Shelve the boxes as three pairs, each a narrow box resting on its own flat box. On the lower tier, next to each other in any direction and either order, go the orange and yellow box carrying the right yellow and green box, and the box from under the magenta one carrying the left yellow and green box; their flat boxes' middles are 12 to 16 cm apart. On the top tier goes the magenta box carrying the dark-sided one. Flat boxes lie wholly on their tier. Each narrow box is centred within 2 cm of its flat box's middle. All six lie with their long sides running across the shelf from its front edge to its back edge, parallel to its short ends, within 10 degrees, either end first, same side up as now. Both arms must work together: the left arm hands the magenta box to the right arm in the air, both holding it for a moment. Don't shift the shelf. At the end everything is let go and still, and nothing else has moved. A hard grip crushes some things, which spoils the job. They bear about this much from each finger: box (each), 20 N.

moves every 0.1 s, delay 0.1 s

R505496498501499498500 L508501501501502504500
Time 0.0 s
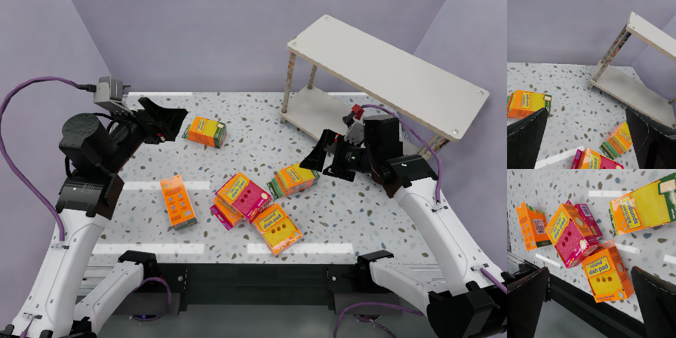C561 R539661341445564554579560510087 L451621357541503591582456464087

R511491496502498495500 L516501502502504508500
R515487495503498494500 L526511502502508511500
R518482496505498494500 L533518502502510513500
R517483497506498495500 L529518501503509512500
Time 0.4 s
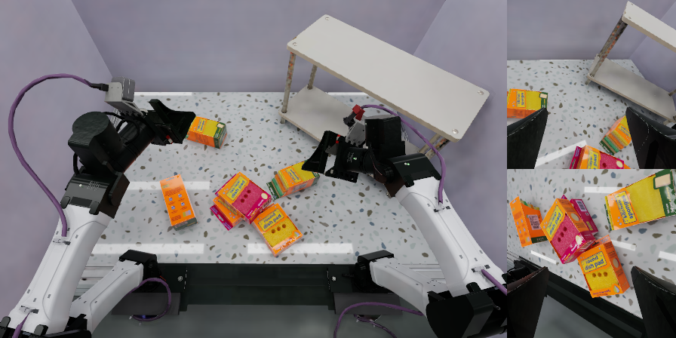C561 R541661340446566552581557510087 L457623357547506588582460459087

R518483496506498495500 L530521501503509512500
R517483495507498495500 L531521503504509512500
R518481495507498495500 L535521503504511512500
R513483496506497496500 L526513504505508509500
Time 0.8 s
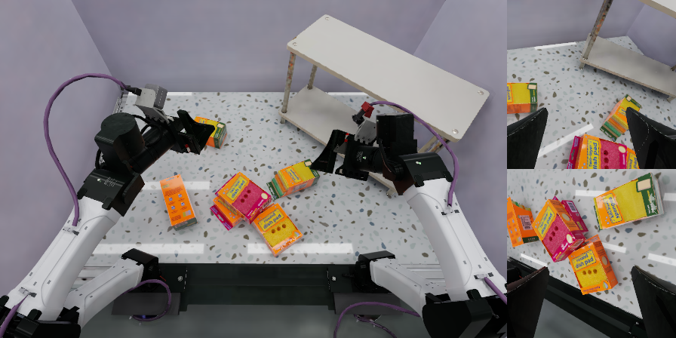C561 R547659339450568555584552512087 L468633356556514582581467451087

R514483496506498496500 L526513504506508508500
R515483496506498496500 L528512503506509508500
R518483495506498496500 L535516502506511509500
R514483496506498497500 L528512503505509507500
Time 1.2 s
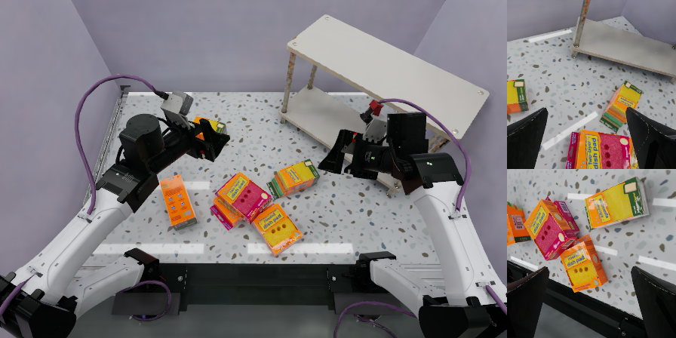C561 R552656338454568557587548513087 L477640356562520575578474443087

R512484496506498497500 L528513503505509507500
R511485495505498497500 L529513503506510507500
R514485495506498497500 L537516502506512509500
R511485496505498498500 L529512502506510507500
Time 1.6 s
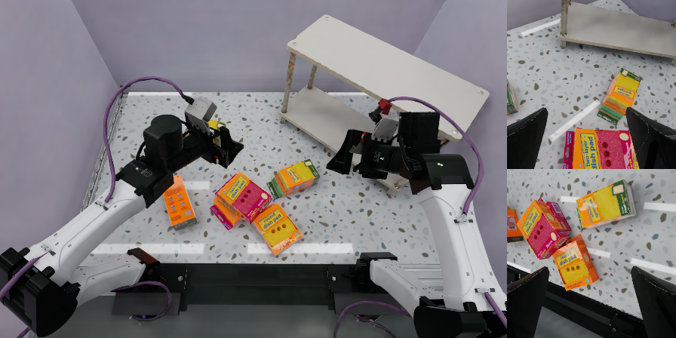C561 R556654338457568559589544514087 L486648356568527569574480436087

R509486496505498498500 L530511502506510507500
R508486496505498498500 L531507503507510506500
R510486497506498498500 L538510503506513507500
R508487498505499499500 L531504504506510505500
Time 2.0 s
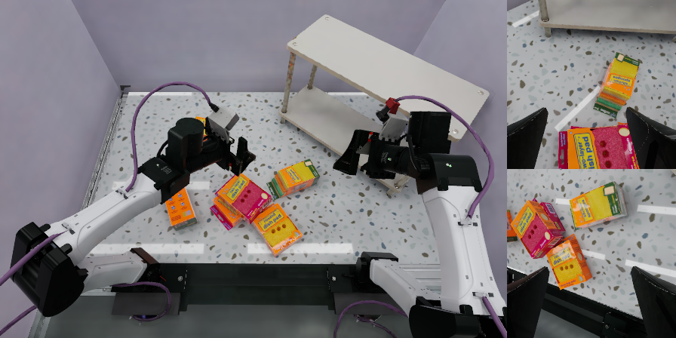C561 R560653337459568561590541514087 L494658355571536561568485428087

R506487498505499499500 L532500505507510504500
R505488498505499499500 L535498504508512503500
R507489498504500500500 L542502504508514504500
R505489498504500500500 L535500504507512503500
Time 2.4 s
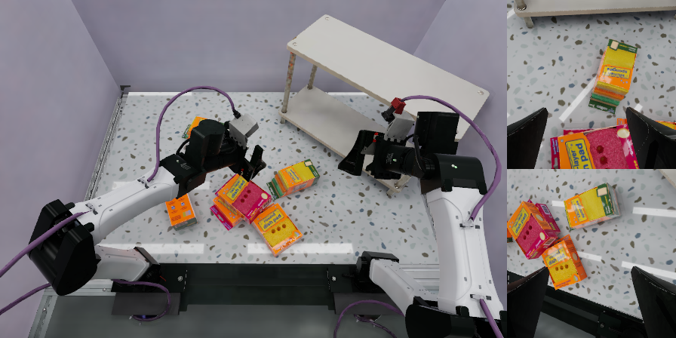C561 R563652337462568562591538514087 L504667355573544552561491422087

R502489499504499500500 L535502503506512503500
R499489499504498501500 L538500502506513503500
R498489499504498501500 L545503502505515504500
R498489500504498501500 L537502501504513503500
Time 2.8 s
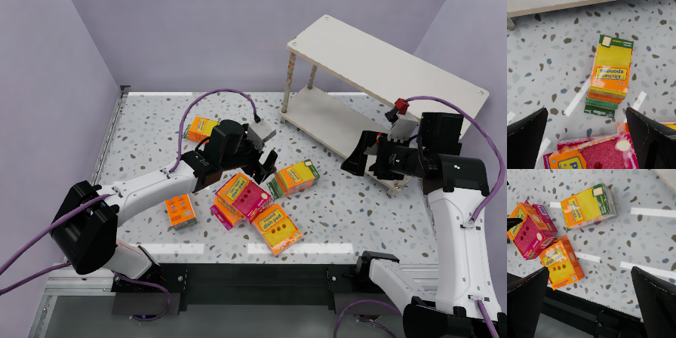C561 R564652336463569562592538513087 L511672355574548547556494417087

R498489500504499501500 L533508499503512503500
R499491500504499501500 L529508499503511503500
R499494500 L531508499503511502500
R500498500 L529507498502510502500
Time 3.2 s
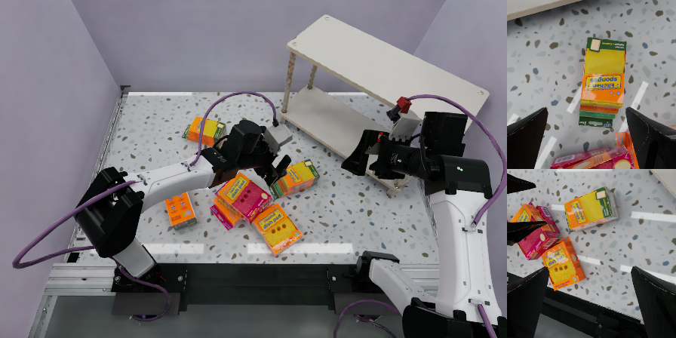C561 R564649336461566564591538515087 L520678356575552540549497413087

L523505498502509501500
L519502498502507500500
L516500499502506499500
L516500498502506499500
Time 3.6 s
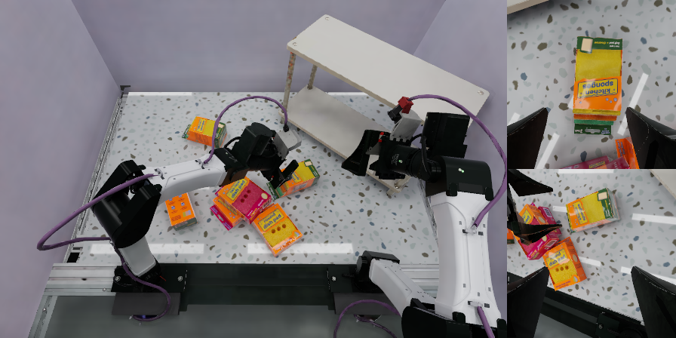C561 R564649336461566565591538516087 L524684355575556536545498411087

L516498499502506498500
L516496499503506498500
L517495500503506497500
L517494500503506497500
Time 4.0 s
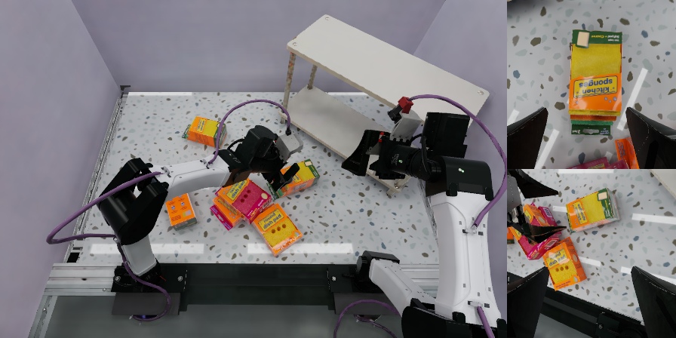C561 R564649336461566565591539516087 L525688355574558534544498410087

L517492501503505496500
L516489501504505496500
L515486501504505495500
L515485501504505495500
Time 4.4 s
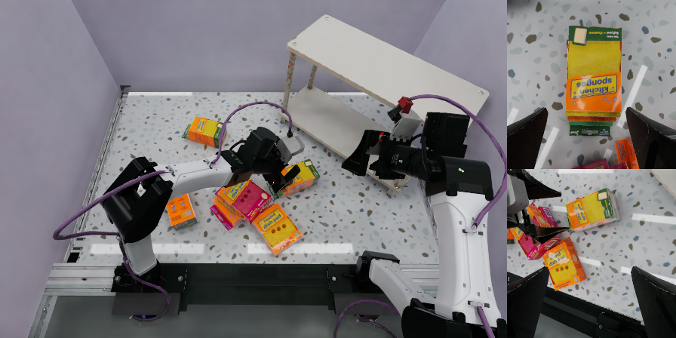C561 R564649336461566565591539516087 L525690354573560533543498410087

L514485501504504495500
L514485502504504495500
L513486501504504496500
L509491501503503497500
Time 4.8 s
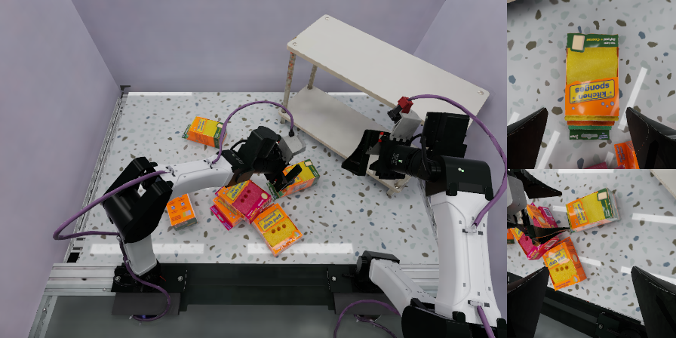C561 R564649336461566564591539516087 L527688355575557533541499409087

L504497500
hold
L499503499
L498502500
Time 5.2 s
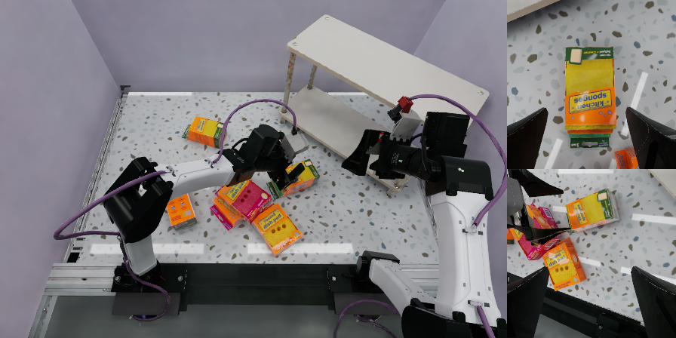C561 R564649336461565565591538516087 L529686355577554533539500408087

L498502500
L498502499
L498502500
L498502500
L498502500
L499502499
L499502499
L499502499
L499502499
L499502499
L499501500
L499502500
L499502499
L498502500
L504509502
L508516504500499499500
L514529505
L517532506
L515523505502499497500
L510519505502498497500
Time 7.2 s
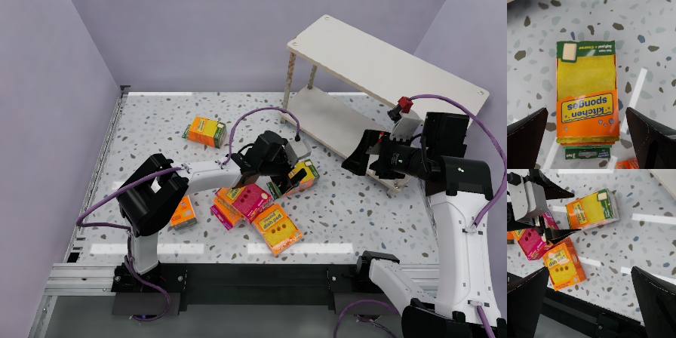C561 R564649336461565565591538516087 L532696355576557531538499407087

L508513506502498497500
L507512507502498497500
L505514505502498497500
L504510504501498498500
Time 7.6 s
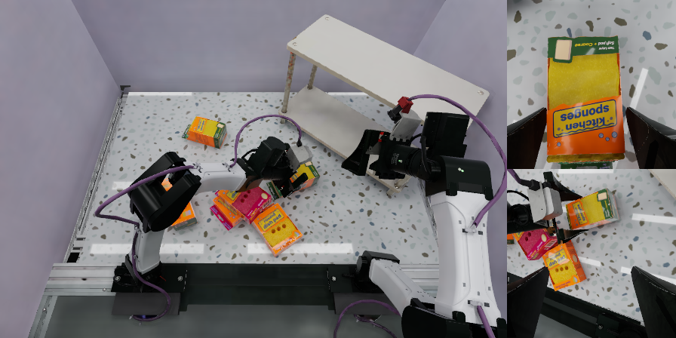C561 R564649336461566565591538516087 L534702356577556531537500407087

L503507503501498498500
L504505503501498498500
L503505503501498498500
L503507502501498498500
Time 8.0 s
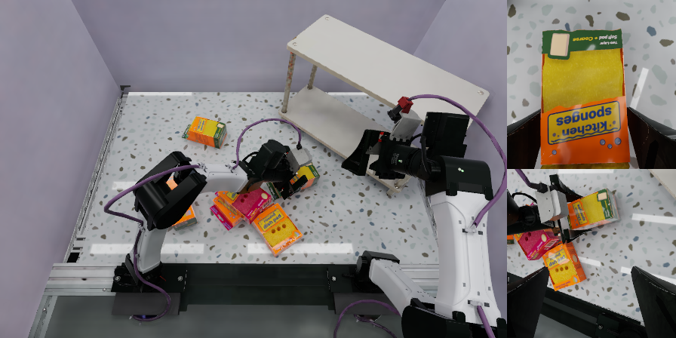C561 R564649336461566565591538516087 L534705356577556531537500407087

L502509502
L501508502
L501505502
L501502502
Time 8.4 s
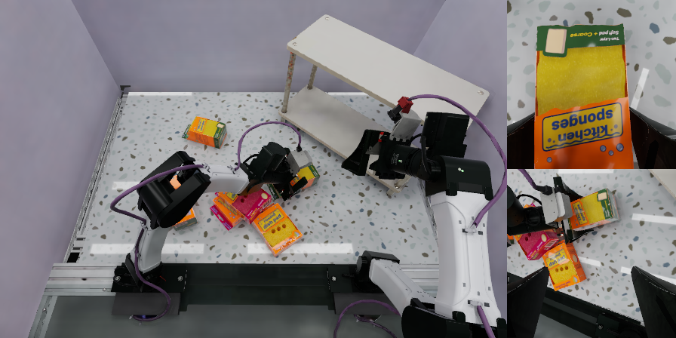C561 R564649336461566565591538516087 L535708356577556531537500407087

L501499502
L501499502
hold
hold
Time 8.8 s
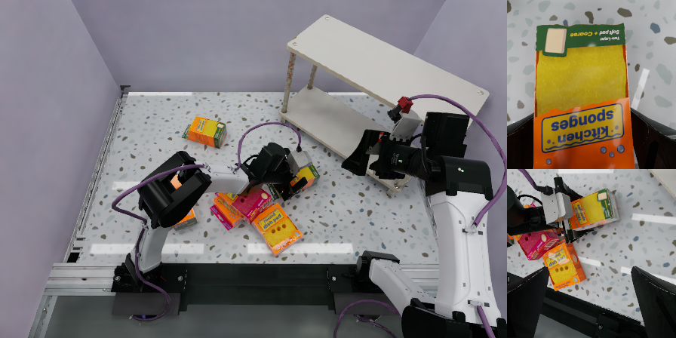C561 R564649336461566565591538516087 L535708356577556531538500407087

hold
hold
L501500501500499500495
L500500500500499500495
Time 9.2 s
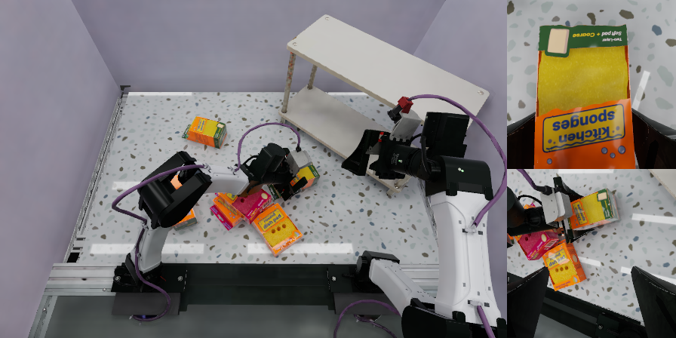C561 R564649336461566565591538516087 L535708356577555532539500408086

L500500500499500500490
L500500500499500500490
L500500500500500500490
L500500500500500500490
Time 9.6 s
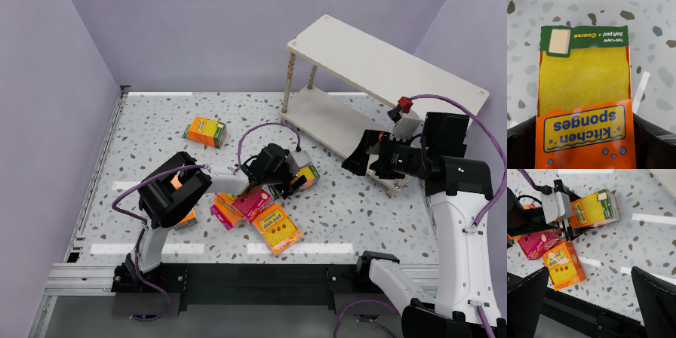C561 R564649336461566565591538516087 L535708356577555533539500408074

L500500500500500500490
L500500500500500500490
L500500500500501500490
L500500500500501500490
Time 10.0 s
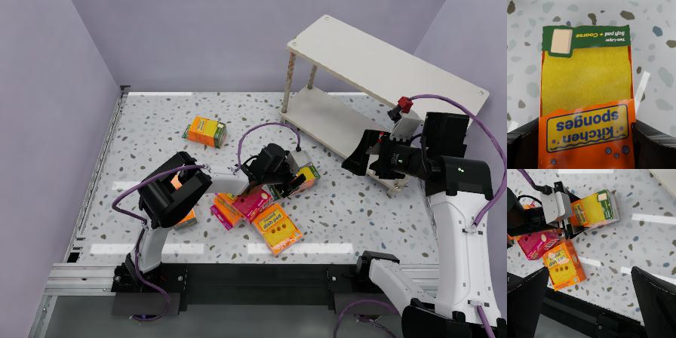C561 R564649336461566565591538516087 L535708356577555533540500408066

L500500500500500500495
L500500500500501500495
L500500500500501500495
L500500500500501500505
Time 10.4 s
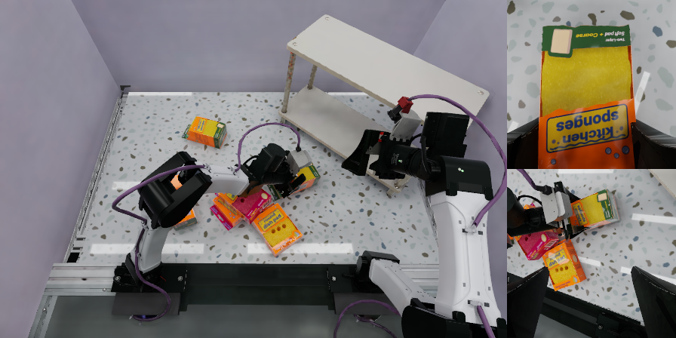C561 R564649336461566565591538516087 L535708356577555533539500408066

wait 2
L500485496500504501500
L501469492499507501500
L490462500500511500500
L480455508501513499500
L471457519503513497500
L465461530504511496500
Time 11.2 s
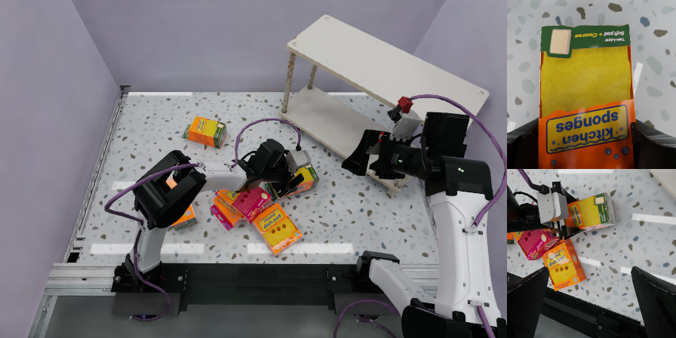C561 R564649336461566565591538516087 L532706356578558524532497405066

L468468527504511496500
L470473523504512497500
L472473521505512497500
L473473522505512496500
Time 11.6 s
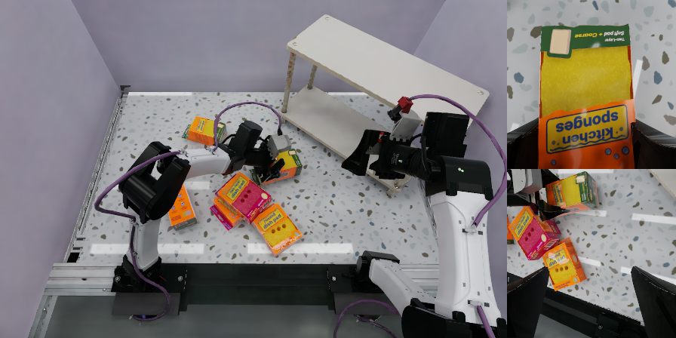C561 R564649336461566565591538516087 L519703366579557521527497404065

L472476525505510496500
L471481527504508497500
L473487526503507498500
L483492515501506499500
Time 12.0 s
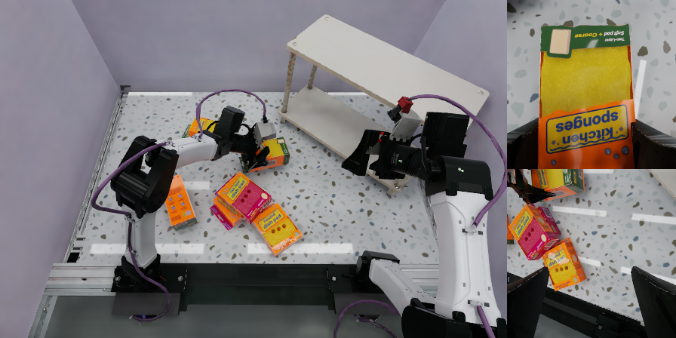C561 R564649336461566565591538516087 L510698376582554519523500403065

L488505507499506500500
L492511502498505500500
L494513502499504499500
L494510504499503499500
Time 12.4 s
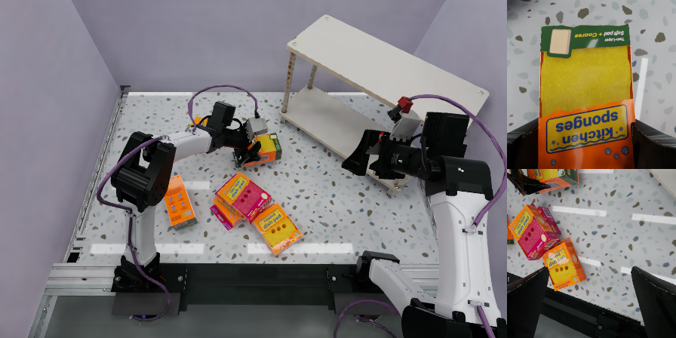C561 R564649336461566565591538516087 L505701380582555517521499402065

L496502505501503498500
L498499504502503498500
L501499501502503498500
L502500500502503498500
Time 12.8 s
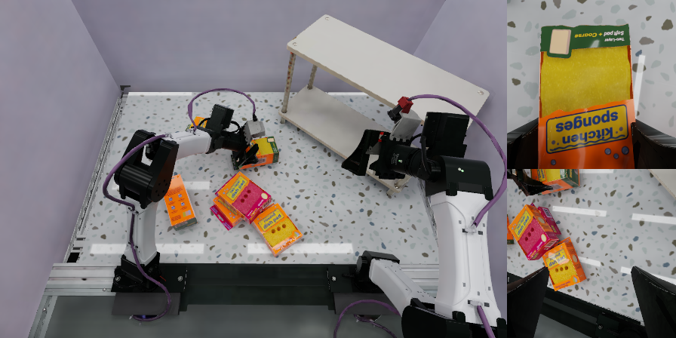C561 R564649336461566565591538516087 L503705381581556516521498402065

L502502500501503498500
L502504499501503498500
L501506498500502498500
L501503498501502498500
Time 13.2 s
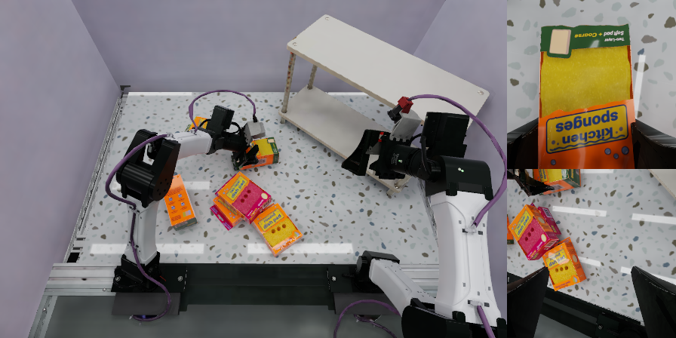C561 R564649336461566565591538516087 L503707381581556516521498402065

L501501498
L501500497
L500499497
L500500497
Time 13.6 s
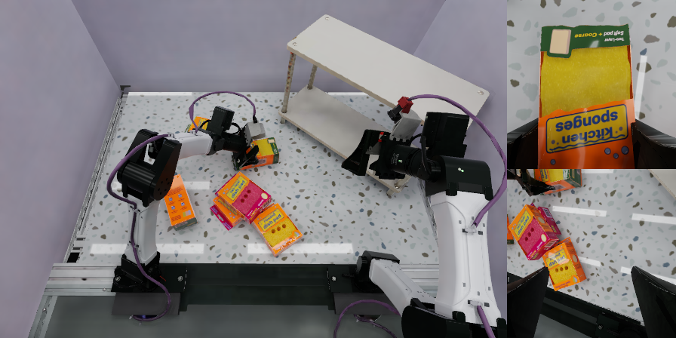C561 R564649336461566565591538516087 L503708382582555517521499402065

L500500496
L500500496
L500500497
L499499498
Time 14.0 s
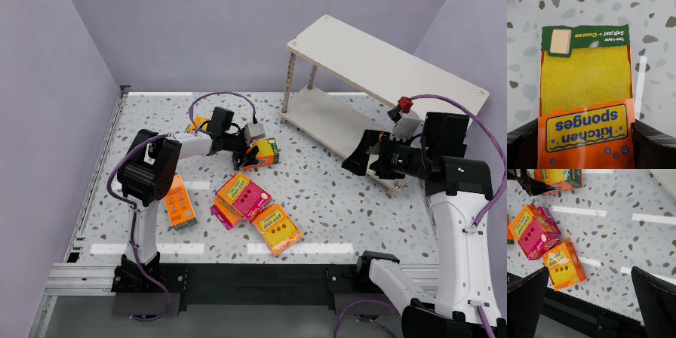C561 R564649336461566565591538516087 L503708381582555516520499402065

L499499498
hold
hold
hold
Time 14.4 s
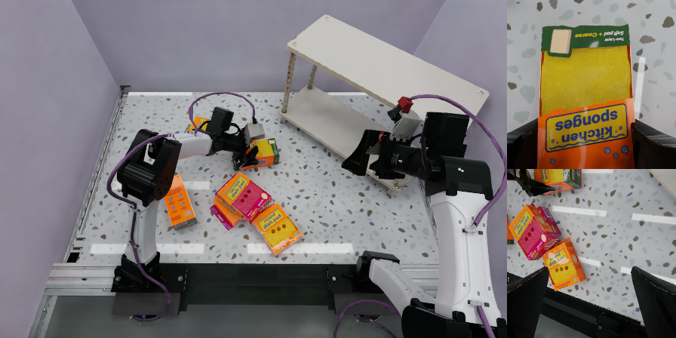C561 R564649336461566565591538516087 L504708381583554515519499402065

L499500499499500501523
L499500500499500501523
L499500500499500501517
hold
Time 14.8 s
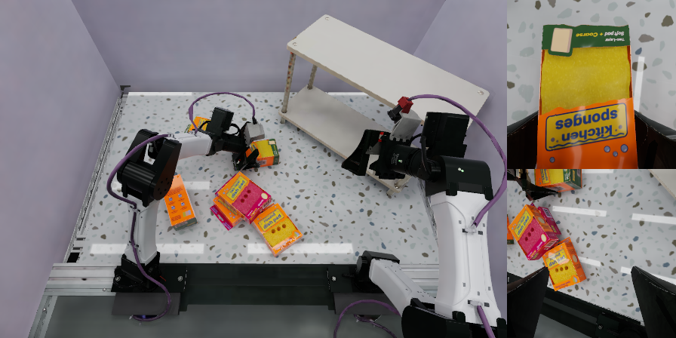C561 R564649336461566565591538516087 L503708380583555514518498402086

L500498502
L501498502
L501497503
L502497503
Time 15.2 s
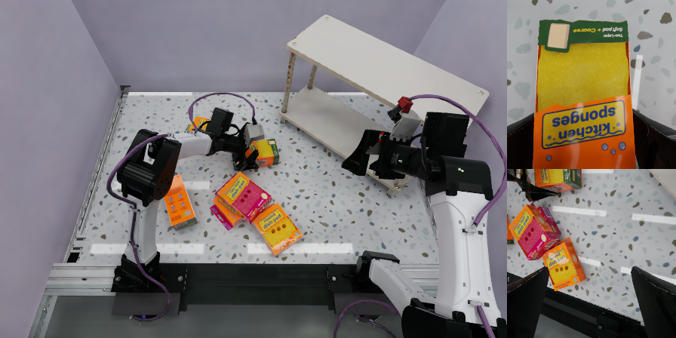C561 R564649336461566565591538516087 L503709380582555514518497402087

L502497503
L502497503
L501498503
hold
hold
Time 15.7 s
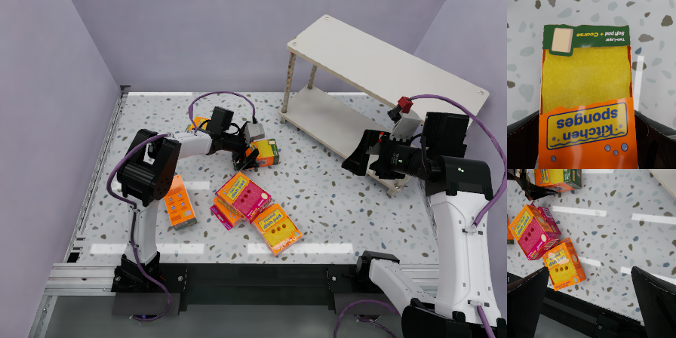C561 R564649336461566565591538516087 L503708381582555514518498402087

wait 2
L498493497
L496485495498501501500
L491468494
L488450494
L484433498503500498500
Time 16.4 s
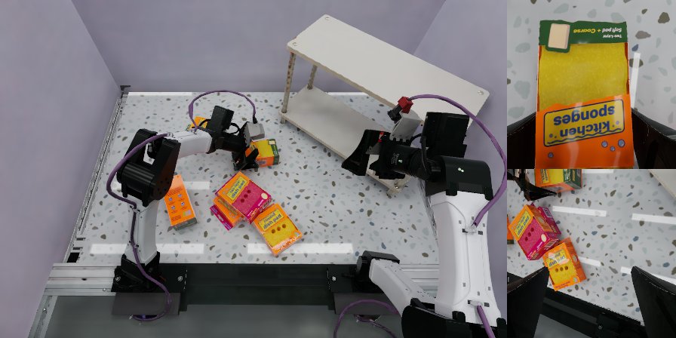C561 R564649336461566565591538516087 L502707380581557512518495402087

L482422500505500497500
L488440498504500497500
L493464495
L497488490
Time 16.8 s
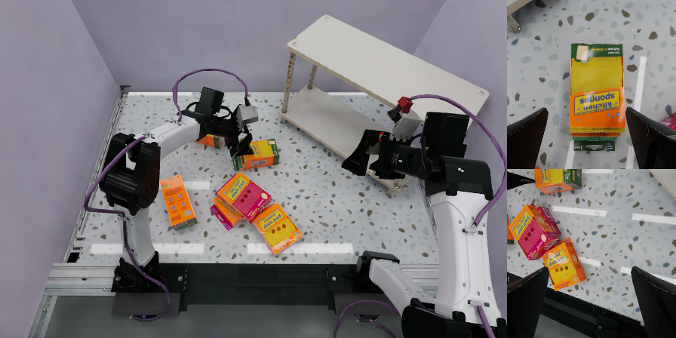C561 R564649336461566565591538516087 L498688382582554517520500402087

L498498490497501500500
L500496493
L501495494
L500495495
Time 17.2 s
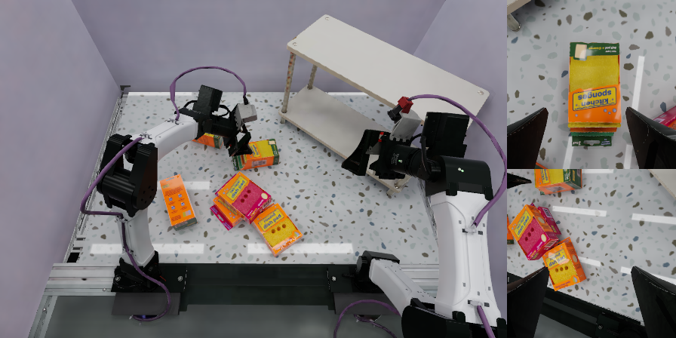C561 R564649336461566565591538516087 L497687381582555516520498402087

L500495496
L500495497
L500495498
L499498498
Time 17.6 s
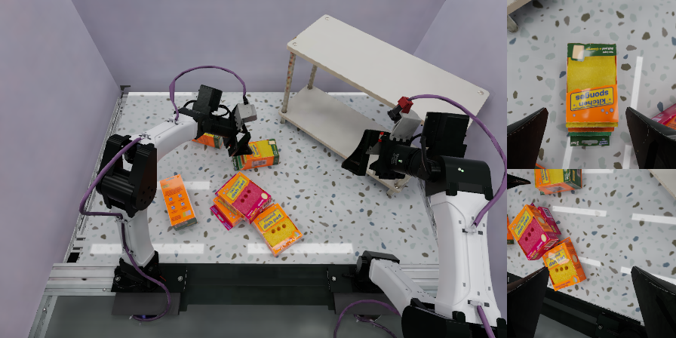C561 R564649336461566565591538516087 L497686381582555515519498402087

hold
L499503499
L500503500
hold
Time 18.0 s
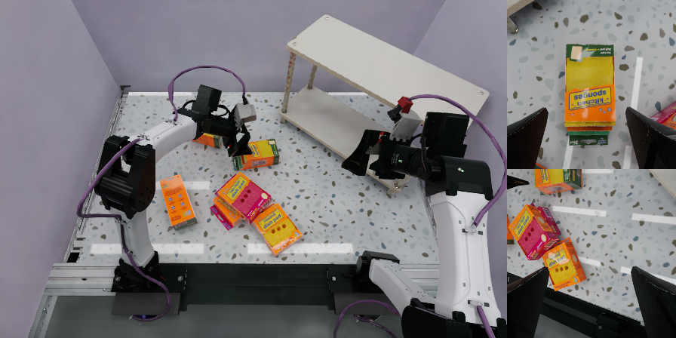C561 R564649336461566565591538516087 L497686380582554515519498402087

hold
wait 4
R497501500500498498460 L499489495499496502495
R495502500501496497460 L498477490497493503495
R490508498502494495460 L498472476496489504490
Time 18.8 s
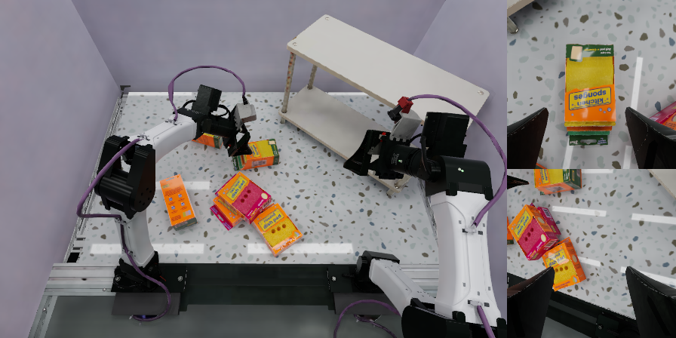C561 R564649336461566565591538516062 L497685380582555515520498402084

R486513497503492494460 L499470465497487505490
R488512498503493495460 L499481469497488505490
R489511499504493495472 L499492469496488505490
R489511500505493495494 L498502470495487506490
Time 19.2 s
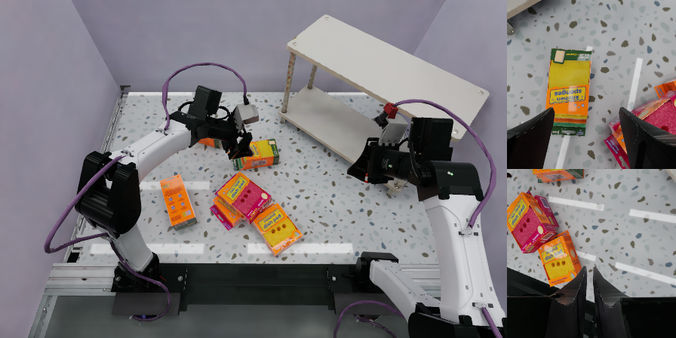C561 R560654335459568561591535522003 L497675370580556520526498403071

R487515499505492495500 L497510465494486507490
R484518498505490495500 L500503462497486506490
R484519499506490495500 L501497465499485504490
R484519500506490495500 L500496469500485504490
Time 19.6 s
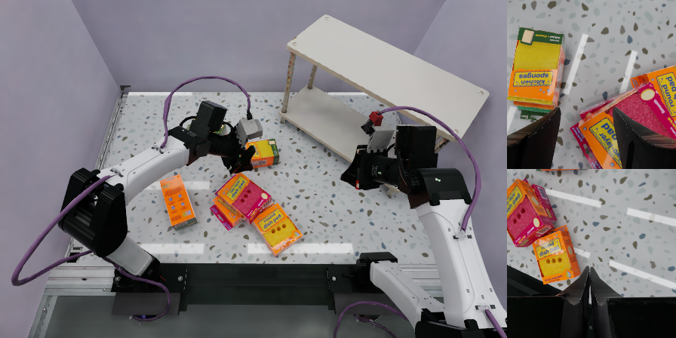C561 R556660333457569558590531529000 L497678355575563522533493406057

R483519499506489494500 L500497470500484504494
R482519500507489494500 L500499470500483504500
R482518500507490495500 L499501470499483504500
R482519500507490495500 L499500469500483503500
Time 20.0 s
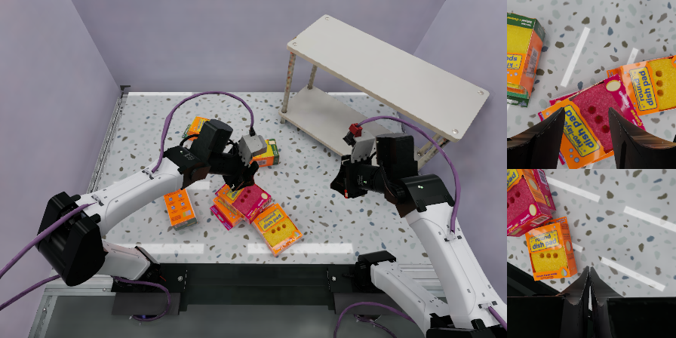C561 R551668331454571554588527540000 L498677341571566526540493409049

R482518501507490495500 L499499470499482503500
R482517501507490496500 L498501470499482504500
R482518501507490496500 L498501469499483504500
R482519501507490496500 L498502468499483504500
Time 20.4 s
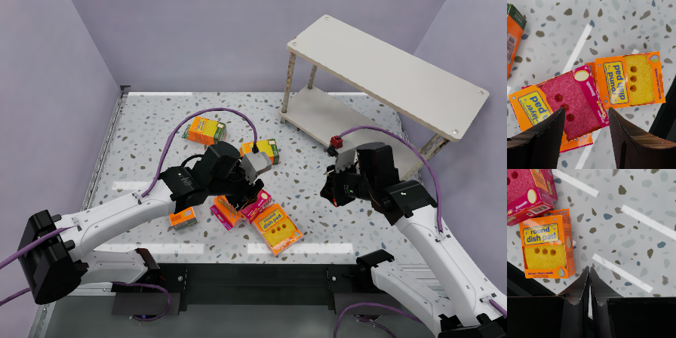C561 R545676329452572550584522549000 L500675328568566532547494412049

R481520500507490496500 L498503468498483503500
R482519500506490497500 L500508469499486503500
R483519501505491497500 L502512470499489502500
R483519502505491497500 L504517469500492503500
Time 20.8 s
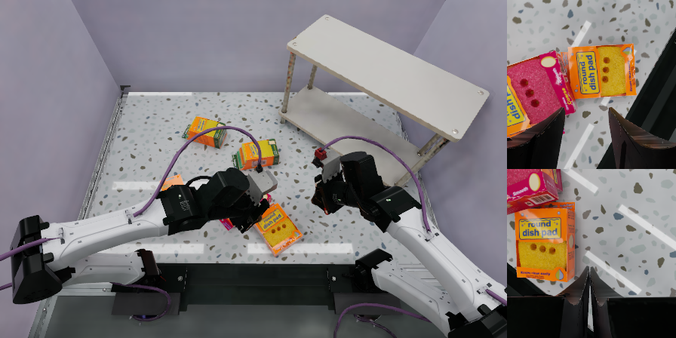C561 R540683327449573546579518558000 L502675314566568533551492414049

R487512503505493498500 L502513482501493502500
R487511502505493498500 L501520493502492501500
R488509502505494499500 L499526502502491501500
R487511500504493499500 L500530504502492500500
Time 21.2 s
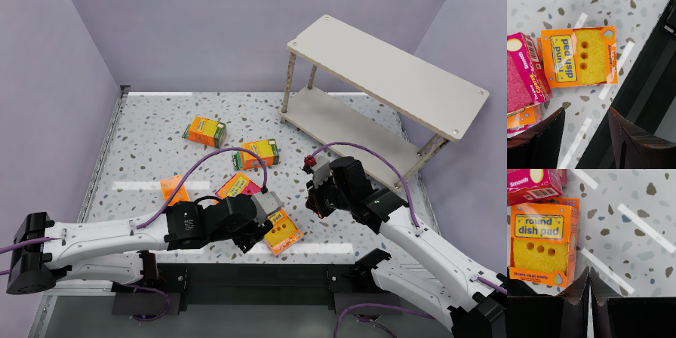C561 R537689326448574544575515564000 L502681304563571531551493414049

R489510500503495499500 L504521504503493498500
R491508501503496499500 L508515506503494497500
R492506501503496499500 L508513507503495498500
R494506500503496500500 L507513507503495499500
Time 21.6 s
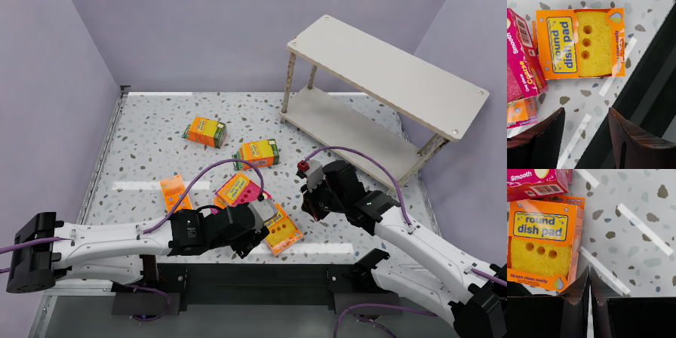C561 R534692325447574542573514567000 L500689303562572532553493415049

R495506500502497499500 L505513507503495500500
R495505500502497500500 L504512506503495500500
R494504500502497500500 L504511507503495499500
R495504499502497500500 L504511507503495500500
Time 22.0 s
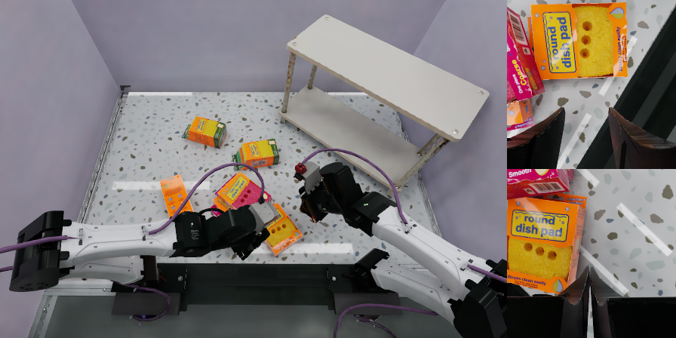C561 R534694325447574541572513568000 L500692303561573532553493415049

R495504499502497499500 L504511507503495500500
R495503499502497499500 L504509507503495500500
R496502500502498499500 L503506507504495499500
R497501500 L504504507504495499500
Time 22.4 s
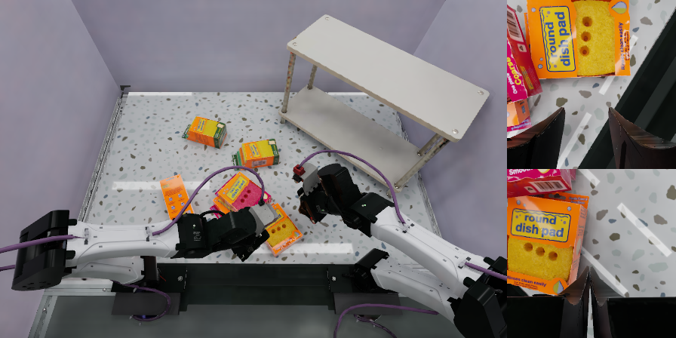C561 R533695325447575540571513569000 L500695302561573531553493415049

R497501500 L504502507504495499500
R497501500 L504501508503495499500
R497500500 L504501508503495499500
L503502507503495500500
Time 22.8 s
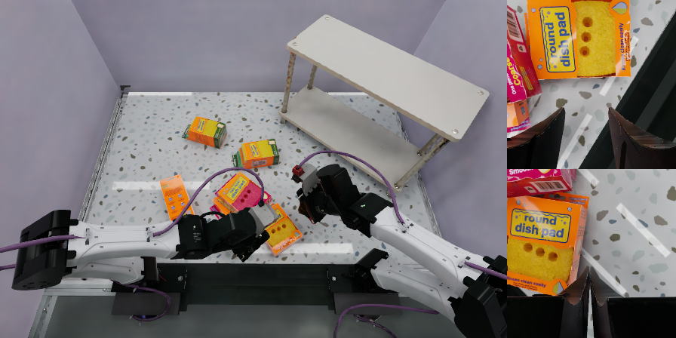C561 R533696325447575540570512570000 L500695303561572533553494416049

L502501505502497500500
L501500503
L500499502
hold
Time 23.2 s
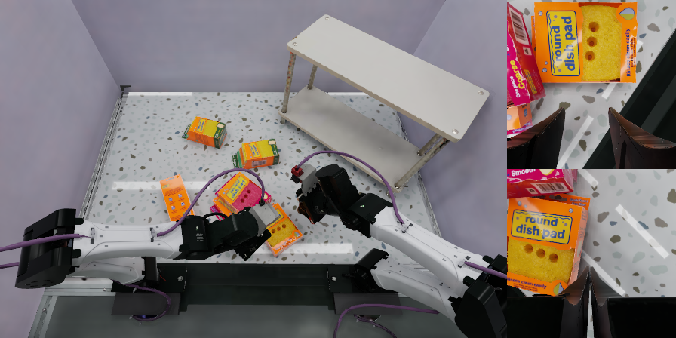C561 R532696325447574541570512570000 L501696304560572536556495417049

hold
hold
R499509500 L501509501
R497518500 L503517502
R495527500 L505528503
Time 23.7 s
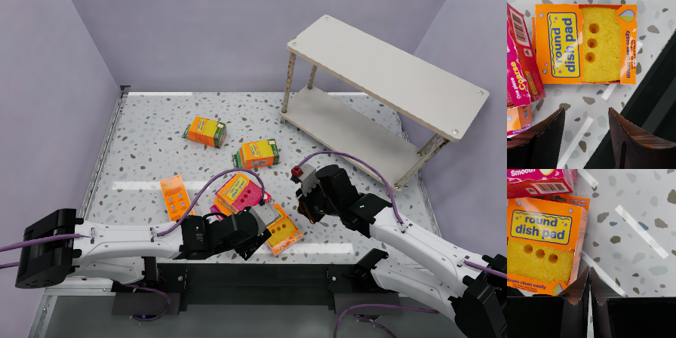C561 R532697325447574541570511571000 L501696304560571536556495417049

R492529502 L506533503
R489521503502501502500 L510527505
R486514503503501504500 L514519507501501497500
R482503501504502505500 L520507510501501496500
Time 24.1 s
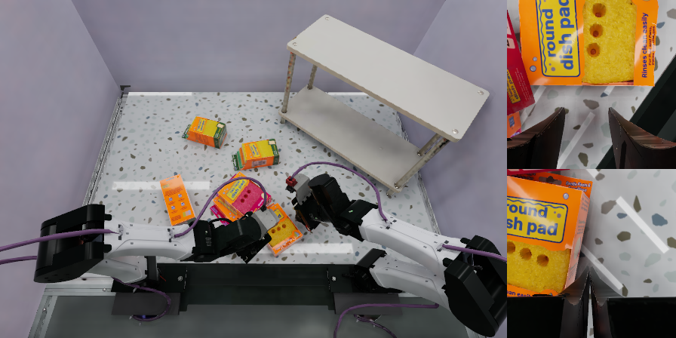C561 R532708322449577537569511572000 L501707305557574536557497418049

R479498498503503505500 L523501512501502496500
R484495499502504504500 L518497510500502497500
R491495502501504503500 L517491507501503496500
R503496507500503503500 L521488504501501496500
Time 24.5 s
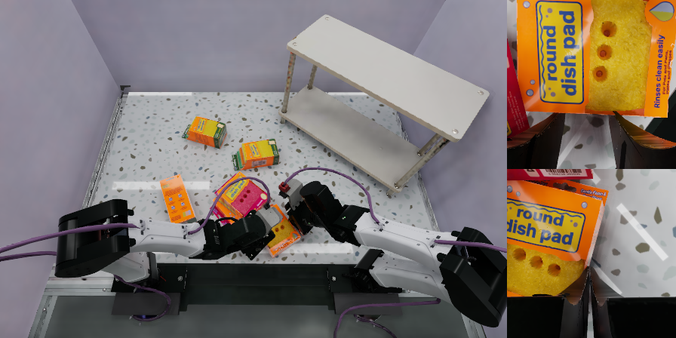C561 R526709321446575539567510574000 L504711308556574537559497419049

R509497508500500504500 L525489503502499496500
R516497511500497505500 L534489505502495496500
R519496511500492506500 L536491507503491496500
R519494513500487507500 L540491509503488496500
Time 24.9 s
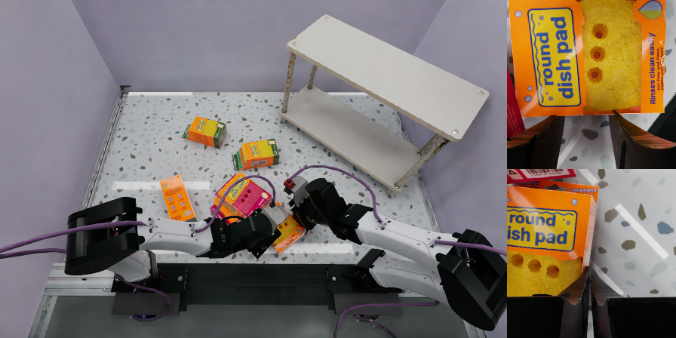C561 R530709324447574540569511571000 L509710309556573539560497420049

R520494513499483508500 L541492512503485496500
R519496513498479508500 L540492516503483497500
R516495515498477509500 L537493518503481498500
R510490520499476511500 L531495520503480500500
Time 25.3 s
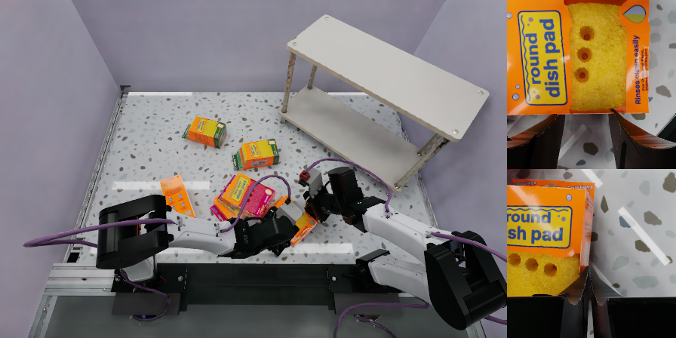C561 R540710331441573536564514576000 L522710312553570548569497428049

R507487521500475512500 L527496522503480500500
R504487522499476513500 L523497525504480501500
R503488522498476513500 L520497527504480502500
R501489523497478513500 L516498530504480503500
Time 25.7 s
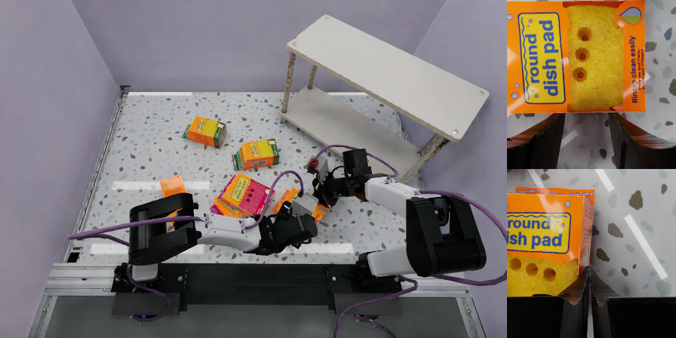C561 R546710341432569524548518586000 L532709318545568558581497441049

R501489522496479513500 L512499533503480503500
R498488511496485511500 L503500525502485504500
R497487508495487510500 L498501525502486504500
R496487504494489510500 L496501523502488505500
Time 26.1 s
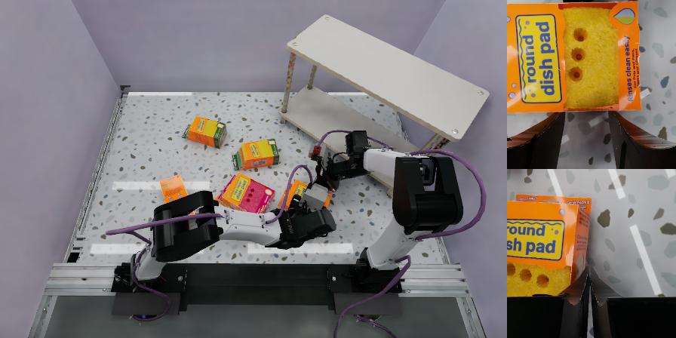C561 R548711351425566511532521593000 L539709325536566566589497454049

R496487507494491510500 L498500520502490504500
R497489507494493509500 L498500520502491504500
R497488502493495509500 L496500518502491504500
R496487502493496509500 L496499516502492504500
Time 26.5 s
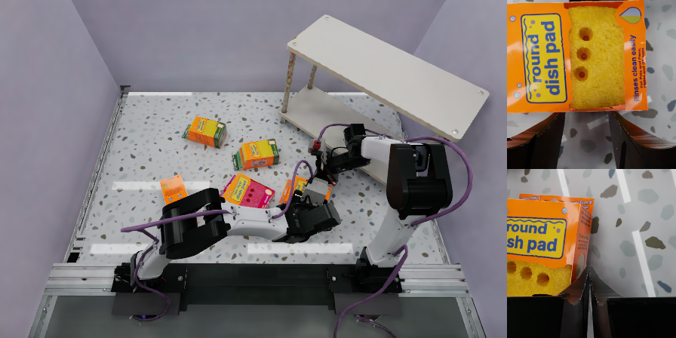C561 R547711356423564503522522595000 L541709330530566569592498461049

R496487500494498508500 L496499513501494504500
R498487499494499507500 L492499506501496504500
R499487499494500507500 L491499501501497504500
R500486503494501507500 L491499497501497504500
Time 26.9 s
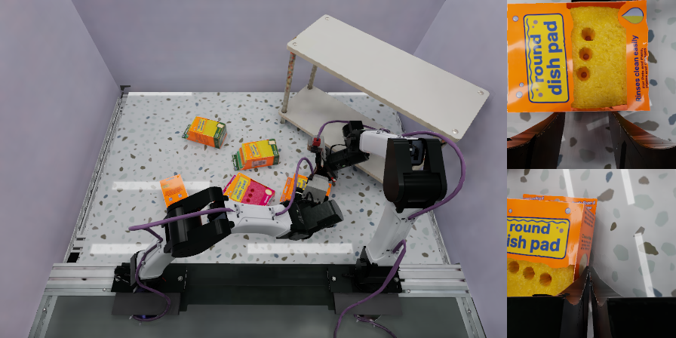C561 R547711358422563500518523596000 L541709332528565571594498465049

R500488504494502507500 L490499495501497504500
R500488501494502507500 L489499496501498504500
R498488498494502507500 L490499496501499504500
R498487496494502507500 L491499497501499505500
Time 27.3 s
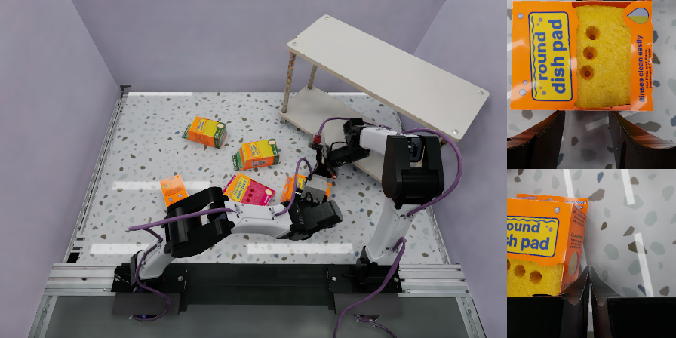C561 R548711361422563499518523596000 L541709332526565571594498467049

R497487496495502507500 L491498498501499504500
R497487497495502507500 L492497498501499504500
R497487497495502507500 L493497498501499504500
R498489497495502506500 L493497498501499503500
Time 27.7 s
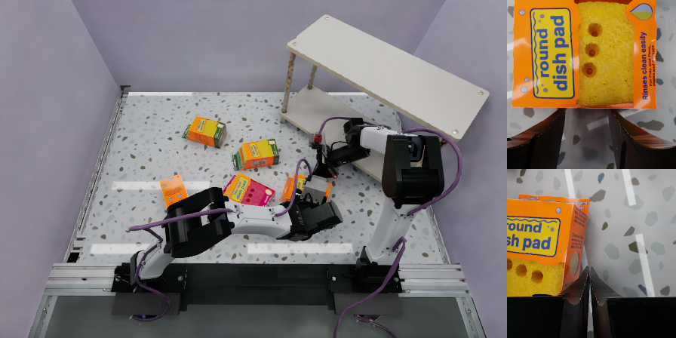C561 R548710361421562499518524595000 L540710331525566571595499467049

R498492495496501504500 L496496499
R498496494496500502500 L498496500
R498499496 L500495501
L501495501
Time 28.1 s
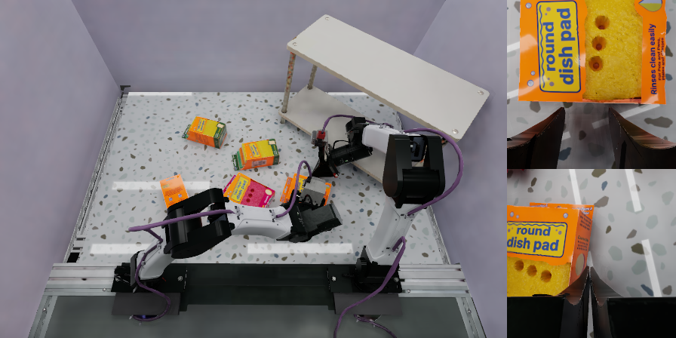C561 R548708360419558498518528594000 L538710331522566572595503468049

L502495501
L502495501
L502495500
L502495500
L502496500
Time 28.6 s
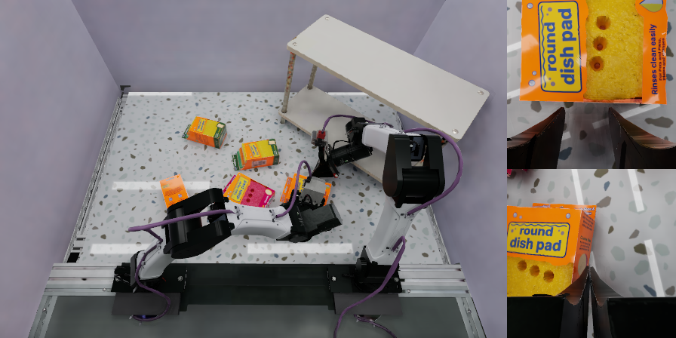C561 R548708360418558497518529594000 L538710331522566572595503468049

L502498500
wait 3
R502500496501501500500 L504500504500502500500
R503500491501502500500 L506500507
R503500488 L508499509500503500500
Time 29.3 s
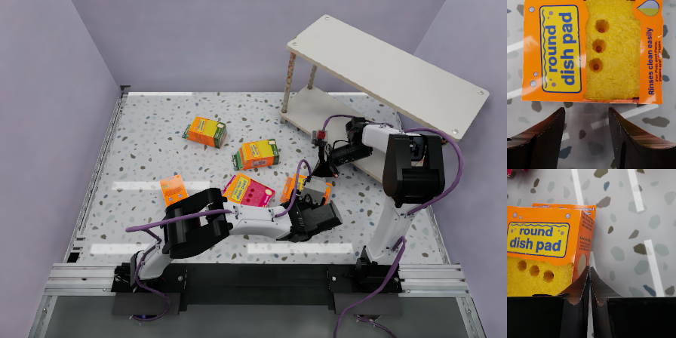C561 R548708360418558497518529594000 L538709331523565572595502468049

R502498484500503500500 L510499511500504500500
R501492485502503500500 L511501511499504500500
R499489485503503500500 L509503513499503500500
R499489488 L508506511499503500500
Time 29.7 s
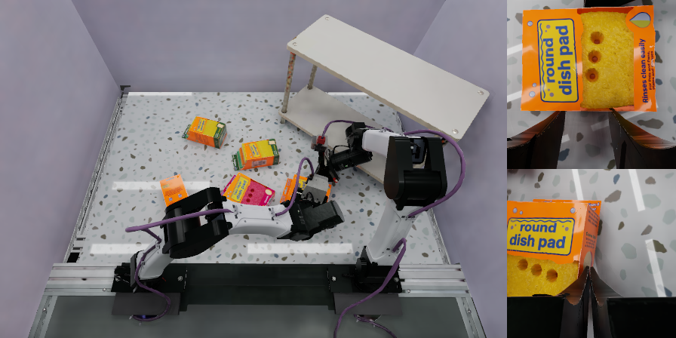C561 R548709356418558498518528594000 L540707332524565572594502467049

R500492489 L506507510
R499491486496502500500 L505508507
R498487484495502500500 L504508505
R498481482495502500500 L504507502
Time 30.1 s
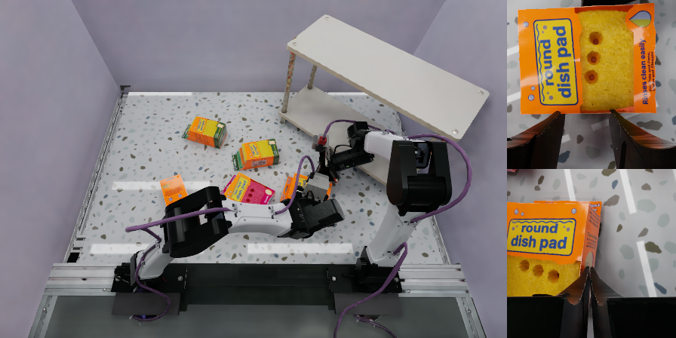C561 R548707356418558501519524595000 L540707333525565572594502466049

R497477479495502500500 L503508500
R496475475494502500500 L502508497
R495475471493502500500 L500508495
R493476465491501500500 L498508493
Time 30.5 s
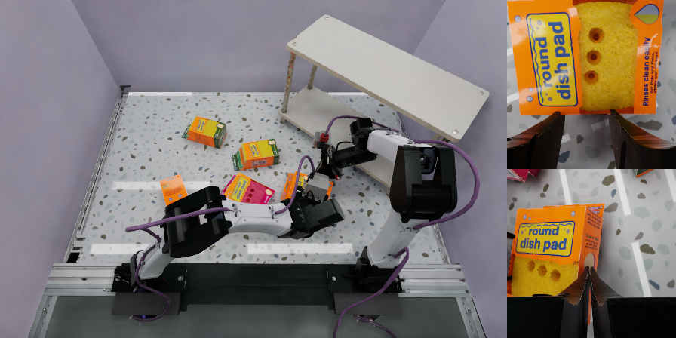C561 R547701356419558504520520596000 L540707332525565572594502466049

R491477462491501500500 L497508490
R490478461491501500500 L497506488
R491480461491501500500 L496503487
R491482461491501500500 L496502487501499497500
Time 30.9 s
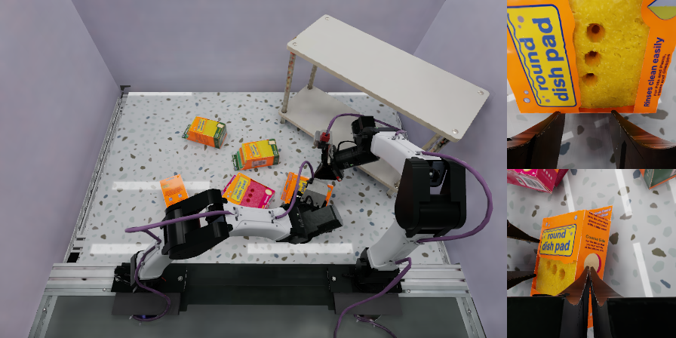C561 R545694350418558504520521596000 L538710329524566571593504464049

R491485462492501500500 L496501488503499497500
R491487462493502500500 L498500491507499496500
R491490464495502500500 L498501494510499495500
R492492468495502500500 L499500497512499494500
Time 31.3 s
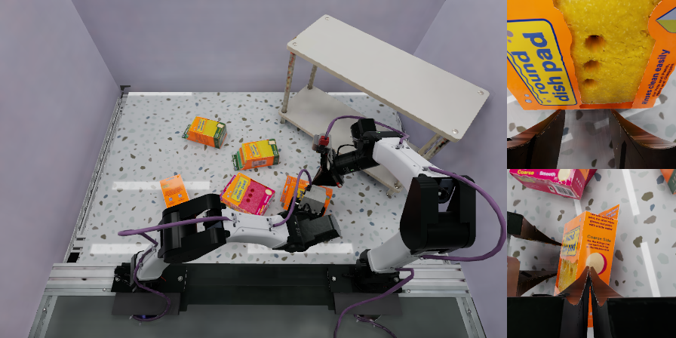C561 R542689342418558502519524595000 L537710324526564572593503464049

R494495473496502500500 L500498499512499494500
R495497478496502499500 L502496501511499494500
R496499481496501499500 L503494502509499495500
R497499483497501499500 L502494503508500496500
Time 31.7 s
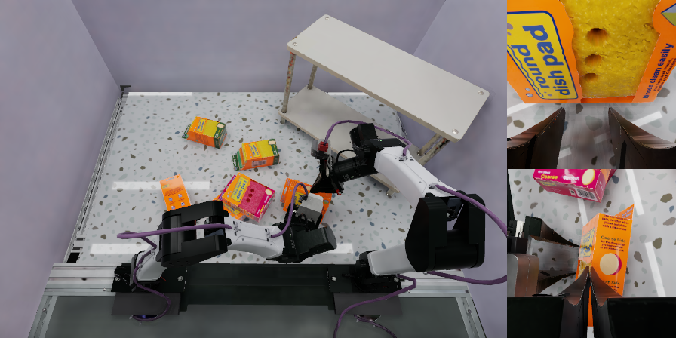C561 R540686336418557501519526595000 L536711323528556578594502465049

R498500484497501499500 L501495502508500497500
R498501482497502499500 L499497501507501498500
R498501483497501499500 L499498500507501498500
R499502486498501499500 L499499501505501499500
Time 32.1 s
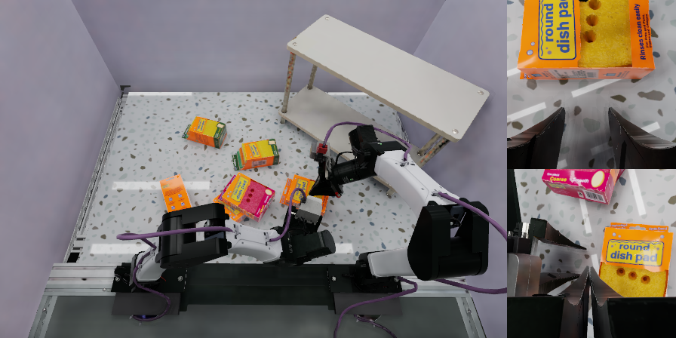C561 R539685333418557500519527594000 L536710323529550581594501466049

R500502491 L500498502504501500500
R501504492498502499500 L500498502
R501504493
R501504493
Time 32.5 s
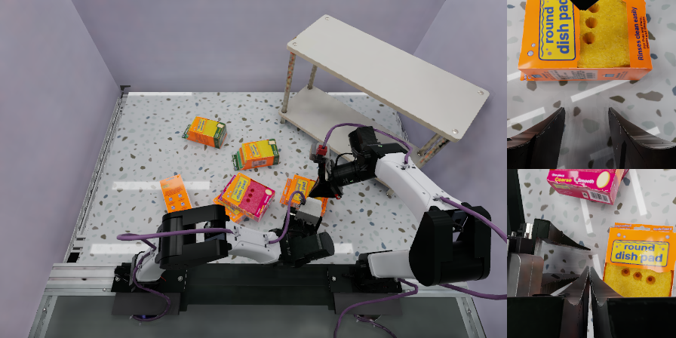C561 R539684332418557500520528594000 L537710323530548583594500466049

R501503494
R501502496
R500501498
hold
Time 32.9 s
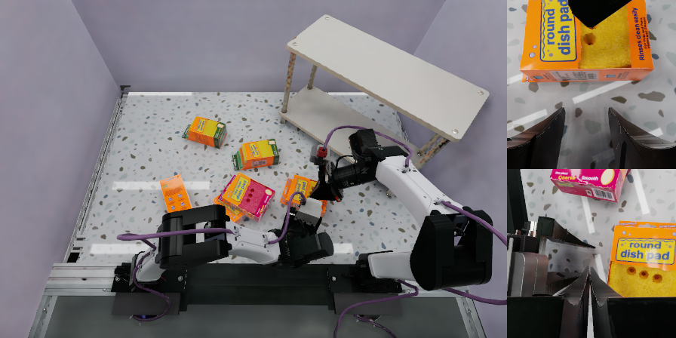C561 R539685330418557500521529594000 L536710323530547583594502465049

R501502500
R501502501
hold
hold
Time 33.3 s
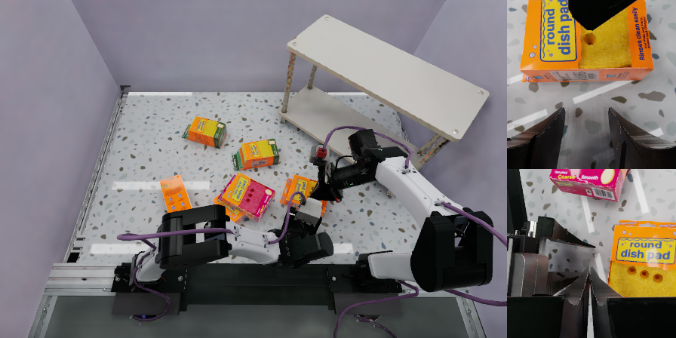C561 R539685330418558501521529594000 L536710323530547583594502465049

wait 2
R501493498499499500500 L494497492500498500500
R501486496 L489494484500497500500
R502476496 L486484475
R503466498 L485476471
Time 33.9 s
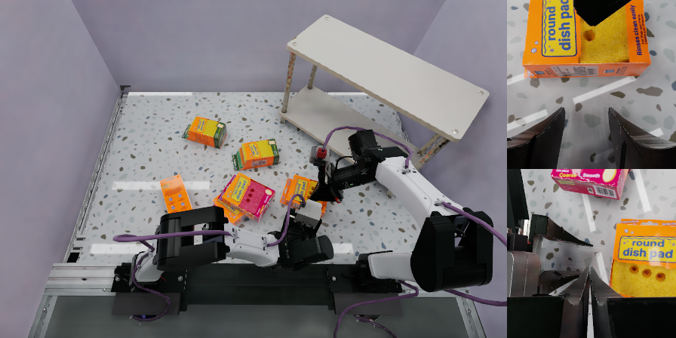C561 R539685329419558500521530593000 L536708320531546583594502465049

R505463501 L487473475499498501500
R507467500 L488474481500499502500
R507478498 L492484491
R505487497 L495492498
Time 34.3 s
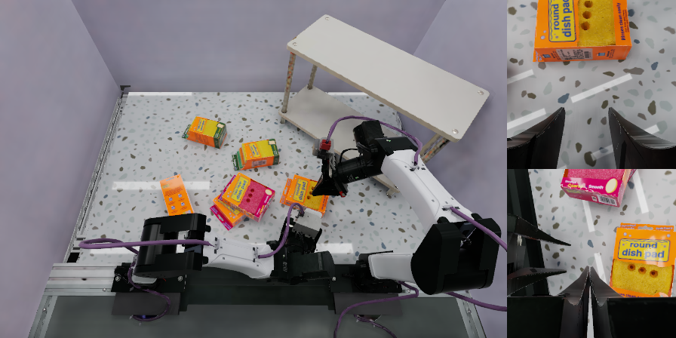C561 R540676330419558500521528594000 L533699311532546583593501463049

R503492497 L498498501
R502493499 L500500502
R501493501 L501499502
R501492502 L502498502
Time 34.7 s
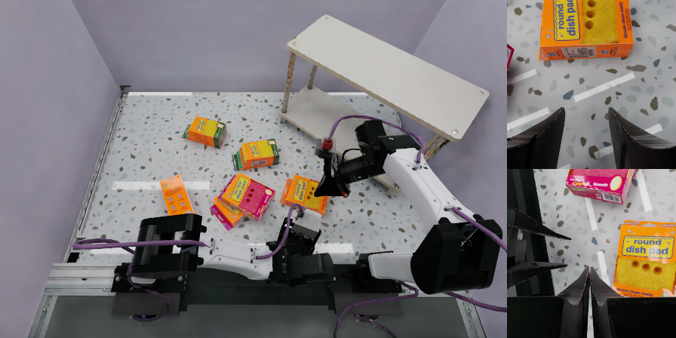C561 R540675328419558499520530593000 L532699311531546583593503463049

R501493503 L502499502
R501495502 L501501502
L499503501
L498505501
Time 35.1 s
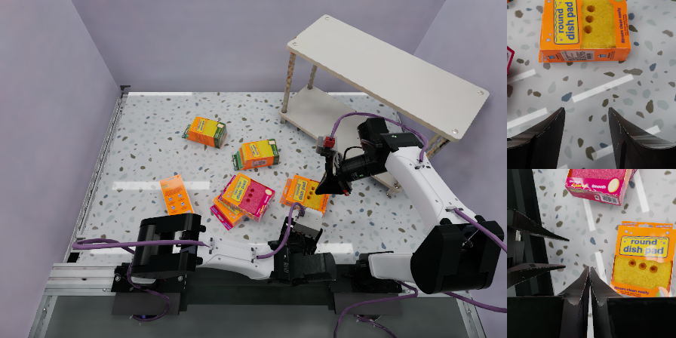C561 R541673329419558500520529594000 L533697311531546583593501465049

L499505501
L500504501
L500504501
L500504501
L500504500
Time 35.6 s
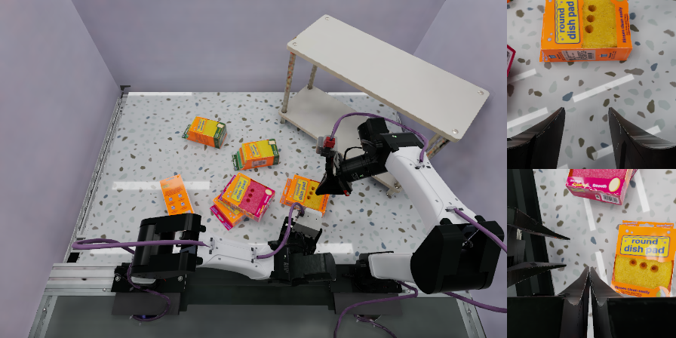C561 R541673329419558499520529594000 L532697311530546583594502465049

L500503500
hold
hold
hold
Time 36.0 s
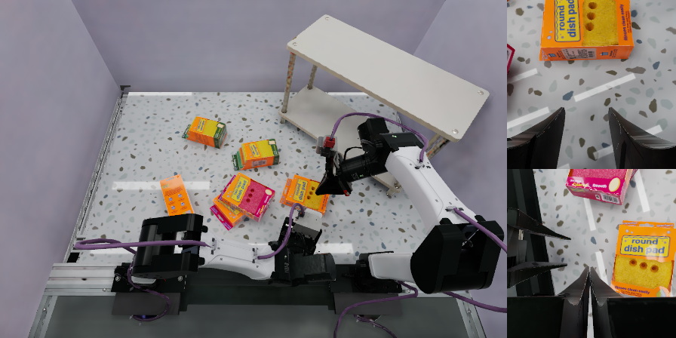C561 R541673329419558499520529594000 L532698311530546583594503465049

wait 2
R503501512504500498500 L502498502496501501500
R507503524508499495500 L504496505493503503500
R511511536511499493500 L506495508491503504500
R515520542512499492500 L506497510489503505500
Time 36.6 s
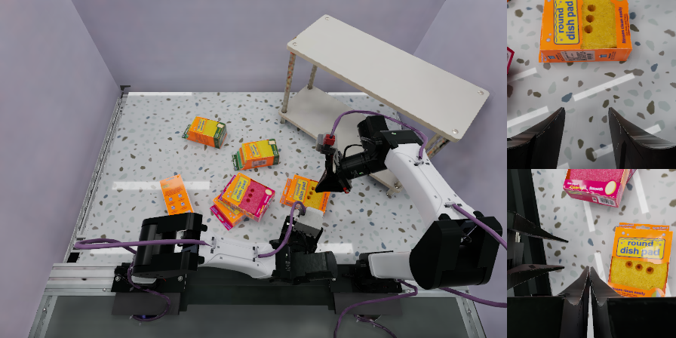C561 R541673332419558500520527594000 L533697312530548583594502465049

R516525538511500491500 L504500508490504506500
R517527540510500490500 L503504507490504506500
R516526542511500490500 L503507507490505507500
R517527545512500489500 L503508509490504507500
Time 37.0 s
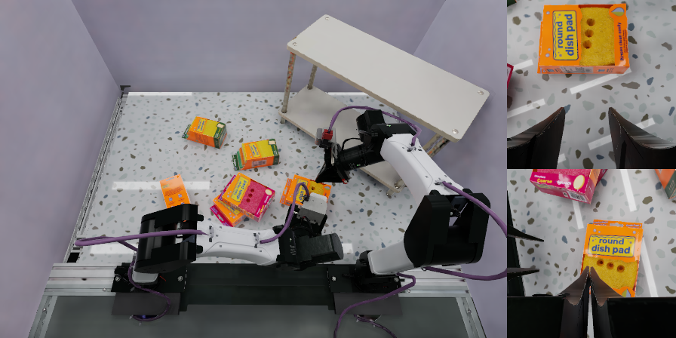C561 R544679342421561503520521596000 L535694317529553580594500466049

R517528543511500490500 L504507509490504506500
R516525539511500490500 L503506507491504506500
R515521534510500491500 L503506504492504505500
R513518529509500492500 L502507502492504505500
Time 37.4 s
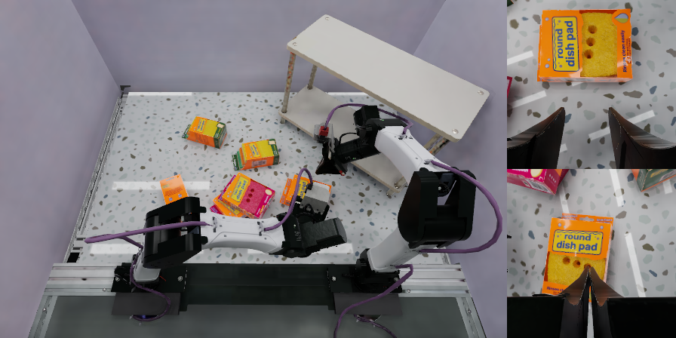C561 R547687353424565507521514597000 L537694322527559576594500467049

R511512521507500493500 L501507499494504504500
R510512517506500494500 L501507499494504504500
R509512514505501494500 L501506499495503503500
R509512513504501494500 L501505500495503503500
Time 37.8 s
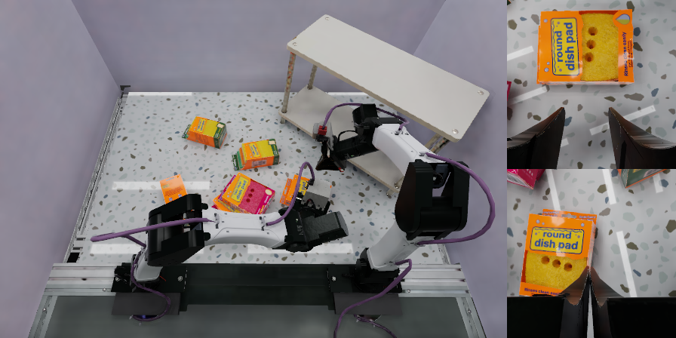C561 R548690358425566509521510597000 L538695323526561574594501466049

R509513512503501494500 L501504501496503502500
R509513511502501494500 L501504500496503502500
R509513511503501494500 L501504500496503502500
R509512511503501495500 L502504500496503502500
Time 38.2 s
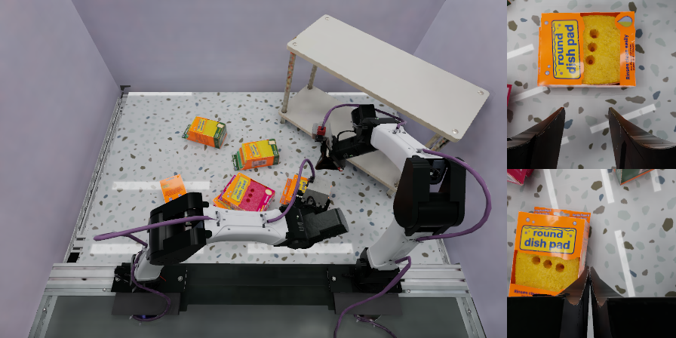C561 R549693360426566510521509597000 L538695325525562574594501467049

R508509510503501495500 L502504499496503502500
R508507507503501495500 L501504498496503502500
R507505506503501495500 L501504496496503502500
R507504505503501495500 L501504496497503502500
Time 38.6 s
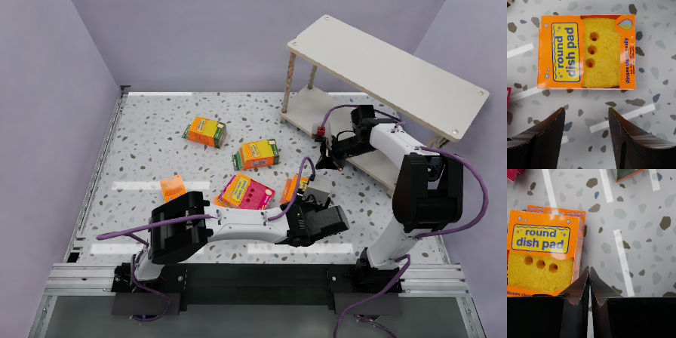C561 R549694361426567510521509597000 L538695326525563574594501467049

R507504504502501495500 L501504496497503502500
R507504504502501495500 L501504496497503502500
R506504503502500496500 L501504497497503502500
R504503502501500497500 L500502498498502501500
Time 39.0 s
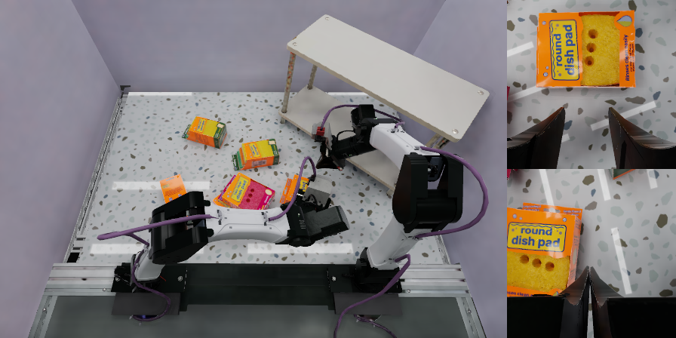C561 R550695362428568511522507597000 L538696325525564572594501466049

R503502501
hold
hold
hold
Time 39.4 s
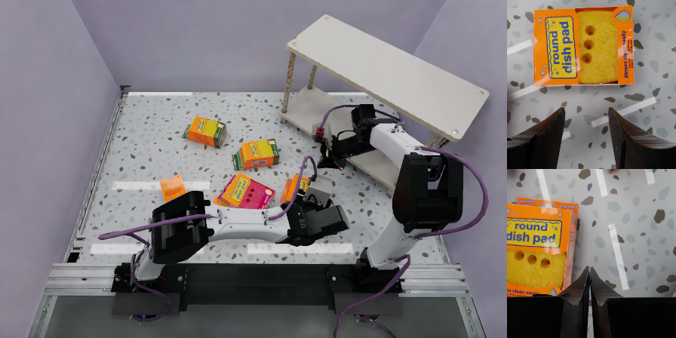C561 R551696362429570512522505597000 L538696325526566571593502464049

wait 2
R498508497 L499508502
R497517495 L499517504
R496527492 L500527507
R495536487 L500536509
R495529489 L501530506
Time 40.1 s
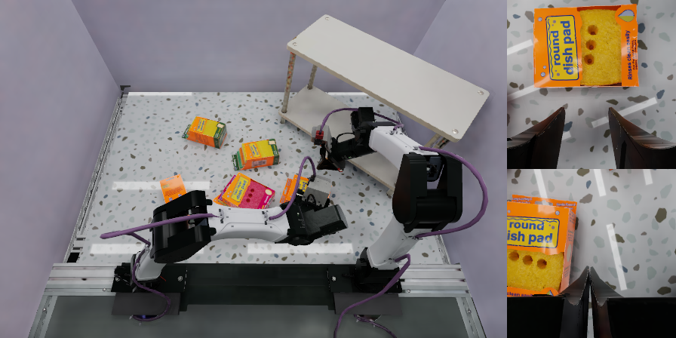C561 R551699362429570513522505597000 L538700326525566571594502465049

R494523490 L504524507
R493518491 L508517508
R492514486 L510511512501500497500
R491509482 L509510514
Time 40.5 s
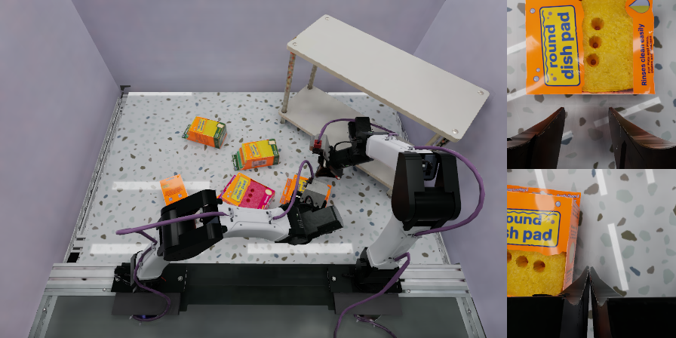C561 R551706359429570513522505597000 L538707328524566571594503465049

R490503483 L509506513
R491498487 L511499510500501496500
R493495492 L512495506501501495500
R495495495 L511494503501501495500
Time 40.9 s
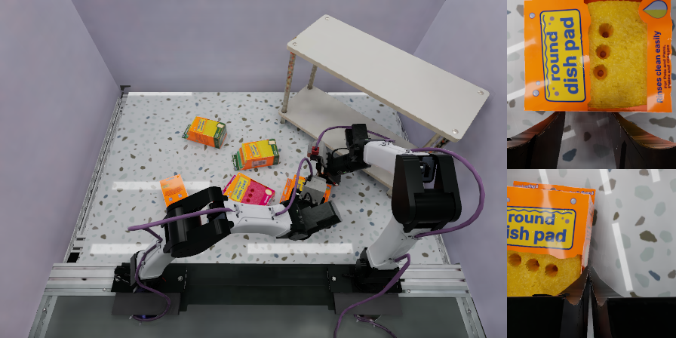C561 R549709356429570511522506597000 L537710332522567571594505466049

R496497494500498502500 L510495501501501496500
R496498493498497503500 L510495501501500496500
R496497493496494506500 L510495501501500496500
R494497492494491509500 L509495501501500496500
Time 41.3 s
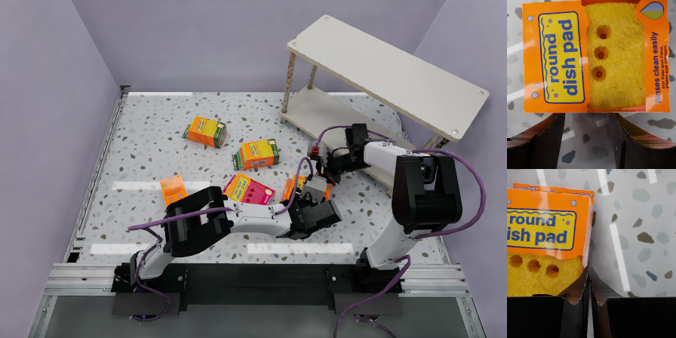C561 R549708356429570512521505598000 L538710332523567571594504465049

R494497493491489512500 L507497501501500497500
R494497490490487513500 L503499500
R493495488489487513500
R492493486489488513500
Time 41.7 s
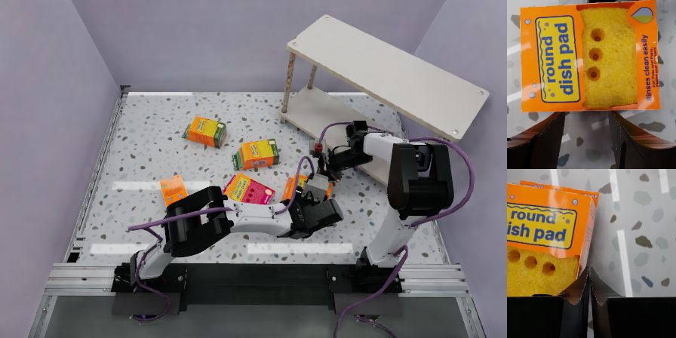C561 R550710358425566502511510599000 L540708333525565571594502465049

R492491484489490512500
R492491484490491511500
R492490483492494509500 L499501501
R491489481493497508500 L500501503
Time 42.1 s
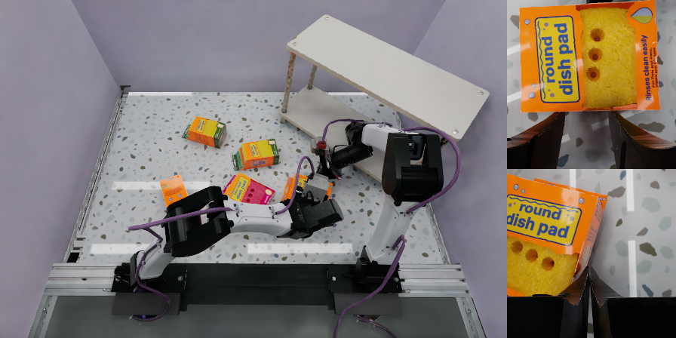C561 R550710358421561490500517599000 L540708333525565571594502465049

R490489480494499506500 L501501505
R491489481495500505500 L501500505
R491489482495500505500 L500500504
R491489483495500505500 L500499503
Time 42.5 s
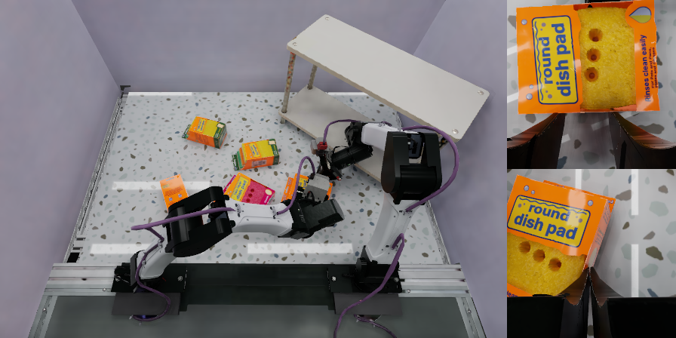C561 R549710356420559487498518598000 L541709333525565571594502465049

R492489484495501505500 L499499503
R492489484495501505500 L499499503
R492489484495501505500 L499498503
R492488485495501504500 L499499503
R492489486495501504500 L499499503
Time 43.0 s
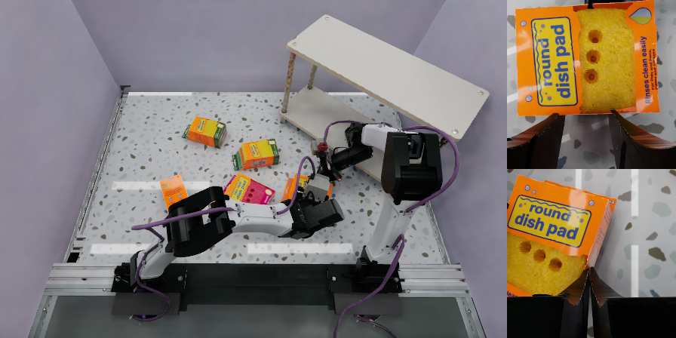C561 R549710356420558488497517598000 L541709333525566571594502465049

R493491487494501504500 L500498504
R494494488493501503500 L500498504
R495497489493500502500 L501497504
R496498489493500502500 L502497504
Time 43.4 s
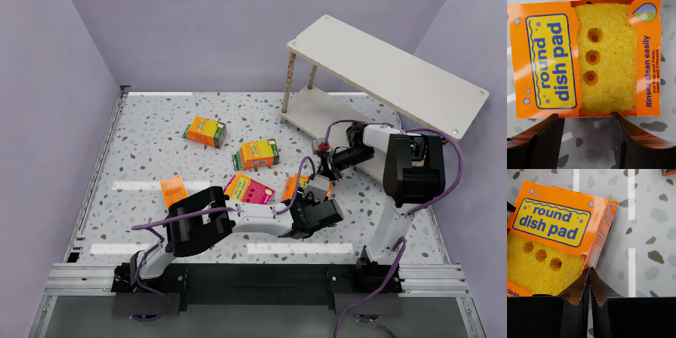C561 R548707355418557489498516599000 L540710332525567570593503464049

R497499490493500501500 L502496504
R497499490494500501500 L503496504
R497499490494500501500 L503496504
R497494488494500501500 L502496503
R496489487494500501500 L502496501
R496483484494500501500 L501496499
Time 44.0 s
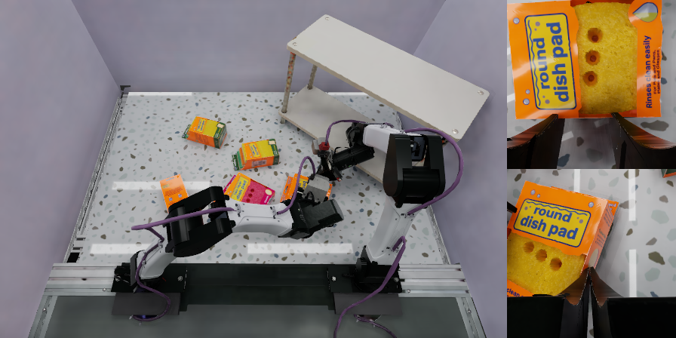C561 R548707355418556489498516599000 L540710332525567570593504464049

R495479482493500501500 L500496497501499497500
R493477478493500501500 L499495494501499497500
R492478475491500500500 L498495492501499497500
R493484476491500500500 L498495493502498497500
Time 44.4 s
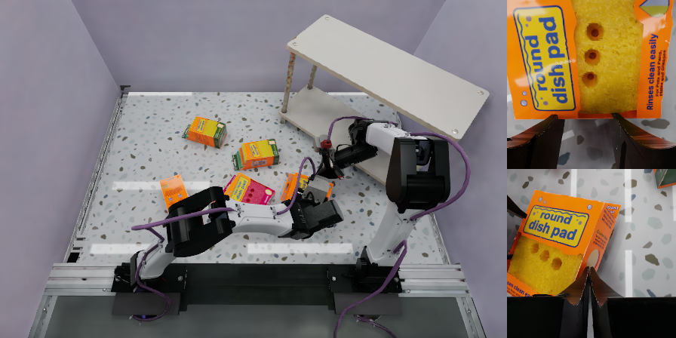C561 R548701354418556491498513599000 L539710332524568570593504463049

R492487477490500500500 L498494493502498496500
R493492478491499499500 L498492493502497496500
R494494479491499498500 L498491493502497495500
R494496481492499498500 L498490494502497495500
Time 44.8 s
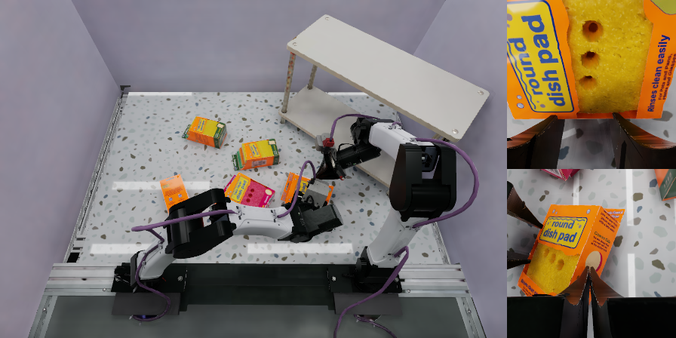C561 R547695350416554491498515599000 L539712329524568569593505462049

R495497483493499497500 L498490494503497495500
R496498483492499497500 L497490493503498495500
R497499483492499497500 L497490492503498496500
R498500484493499496500 L496490491502498496500
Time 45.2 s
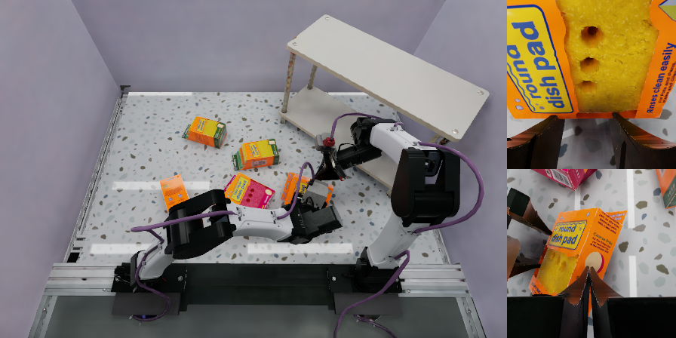C561 R545692348416553490498516599000 L539712329524568569593504464049

R499504487494499496500 L497490492502499497500
R500506490495498495500 L497490493502499497500
R501509493496498495500 L496490494502499497500
R502510494496498495500 L496490494502499497500
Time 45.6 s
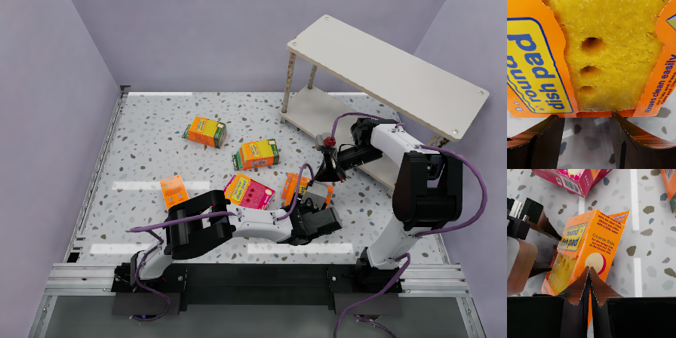C561 R544690346415551489499518598000 L539712328524568570593504464049

R502511495497498494500 L497490494502499497500
R502511495497498494500 L497490494502499498500
R503511497497498494500 L497490497
R505510499499498495500 L498490499502499498500
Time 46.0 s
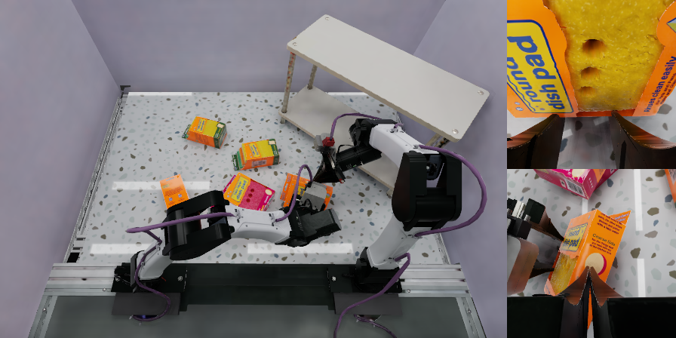C561 R543690344415551488498520598000 L538712327525567570593503464049

R505509501499499495500 L499490501502498498500
R505508502500499497500 L501490502502498498500
R504506504 L502491504502498498500
R503505504 L502493505
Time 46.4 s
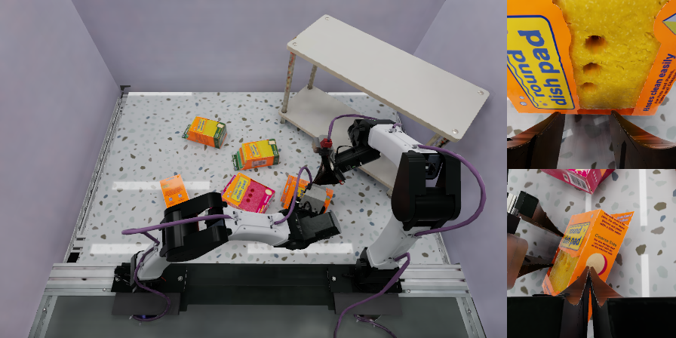C561 R544691343417553486498522597000 L537711325525567570593503463049

R503505504 L502495504
R503505504 L502496504
R503505504 L502496504
R503505504 L502496504
R503505504 L502496504
R503505504 L502496504
R503505504 L502496504
R503505504 L502496504
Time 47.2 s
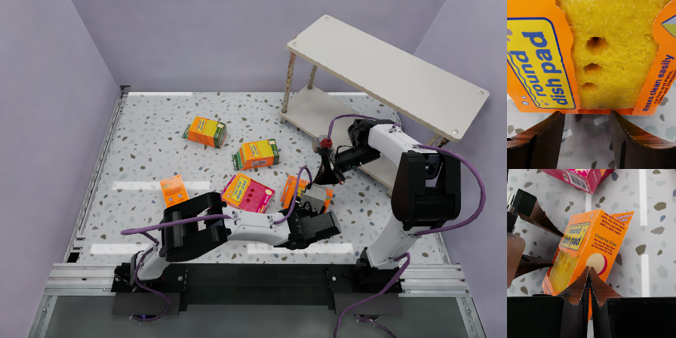C561 R544691343417553486498522597000 L537710326525567570593503464049

R503505503 L502497503
R503505503 L502497503
R503505503 L502497503
R501501498 L501498499
R499497492 L499499495
R497493486 L498500492503499498500
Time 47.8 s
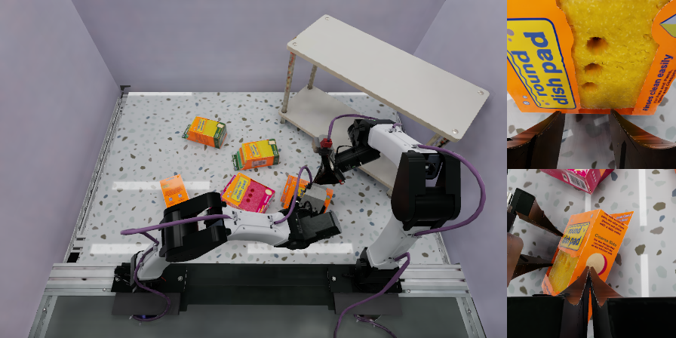C561 R544691344417553486498522598000 L537710326525567570593503464049

R495490480 L497501489504500497500
R492488475 L496502489507500496500
R492490476 L496503491509501495500
R494492481 L497504492509501496500
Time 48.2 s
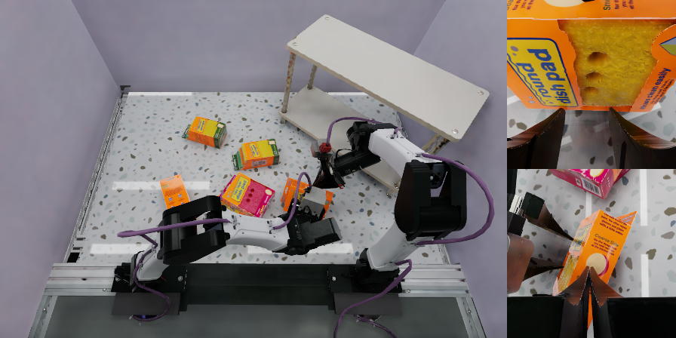C561 R542688338417554485497522597000 L537709324525562575594503466049

R496493488 L497508491508502497500
R498494496504502500500 L495515488505504501500
R498493500507502500500 L492522485502506504500
R497492504509501501500 L492524482501507506500
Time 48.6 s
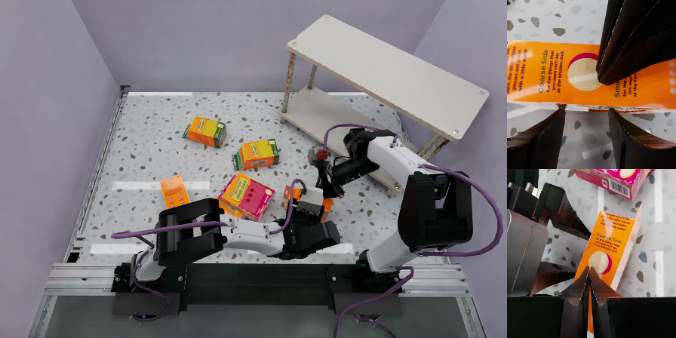C561 R540688329418554481497530595000 L538704327526548584596496472049

R496491506510501502500 L492525481500508507500
R495491508511501503500 L492526480500509508500
R495491509511501503500 L491528479499509509500
R495491513512501504500 L491529479497510511500
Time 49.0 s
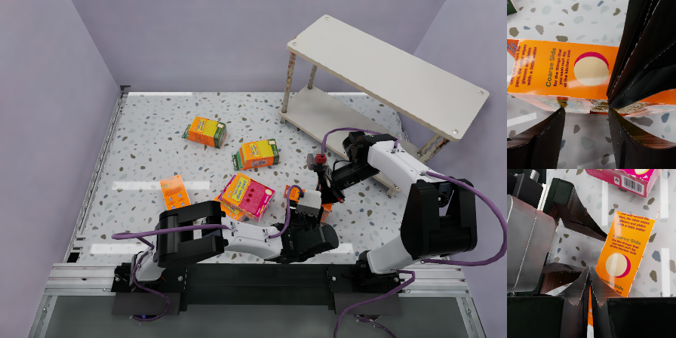C561 R540688325420556479498532595000 L538703327526541587596494474049

R496491517513501504500 L492529479495510511500
R496492519513501504500 L492531479494511512500
R496492520513501504500 L492532478494511513500
R496491520513501505500 L493530480494510512500
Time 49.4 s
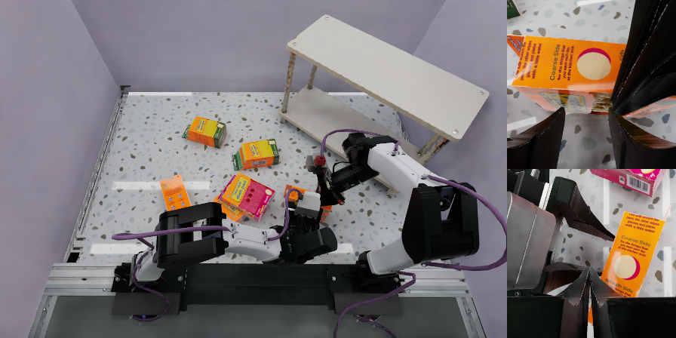C561 R540687324420556479498533594000 L537703327526539588596495473049

R496491520513500505500 L498523484493509508500
R497491518512500505500 L500519489494507506500
R496492516510500504500 L499516493494505505500
R497493513508500504500 L499512495496503503500
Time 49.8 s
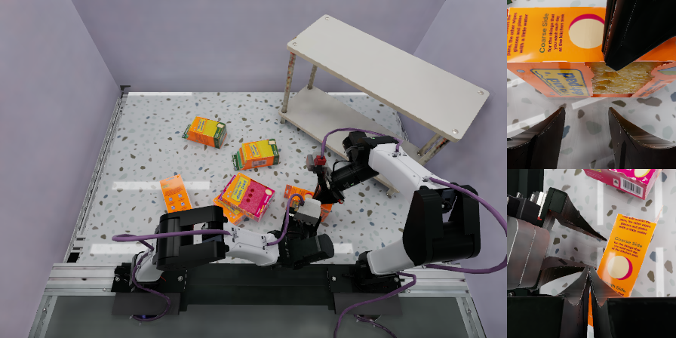C561 R539687326420557482498528596000 L536707323529543585595501467049

R497494510506500504500 L499509497497501502500
R498495506503500503500 L499507499
R499496503 L499505500
R500498501 L500503501
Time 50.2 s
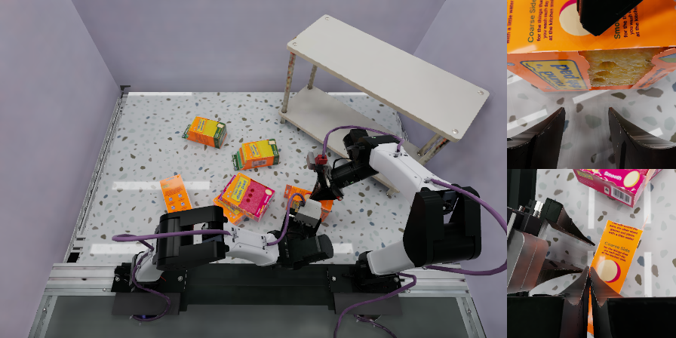C561 R539686329418556485497522598000 L536709322530547583594502465049

L500503501
L501502502
hold
L501499501
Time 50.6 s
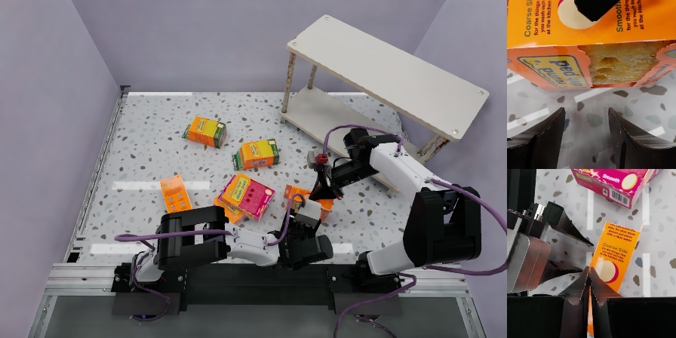C561 R538685329418555485497521598000 L535710322530547583594503465049

L502497501
L502496502
L502496502
L502496502
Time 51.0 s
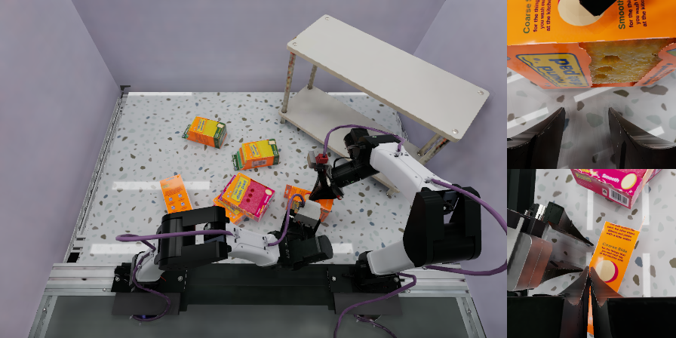C561 R539685329418555486497521598000 L535710322529548583594502465049

L502497501
L502497501
L501497501
L500498501
L500498501
L500498501
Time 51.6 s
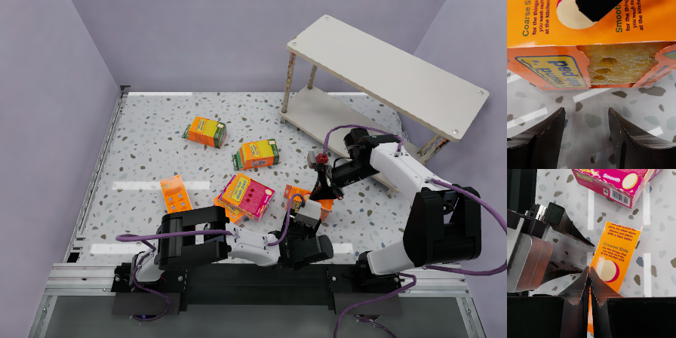C561 R539685329418555485497522598000 L536710322530547583594502465049

R501486498500499500540 L494490494
R501472496499499500540 L489481486501497500500
R506462499503499500540 L485472476
R510460499506499500540 L484461468500499501500
R521480495508503500536 L485449471500501499500
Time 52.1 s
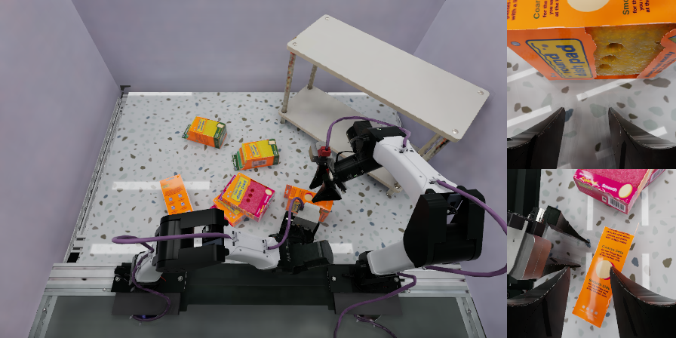C561 R539677330418555486497520598049 L533709318527548583594504467049

R529500491509506499521 L482444479
R530514489508507499500 L480451487501500500500
R530524488508508499500 L475455493
R530528491509508498500 L473457495
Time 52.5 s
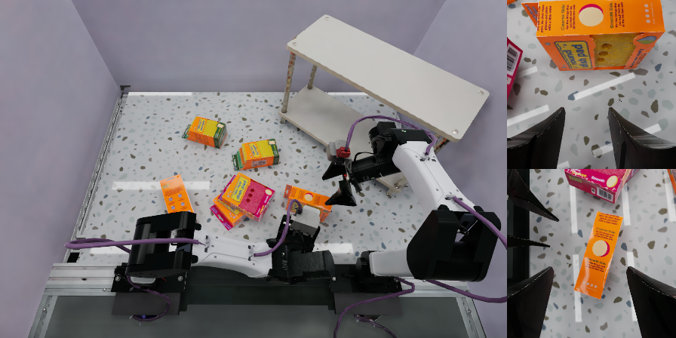C561 R548674330416555499506511599077 L530694311529547583594502466049

R528529493509508498500 L472461497
R526528496509507498500 L473463498501500500500
R522526498509505497500 L476469498
R519525498507504497500 L478477497
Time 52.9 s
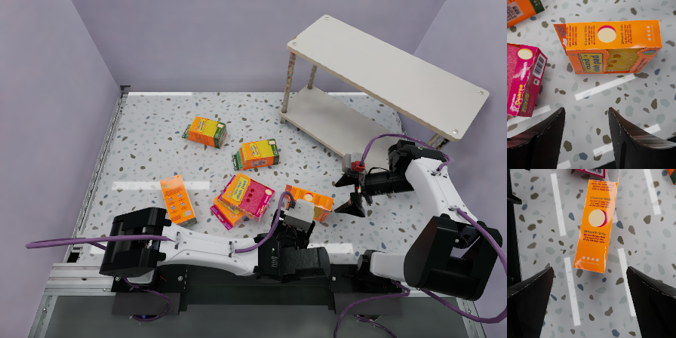C561 R557681328417555512518506598077 L525683311529547583594501466049

R515522498506503497500 L480484497
R512520497505502498500 L482490497
R509518496503502498500 L484492497
R507516495 L485493497
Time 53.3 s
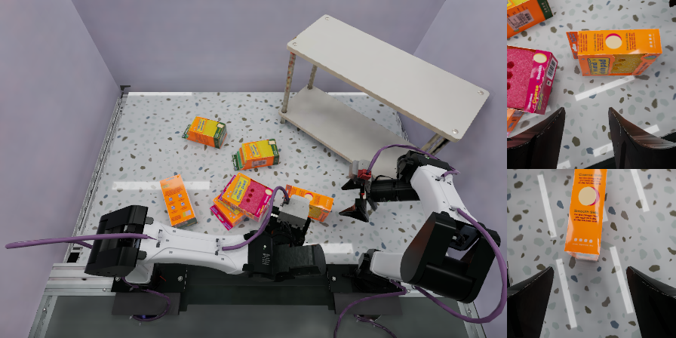C561 R562686328418554520524501597077 L521678311529547583594501466049

R505516494501502499500 L486494497
R505515494 L487494498
R505516494499502499500 L487495498
R504514495 L487496498
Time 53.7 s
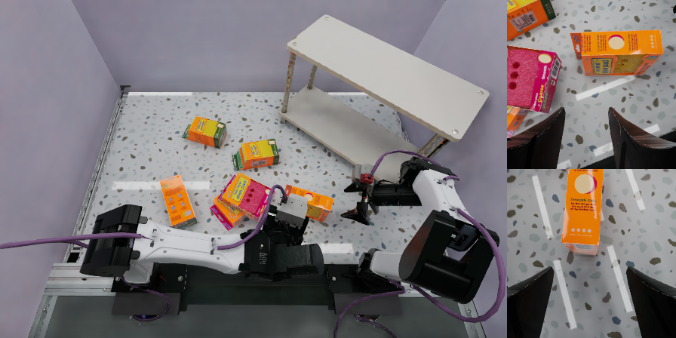C561 R564688327419554523527500596077 L520676311529547583594501466049

R502513495 L488497498
R500511494 L488499498
R499510494 L489500498
R499510494 L489500498
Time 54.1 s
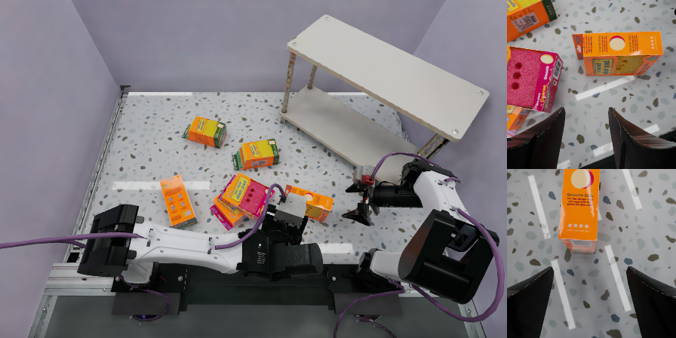C561 R565689327420554525528498596077 L519676311529547583594501466049

R499510494 L490500498
R499510494 L492499498
R500509495 L496499499
R501506497 L498500499
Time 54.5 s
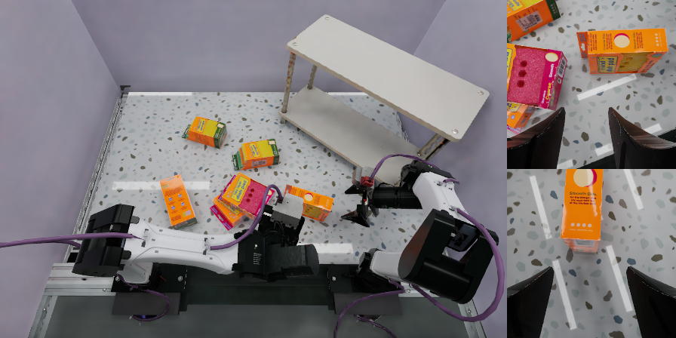C561 R564690326419554524528500596077 L517675310529547583594502466049

R501504498 L499502500
R501502499
R501502499
hold
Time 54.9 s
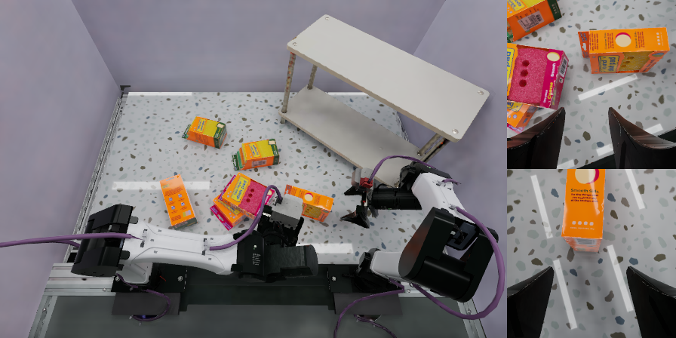C561 R564691326419554523528500596077 L517675310529547584594503466049

hold
hold
hold
R493504502497505501500
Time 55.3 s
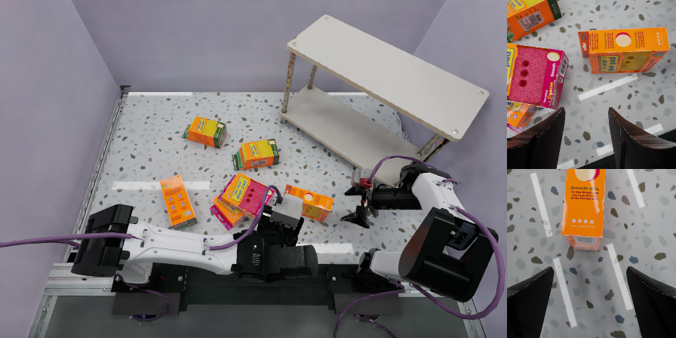C561 R565692326420555523527500596077 L517675310529547584594503466049

R486509504495510502500
R480512506496510501500
R478510510499509501500
R486504514501507501500
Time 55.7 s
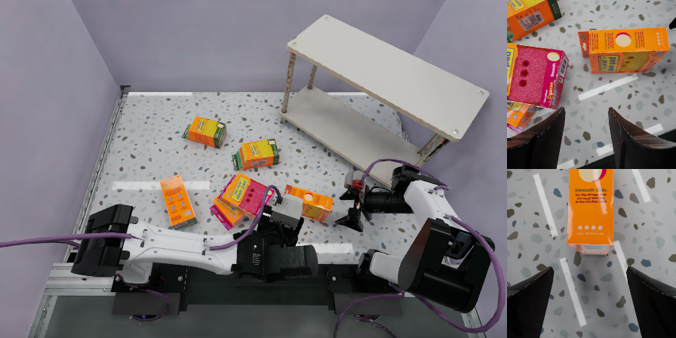C561 R560696324421557524532504595077 L517675310529547584594503466049

R488504514502506501500
R490503514503505501500
R488503511504503501500
R490501510504502500500
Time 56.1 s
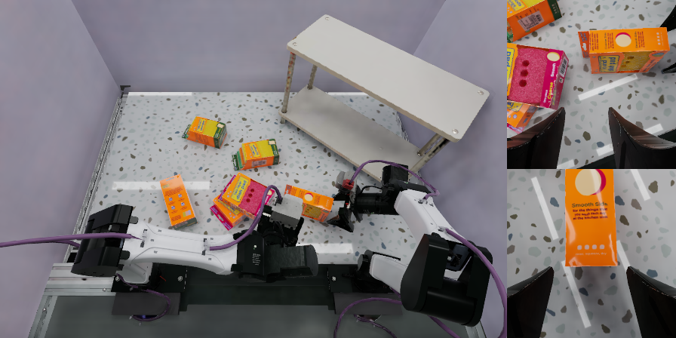C561 R556699325422556526535506593077 L517675310529547584594503466049

R493500511504501500500
R493501510504500500500
R493501508504499500500
R492502506504498500500
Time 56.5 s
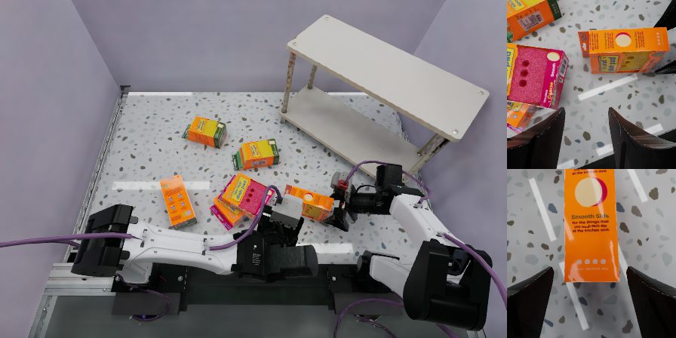C561 R553700327422556527535504594077 L517675310529547584594503466049

R493501506504499500500
R495500507504499500500
R497498507504500500500
R498497507504500500500
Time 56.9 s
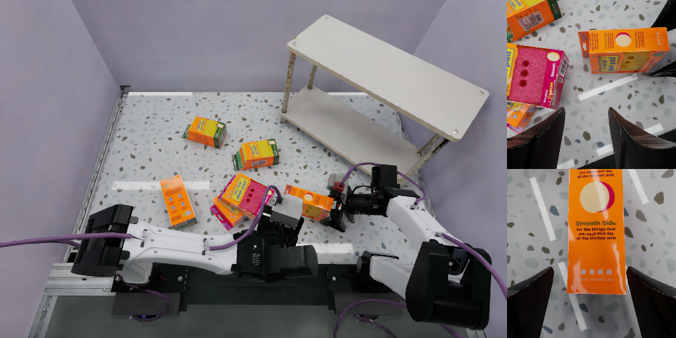C561 R552701327421556526533503594077 L517675310529547584594503466049

R499497506
R498497504
R499497504
R499497504
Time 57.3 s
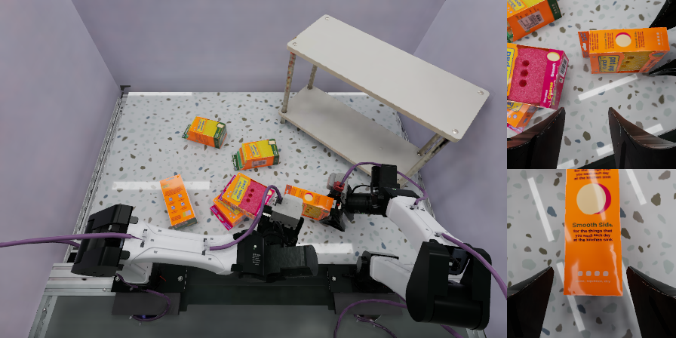C561 R552701327421556527534502594077 L517675310529547584594503466049

R499498503
R499499502
hold
hold
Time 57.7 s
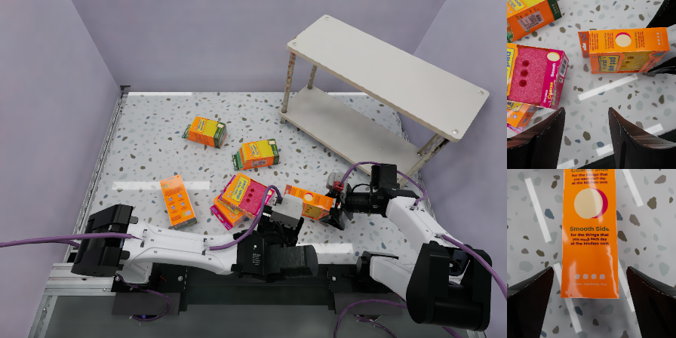C561 R551700328421555528533500594077 L517675310529547584594503466049

hold
hold
R500500499499500500495
R500500499499500500495
R500500499499500500490
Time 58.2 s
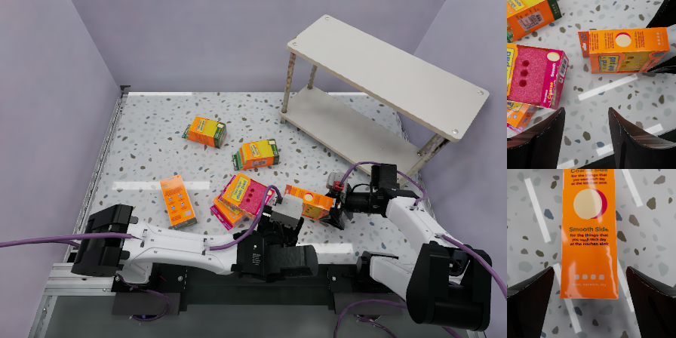C561 R551700328421555528534500594075 L517675310529547584594503466049

R500500499499500500490
R500500499499500500490
R500500499499500500490
R500500499499500500490
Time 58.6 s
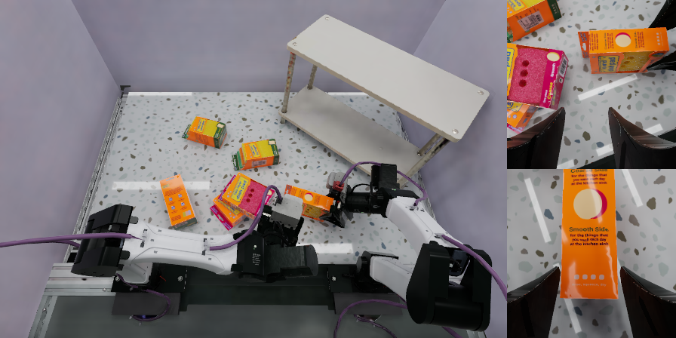C561 R551700328421555528534500594062 L517675310529547584594502466049

R500500499499500500490
R500500500500500500490
R500500500500500500490
R500499501500500500490
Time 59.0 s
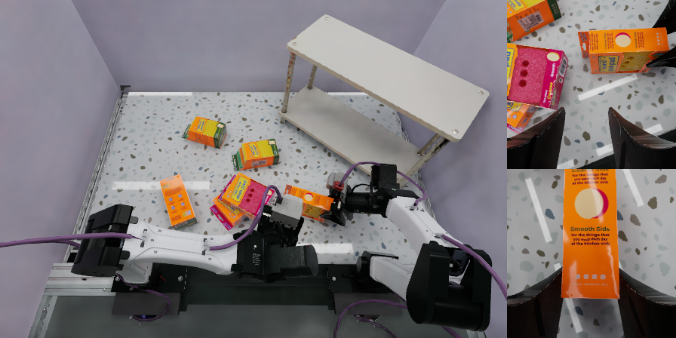C561 R551700328421555528534501594048 L517675310529547584594502466049

R500500501500500500490
R500499501500500500490
R500500501500500500490
R500499500500500500490
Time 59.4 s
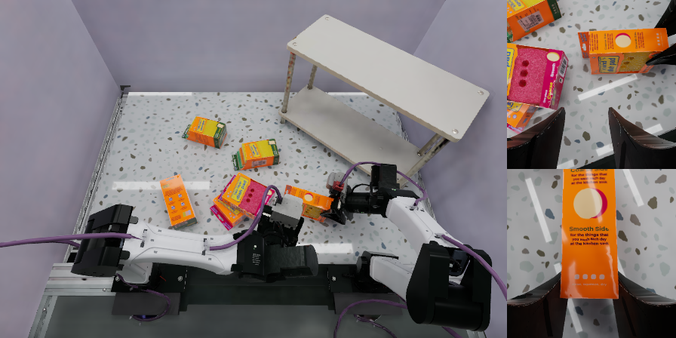C561 R551700328421555528534501594040 L517675310529547584594502466049

R500499501500500500495
R500500500500500500495
R500500501500500500495
R500499501500500500505
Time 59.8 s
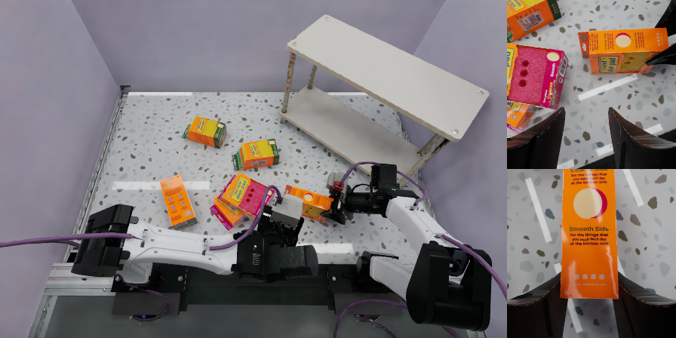C561 R551700328421555528534501594040 L517675310529547584594502466049

hold
R500500500
R498481500498502502500
R497463499495503505500
R495451506494508509500
R494449512495512513500
R492463514492515518500
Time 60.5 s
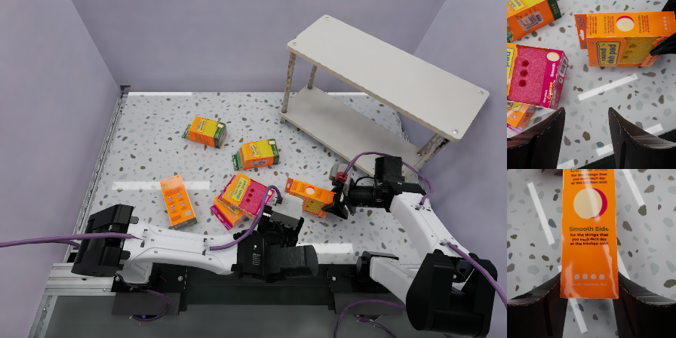C561 R551691330421554530538504593040 L517675310529547584594502466049

R491472516491516521500
R492476523493517522500
R493476527497518522500
R493479527498518522500
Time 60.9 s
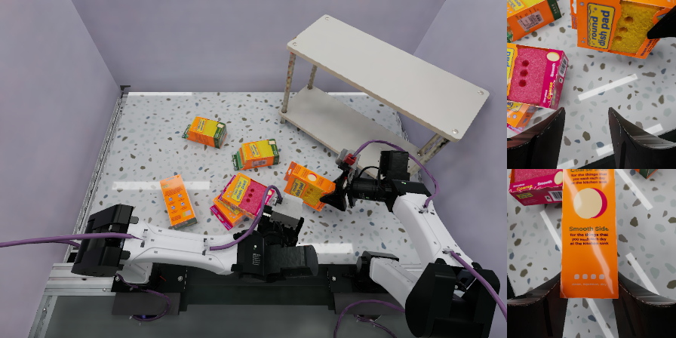C561 R549685334420546537551520584040 L517675310529547584594502466049

R494479526500517521500
R495476528501517521500
R495475529503516520500
R495474529503517520500
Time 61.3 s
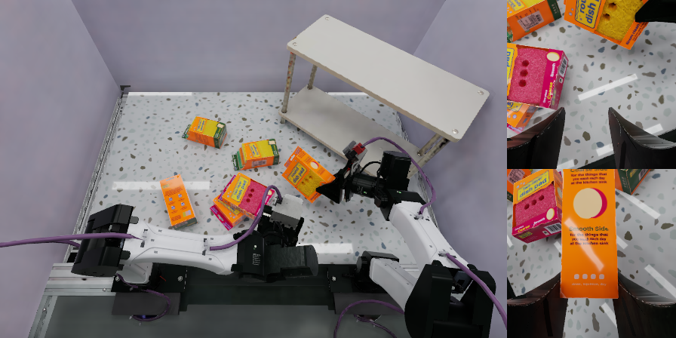C561 R548683340421535550560536571040 L517675310529547584594502466049

R497473530504518519500
R498474532504520519500
R499475533503521519500
R500475533503522519500
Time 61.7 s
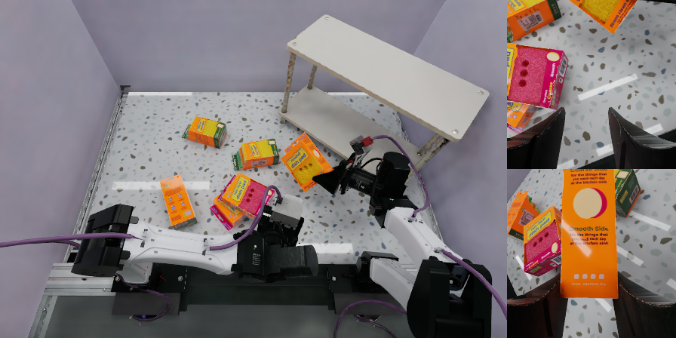C561 R546679346424523561563550559040 L517675310529547584594502466049

R501473533504523519500
R503471533505524520500
R504471532506524520500
R505472532506524521500
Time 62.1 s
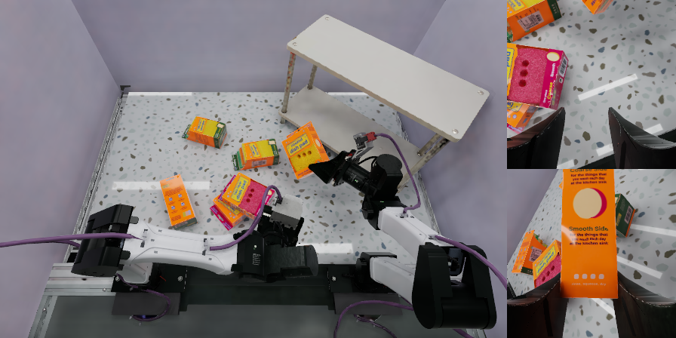C561 R543677354433516573563563544040 L517675310529547584594502466049

R505473531506525521500
R506476530505525521500
R507479528505525521500
R509482528505525522500
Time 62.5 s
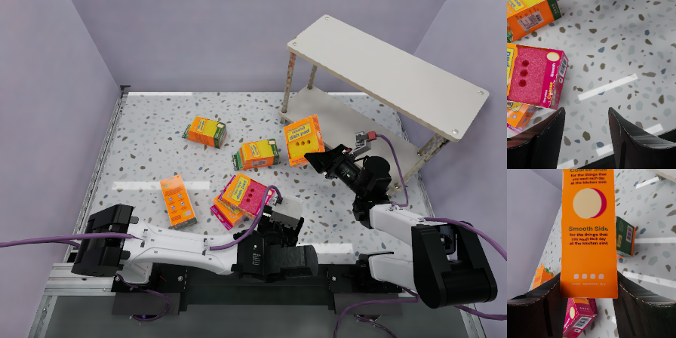C561 R541676361446510584558576529040 L517675310529547584594502466049

R509484527505526522500
R509483526505526522500
R510479525506526523500
R511477526506526523500
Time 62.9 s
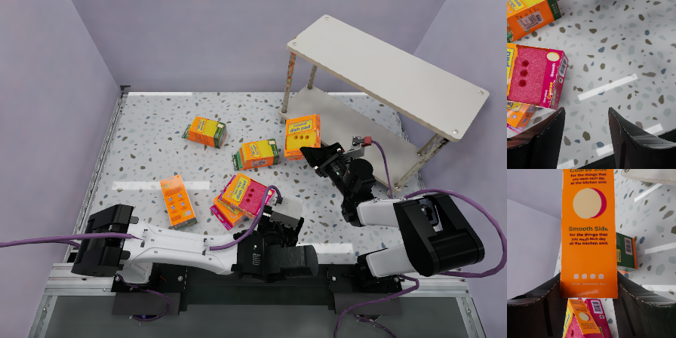C561 R539680368462509592550586512040 L517675310529547584594502466049

R511475527507526523500
R510472529507526524500
R509471529508526524500
R509473528507526524500
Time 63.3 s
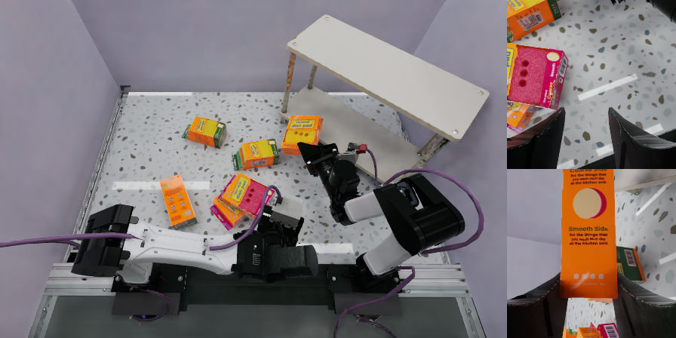C561 R538683373479510597536593498040 L517675310529547584594502466049

R509476527506525524500
R508478525505524524500
R508480524504523523500
R509484517504518517500
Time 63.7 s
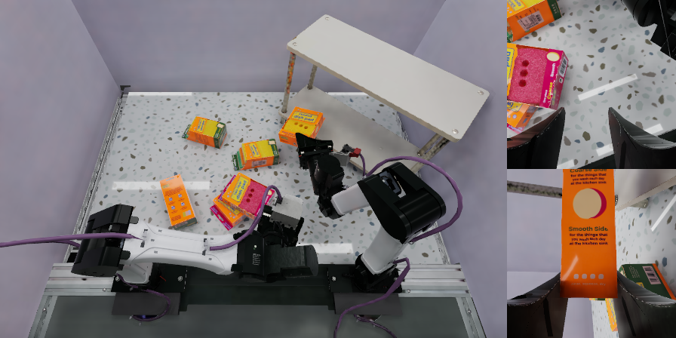C561 R536681381496509600517598492040 L517675310529547584594502466049

R509489514503516514500
R508492512502514512500
R506492512503513511500
R504492510503510508500
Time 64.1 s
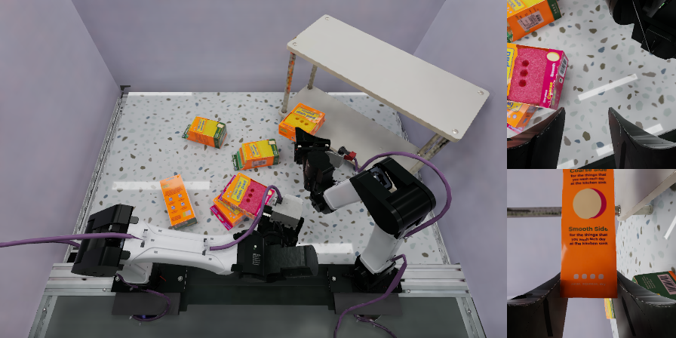C561 R535681385507510599504599490040 L517675310529547584594502466049

R505494508503508506500
R505496507503507504500
R503496507503506504500
R502494506503505503500
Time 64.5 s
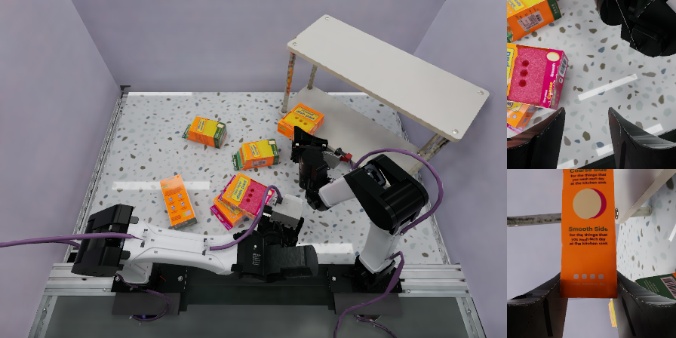C561 R534683387511512599499599488040 L517675310529547584594502466049

R503491505504505503500
R505488504504505503500
R506487503505504502500
R506488503504504502500
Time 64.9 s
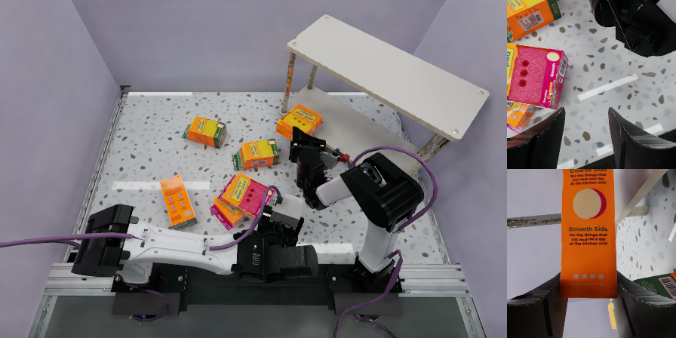C561 R533684387512513598497599487040 L517675310529547584594502466049

R506488502505504502500
R505488502505503502500
R504488502504502502500
R502491502503501501500
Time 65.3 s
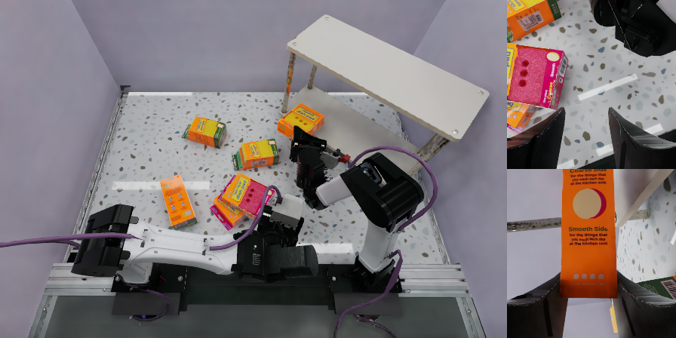C561 R534683388514512598497599489040 L517675310529547584594502466049

R501494501
R500495501
R500497500
R500498500
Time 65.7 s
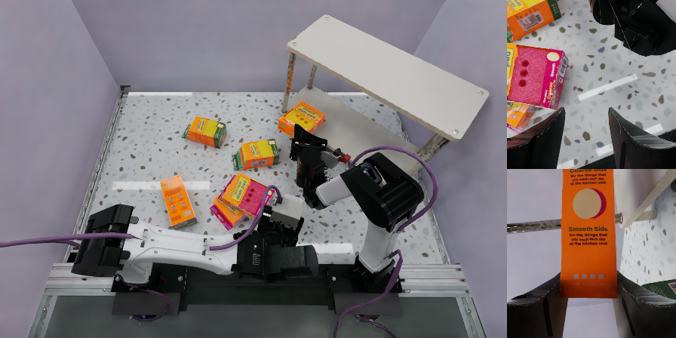C561 R535682388515510598495599491040 L517675310529547584594502466049

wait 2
R502501505501498500500
R505504510501496500500
R513508517501496500500
R519514521
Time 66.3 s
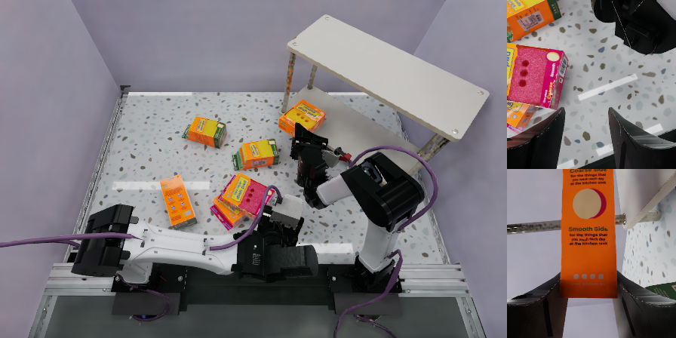C561 R536681389514508599495600492040 L517675310529547584594502466049

R516517518499498499500
R511517513
R507514510500498500500
R506513509
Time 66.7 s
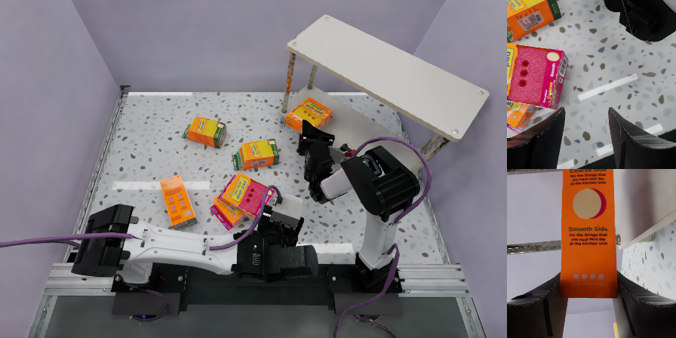C561 R542685395515509598496600492040 L517675310529547584594502466049

R508512509
R506510507
R504510505
R503511504499499500500
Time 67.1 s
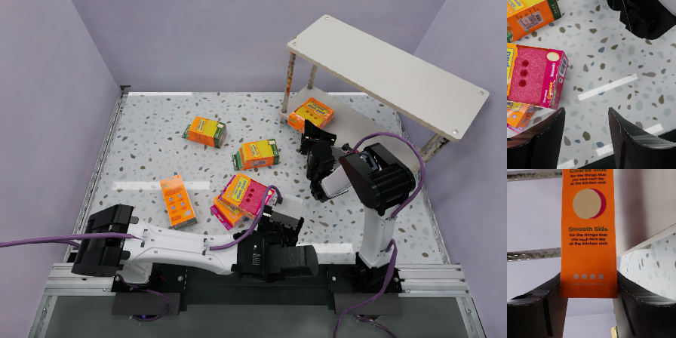C561 R545687397516508598495600492040 L517675310529547584594502466049

R503513504
R503514504
R503512503
R502510502
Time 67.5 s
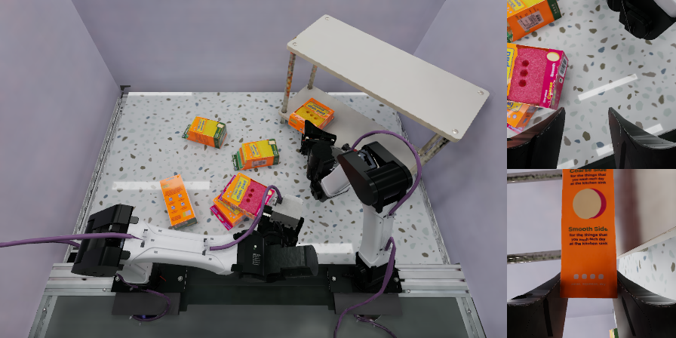C561 R545689398516508598495600492040 L517675310529547584594502466049

R501507501
R501506501
R501507501
R501507501
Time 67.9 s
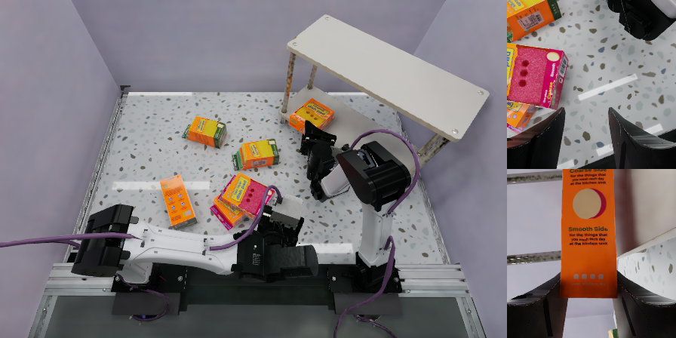C561 R545690398516508598495600492040 L517675310529547584594502466049

R501505500
hold
hold
hold
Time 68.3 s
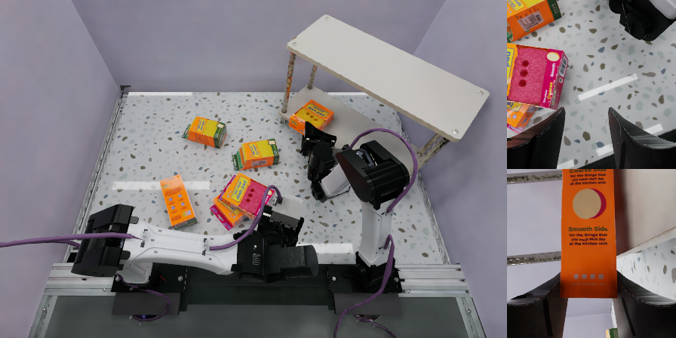C561 R546691398515509598496600491040 L517675310529547584594502466049

hold
hold
R501500500500500500540
R500500500499500500540
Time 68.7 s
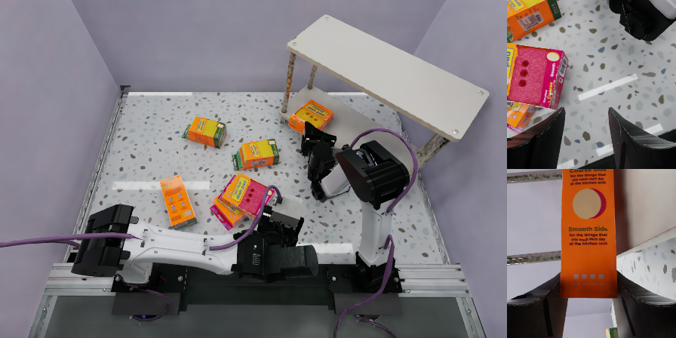C561 R545691398515509598495600491045 L517675310529547584594502466049

R500500500499500500537
R500500500499500500509
R500500500499500500505
hold
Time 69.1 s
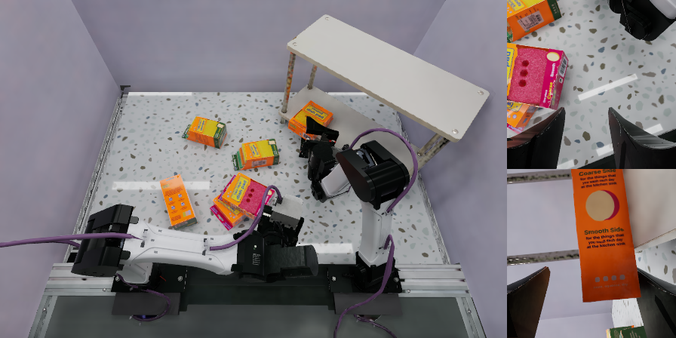C561 R546691398515509598495600492086 L517675310529547584594502466049

hold
hold
hold
hold
R500497500
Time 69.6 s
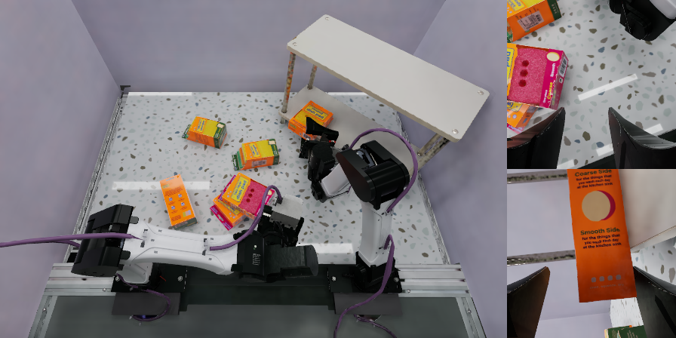C561 R546692398515510598496599490086 L517675310529547584594502466049

R500497500
R500496500
R500497500
R500498500
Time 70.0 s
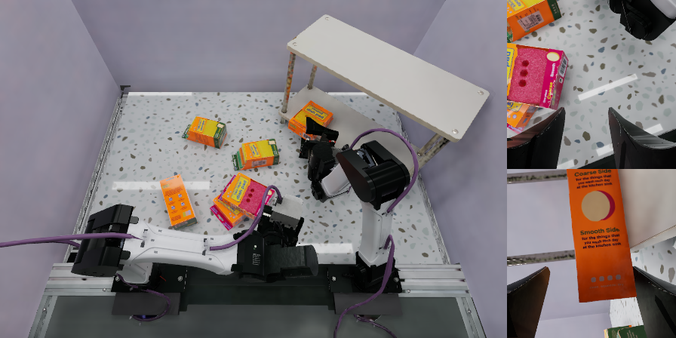C561 R546692398515510598496599490086 L517675310529547584594502466049

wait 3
R499505499
R499510499
R501511499501502500500
R504514499501504500500
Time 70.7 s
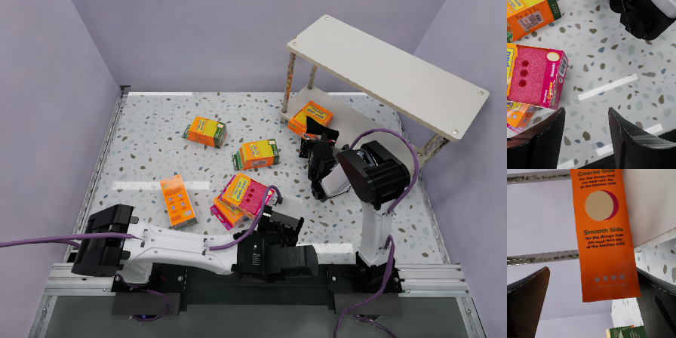C561 R546691398515509598495600491086 L517675310529547584594502466049

R498515491500504500500
R491514483499504500500
R483513473498503498500
R475518465496502497500
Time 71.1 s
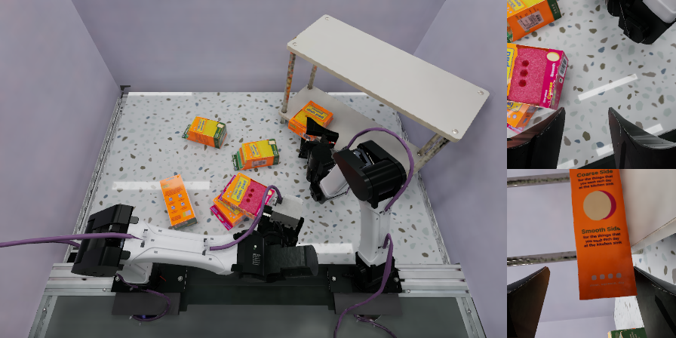C561 R545692397517508598494600493086 L517675310529547584594502466049

R475513465494501493500
R480504470494502491500
R489499478495502491500
R498500485491504486500
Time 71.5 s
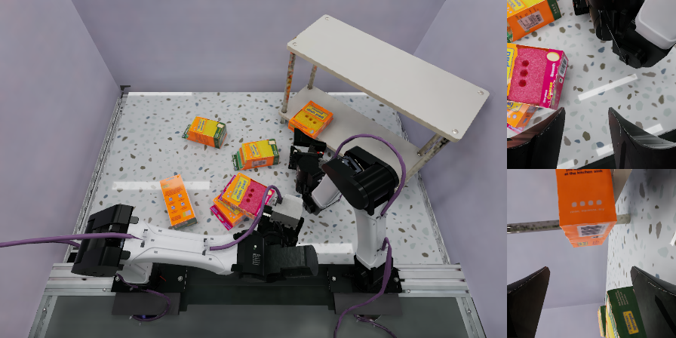C561 R534693388514510599498599490086 L517675310529547584594502466049

R504510490486504480500
R506518491482505474500
R505518493480504471500
R502518494480504470500
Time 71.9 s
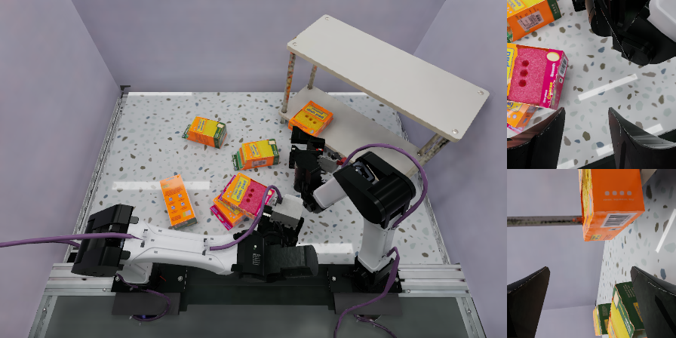C561 R534689386517515597509598484086 L517675310529547584594502466049

R502517495479504469500
R504517494479504469500
R505518493478504468500
R507517492478504468500
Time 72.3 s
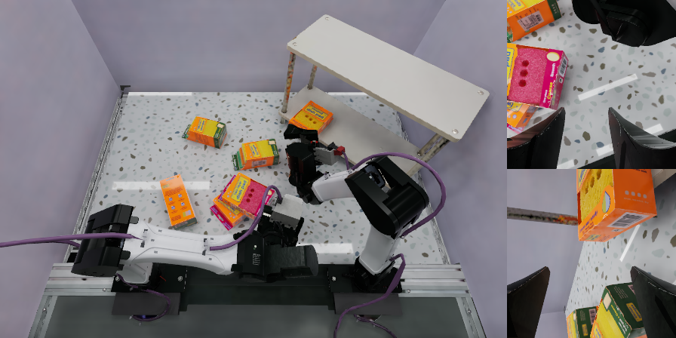C561 R533688387523523594529591470086 L517675310529547584594502466049

R507516491478504468500
R507515490479503467500
R508514489479504467500
R509513489479504467500
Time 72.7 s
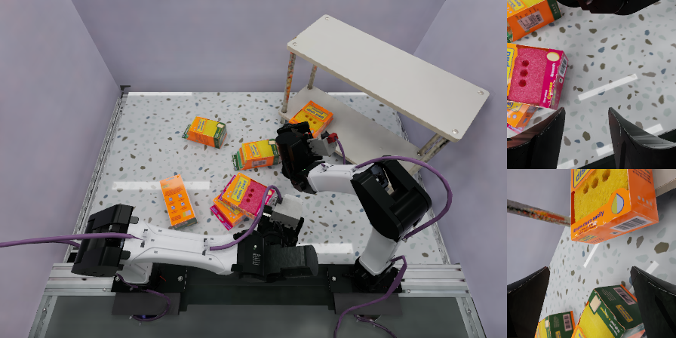C561 R533688387531532590547577457086 L517675310529547584594502466049

R510512489479504467500
R511516489478504466500
R511521488477504465500
R511524487476504464500
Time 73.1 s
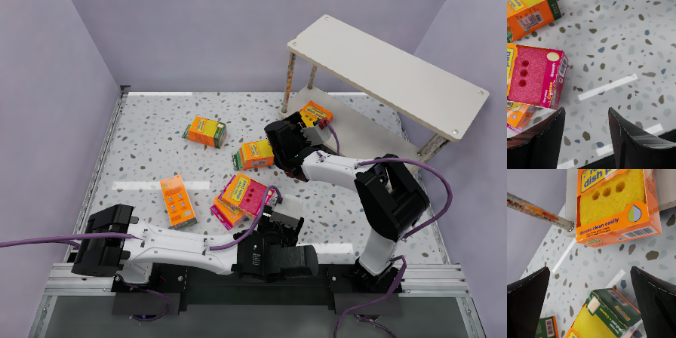C561 R532683388539535585560560447086 L517675310529547584594502466049

R512523486477504464500
R512520486478504464500
R511517486478503464500
R510515487480503466500
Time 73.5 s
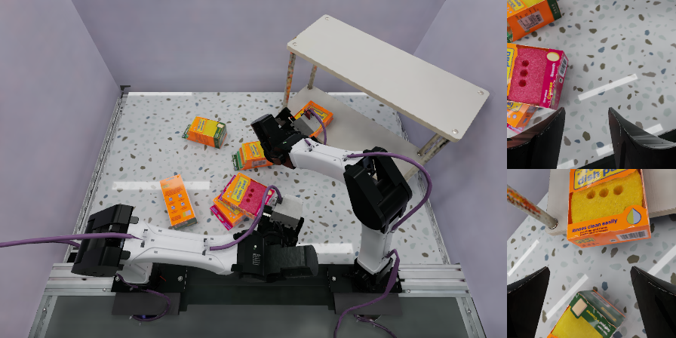C561 R531685388549539578570537438086 L517675310529547584594502466049

R510514488481502468500
R510514488483502471500
R509513489485502474500
R509512489489501479500
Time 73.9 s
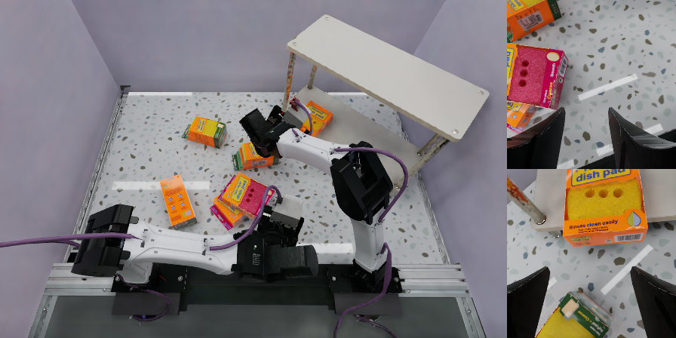C561 R530685389556539572574516434086 L517675310529547584594502466049

R510511489492501483500
R510510489495501485500
R508509491496501487500
R507508493497501488500
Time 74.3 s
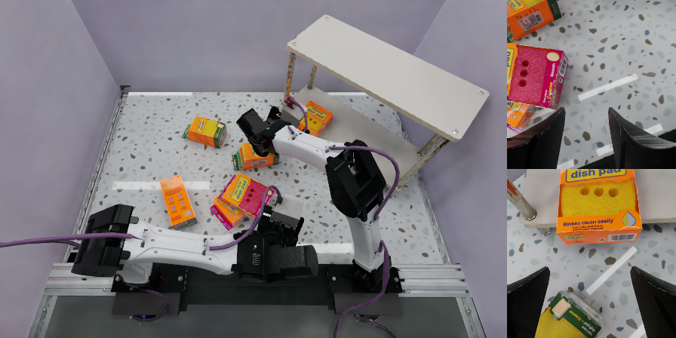C561 R531686388559540570574507433086 L517675310529547584594502466049

R506508493497500488500
R504508495498500490500
R504505496499500493500
R504502498499500495500
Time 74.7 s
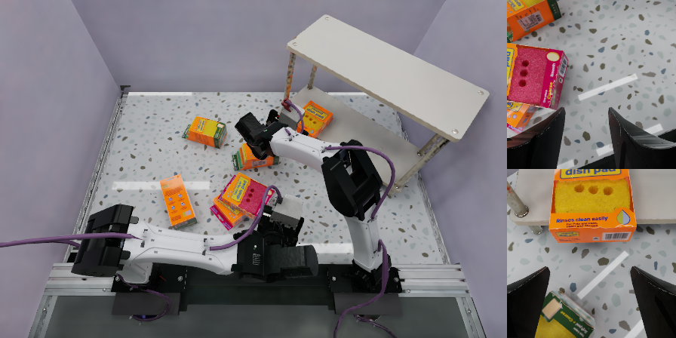C561 R532688386562537569575500433086 L517675310529547584594502466049

R503500499
R502501499
R501502499
R501502500
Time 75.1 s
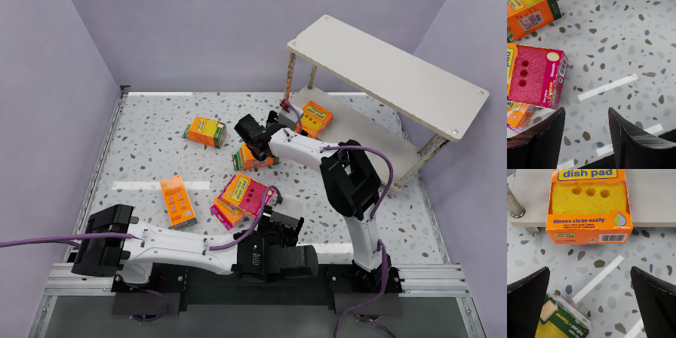C561 R533688386563535569574498433086 L517675310529547584594502466049

R500502500
R500502500
R500502500
R500502500
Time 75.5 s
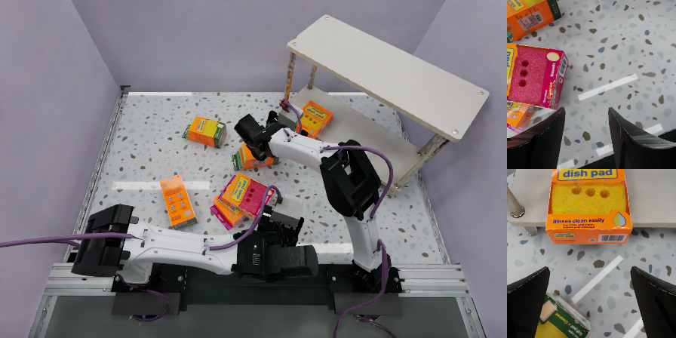C561 R533688386563535569575497433086 L517675310529547584594502466049

R500502500
R500502500
R500502500
R500502500
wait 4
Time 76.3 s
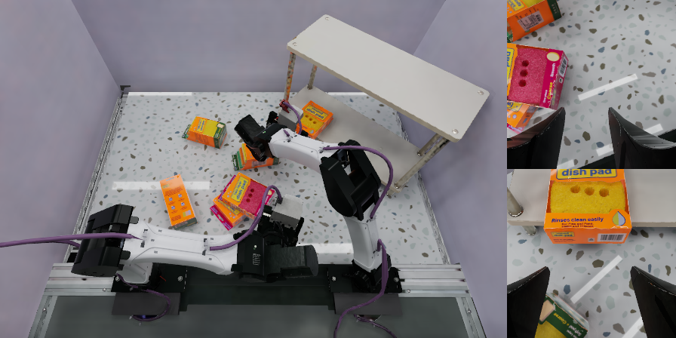C561 R533688386563535569575497433086 L517675310529547584594502466049

R503502507499499500493
R507504513498498500493
R512506518498498500486
R517506523498499501486
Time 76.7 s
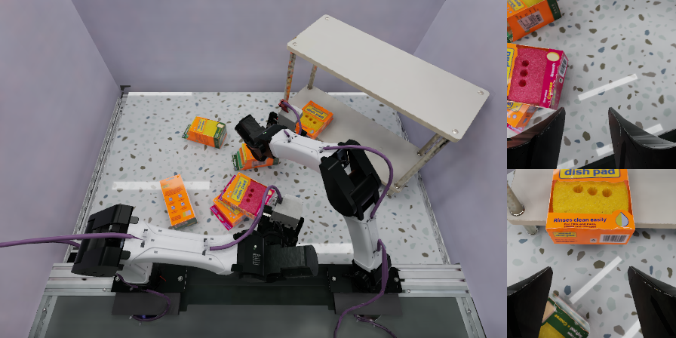C561 R533689387563534570575495434078 L517675310529547584594502466049

R518502526500499502486
R517499527501499502486
R516499528501498503486
R515497529501498503491
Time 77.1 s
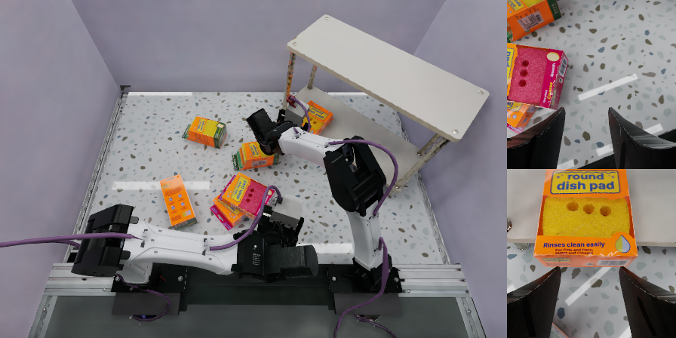C561 R540691393564535569575493434058 L517675310529547584594502466049

R516496529501498503500
R516497529502499503500
R514499526502499503500
R512499525502499503500
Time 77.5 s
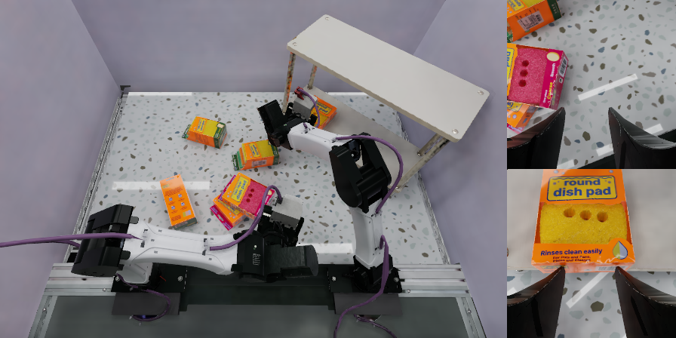C561 R546691400564535568575494434052 L517675310529547584594502466049

R508498521502499503500
R506495519503499504500
R501493515504499504500
R499491513504499504500
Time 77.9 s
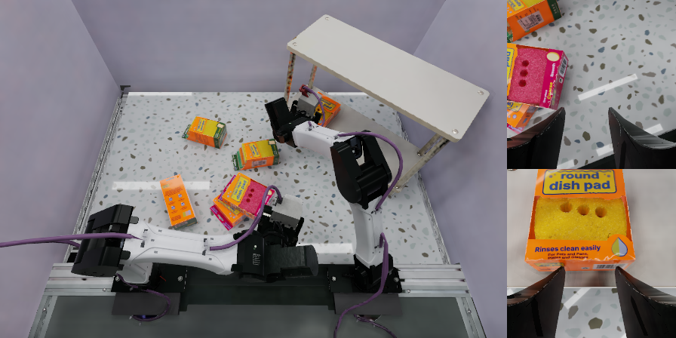C561 R550693404564535568574493433052 L517675310529547584594502466049

R498492510504500504500
R498492507504501505500
R493492501505502505500
R488491494505502505500
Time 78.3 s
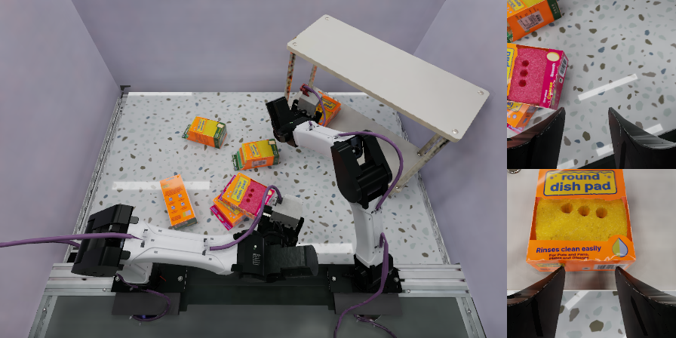C561 R550692404564535568574494433052 L517675310529547584594502466049

R481488486504501504500
R477484481503501503500
R481481484504501502500
R485476485504502502500
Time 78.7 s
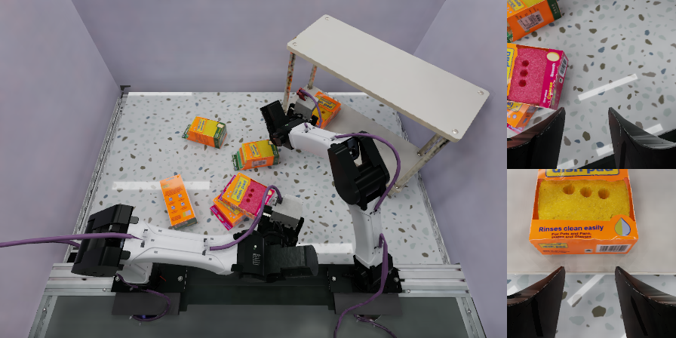C561 R546694400563537568575494434052 L517675310529547584594502466049

R490470489506503503500
R492467491507504503500
R494467495507503503500
R492466496507502503500
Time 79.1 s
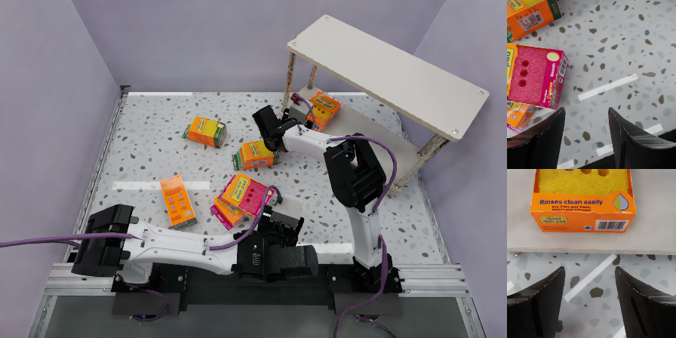C561 R542694396564538567575492434052 L517675310529547584594502466049

R492466497507502503500
R492465497507501503500
R492464497507501503500
R492465497507501502500
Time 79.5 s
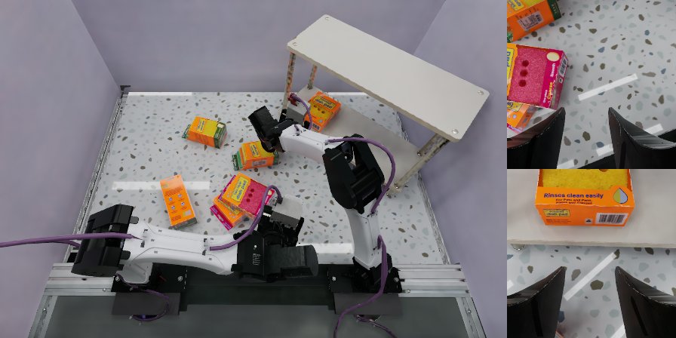C561 R540693394563538567575492434052 L517675310529547584594502466049

R492464497507501502500
R494465500508501503500
R497468501508502503500
R499469502508502503500
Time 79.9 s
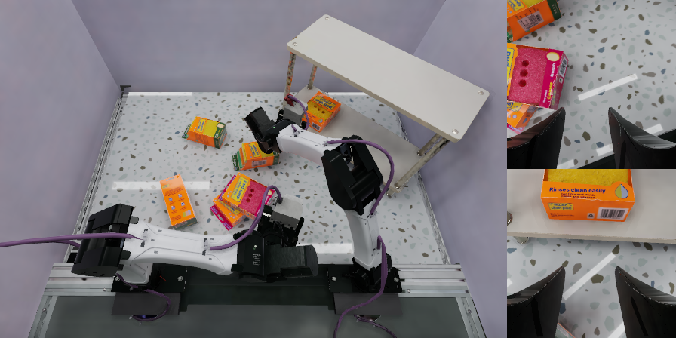C561 R538692392563538568575491435052 L517675310529547584594502466049

R499469502508502503500
R499469503508502503500
R499469503507502503500
R499471503507501503500
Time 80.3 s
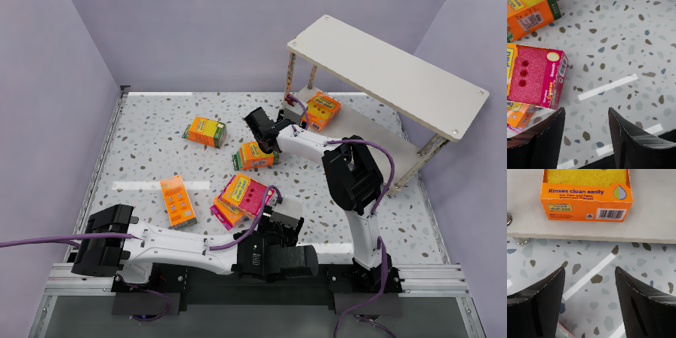C561 R538691392563538568575492434052 L517675310529547584594502466049

R498479502505501503500
R499492500
R499503500
R500509499
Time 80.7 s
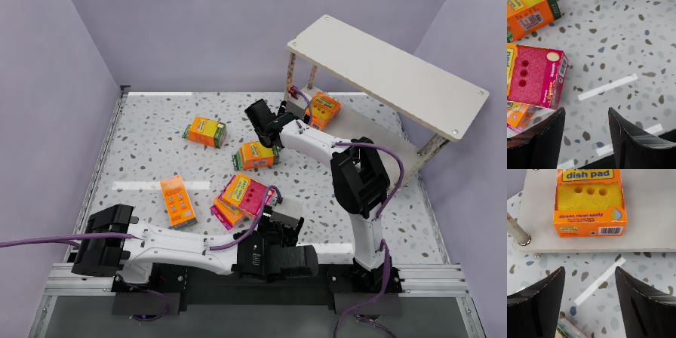C561 R538682393563535569574499433052 L517675310529547584594502466049

R500509499
R500509499
R500509500
R500508500
R500508500
R500508500
R500508500
R500506500
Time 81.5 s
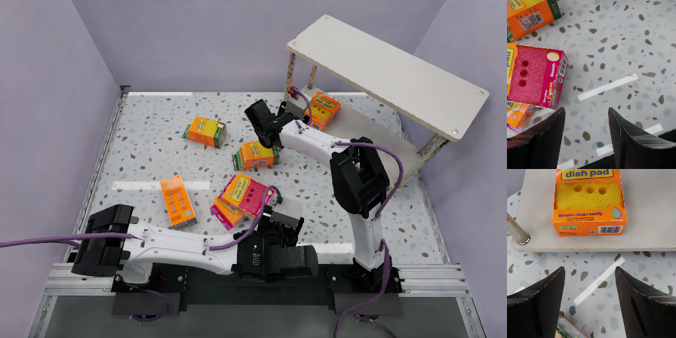C561 R538683393563535569574498433052 L517675310529547584594502466049

R500504500
hold
hold
hold
R494499497497495505517
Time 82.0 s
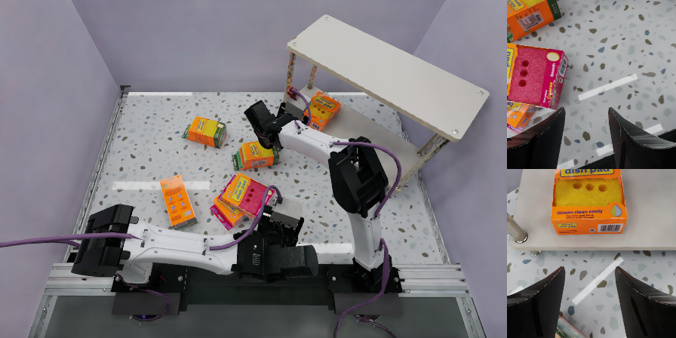C561 R538684393563535569574498433052 L517675310529547584594502466049

R489498494495490510517
R486498487494486515512
R484491484496484520500
R483483482499483525500
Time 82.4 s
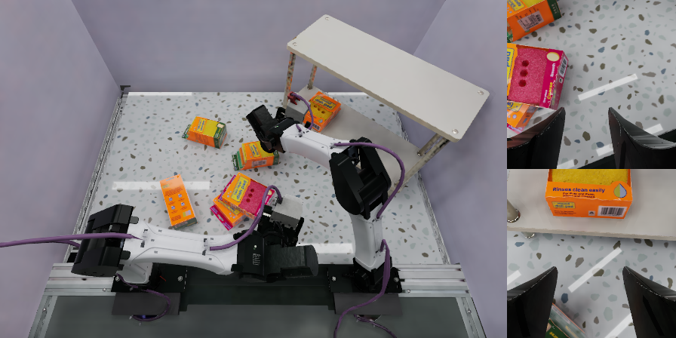C561 R537689390557544569579495439069 L517675310529547584594502466049

R481482483500482527500
R480486482499481527500
R480490483498481527500
R482492483498481526500
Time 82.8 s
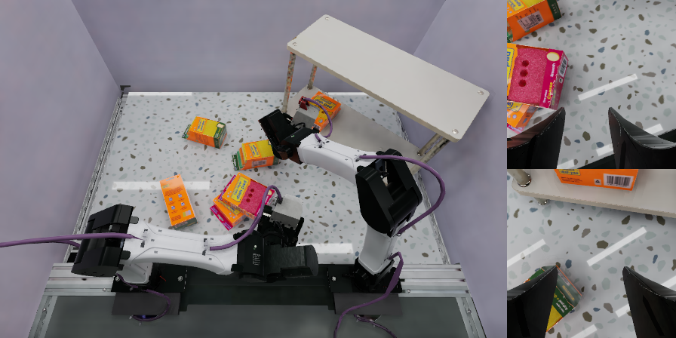C561 R534688381535558574587510451069 L517675310529547584594502466049

R482491482498481526500
R481489481499481527500
R480487481499480528500
R480486481500480528500
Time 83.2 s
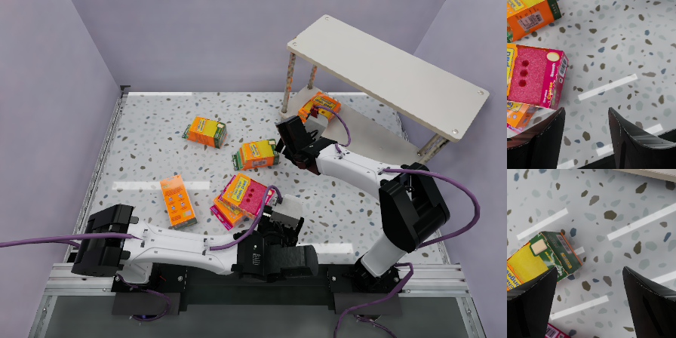C561 R532691373511568572589526462069 L517675310529547584594502466049

R479486481500480528500
R479485481500479527500
R478484480500479527500
R479483479501479527500
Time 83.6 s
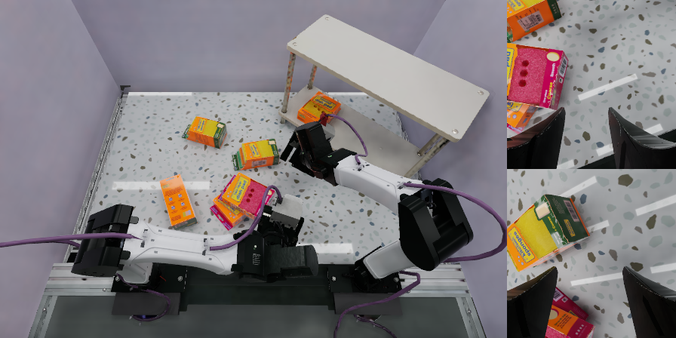C561 R530692365485572567586544473069 L517675310529547584594502466049

R479482478501478528500
R480481478502478528500
R481480478502478528500
R481480478503478528500
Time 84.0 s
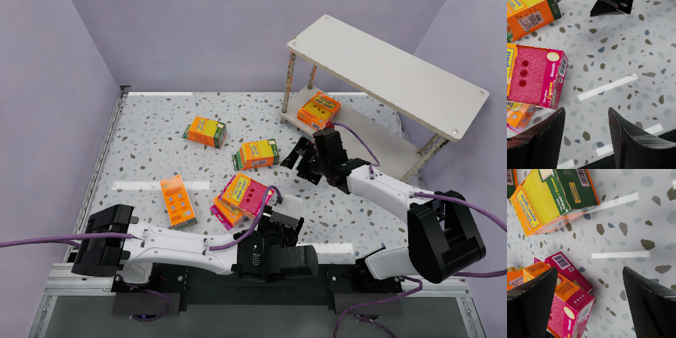C561 R529694357457570557576562481069 L517675310529547584594502466049

R481479477503478528500
R482478477504478528500
R484477476504478528500
R485477476504478528500
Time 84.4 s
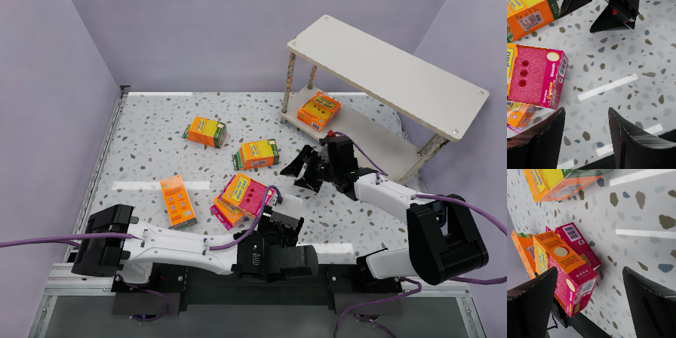C561 R527695350438562548564575486069 L517675310529547584594502466049

R486479475504478528500
R487482475503478528500
R488485473501478527500
R490485474501479527500
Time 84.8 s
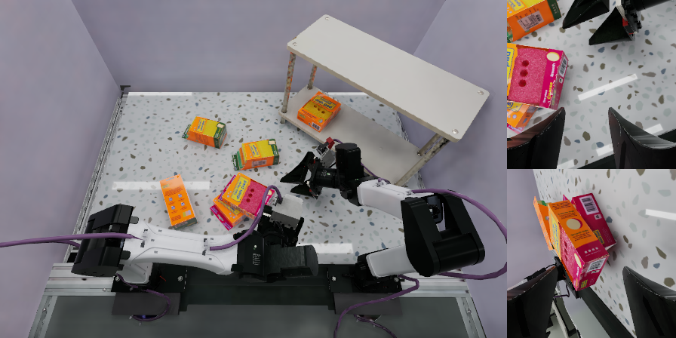C561 R525694343419548535548587492069 L517675310529547584594502466049

R491484475502480526500
R493487477502482524500
R495488480503484522500
R496487486505487517500
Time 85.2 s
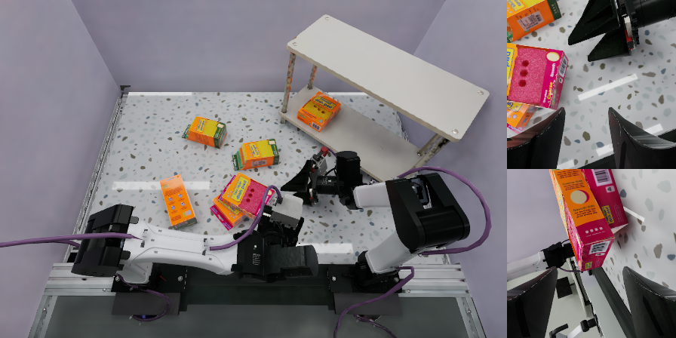C561 R522696337408532521531595491069 L517675310529547584594502466049

R498488490506490514500
R499488493507492510500
R500492493506493508500
R501495493504493507500
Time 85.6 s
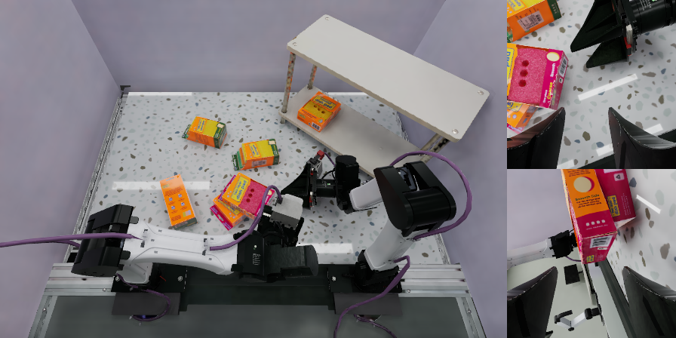C561 R521697335404523516522597493069 L517675310529547584594502466049

R501497493504494507500
R501499492503494506500
R501496493503495506500
R501492495504495505500
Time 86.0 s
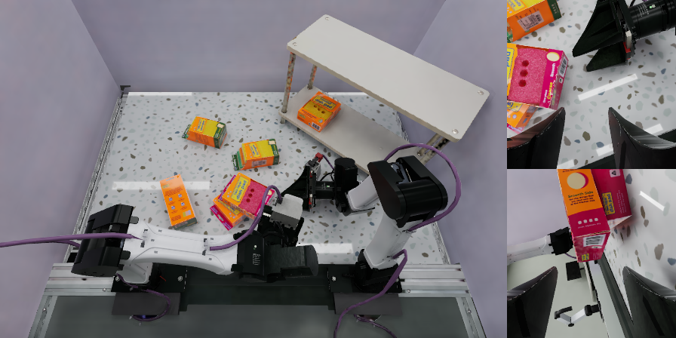C561 R521699334403521514520598492069 L517675310529547584594502466049

R501490496505496505500
R501490495504496504500
R502490495504496504500
R502491495503496504500
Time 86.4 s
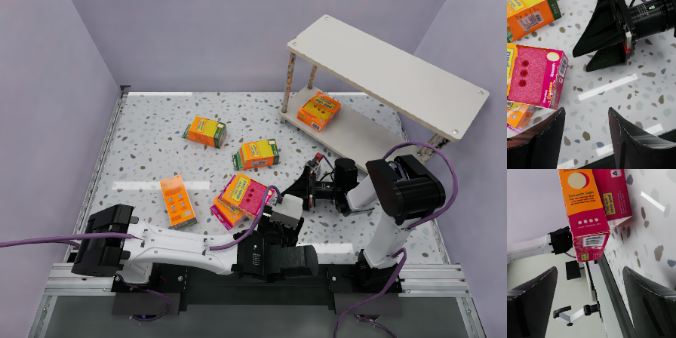C561 R521699334403520514519598494069 L517675310529547584594502466049

R502492496503496503500
R501493497502497503500
R500496498
R500497500
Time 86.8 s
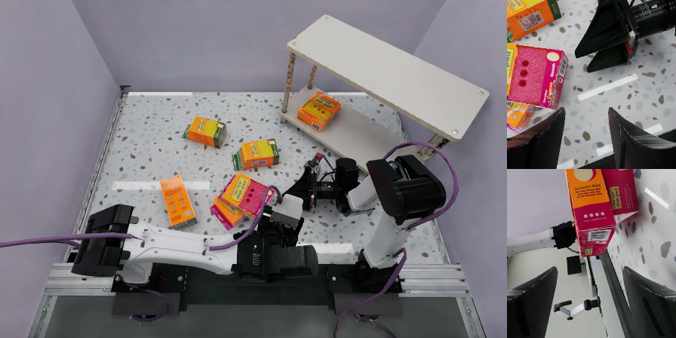C561 R522698332402517511517599495069 L517675310529547584594502466049

hold
hold
hold
hold
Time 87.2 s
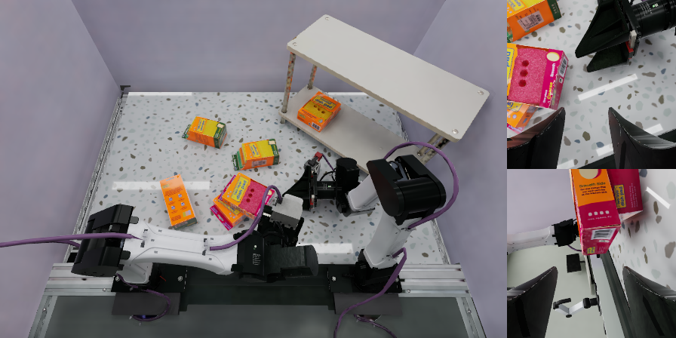C561 R522697332402516510516599497069 L517675310529547584594502466049

R489505509499504499500
R480508516498506498500
R479509516499506498500
R475508514500504499500
R476504515503504499500
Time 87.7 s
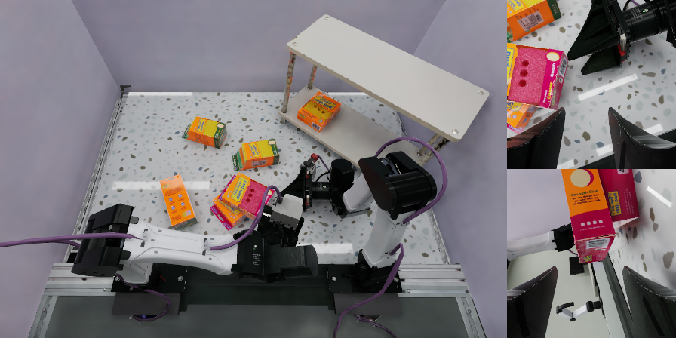C561 R518699333402517511516598493069 L517675310529547584594502466049

R475503514503503500500
R476503511503502500500
R482502511503502500500
R485502510503502499500
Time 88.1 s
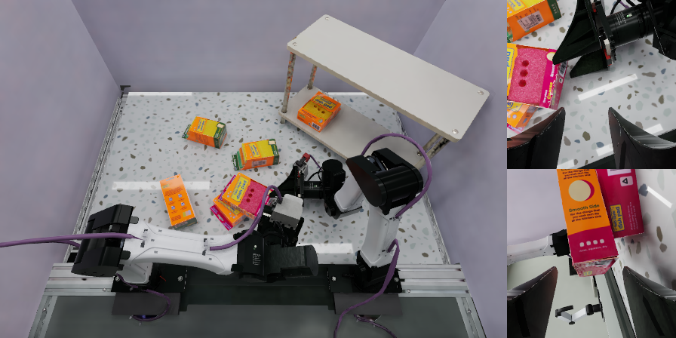C561 R512700334402517510516598493069 L517675310529547584594502466049

R486501509503502499500
R485501507503501500500
R485502506
R485503506
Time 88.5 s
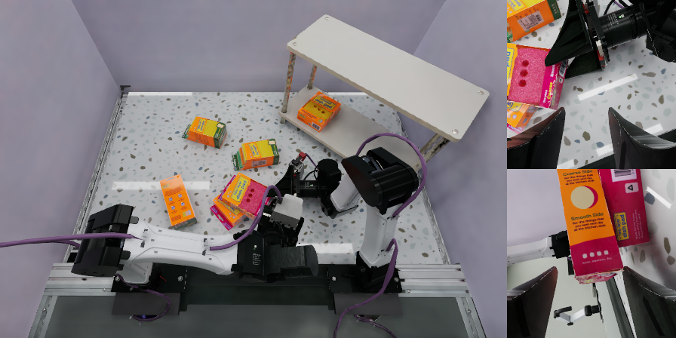C561 R509700335402517510516599495069 L517675310529547584594502466049

R487502506502501499500
R490501507503502499500
R493501508502502499500
R494502507
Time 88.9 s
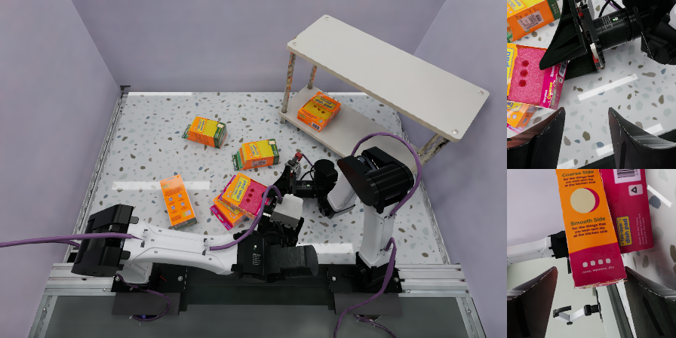C561 R507700334402517509516599495069 L517675310529547584594502466049

R494502507
R494502507
R495502505
R498503502
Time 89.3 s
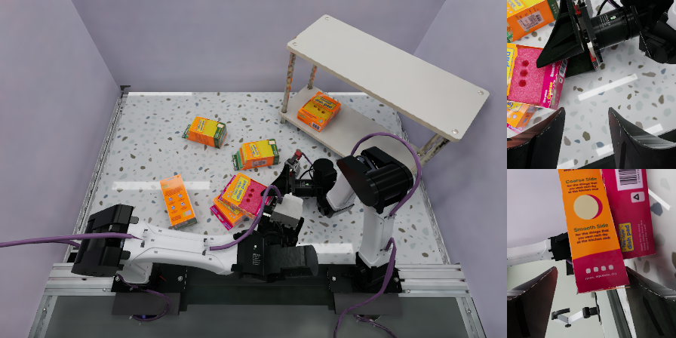C561 R506700336402516510516599497069 L517675310529547584594502466049

R499504501
R500503500
R500502500
hold
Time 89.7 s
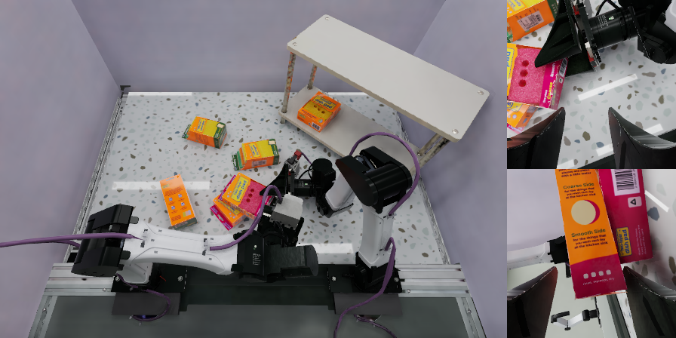C561 R505701336402517511517598496069 L517675310529547584594502466049

hold
hold
R500499499501499501495
R500499499501499501495
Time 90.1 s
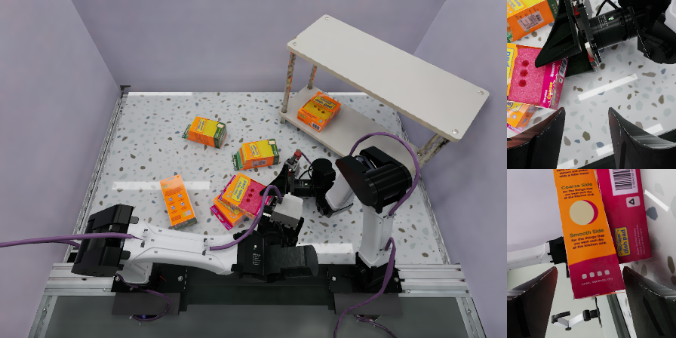C561 R505701336402518511517598496068 L517675310529547584594502466049

R500500499501499501490
R500499499501499501490
R500497499502499501490
R500497500502499501490
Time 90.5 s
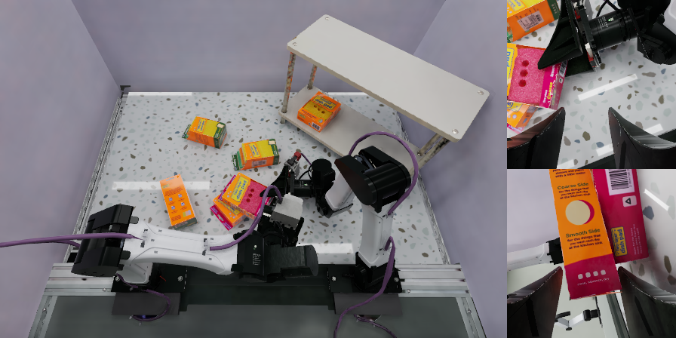C561 R505702336402518511518598495056 L517675310529547584594502466049

R500497500502499501490
R500497499501499501490
R500498499501500501490
R500499499501500500490
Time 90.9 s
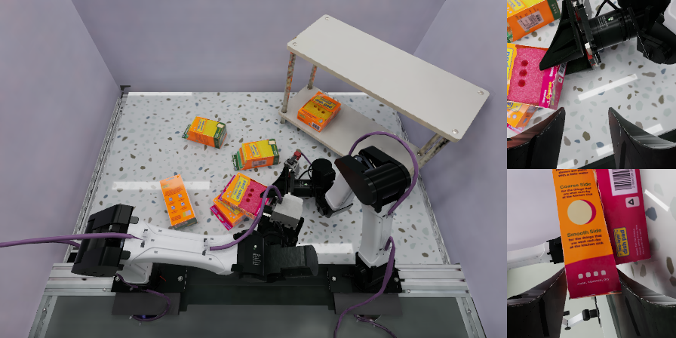C561 R505701336402517511517599496043 L517675310529547584594502466049

R500500500500500500490
R501501499499500500490
R501501499499500500495
R501501499499500500495
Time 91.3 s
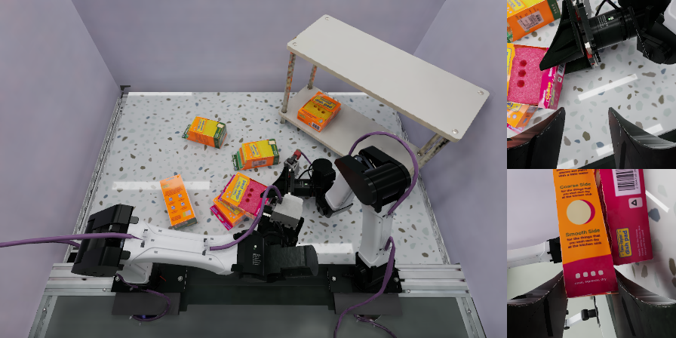C561 R505701336402516511516599497040 L517675310529547584594502466049

R501501499499500499495
R501501499499500499505
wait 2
R502487498497501498500 L499500500500500499528
R503472498495501497500 L499500500500500500528
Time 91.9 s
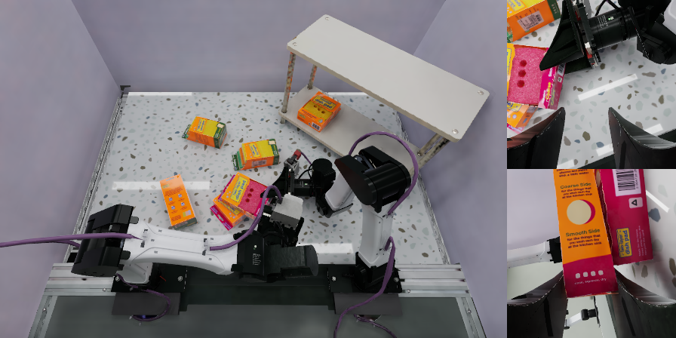C561 R505701336402517511516599497040 L517675310529547584594502466053

R503459504495504498500 L501499499499502500520
R503454511498508498500 L502498497498503500500
R503464514497510498500 L504498496498503500500
R501472525495515498500 L502494499496504497500
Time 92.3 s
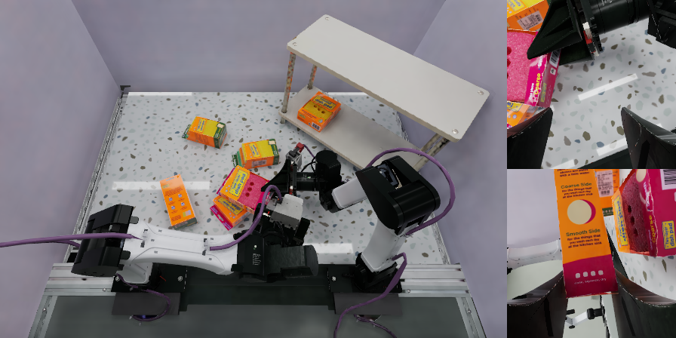C561 R506688336402517512517599498039 L517676310529547583594503466076

R498473535496519498500 L501491502494505493500
R496472541498521499500 L500488504493506491500
R495470547500524500500 L495488508491506487500
R493470550500525500500 L493489511489507484500
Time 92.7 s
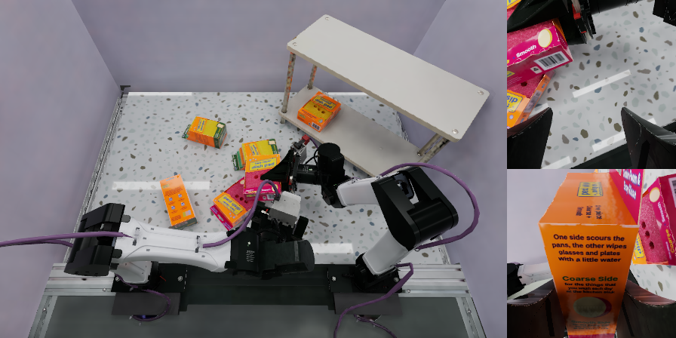C561 R505681343405519525518598493038 L517674311534549580593497463076

R494476544500522500500 L494494509490507486500
R492474544501523501505 L494493511489508483500
R492471545502524501500 L495491513488509480500
R493472539503520502500 L496494510490509482500
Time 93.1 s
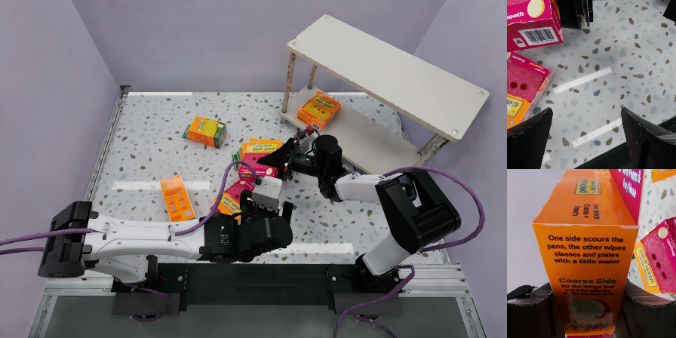C561 R503677354411521541518598489036 L511673316542552575591481462076

R493469538504519503505 L494489513490509480500
R494470538504519503500 L495487513490510477500
R493476534503517503500 L492488516489510476500
R492481530503514503500 L490486518489510475500
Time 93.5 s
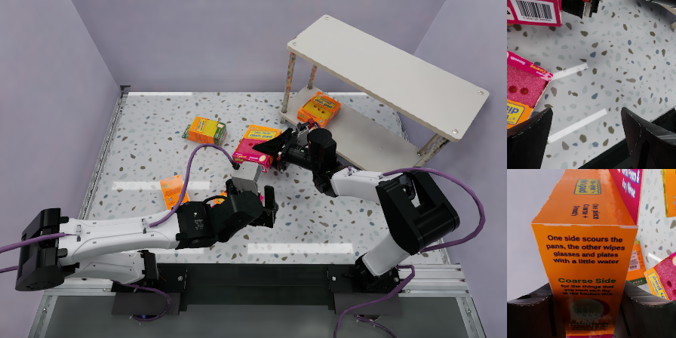C561 R500671362418520554517598489035 L505673323551552569586462465076

R495489523502511502500 L495482514490511474500
R497495518500509502500 L496483512491513475500
R499495514501507502500 L496483511491513475500
R499492512501505502500 L496482510491513475500
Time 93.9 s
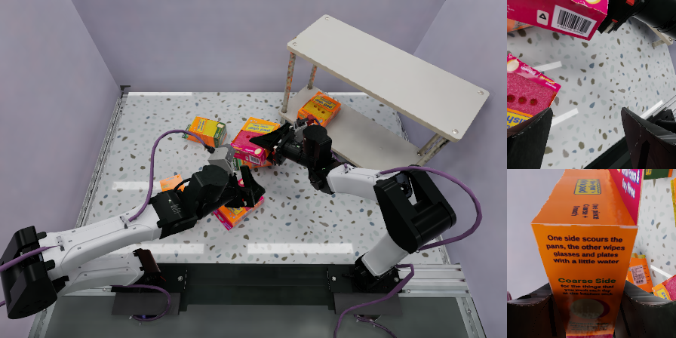C561 R498670366422520559516598488035 L497672332561548563576443470076

R499491511502505502500 L496480509491513474500
R499490510502504502500 L496478509491513473500
R499491510502504502500 L495477509491513472500
R499492508502503502500 L494477510491513472500
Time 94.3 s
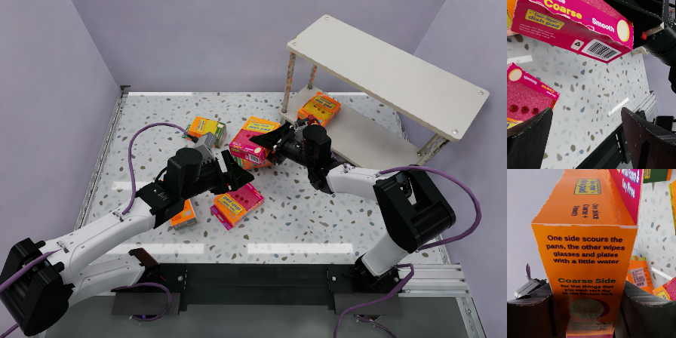C561 R498669367423520561516598488035 L491670340570541558563426476076

R499494505501502502500 L492480512490513472500
R499496503 L489481514490513472500
R499496501 L487480516490512471500
R499496501 L485479517490512471500
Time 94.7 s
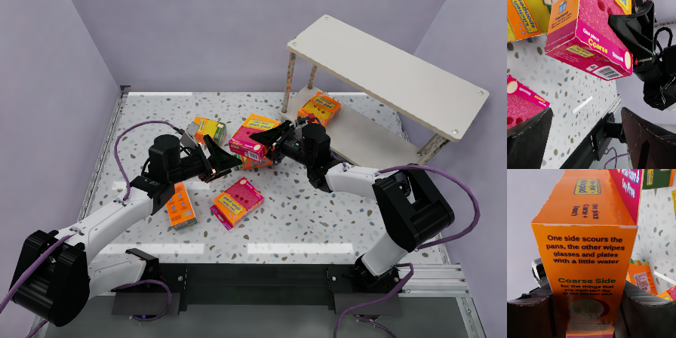C561 R498669369425519563515598487035 L485668349579531553543411487076

R499496500 L483479517491512472500
R500497500 L483479516493511474500
L489478509497511479500
L492477506501510483500
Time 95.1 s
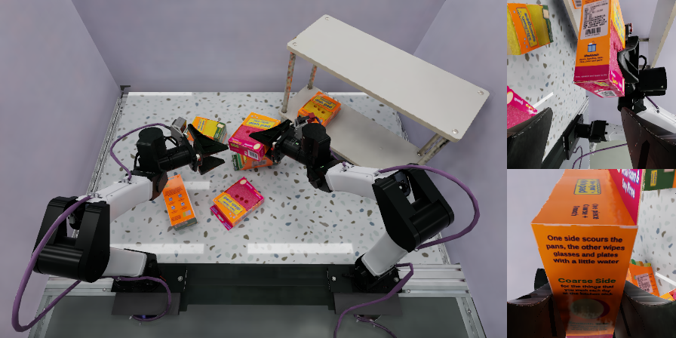C561 R498668369425518563514598488035 L477668359585519549521402502076

L493478505503509485500
L492481507504508487500
L493484507504507490500
L495485504505506493500
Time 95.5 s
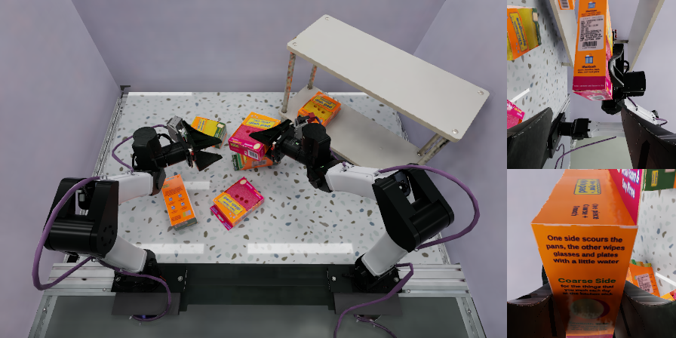C561 R498668369424518563514598489035 L474668363588510547508400506076

L497486501506506495500
L497490501506505496500
L497495502505505497500
L497497502504504497500
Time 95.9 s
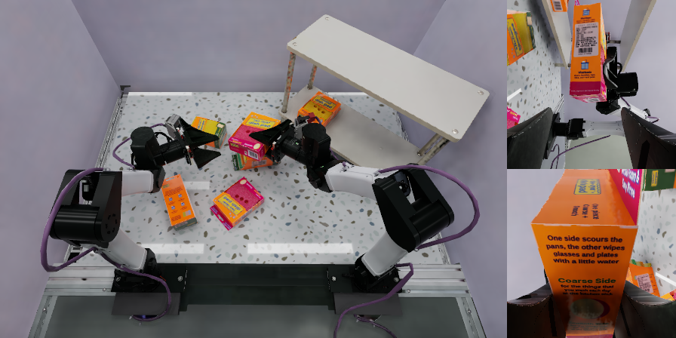C561 R498668369424518563514598489035 L473667365588506546503400506076

L496496502505504497500
L497494501505504497500
L498492499505504498500
L499491498505505499500
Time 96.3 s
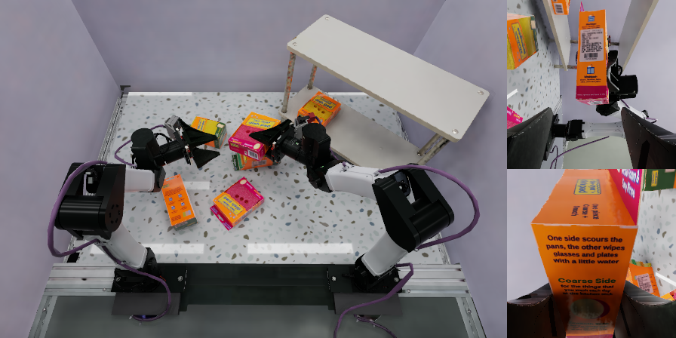C561 R498668369424518563514598489035 L472669366588504547501400507076

L500490497505505499500
L500491497505505499500
L500492497505504499500
L500494497504504500500
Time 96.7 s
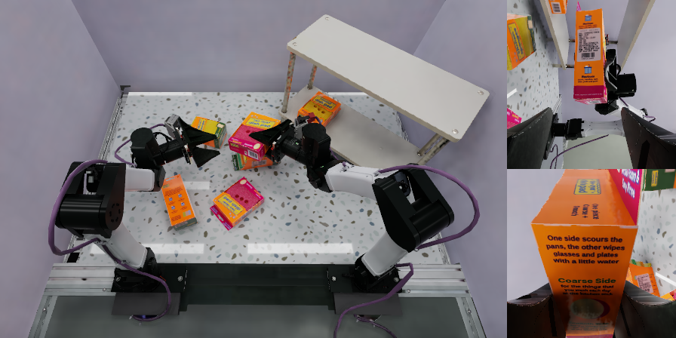C561 R498668369424518563514598489035 L472668366589503546500400505076

L500497498502502500500
hold
hold
hold
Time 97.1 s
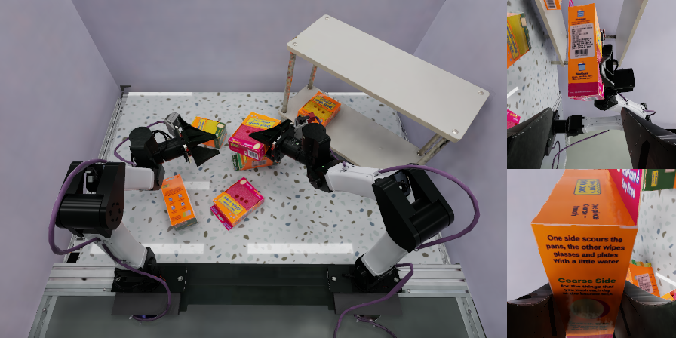C561 R498668369424518563514598489035 L472666366590501543500400502076

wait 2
R502489491502494503500 L509493502499503500500
R504477482503487507500 L518485503498507500500
R511473477505484510500 L531481505498512500500
R519472477506485511500 L539484504497515500500
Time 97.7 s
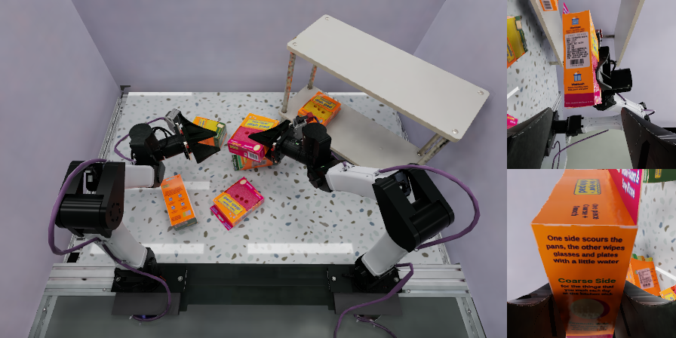C561 R498666367420516558512599490035 L473663367591500541500400500076

R519477480506488510500 L533494501495513501500
R518487480504490508500 L528503501493511501500
R515494482503491507500 L523506501493509501500
R515497484502493506500 L524504502495509501500
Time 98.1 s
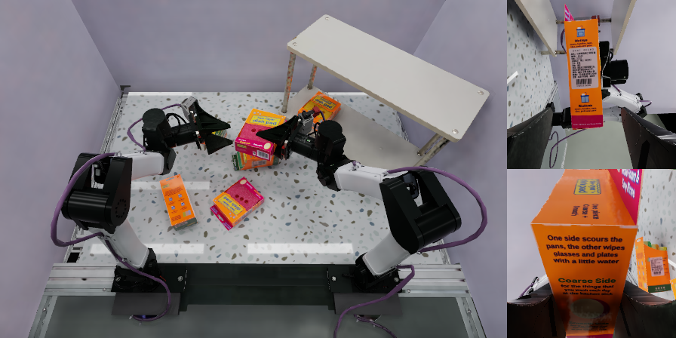C561 R503660365414505551504600497035 L483659369596499529500400499076

R515498487502494505500 L523502501496508501500
R511499489501496504500 L516502499496506501500
R510504491500497503500 L513503499497505501500
R509508493499498502500 L512505499497504501500
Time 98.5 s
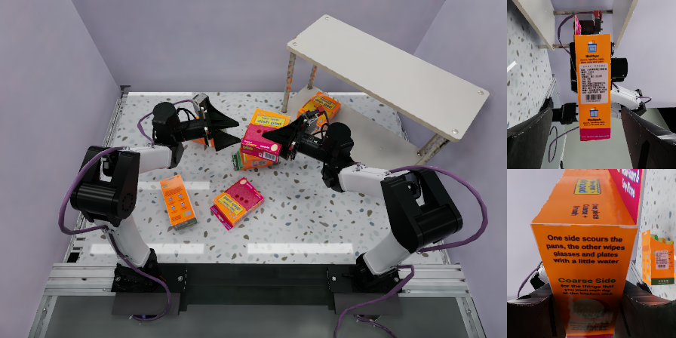C561 R506657362411499546499600501035 L489658370597500523500400499076

R510511495 L513506500497504501500
R510513497497500501500 L514506499497505501500
R510516498496500501500 L514505499497505501500
R509517498496500500500 L512504500497504501500
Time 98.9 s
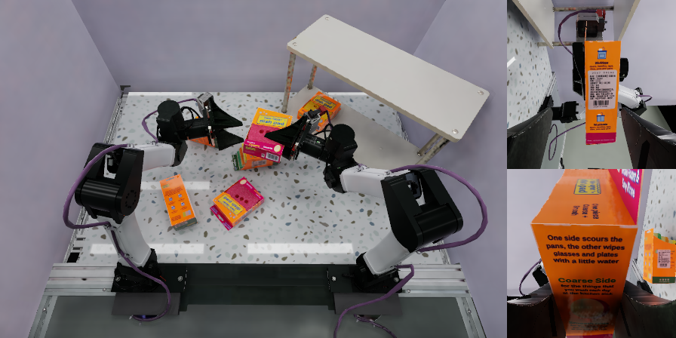C561 R507657362411496545497600504035 L491659371598500520500400500076

R508516498495500500500 L509504498497503501500
R506514497495500500500 L507504498497502501500
R505513497496500500500 L505504497497502501500
R505513497495500500500 L505504497497502501500
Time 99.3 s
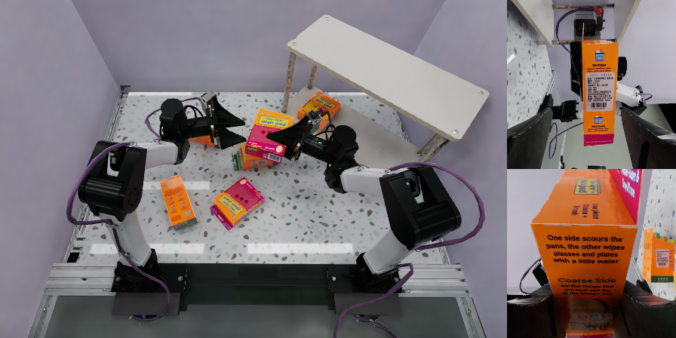C561 R508657362411495544496600504035 L493659371598500518500400500076

R505514498495501499500 L505504497497502501500
R505514498495501499500 L505504498497501501500
R504513499495501499500 L504503498
R502508500497500500500 L503502499
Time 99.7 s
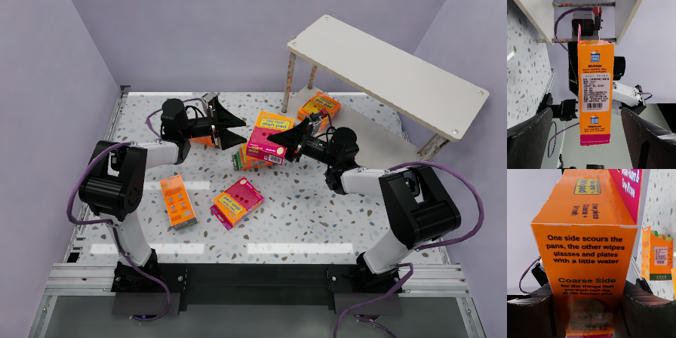C561 R509659361411496545497600502035 L494660371599501517500400502076

R501503500
hold
hold
R500498499
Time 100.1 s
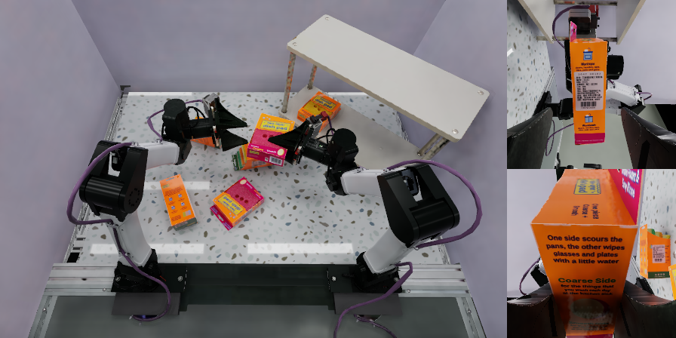C561 R510661361411498545497600499035 L494660370599501516501400504076

hold
L510499504501497502500
L519499508500494503500
L518499507500494503500
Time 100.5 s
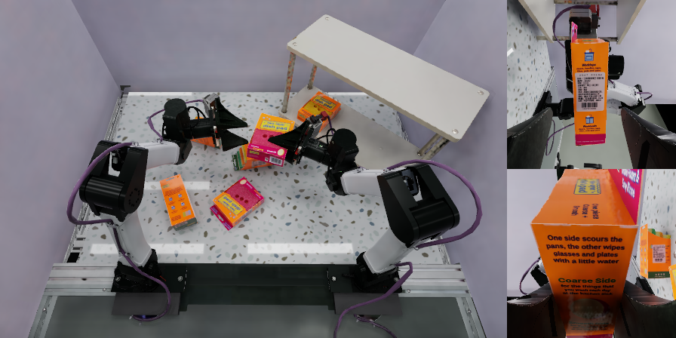C561 R510661361411497545497600500035 L495660371599502516501400503076

L519500507500495503500
L515500506500496502500
L515498506500497501500
L515499505
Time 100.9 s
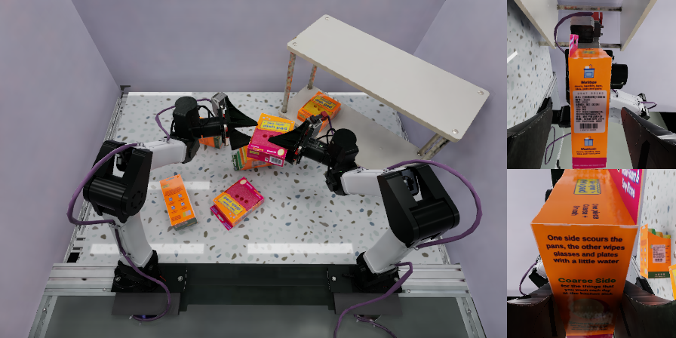C561 R510661361411497545497600500035 L502660371598504519504400504076

L511502504
L509503505
L508503504
L509501504500499500500
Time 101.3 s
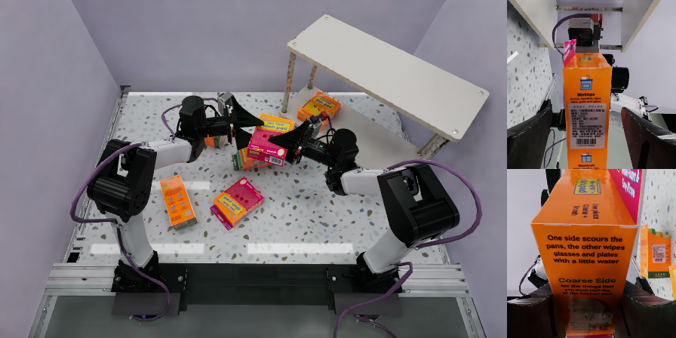C561 R510661361411497545497600500035 L506660372598505519504400504076

L509501503
L508500503
L505501503
L502500503
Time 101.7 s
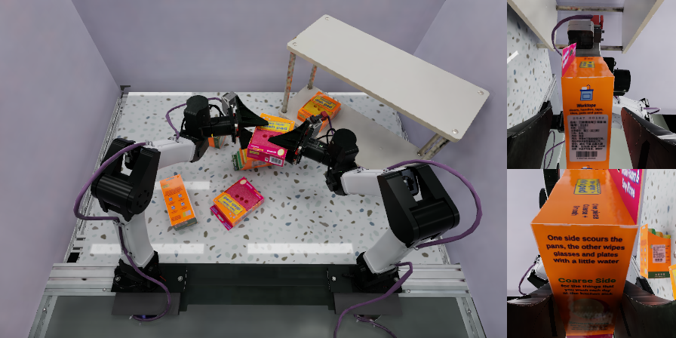C561 R510661361411497545497600500035 L509660372598505518504400504076

L500500503
L499500503
L499500502
L499501502
L499500502
hold
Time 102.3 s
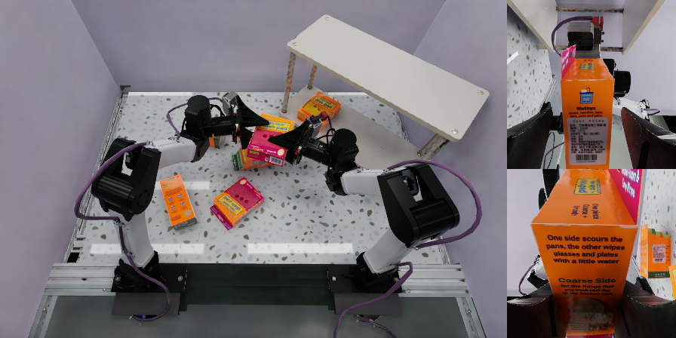C561 R510661361411497545497600500035 L509660372598505519504400504076

hold
hold
hold
L500500500500501500495
L500500500500501500495
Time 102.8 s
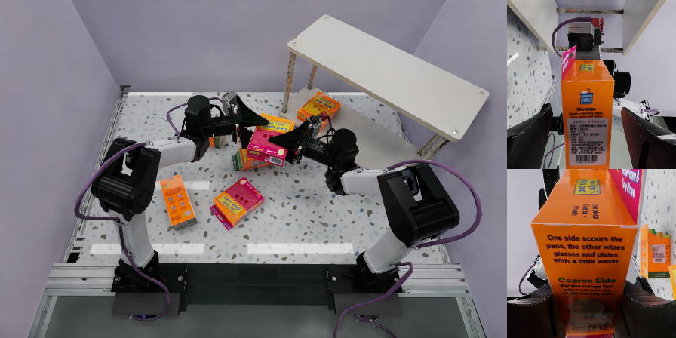C561 R510661361411497545497600500035 L509660372598505519504400504076

L500500501500500500490
L500500501500500500490
L500499501500500500490
L500499501500500500490
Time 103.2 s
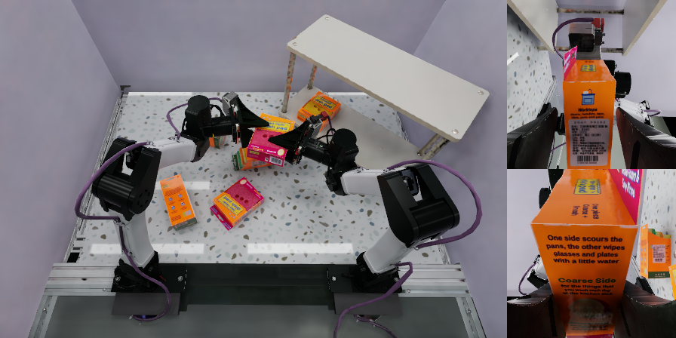C561 R510661361411497545497600500035 L509660372598505519505400504064

L499500501500500500490
L499500500500500500490
L500501500500500500490
L500501499500500500490
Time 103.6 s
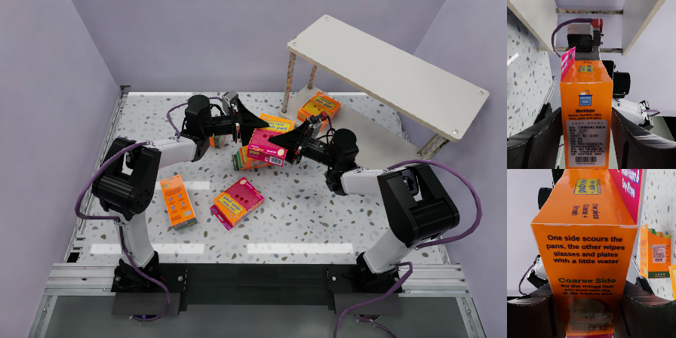C561 R510661361411497545497600500035 L509660373598505519504400503050

L500501499500500500490
L499501500500500500490
L500501500500500500490
L500500499500500500490
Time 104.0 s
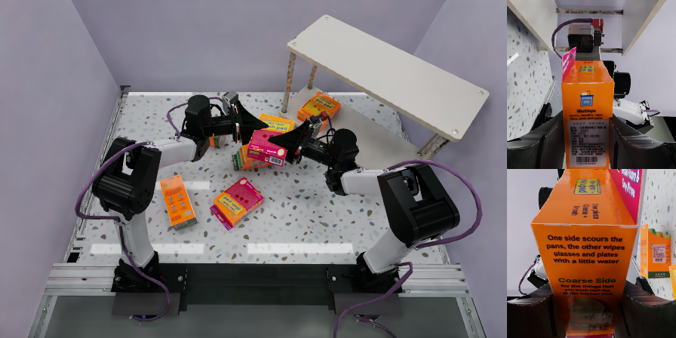C561 R510661361411497545497600500035 L509660373598505519504400503039

L500500499500500500490
L500500500500500500495
L500500500500500500495
L500500499500500500495
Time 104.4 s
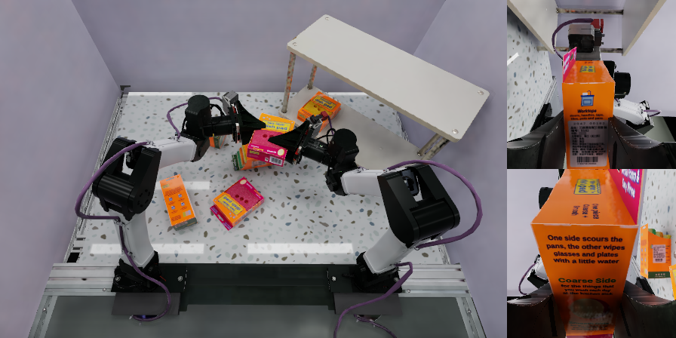C561 R510661361411497545496600500035 L509660373598505519504400503038

L500500499500500500505
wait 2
R500500500500500500540
R500500500500500500540
R500500500500500500532
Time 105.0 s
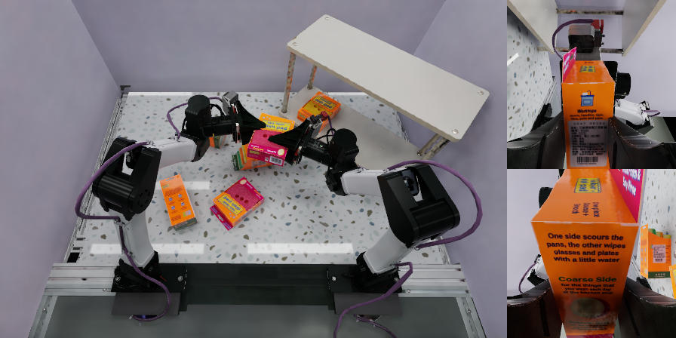C561 R510661361411497545496600500058 L509660373598505519504400503038

hold
R500500500
R500500500
R500500500
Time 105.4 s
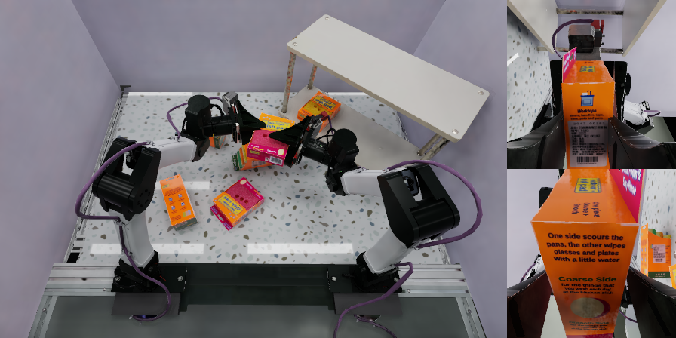C561 R510661361411497545496600500076 L509660373598505519504400504038

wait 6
R507495492500498500500
R514490484500495500500
R527492478499496499500
R535497476497496499500 L500500500
R526506482495497499500
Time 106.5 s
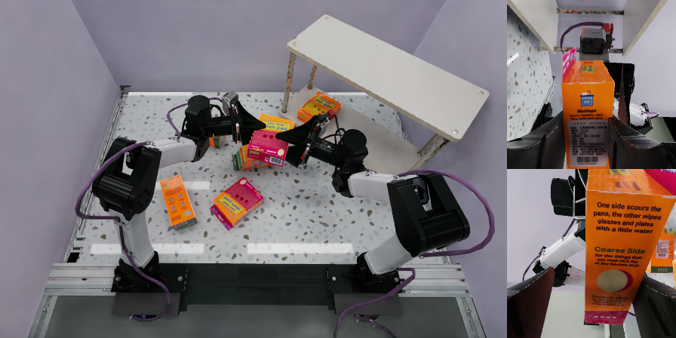C561 R515656357410495543496600504076 L509660373598505519505400504038

R527511490494503499500 L500499500499500500500
R531511496494508500500 L500498501
R529510498494510500500 L500497501
R527505501495514500500 L502493507
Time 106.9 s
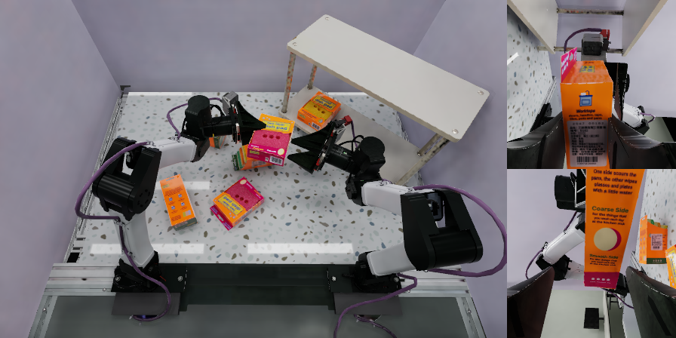C561 R526657354412496548497600503076 L509660373598505519504400504038

R521505502494517500500 L505488513499499500500
R516506503493521500500 L509484524500498499500
R513506507493525499500 L513481534501497498500
R509507509493526499500 L515490539500497498500
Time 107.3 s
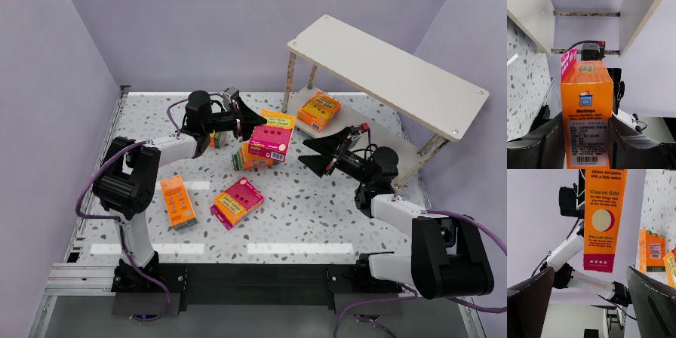C561 R532655352420495560497600504076 L510656375598504519503400502038

R507510510492526498500 L514499540498497499500
R505513510491525498500 L512504534497497499500
R506514512491526498500 L510504528497497499500
R505515514491525498500 L507502520497498499500
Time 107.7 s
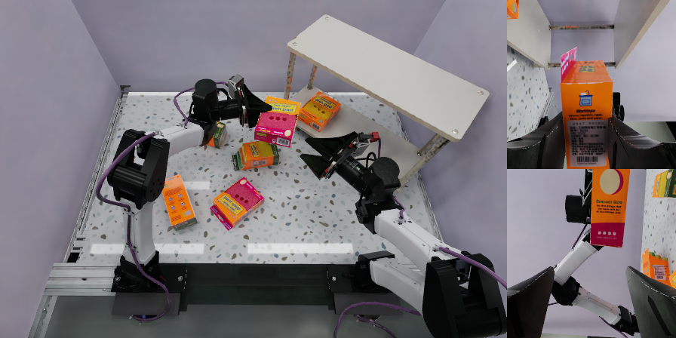C561 R532651351434493575497600506076 L514655385598502521502400500038

R504516515492524498500 L505500516
R502516516492523498500 L504499512
R500516516493522497500 L503499509
R498513515494522497500 L502499508
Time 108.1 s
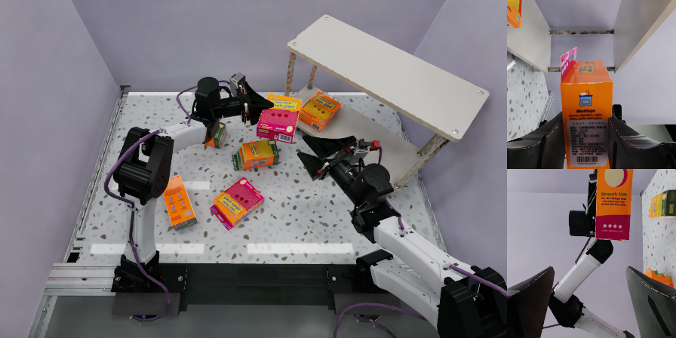C561 R530651352448495585497600504076 L515656388598501521501400501038

R497509516495521497500 L502500507
R496506516496521498500 L502500507
R494504518496521498500 L502500507
R491500517497520498500 L502500506
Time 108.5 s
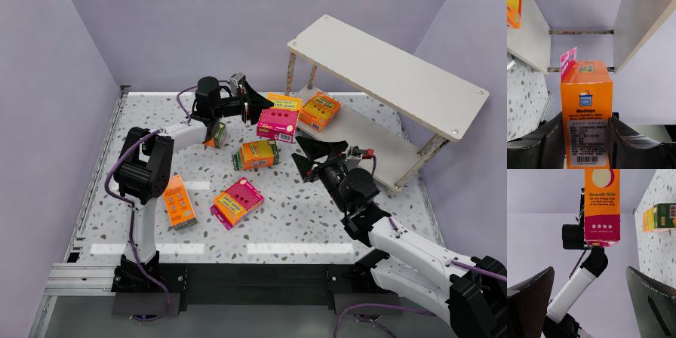C561 R527653353461499592499600501076 L515656389598501521501400501038

R490497515499518499500 L501501504
R493496512500515499500 L500501502
R495498510501511499500
R496498508501508499500
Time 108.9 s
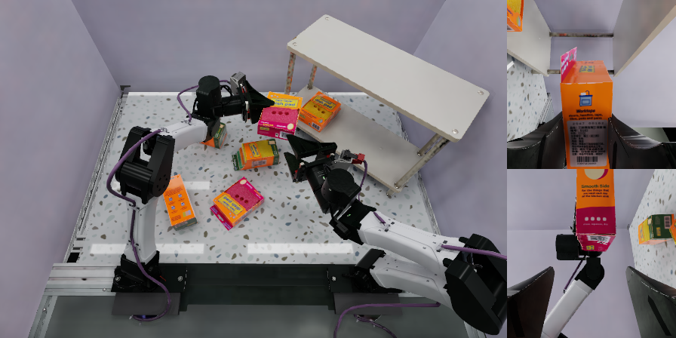C561 R522654355473502596501600498076 L516656390597502522501400503038

R493498507501506499500
R491498506500504499500
R489499505
R489500504
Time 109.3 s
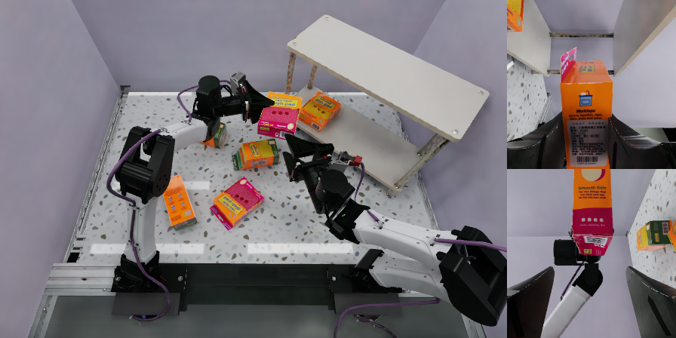C561 R521655356477502597501600498076 L516656390597502522501400503038

R490500504
R492499504
R495497504
R495496504
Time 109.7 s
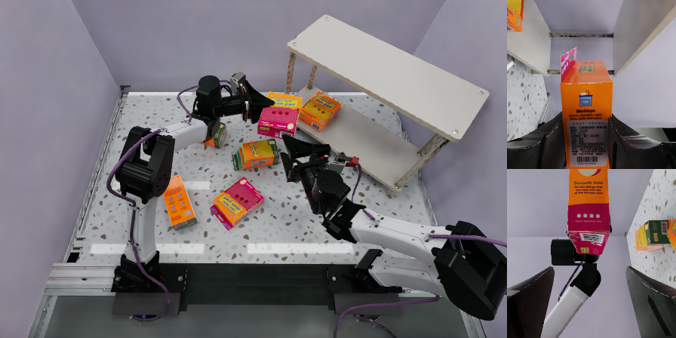C561 R520656356478502597502600498076 L516656390597502522501400503038

R495497504
R495498503
R497500501
hold
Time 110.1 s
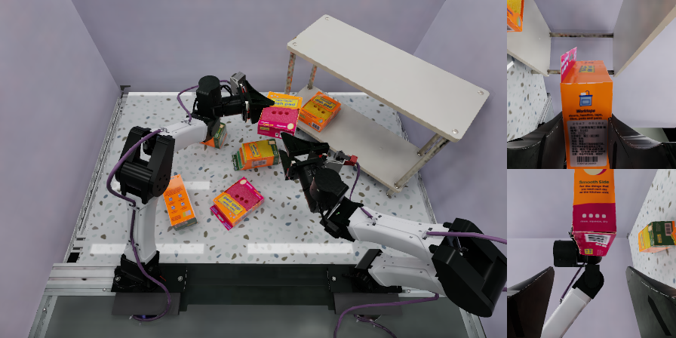C561 R519655357478502598501600499076 L516656390597502522501400503038

hold
hold
hold
R494501509499498500500
R488502518498496501500
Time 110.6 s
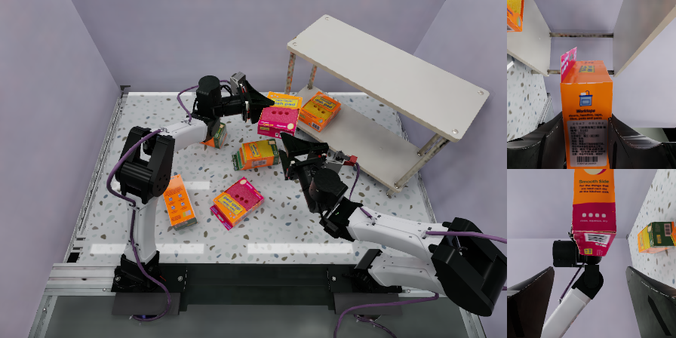C561 R519655357479502598502600499076 L516656390597502522501400503038

R488503525497496501500
R492503525498497501500
R495500521499498502500
R496499516499498503500
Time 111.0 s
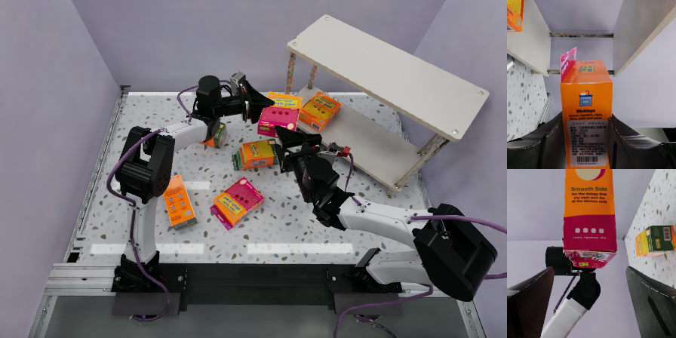C561 R516656364478504598504600496076 L516656390597502522501400503038

R497498512499498503500
R499498510500499503500
R500499510
R500500510
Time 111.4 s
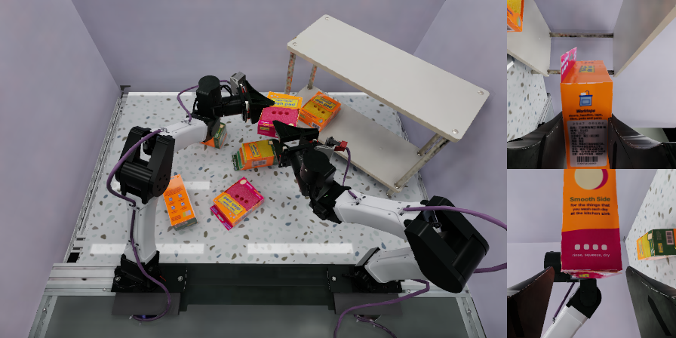C561 R515656368478505598503600496076 L516656390597502522501400503038

R500500511
R500498511500499503500
R500497508
R501498505
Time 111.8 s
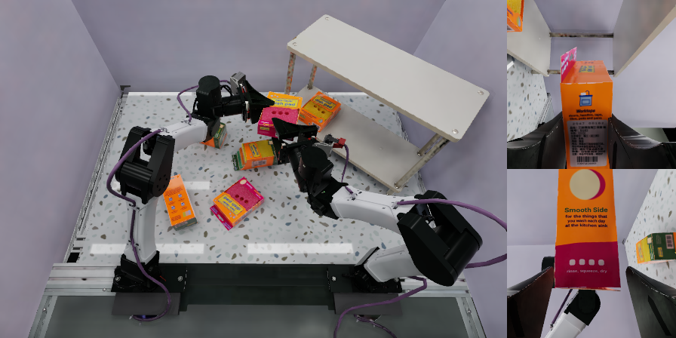C561 R514657371479505598504600496076 L516656390597502522501400503038

R501498502
R501498502
R501498502
R501498502
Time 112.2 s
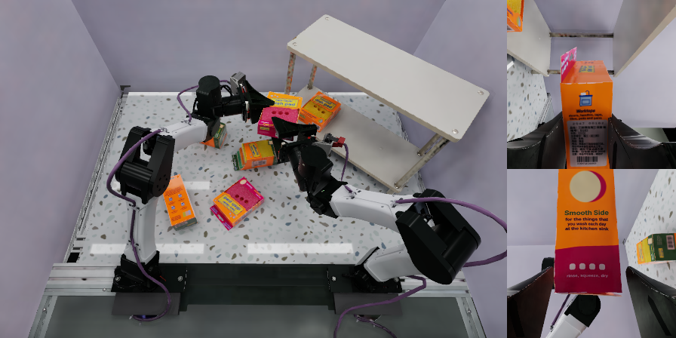C561 R514657371479505598503600496076 L516656390597502522501400503038

R501498501
hold
hold
hold
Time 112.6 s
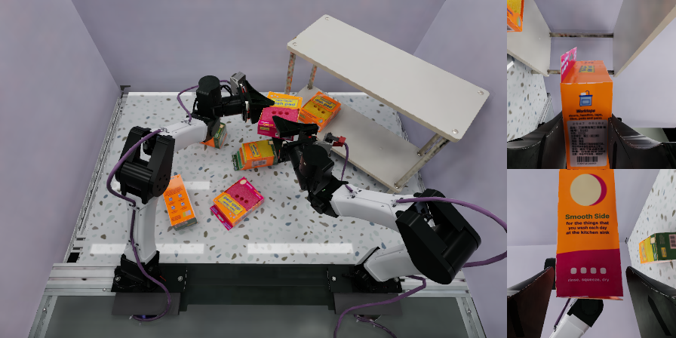C561 R514656372478505597501600496076 L516656390597502522501400503038

hold
hold
R501500501500501499495
R501500500500501499495
R501500500500501499490
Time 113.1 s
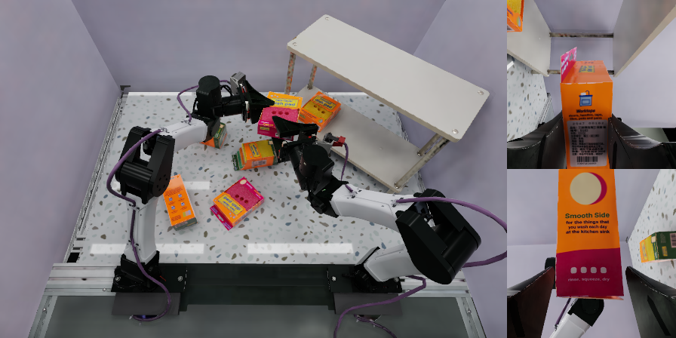C561 R514656372477505597501600495074 L516656390597502522501400503038

R501500500500501499490
R500500500500500499490
R500500500500500499490
R500500500500500499490
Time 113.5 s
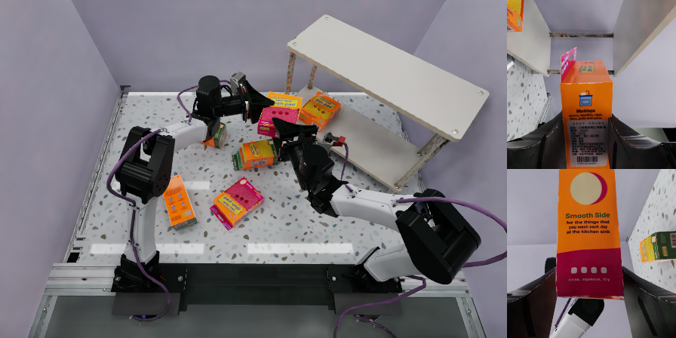C561 R514656372477504597501600496060 L516656390597502522501400503038

R500501500500500499490
R500501500500500499490
R500501500499500499490
R500501500499500500490
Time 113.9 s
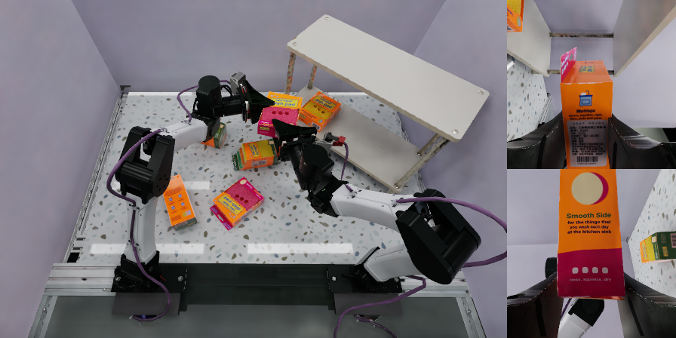C561 R514656372477504597501600496044 L516656390597502522501400503038

R500501500499500500490
R501502500499500500490
R501502499499500500490
R501501500500500500490
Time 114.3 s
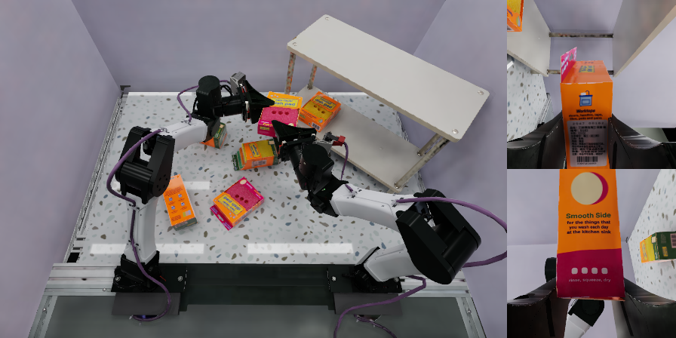C561 R514656372477505597501600496037 L516656390597501522501400503038

R501501499500500500495
R501501500500500500495
R501501500500500500495
R501501499500500500505
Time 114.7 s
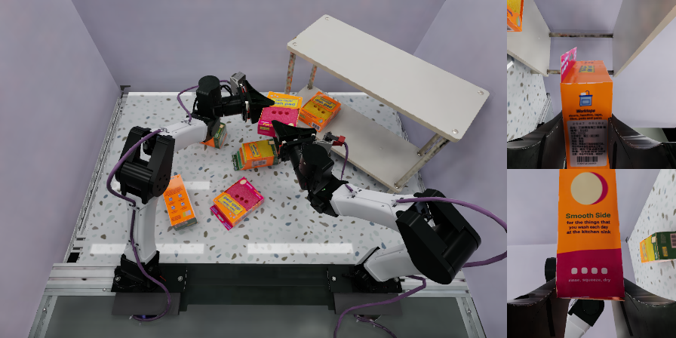C561 R514656372477505597501600496037 L516656390597501522501400503038

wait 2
L501500500501500500539
L500500500501500500539
L500500500501500500530
hold
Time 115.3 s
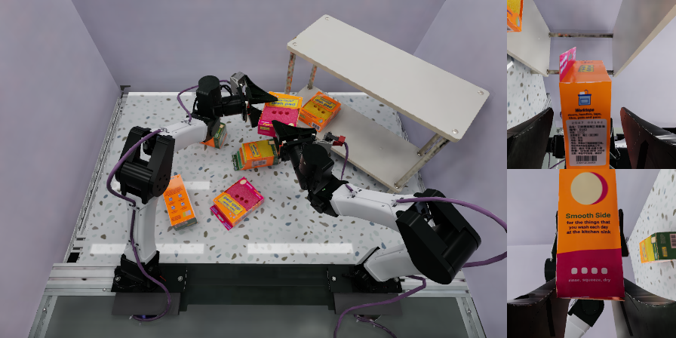C561 R514656372477505597501600495037 L516656390597501522501400503075

hold
hold
hold
hold
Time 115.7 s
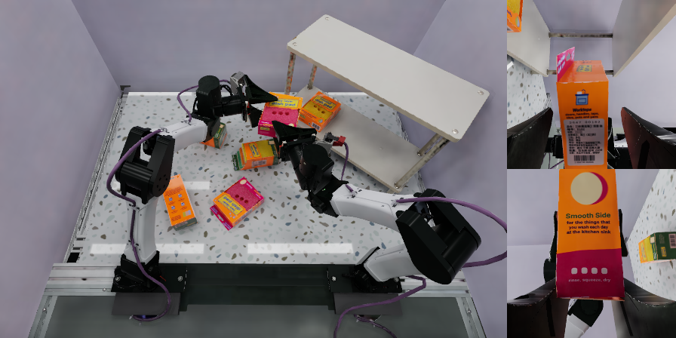C561 R514657372477505597501600495037 L516656390597501522501400503076

hold
R499498500
R499498500
R499498500
R499498500
R499498500
R499498500
R499498500
R499498500
R500498500
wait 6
L491500496500501500500
L482499491500503500500
R500502500499500499500 L469500488
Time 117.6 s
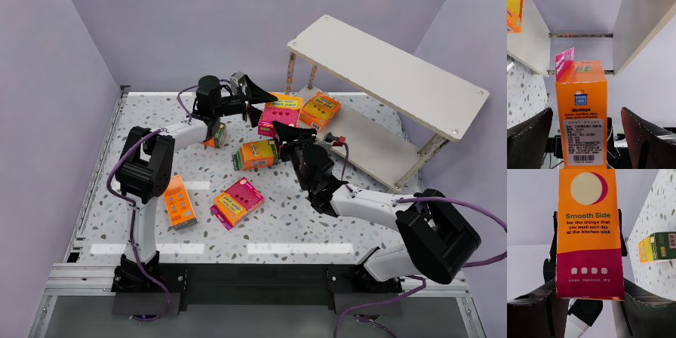C561 R514657372477505597501600495037 L515656390597501522501400502076

R500505500498500498500 L458499484499502501500
R500505500 L465492484
R500496500497501498500 L469481484504501499500
R501484500497501498500 L473479484505501498500
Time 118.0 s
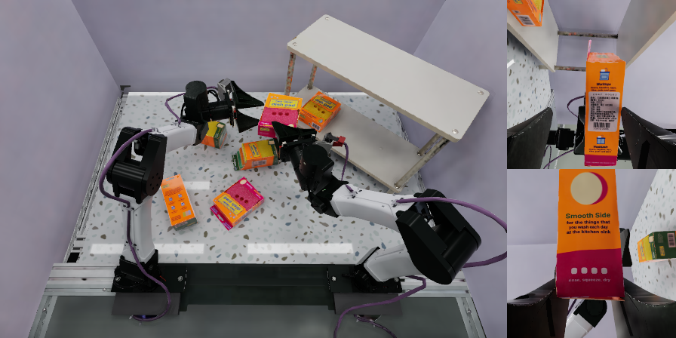C561 R514657372477506597502600495037 L505660390597504524502400506076

R502470500497501498500 L481485484503502499500
R501457502 L489488485502503499500
R501465501498501498500 L494488489502503499500
R501472502496501497500 L497488488502503499500
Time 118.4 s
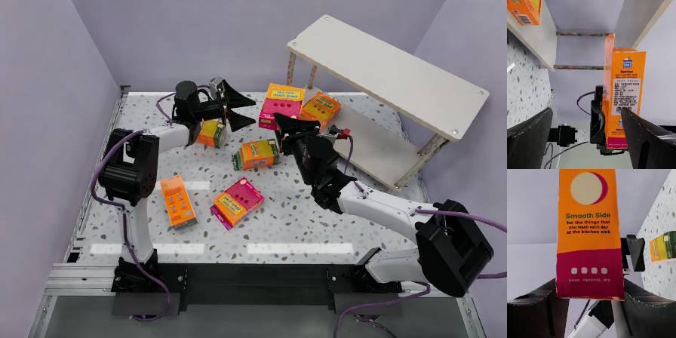C561 R515645371477503597500600497037 L500659389597502525501400504076

R501478502494501495500 L498488488502503500500
R501473503494502495500 L498489489
R502464501495502496500 L498490490
R503461500496502497500 L498493493
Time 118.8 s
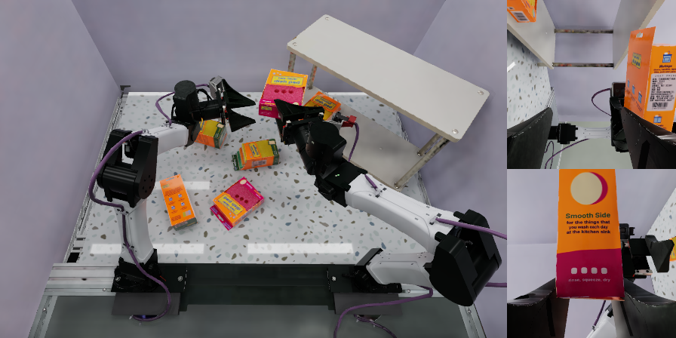C561 R515633372477504597500600496037 L500657387597501523501400502076

R504464500495502496500 L499499497
R504467501495502496500 L499504500
R505469502494503496500 L500507501497499500500
R507469502495504496500 L500506502
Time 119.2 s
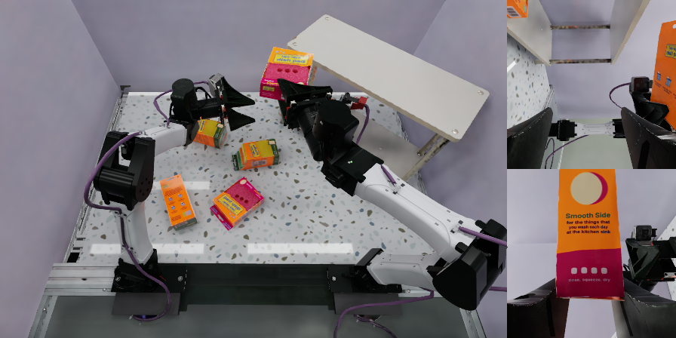C561 R515617371477502597499600498037 L499654386598501522501400500076

R506481503494504496500 L500504502
R515489500494506497500 L500501503
R524497498493508496500 L500501503
R531495496493509497500 L500501503
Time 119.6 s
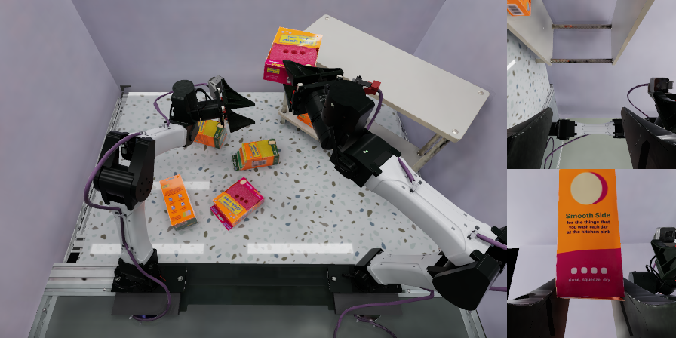C561 R517605370479502598499600498037 L499655385598501522501400502076

R542492491495510499500 L500500503
R548492487497511500500 L500501503
R548499485496511500500 L500501503
R547508486495512499500 L500501502
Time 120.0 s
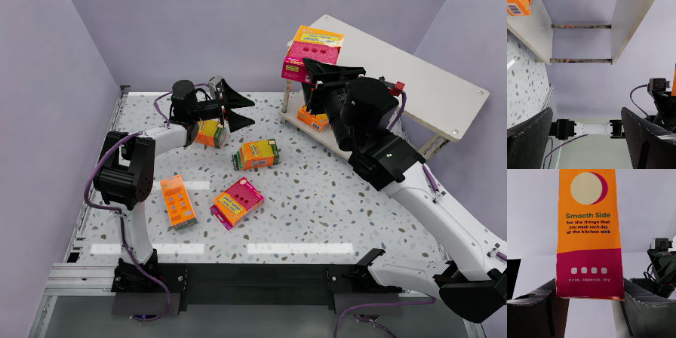C561 R529600366487502599499600498037 L499655385598501522501400502076

R544520490492511498500
R541527493490511497500 L500502502
R541527493490510497500 L500502501
R541524491491509498500 L500502501
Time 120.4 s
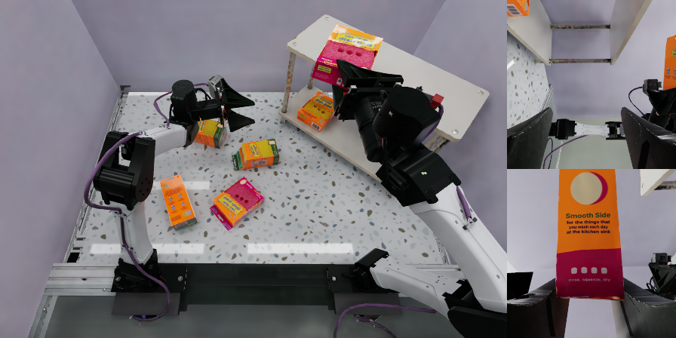C561 R543597360497501600496600499037 L499655385598501522500400502076

R538523491491508498500 L501503501
R538521491492508498500 L501503501
R535521492492507499500 L501502501
R534523494491506499500
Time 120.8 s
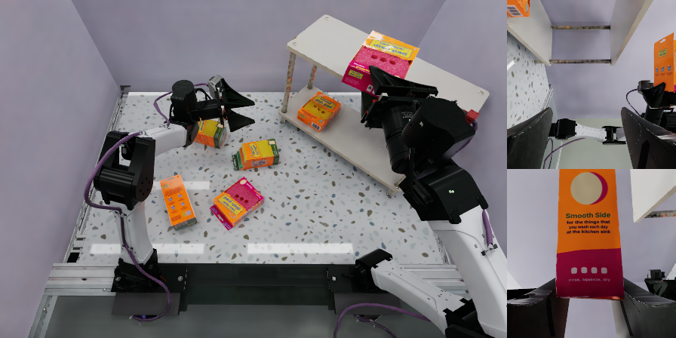C561 R558597355509502600496600499037 L499655386597501522500400502076

R532526495491506499500
R526527497492505499500
R520529500492504500500
R515527502492503500500
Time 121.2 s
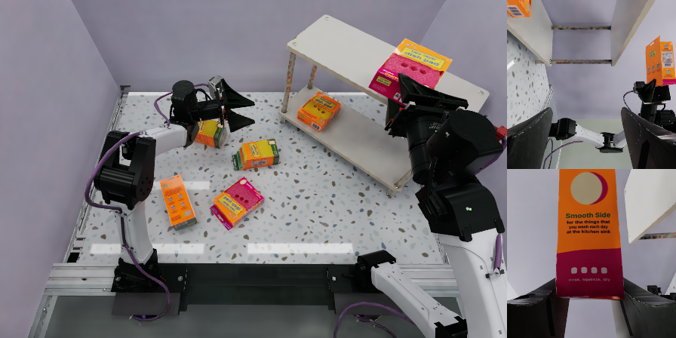C561 R571598351519502598495600499037 L499656386597501522500400502076

R509523505493501500500
R506525506492501500500
R504525506493501500500
R505524505493501501500
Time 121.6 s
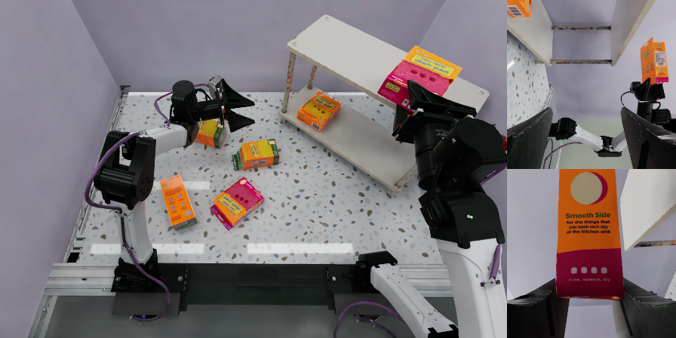C561 R575601349522503598495600498037 L499656386597501522500400502076

R506523505493502501500
R507521505494502501500
R506522505494502501500
R506523505494502501500
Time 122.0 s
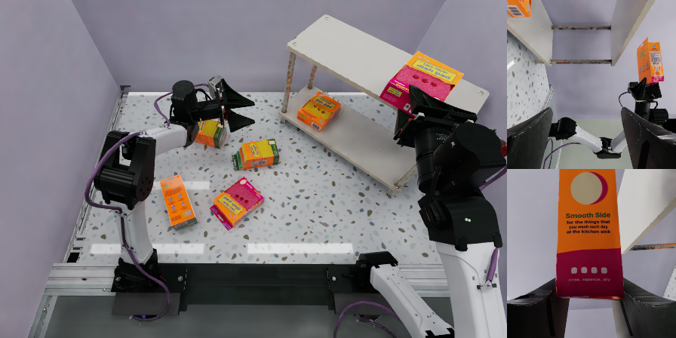C561 R577603349524504597495600497037 L499656386597501522500400502076

R504519506495501501500
R502515506495500501500
R500512507496500501500
R500511507496500501500
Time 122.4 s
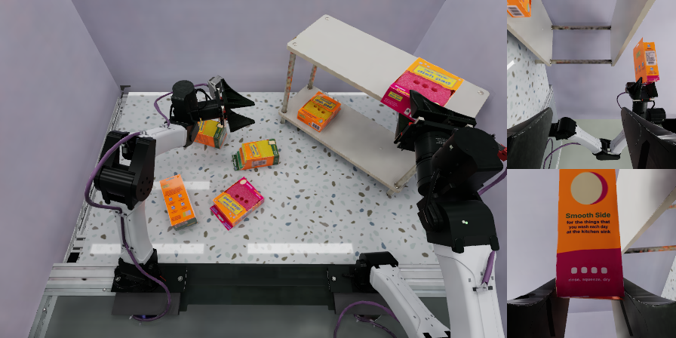C561 R578606348525505597495600496037 L499656386597501522500400502076

R499512507496500501500
R499511507496500501500
R499511507496500501500
R500509506496500501500
R500508505497500500500
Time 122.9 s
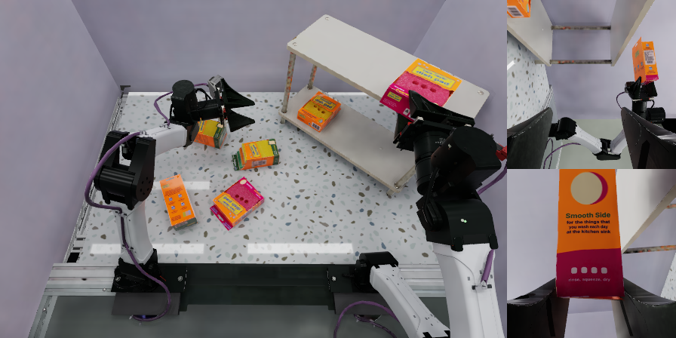C561 R578607349525506597495600495037 L499655386597501522500400502076

R500506502
R500503500
hold
hold
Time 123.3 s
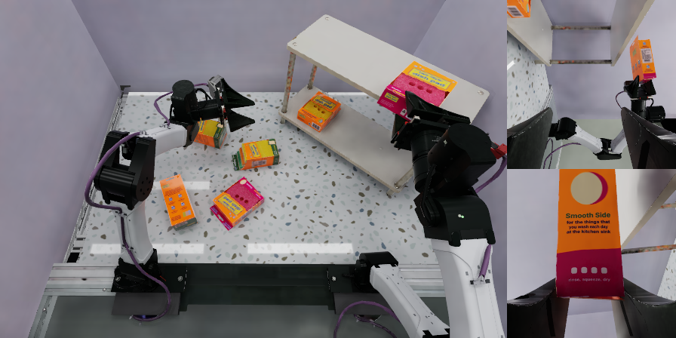C561 R578609350525509596494600492037 L499655386597501522500400502076

hold
R500499499
R500498498
R500498499
R500498499
R500498499
R500498499
R500498499
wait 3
R500501505501497500500
R501503511502494500500
R509509517502496500500
R513513522502497499500
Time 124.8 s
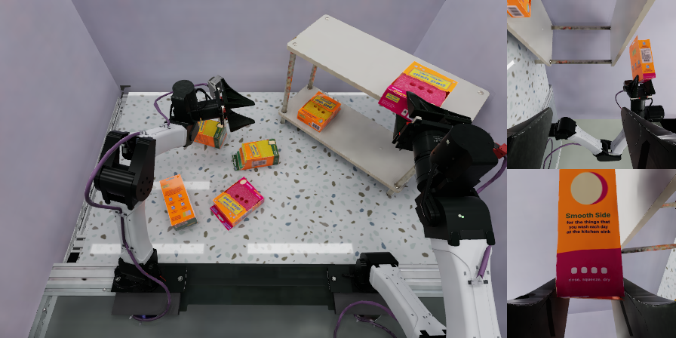C561 R579610351524509597494600492037 L499655386597501522500400502076

R510512521501497499500
R509510519502498499500
R507505514503498499500
R507504511504499499500
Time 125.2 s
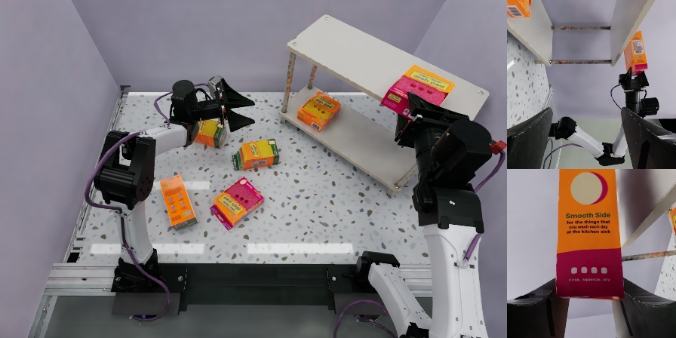C561 R584615356524511596494599490037 L499655386597501522500400502076

R507502509503500499500
R505501508503500499500
R504502507
R504504506
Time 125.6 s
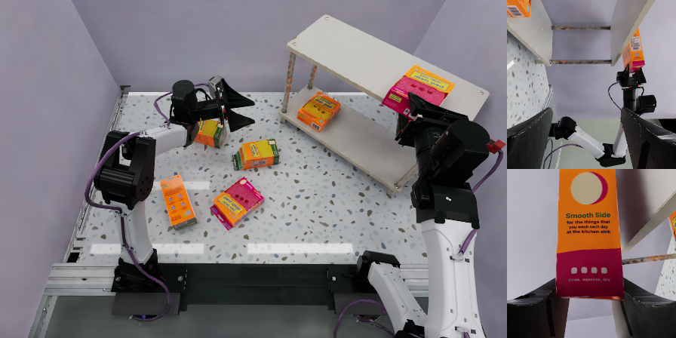C561 R586617358524511596493599491037 L499655386597501522500400502076

R505506506
R505506506502501499500
R504502505
R503499504
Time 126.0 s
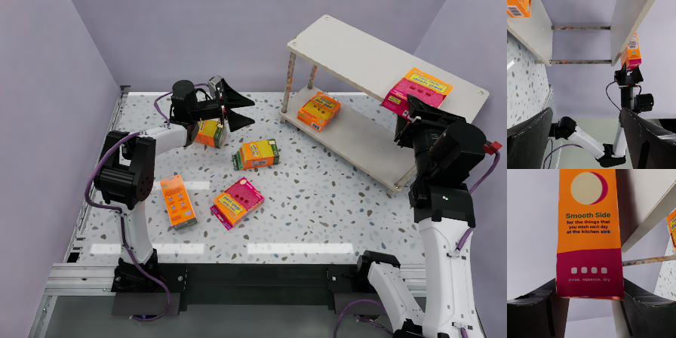C561 R587620359525511596493599490037 L499655386597501522500400502076

R503497503
R503498503
R503498503
R502499503
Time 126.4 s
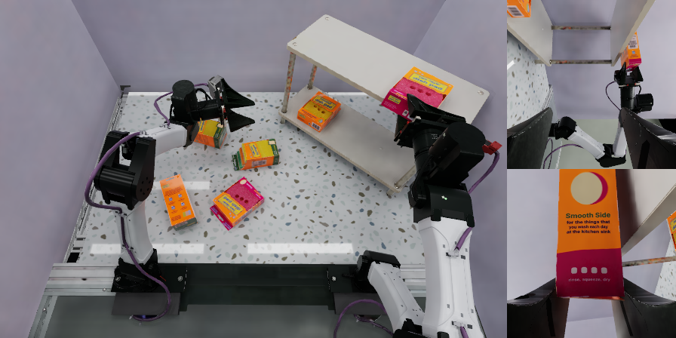C561 R587620359525510596494599491037 L499655386597501522500400502076

R502500502
hold
hold
hold
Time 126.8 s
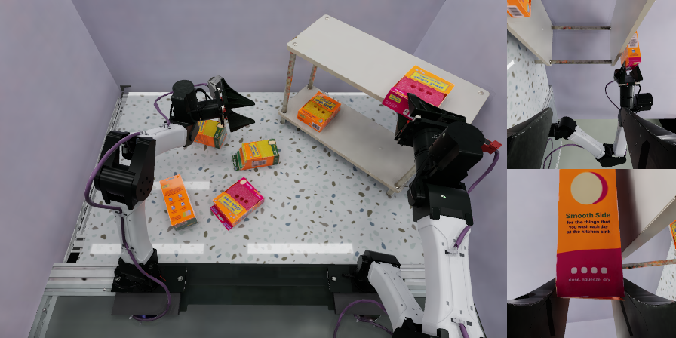C561 R587620360525509596494600492037 L499655386597501522500400502076

hold
hold
R499500500499500500540
R499500500499500500540
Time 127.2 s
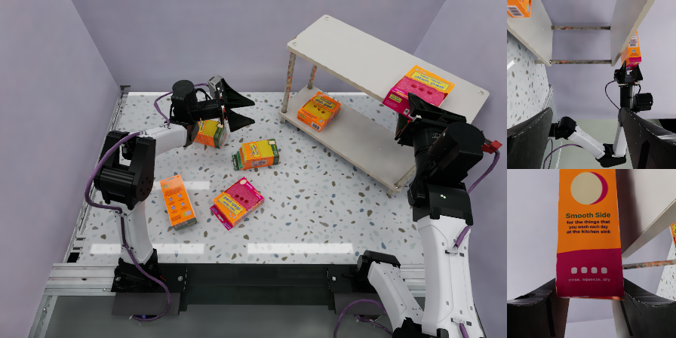C561 R587620360525509596494600493042 L499655386597501522500400502076

R499500500499500500540
R499500499500500500512
R499500499500499500507
hold
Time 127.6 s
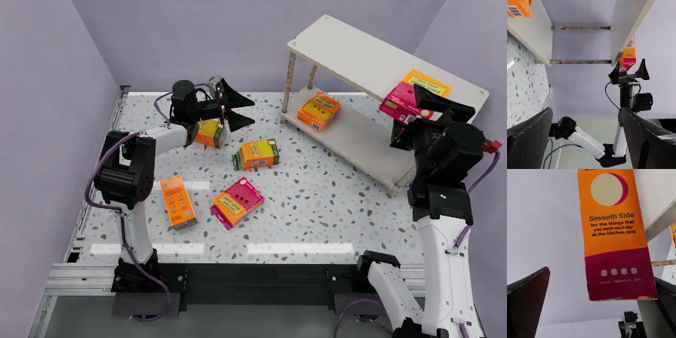C561 R587620360525509596494600493086 L499655386597501522500400502076

hold
hold
hold
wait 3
R500506500
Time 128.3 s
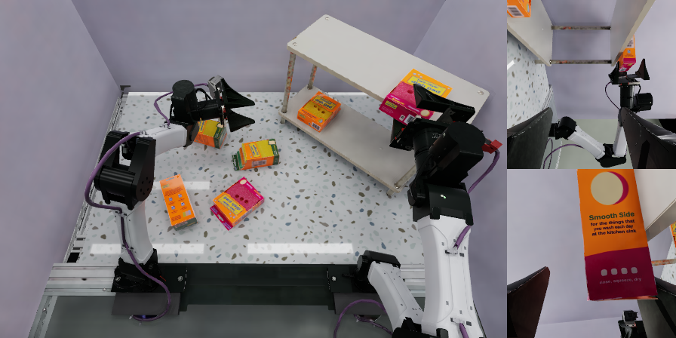C561 R587620360525509597494600493086 L499655386597501522500400502076

R499512499
R503515499499503500500
R506515499498505501500
R501506490500506500500
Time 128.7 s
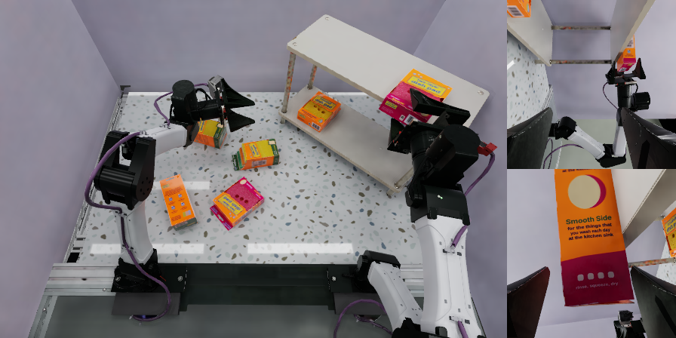C561 R587624360525512596494599490086 L499655386597501522500400502076

R496501481501507500500
R487502472500507499500
R482505468498506499500
R481506472495504497500
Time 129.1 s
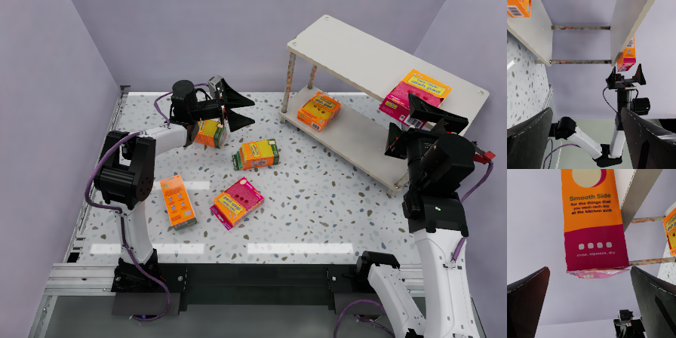C561 R584622355527508596495600493086 L499655386597501522500400502076

R485507478492503495500
R490507485491502493500
R496502489493503494500
R502497491492504490500
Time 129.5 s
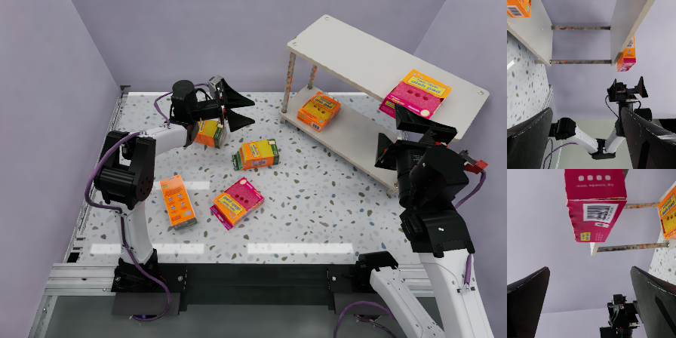C561 R576622348524510597500599490086 L499655386597501522500400502076

R506496492489505485500
R506497494486504481500
R506500496483504478500
R506506497481504476500
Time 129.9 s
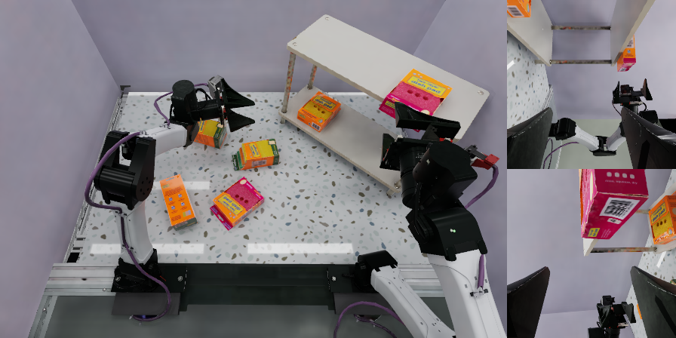C561 R576619346527513595511598483086 L499655386597501522500400502076

R507507496480504475500
R508507495480504475500
R509506494480505475500
R508505494480505475500
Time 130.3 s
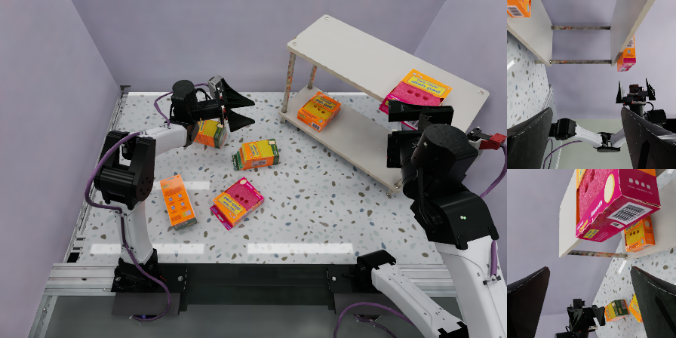C561 R576619347531522592531590468086 L499655386597501522500400502076

R509505493480505475500
R510505493480505474500
R511505491481505474500
R511503490481504474500
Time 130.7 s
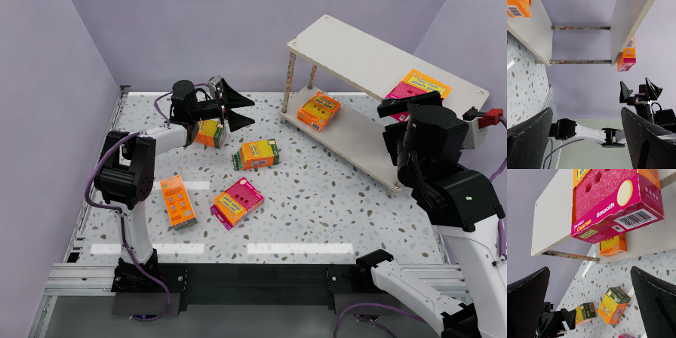C561 R575618347537530588549575455086 L499655386597501522500400502076

R511502490481504473500
R512501490481505473500
R511501490481505473500
R512501489481505473500
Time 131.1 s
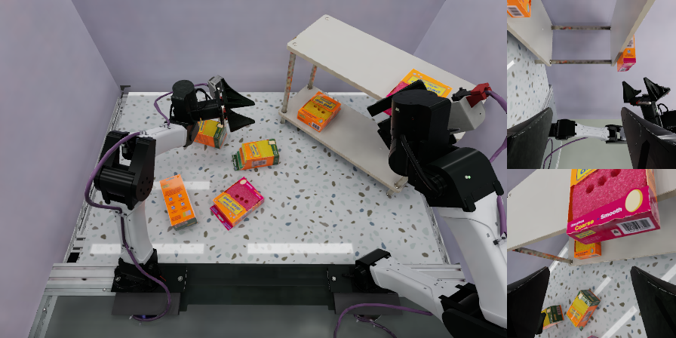C561 R575618347544534583563555444086 L499655386597501522500400502076

R513500488482505472500
R513499488482504473500
R513497487483504473500
R512495488485504475500
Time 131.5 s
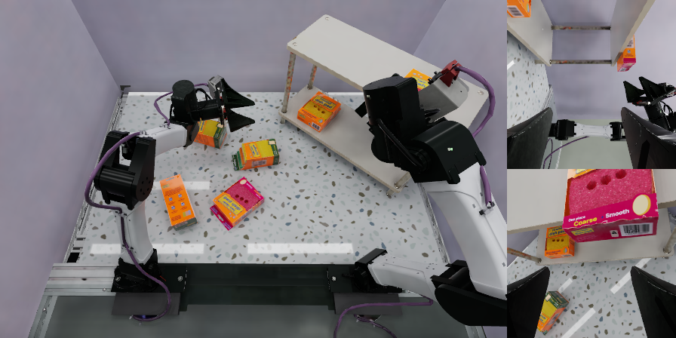C561 R574619348551538577572529437086 L499655386597501522500400502076

R511496489486503476500
R510497490488503479500
R510496490490502482500
R510494490494502486500
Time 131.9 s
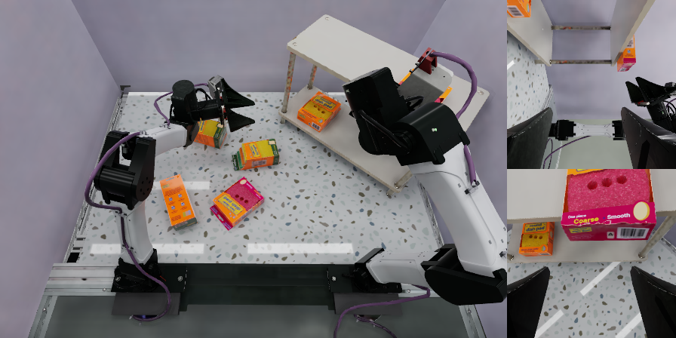C561 R574619348557539572575509435086 L499655386597501522500400502076

R510493490497502489500
R510493491499503491500
R509492492500503492500
R509492493500503493500
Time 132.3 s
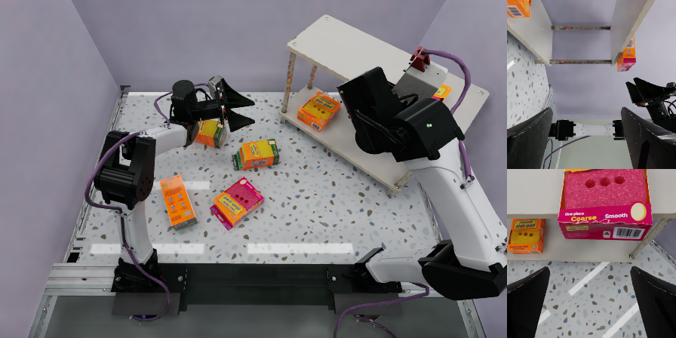C561 R574619347559539571576502435086 L499655386597501522500400502077

R508493494500503494500
R507494495500503495500
R505496497501502496500
R503498498
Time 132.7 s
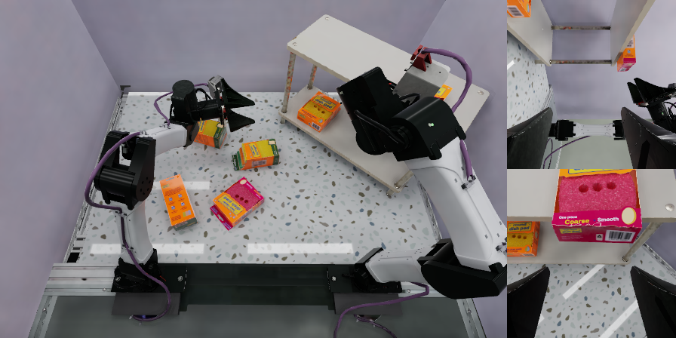C561 R576617346562537570575498434086 L499655386597501522500400502077

hold
hold
hold
R500502500
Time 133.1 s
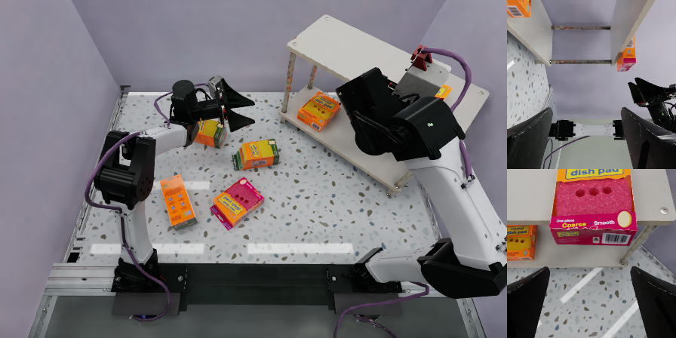C561 R576617346563535569574498433086 L499655386597501523500400502077

R500502500
hold
hold
hold
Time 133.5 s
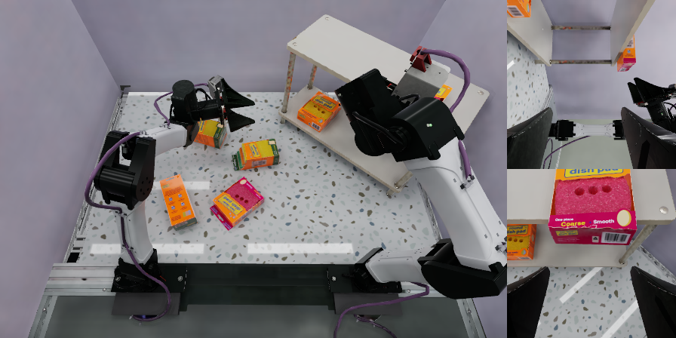C561 R576617345563535569574497433086 L499655386597501522500400502077

hold
hold
R498501501
hold
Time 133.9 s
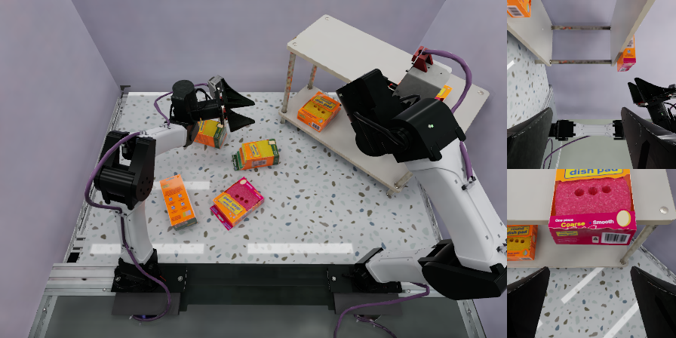C561 R576617345563535569574498433086 L499655386597501523500400502077

hold
R502502505498498499493
R505503510496496499493
R508504514497495499486
R512502516498496501486
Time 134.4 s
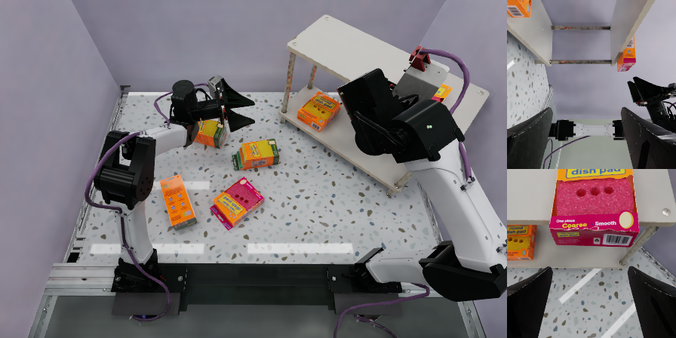C561 R577618347563535569575496434078 L499655386597501523500400502077

R511501519499495501486
R511499522500495502486
R512500527501495502486
R513499530501495502491
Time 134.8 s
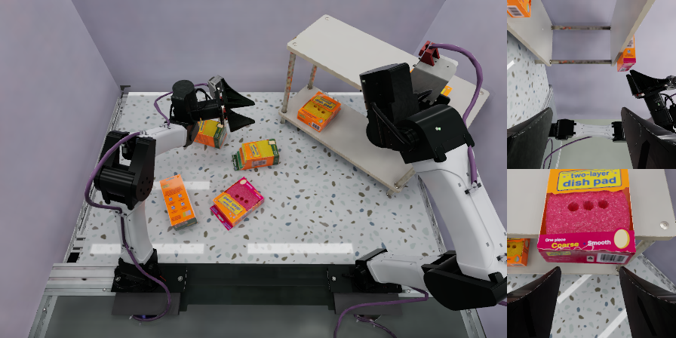C561 R583619351563536568575495434058 L499655386597501523500400502077

R514497531502496502500
R514496532503496502500
R512498531502497502500
R512501531501497501500
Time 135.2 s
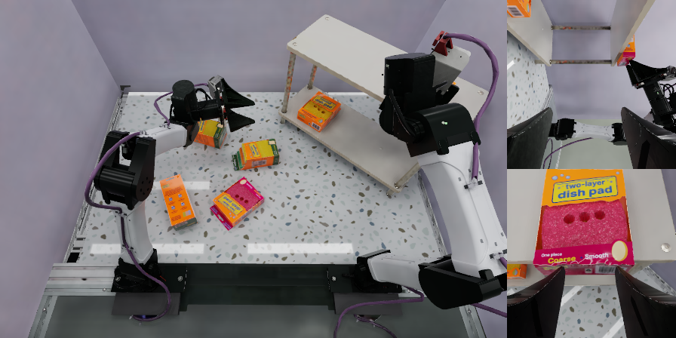C561 R591618357564536568574497432053 L499655386597501523500400502077

R508501527501497501500
R507499523502497501500
R502498516502497501500
R500498512502497501500
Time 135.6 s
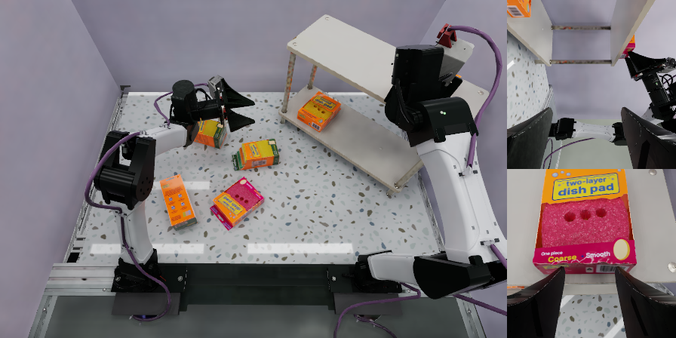C561 R595619362565536567573496432053 L499655386597501523500400502077

R499499508501499501500
R500499505502501502500
R495499497502502502500
R490498489502503502500
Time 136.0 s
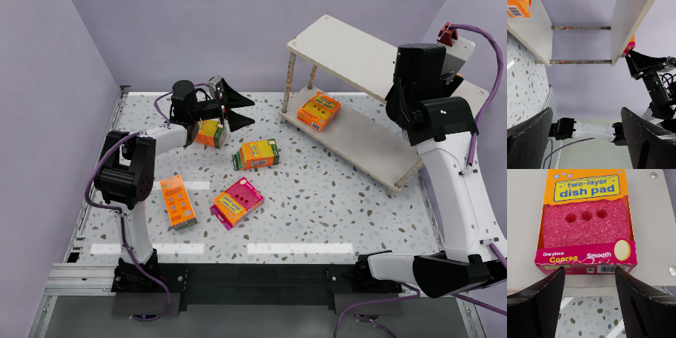C561 R595619363564535568573497432053 L499655386597501523500400502077

R483494481501502501500
R479490476
R486487477
R491483478503503501500
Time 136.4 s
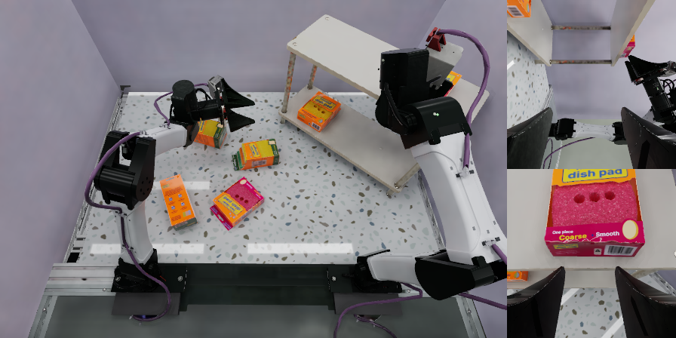C561 R588620360563536568574496433053 L499655386597501523500400502077

R495485479503503501500
R495485481503503501500
R497488486502502501500
R498489488
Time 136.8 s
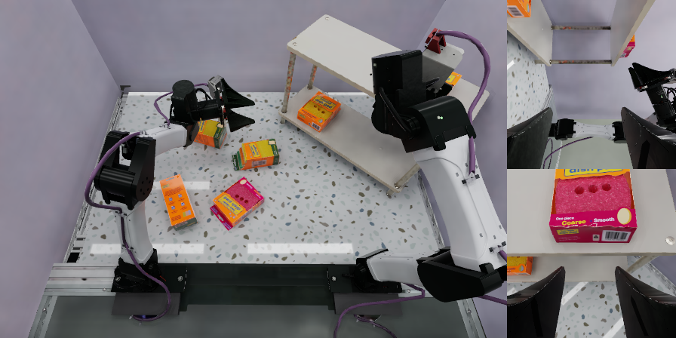C561 R585617355564536568574497433053 L499655386597501523500400502077

R498490491501501500500
R495491492
R494492494500499500500
R494492494
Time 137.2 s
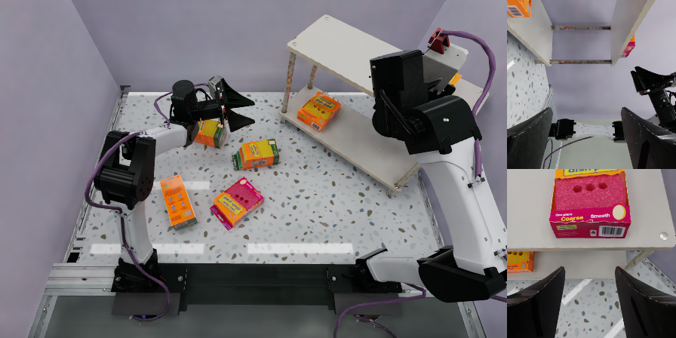C561 R584614352563535569574498433053 L499655386597501523500400502077

R494492495
R496495497
R498497498
R501498498
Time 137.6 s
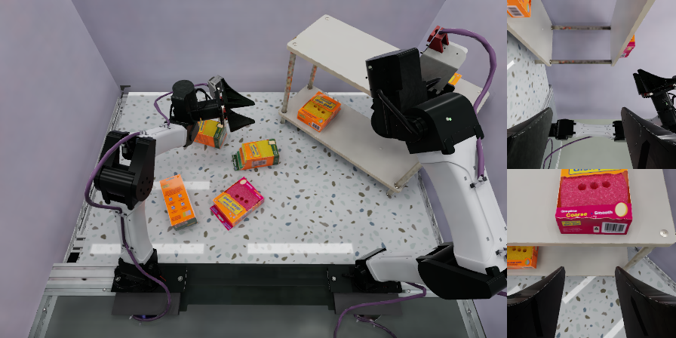C561 R582613351562536570575499434053 L499655386597501523500400502077

R501497499
R500496500
R500496500
R500497500
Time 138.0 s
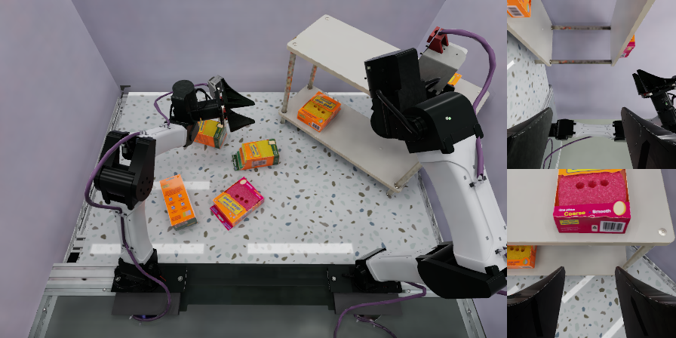C561 R582613351563536569575498433053 L499655386597501523500400502077

hold
hold
hold
hold
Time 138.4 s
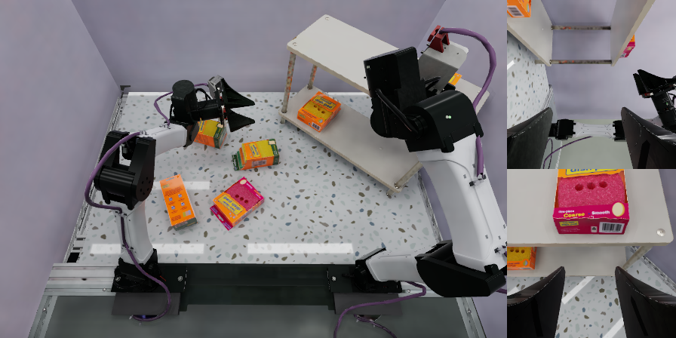C561 R582612351563536569574498433053 L499655386597501523500400502077

hold
hold
R491498499502498501534 L492497498503500505500
R482497497504498502534 L484493496507500509500
R470504495503495502524 L475489494509498512500
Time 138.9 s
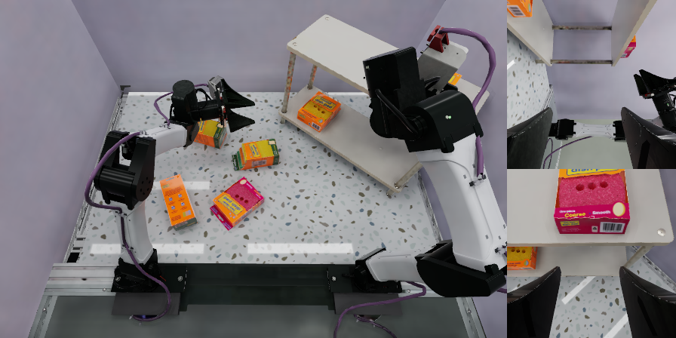C561 R581612351562535570575499434073 L499657386597503523502400503077

R465512493502494501500 L468480492512498513500
R475514494500496500500 L475478490511499510500
R476519493500496499500 L476482489510500511500
R474523494499495499500 L475489488508501512500
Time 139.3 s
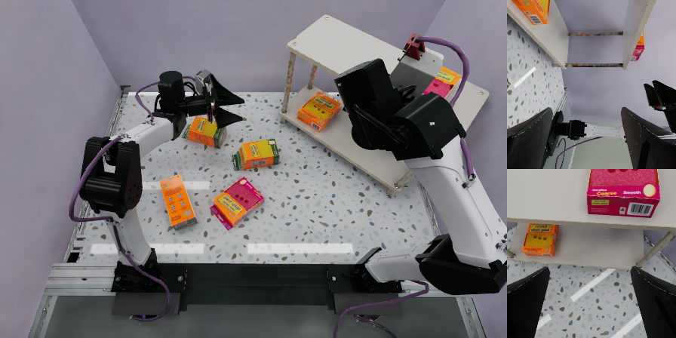C561 R569613349555534576581503441086 L490653387595511528513401497077

R480520495499496498500 L479495490506501510500
R475520494499494499500 L475492489507500510500
R474520494500495499500 L472489487508500511500
R480518495499496498500 L479489488507501509500
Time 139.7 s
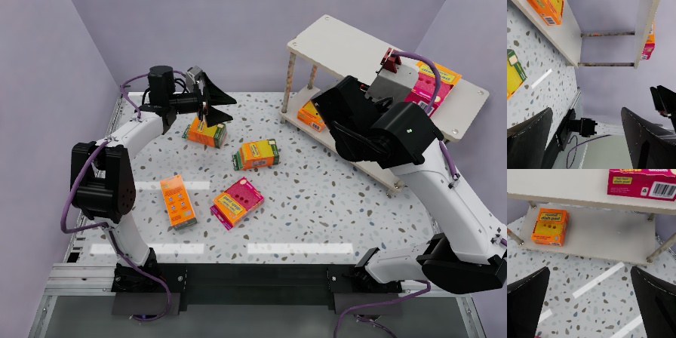C561 R560618348549534580585504447086 L484653386593520530523403494077

R475520494499495498500 L475485488509500511500
R474522495499495497500 L473486488509500512500
R478520495499496497500 L476489488507500511500
R472523495498494497500 L472488488508499512500
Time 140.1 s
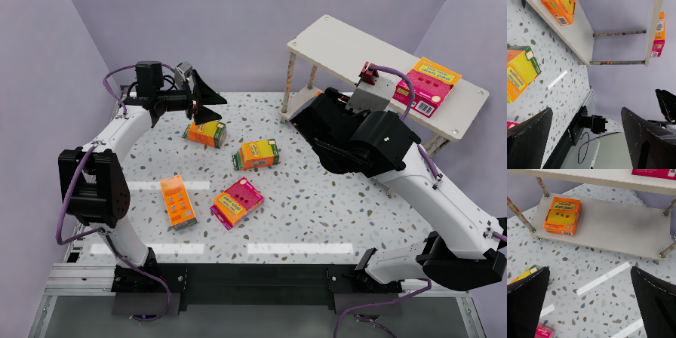C561 R551622346542534584589504454086 L476650385591527533532406489077

R472523495499494497500 L471489487507499513500
R473522494499494496500 L473490487507499513500
R468523494499492496500 L470487487508499513500
R466523495500492497500 L468488485508499514500
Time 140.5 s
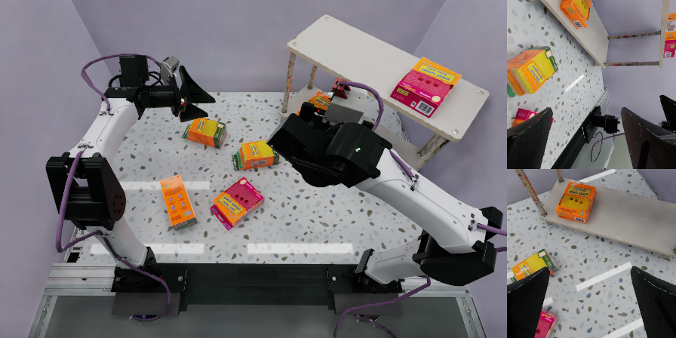C561 R541628344535535587592502462086 L467647384586535537542411486077

R465524496500492497500 L468487485507499514500
R462525496501491498500 L466486485508499514500
R461525496501491498500 L467486484507499514500
R460525495501491498500 L467487483507499514500
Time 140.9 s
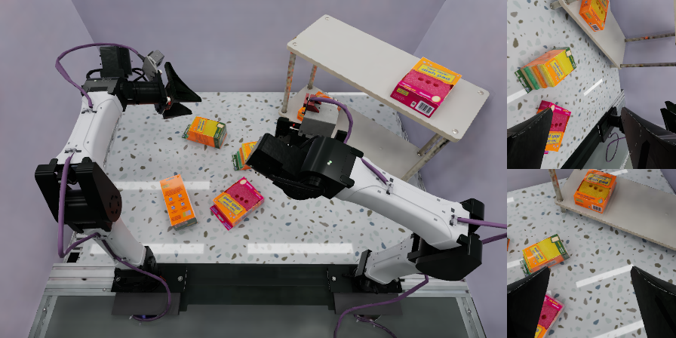C561 R530635342527535590596500471086 L457644383580543543554418482077

R459524495501491498500 L467486483507499515500
R459525495501490497500 L466486483508500515500
R460525496501490497500 L467486483508500515500
R460525495501490497500 L466486483507500515500
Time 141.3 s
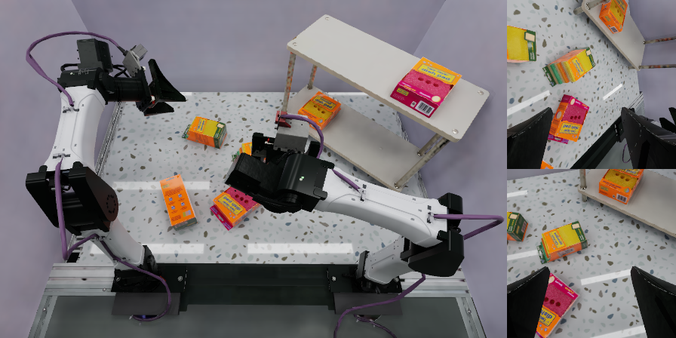C561 R516641339517535592598500482086 L446641382572550548565427480077

R458524495501490498500 L467487483507499515500
R458525495501489498500 L468486484507500514500
R458527495500489498500 L468488485507500514500
R457527494500489498500 L468487485507500514500
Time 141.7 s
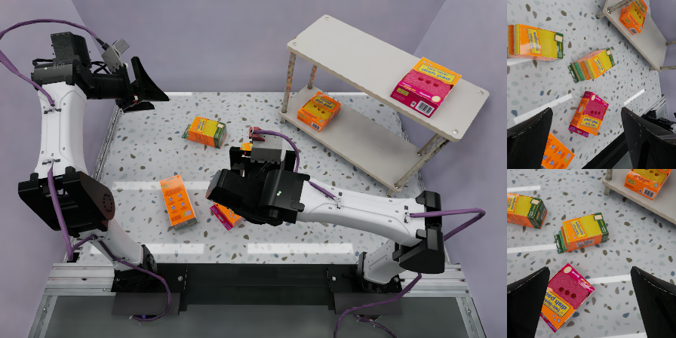C561 R504648337508533594600499492086 L435637380563556554575437478077

R456526494500489498500 L468488486507499514500
R455528493499488498500 L468489486506499514500
R455529492499487498500 L468489486506499515500
R455529492498487499500 L469488487507500515500
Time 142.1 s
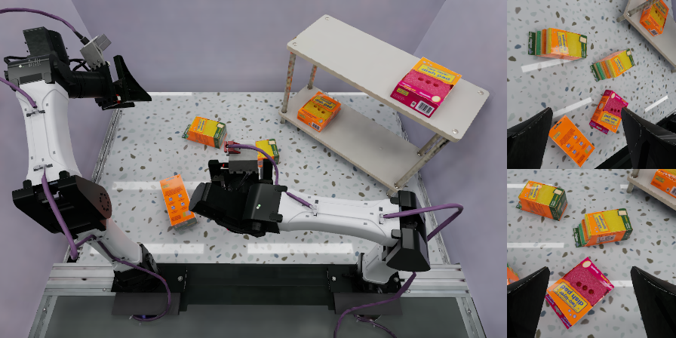C561 R491654336500532595600497501086 L424634378553559560583449477077

R454529491498486499500 L468488488507500515500
R453529491498486499500 L468490488506500514500
R454530491498486499500 L468489489506499514500
R453530490498486500500 L468491490506499514500
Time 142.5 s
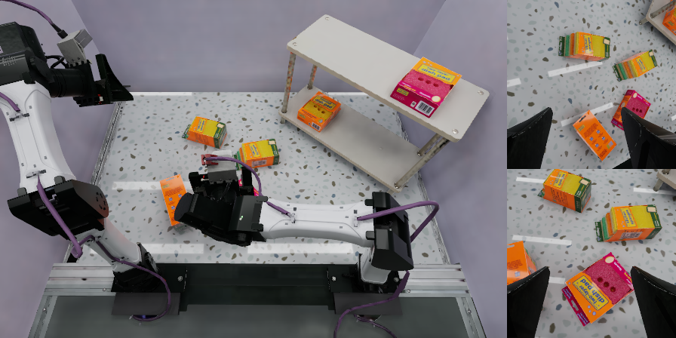C561 R479661334490531594599497512086 L413630376543561566590463477077

R453529490498486500500 L468492491505499514500
R453527490498486500500 L468492491505499514500
R452525490498486501500 L468489492506499514500
R450521490499486503500 L468492493506499513500
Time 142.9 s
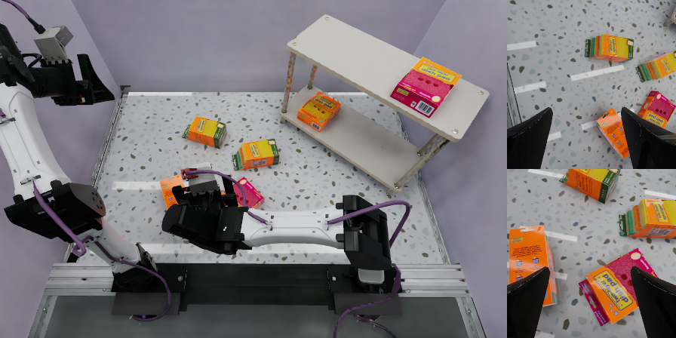C561 R467670331482532593597494521086 L403626374532562572595477478077

R450516491499486505500 L470493494505499512500
R453516491499487505500 L472495495505499512500
R457515493499488505500 L476494496505500511500
R462514494499490505500 L479496497505500510500
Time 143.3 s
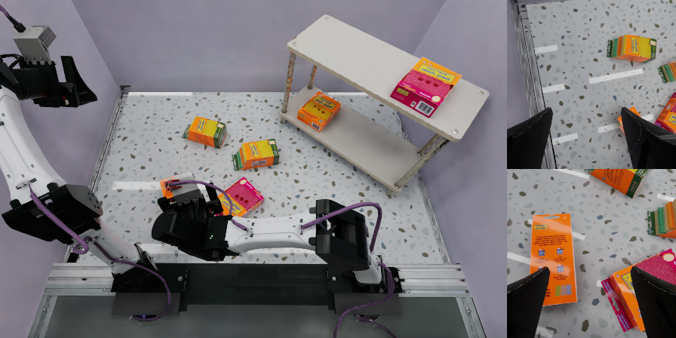C561 R455678329473533591595494530086 L394624372523561576597487481077

R469510494499491504500 L483495499505501509500
R476509495499492504500 L487496499505501507500
R480507495499493504500 L491497499504501506500
R483506496499494504500 L493499498503501505500
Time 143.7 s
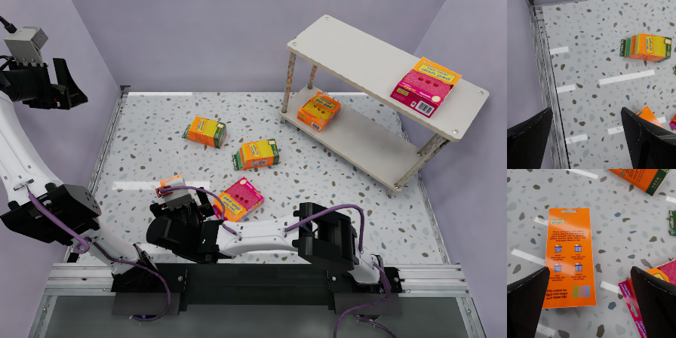C561 R449683328469532589594495535086 L388624371518561577598493483077

R485508496499494502500 L495497498503501504500
R487509496499495502500 L496497497504501504500
R487509496499495502500 L496496497504501504500
R487508496499495502500 L496497497504501504500
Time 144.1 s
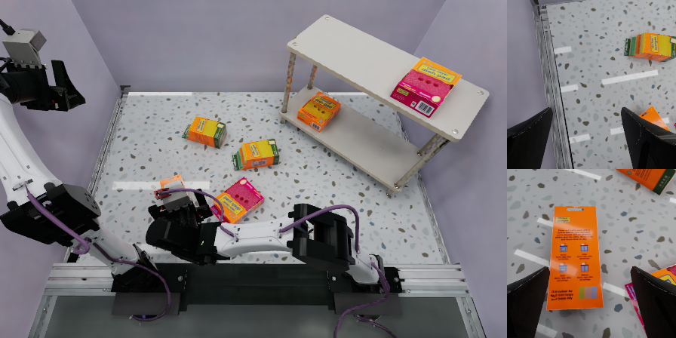C561 R447686328467532589593496536086 L386625371516561578598495483077

R488508496499495502500 L496495498504501504500
R489505497498495501500 L498496498503501503500
R490502497498495502500 L499496499503501503500
R491500497498495502500 L500496499503501503500
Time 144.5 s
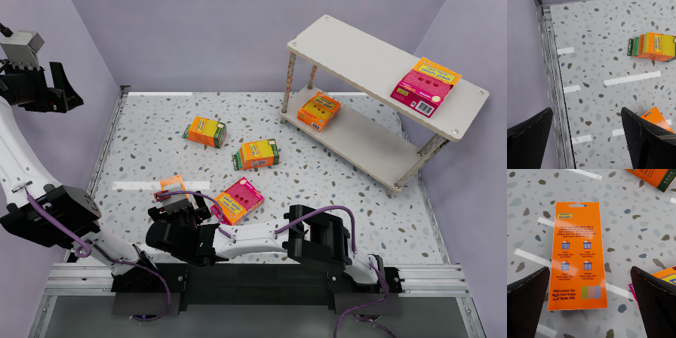C561 R446688328467532589593496536086 L385625371515560578599496484077

R491500497499496502500 L501496499502501503500
R492499497499496502500 L501496498502502502500
R492499497499496502500 L501495499502502502500
R493500498499496501500 L501497499
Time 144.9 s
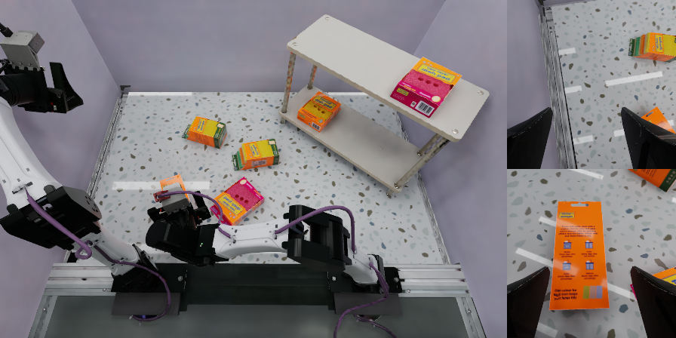C561 R446688328466532588593496537086 L385625370514560579599497484077

R495500498499497501500 L501497500
R497500499 L501498500
hold
hold
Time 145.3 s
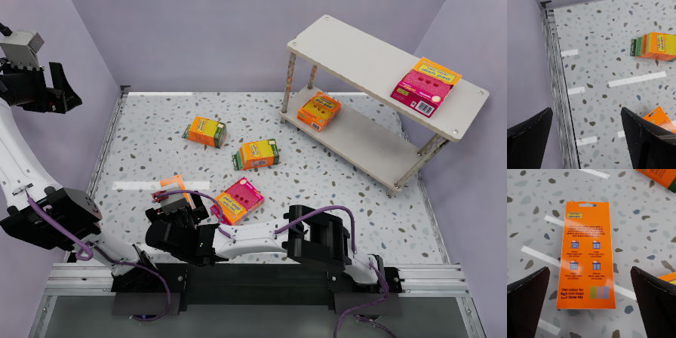C561 R444688327463532587592498540086 L385624370514559579599500483077

hold
L502500501
hold
hold
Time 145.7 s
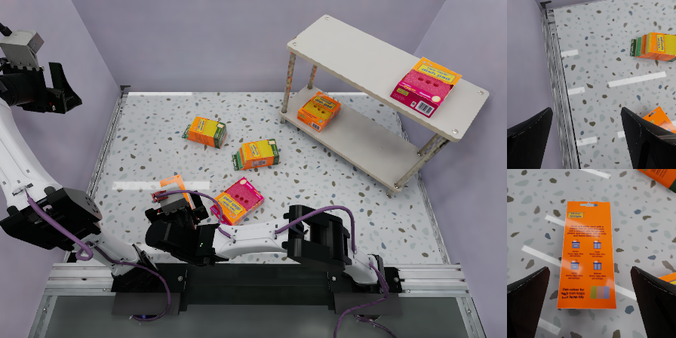C561 R444688327462533587591498541086 L385624370514559579599499483077

hold
hold
hold
R497508504
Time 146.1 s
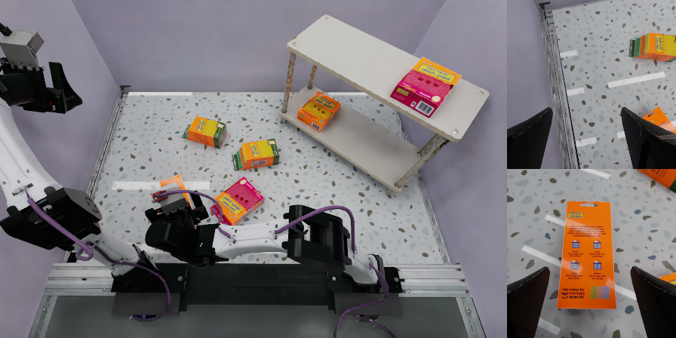C561 R444688327462533587591498541086 L385624370515559579598499482077

R494516508500501501500
R490529512
R489535514
R491526514
R493519514501501503500
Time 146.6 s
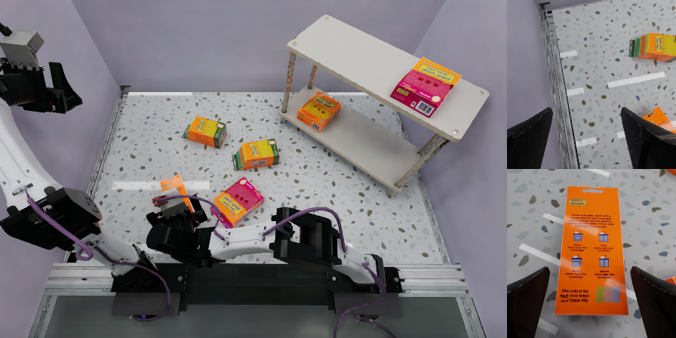C561 R442698328463534587591496541086 L385624370515559579598499482077

R493510511501501504500
R493508509501501504500
R495510508500501503500
R497508508
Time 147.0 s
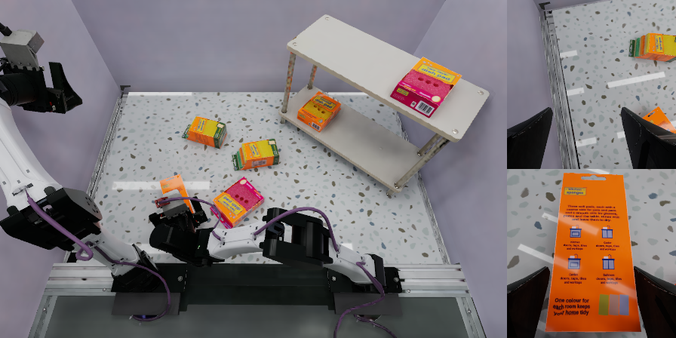C561 R441704330463533587592496540086 L385624370515559579598499482077

R498506508
R498504508
R498505507
R499508507
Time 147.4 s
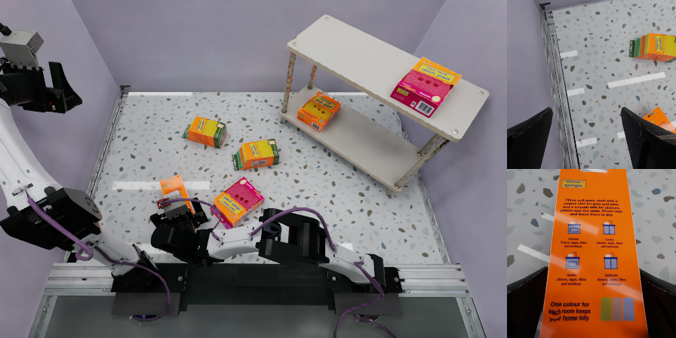C561 R440707330463533587592497540086 L385624370515559580598499482077

R500509506
R500508506
R501505506
R501503506
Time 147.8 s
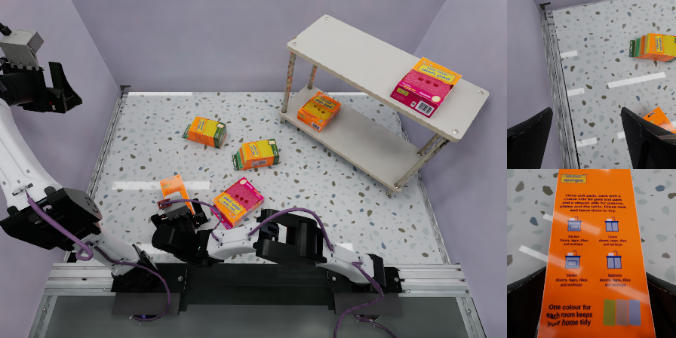C561 R440709331463532587592498540086 L385624370515559580598499482077

R501502506
R502503506
R502503505
R502503504
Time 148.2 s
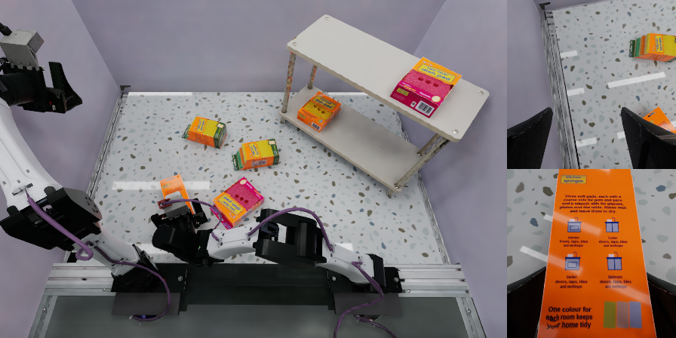C561 R440709331463532587592499539086 L385624370515559579598499482077

R502503502
R501502500
R501502499
R501502499
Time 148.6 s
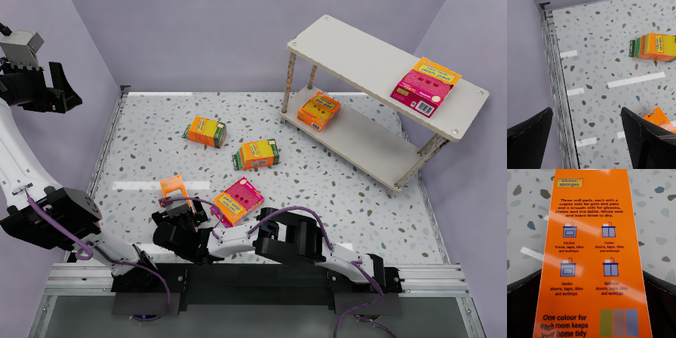C561 R440710332463532587592499539086 L385624370515559579598499482077

R501502499
R501502499
R501502499
R501502499
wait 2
R501501500500500499495
R501501500500500499495
R501500500500500499490
R501500500500500499490
R501500500500500499490
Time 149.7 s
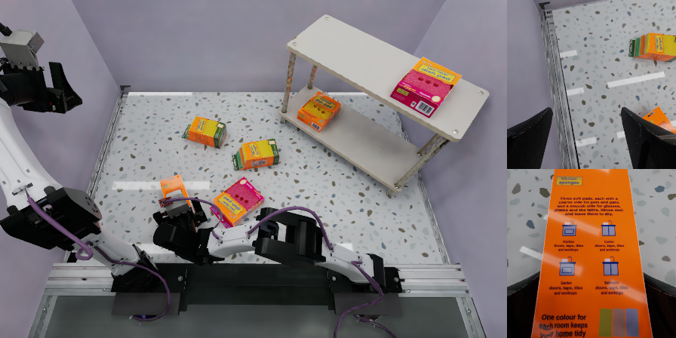C561 R440710332463532587592499539077 L385624370515559579598499482077

R501500500500500499490
R501500500500500499490
R501500500500500499490
R501501500500500499490
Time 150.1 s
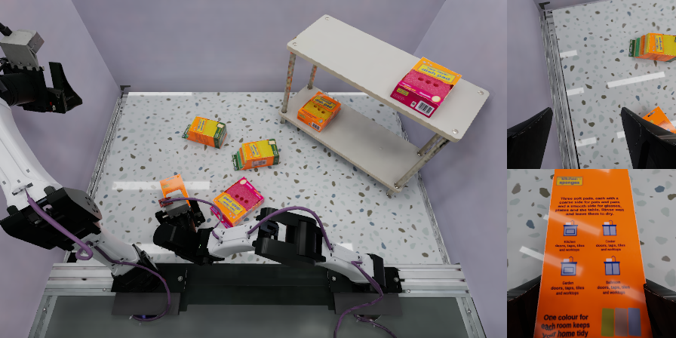C561 R440710332463532587592499539066 L385624370515559579598499482077

R501500500500500499490
R501500500500500499495
R500500500500500499495
R500500500500500499495
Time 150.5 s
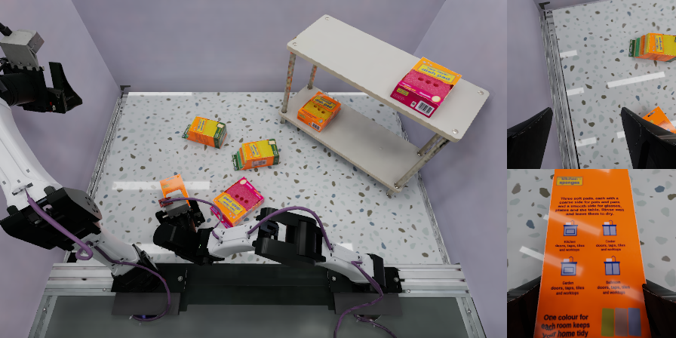C561 R440710332463532587592499539065 L385624370515559579598499482077

R500500500500500499505
R501500500
hold
R502490500500501499500
R504480500
R513464502500504499500
R522448505500506499500
R533433508501509502500
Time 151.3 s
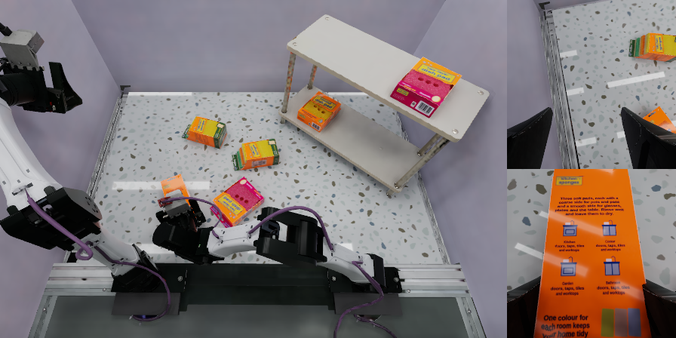C561 R442709332465535587592494539065 L385624370515559579598499482077

R541420512502512506500
R532432512502511509500
R535434515503512509500
R539440514502513507500
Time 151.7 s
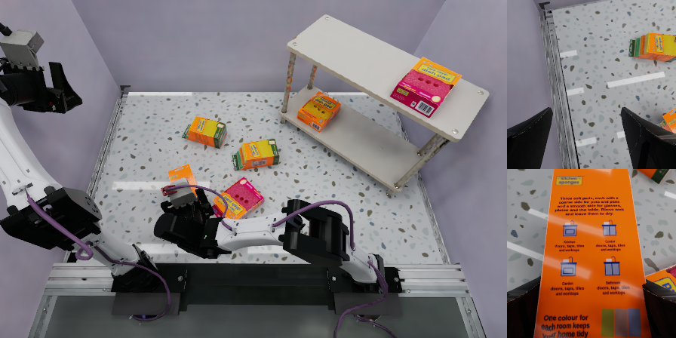C561 R451693333470536589594492535065 L385624370515559579598499482077

R548439514502514505500
R552429515502515506500
R539440513503512507500
R541441512504512507500
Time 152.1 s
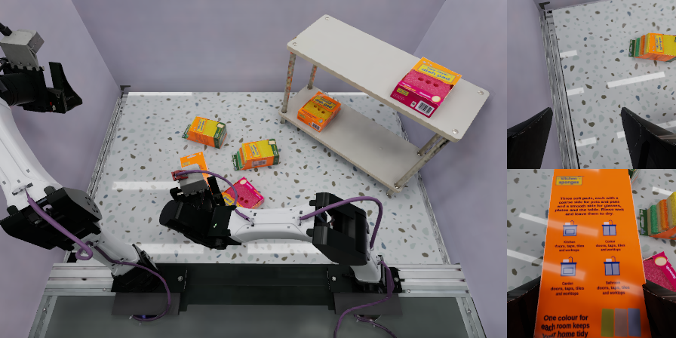C561 R462679336478537590596491527065 L385624370515559579598499482077

R543444512503512506500
R549440512503513505500
R554429514503515506500
R540438512504512507500
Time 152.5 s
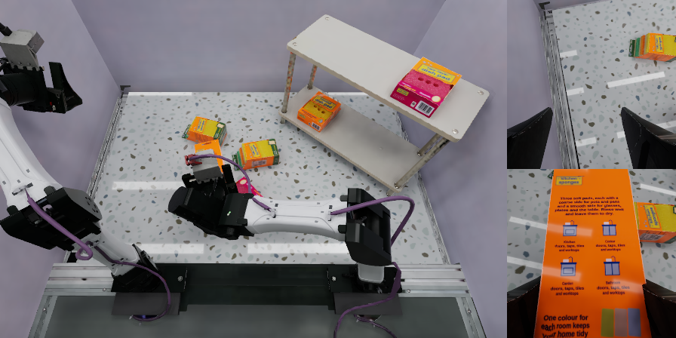C561 R474668338486537592598489519065 L385624370515559579598499482077

R539435511505512508500
R542438510505512507500
R549433512504513506500
R539441511505512507500
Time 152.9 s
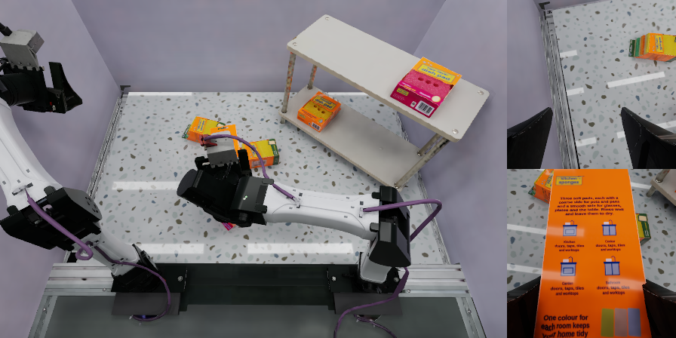C561 R484655341493537593599489512065 L385624370515559579598499482077

R543437511505512507500
R546438509505512506500
R552433510504513505500
R543444508505511505500
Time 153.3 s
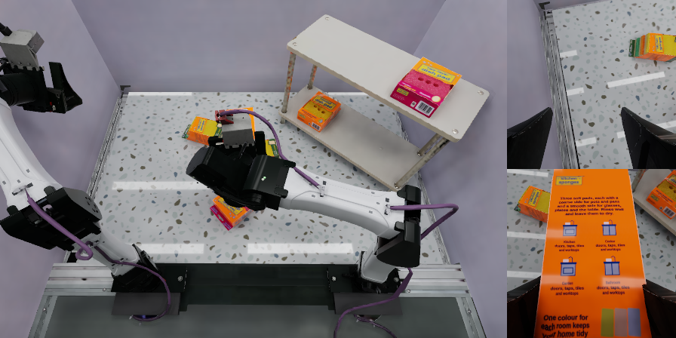C561 R494641344500537593599490504065 L385624370515559579598499482077

R547442507505512505500
R550443506505512504500
R554436510505513505500
R556434513506514505500
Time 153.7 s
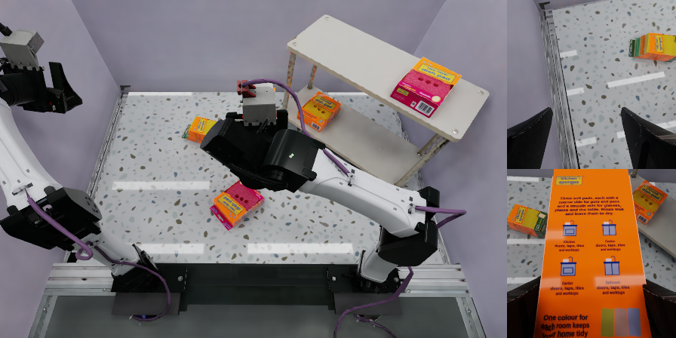C561 R505625346507536593600492496065 L385624370515559579598499482077

R555452513505514503500
R552469513503513500500
R547484511502512498500
R548485510502511499500
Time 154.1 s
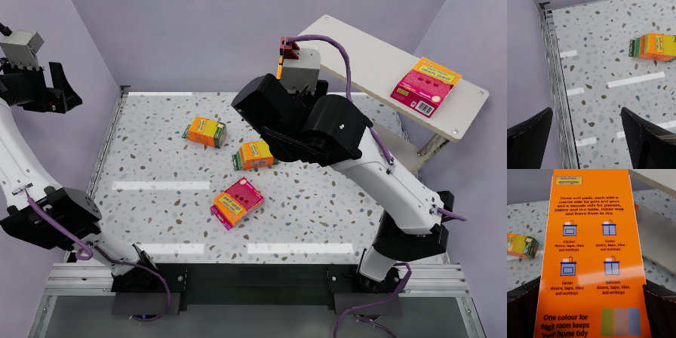C561 R520611351517535592599496484065 L385624370515559579598499482077

R549482509503511501500
R552479508504510503500
R554480506504510504500
R552483506504509504500
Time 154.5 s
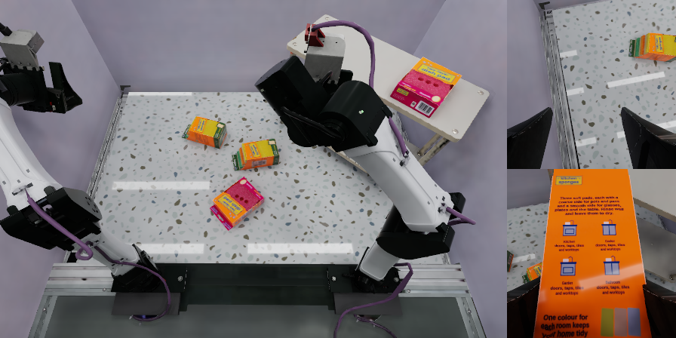C561 R535610355529535589596491473065 L385624370515559579598499482077

R546484508505508505500
R543485511505508505500
R541484512505507506500
R539484513506507506500
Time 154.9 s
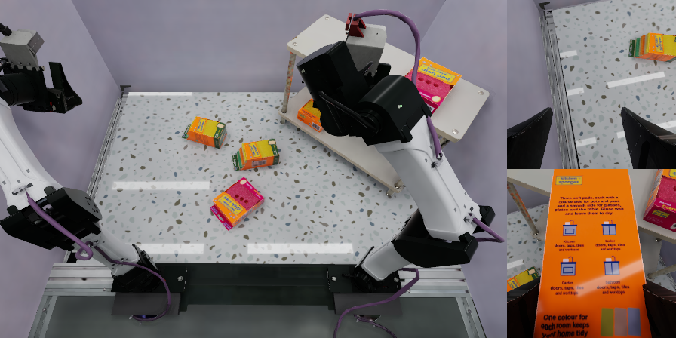C561 R551608357539536585592489463065 L385624370515559579598499482077

R540484512506507506500
R540484512507507505500
R540482512507507505500
R540482512508507505500
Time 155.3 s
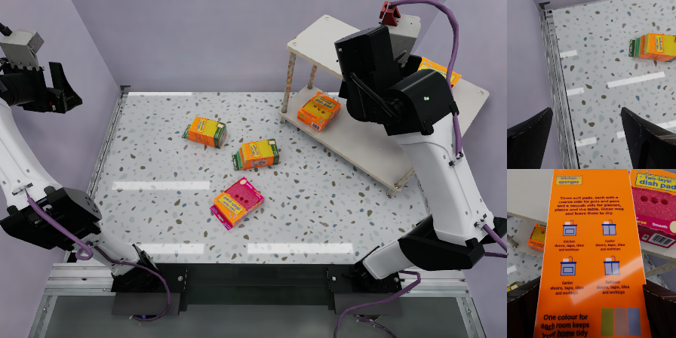C561 R566607360547537580588489453065 L385624370515559579598499482077

R540481513508507505500
R540481513509508505500
R526482510509505505500
R523480509510504505500
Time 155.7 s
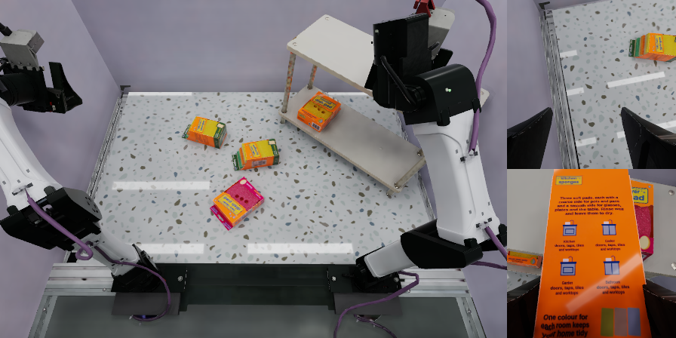C561 R581606362556538574582489444065 L385624370515559579598499482077

R520480509511503504500
R523478510511505504500
R522478510512505504500
R513479509511503503500
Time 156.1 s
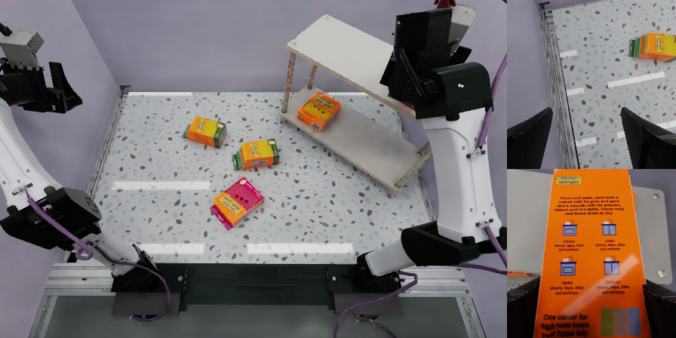C561 R589606363559538571579489439065 L385624370515559579598499482077

R510481510511502503500
R508481510511502503500
R509481510511503503500
R509480510511503503500
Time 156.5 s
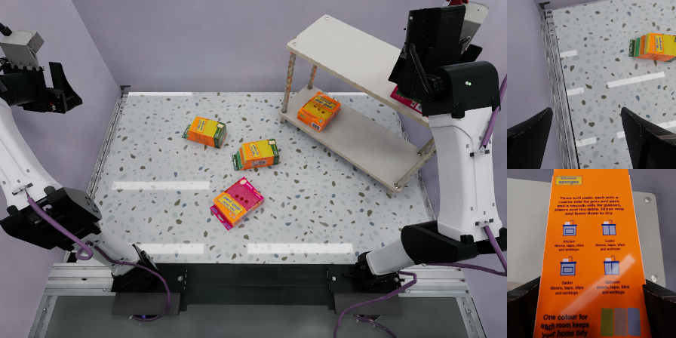C561 R593605364562538569577490437065 L385624370515559579598499482077

R508481509511503503500
R508481509511502502500
R508482508510502502500
R505482508511502502500
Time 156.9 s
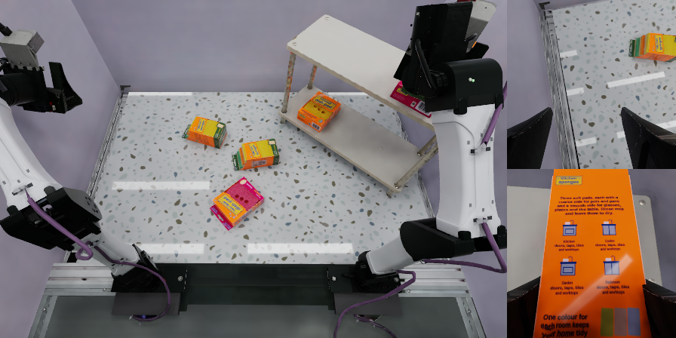C561 R596604364564538567575491434065 L385624370515559579598499482077

R503482508511501502500
R500482508511500502500
R500483507510500502500
R500483507510500502500
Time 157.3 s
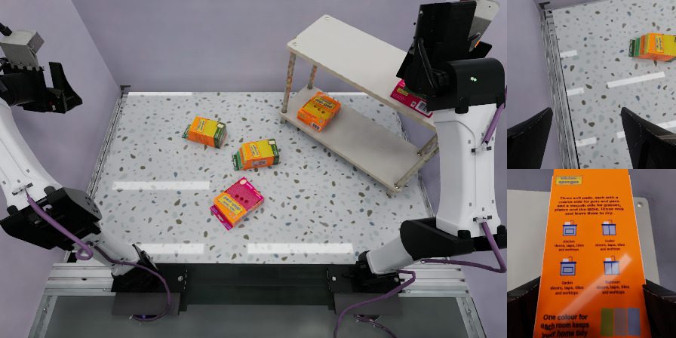C561 R596604365564537567575491434065 L385624370515559579598499482077

R500483507510501502500
R500484506510501502500
R500486505508501502500
R500492504505500501500
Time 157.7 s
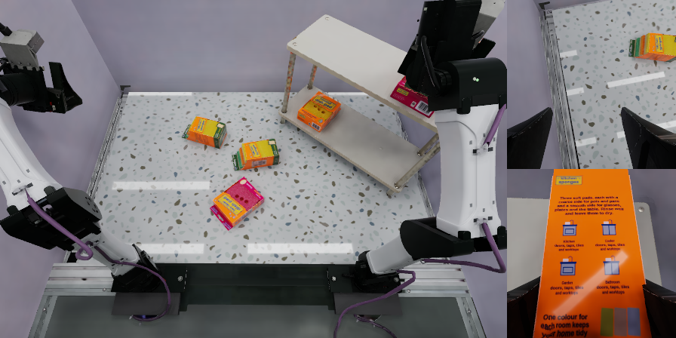C561 R596602366564534569575495434065 L385624370515559579598499482077

R500495501503500501500
R500499501
hold
R500502499
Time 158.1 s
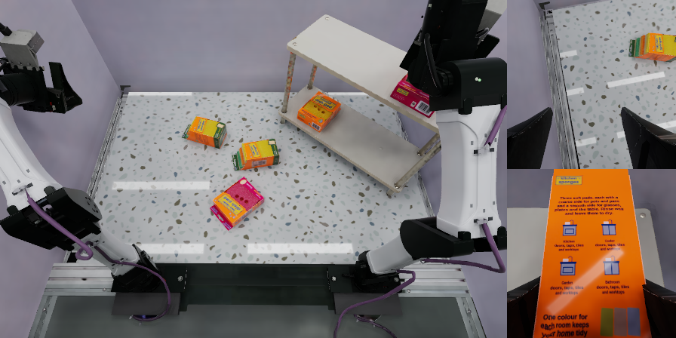C561 R597600367564532570575498433065 L385624370515559579598499482077

R500502499
R500502499
R500502499
R500502499
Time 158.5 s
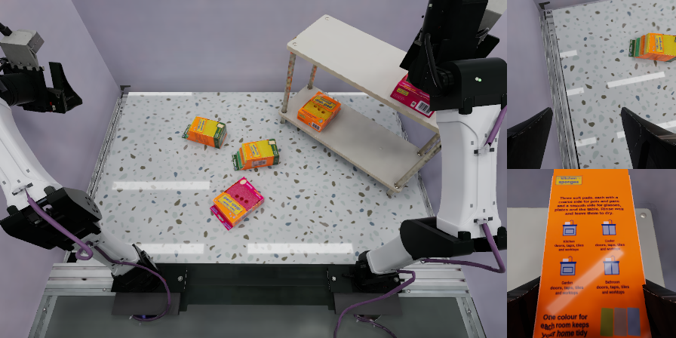C561 R597600367563532570575498434065 L385624370515559579598499482077

R500502499
R500502499
R500502499
R500502499
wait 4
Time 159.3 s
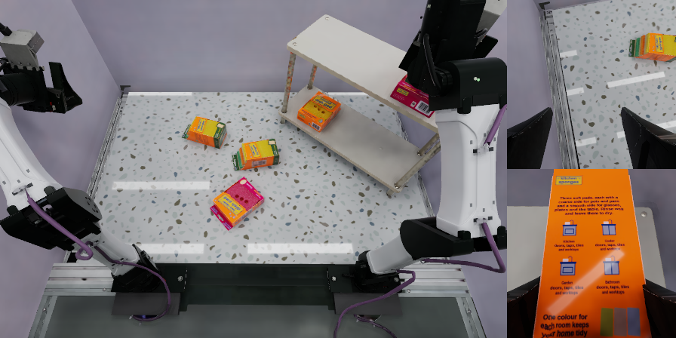C561 R597600367563533570575498434065 L385624370515559579598499482077

hold
R505502507501499500500
R510505516501497500500
R516510521
R517510523502498499500
R514508522502498499500
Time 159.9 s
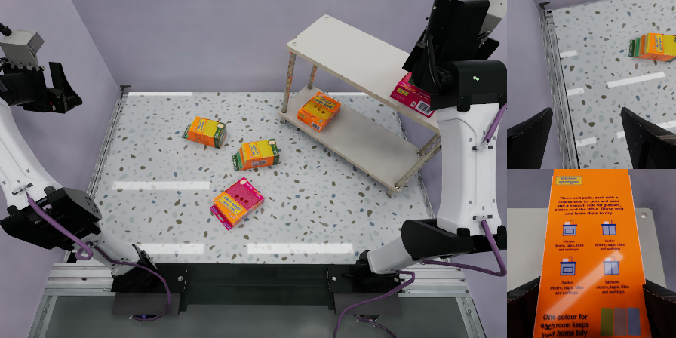C561 R601604370564534569574498433065 L385624370515559579598499482077

R511504518503498499500
R509500515504499499500
R507502513503499499500
R504500510
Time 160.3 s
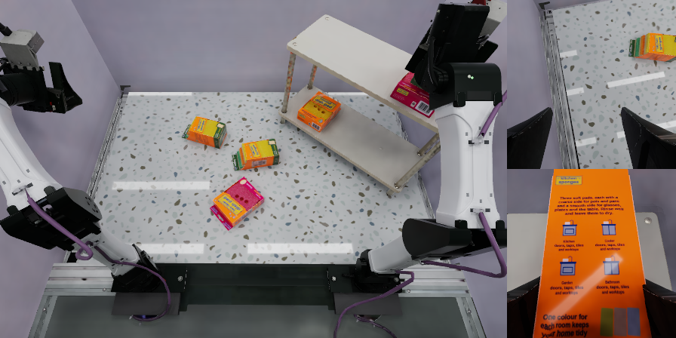C561 R605608374564535569574498432065 L385624370515559579598499482077

R502500508502498498500
R501501506502498498500
R501501505
R501500503
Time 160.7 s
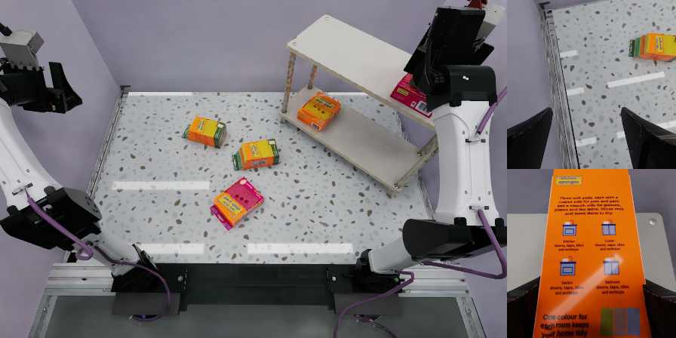C561 R606611375564535569574498433065 L385624370515559579598499482077

R502499502
R501498502
R501496502
R501494502
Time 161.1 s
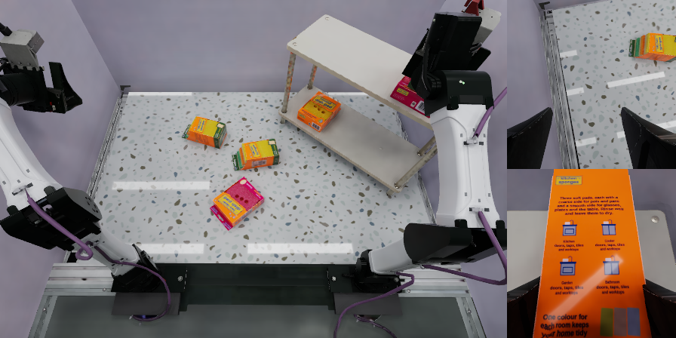C561 R606612375563534569574499433065 L385624370515559579598499482077

R501495502
R501495502
R501495502
R500496502
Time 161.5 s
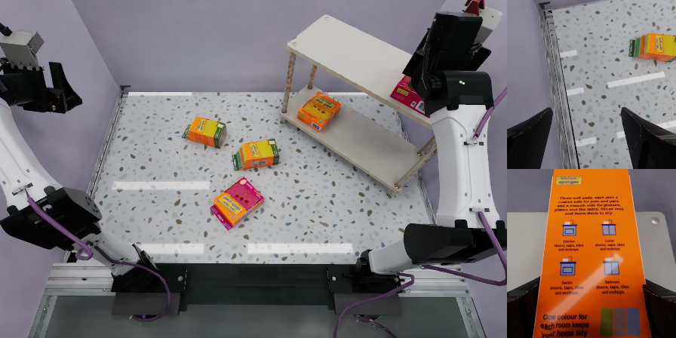C561 R606612376563534570574499433065 L385624370515559579598499482077

R500497501
hold
hold
hold
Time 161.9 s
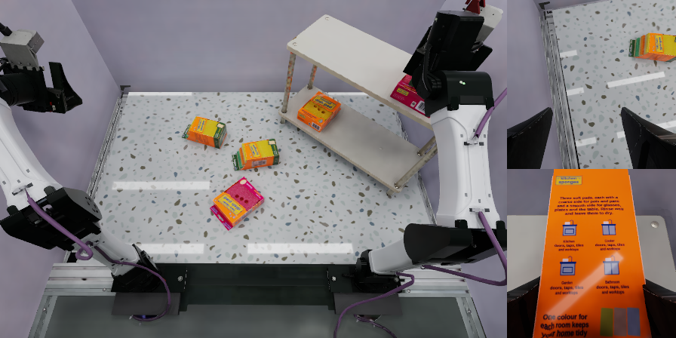C561 R606611376563532570575499434065 L385624370515559579598499482077

hold
hold
hold
R500501500499501500522
R500501500499501500522
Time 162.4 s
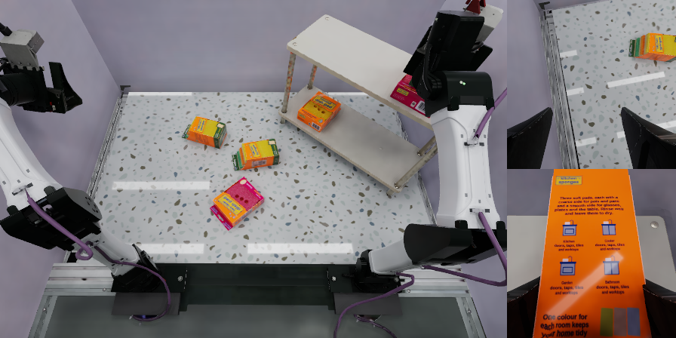C561 R606611376563532571575499434067 L385624370515559579598499482077

R500501500499501500517
hold
hold
hold
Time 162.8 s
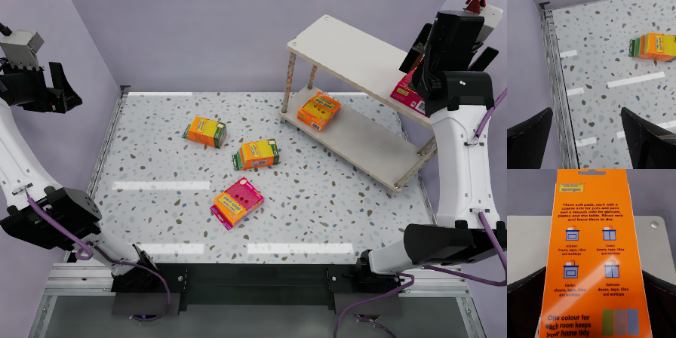C561 R606611376563532570575499434086 L385624370515559579598499482077

hold
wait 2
R500502501
R500503501
R500503501
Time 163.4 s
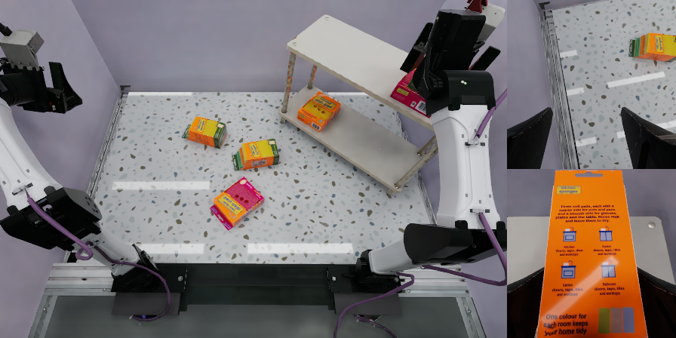C561 R607610375564532570574498433086 L385624370515559579598499482077

hold
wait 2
R500496499
R500491497500501501500
R497489494
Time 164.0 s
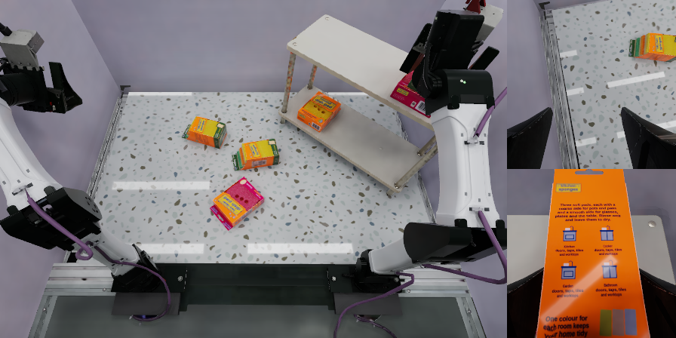C561 R607611376564533569574497433086 L385624370515559579598499482077

R494490490
R490495486
R487497483499501500500
R486493480
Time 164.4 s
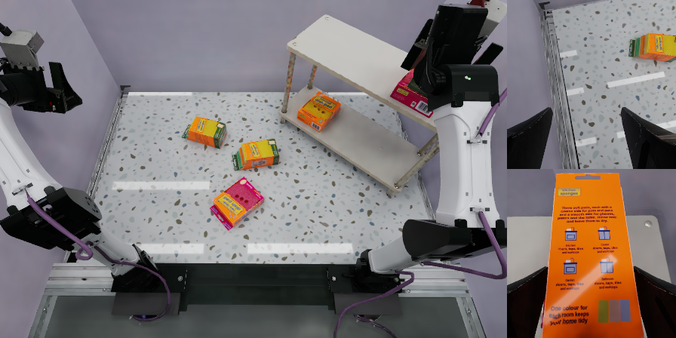C561 R605608374564533569574498432086 L385624370515559579598499482077

R487489477
R488486473503502500500
R488484471503503500500
R488485471503503500500
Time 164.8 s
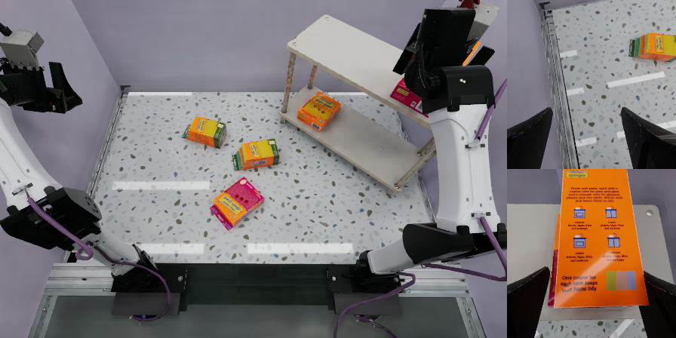C561 R600608370564534569574496433086 L385624370515559579598499482077

R490487472503503500500
R493492476502503500500
R494494479
R494494483501501500500
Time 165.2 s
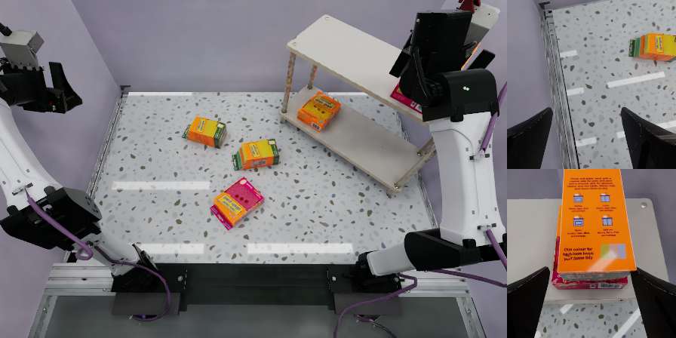C561 R596605365565533569573498432086 L385624370515559579598499482077

R494494485
R495494486501499500500
R495493486
R495493486501499500500
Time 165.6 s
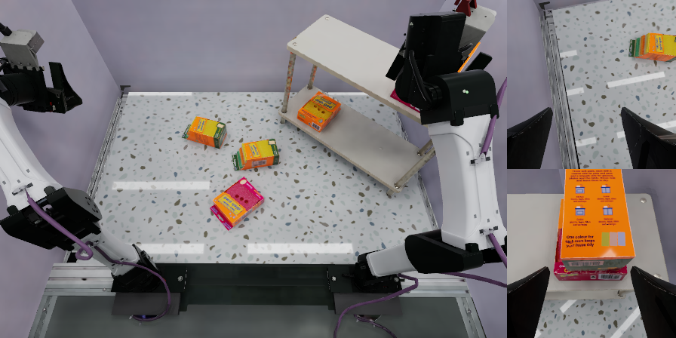C561 R593604363565533569574497432086 L385624370515559579598499482077

R496493487
R498494489
R501496491
R502496492
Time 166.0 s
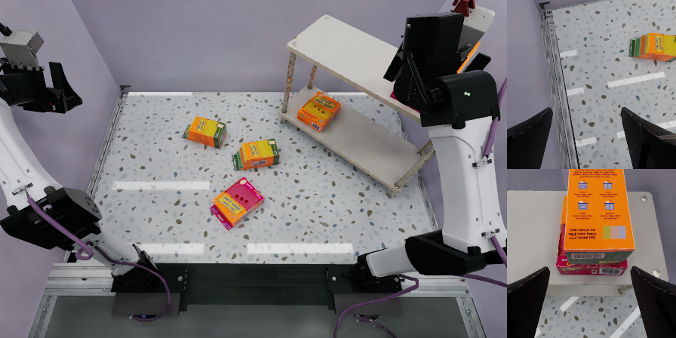C561 R591604361564533570574497433086 L385624370515559579598499482077

R502496492
R502496492
R502496493
R501497495
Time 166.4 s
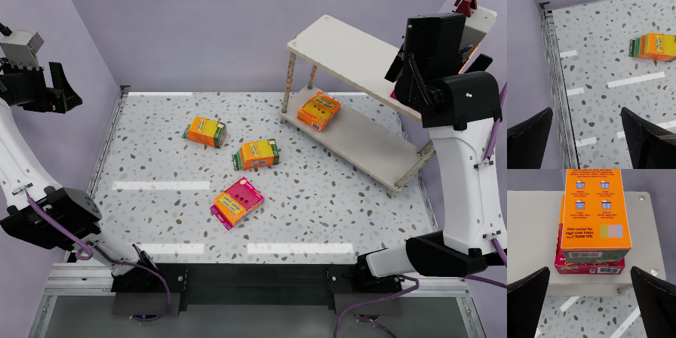C561 R592603360564532570574498433086 L385624370515559579598499482077

hold
R499502501
R499502502
R499502502
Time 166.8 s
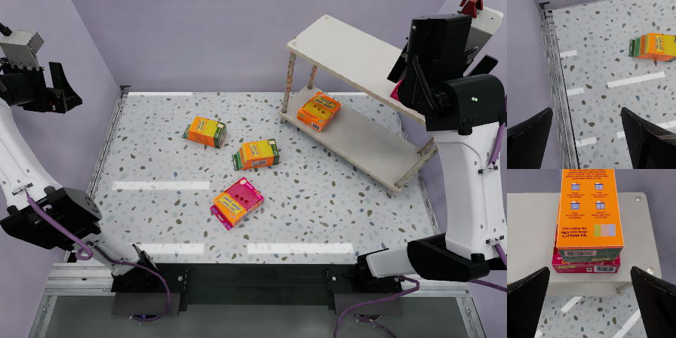C561 R592602359564532570574498433086 L385624370515559579598499482077

R499502502
R499502502
R499502502
R500502502
R500502502
R500502502
R500502502
R500502502
R500502502
R500502502
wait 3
R491499504499493500500
R482497507498486500500
R472503508498479501500
R465509508498474501500
R461516505499471501500
R459514502501469502500
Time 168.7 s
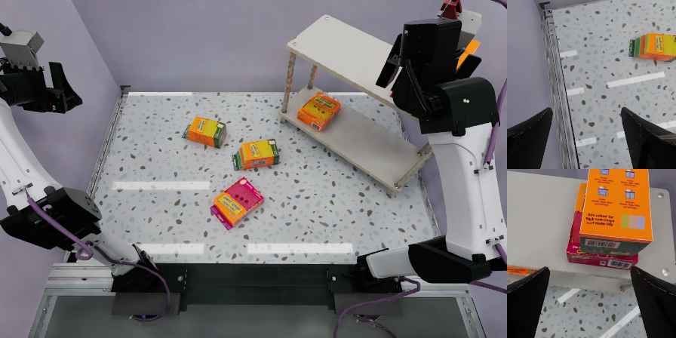C561 R586607361553536576583494445086 L385624370515559579598499482077

R458510502503468503500
R457508503504468503500
R455510505504467503500
R453512505504467503500
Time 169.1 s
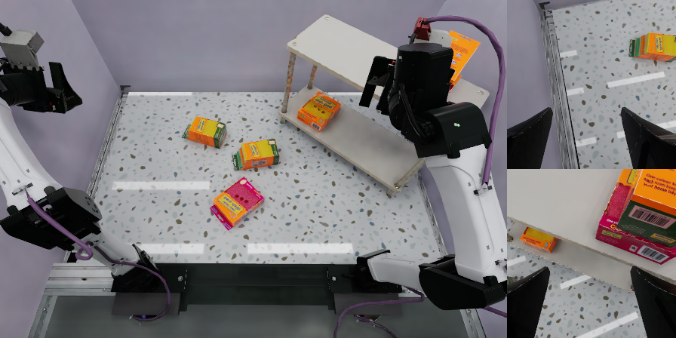C561 R576615361531540586595494468086 L385624370515559579598499482077

R453511505504466503500
R453509504504466503500
R453508503505466503500
R453508503505466503500
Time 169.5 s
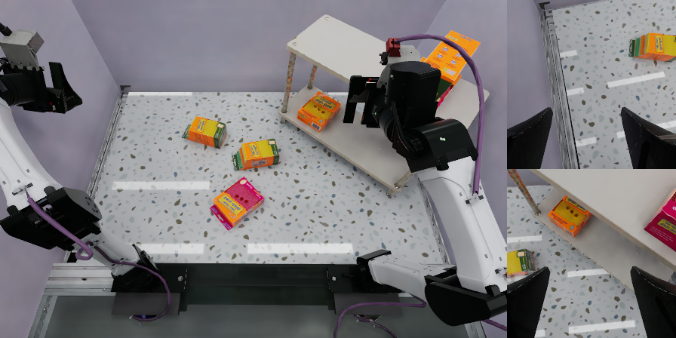C561 R565625362506544590600496496086 L385624370515559579598499482077

R453509502505466503500
R454507501505466503500
R455507501505466503500
R456506500506467504500
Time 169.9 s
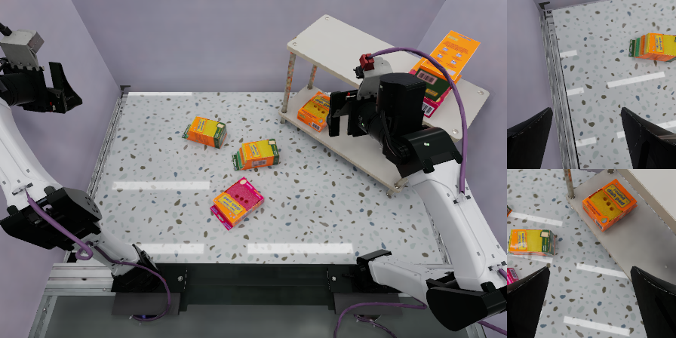C561 R554633362480547586597498524086 L385624370515559579598499482077

R457507500506467504500
R458509501505467503500
R458510502505467503500
R458512502504467503500
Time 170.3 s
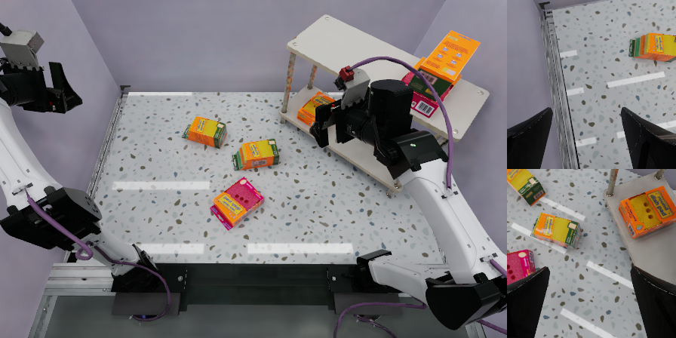C561 R543640362456547577587500549086 L385624370515559579598499482077

R459515501504467503500
R460514500504467503500
R460513499505467504500
R460513498504467504500
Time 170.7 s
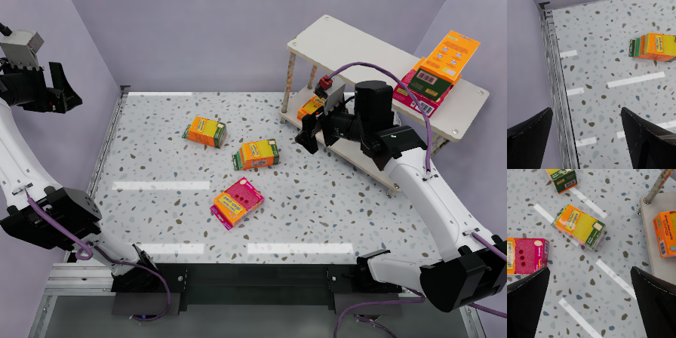C561 R533648363437548561571503570086 L385624370515559579598499482077

R459514497504466504500
R459514496504466504500
R458512496504465505500
R457506495506465506500
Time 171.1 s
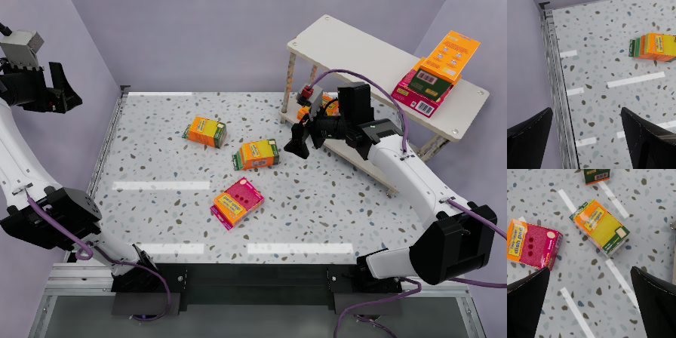C561 R525659364424551541551507586086 L385624370515559579598499482077

R457502496506465507500
R459503493505465507500
R460505492504465507500
R462508490503465507500
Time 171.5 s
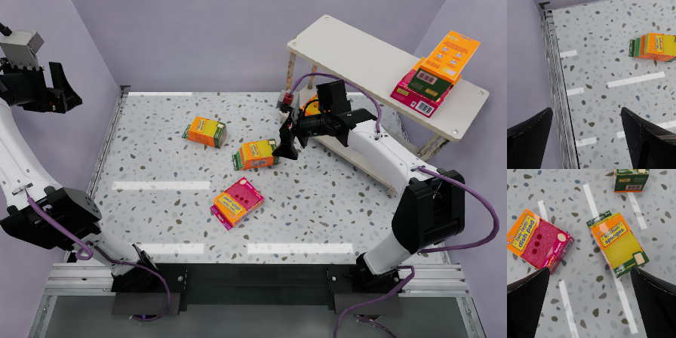C561 R514666366415550519525506597086 L385624370515559579598499482077

R464508490503466509500
R466507491502467510500
R479508501502473512500
R490509510501479513500
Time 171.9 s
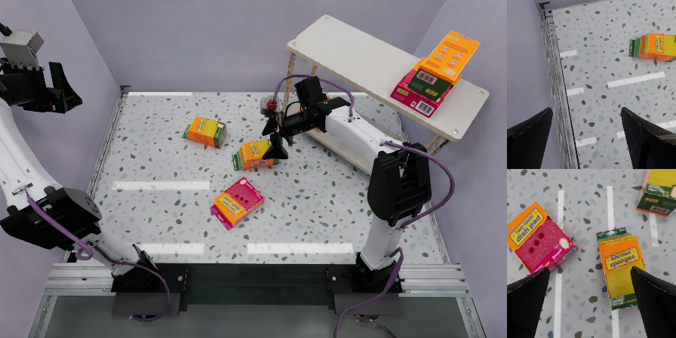C561 R504674369412548496497505600086 L385624370515559579598499482077

R499507512500484513500
R508505516500490514500
R512500517500494514500
R512497515500496514500
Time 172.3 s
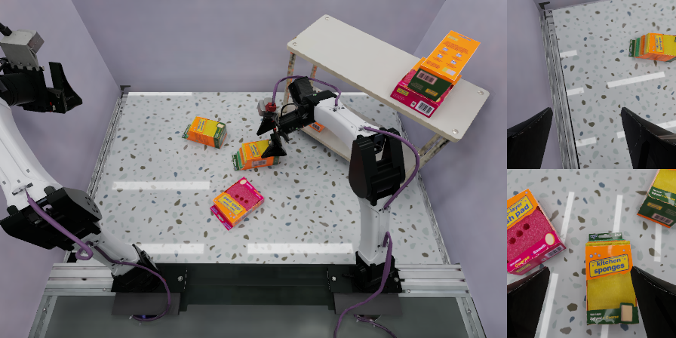C561 R504683375411544485485503599086 L385624370515559579598499482077

R508493513501496513500
R505492509500496512500
R503492505498497510500
R502491502497497510500
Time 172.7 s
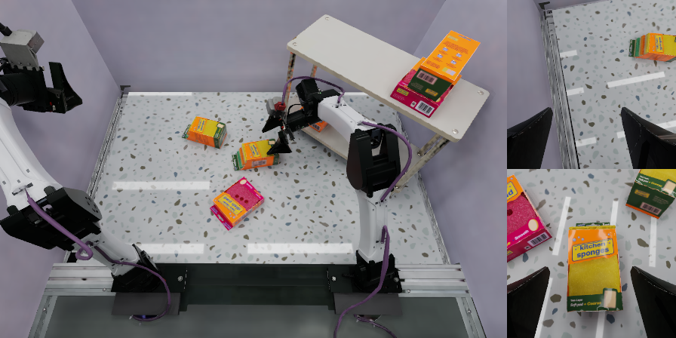C561 R508687381410540485484500599086 L385624370515559579598499482077

R501491501497498509500
R501490501497498509500
R501490501497499509500
R501489502497499509500
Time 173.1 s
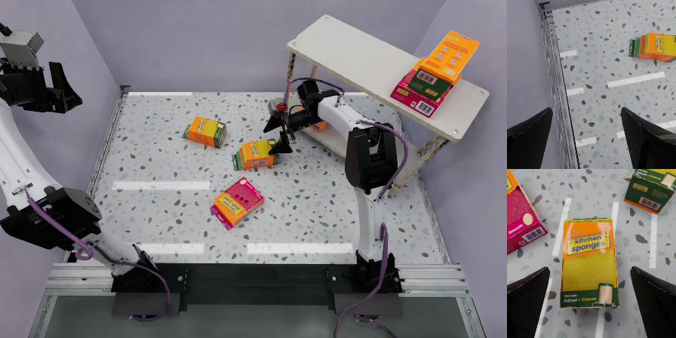C561 R509690383409539485483500599086 L385624370515559579598499482077

R502490502497499509500
R501488501497499509500
R499486499497499509500
R498484498497499508500
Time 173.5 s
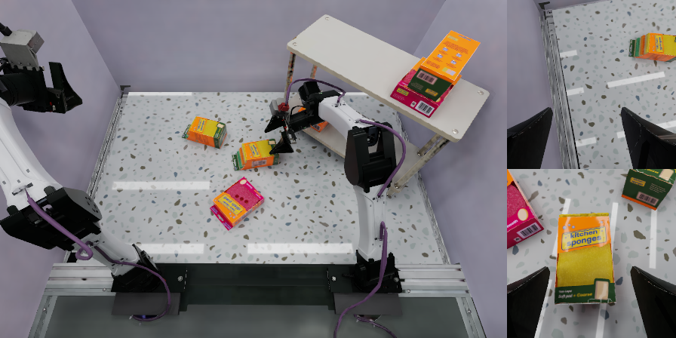C561 R510692384409539485484500599086 L385624370515559579598499482077

R497483497497498508500
R497483497497498508500
R497483497497498508500
R498486496497499508500
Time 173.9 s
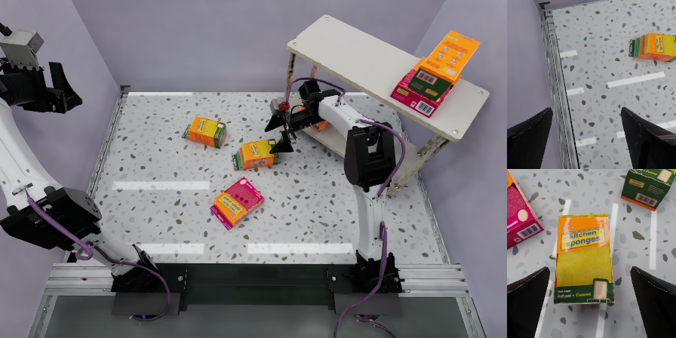C561 R510691384409538485484500599086 L385624370515559579598499482077

R499490496497499506500
R499493497498499504500
R499496498
R499498499
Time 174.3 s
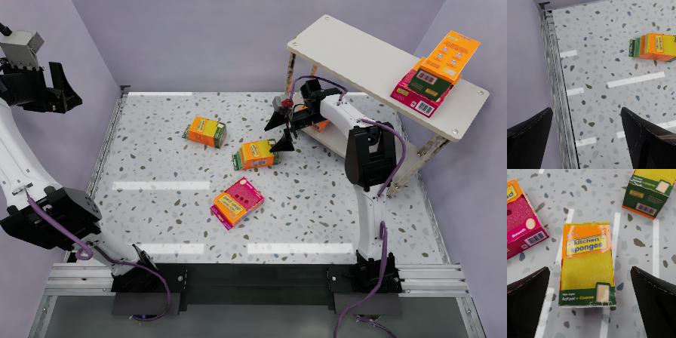C561 R510688383407532483483502599086 L385624370515559579598499482077

hold
hold
R500502501
hold
hold
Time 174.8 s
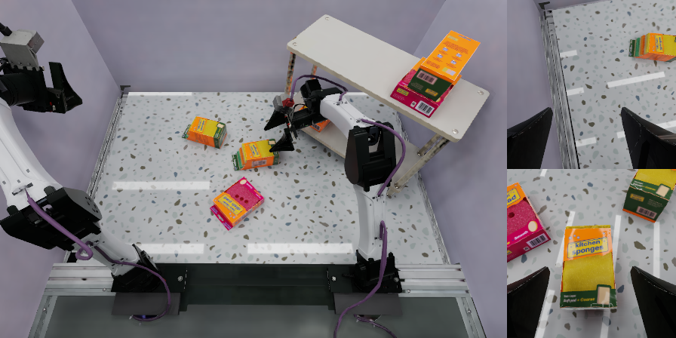C561 R509687383407531483482502598086 L385624370515559579598499482077

hold
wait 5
R496510501501501500500
R493519501
R489533498
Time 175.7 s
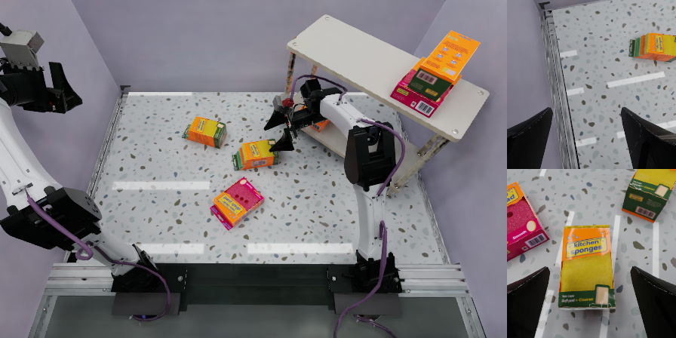C561 R509688384407531483483501598086 L385624370515559579598499482077

R487538495
R487531496
R487528497
R490526499
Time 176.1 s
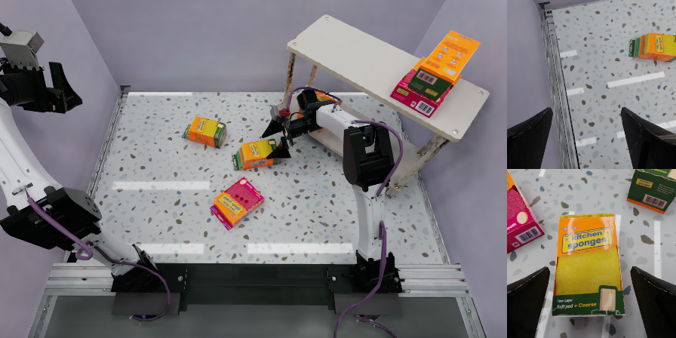C561 R507697383406531484483502599086 L385624370515559579598499482077

R493528498
R495528497
R495523497
R495519496
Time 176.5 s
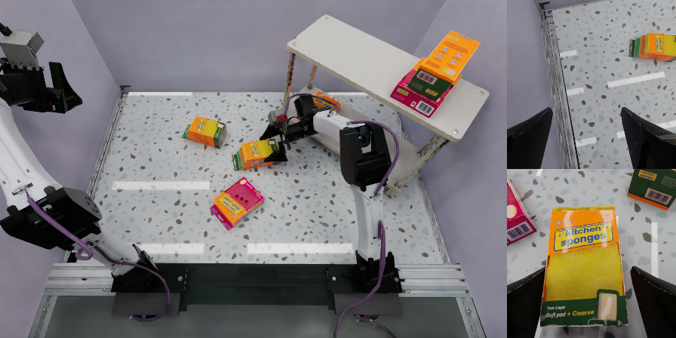C561 R506703383406530484484500599086 L385624370515559579598499482077

R495517496
R496518495
R496519494
R497520494
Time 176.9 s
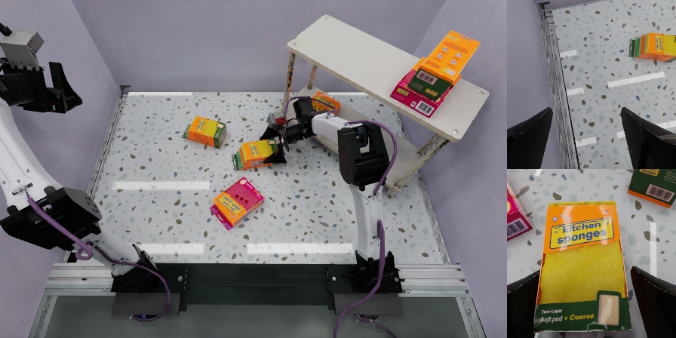C561 R505705383406530484484499599086 L385624370515559579598499482077

R497518494498499498500
R497515494
R497512495
R497507496
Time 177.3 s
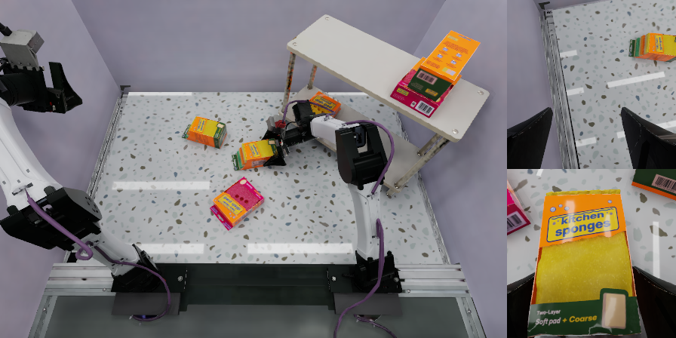C561 R505709382406530484484501599086 L385624370515559579598499482077

R497504496
R497503496
R497503496
R497503497
R499503498
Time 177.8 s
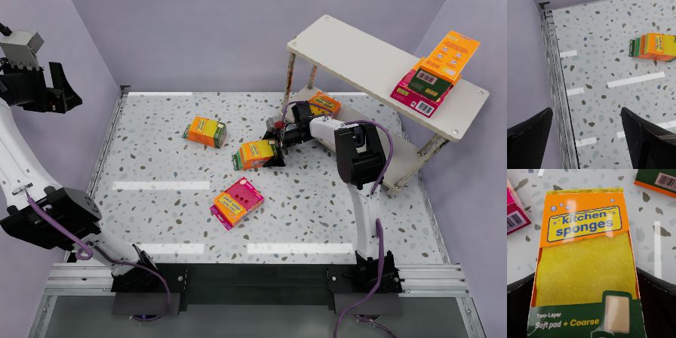C561 R505709382406530483483502599086 L385624370515559579598499482077

R500503499
R501502499
R501502499
R501501499
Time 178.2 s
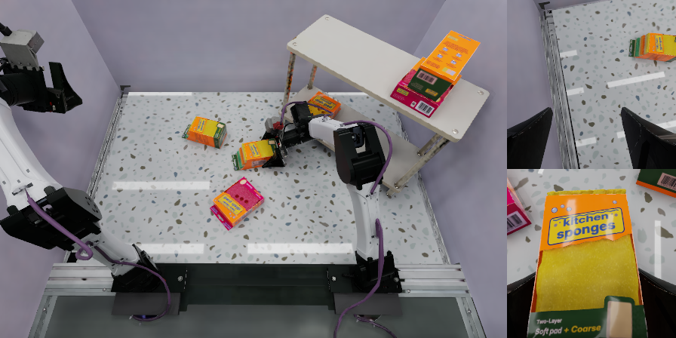C561 R504710382407531483483501598086 L385624370515559579598499482077

hold
hold
hold
hold
hold
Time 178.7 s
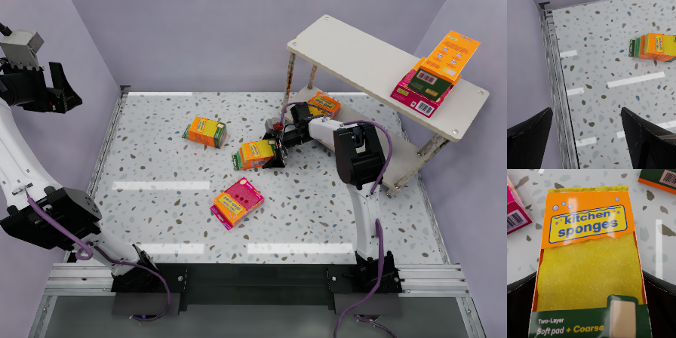C561 R504710381407531483483502598086 L385624370515559579598499482077

R500499501501500500495
R500499501501500500495
R500499501501500500490
R500499501501500500490
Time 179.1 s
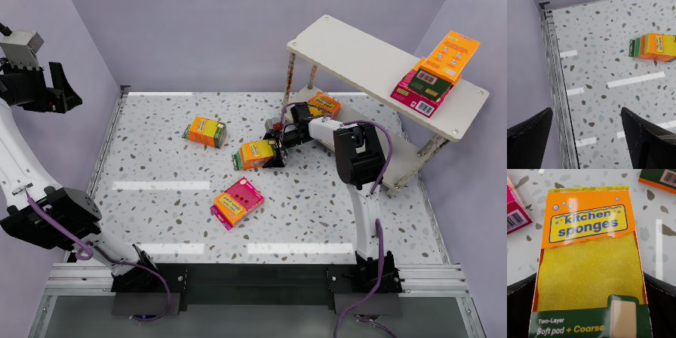C561 R504710381407532483483502598081 L385624370515559579598499482077

R500499501500500500490
R500499501500500500490
R500499501500500500490
R500499501500500500490
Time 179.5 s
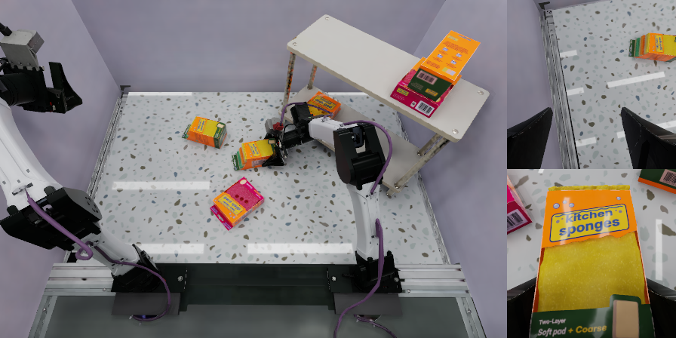C561 R504710381407532483483502598068 L385624370515559579598499482077

R500499501500500500490
R500499500500500500490
R500499500500500500495
R500499500500501500495
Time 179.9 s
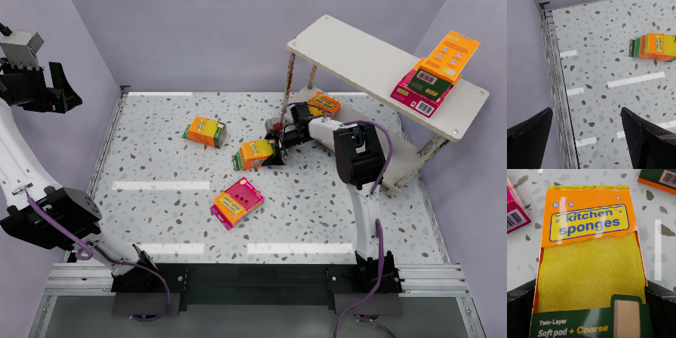C561 R504710381407532483483501598066 L385624370515559579598499482077

R500499500500500500495
R500499500500500500505
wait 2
R500481503497503499500
R500464506495506498500
R502459507496510498500
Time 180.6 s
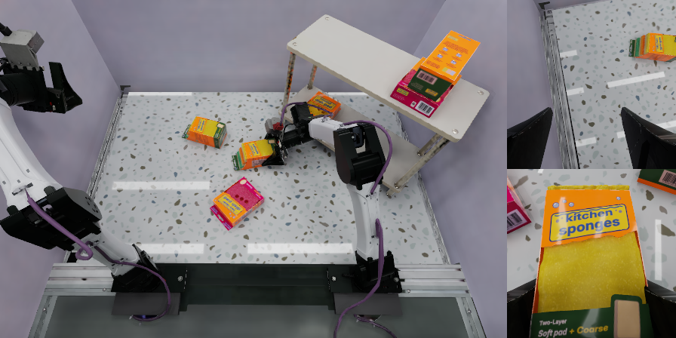C561 R504710381407532483483503599065 L385624370515559579598499482077

R503455508499514499500
R504459509503517501500
R504466511505519502500
R504474517506522502500
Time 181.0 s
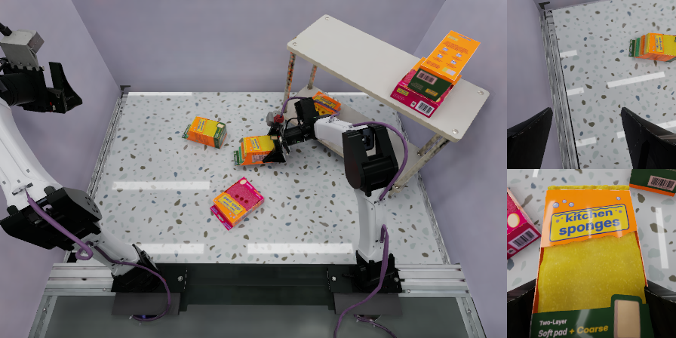C561 R506702380406534493495509599065 L385624370515559579598499482077

R504477521507524502500
R506475523508527502500
R507471524510529502500
R509467523512531503500
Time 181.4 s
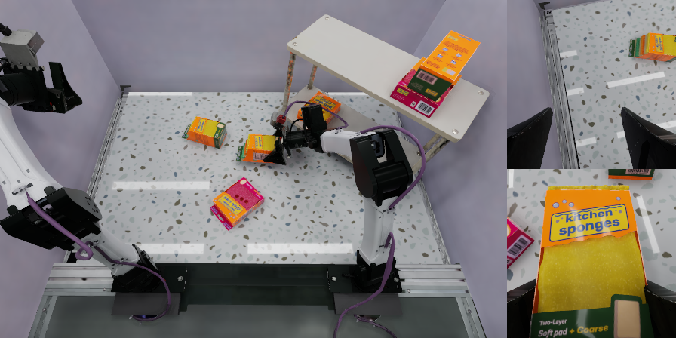C561 R509702380408537513517510598065 L385624370515559579598499482077

R508465523512532503500
R508465522512532503500
R509465523512532503500
R511466522512533503500
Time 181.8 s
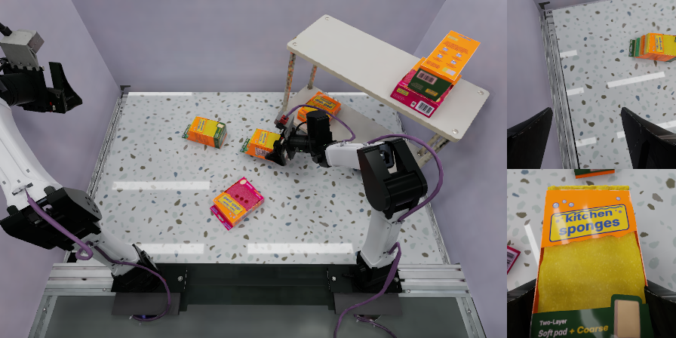C561 R512698382416539538544506590065 L385624370515559579598499482077

R513467521511533503500
R514466520511533504500
R515465519511534504500
R516465518511534504500
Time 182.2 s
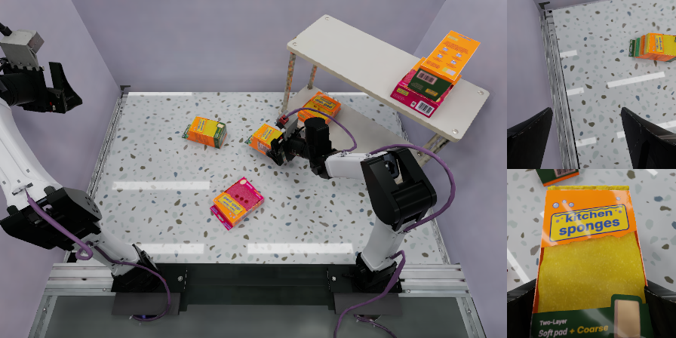C561 R516696383431540561567502574065 L385624370515559579598499482077

R517465516511534504500
R518465515511534504500
R519465515511535504500
R519466513511535504500
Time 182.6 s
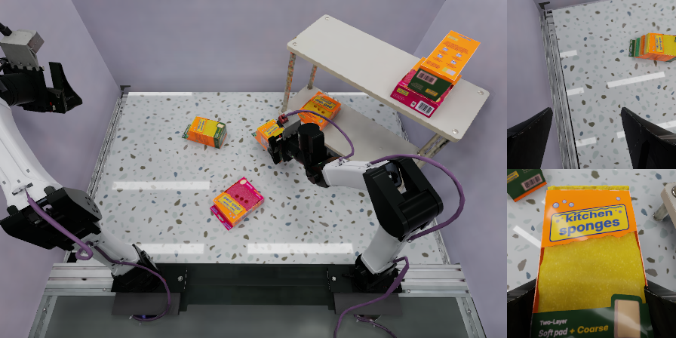C561 R518693383451539578584498554065 L385624370515559579598499482077

R520466512511535504500
R521467510510535504500
R522468509510535504500
R521467509509535505500
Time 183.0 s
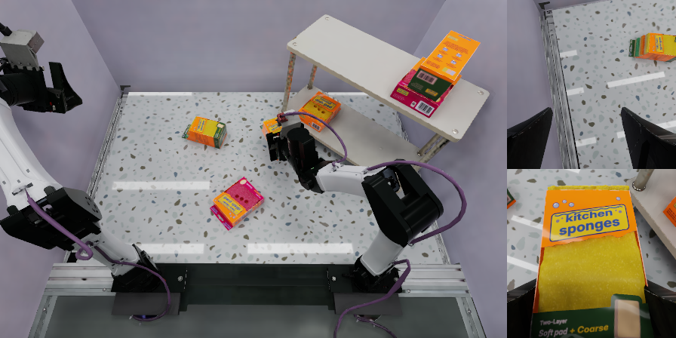C561 R522690384475537590595494529065 L385624370515559579598499482077

R519463510510535505500
R518462511511535506500
R518466509510535505500
R519473506508535505500
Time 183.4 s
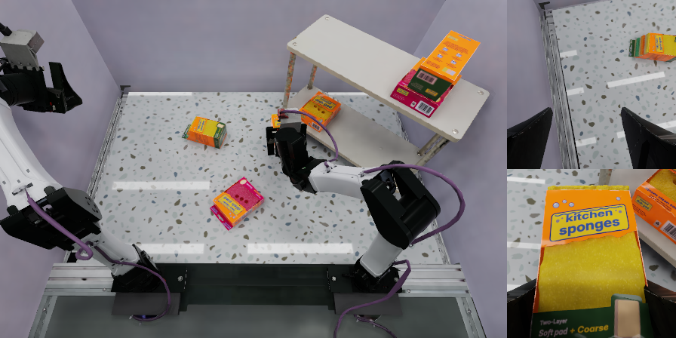C561 R525684384500532595600494502065 L385624370515559579598499482077

R519480504507535504500
R518485503506534503500
R517487501505533502500
R516487501505531502500
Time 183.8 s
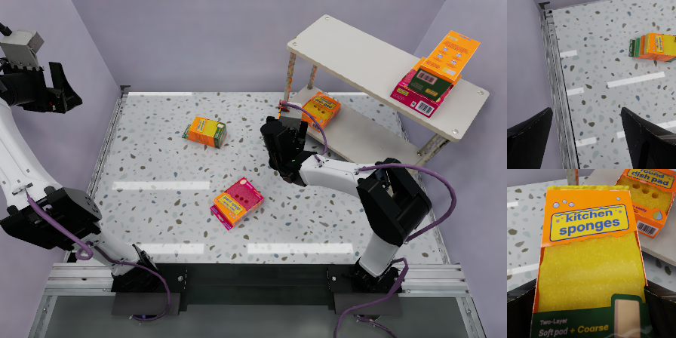C561 R527678386525529592597497474065 L385624370515559579598499482077

R515487500505529502500
R516490499505526501500
R516493497504524500500
R515496496504522498500
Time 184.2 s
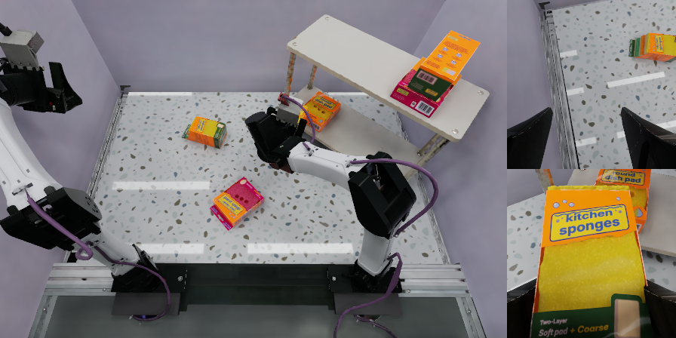C561 R528675387544529585588501453065 L385624370515559579598499482077

R513496496504521498500
R512499497502517495500
R511501498500514492500
R511501497500510491500
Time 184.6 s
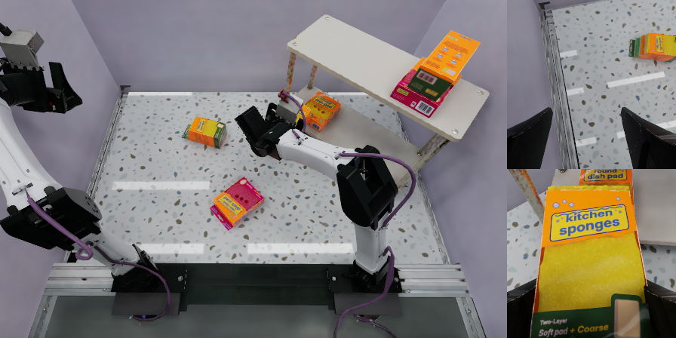C561 R529675387556530577580503440065 L385624370515559579598499482077

R510497497501508492500
R510494497503506493500
R507490500505504495500
R506490502506504495500
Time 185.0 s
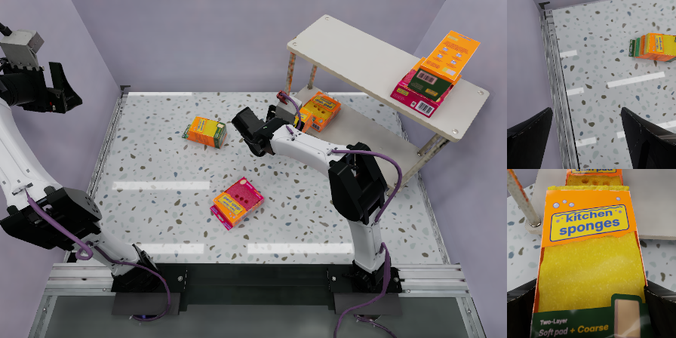C561 R531678386561532573577497436065 L385624370515559579598499482077

R505490502506503495500
R504491502506503496500
R503492502504502496500
R501495502503502498500
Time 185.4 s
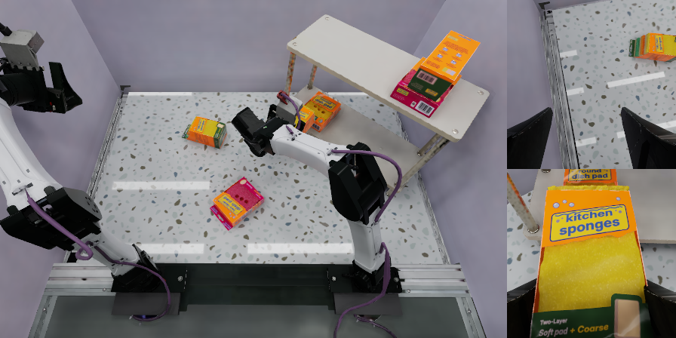C561 R532676386563528572576497435065 L385624370515559579598499482077

R500497501
hold
hold
hold
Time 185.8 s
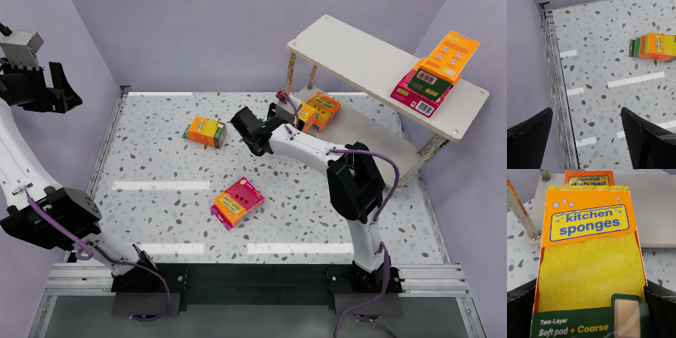C561 R532675387565525572575498434065 L385624370515559579598499482077

hold
hold
R504502509498498499500
R508503518496496497500
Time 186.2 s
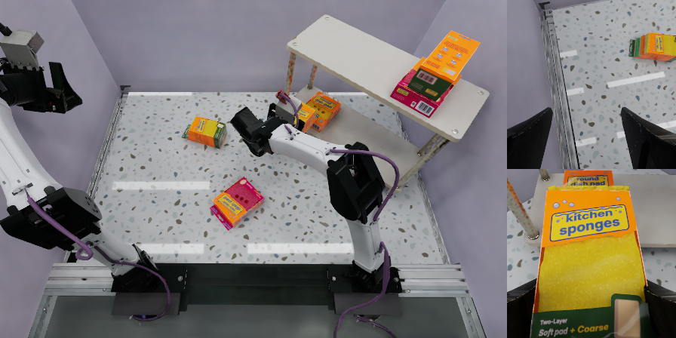C561 R532675386565525572575497434065 L385624370515559579598499482077

R516506527497496498500
R525507532497497500500
R529505537499497503500
R528500540501497506500
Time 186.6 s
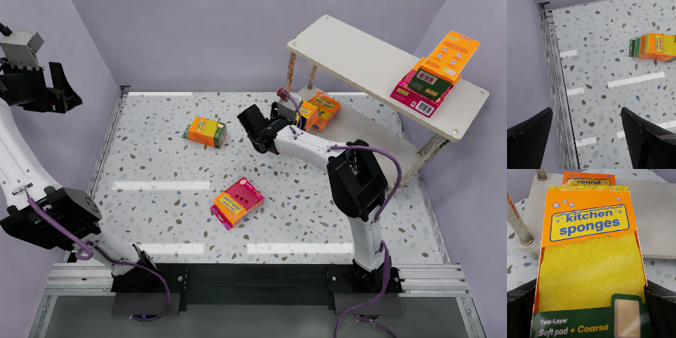C561 R537678392566524572575491434065 L385624370515559579598499482077

R525499541501495507500
R524499541501495507500
R515500531501494506500
R515503530500495505500
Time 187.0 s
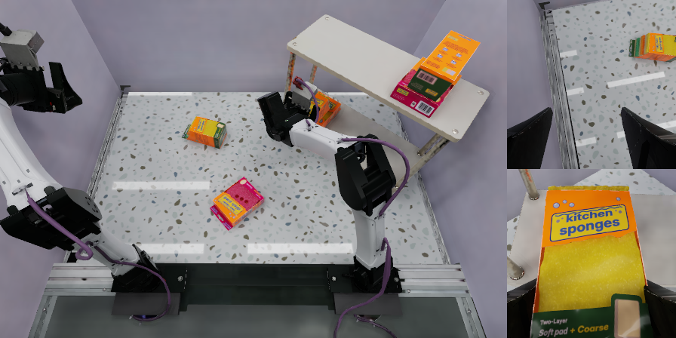C561 R547678403566526570574493433065 L385624370515559579598499482077

R514505531499495505500
R510506527499495505500
R513504528499496505500
R512500526501496505500
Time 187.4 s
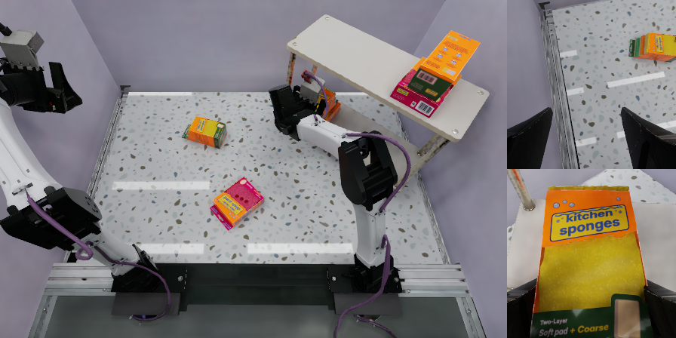C561 R553680408566528570574493433065 L385624370515559579598499482077

R509498526502496505500
R505498522502495505500
R504499520502496505500
R503499519502496505500
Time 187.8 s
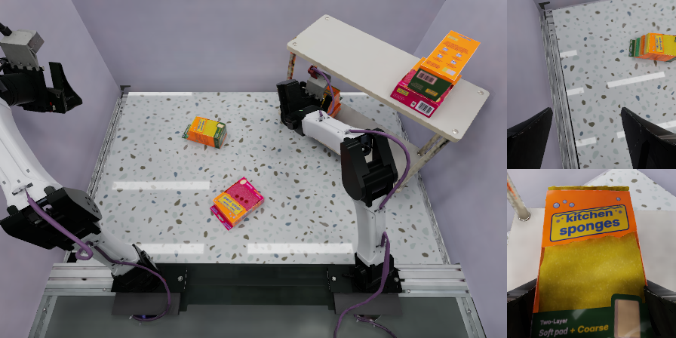C561 R557680413566529569573493432065 L385624370515559579598499482077

R503498519502496505500
R503499516502496505500
R503502514501496504500
R501504512501496504500
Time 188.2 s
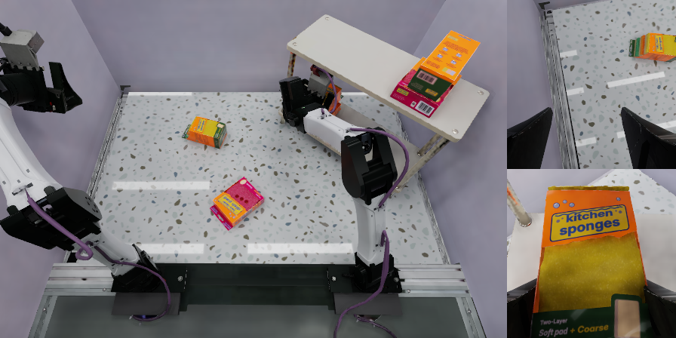C561 R558681415566530569573495432065 L385624370515559579598499482077

R500506512500496504500
R500507512500496504500
R500504512501496504500
R501502511501496504500
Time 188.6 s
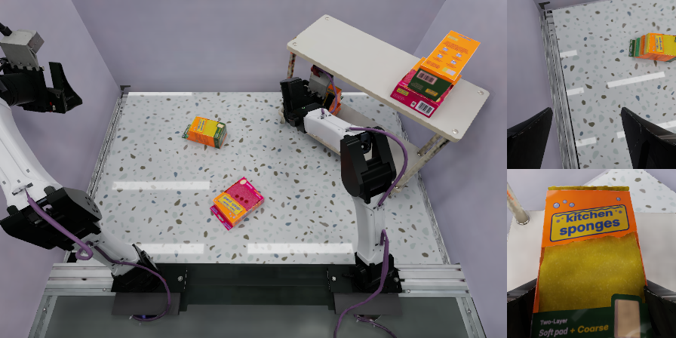C561 R559683416566531569573494432065 L385624370515559579598499482077

R500500510502496504500
R499499510502497504500
R499499510502497504500
R499499510502497504500
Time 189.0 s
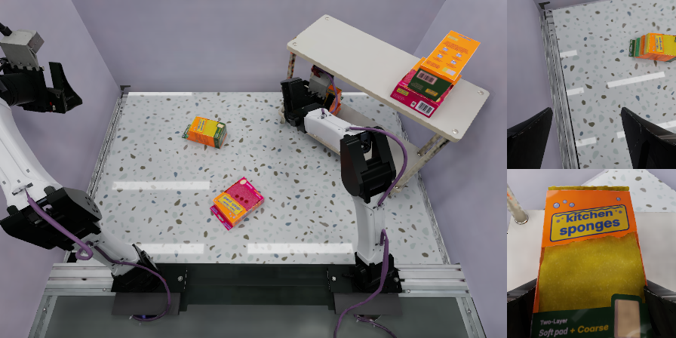C561 R559683416566531569574494433065 L385624370515559579598499482077

R499499509502497503500
R499499507502497502500
R498499504
R498499502
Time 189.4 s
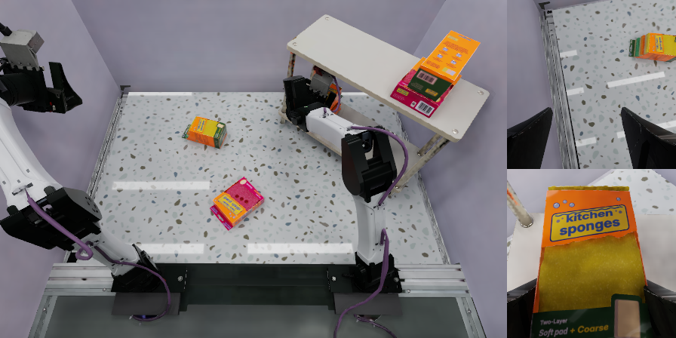C561 R559683418563532571575497434065 L385624370515559579598499482077

hold
R500502498
R501502497
R501502497
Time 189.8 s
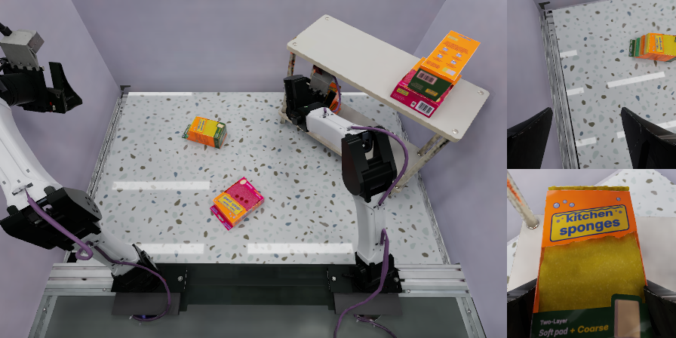C561 R559682419562532572576498435065 L385624370515559579598499482077

R501502497
R501502497
R501502497
R501501498
hold
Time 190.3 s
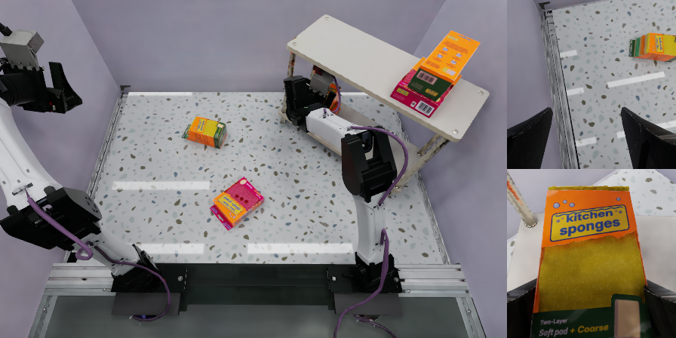C561 R559683419562532572576498435065 L385624370515559579598499482077

hold
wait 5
R500499499500501500522
R500499499500501500522
R500499499500501500517
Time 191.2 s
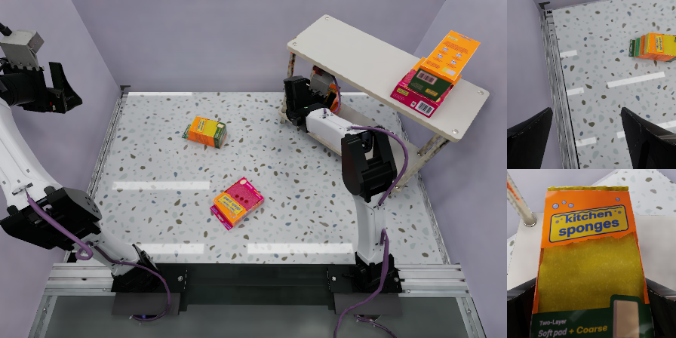C561 R559683419562532572576498435077 L385624370515559579598499482077

hold
hold
hold
hold
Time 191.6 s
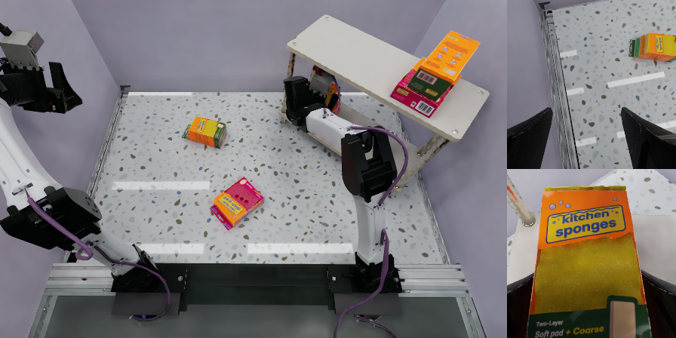C561 R559683418563532571576497435086 L385624370515559579598499482077

R499498501
R499498501
R499498502
R499497502
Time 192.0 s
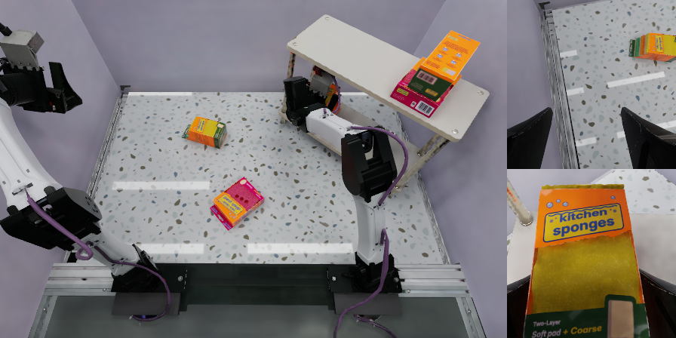C561 R559684418563532571575496434086 L385624370515559579598499482077

R499497502
R500497502
R499498501
hold
hold
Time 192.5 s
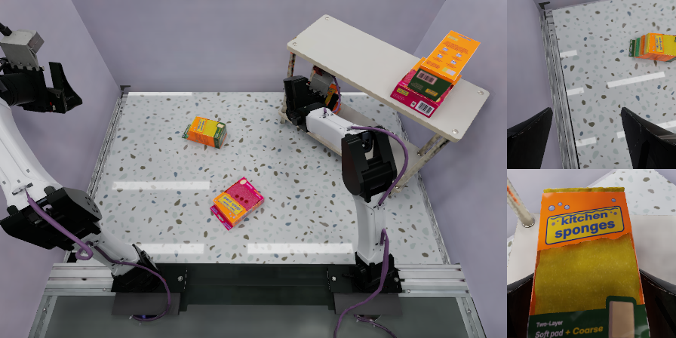C561 R559683418563532571575497434086 L385624370515559579598499482077

hold
R500494499
R500489498500501501500
R497489494
R494490490
R490493484
R486492481
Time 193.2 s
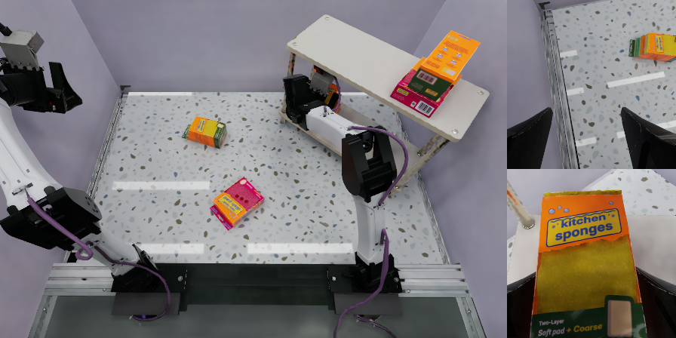C561 R559682418564533570574497433086 L385624370515559579598499482077

R484491478
R486491476
R489493474501502500500
R491495474
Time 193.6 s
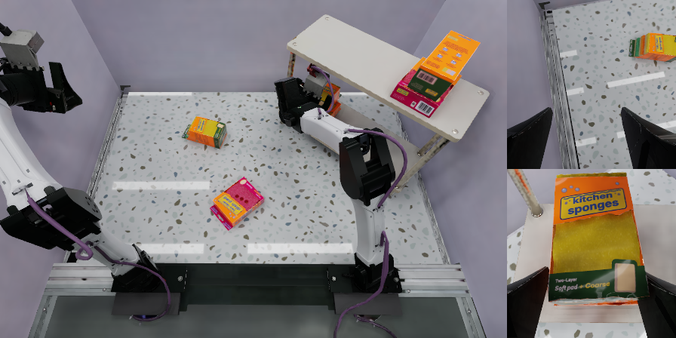C561 R553680414563533571575499434086 L385624370515559579598499482077

R488497470
R486497468
R489497473
R491496474
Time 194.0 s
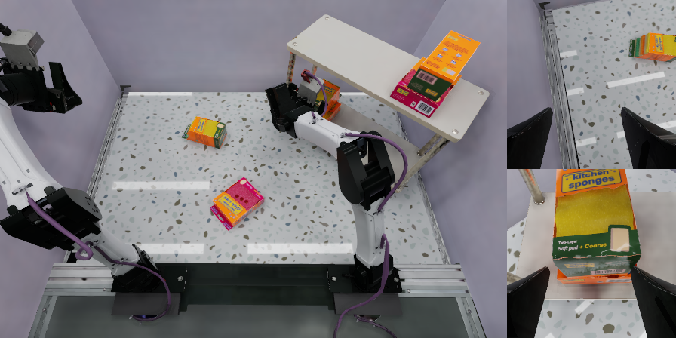C561 R547680407563532571575500434086 L385624370515559579598499482077

R495497476
R496497476
R498497480
R498497482
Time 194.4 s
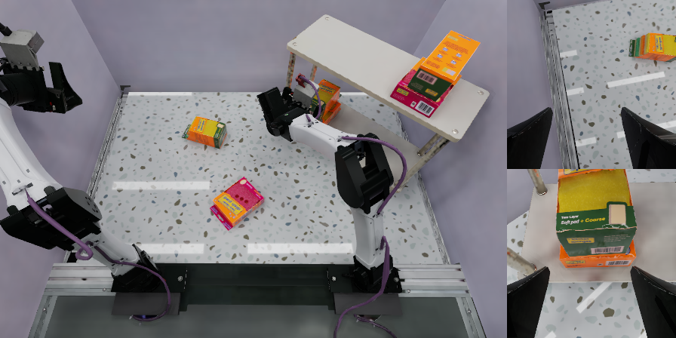C561 R543680403563532571574500433086 L385624370515559579598499482077

R499497484
R499496484499500498500
R498495485
R497494485499499498500
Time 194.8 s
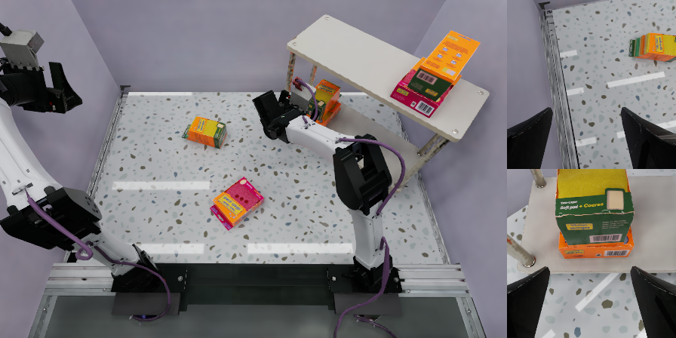C561 R541680400563533570575500433086 L385624370515559579598499482077

R498495485
R500496486498499497500
R502496488
R504496490
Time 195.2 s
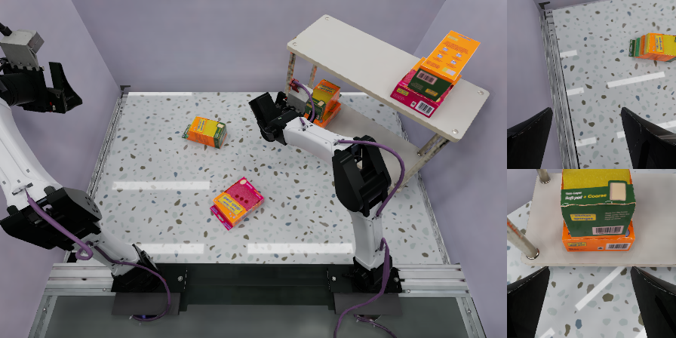C561 R539680399562533571575499434086 L385624370515559579598499482077

R506496491
R506496491
R506497491
R504496493
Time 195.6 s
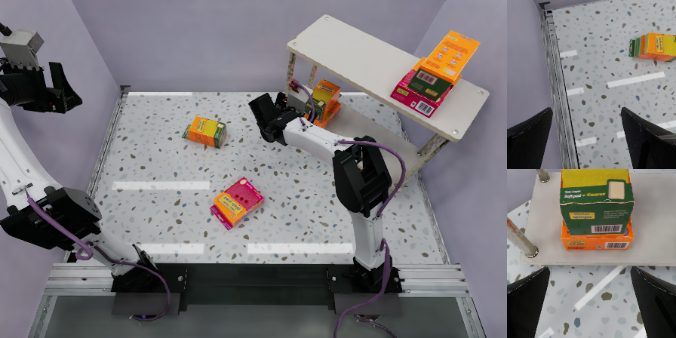C561 R539679398562533571576499434086 L385624370515559579598499482077

R502497496
R501500498
R500503499
R500503499
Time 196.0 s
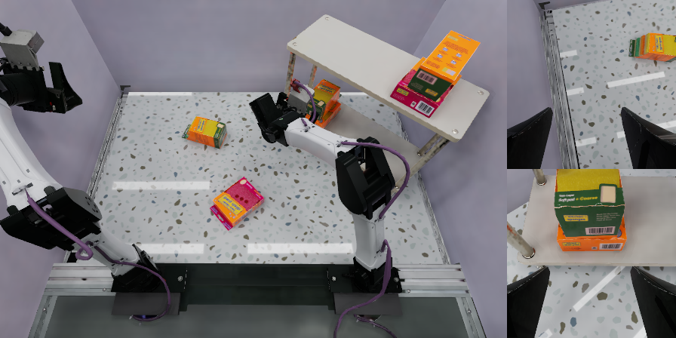C561 R540678396563532571575498434086 L385624370515559579598499482077

hold
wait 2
R494497495497494500495 L509499500502505501495
R488493489495489500495 L519497500504510501495
R482494481494483501490 L530506498505515500490
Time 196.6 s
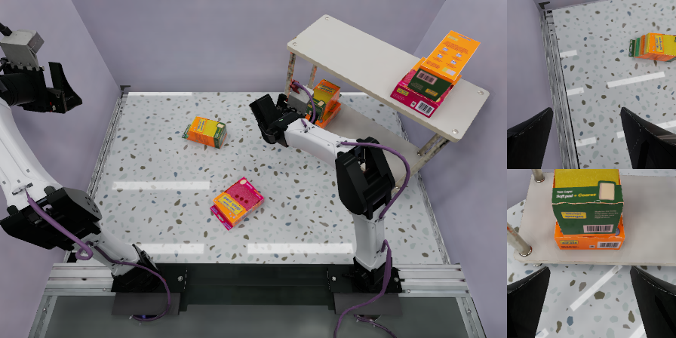C561 R540679395563532571576494435084 L386624370515559579598498482074

R475494478495480504490 L540511495506519500490
R475498483497482505490 L538508495507517501490
R474502484497482506490 L538506496509518502490
R474506484496482506490 L537509497510518502490
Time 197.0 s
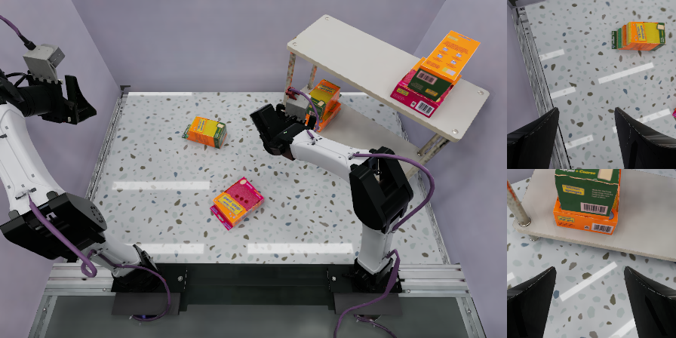C561 R537676386552535578585489448071 L394631368527560576595495470061

R474509480495481505490 L539515496508518501490
R472505479495479506490 L542517496508519500490
R470503478496479507490 L541516497508519500490
R471503478496479507490 L540516497508519500490
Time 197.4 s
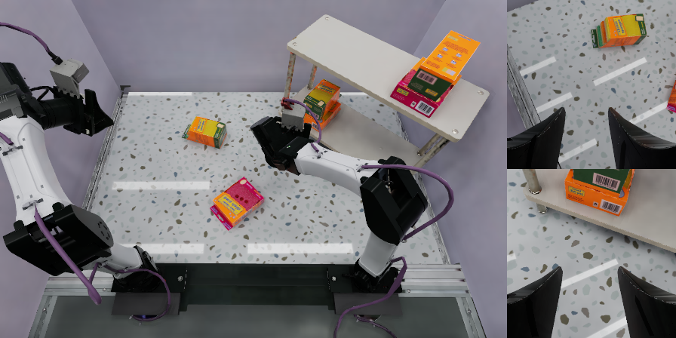C561 R533679378540540582592486463056 L405639365538558572590495456047

R470504478495479507493 L541517497508519500490
R469506477495479506500 L541518496509519499490
R470506477495479506500 L541518495508519499490
R470507476494479506500 L541517495508519499490
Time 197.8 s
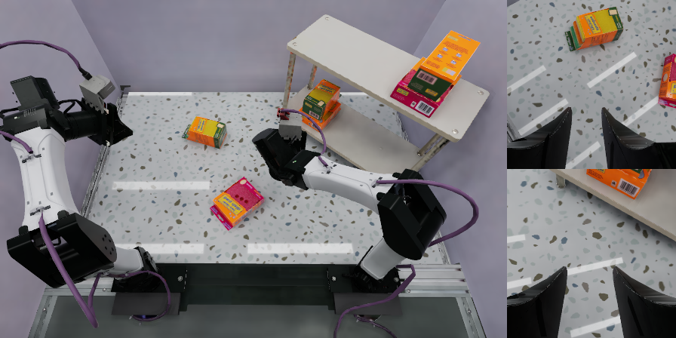C561 R528680369524545586597486480048 L417647363551556566582494442033

R470506475494479506500 L541517496509519499490
R470505476494479506500 L540518496508518498490
R469506474494479506500 L541519495508518498490
R469506473494479506500 L541518495508518497490
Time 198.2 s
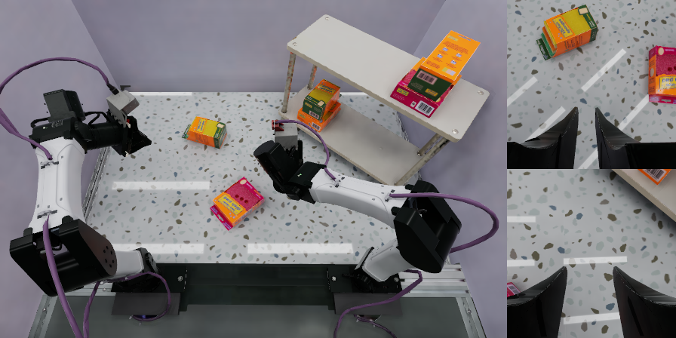C561 R523681360509550586599486498048 L429656361561554558571494430019

R469506473494479506500 L540518495508518497492
R469506472494479505500 L540519494508518497494
R469506471493479505500 L540519494508518497495
R469506471493479505500 L541518494508518497495
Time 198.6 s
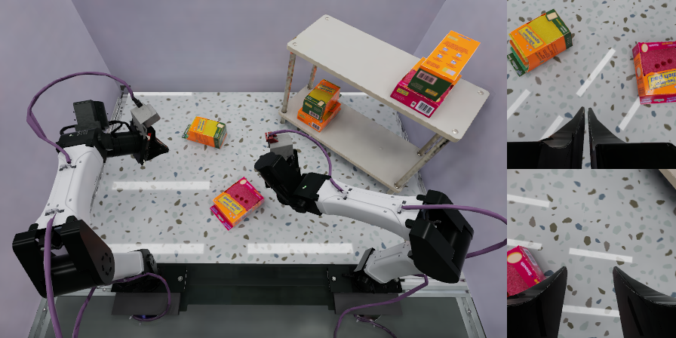C561 R518683351494555583598487516048 L440664359571552549559495420004

R470507470493479505500 L541518494508518496500
R472508469492478504500 L541518494508519496500
R473508469492479504500 L540520494507518496500
R472507468492479504500 L540523494506518496500
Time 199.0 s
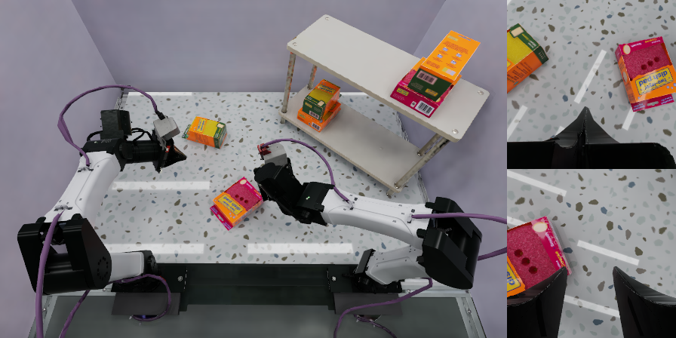C561 R512684342479559578594490533048 L452672356578549538545497411000

R472507467492479504500 L540527494504518496505
R472508467493479504500 L539527494504518496500
R473511469493480504500 L536527494504516496500
R475514473494482504500 L532526494504515496500
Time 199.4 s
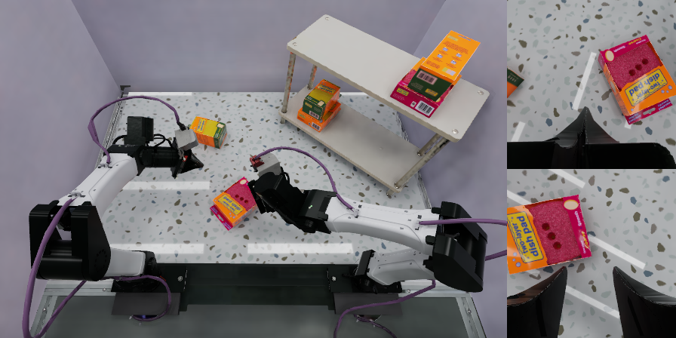C561 R507685334465562570587493549048 L463680354584547526530498405000

R476513477495485505500 L527523494504513496500
R477508483496488506500 L521516496503510496500
R478508488496490507500 L516514495502508496500
R480509491497492506500 L513512494501507496500
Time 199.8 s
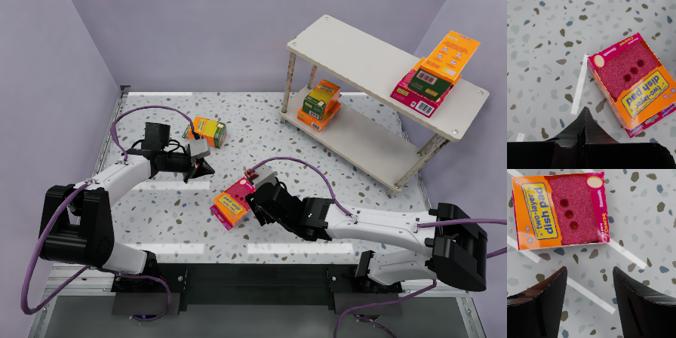C561 R505690327459565564581493559048 L470688353587546518521499402000

R483511492497493505500 L512512493500506497500
R484512493497494505500 L511512492499506497500
R483511493497494505500 L510511492499505497500
R484512494497494504500 L509510492499505497500
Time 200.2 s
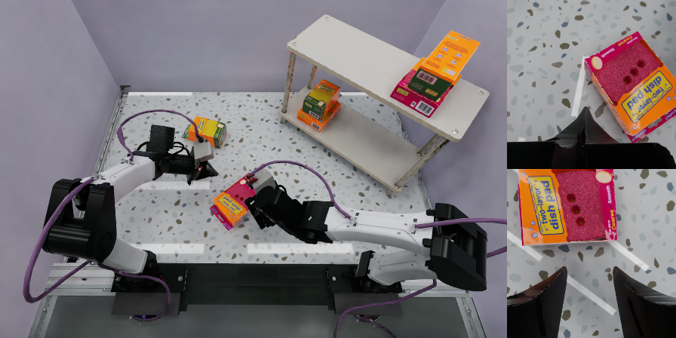C561 R504692326457565562579495561048 L472691353587546516518500402000

R484512494497494504500 L509510491499505497500
R484513494497494503500 L509510491499505497500
R485510494497495504500 L508508492499505497500
R484508495497495504500 L507506492499504497500
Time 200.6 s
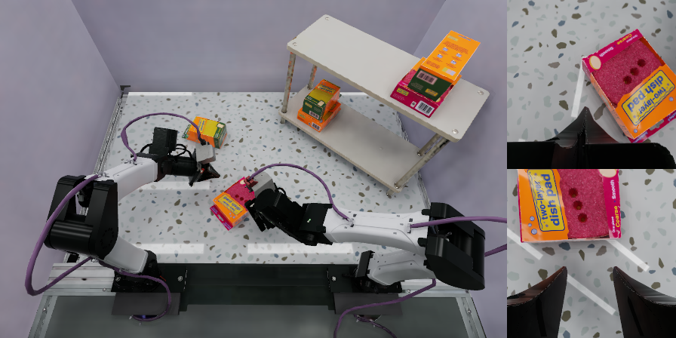C561 R504695325456566561578495562048 L473693352588546515517500401000

R485505496497495504500 L506503493499504497500
R485504497497496504500 L506502492499504497500
R485504497497496504500 L506502492498504497500
R486504497497496504500 L506502492498504497500
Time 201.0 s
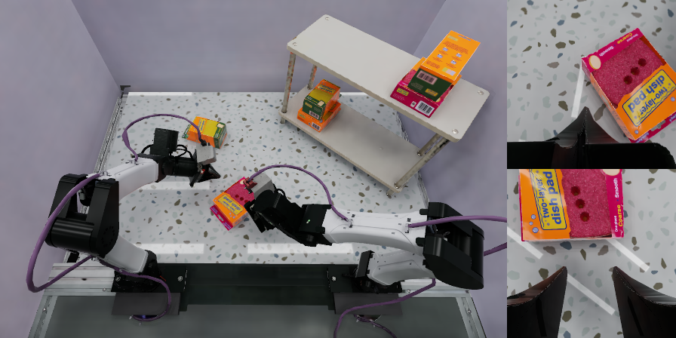C561 R504695325455566560577495563048 L473694352588545515516500401000

R487503497498497504500 L505502493499503498500
R490499498499498504500 L503502495
R494497500500499503500 L501500497
R497498500
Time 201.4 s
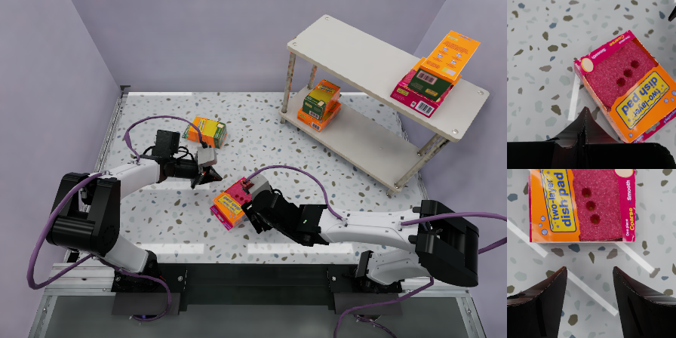C561 R501696324452566558576498565048 L474695350589544511514498401000

hold
hold
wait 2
R499509501 L500509501
R496518502 L501518500500501500500
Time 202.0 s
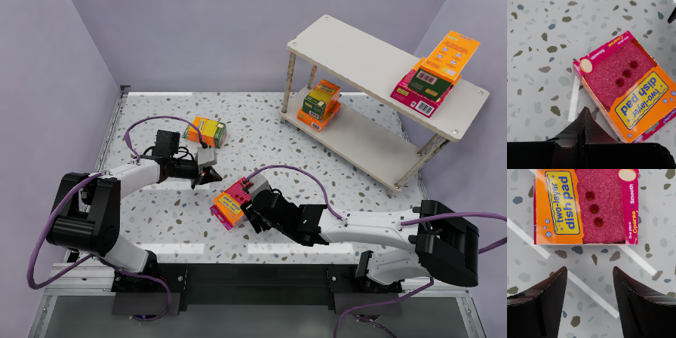C561 R500696324451565557575499566048 L474695350589543511513498401000

R493527504 L503528499
R492533505500501499500 L505534499
R490526507 L507529497
R488518510 L508522497
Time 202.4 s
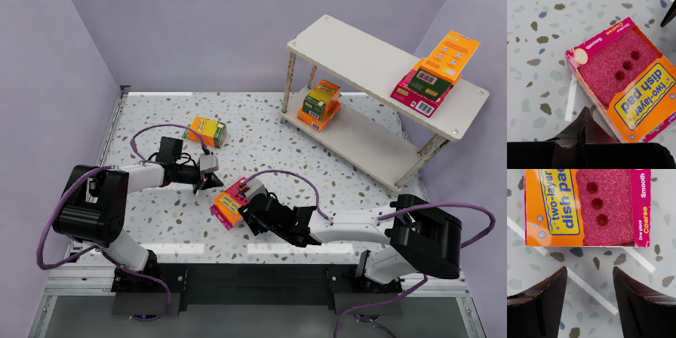C561 R499705324453568556575498566048 L475703348589544509512497401000

R486507514502501503500 L511511496
R485501518502501503500 L513505494
R487496515501501503500 L509502497
R489491514502501504500 L504500502500497501500
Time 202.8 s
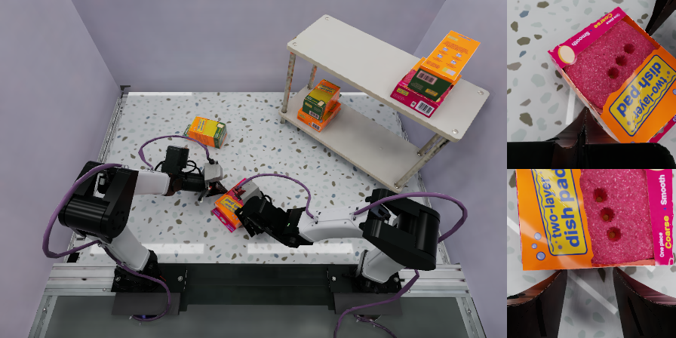C561 R496711325453569556575497566048 L479707345590542507509499400000

R495487513502500505500 L504499502499495502500
R500487512503498505500 L507500500498494502500
R504487511503497505500 L510500499498492502500
R508487510503496505500 L513499497498492501500
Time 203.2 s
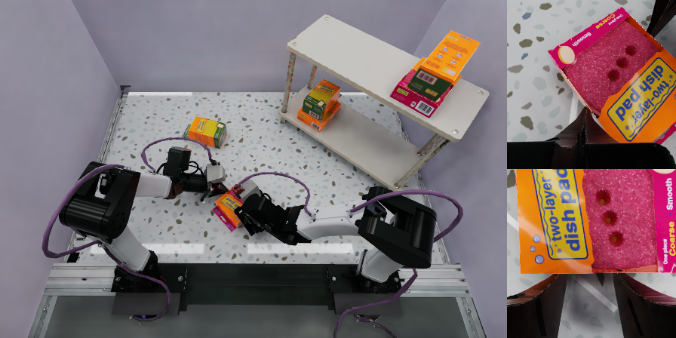C561 R497712326453570554574498567048 L480708345590543511511501401000

R502484512503497505500 L514496491497493500500
R494483514504498506500 L513492488497495500500
R490482514504499506500 L509492490496496500500
R490482514505500506500 L508493490495498499500
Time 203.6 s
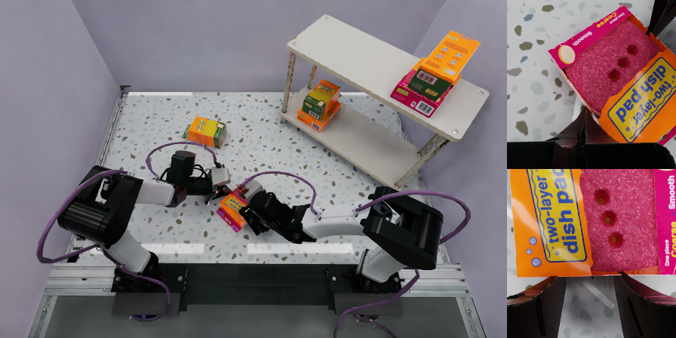C561 R500713326452571551572498570048 L482708344588544517517503402000

R491482513505501506500 L509491489494500498500
R493482511505501506500 L510488487494501498500
R495482510505501506500 L511481485495501498500
R496482508505501506500 L512477483495502498500
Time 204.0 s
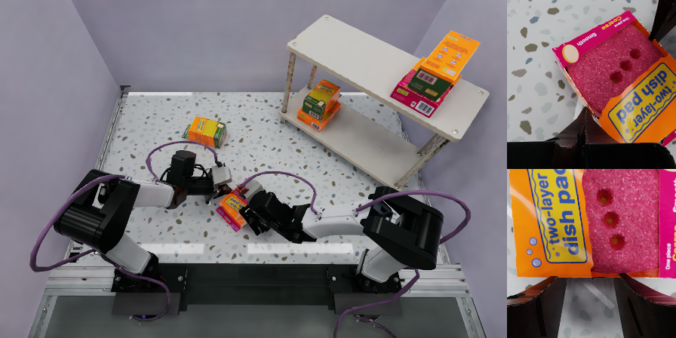C561 R500713326452571551571498570048 L483706345587545520520504402000

R498482506505501506500 L515475479494503498500
R499482504505501506500 L516477477492503498500
R500483502505501506500 L518477475491503499500
R501483500505501507500 L519476474490502499500
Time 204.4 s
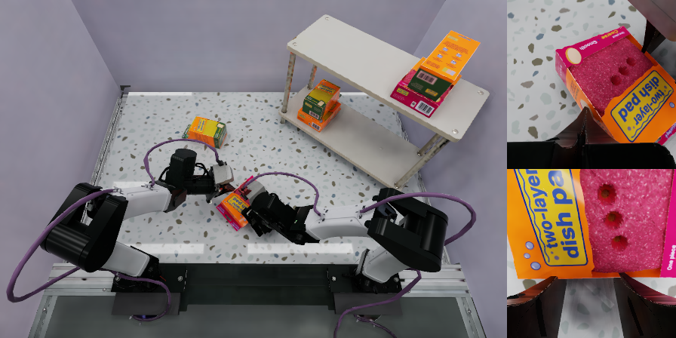C561 R502713325452571551571498570048 L485699343588543521520508402000

R502484499505501507500 L520477472490502499500
R503485498505502507500 L520478471489502499500
R502485499506502507500 L519483471489501500500
R502486499507502508500 L519486472489500501500
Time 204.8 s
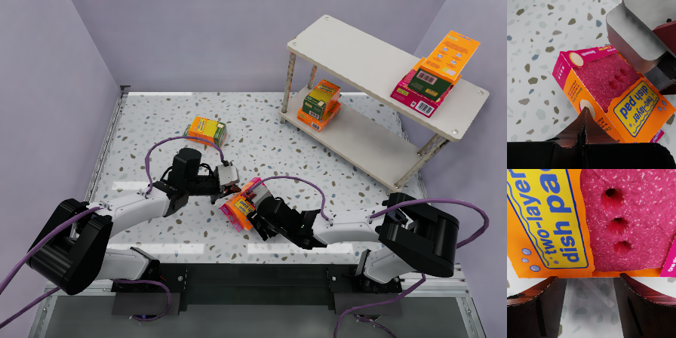C561 R505713322451571550571499571048 L491691338589541519517509402000

R500486502510503511500 L518490472489499501500
R498486504512503513500 L516494475489498502500
R498486506513503514500 L511497484491494503500
R497486507510503511500 L504501493492493504500
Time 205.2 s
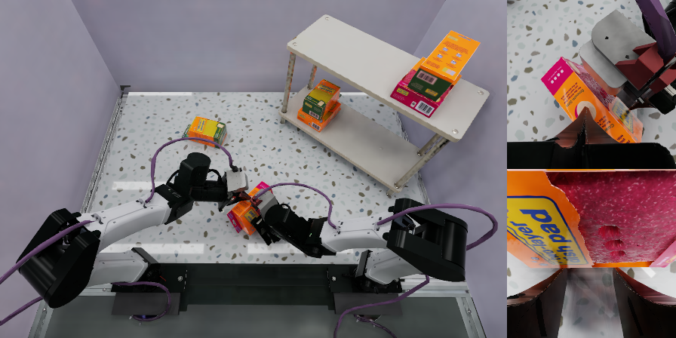C561 R507713320446565554570499571048 L498686329591540512511505401000

R497487507509503509500 L502502497494492504500
R497487507509503508500 L501502499495492504500
R498488506509503508500 L502501498496492504500
R498489506508503508500 L502500498496493504500
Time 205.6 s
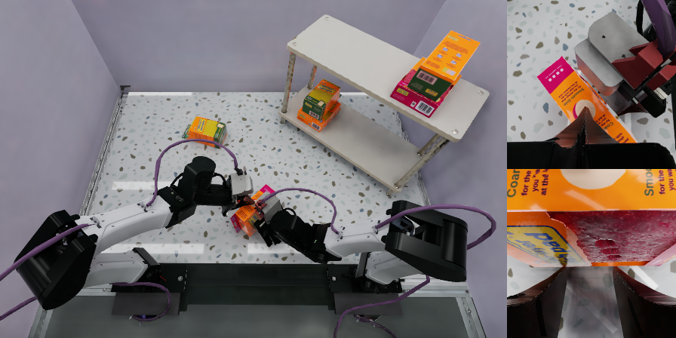C561 R506712319443558558571499571048 L500685326591541511511502401000

R499490506508503507500 L502500500497492504500
R500492506507503506500 L502499502497492503500
R501493505507503505500 L502498503498492503500
R501494506506502504500 L500497505498492502500
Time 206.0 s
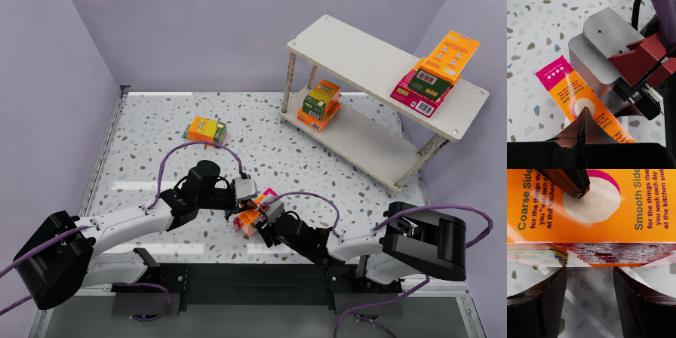C561 R506711319440552561571500571048 L502686323590542510511500401000

R501494506505502503500 L498497507499492502500
R501494506504502502500 L497497509499493502500
R501495506503503502500 L497497509499493502500
R502496505502503501500 L498497508499493502500
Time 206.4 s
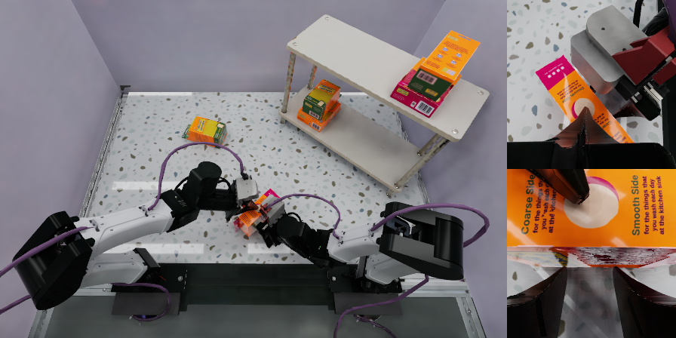C561 R506711320439549562571500571048 L502686322590542510512500401000

R502497505502502501500 L498497508499493502500
R502498504 L498497508499494502500
R501498502 L499497506500496501500
L500497504
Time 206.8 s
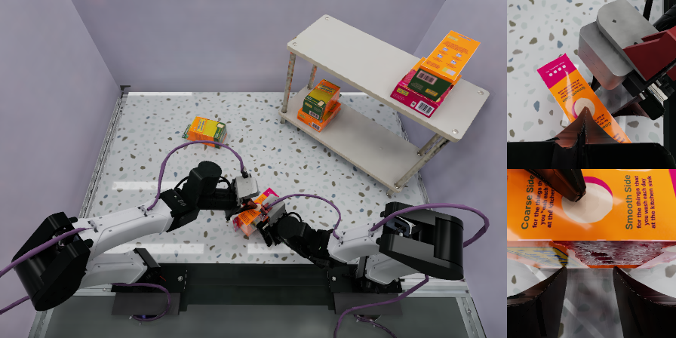C561 R506710320439547563572499570048 L502686323589544514516499401000

L501497503
L501497502
L502497501
L501498501
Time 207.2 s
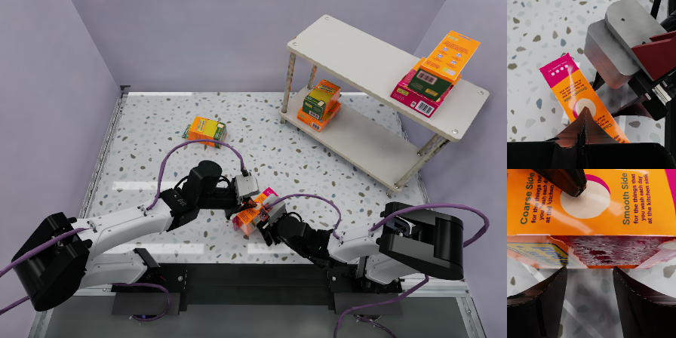C561 R506709321439547564572499569048 L501685324588545515518499402000

L501498501
L501498501
L501498500
L501498500
L501498500
L501498500
L501498500
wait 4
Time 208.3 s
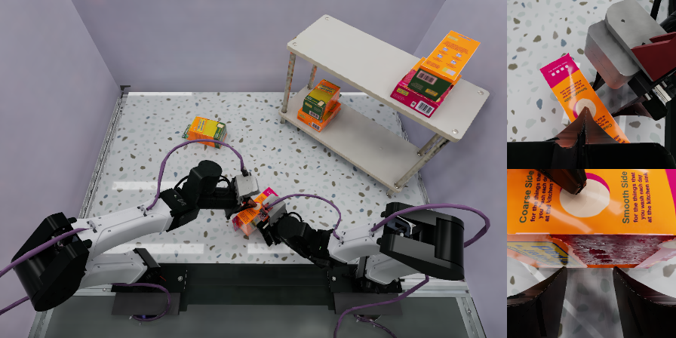C561 R506710321439547564572499569048 L501685324588545516518499402000

R510494493499501498500 L499486500499499501540
R520488487499503496500 L497473500498498502540
R525480483499503496500 L493464498498495503540
R527479482499503496500 L487466495497492504540
R530485485497504493500 L481479491494488506535
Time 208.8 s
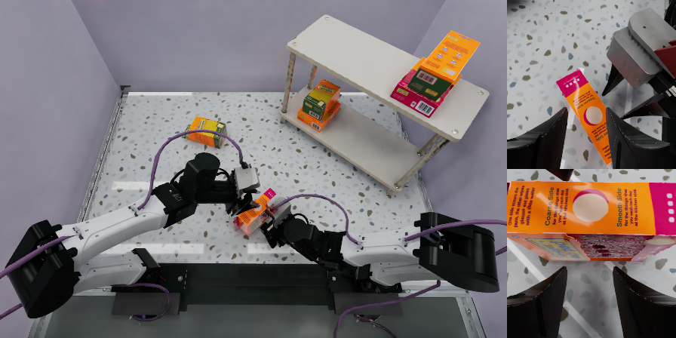C561 R509701317437544564571500570048 L502674325589541518519502402051

R531489487497505491500 L477490491492484508520
R530484492496506491500 L477495491491480509500
R526474498497507493500 L476496491491478509500
R524465504497509494500 L477499491492476508500
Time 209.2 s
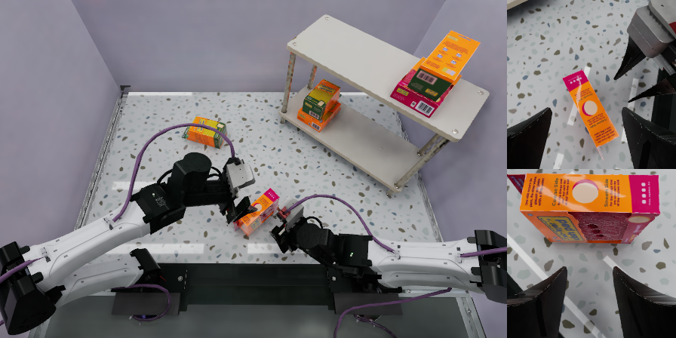C561 R516694312438547563571499570048 L498665322586543528530502405078

R525463506497510494500 L476502493493475507500
R522477506497509494500 L479507497494478506500
R524477508497509494500 L480514498494478506500
R525476509497510494500 L481518499495478505500
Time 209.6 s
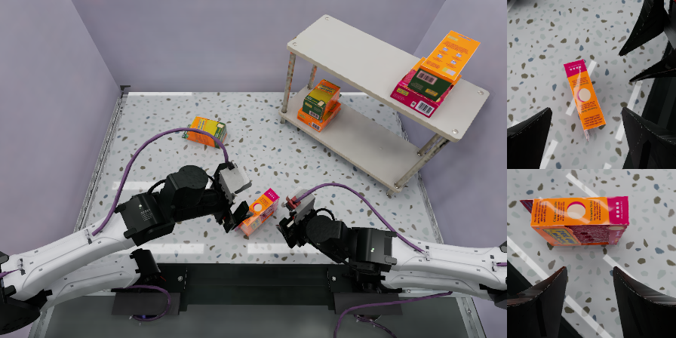C561 R520682313441548565574500567048 L494662318580546540545500411078

R520473509498509496500 L483520498496481504500
R519465509498509498500 L481534496495481504500
R521465509498509497500 L479549496495480506500
R520468509498509497500 L481552495495482506500
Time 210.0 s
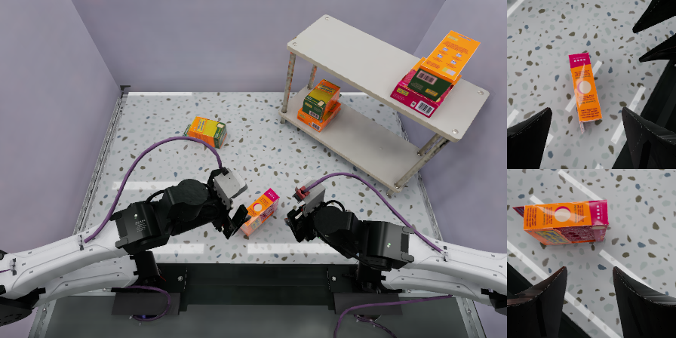C561 R525673314446550568578499563048 L492664315574546549556498417078

R518467509498509499500 L485549495496484505500
R517473508498508498500 L488541498498485502500
R516475508498508498500 L490537498498486501500
R511480506498506499500 L491529500499488501500
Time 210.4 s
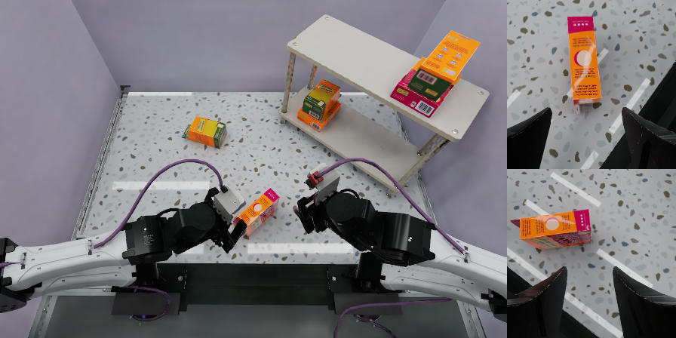C561 R530662317450550571582500558048 L488678311566553553563499423078

R508488505498505499500 L492524501500490501500
R506494505498505499500 L493522502500492502500
R504494505498504499500 L493525501500494503500
R502492504499504500500 L493524501499495504500
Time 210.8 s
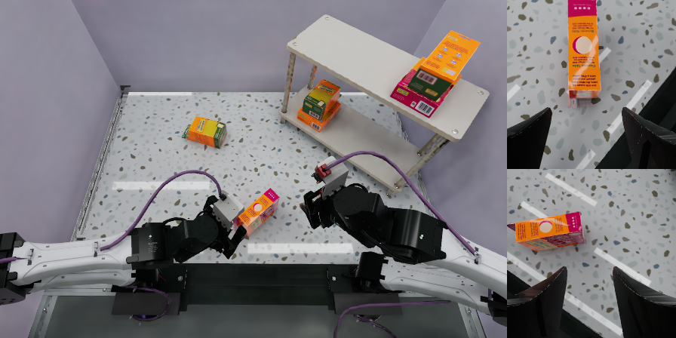C561 R533659318453551573584499555048 L487683309564553556567498426078

R501491504499504501500 L493523501500495504500
R500492504499503501500 L493522500500495504500
R500492505499504501500 L493522500500496504500
R500492505499504501500 L492522501500496504500
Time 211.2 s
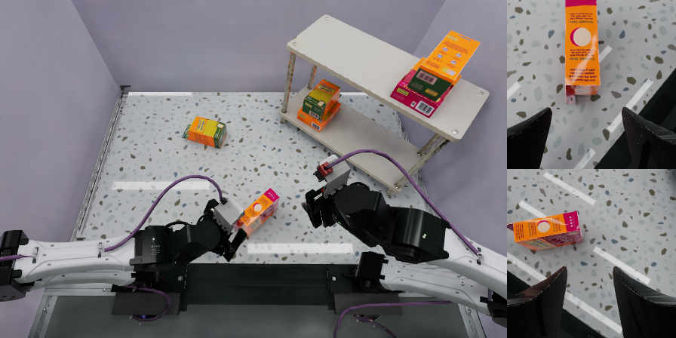C561 R534658318454551573584499554048 L487686308563553556567499426078

R500492505499503501500 L492520502500496504500
R500493505499503501500 L492518502500496504500
R499494504499503501500 L493515502500496504500
R498494503 L493514503500496504500
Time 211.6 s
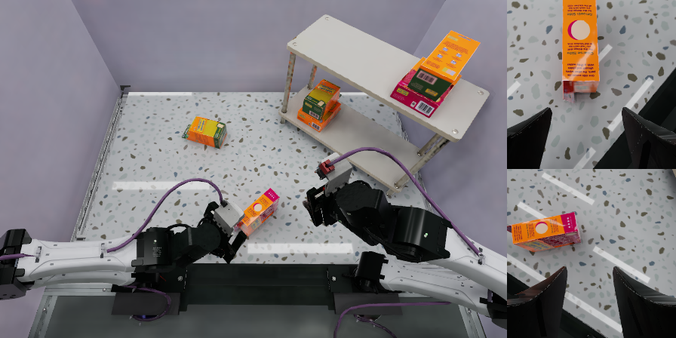C561 R535657318456551573585499552048 L487688307563554556567499426078

R497494503 L493514503500496504500
R497494503 L493513504500496504500
R497495503 L493513504500496504500
R499498502 L493512503500496503500
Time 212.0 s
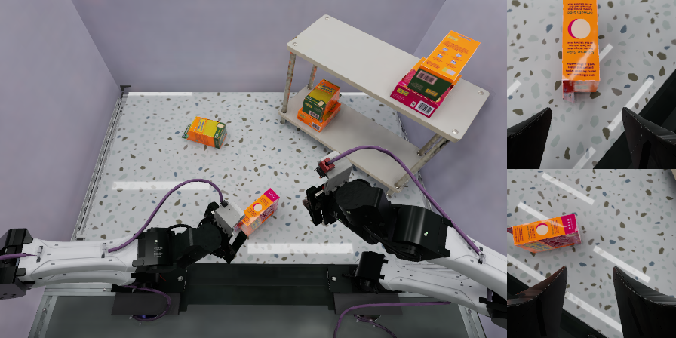C561 R534656319456552573585499552048 L486689307562555557568499427078

L495508502500497502500
L497503502
hold
hold
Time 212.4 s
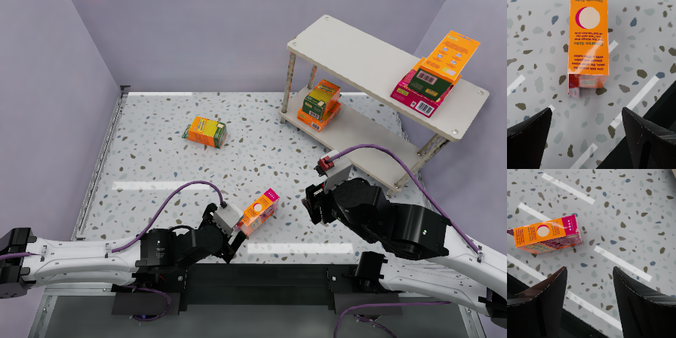C561 R534656319456552573586500551048 L485692308558556559570501429078

hold
L512502505501503498500
L522504509501506497500
L522504508501506497500
L521507510500506499500
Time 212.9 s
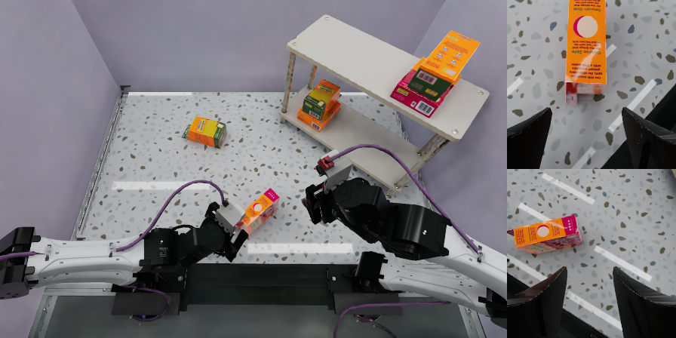C561 R534656319456552574586500551048 L487693310559555559571500429078

L518507509500505499500
L518505512501504498500
L516506511501504498500
L514502507501504498500
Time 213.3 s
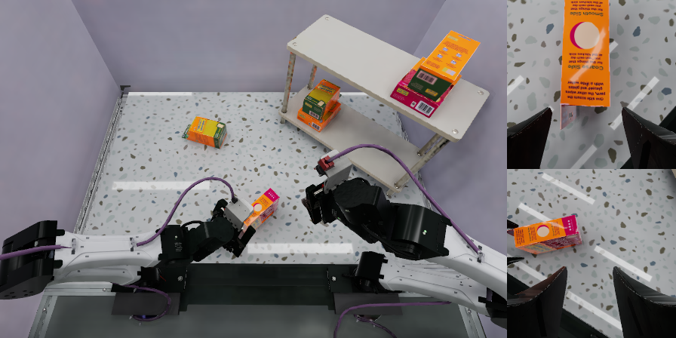C561 R534656319456552574586500551048 L491697313558557558570501429078

L512500505501504498500
L510501504501504499500
L508503505500503500500
L508503506500503500500
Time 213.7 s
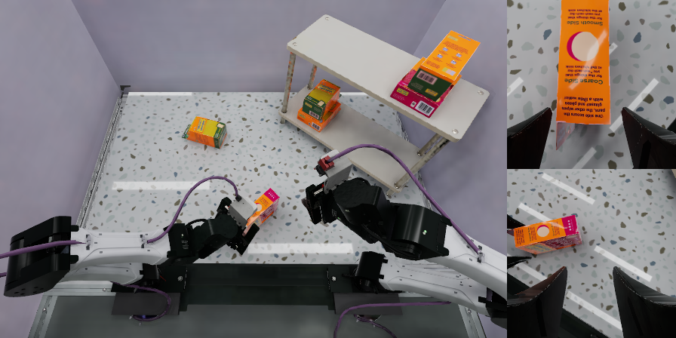C561 R534656319456552574586500551048 L493699315559556559570500429078

L508503506
L508501504501503500500
L508498502501504499500
L506497501501504499500
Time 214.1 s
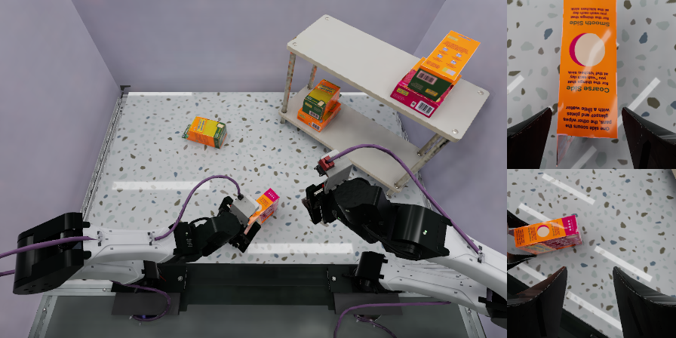C561 R534656319456552574586500551048 L494701317557557559571501430078

L506495501501504499500
L505496500500504500500
L504497500500504500500
L504497500
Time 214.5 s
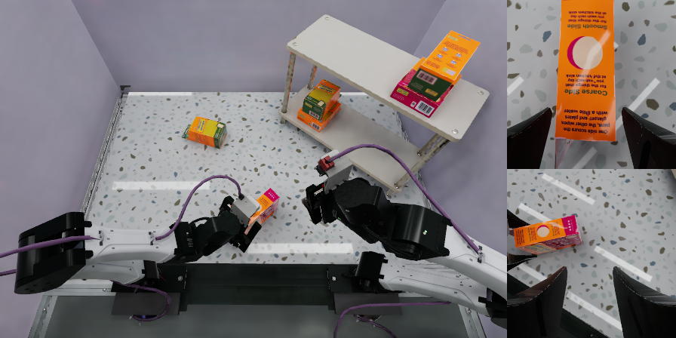C561 R534655319456552574586500551048 L494701317558556558570501429078

L504497500
L504496500
L503496501
L503496501
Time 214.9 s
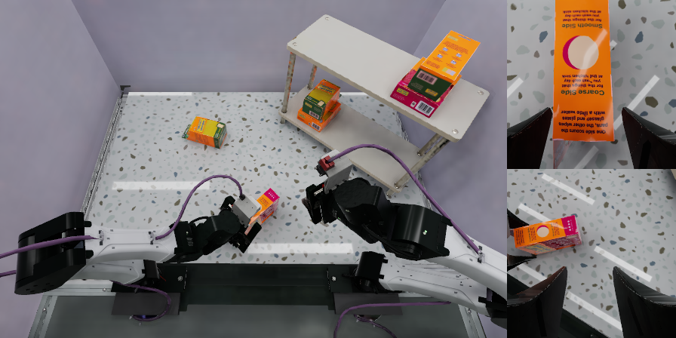C561 R534655319456552574586500551048 L495701317560557556568501427078

L502497501
hold
hold
hold
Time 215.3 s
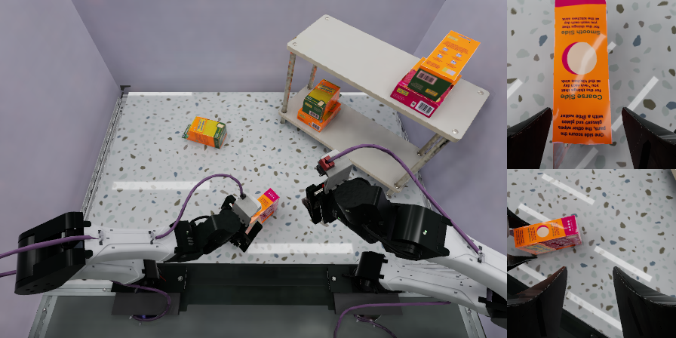C561 R534655319456552574586500551048 L496700317560556557568501427078

hold
L499500500500499500495
L499500500500499500495
L499500500500499500490
L499500501500499500490
L499500501500499500490
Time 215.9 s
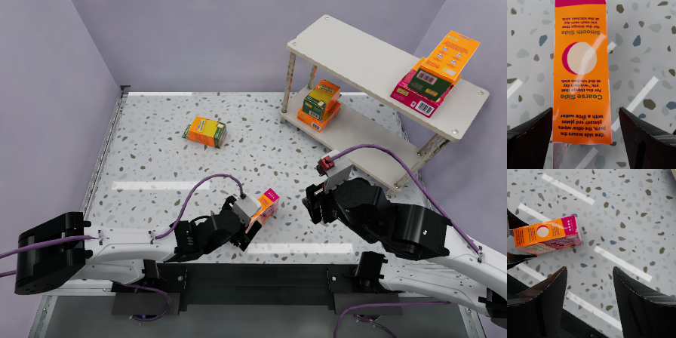C561 R534655319456552574586500551048 L496700317560556557568501427069

L499500501500499500490
L499500501500499500490
L499500501500499500490
L499500501500499500490
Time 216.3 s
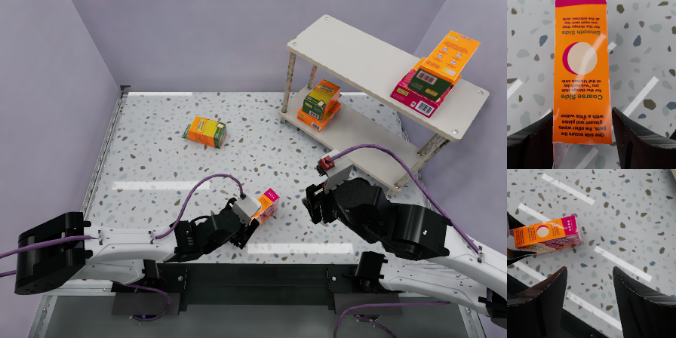C561 R534655319456552574586500551048 L495700317560556557568501427055

L500500500500499500490
L500500500500500500490
L500500500500500500490
L499501500500500500490
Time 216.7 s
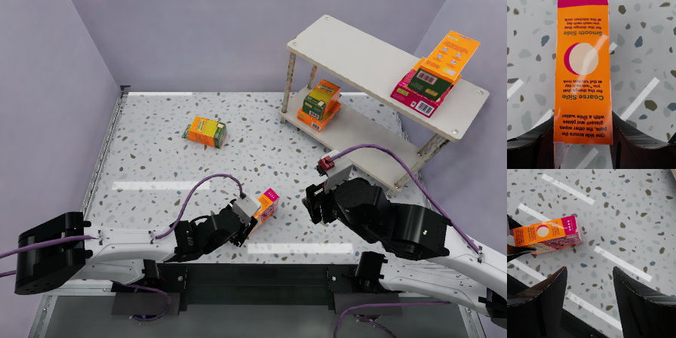C561 R534655319456552574586500551048 L495700318560556557569501427042

L500501499500500500490
L500501499500500500490
L500501499500500500495
L499501500500500500495
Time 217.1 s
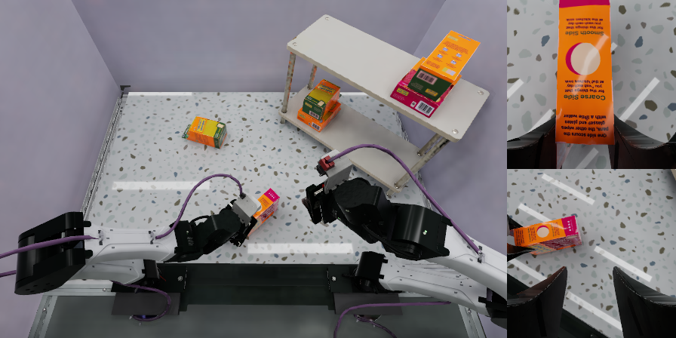C561 R534655319456552574586500551048 L495700318560556557569501428040

L499501500500500500495
L499501500500500500505
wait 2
L502484495497502499500
L505468490494504498500
L516456496489504492500
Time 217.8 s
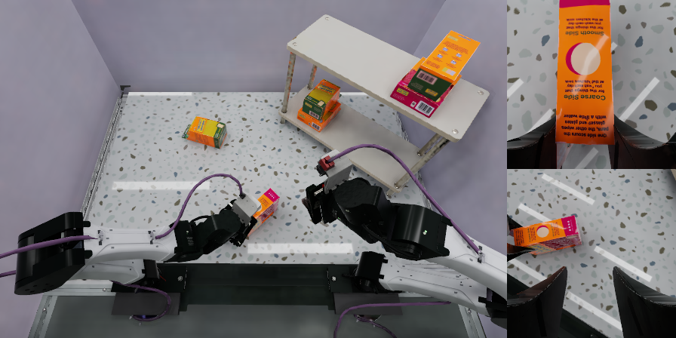C561 R534655319456552574586500551048 L495699317559557557569501428040

L526451504485503486500
L530469514481502485500
L530486517477501486500
L534496516475503485500
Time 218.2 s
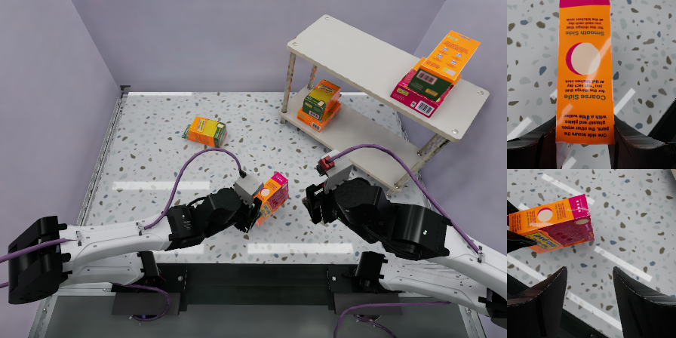C561 R534655319456552574586500551048 L502684323566553553570483430040

L539491516475503481500
L544481518477502477500
L547473521479502474500
L548471522480502473500
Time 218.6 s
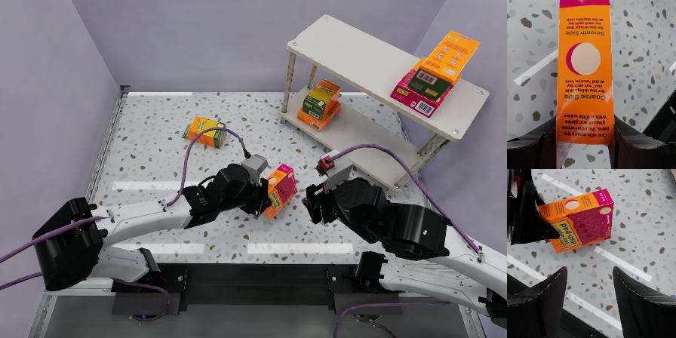C561 R534655319456552574586500551048 L510686331570557543569460441040

L547472523480502474500
L546472523479502474500
L546471523479502474500
L545470524479501474500
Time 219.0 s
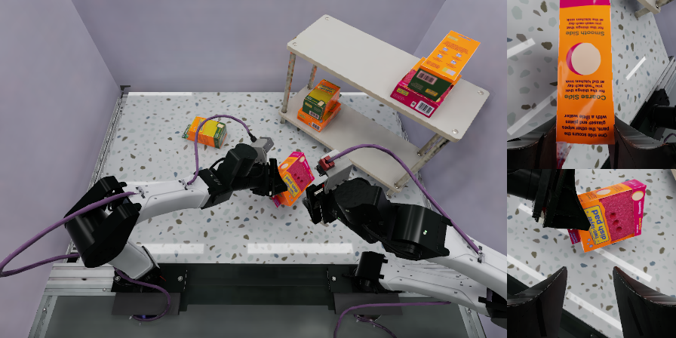C561 R534655319456552574586500551048 L522683340579550536562435455040

L543470524480501474500
L542471524480501474500
L541471525480501474500
L541471525480501474500
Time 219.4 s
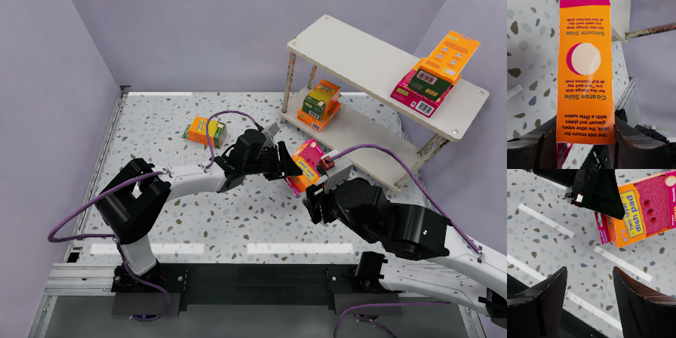C561 R534655319456552574586500551048 L533680350586540531548417473040

L540470525480501474500
L539470526482501474500
L538470526483501475500
L526474517489502481500
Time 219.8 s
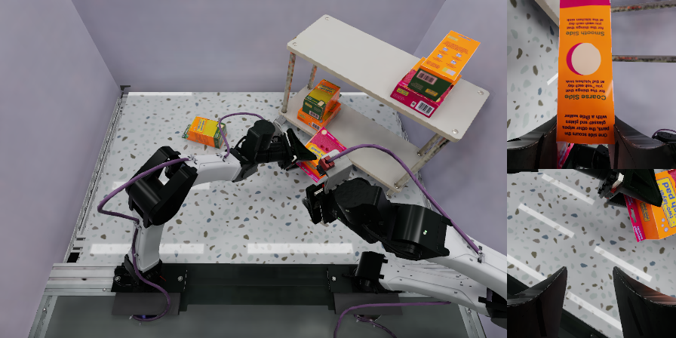C561 R534655319456552574586500551048 L545678360592528529531405494040

L523481514491503483500
L519487511493503484500
L518489512496503485500
L513499508497504489500
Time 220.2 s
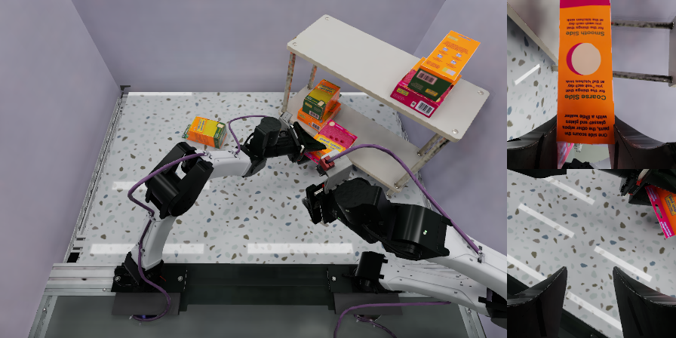C561 R534655319456552574586500551048 L553676366594518529517402505040

L508501503499504492500
L507498501501504493500
L506496501502504494500
L505495500503504494500
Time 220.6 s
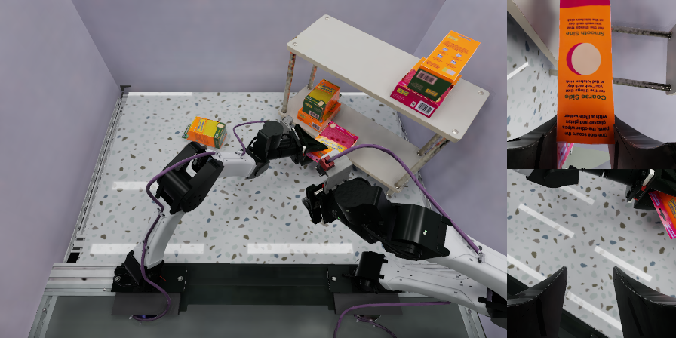C561 R534655319456552574586500551048 L555681368595515528513401510040

L505496500503504495500
L504497499503504495500
L505498499503504496500
L504498499503504496500
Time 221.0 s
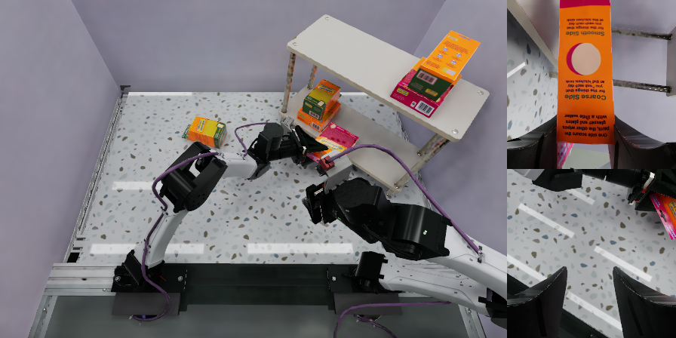C561 R534655319456552574586500551048 L556683369595514529511401511040

L504495498503504496500
L503492498503504496500
L503490497503504496500
L503489497504504496500
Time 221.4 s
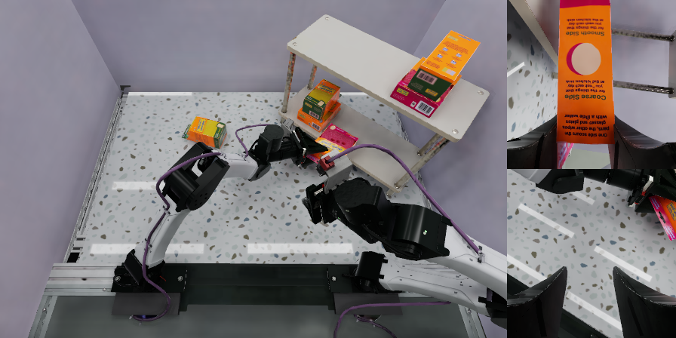C561 R534655319456552574586500551048 L556685369595514529511401512040

L502490497504504497500
L502491497503504497500
L502492497503504497500
L501495498502503498500
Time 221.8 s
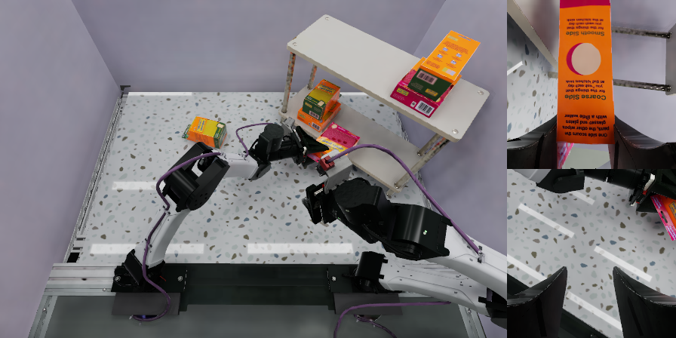C561 R534655319456552574586500551048 L557683369596511527509401510040

hold
hold
L499502501
hold
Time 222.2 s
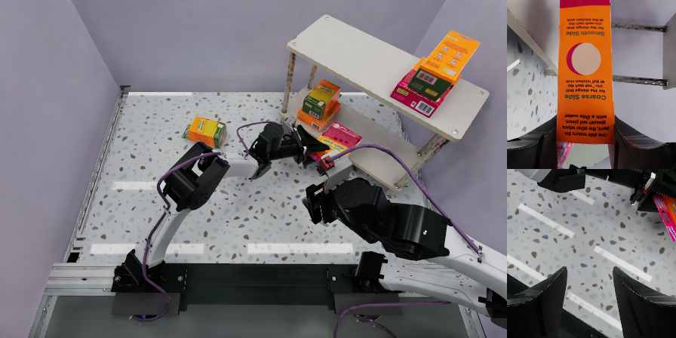C561 R534655319456552574586500551048 L557682368596509525507401509040

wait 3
L508507508
L515512515499499502500
L515513514
L514517513498499503500
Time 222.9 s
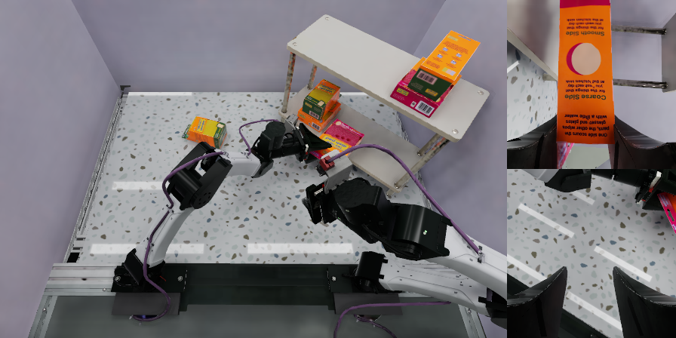C561 R534655319456552574586500551048 L560682371597507525506400507040

L512517511498499503500
L513515512
L512515511498499503500
L509514508498499503500
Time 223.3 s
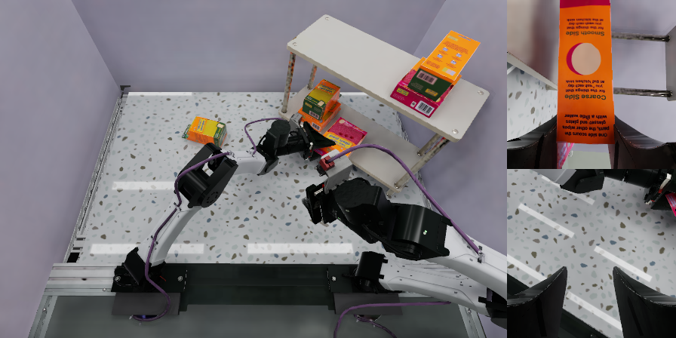C561 R534655319456552574586500551048 L564686375597507525505400507040

L507513506498499503500
L505513504498499503500
L505514504498499503500
L505514504498499503500
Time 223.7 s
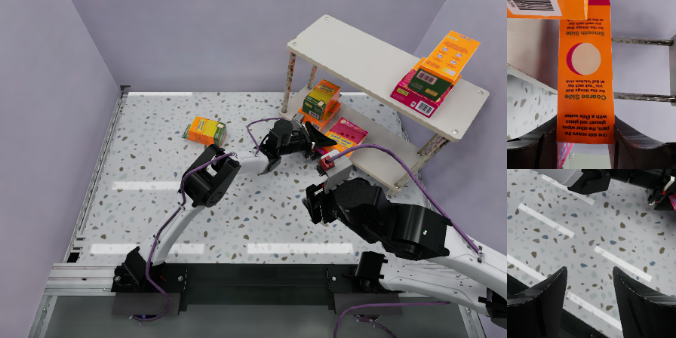C561 R534655319456552574586500551048 L566688377597507525505400507040

L505514504498499503500
L503512502498499503500
L502508501498499503500
L501506501498499502500
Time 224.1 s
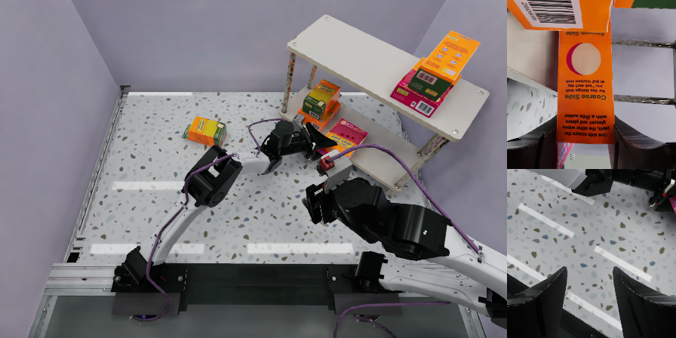C561 R534655319456552574586500551048 L567691378597507525506400507040

L501504501
L501504500
L501504500
L501504500
L501504501
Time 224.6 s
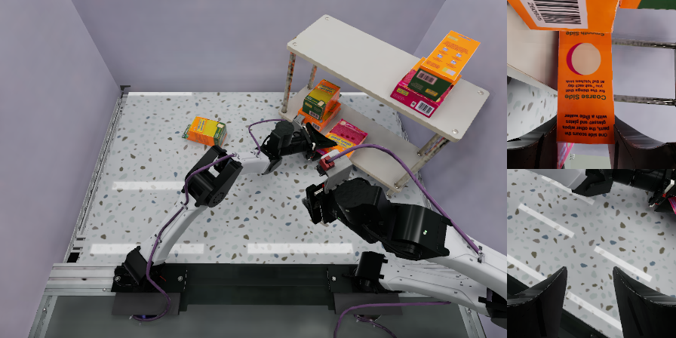C561 R534655319456552574586500551048 L567691378596508525506400508040

L500503501
L500503501
L500503501
L500503501
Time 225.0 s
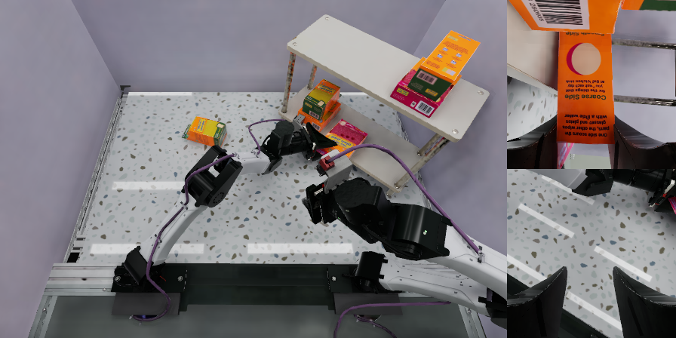C561 R534655319456552574586500551048 L567691378596509525507401508040

L500502501
L499503501
L500503500
L499503501
L500503500
L499503501
L500503500
L500503500
L500503500
L500502500
L499502501
L500502500
L499502500
L500502500500500501540
L499502500500500501540
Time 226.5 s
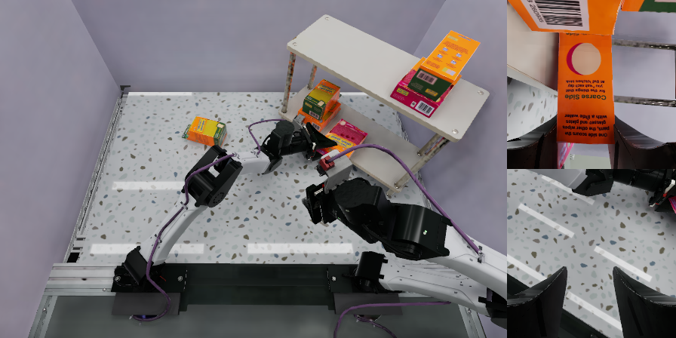C561 R534655319456552574586500551048 L567691378596509525507401508045

L500500499500501500538
L500496498501502499509
L500496497502502498506
L501495498
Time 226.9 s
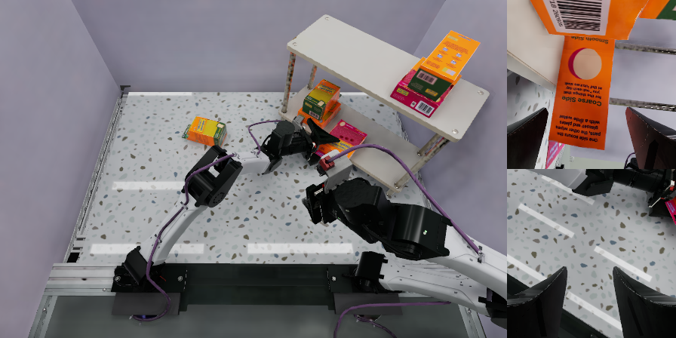C561 R534655319456552574586500551048 L567693379596511527509401510086

L501496498
L501496498
L500495498
L500495498
L500495499
L500497498
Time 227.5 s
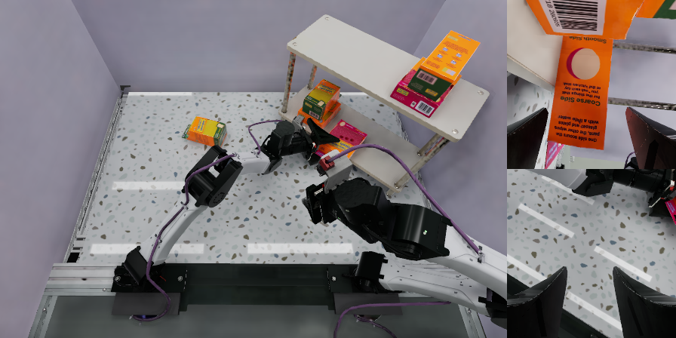C561 R534655319456552574586500551048 L567692379596510526508401509087

L500498499
hold
hold
hold
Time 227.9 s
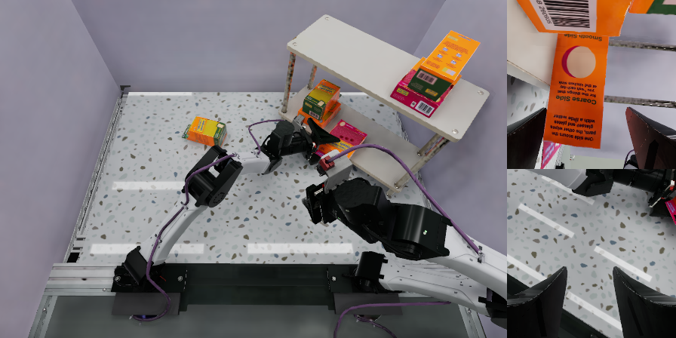C561 R534655319456552574586500551048 L567692378596509526507401509087

hold
L500506499
L499512499
L499512499
L499512499501500500500
L493510493
L487506486
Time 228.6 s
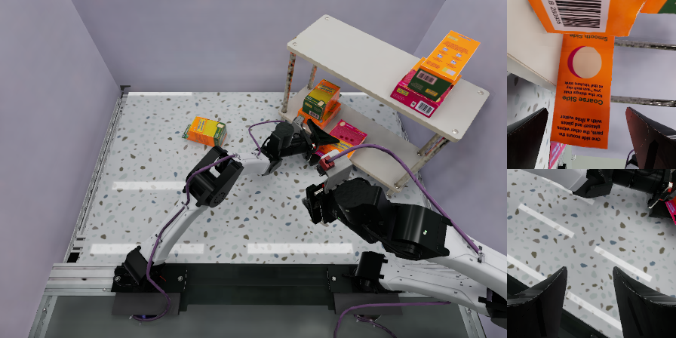C561 R534655319456552574586500551048 L567693378596508526506401508087

L480504478
L477491474
L482483482
L484483484
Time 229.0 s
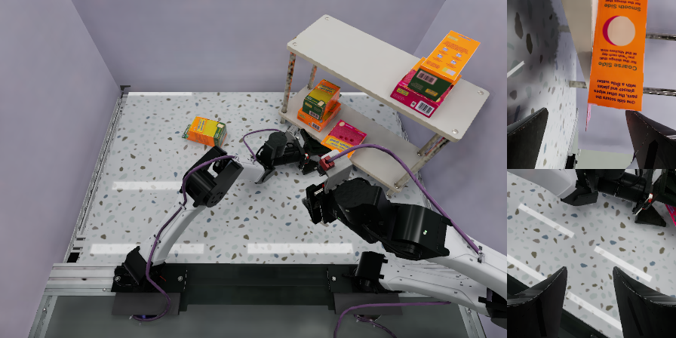C561 R534655319456552574586500551048 L561699372596510525509401508086

L486484485500499498500
L485484483
L490484488
L492481491
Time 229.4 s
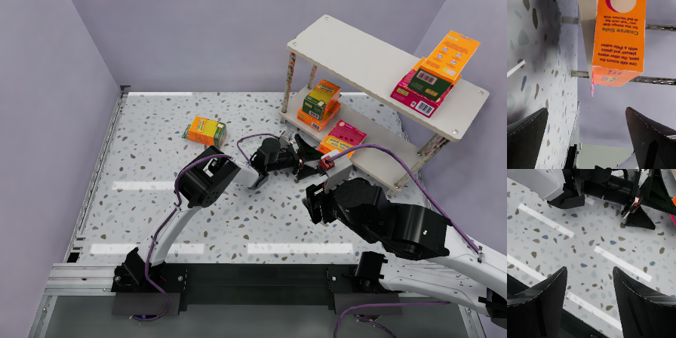C561 R534655319456552574586500551048 L556699367596510525509401507086

L494479492
L493478491
L495477493
L496475494499499498500
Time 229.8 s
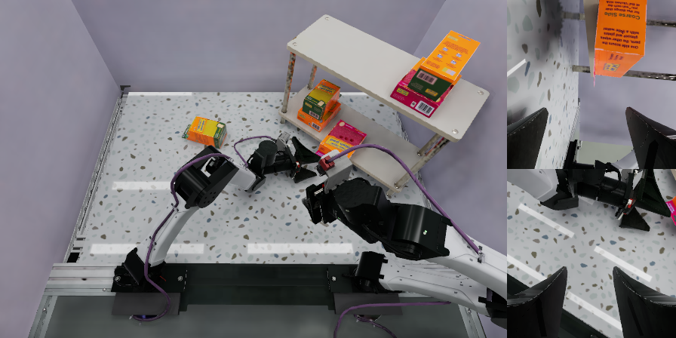C561 R534655319456552574586500551048 L553699365596511525509401508086

L496474494
L496472493
L496472494
L498473496501499497500
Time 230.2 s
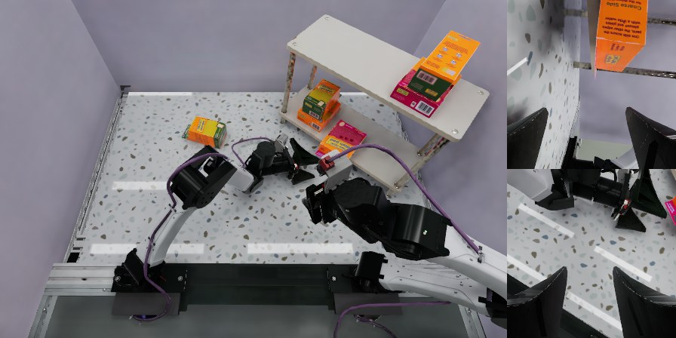C561 R534655319456552574586500551048 L552699363596513525511401509086

L500474497501499497500
L501475498501499497500
L501476498501499497500
L501477499501499497500
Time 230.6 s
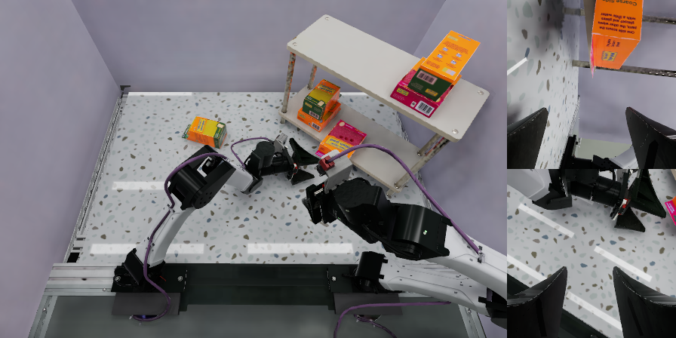C561 R534655319456552574586500551048 L551698362596513525510401509086

L501477498501499497500
L501478499501499497500
L502485499
L501495500
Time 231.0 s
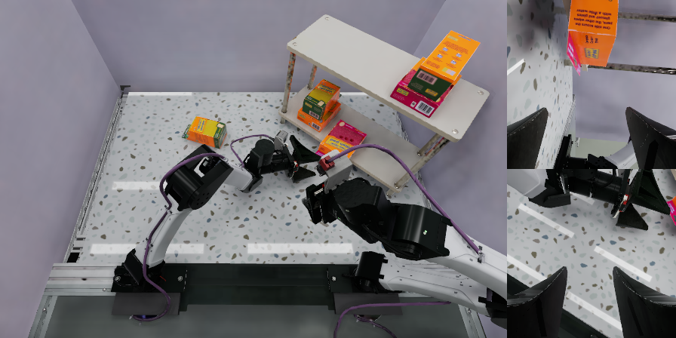C561 R534655319456552574586500551048 L551692362596509525508401507086

L500505500
L499508501
L499507501
L500507501
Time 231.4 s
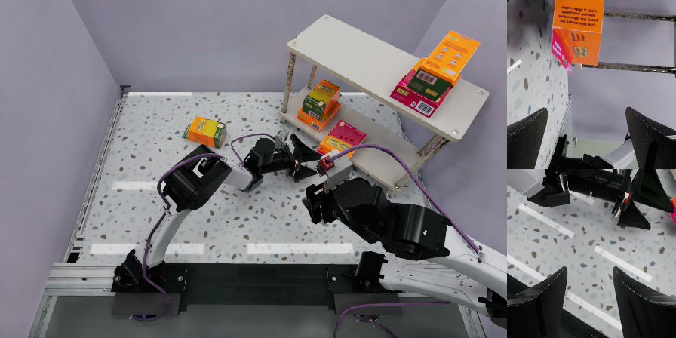C561 R534655319456552574586500551048 L552691362596509525507401507086

L500506501
L500506500
L500506500
L500506500
L500506500
L500506500
L500506500
L500505500
L500505500
L500505500
L500503500
hold
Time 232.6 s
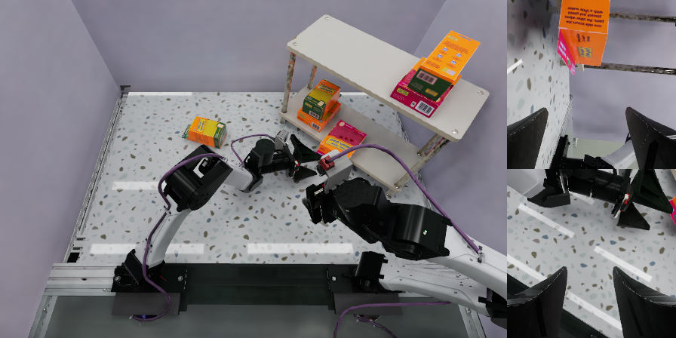C561 R534655319456552574586500551048 L552692362596509525508401508086

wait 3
R504495507502506501500 L495491499500500501500
R507491514503512502500 L491483498501501502500
R511496521504518502500 L483477498502501503500
R512502526505522502500 L478465499504500503500
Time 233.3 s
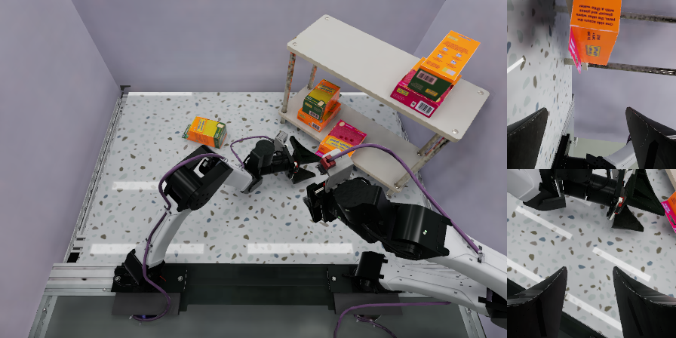C561 R535655320460551576588500547048 L551694361596512525510401511086

R513510529505525502500 L471455498507501502500
R514517530505527502500 L465453499509501502500
R516523531504528502500 L458462497509502504500
R516524531505528502500 L455473495508502506500
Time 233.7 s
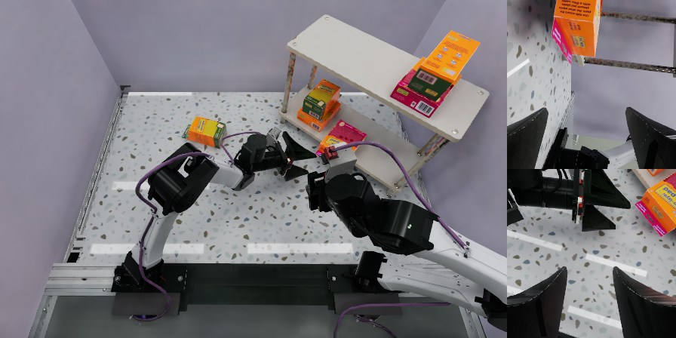C561 R539657328477547585596499527048 L543686361595515527513401509086

R516523531506529502500 L453480493507502507500
R516522531506529503500 L453483492507503507500
R517522531506529503500 L453483491507503506500
R518522530507529503500 L453482491508503506500
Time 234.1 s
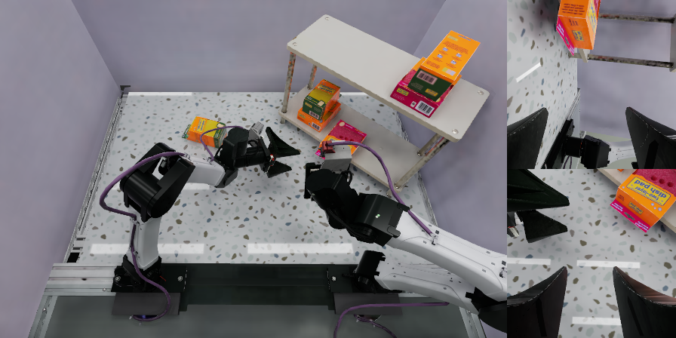C561 R542664337501545589600497501048 L529682361593520530519402506086

R519522529507528502500 L452483490507504507500
R519521527508528502500 L452483489507504507500
R520522527508529502500 L453484489507504507500
R520522526508529502500 L453487488506504507500
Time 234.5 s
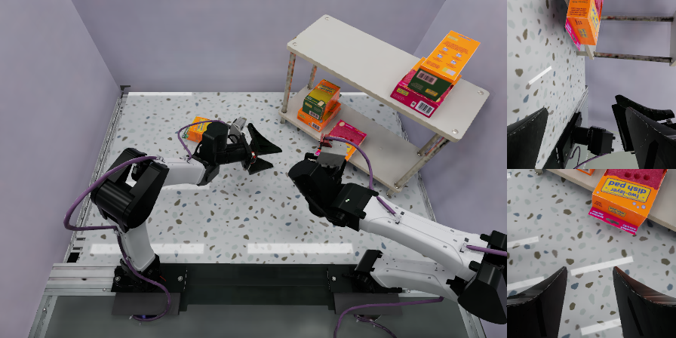C561 R546672346524542587597497475048 L514678361592524532525403502086

R519520526508528502500 L456491488505503506500
R517514526508527502500 L460494488504503506500
R512504520509520502500 L471496487503504505500
R512504515507517501500 L478496488503505504500
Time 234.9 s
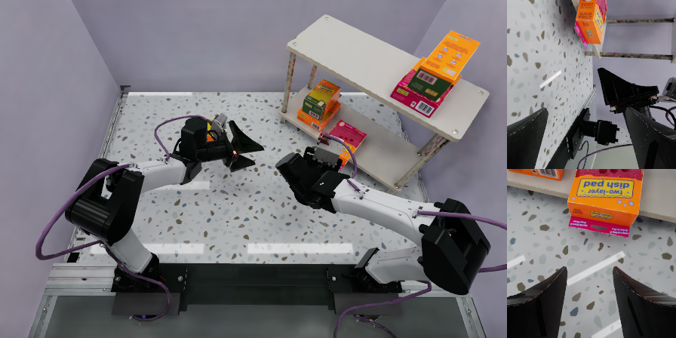C561 R550681354545540580587499451048 L501675361589528535530405499086

R514505510505514498500 L481496488503505503500
R513507510503513497500 L482496489503504502500
R512507507502511496500 L484495490503503502500
R512506503501508495500 L488494490503503501500
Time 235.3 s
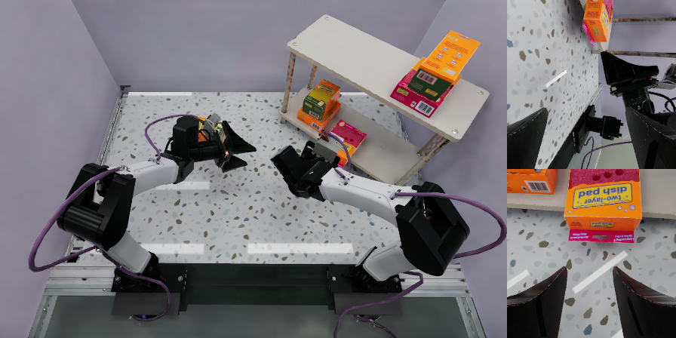C561 R551684359554538575581503441048 L496676361589530535533406498086

R511504501501507495500 L490494491502503501500
R511504500500506494500 L490495491502503500500
R511505501499506494500 L490496492502503500500
R511505500499505494500 L490495492502503500500
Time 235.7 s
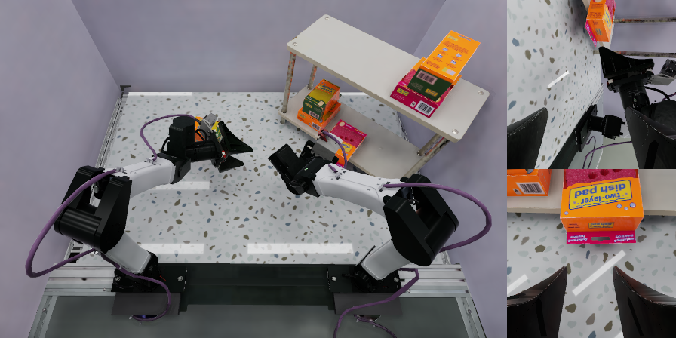C561 R552687361557538573578503437048 L493676361588531536534406498086

R511504500499505494500 L491494492502503500500
R510501499499504494500 L493493491502503500500
R509499498499503494500 L495493491502503500500
R509498497500503494500 L496493490502503500500
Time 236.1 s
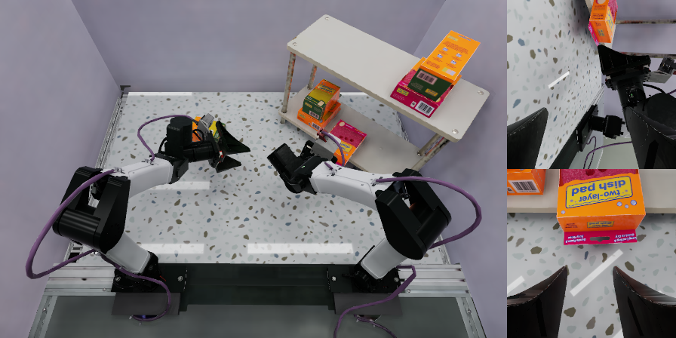C561 R553689362559538571576502435048 L492676361588532536535406499086

R509497496500502494500 L497493491502504500500
R509497496500502494500 L497493491503504499500
R509498497499502494500 L497494493502503499500
R508498497499502495500 L498496495
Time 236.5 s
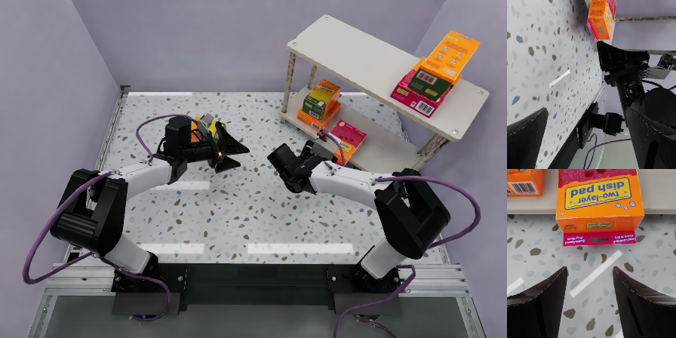C561 R553688362560537570576501435048 L491675359588531535534406497086

R506499497499501496500 L499499498
R503499499
hold
hold
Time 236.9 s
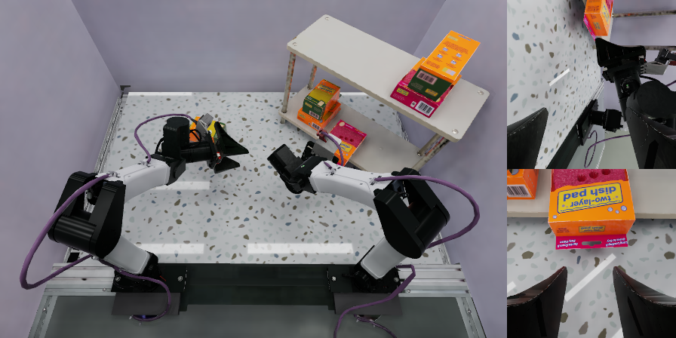C561 R555688361563535569575497434048 L491674358589530534534406496086

hold
hold
R503502505499499500500
R506503510498498499500
R510504515498497499500
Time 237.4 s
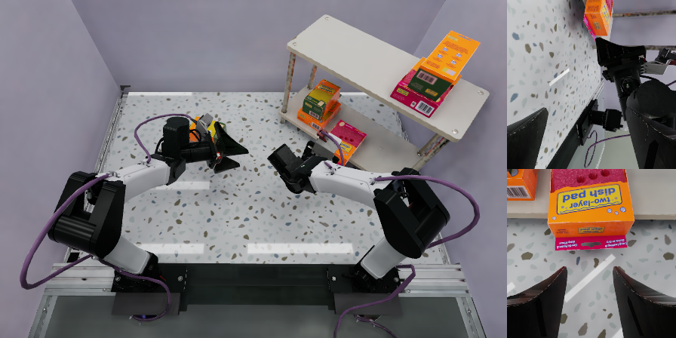C561 R556688361563535569575497433048 L491674358589530534534406496086

R511506515498497500500
R511508514498496501500
R509507516498495503500
R508506518499494504500
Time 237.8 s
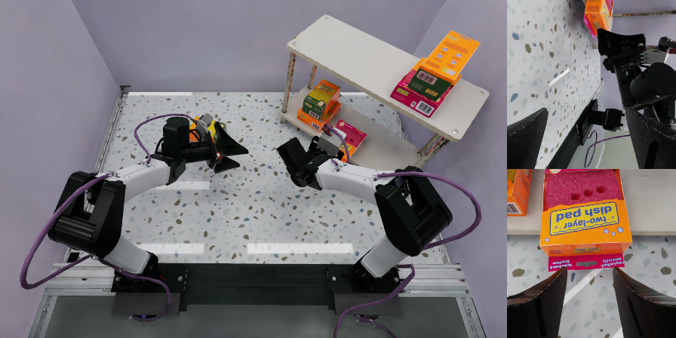C561 R561688366566533568573493432048 L491674358589530534534406496086

R508505520500494504500
R508503523500494505500
R508502525501494505500
R509503527501494505500
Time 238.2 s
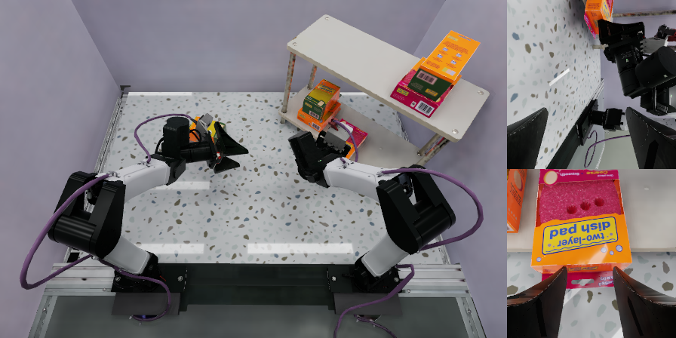C561 R567689371566534567573493432048 L491674358589530534534406496086

R508504527500494504500
R508506528500494504500
R507505529500494504500
R505501530502494504500
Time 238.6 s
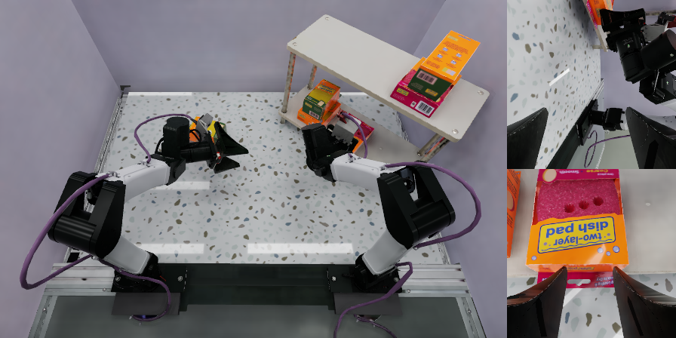C561 R574690377567535566572493431048 L491674358589530534534406496086

R504497530504494505500
R500495526505494505500
R499495523504495505500
R495495519504494504500
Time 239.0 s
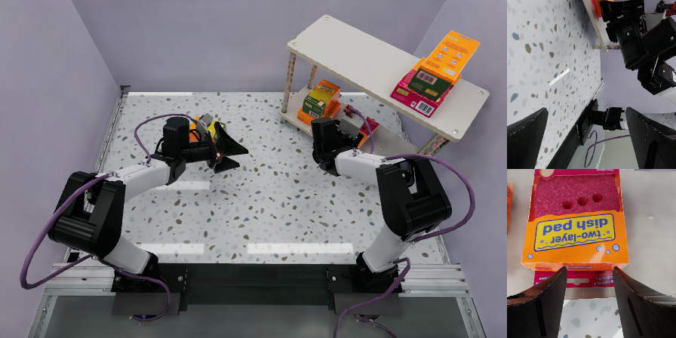C561 R579691382567536565571493430048 L491674358589530534534406496086

R492496516504494504500
R491497511504495504500
R492498509504497504500
R488498502504497504500
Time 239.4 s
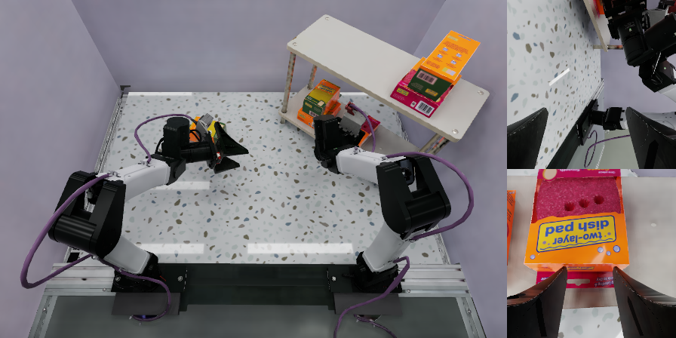C561 R580690384567535565571494430048 L491675358589531534534406496086

R484498496504498504500
R476494487504498504500
R472491480503498504500
R476490481503497503500
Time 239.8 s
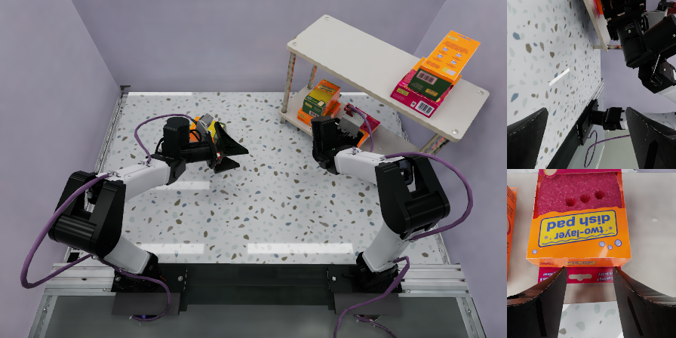C561 R577691383567535565571495430048 L491675358589531534534406496086

R481487481503498503500
R486488482503499503500
R486491481502499502500
R487493485502499502500
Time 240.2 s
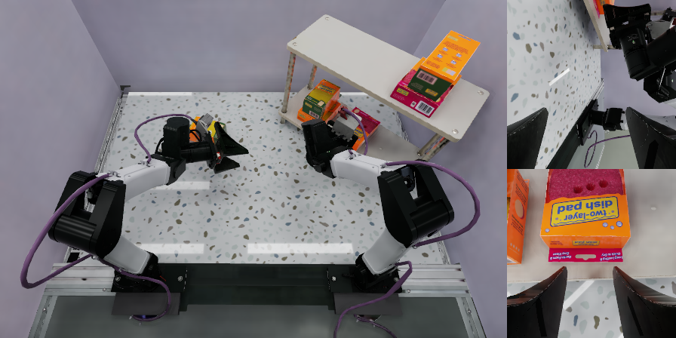C561 R572688378566535567572496431048 L491675358589531534534406496086

R488493487501498502500
R490493490501498502500
R489492491501497502500
R487489493502497503500
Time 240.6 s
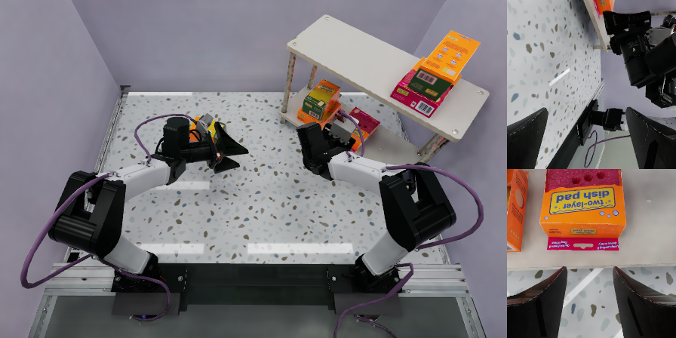C561 R570687375566535566572495431048 L491675359589531534534406496086

R487488494503497503500
R487487494503497503500
R488487497504497503500
R490487499504498503500
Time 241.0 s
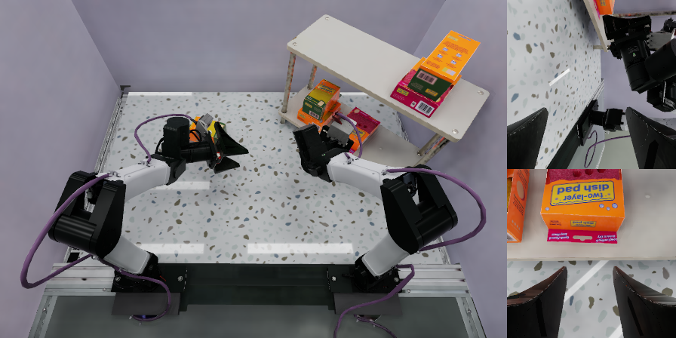C561 R568687373565536567573493432048 L491675359589531534534406496086

R491488501504498503500
R492489501504498503500
R492490501504498504500
R492490501504498504500
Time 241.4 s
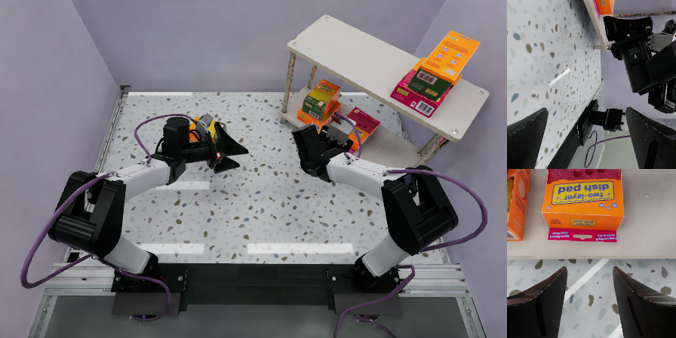C561 R567686372565536567573493432048 L491675359589531534534406496086

R493491501504498503500
R495494501502498503500
R497498501
R498501502
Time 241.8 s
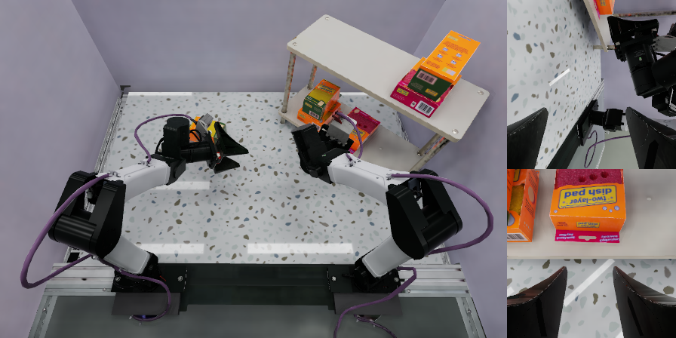C561 R566683372564535569574497433048 L491675359589531534534406496086

R498502502
R498502502
R498502501
R498502501
R499502501
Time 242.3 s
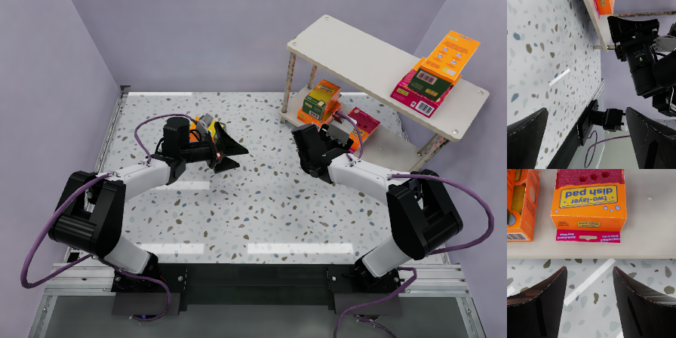C561 R566683372563535569574497433048 L491675359589531534534406496086

hold
hold
hold
hold
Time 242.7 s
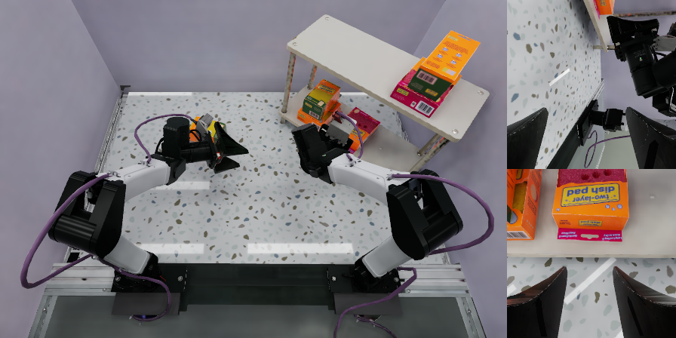C561 R565684373562536569575498434048 L491675359589531534534406496086

R490495504499494499539 L496496499501500502500
R481489508498488498539 L492493497502500504500
R469489511498481498527 L488490496503500506500
R461489513499477499500 L485483496506500507500
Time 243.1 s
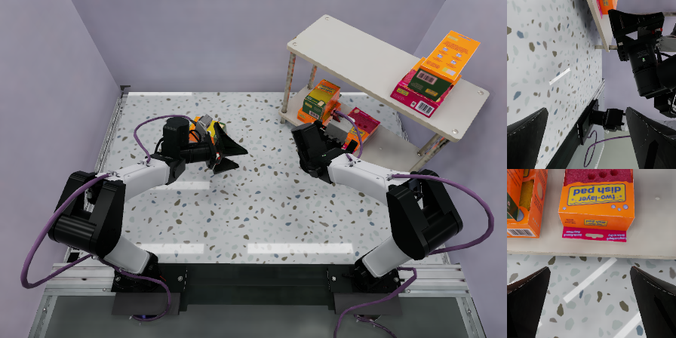C561 R563683374559537572578497438085 L490676358588533534535407498086

R455491514500474500500 L483477496508501508500
R453494514501472500500 L481476495508501508500
R452496513501471500500 L479479494507500509500
R451499512501471500500 L478482492506500509500
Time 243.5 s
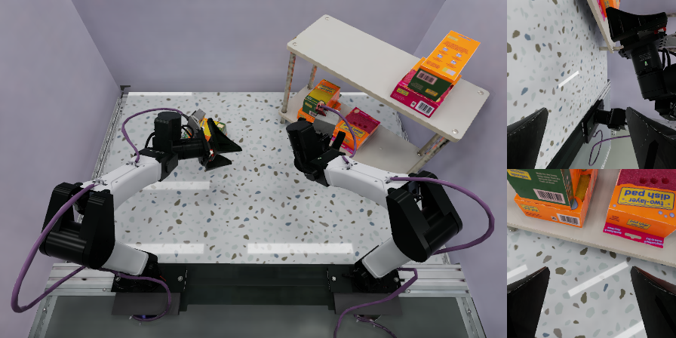C561 R550680378540537584591498458086 L485670359586536537541409494086

R451502511501470499500 L478484492505500509500
R450504510500470499500 L478483492505500509500
R449508510500469498500 L480484492505500509500
R448511509499469497500 L482485492505500508500
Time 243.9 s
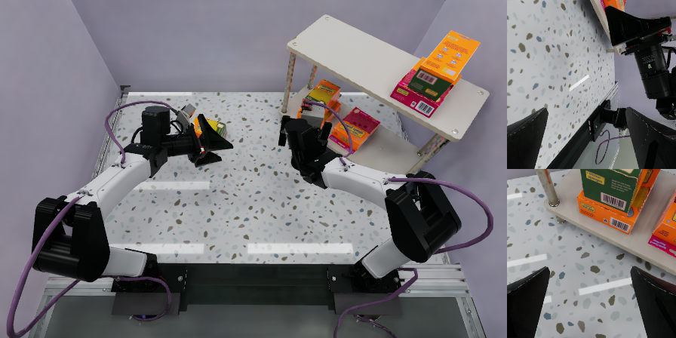C561 R537677382516535592598501483086 L478666358582540540547412492086

R446509510499469498500 L485487492505501507500
R445504511500469499500 L486489493504501506500
R443498513502469500500 L489491493504501505500
R443496512503468501500 L491491494503501504500
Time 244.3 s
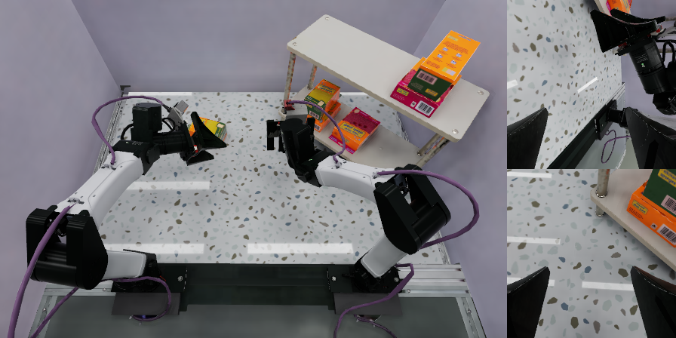C561 R524680385491538592600499510086 L474664358579544542552415491086

R443498511503468501500 L495491494503501503500
R444499510502468501500 L497490495504501502500
R445499510502468501500 L499491495504501502500
R446498510502469501500 L499491496504501501500
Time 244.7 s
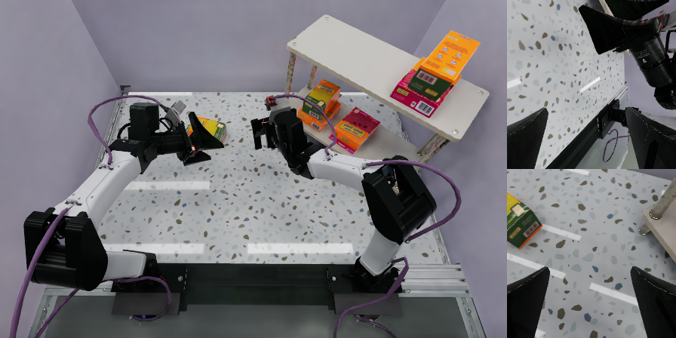C561 R509680389466537586593501537086 L472664357578546542554416491086

R448499509502469500500 L499491496504502501500
R450501508502469500500 L499492496503502501500
R453504507501469499500 L499492496503502501500
R456508506500469498500 L500493497
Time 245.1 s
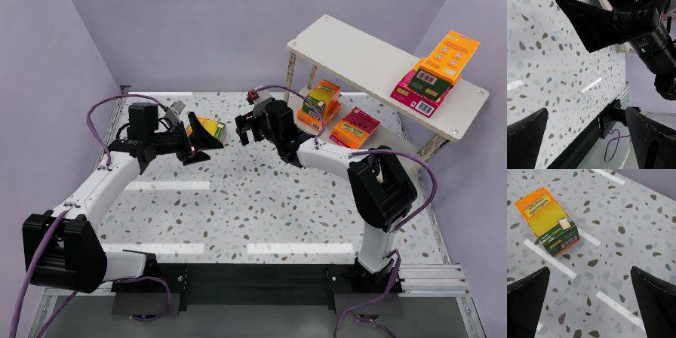C561 R493677393442534574579501561086 L472663357578546543554417489086

R457509506499470498500 L500496498
R458510505499470498500
R459511505499470498500
R460512506499471498500
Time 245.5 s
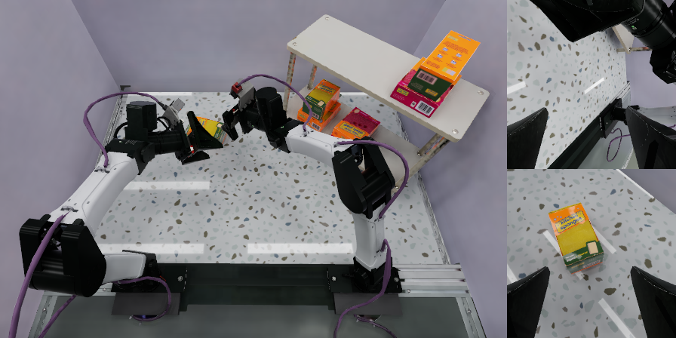C561 R479676397425532557561501580086 L472661356578545543555417487086

R474514502498479498500
R480520502498482498500
R484524501498485498500
R484521505499486499500
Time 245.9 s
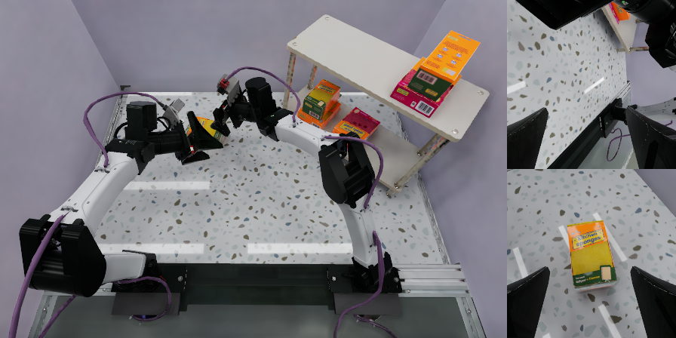C561 R469677400415532542544500590086 L472661356578545543555417487086

R489525504499489499500
R495527501498492498500
R498524501498494498500
R499520502498495499500
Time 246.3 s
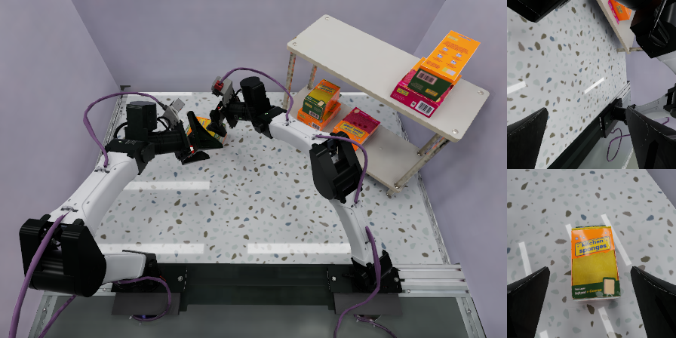C561 R464682402412532534536500593086 L472661356578545543555417487086

R499518503499496499500
R499518502499496499500
R500519503499497499500
R500519503499497499500
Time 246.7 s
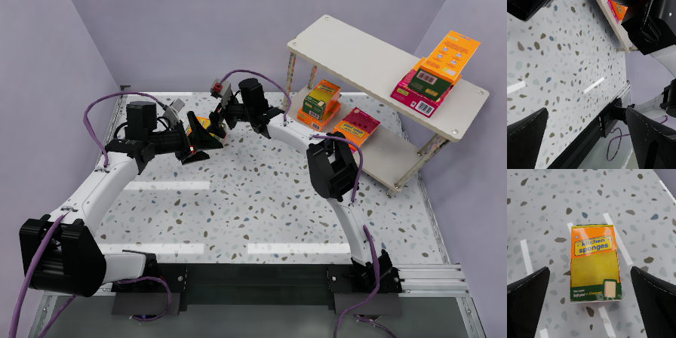C561 R463684402411532533535500594086 L472661356578545543555417487086

R500517502499497499500
R501513501499497500500
R501510501499497500500
R502509500
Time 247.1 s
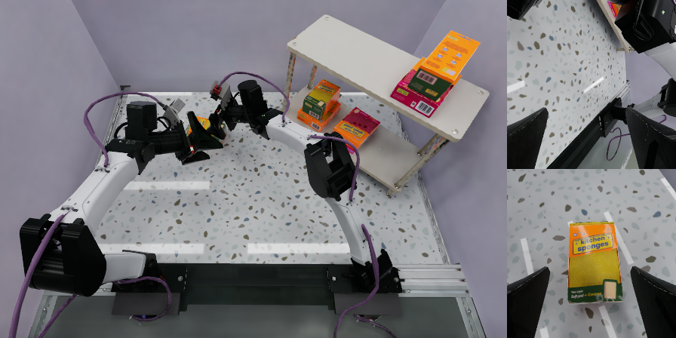C561 R463687403411533532534500594086 L472661356579545542555417487086

R502509501
R502510501
R502509501
R502506501
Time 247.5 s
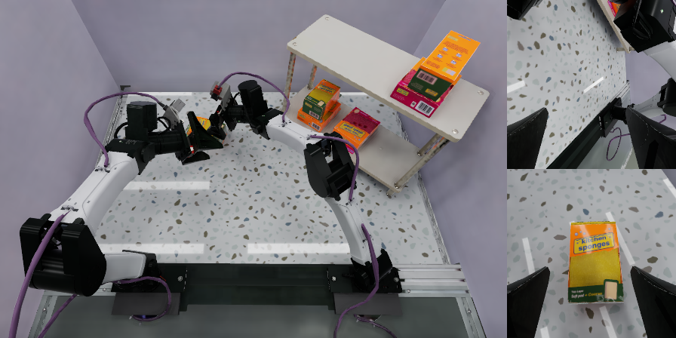C561 R463688403411533531533501594086 L472661356579545542555417487086

hold
hold
R499498499
R499498500
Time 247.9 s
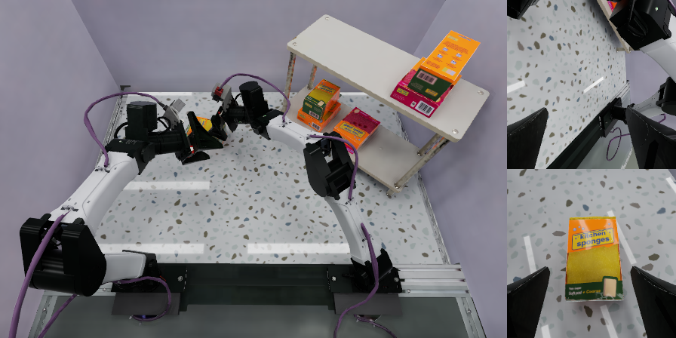C561 R463689403410533529532502595086 L472661356579545542555417487086

R499498500
R499498500
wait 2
R497507502
R494515505
R490529507501500501500
R489540507
R491536504
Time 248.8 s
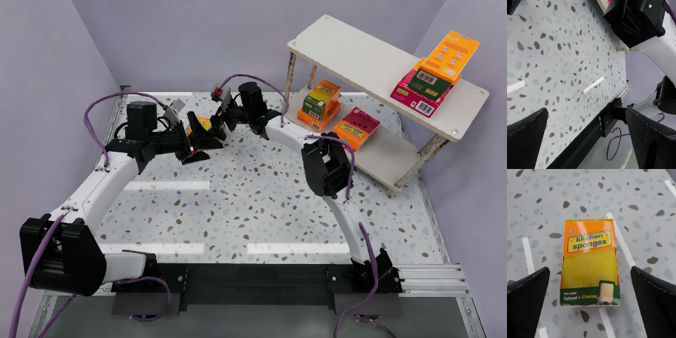C561 R462693405410533530532501595086 L472661356579545542555417487086

R492530503
R493517503
R492509504503500502500
R492509503503500502500
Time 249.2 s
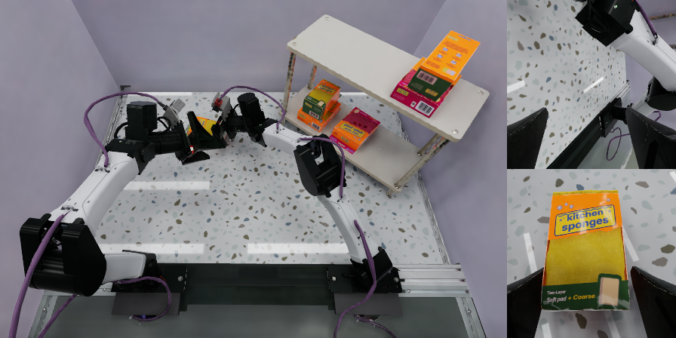C561 R462704405411535529532503595086 L472661356579545542555417487086

R493509502
R494511500
R494510499
R494509499
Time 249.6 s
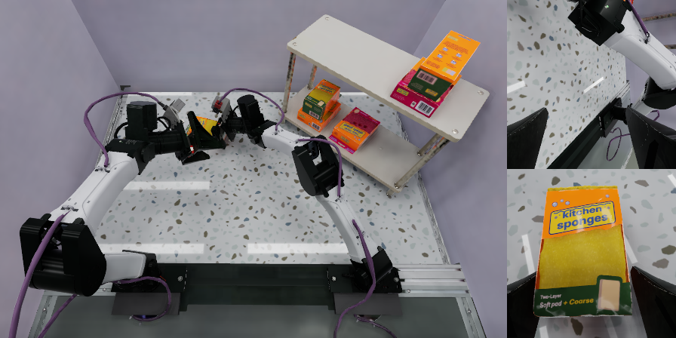C561 R461707406411534529532502595086 L472661356579545542554417487086

R494509499
R494510499
R494509499
R494506498
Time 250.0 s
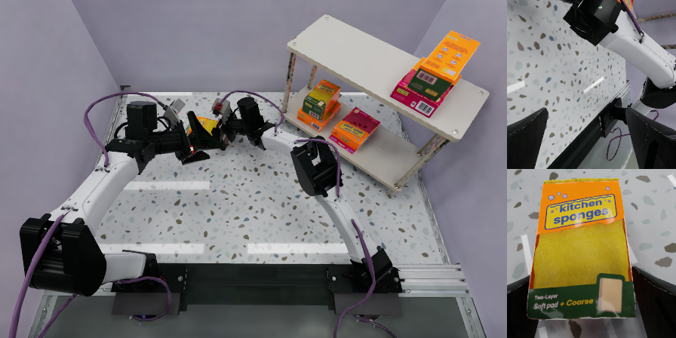C561 R461710406410534529532502595086 L472661356579545542554417487086

R494503498
R494501498
R494500498
R495500498
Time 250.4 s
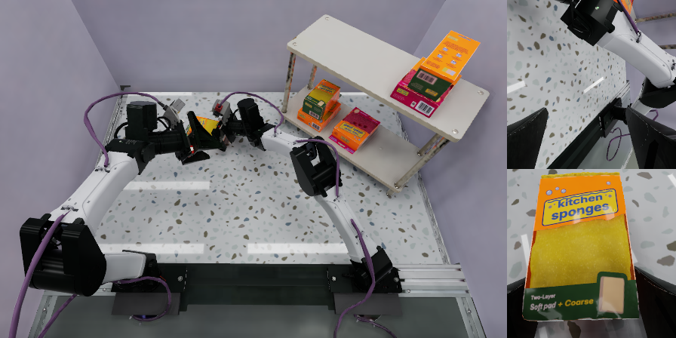C561 R461711406410533529532501595086 L472661356579545542554417487086

R495501498
R497502499
R499503500
R501503501
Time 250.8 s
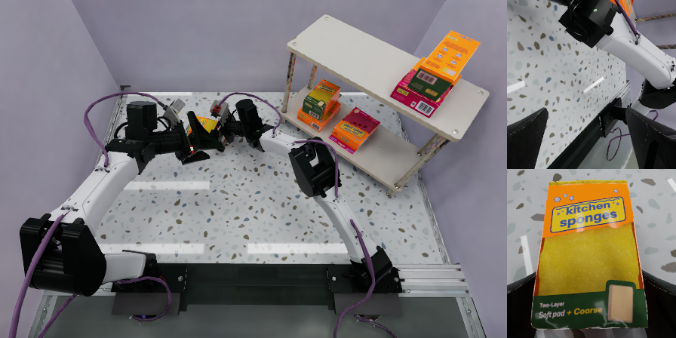C561 R459710405410532529531500595086 L472661356579545542554417487086

R502501502
R502500502
hold
hold
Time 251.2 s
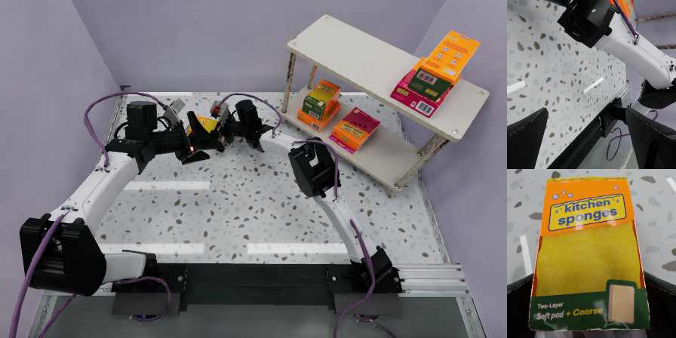C561 R459711406410533529531500595086 L472661356579545542554417487086

R501500501499500500495
R501500500499500500495
R500500500499500500490
R500501499499500499490
R500501499499500499490
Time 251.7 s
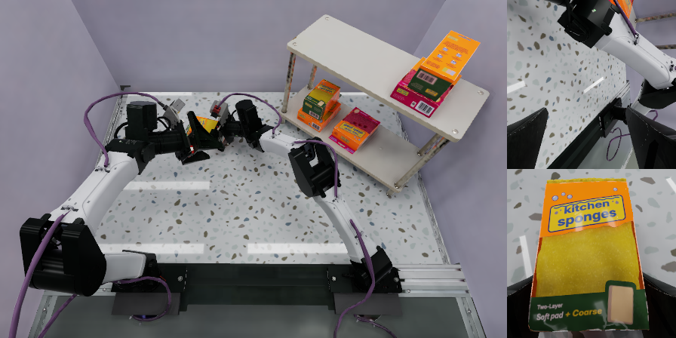C561 R459711406410532530531500595077 L472661356579545542554417487086

R501501499499500499490
R501502499499500499490
R501502499499500499490
R501502499499500499490
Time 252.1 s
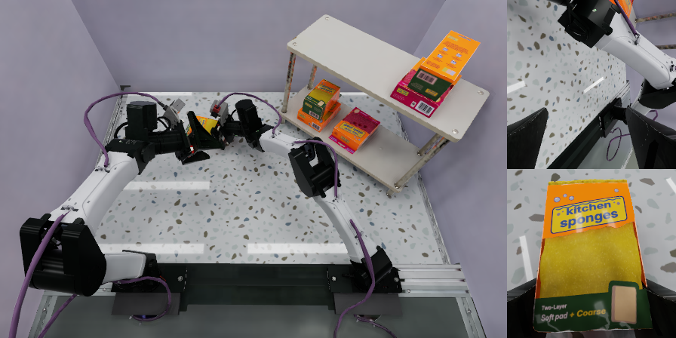C561 R459710406410532530531500595067 L472661356579545542554417487086

R501502499499500499495
R501502499499500499495
R501502499499500500495
R501502499499500500505
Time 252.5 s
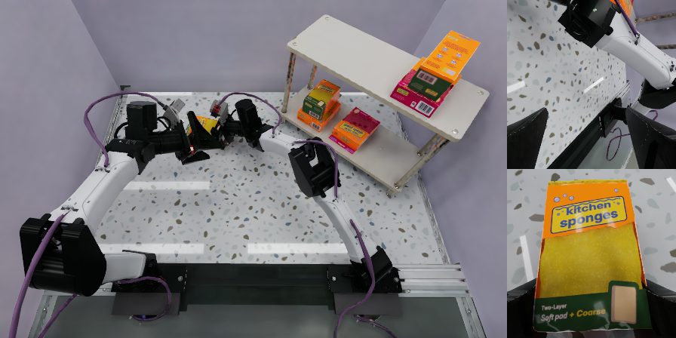C561 R459710406410533530531501595066 L472661356579545542554417487086

R501502499
R500502498
R500502498
R500502499
R501502499
R501502499
R500502499
R500502498
R500502498
R500502499
R501502499
R501502499
hold
R500502499
R500502499
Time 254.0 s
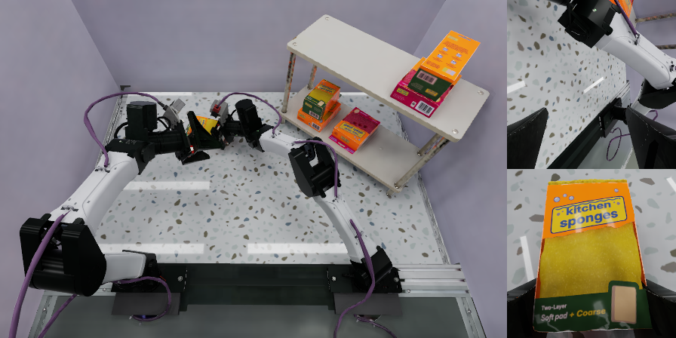C561 R459710406410532530532501595066 L472661356579545542554417487086

R500502499
R501502499
R501502499
hold
R500502499
R500502499
R500501499
hold
R502483504500503499500
R504465508500507500500
R515456505501514500500
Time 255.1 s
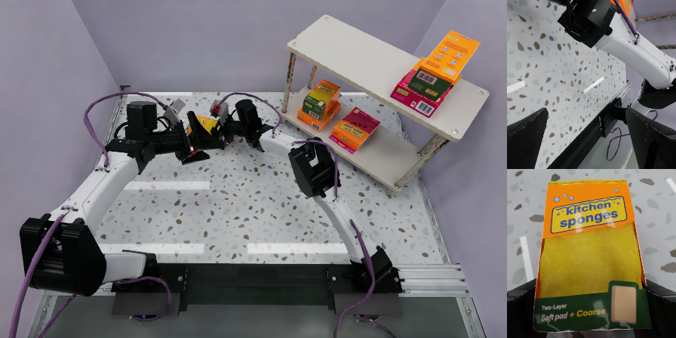C561 R459710406410532530532501595066 L472661356579545542554417487086

R525448502502520500500
R535445498504525501500
R537441501508528504500
R523443508512522506500
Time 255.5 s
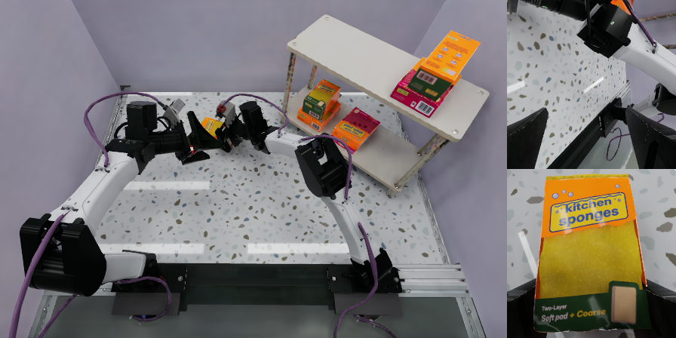C561 R469709401419542540546506588066 L472661356579545542554417487086

R522441509515523507500
R523439509516524508500
R518442508515520508500
R520435508516522509500
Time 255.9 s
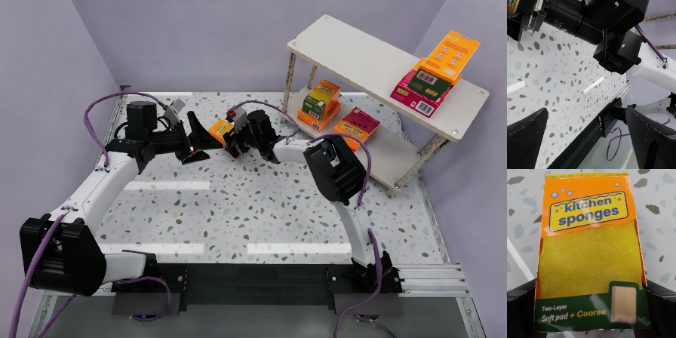C561 R479709396430546554563504578066 L472661356579545542554417487086

R524433510517524509500
R521439509516521508500
R523436508516522509500
R524433508518524509500
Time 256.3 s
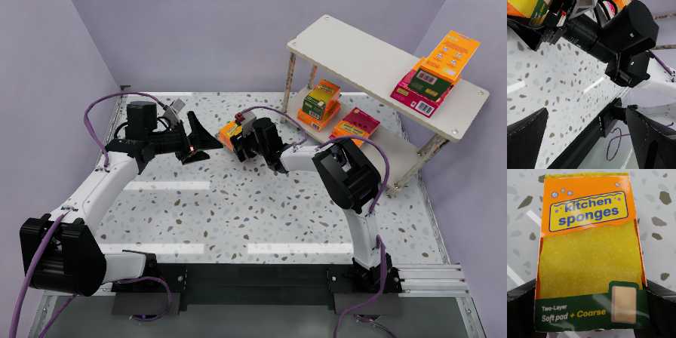C561 R488706392442546567575500566066 L472661356579545542554417487086

R520440507516520509500
R524439506516523509500
R527438506516525509500
R523444506515521508500
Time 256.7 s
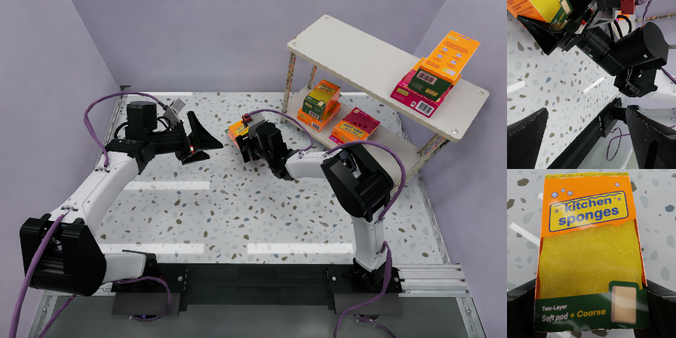C561 R496702389455544577586496552066 L472661356579545542554417487086

R526443504515523508500
R529443502515525508500
R525450502514521508500
R528448500514523508500
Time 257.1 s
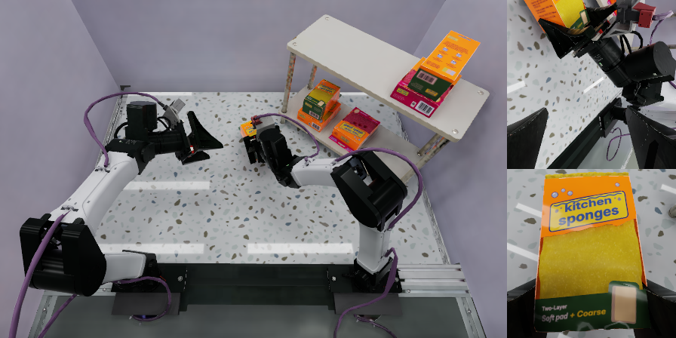C561 R505698385471542586593493535066 L472661356579545542554417487086

R532449499514525508500
R526454500513522507500
R530453497512524507500
R534455495512526506500
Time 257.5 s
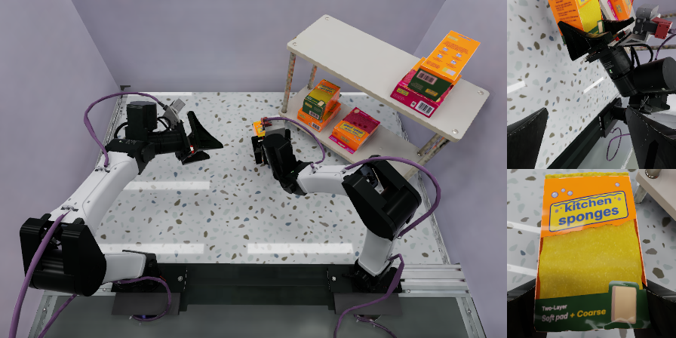C561 R513693382486538591598493518066 L472661356579545542554417487086

R542458489511529505500
R546459486511531505500
R548459485511532506500
R549462484510533505500
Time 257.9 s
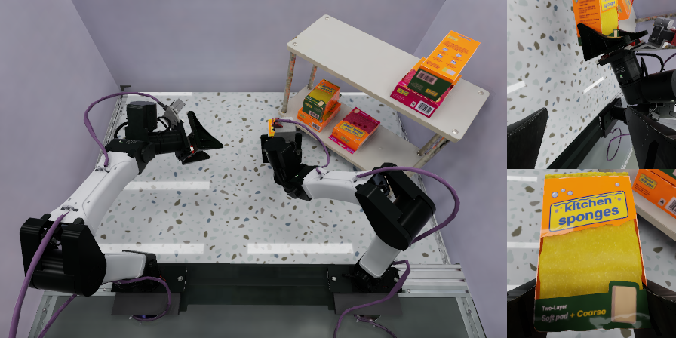C561 R523687377506534594600493496066 L472661356579545542554417487086

R550464482510533505500
R549467481509533504500
R548468481509531504500
R546468481509530504500
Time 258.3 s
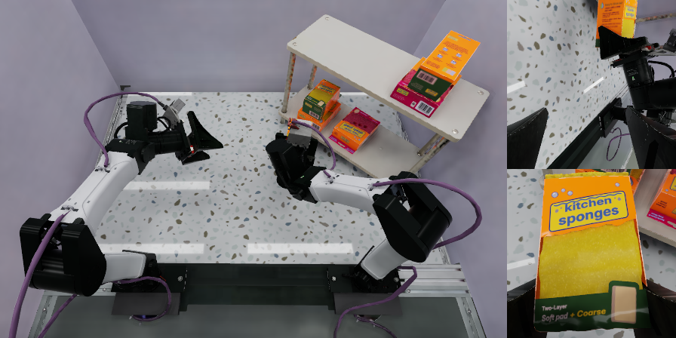C561 R535683371530532590595495470066 L472661356579545542554417487086

R533469489510523503500
R529466492511522503500
R527466493511520503500
R524466495511518503500
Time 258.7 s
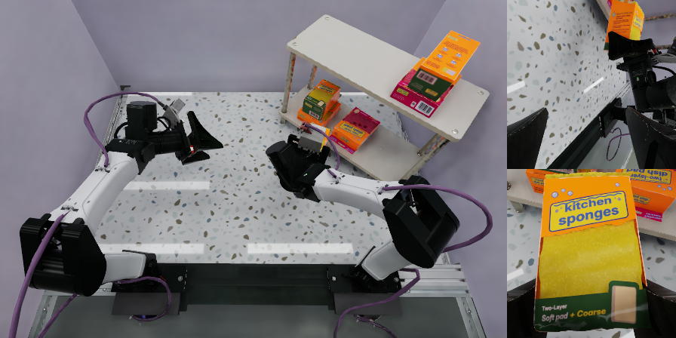C561 R544682366546532583588495453066 L472661356579545542554417487086

R524467495511517502500
R523469496510516501500
R522469498510515501500
R520470499510514500500
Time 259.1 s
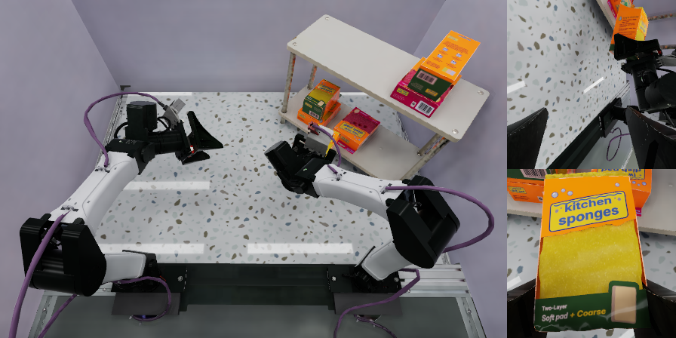C561 R549680363554532578583497444066 L472661356579545542554417487086

R519474500509512498500
R518478501507510496500
R517480502506509495500
R516482503505509494500
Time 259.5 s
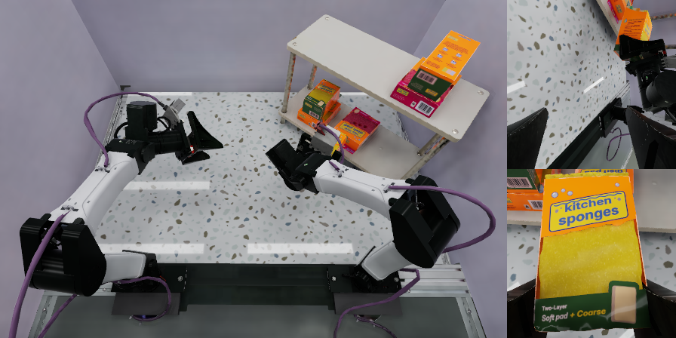C561 R552679361559532574578498438066 L472661356579545542554417487086

R512480505506507495500
R509479506507506495500
R508478506508505496500
R507477507509505496500
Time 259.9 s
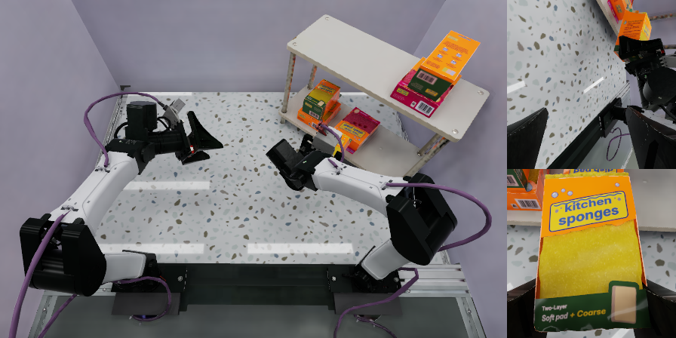C561 R554680360562533571576495436066 L472661356579545542554417487086

R506477508509504496500
R505477509509504496500
R504479508508504497500
R504484506506503497500
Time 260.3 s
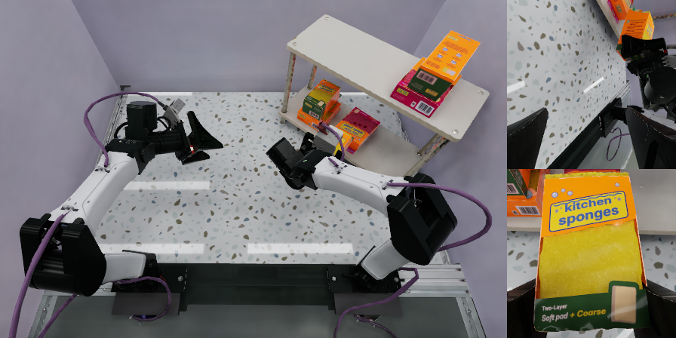C561 R555677361564530571575496434066 L472661356579545542554417487086

R504491502504502497500
R503498500
R502501499
R501503499
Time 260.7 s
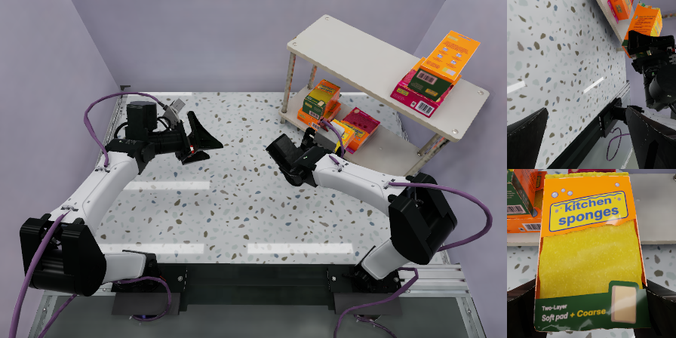C561 R556673363566525571573498432066 L472661356579545542554417487086

R500504499
R500504499
R500504499
R500504499
R500504499
R500503499
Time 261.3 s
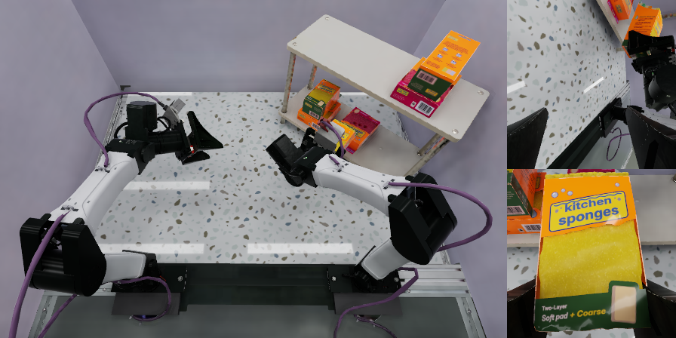C561 R556673363566525571573498432066 L472661356579545542554417487086

hold
hold
hold
R503502508497498499500
R507503516495496497500
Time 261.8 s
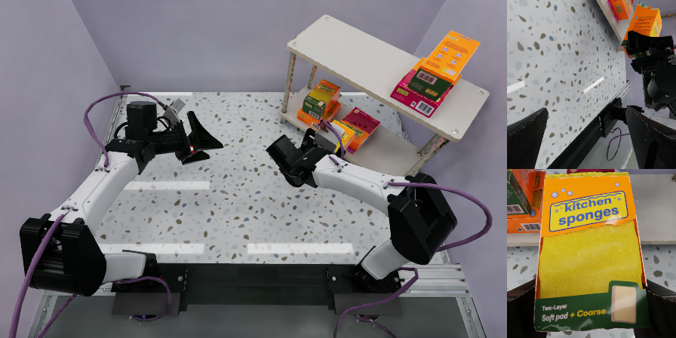C561 R556674363566524571573498432066 L472661356579545542554417487086

R513504523496496499500
R514501527498495502500
R513497532501494505500
R512494536503493506500
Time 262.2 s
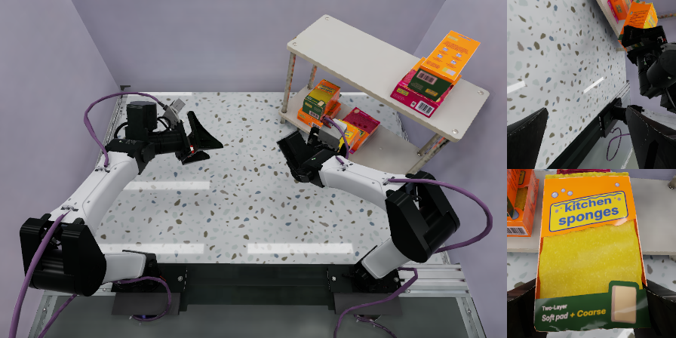C561 R563678367568526568572488432066 L472661356579545542554417487086

R514493540505494507500
R516494542505494508500
R510495534505494507500
R510499535503494506500
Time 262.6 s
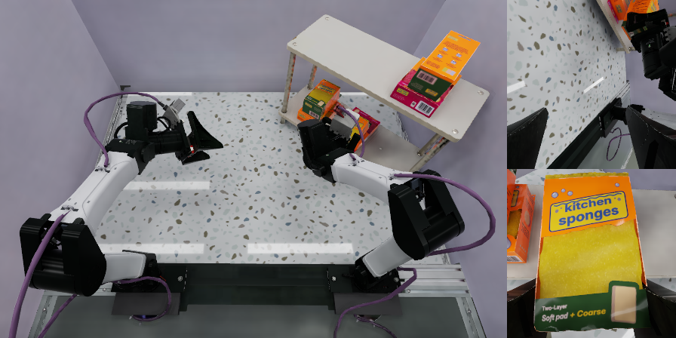C561 R572678376568527568572492431066 L472661356579545542554417487086

R511500536502493506500
R509499532502494505500
R510494533503495506500
R505486533505495506500
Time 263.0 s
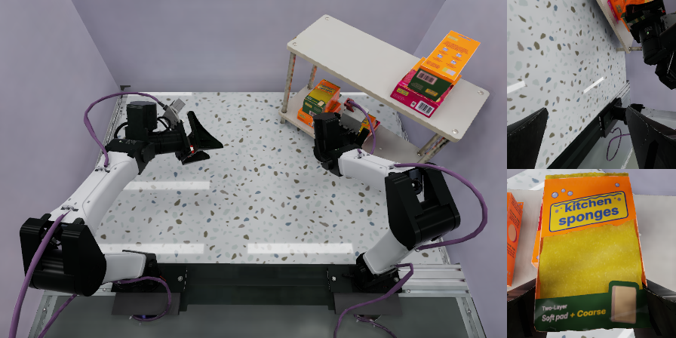C561 R580682382568530567572490431066 L472661356579545542554417487086

R503483534507495506500
R501484529507496506500
R500487525506496505500
R498487524506496505500
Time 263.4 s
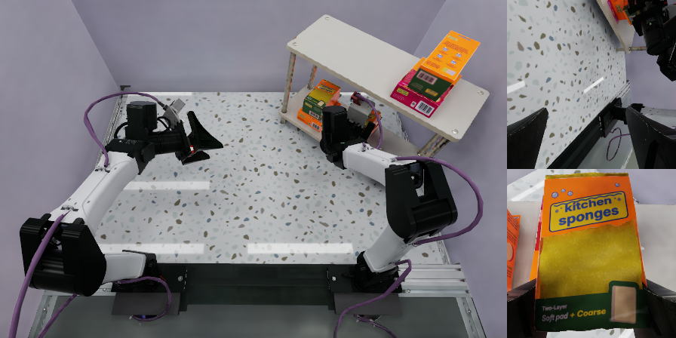C561 R584682387568532566572491431066 L472661356579545542554417487086

R499486524506496505500
R498486522507497505500
R496488520506496505500
R494491519506496505500
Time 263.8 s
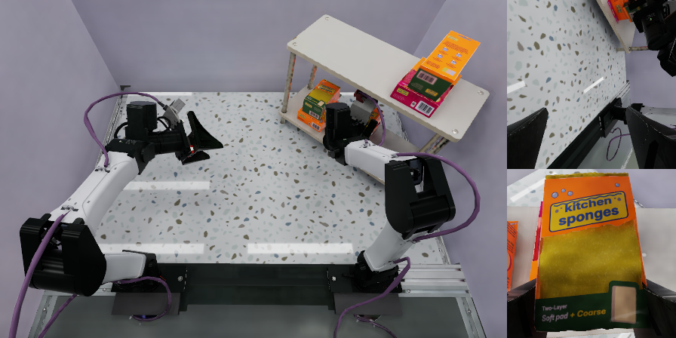C561 R586683389568533566571491430066 L472661356579545542554417487086

R494493518506496505500
R494495518505496505500
R494494516505496505500
R493494515505496505500
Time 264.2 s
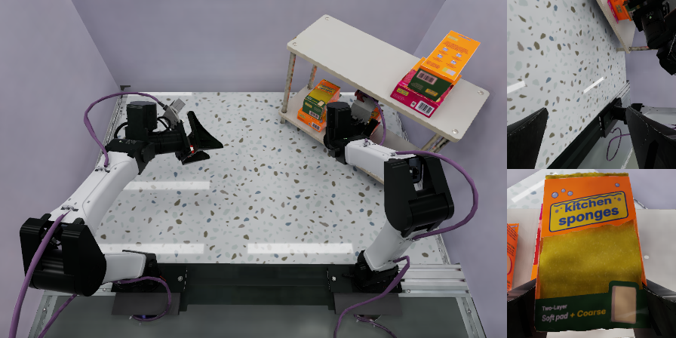C561 R587683390568533566571492430066 L472661356579545542554417487086

R493493514504496504500
R493493513504496504500
R493493513504496504500
R493493513504496504500
R493493512504497504500
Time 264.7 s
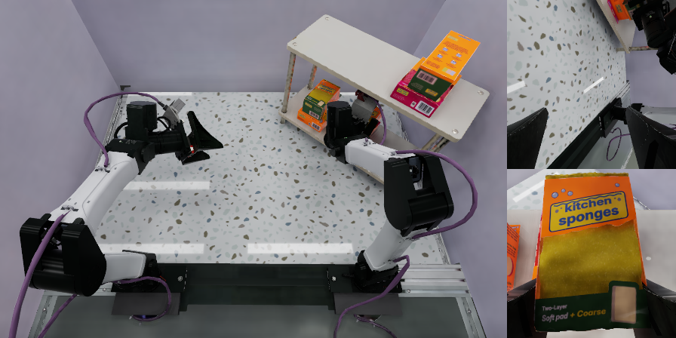C561 R587683391567533566572493431066 L472661356579545542554417487086

R494494509504497503500
R496495505503499502500
R498495503
R500496501
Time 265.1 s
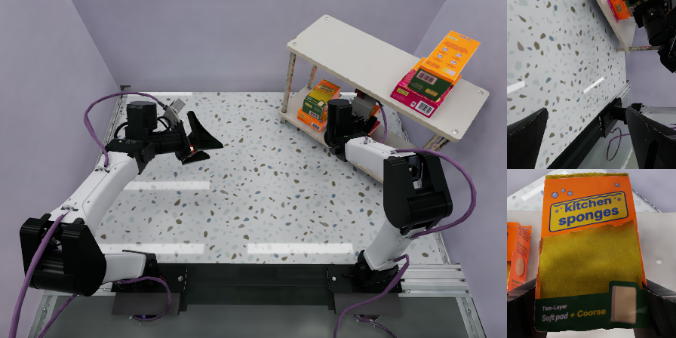C561 R585683394564534569574496433066 L472661356579545542554417487086

R500496501
R500497500
R500498499
R500498499
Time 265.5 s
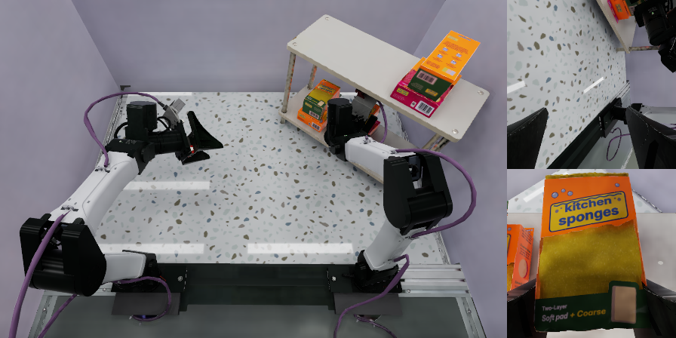C561 R585682394564533569574497433066 L472661356579545542554417487086

R500498499
R501498499
R501498499
R500498499
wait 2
R501498499
hold
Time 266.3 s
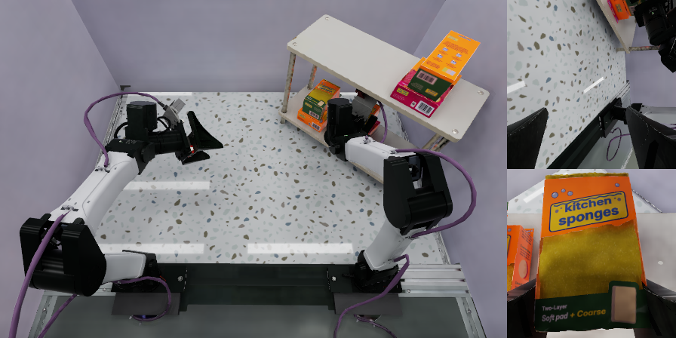C561 R585682394564533569574498432066 L472661356579545542554417487086

hold
hold
R500499500500500500521
R500499500500500500521
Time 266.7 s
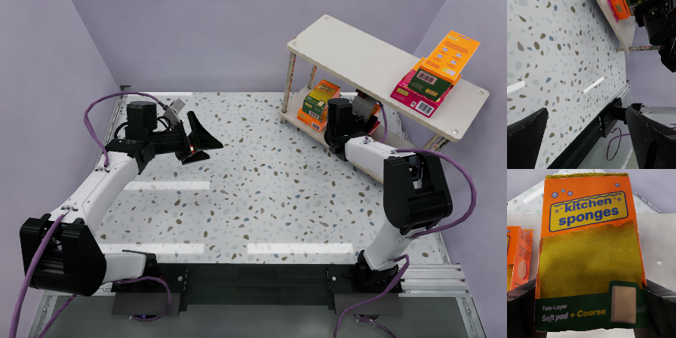C561 R585682394565533569573498432068 L472661356579545542554417487086

R500500500500499500516
hold
hold
hold
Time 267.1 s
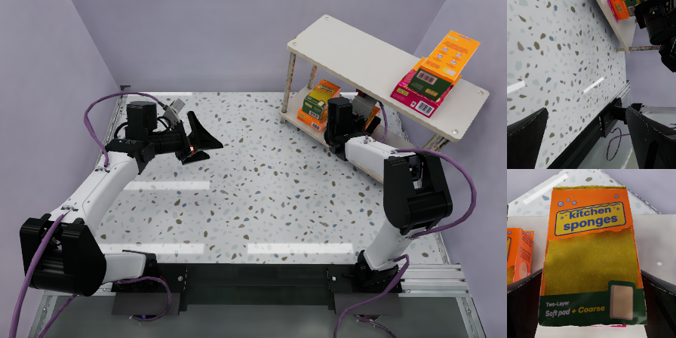C561 R585681394565532569573498432086 L472661356579545542554417487086

R499501499
R499502499
R499502499
R499502499
R500502498
R499502498
R500503498
R500502499
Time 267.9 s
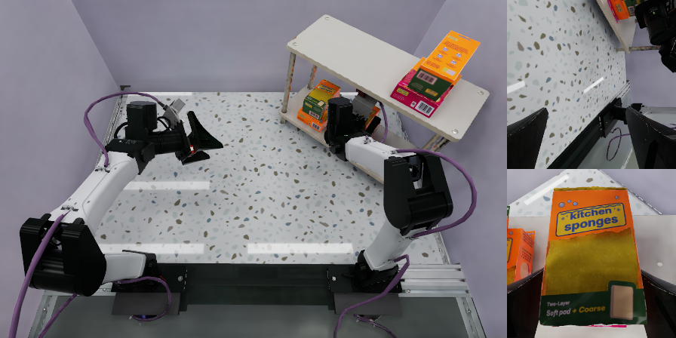C561 R585681394565532569573498432086 L472661356579545542554417487087

R500502499
hold
hold
hold
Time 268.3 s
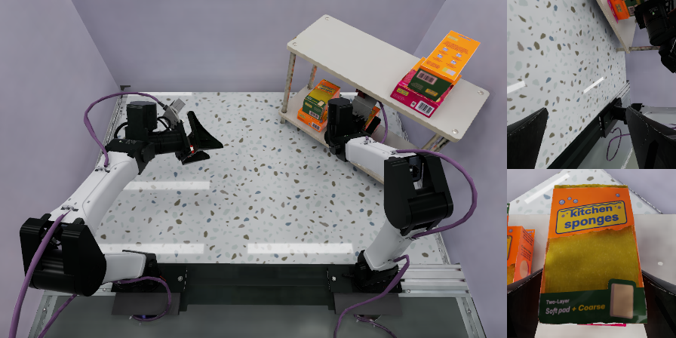C561 R585682394564533569574498433086 L472661356579545542554417487087

R500495499500501500500
R500490497
R497490494500502500500
R495491491
R492494488
R489498485500503500500
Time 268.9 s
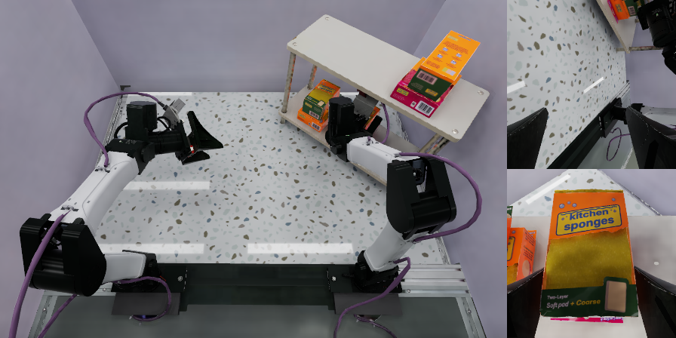C561 R584679393564533570574499433086 L472661356579545542554417487087

R489500482500504499500
R490501480500504499500
R491500479500505499500
R492500478500506499500
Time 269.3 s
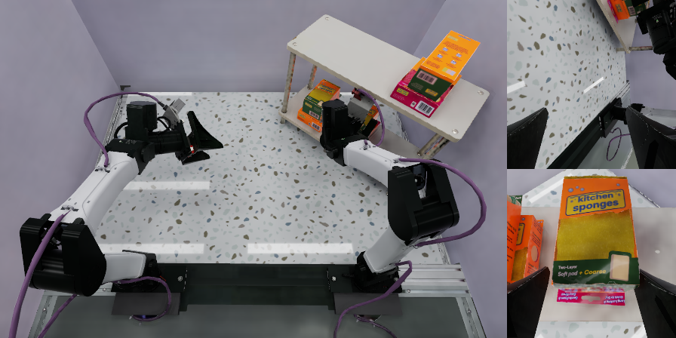C561 R579678389562532571575499434086 L472661356579545542554417487087

R491500477500506499500
R489500475500506499500
R488502473499506499500
R487503473499505498500
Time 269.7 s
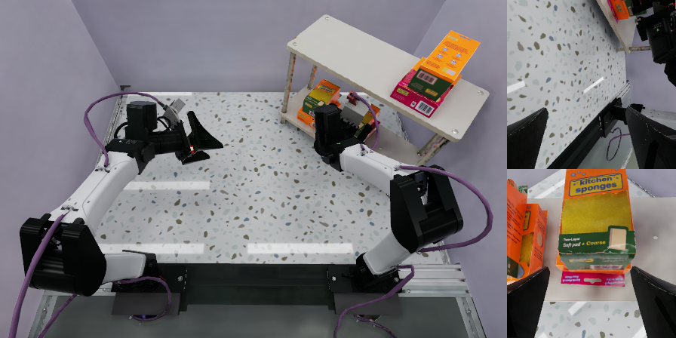C561 R574677384563532571575501434086 L472661356579545542554417487087

R493504477498505498500
R496504478498505498500
R499504481498506498500
R498503482499506497500
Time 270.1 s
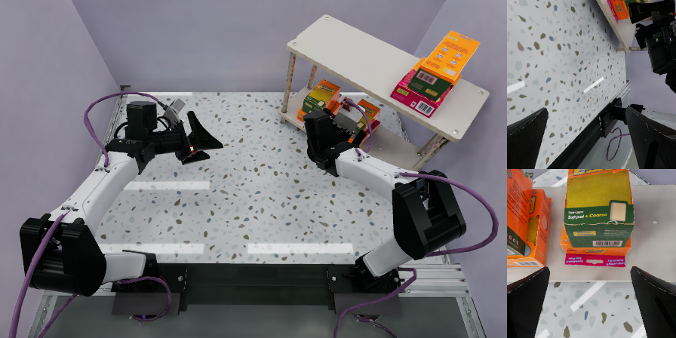C561 R569677379562533571575502434086 L472661356579545542554417487087

R499503485499505497500
R500502487499504496500
R501501489498504496500
R500500488498503496500
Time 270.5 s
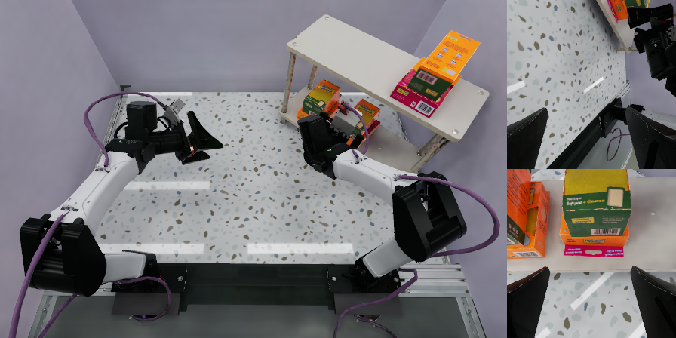C561 R567677376563533571574502433086 L472661356579545542554417487087

R499501488498502496500
R498499489498502496500
R500499491499503496500
R503500492499503496500
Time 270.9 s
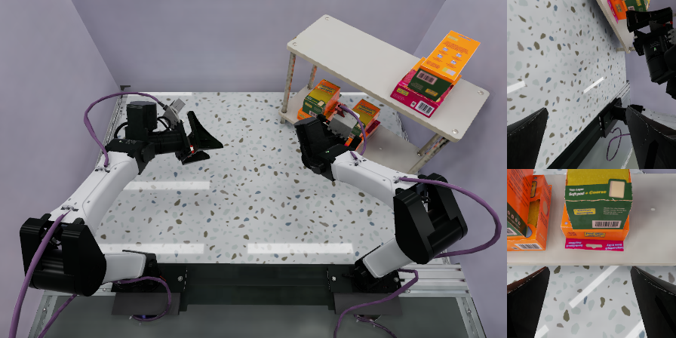C561 R565678374561534571575501434086 L472661356579545542554417487087

R504499494499504496500
R505499495499504496500
R505499495500504496500
R505498496500504496500
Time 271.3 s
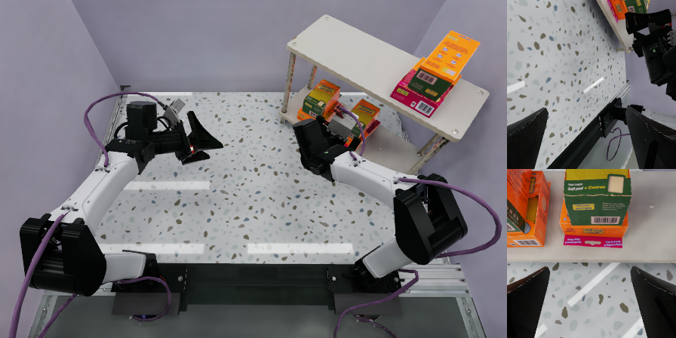C561 R565678373562534571575500434086 L472661356579545542554417487087

R504498498500503497500
R503499499500502498500
hold
hold
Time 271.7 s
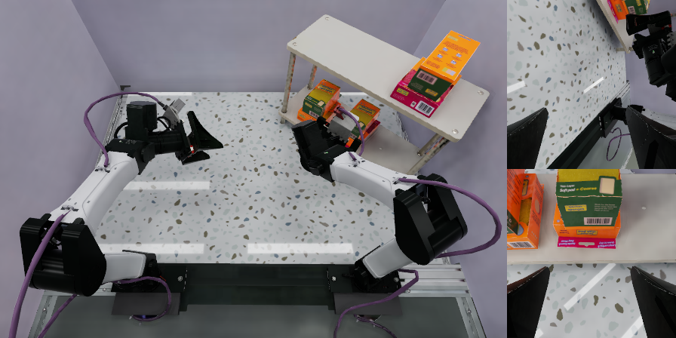C561 R566677372565533569574498432086 L472661356579545542554417487087

R499500502
R498500502
R499500502
R499501501
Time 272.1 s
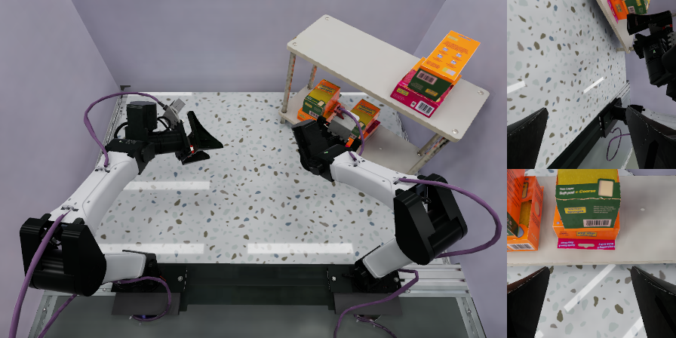C561 R566677372565532569573498432086 L472661356579545542554417487087

R499502501
R499503501
R499502500
hold
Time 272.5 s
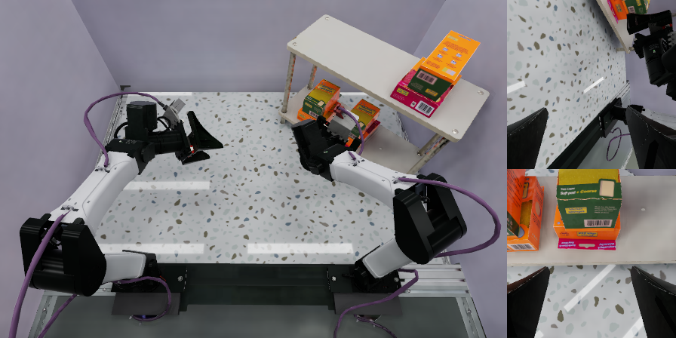C561 R566677372565532569573498432086 L472661356579545542554417487087

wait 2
R502501506499498500500
R505502511498496499500
R510502516499496500500
R513505519499496500500
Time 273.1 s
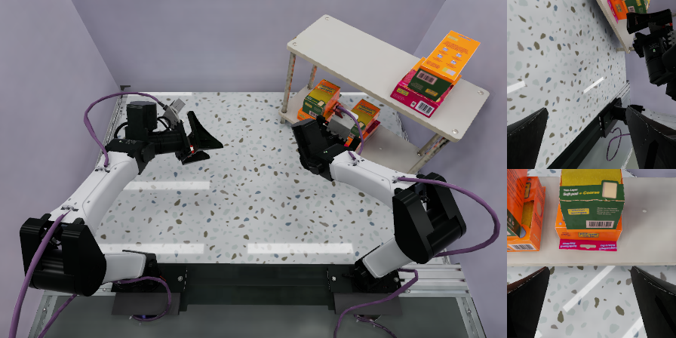C561 R566677374564532570574497433086 L472661356579545542554417487087

R516508519499496501500
R516511519498495500500
R517513519498495500500
R517512520498496500500
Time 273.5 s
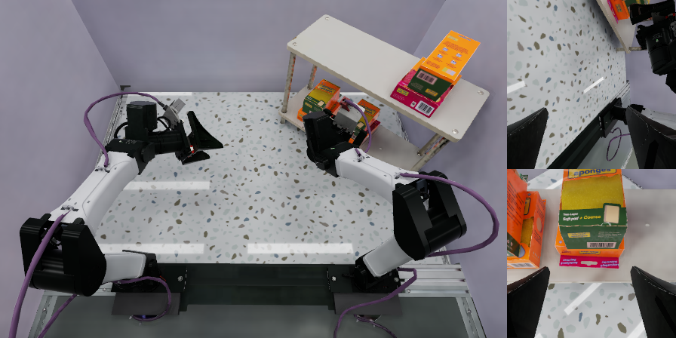C561 R571676379564531570574498433086 L472661356579545542554417487087

R517511521498496501500
R516510522498496501500
R516506523499496501500
R515502526501496502500
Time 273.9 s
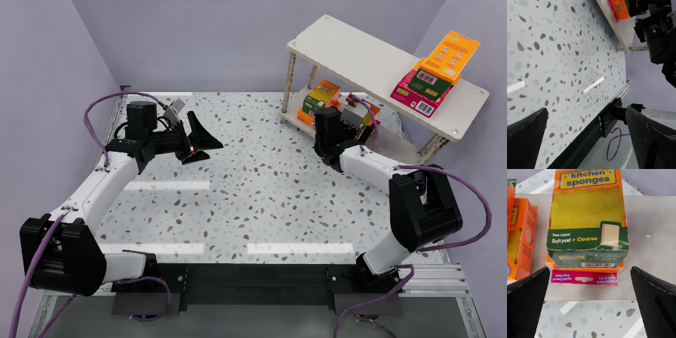C561 R577680384565533569574495433086 L472661356579545542554417487087

R514498527503496502500
R513496526503497502500
R509496521503497502500
R507496519503497502500
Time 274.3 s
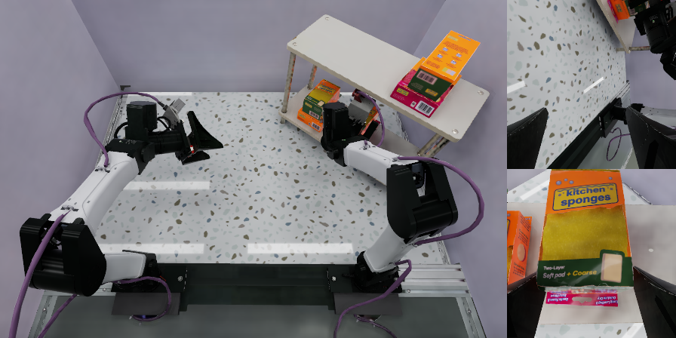C561 R583681389565533569574495433086 L472661356579545542554417487087

R507497516503497502500
R507497515503497501500
R506497513503498501500
R504499512503498501500
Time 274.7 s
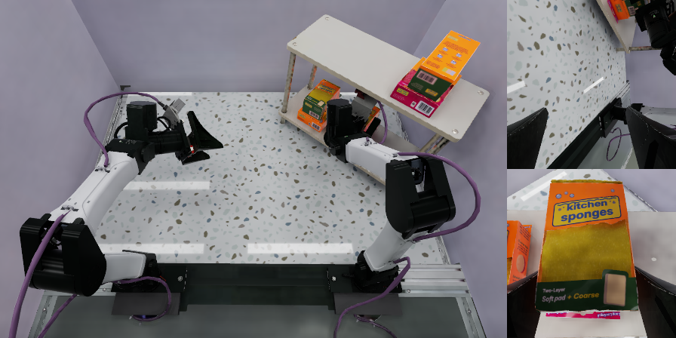C561 R585681392565533569574495433086 L472661356579545542554417487087

R503500511503497502500
R503502511503497502500
R504503510502498502500
R503502508502498501500
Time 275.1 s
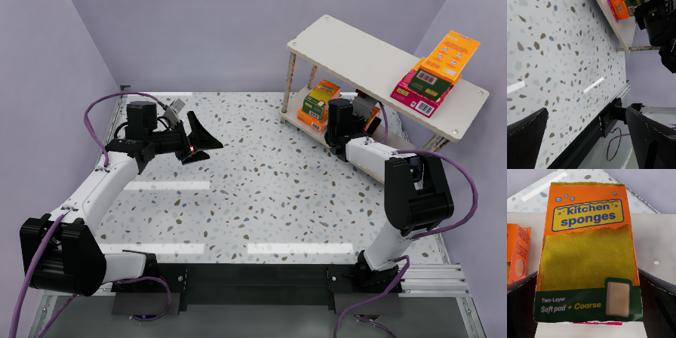C561 R586682393565533569574496433086 L472661356579545542554417487087

R502501507502498501500
R501497507503498501500
R501497507503498501500
R501497506503498501500
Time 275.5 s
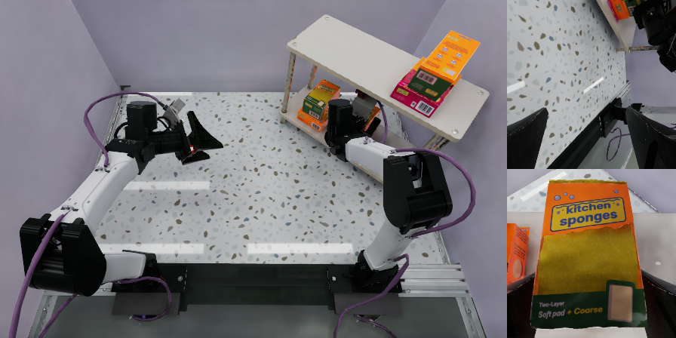C561 R586683394565533569574496433086 L472661356579545542554417487087

R502498506502498501500
R501498505502498501500
R501500503
hold
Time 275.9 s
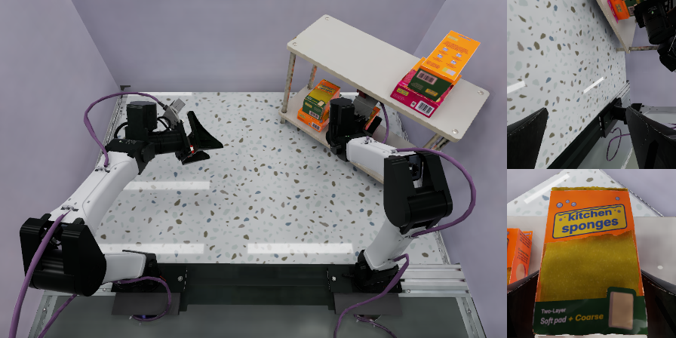C561 R587682395564532570574498433086 L472661356579545542554417487087

hold
R500502499
R500503498
R501502498
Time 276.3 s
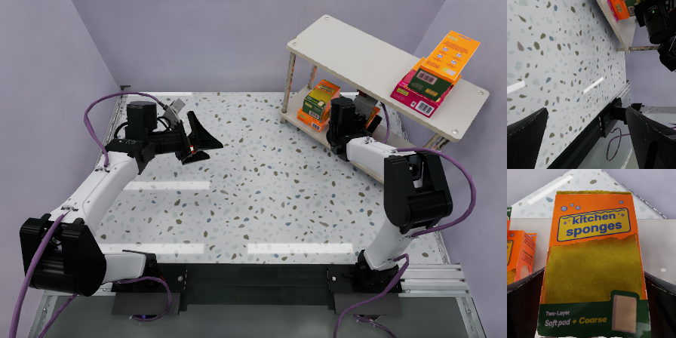C561 R586682396563532571575499434086 L472661356579545542554417487087

R501502498
R501503498
R501502498
R501502498
R501502498
R501502498
R500502498
R500502498
R500502499
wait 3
R500501499499500500495
R500501499499500500495
R500501499499500500490
R500500500500500500490
R500499500500500500490
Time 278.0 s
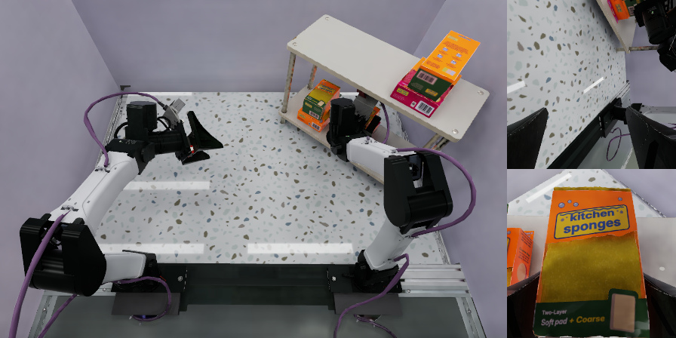C561 R586683395563533571575498434077 L472661356579545542554417487087

R500499501500500500490
R500499501500500500490
R500499501501500500490
R500499501501500500490
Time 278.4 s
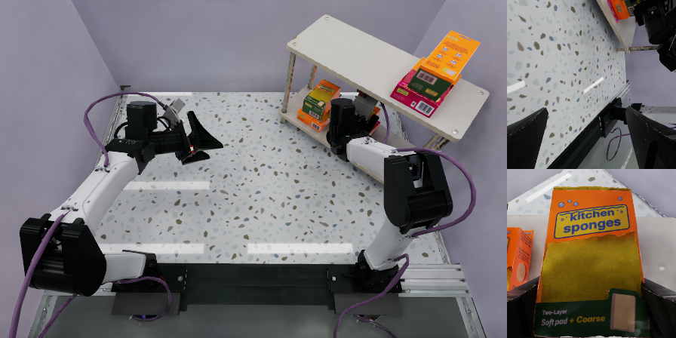C561 R586683395563533570575497434067 L472661356579545542554417487087

R500499501501500500495
R500499501501500500495
R500499501501500500495
R500499501501500500505
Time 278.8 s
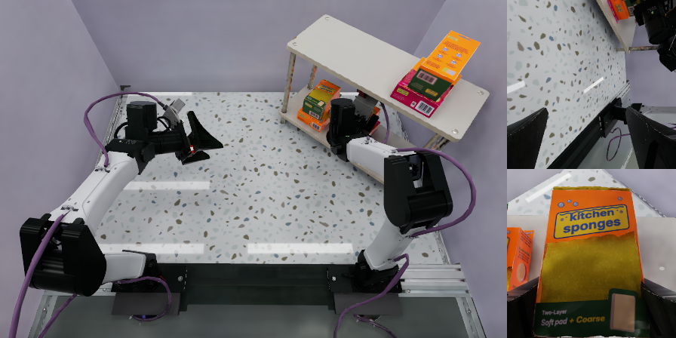C561 R586683395563533571575498434066 L472661356579545542554417487087

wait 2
R502494499501502500500
R504490497502504501500
R500489496501504501500
R496490496501504500500
R493489495501503500500
R492489496
R493493496
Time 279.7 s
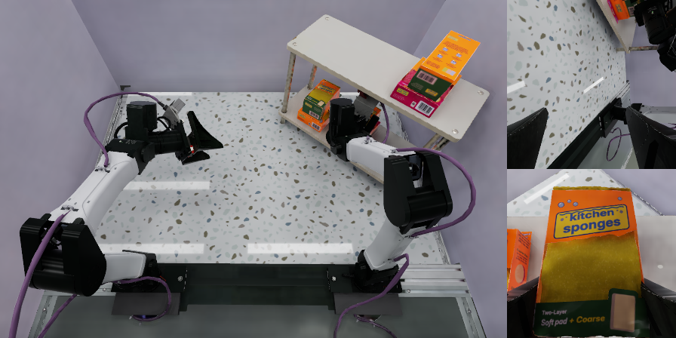C561 R587683395565533569574498432066 L472661356579545542554417487087

R494496497
R494498498500501500500
R495498498
R495498498
R495498498
R496498498
R496498498
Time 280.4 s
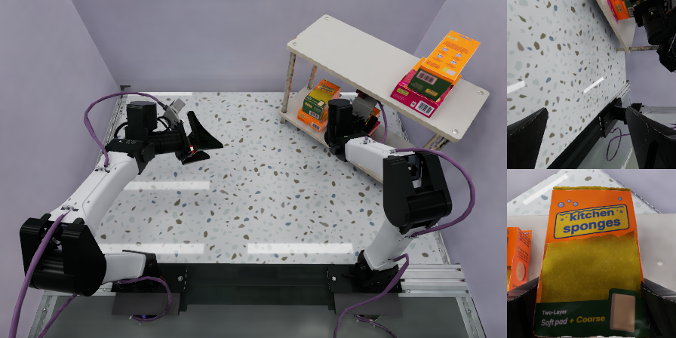C561 R586683394565532569573498432066 L472661356579545542554417487087

R496498498
R497498499
R498498500
R499498501
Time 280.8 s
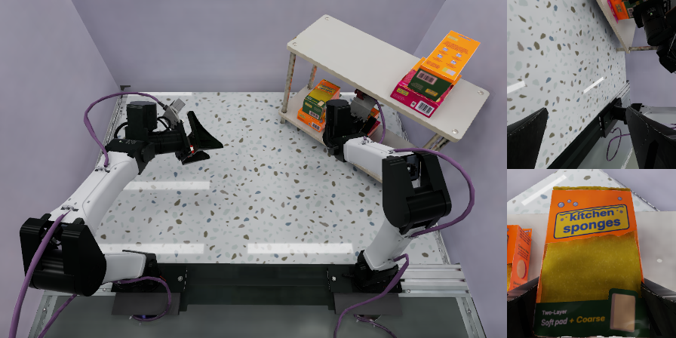C561 R585683394566532568572498431066 L472661356579545542554417487087

R499498501
R500498501
R500498501
R500498501
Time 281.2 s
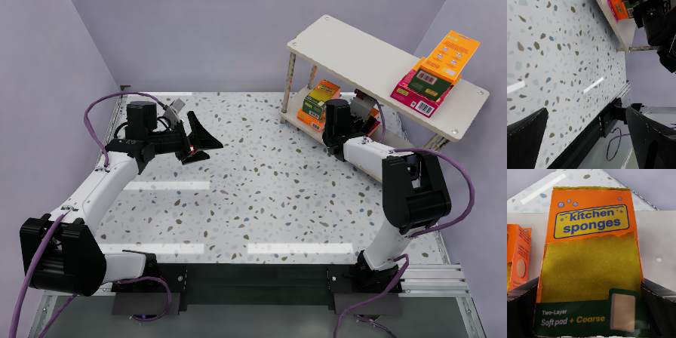C561 R585683394566533568572497431066 L472661356579545542554417487087

R500498501
R500498501
R500498501
R500498501
R500498501
R500498501
R500498501
R499498501
R500498501
hold
R499498501
R499498501
hold
R500498501501500500520
R500499501501500500520
R500499501500500500516
hold
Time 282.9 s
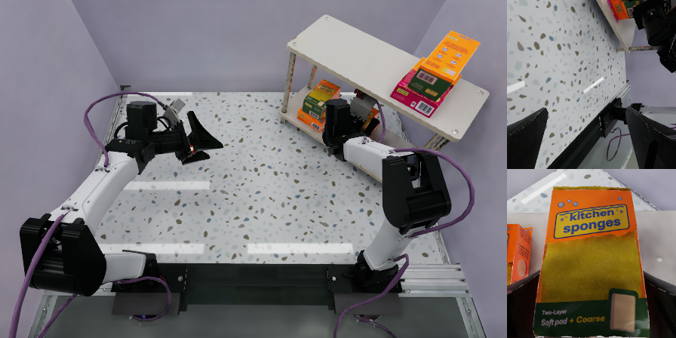C561 R585683394566533568572497431085 L472661356579545542554417487087

hold
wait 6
R500496498
R500491496500501500500
R497490493
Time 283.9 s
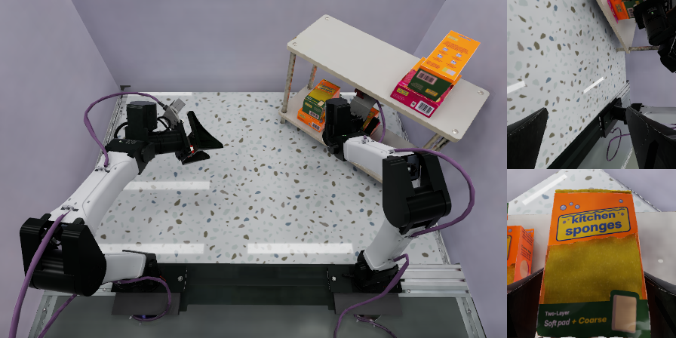C561 R585682394566533568573498431085 L472661356579545542554417487087

R495490490
R490490486502502500500
R489493483502503500500
R489497480501503500500
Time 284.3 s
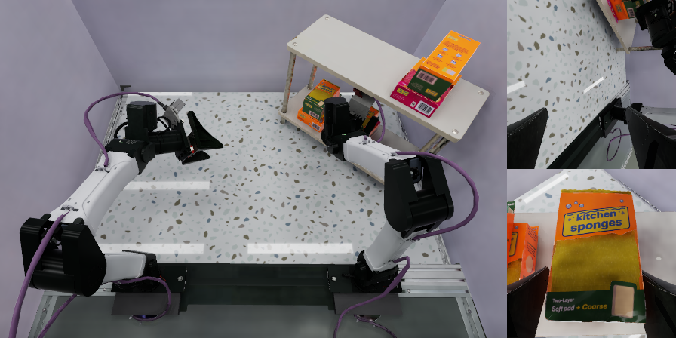C561 R582679393564533569574498432085 L472661356579545542554417487087

R491501477500504500500
R492503475500505500500
R492502474500505500500
R492502472501505499500
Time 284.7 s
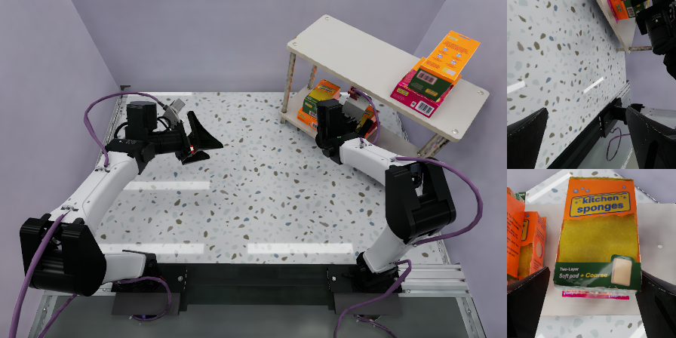C561 R577678389564533570574499433085 L472661356579545542554417487087

R491502470501506499500
R489504468499505499500
R489506468498505498500
R496507473498505498500
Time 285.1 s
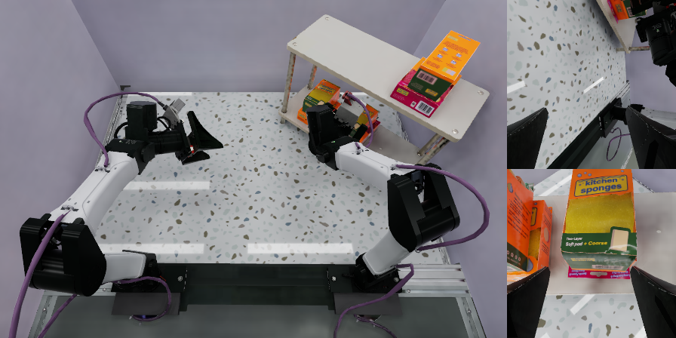C561 R570677384563532570574502433085 L472661356579545542554417487087

R499507475499505497500
R502507476499505497500
R501507477499505497500
R502506481498504497500
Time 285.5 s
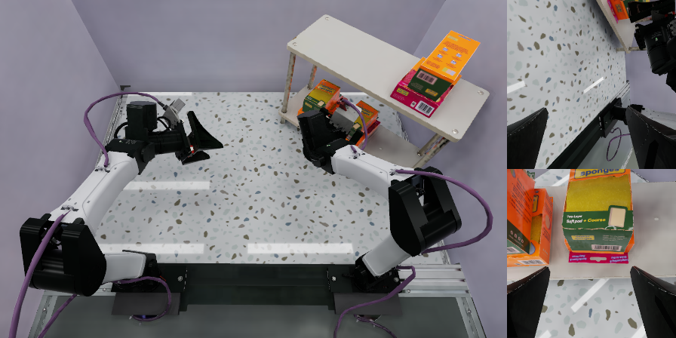C561 R567677379563533570574502432085 L472661356579545542554417487087

R503505483498504497500
R504505484498504496500
R502503485498503496500
R500501485499502496500
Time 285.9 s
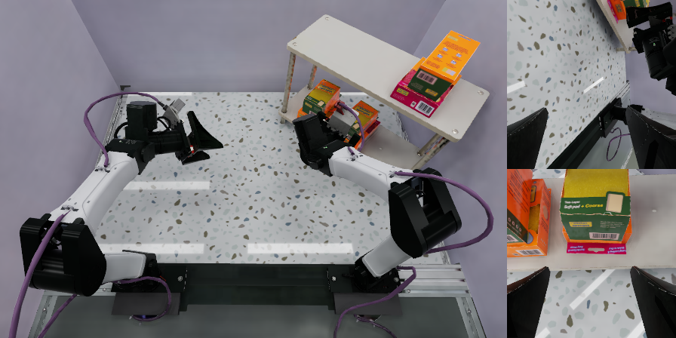C561 R565678376564534569574501432085 L472661356579545542554417487087

R500500486499502496500
R502499488499502496500
R505499490500503497500
R507499492500504497500
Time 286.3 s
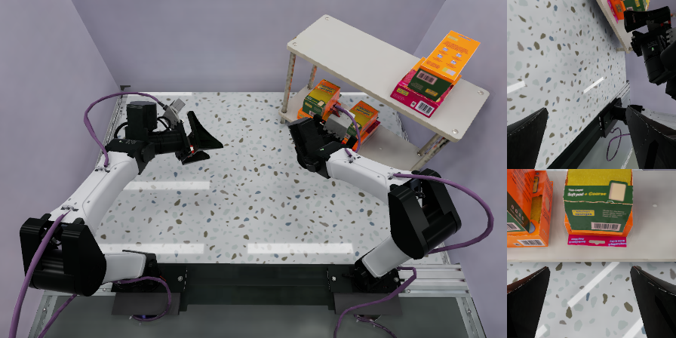C561 R563678375563534570575499434085 L472661356579545542554417487087

R507499493501504497500
R507498493501503497500
R507498494501503497500
R506498494500503497500
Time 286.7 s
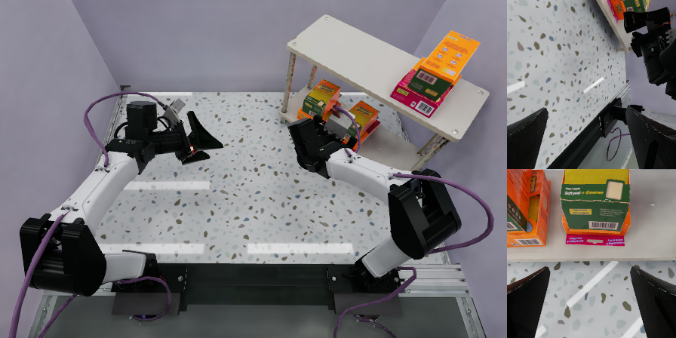C561 R563678374564534569574499433085 L472661356579545542554417487087

R505500495500502498500
R503503496
R501503498
R501503498
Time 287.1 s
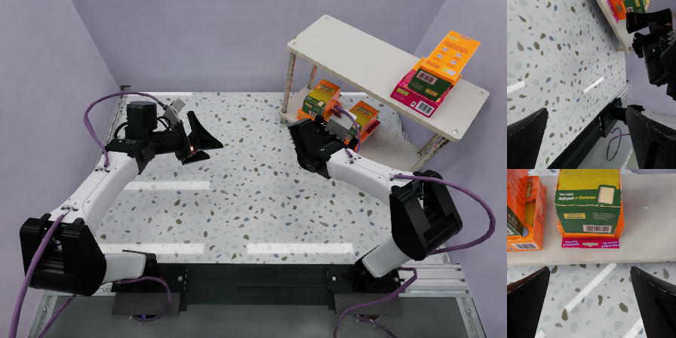C561 R564677373566532568572499431085 L472661356579545542554417487087

R500503499
R500502499
hold
hold
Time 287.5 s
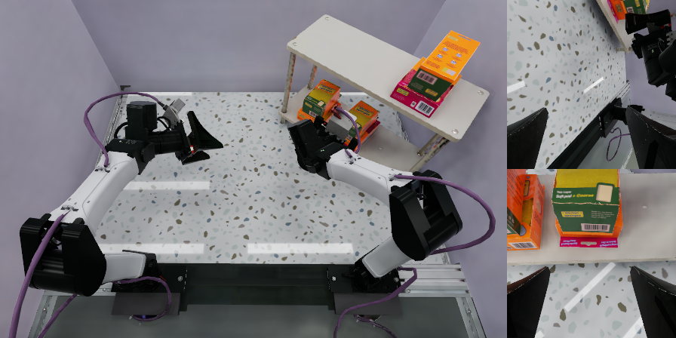C561 R565678373566532568572498431085 L472661356579545542554417487087

hold
hold
hold
hold
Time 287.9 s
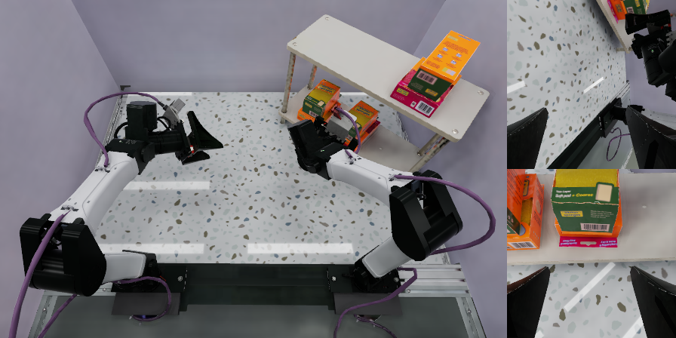C561 R565678372566532568572498431085 L472661356579545542554417487087

hold
hold
hold
hold
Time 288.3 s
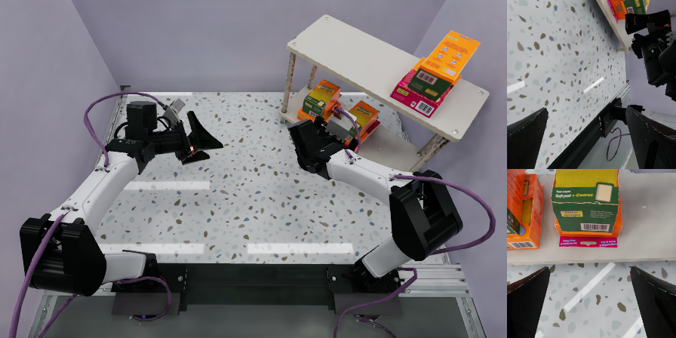C561 R565678372566532568572498431085 L472661356579545542554417487087

hold
hold
hold
hold
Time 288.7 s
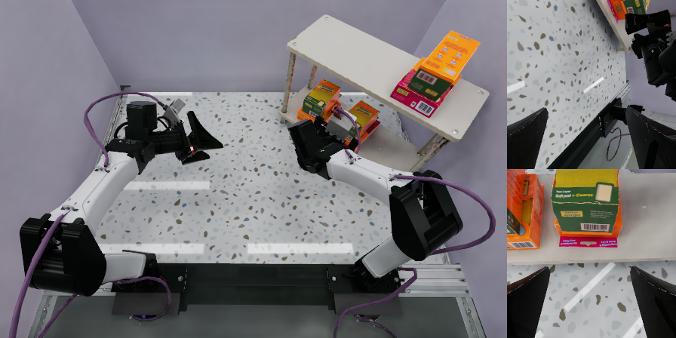C561 R565678372566532568572498431085 L472661356579545542554417487087

done
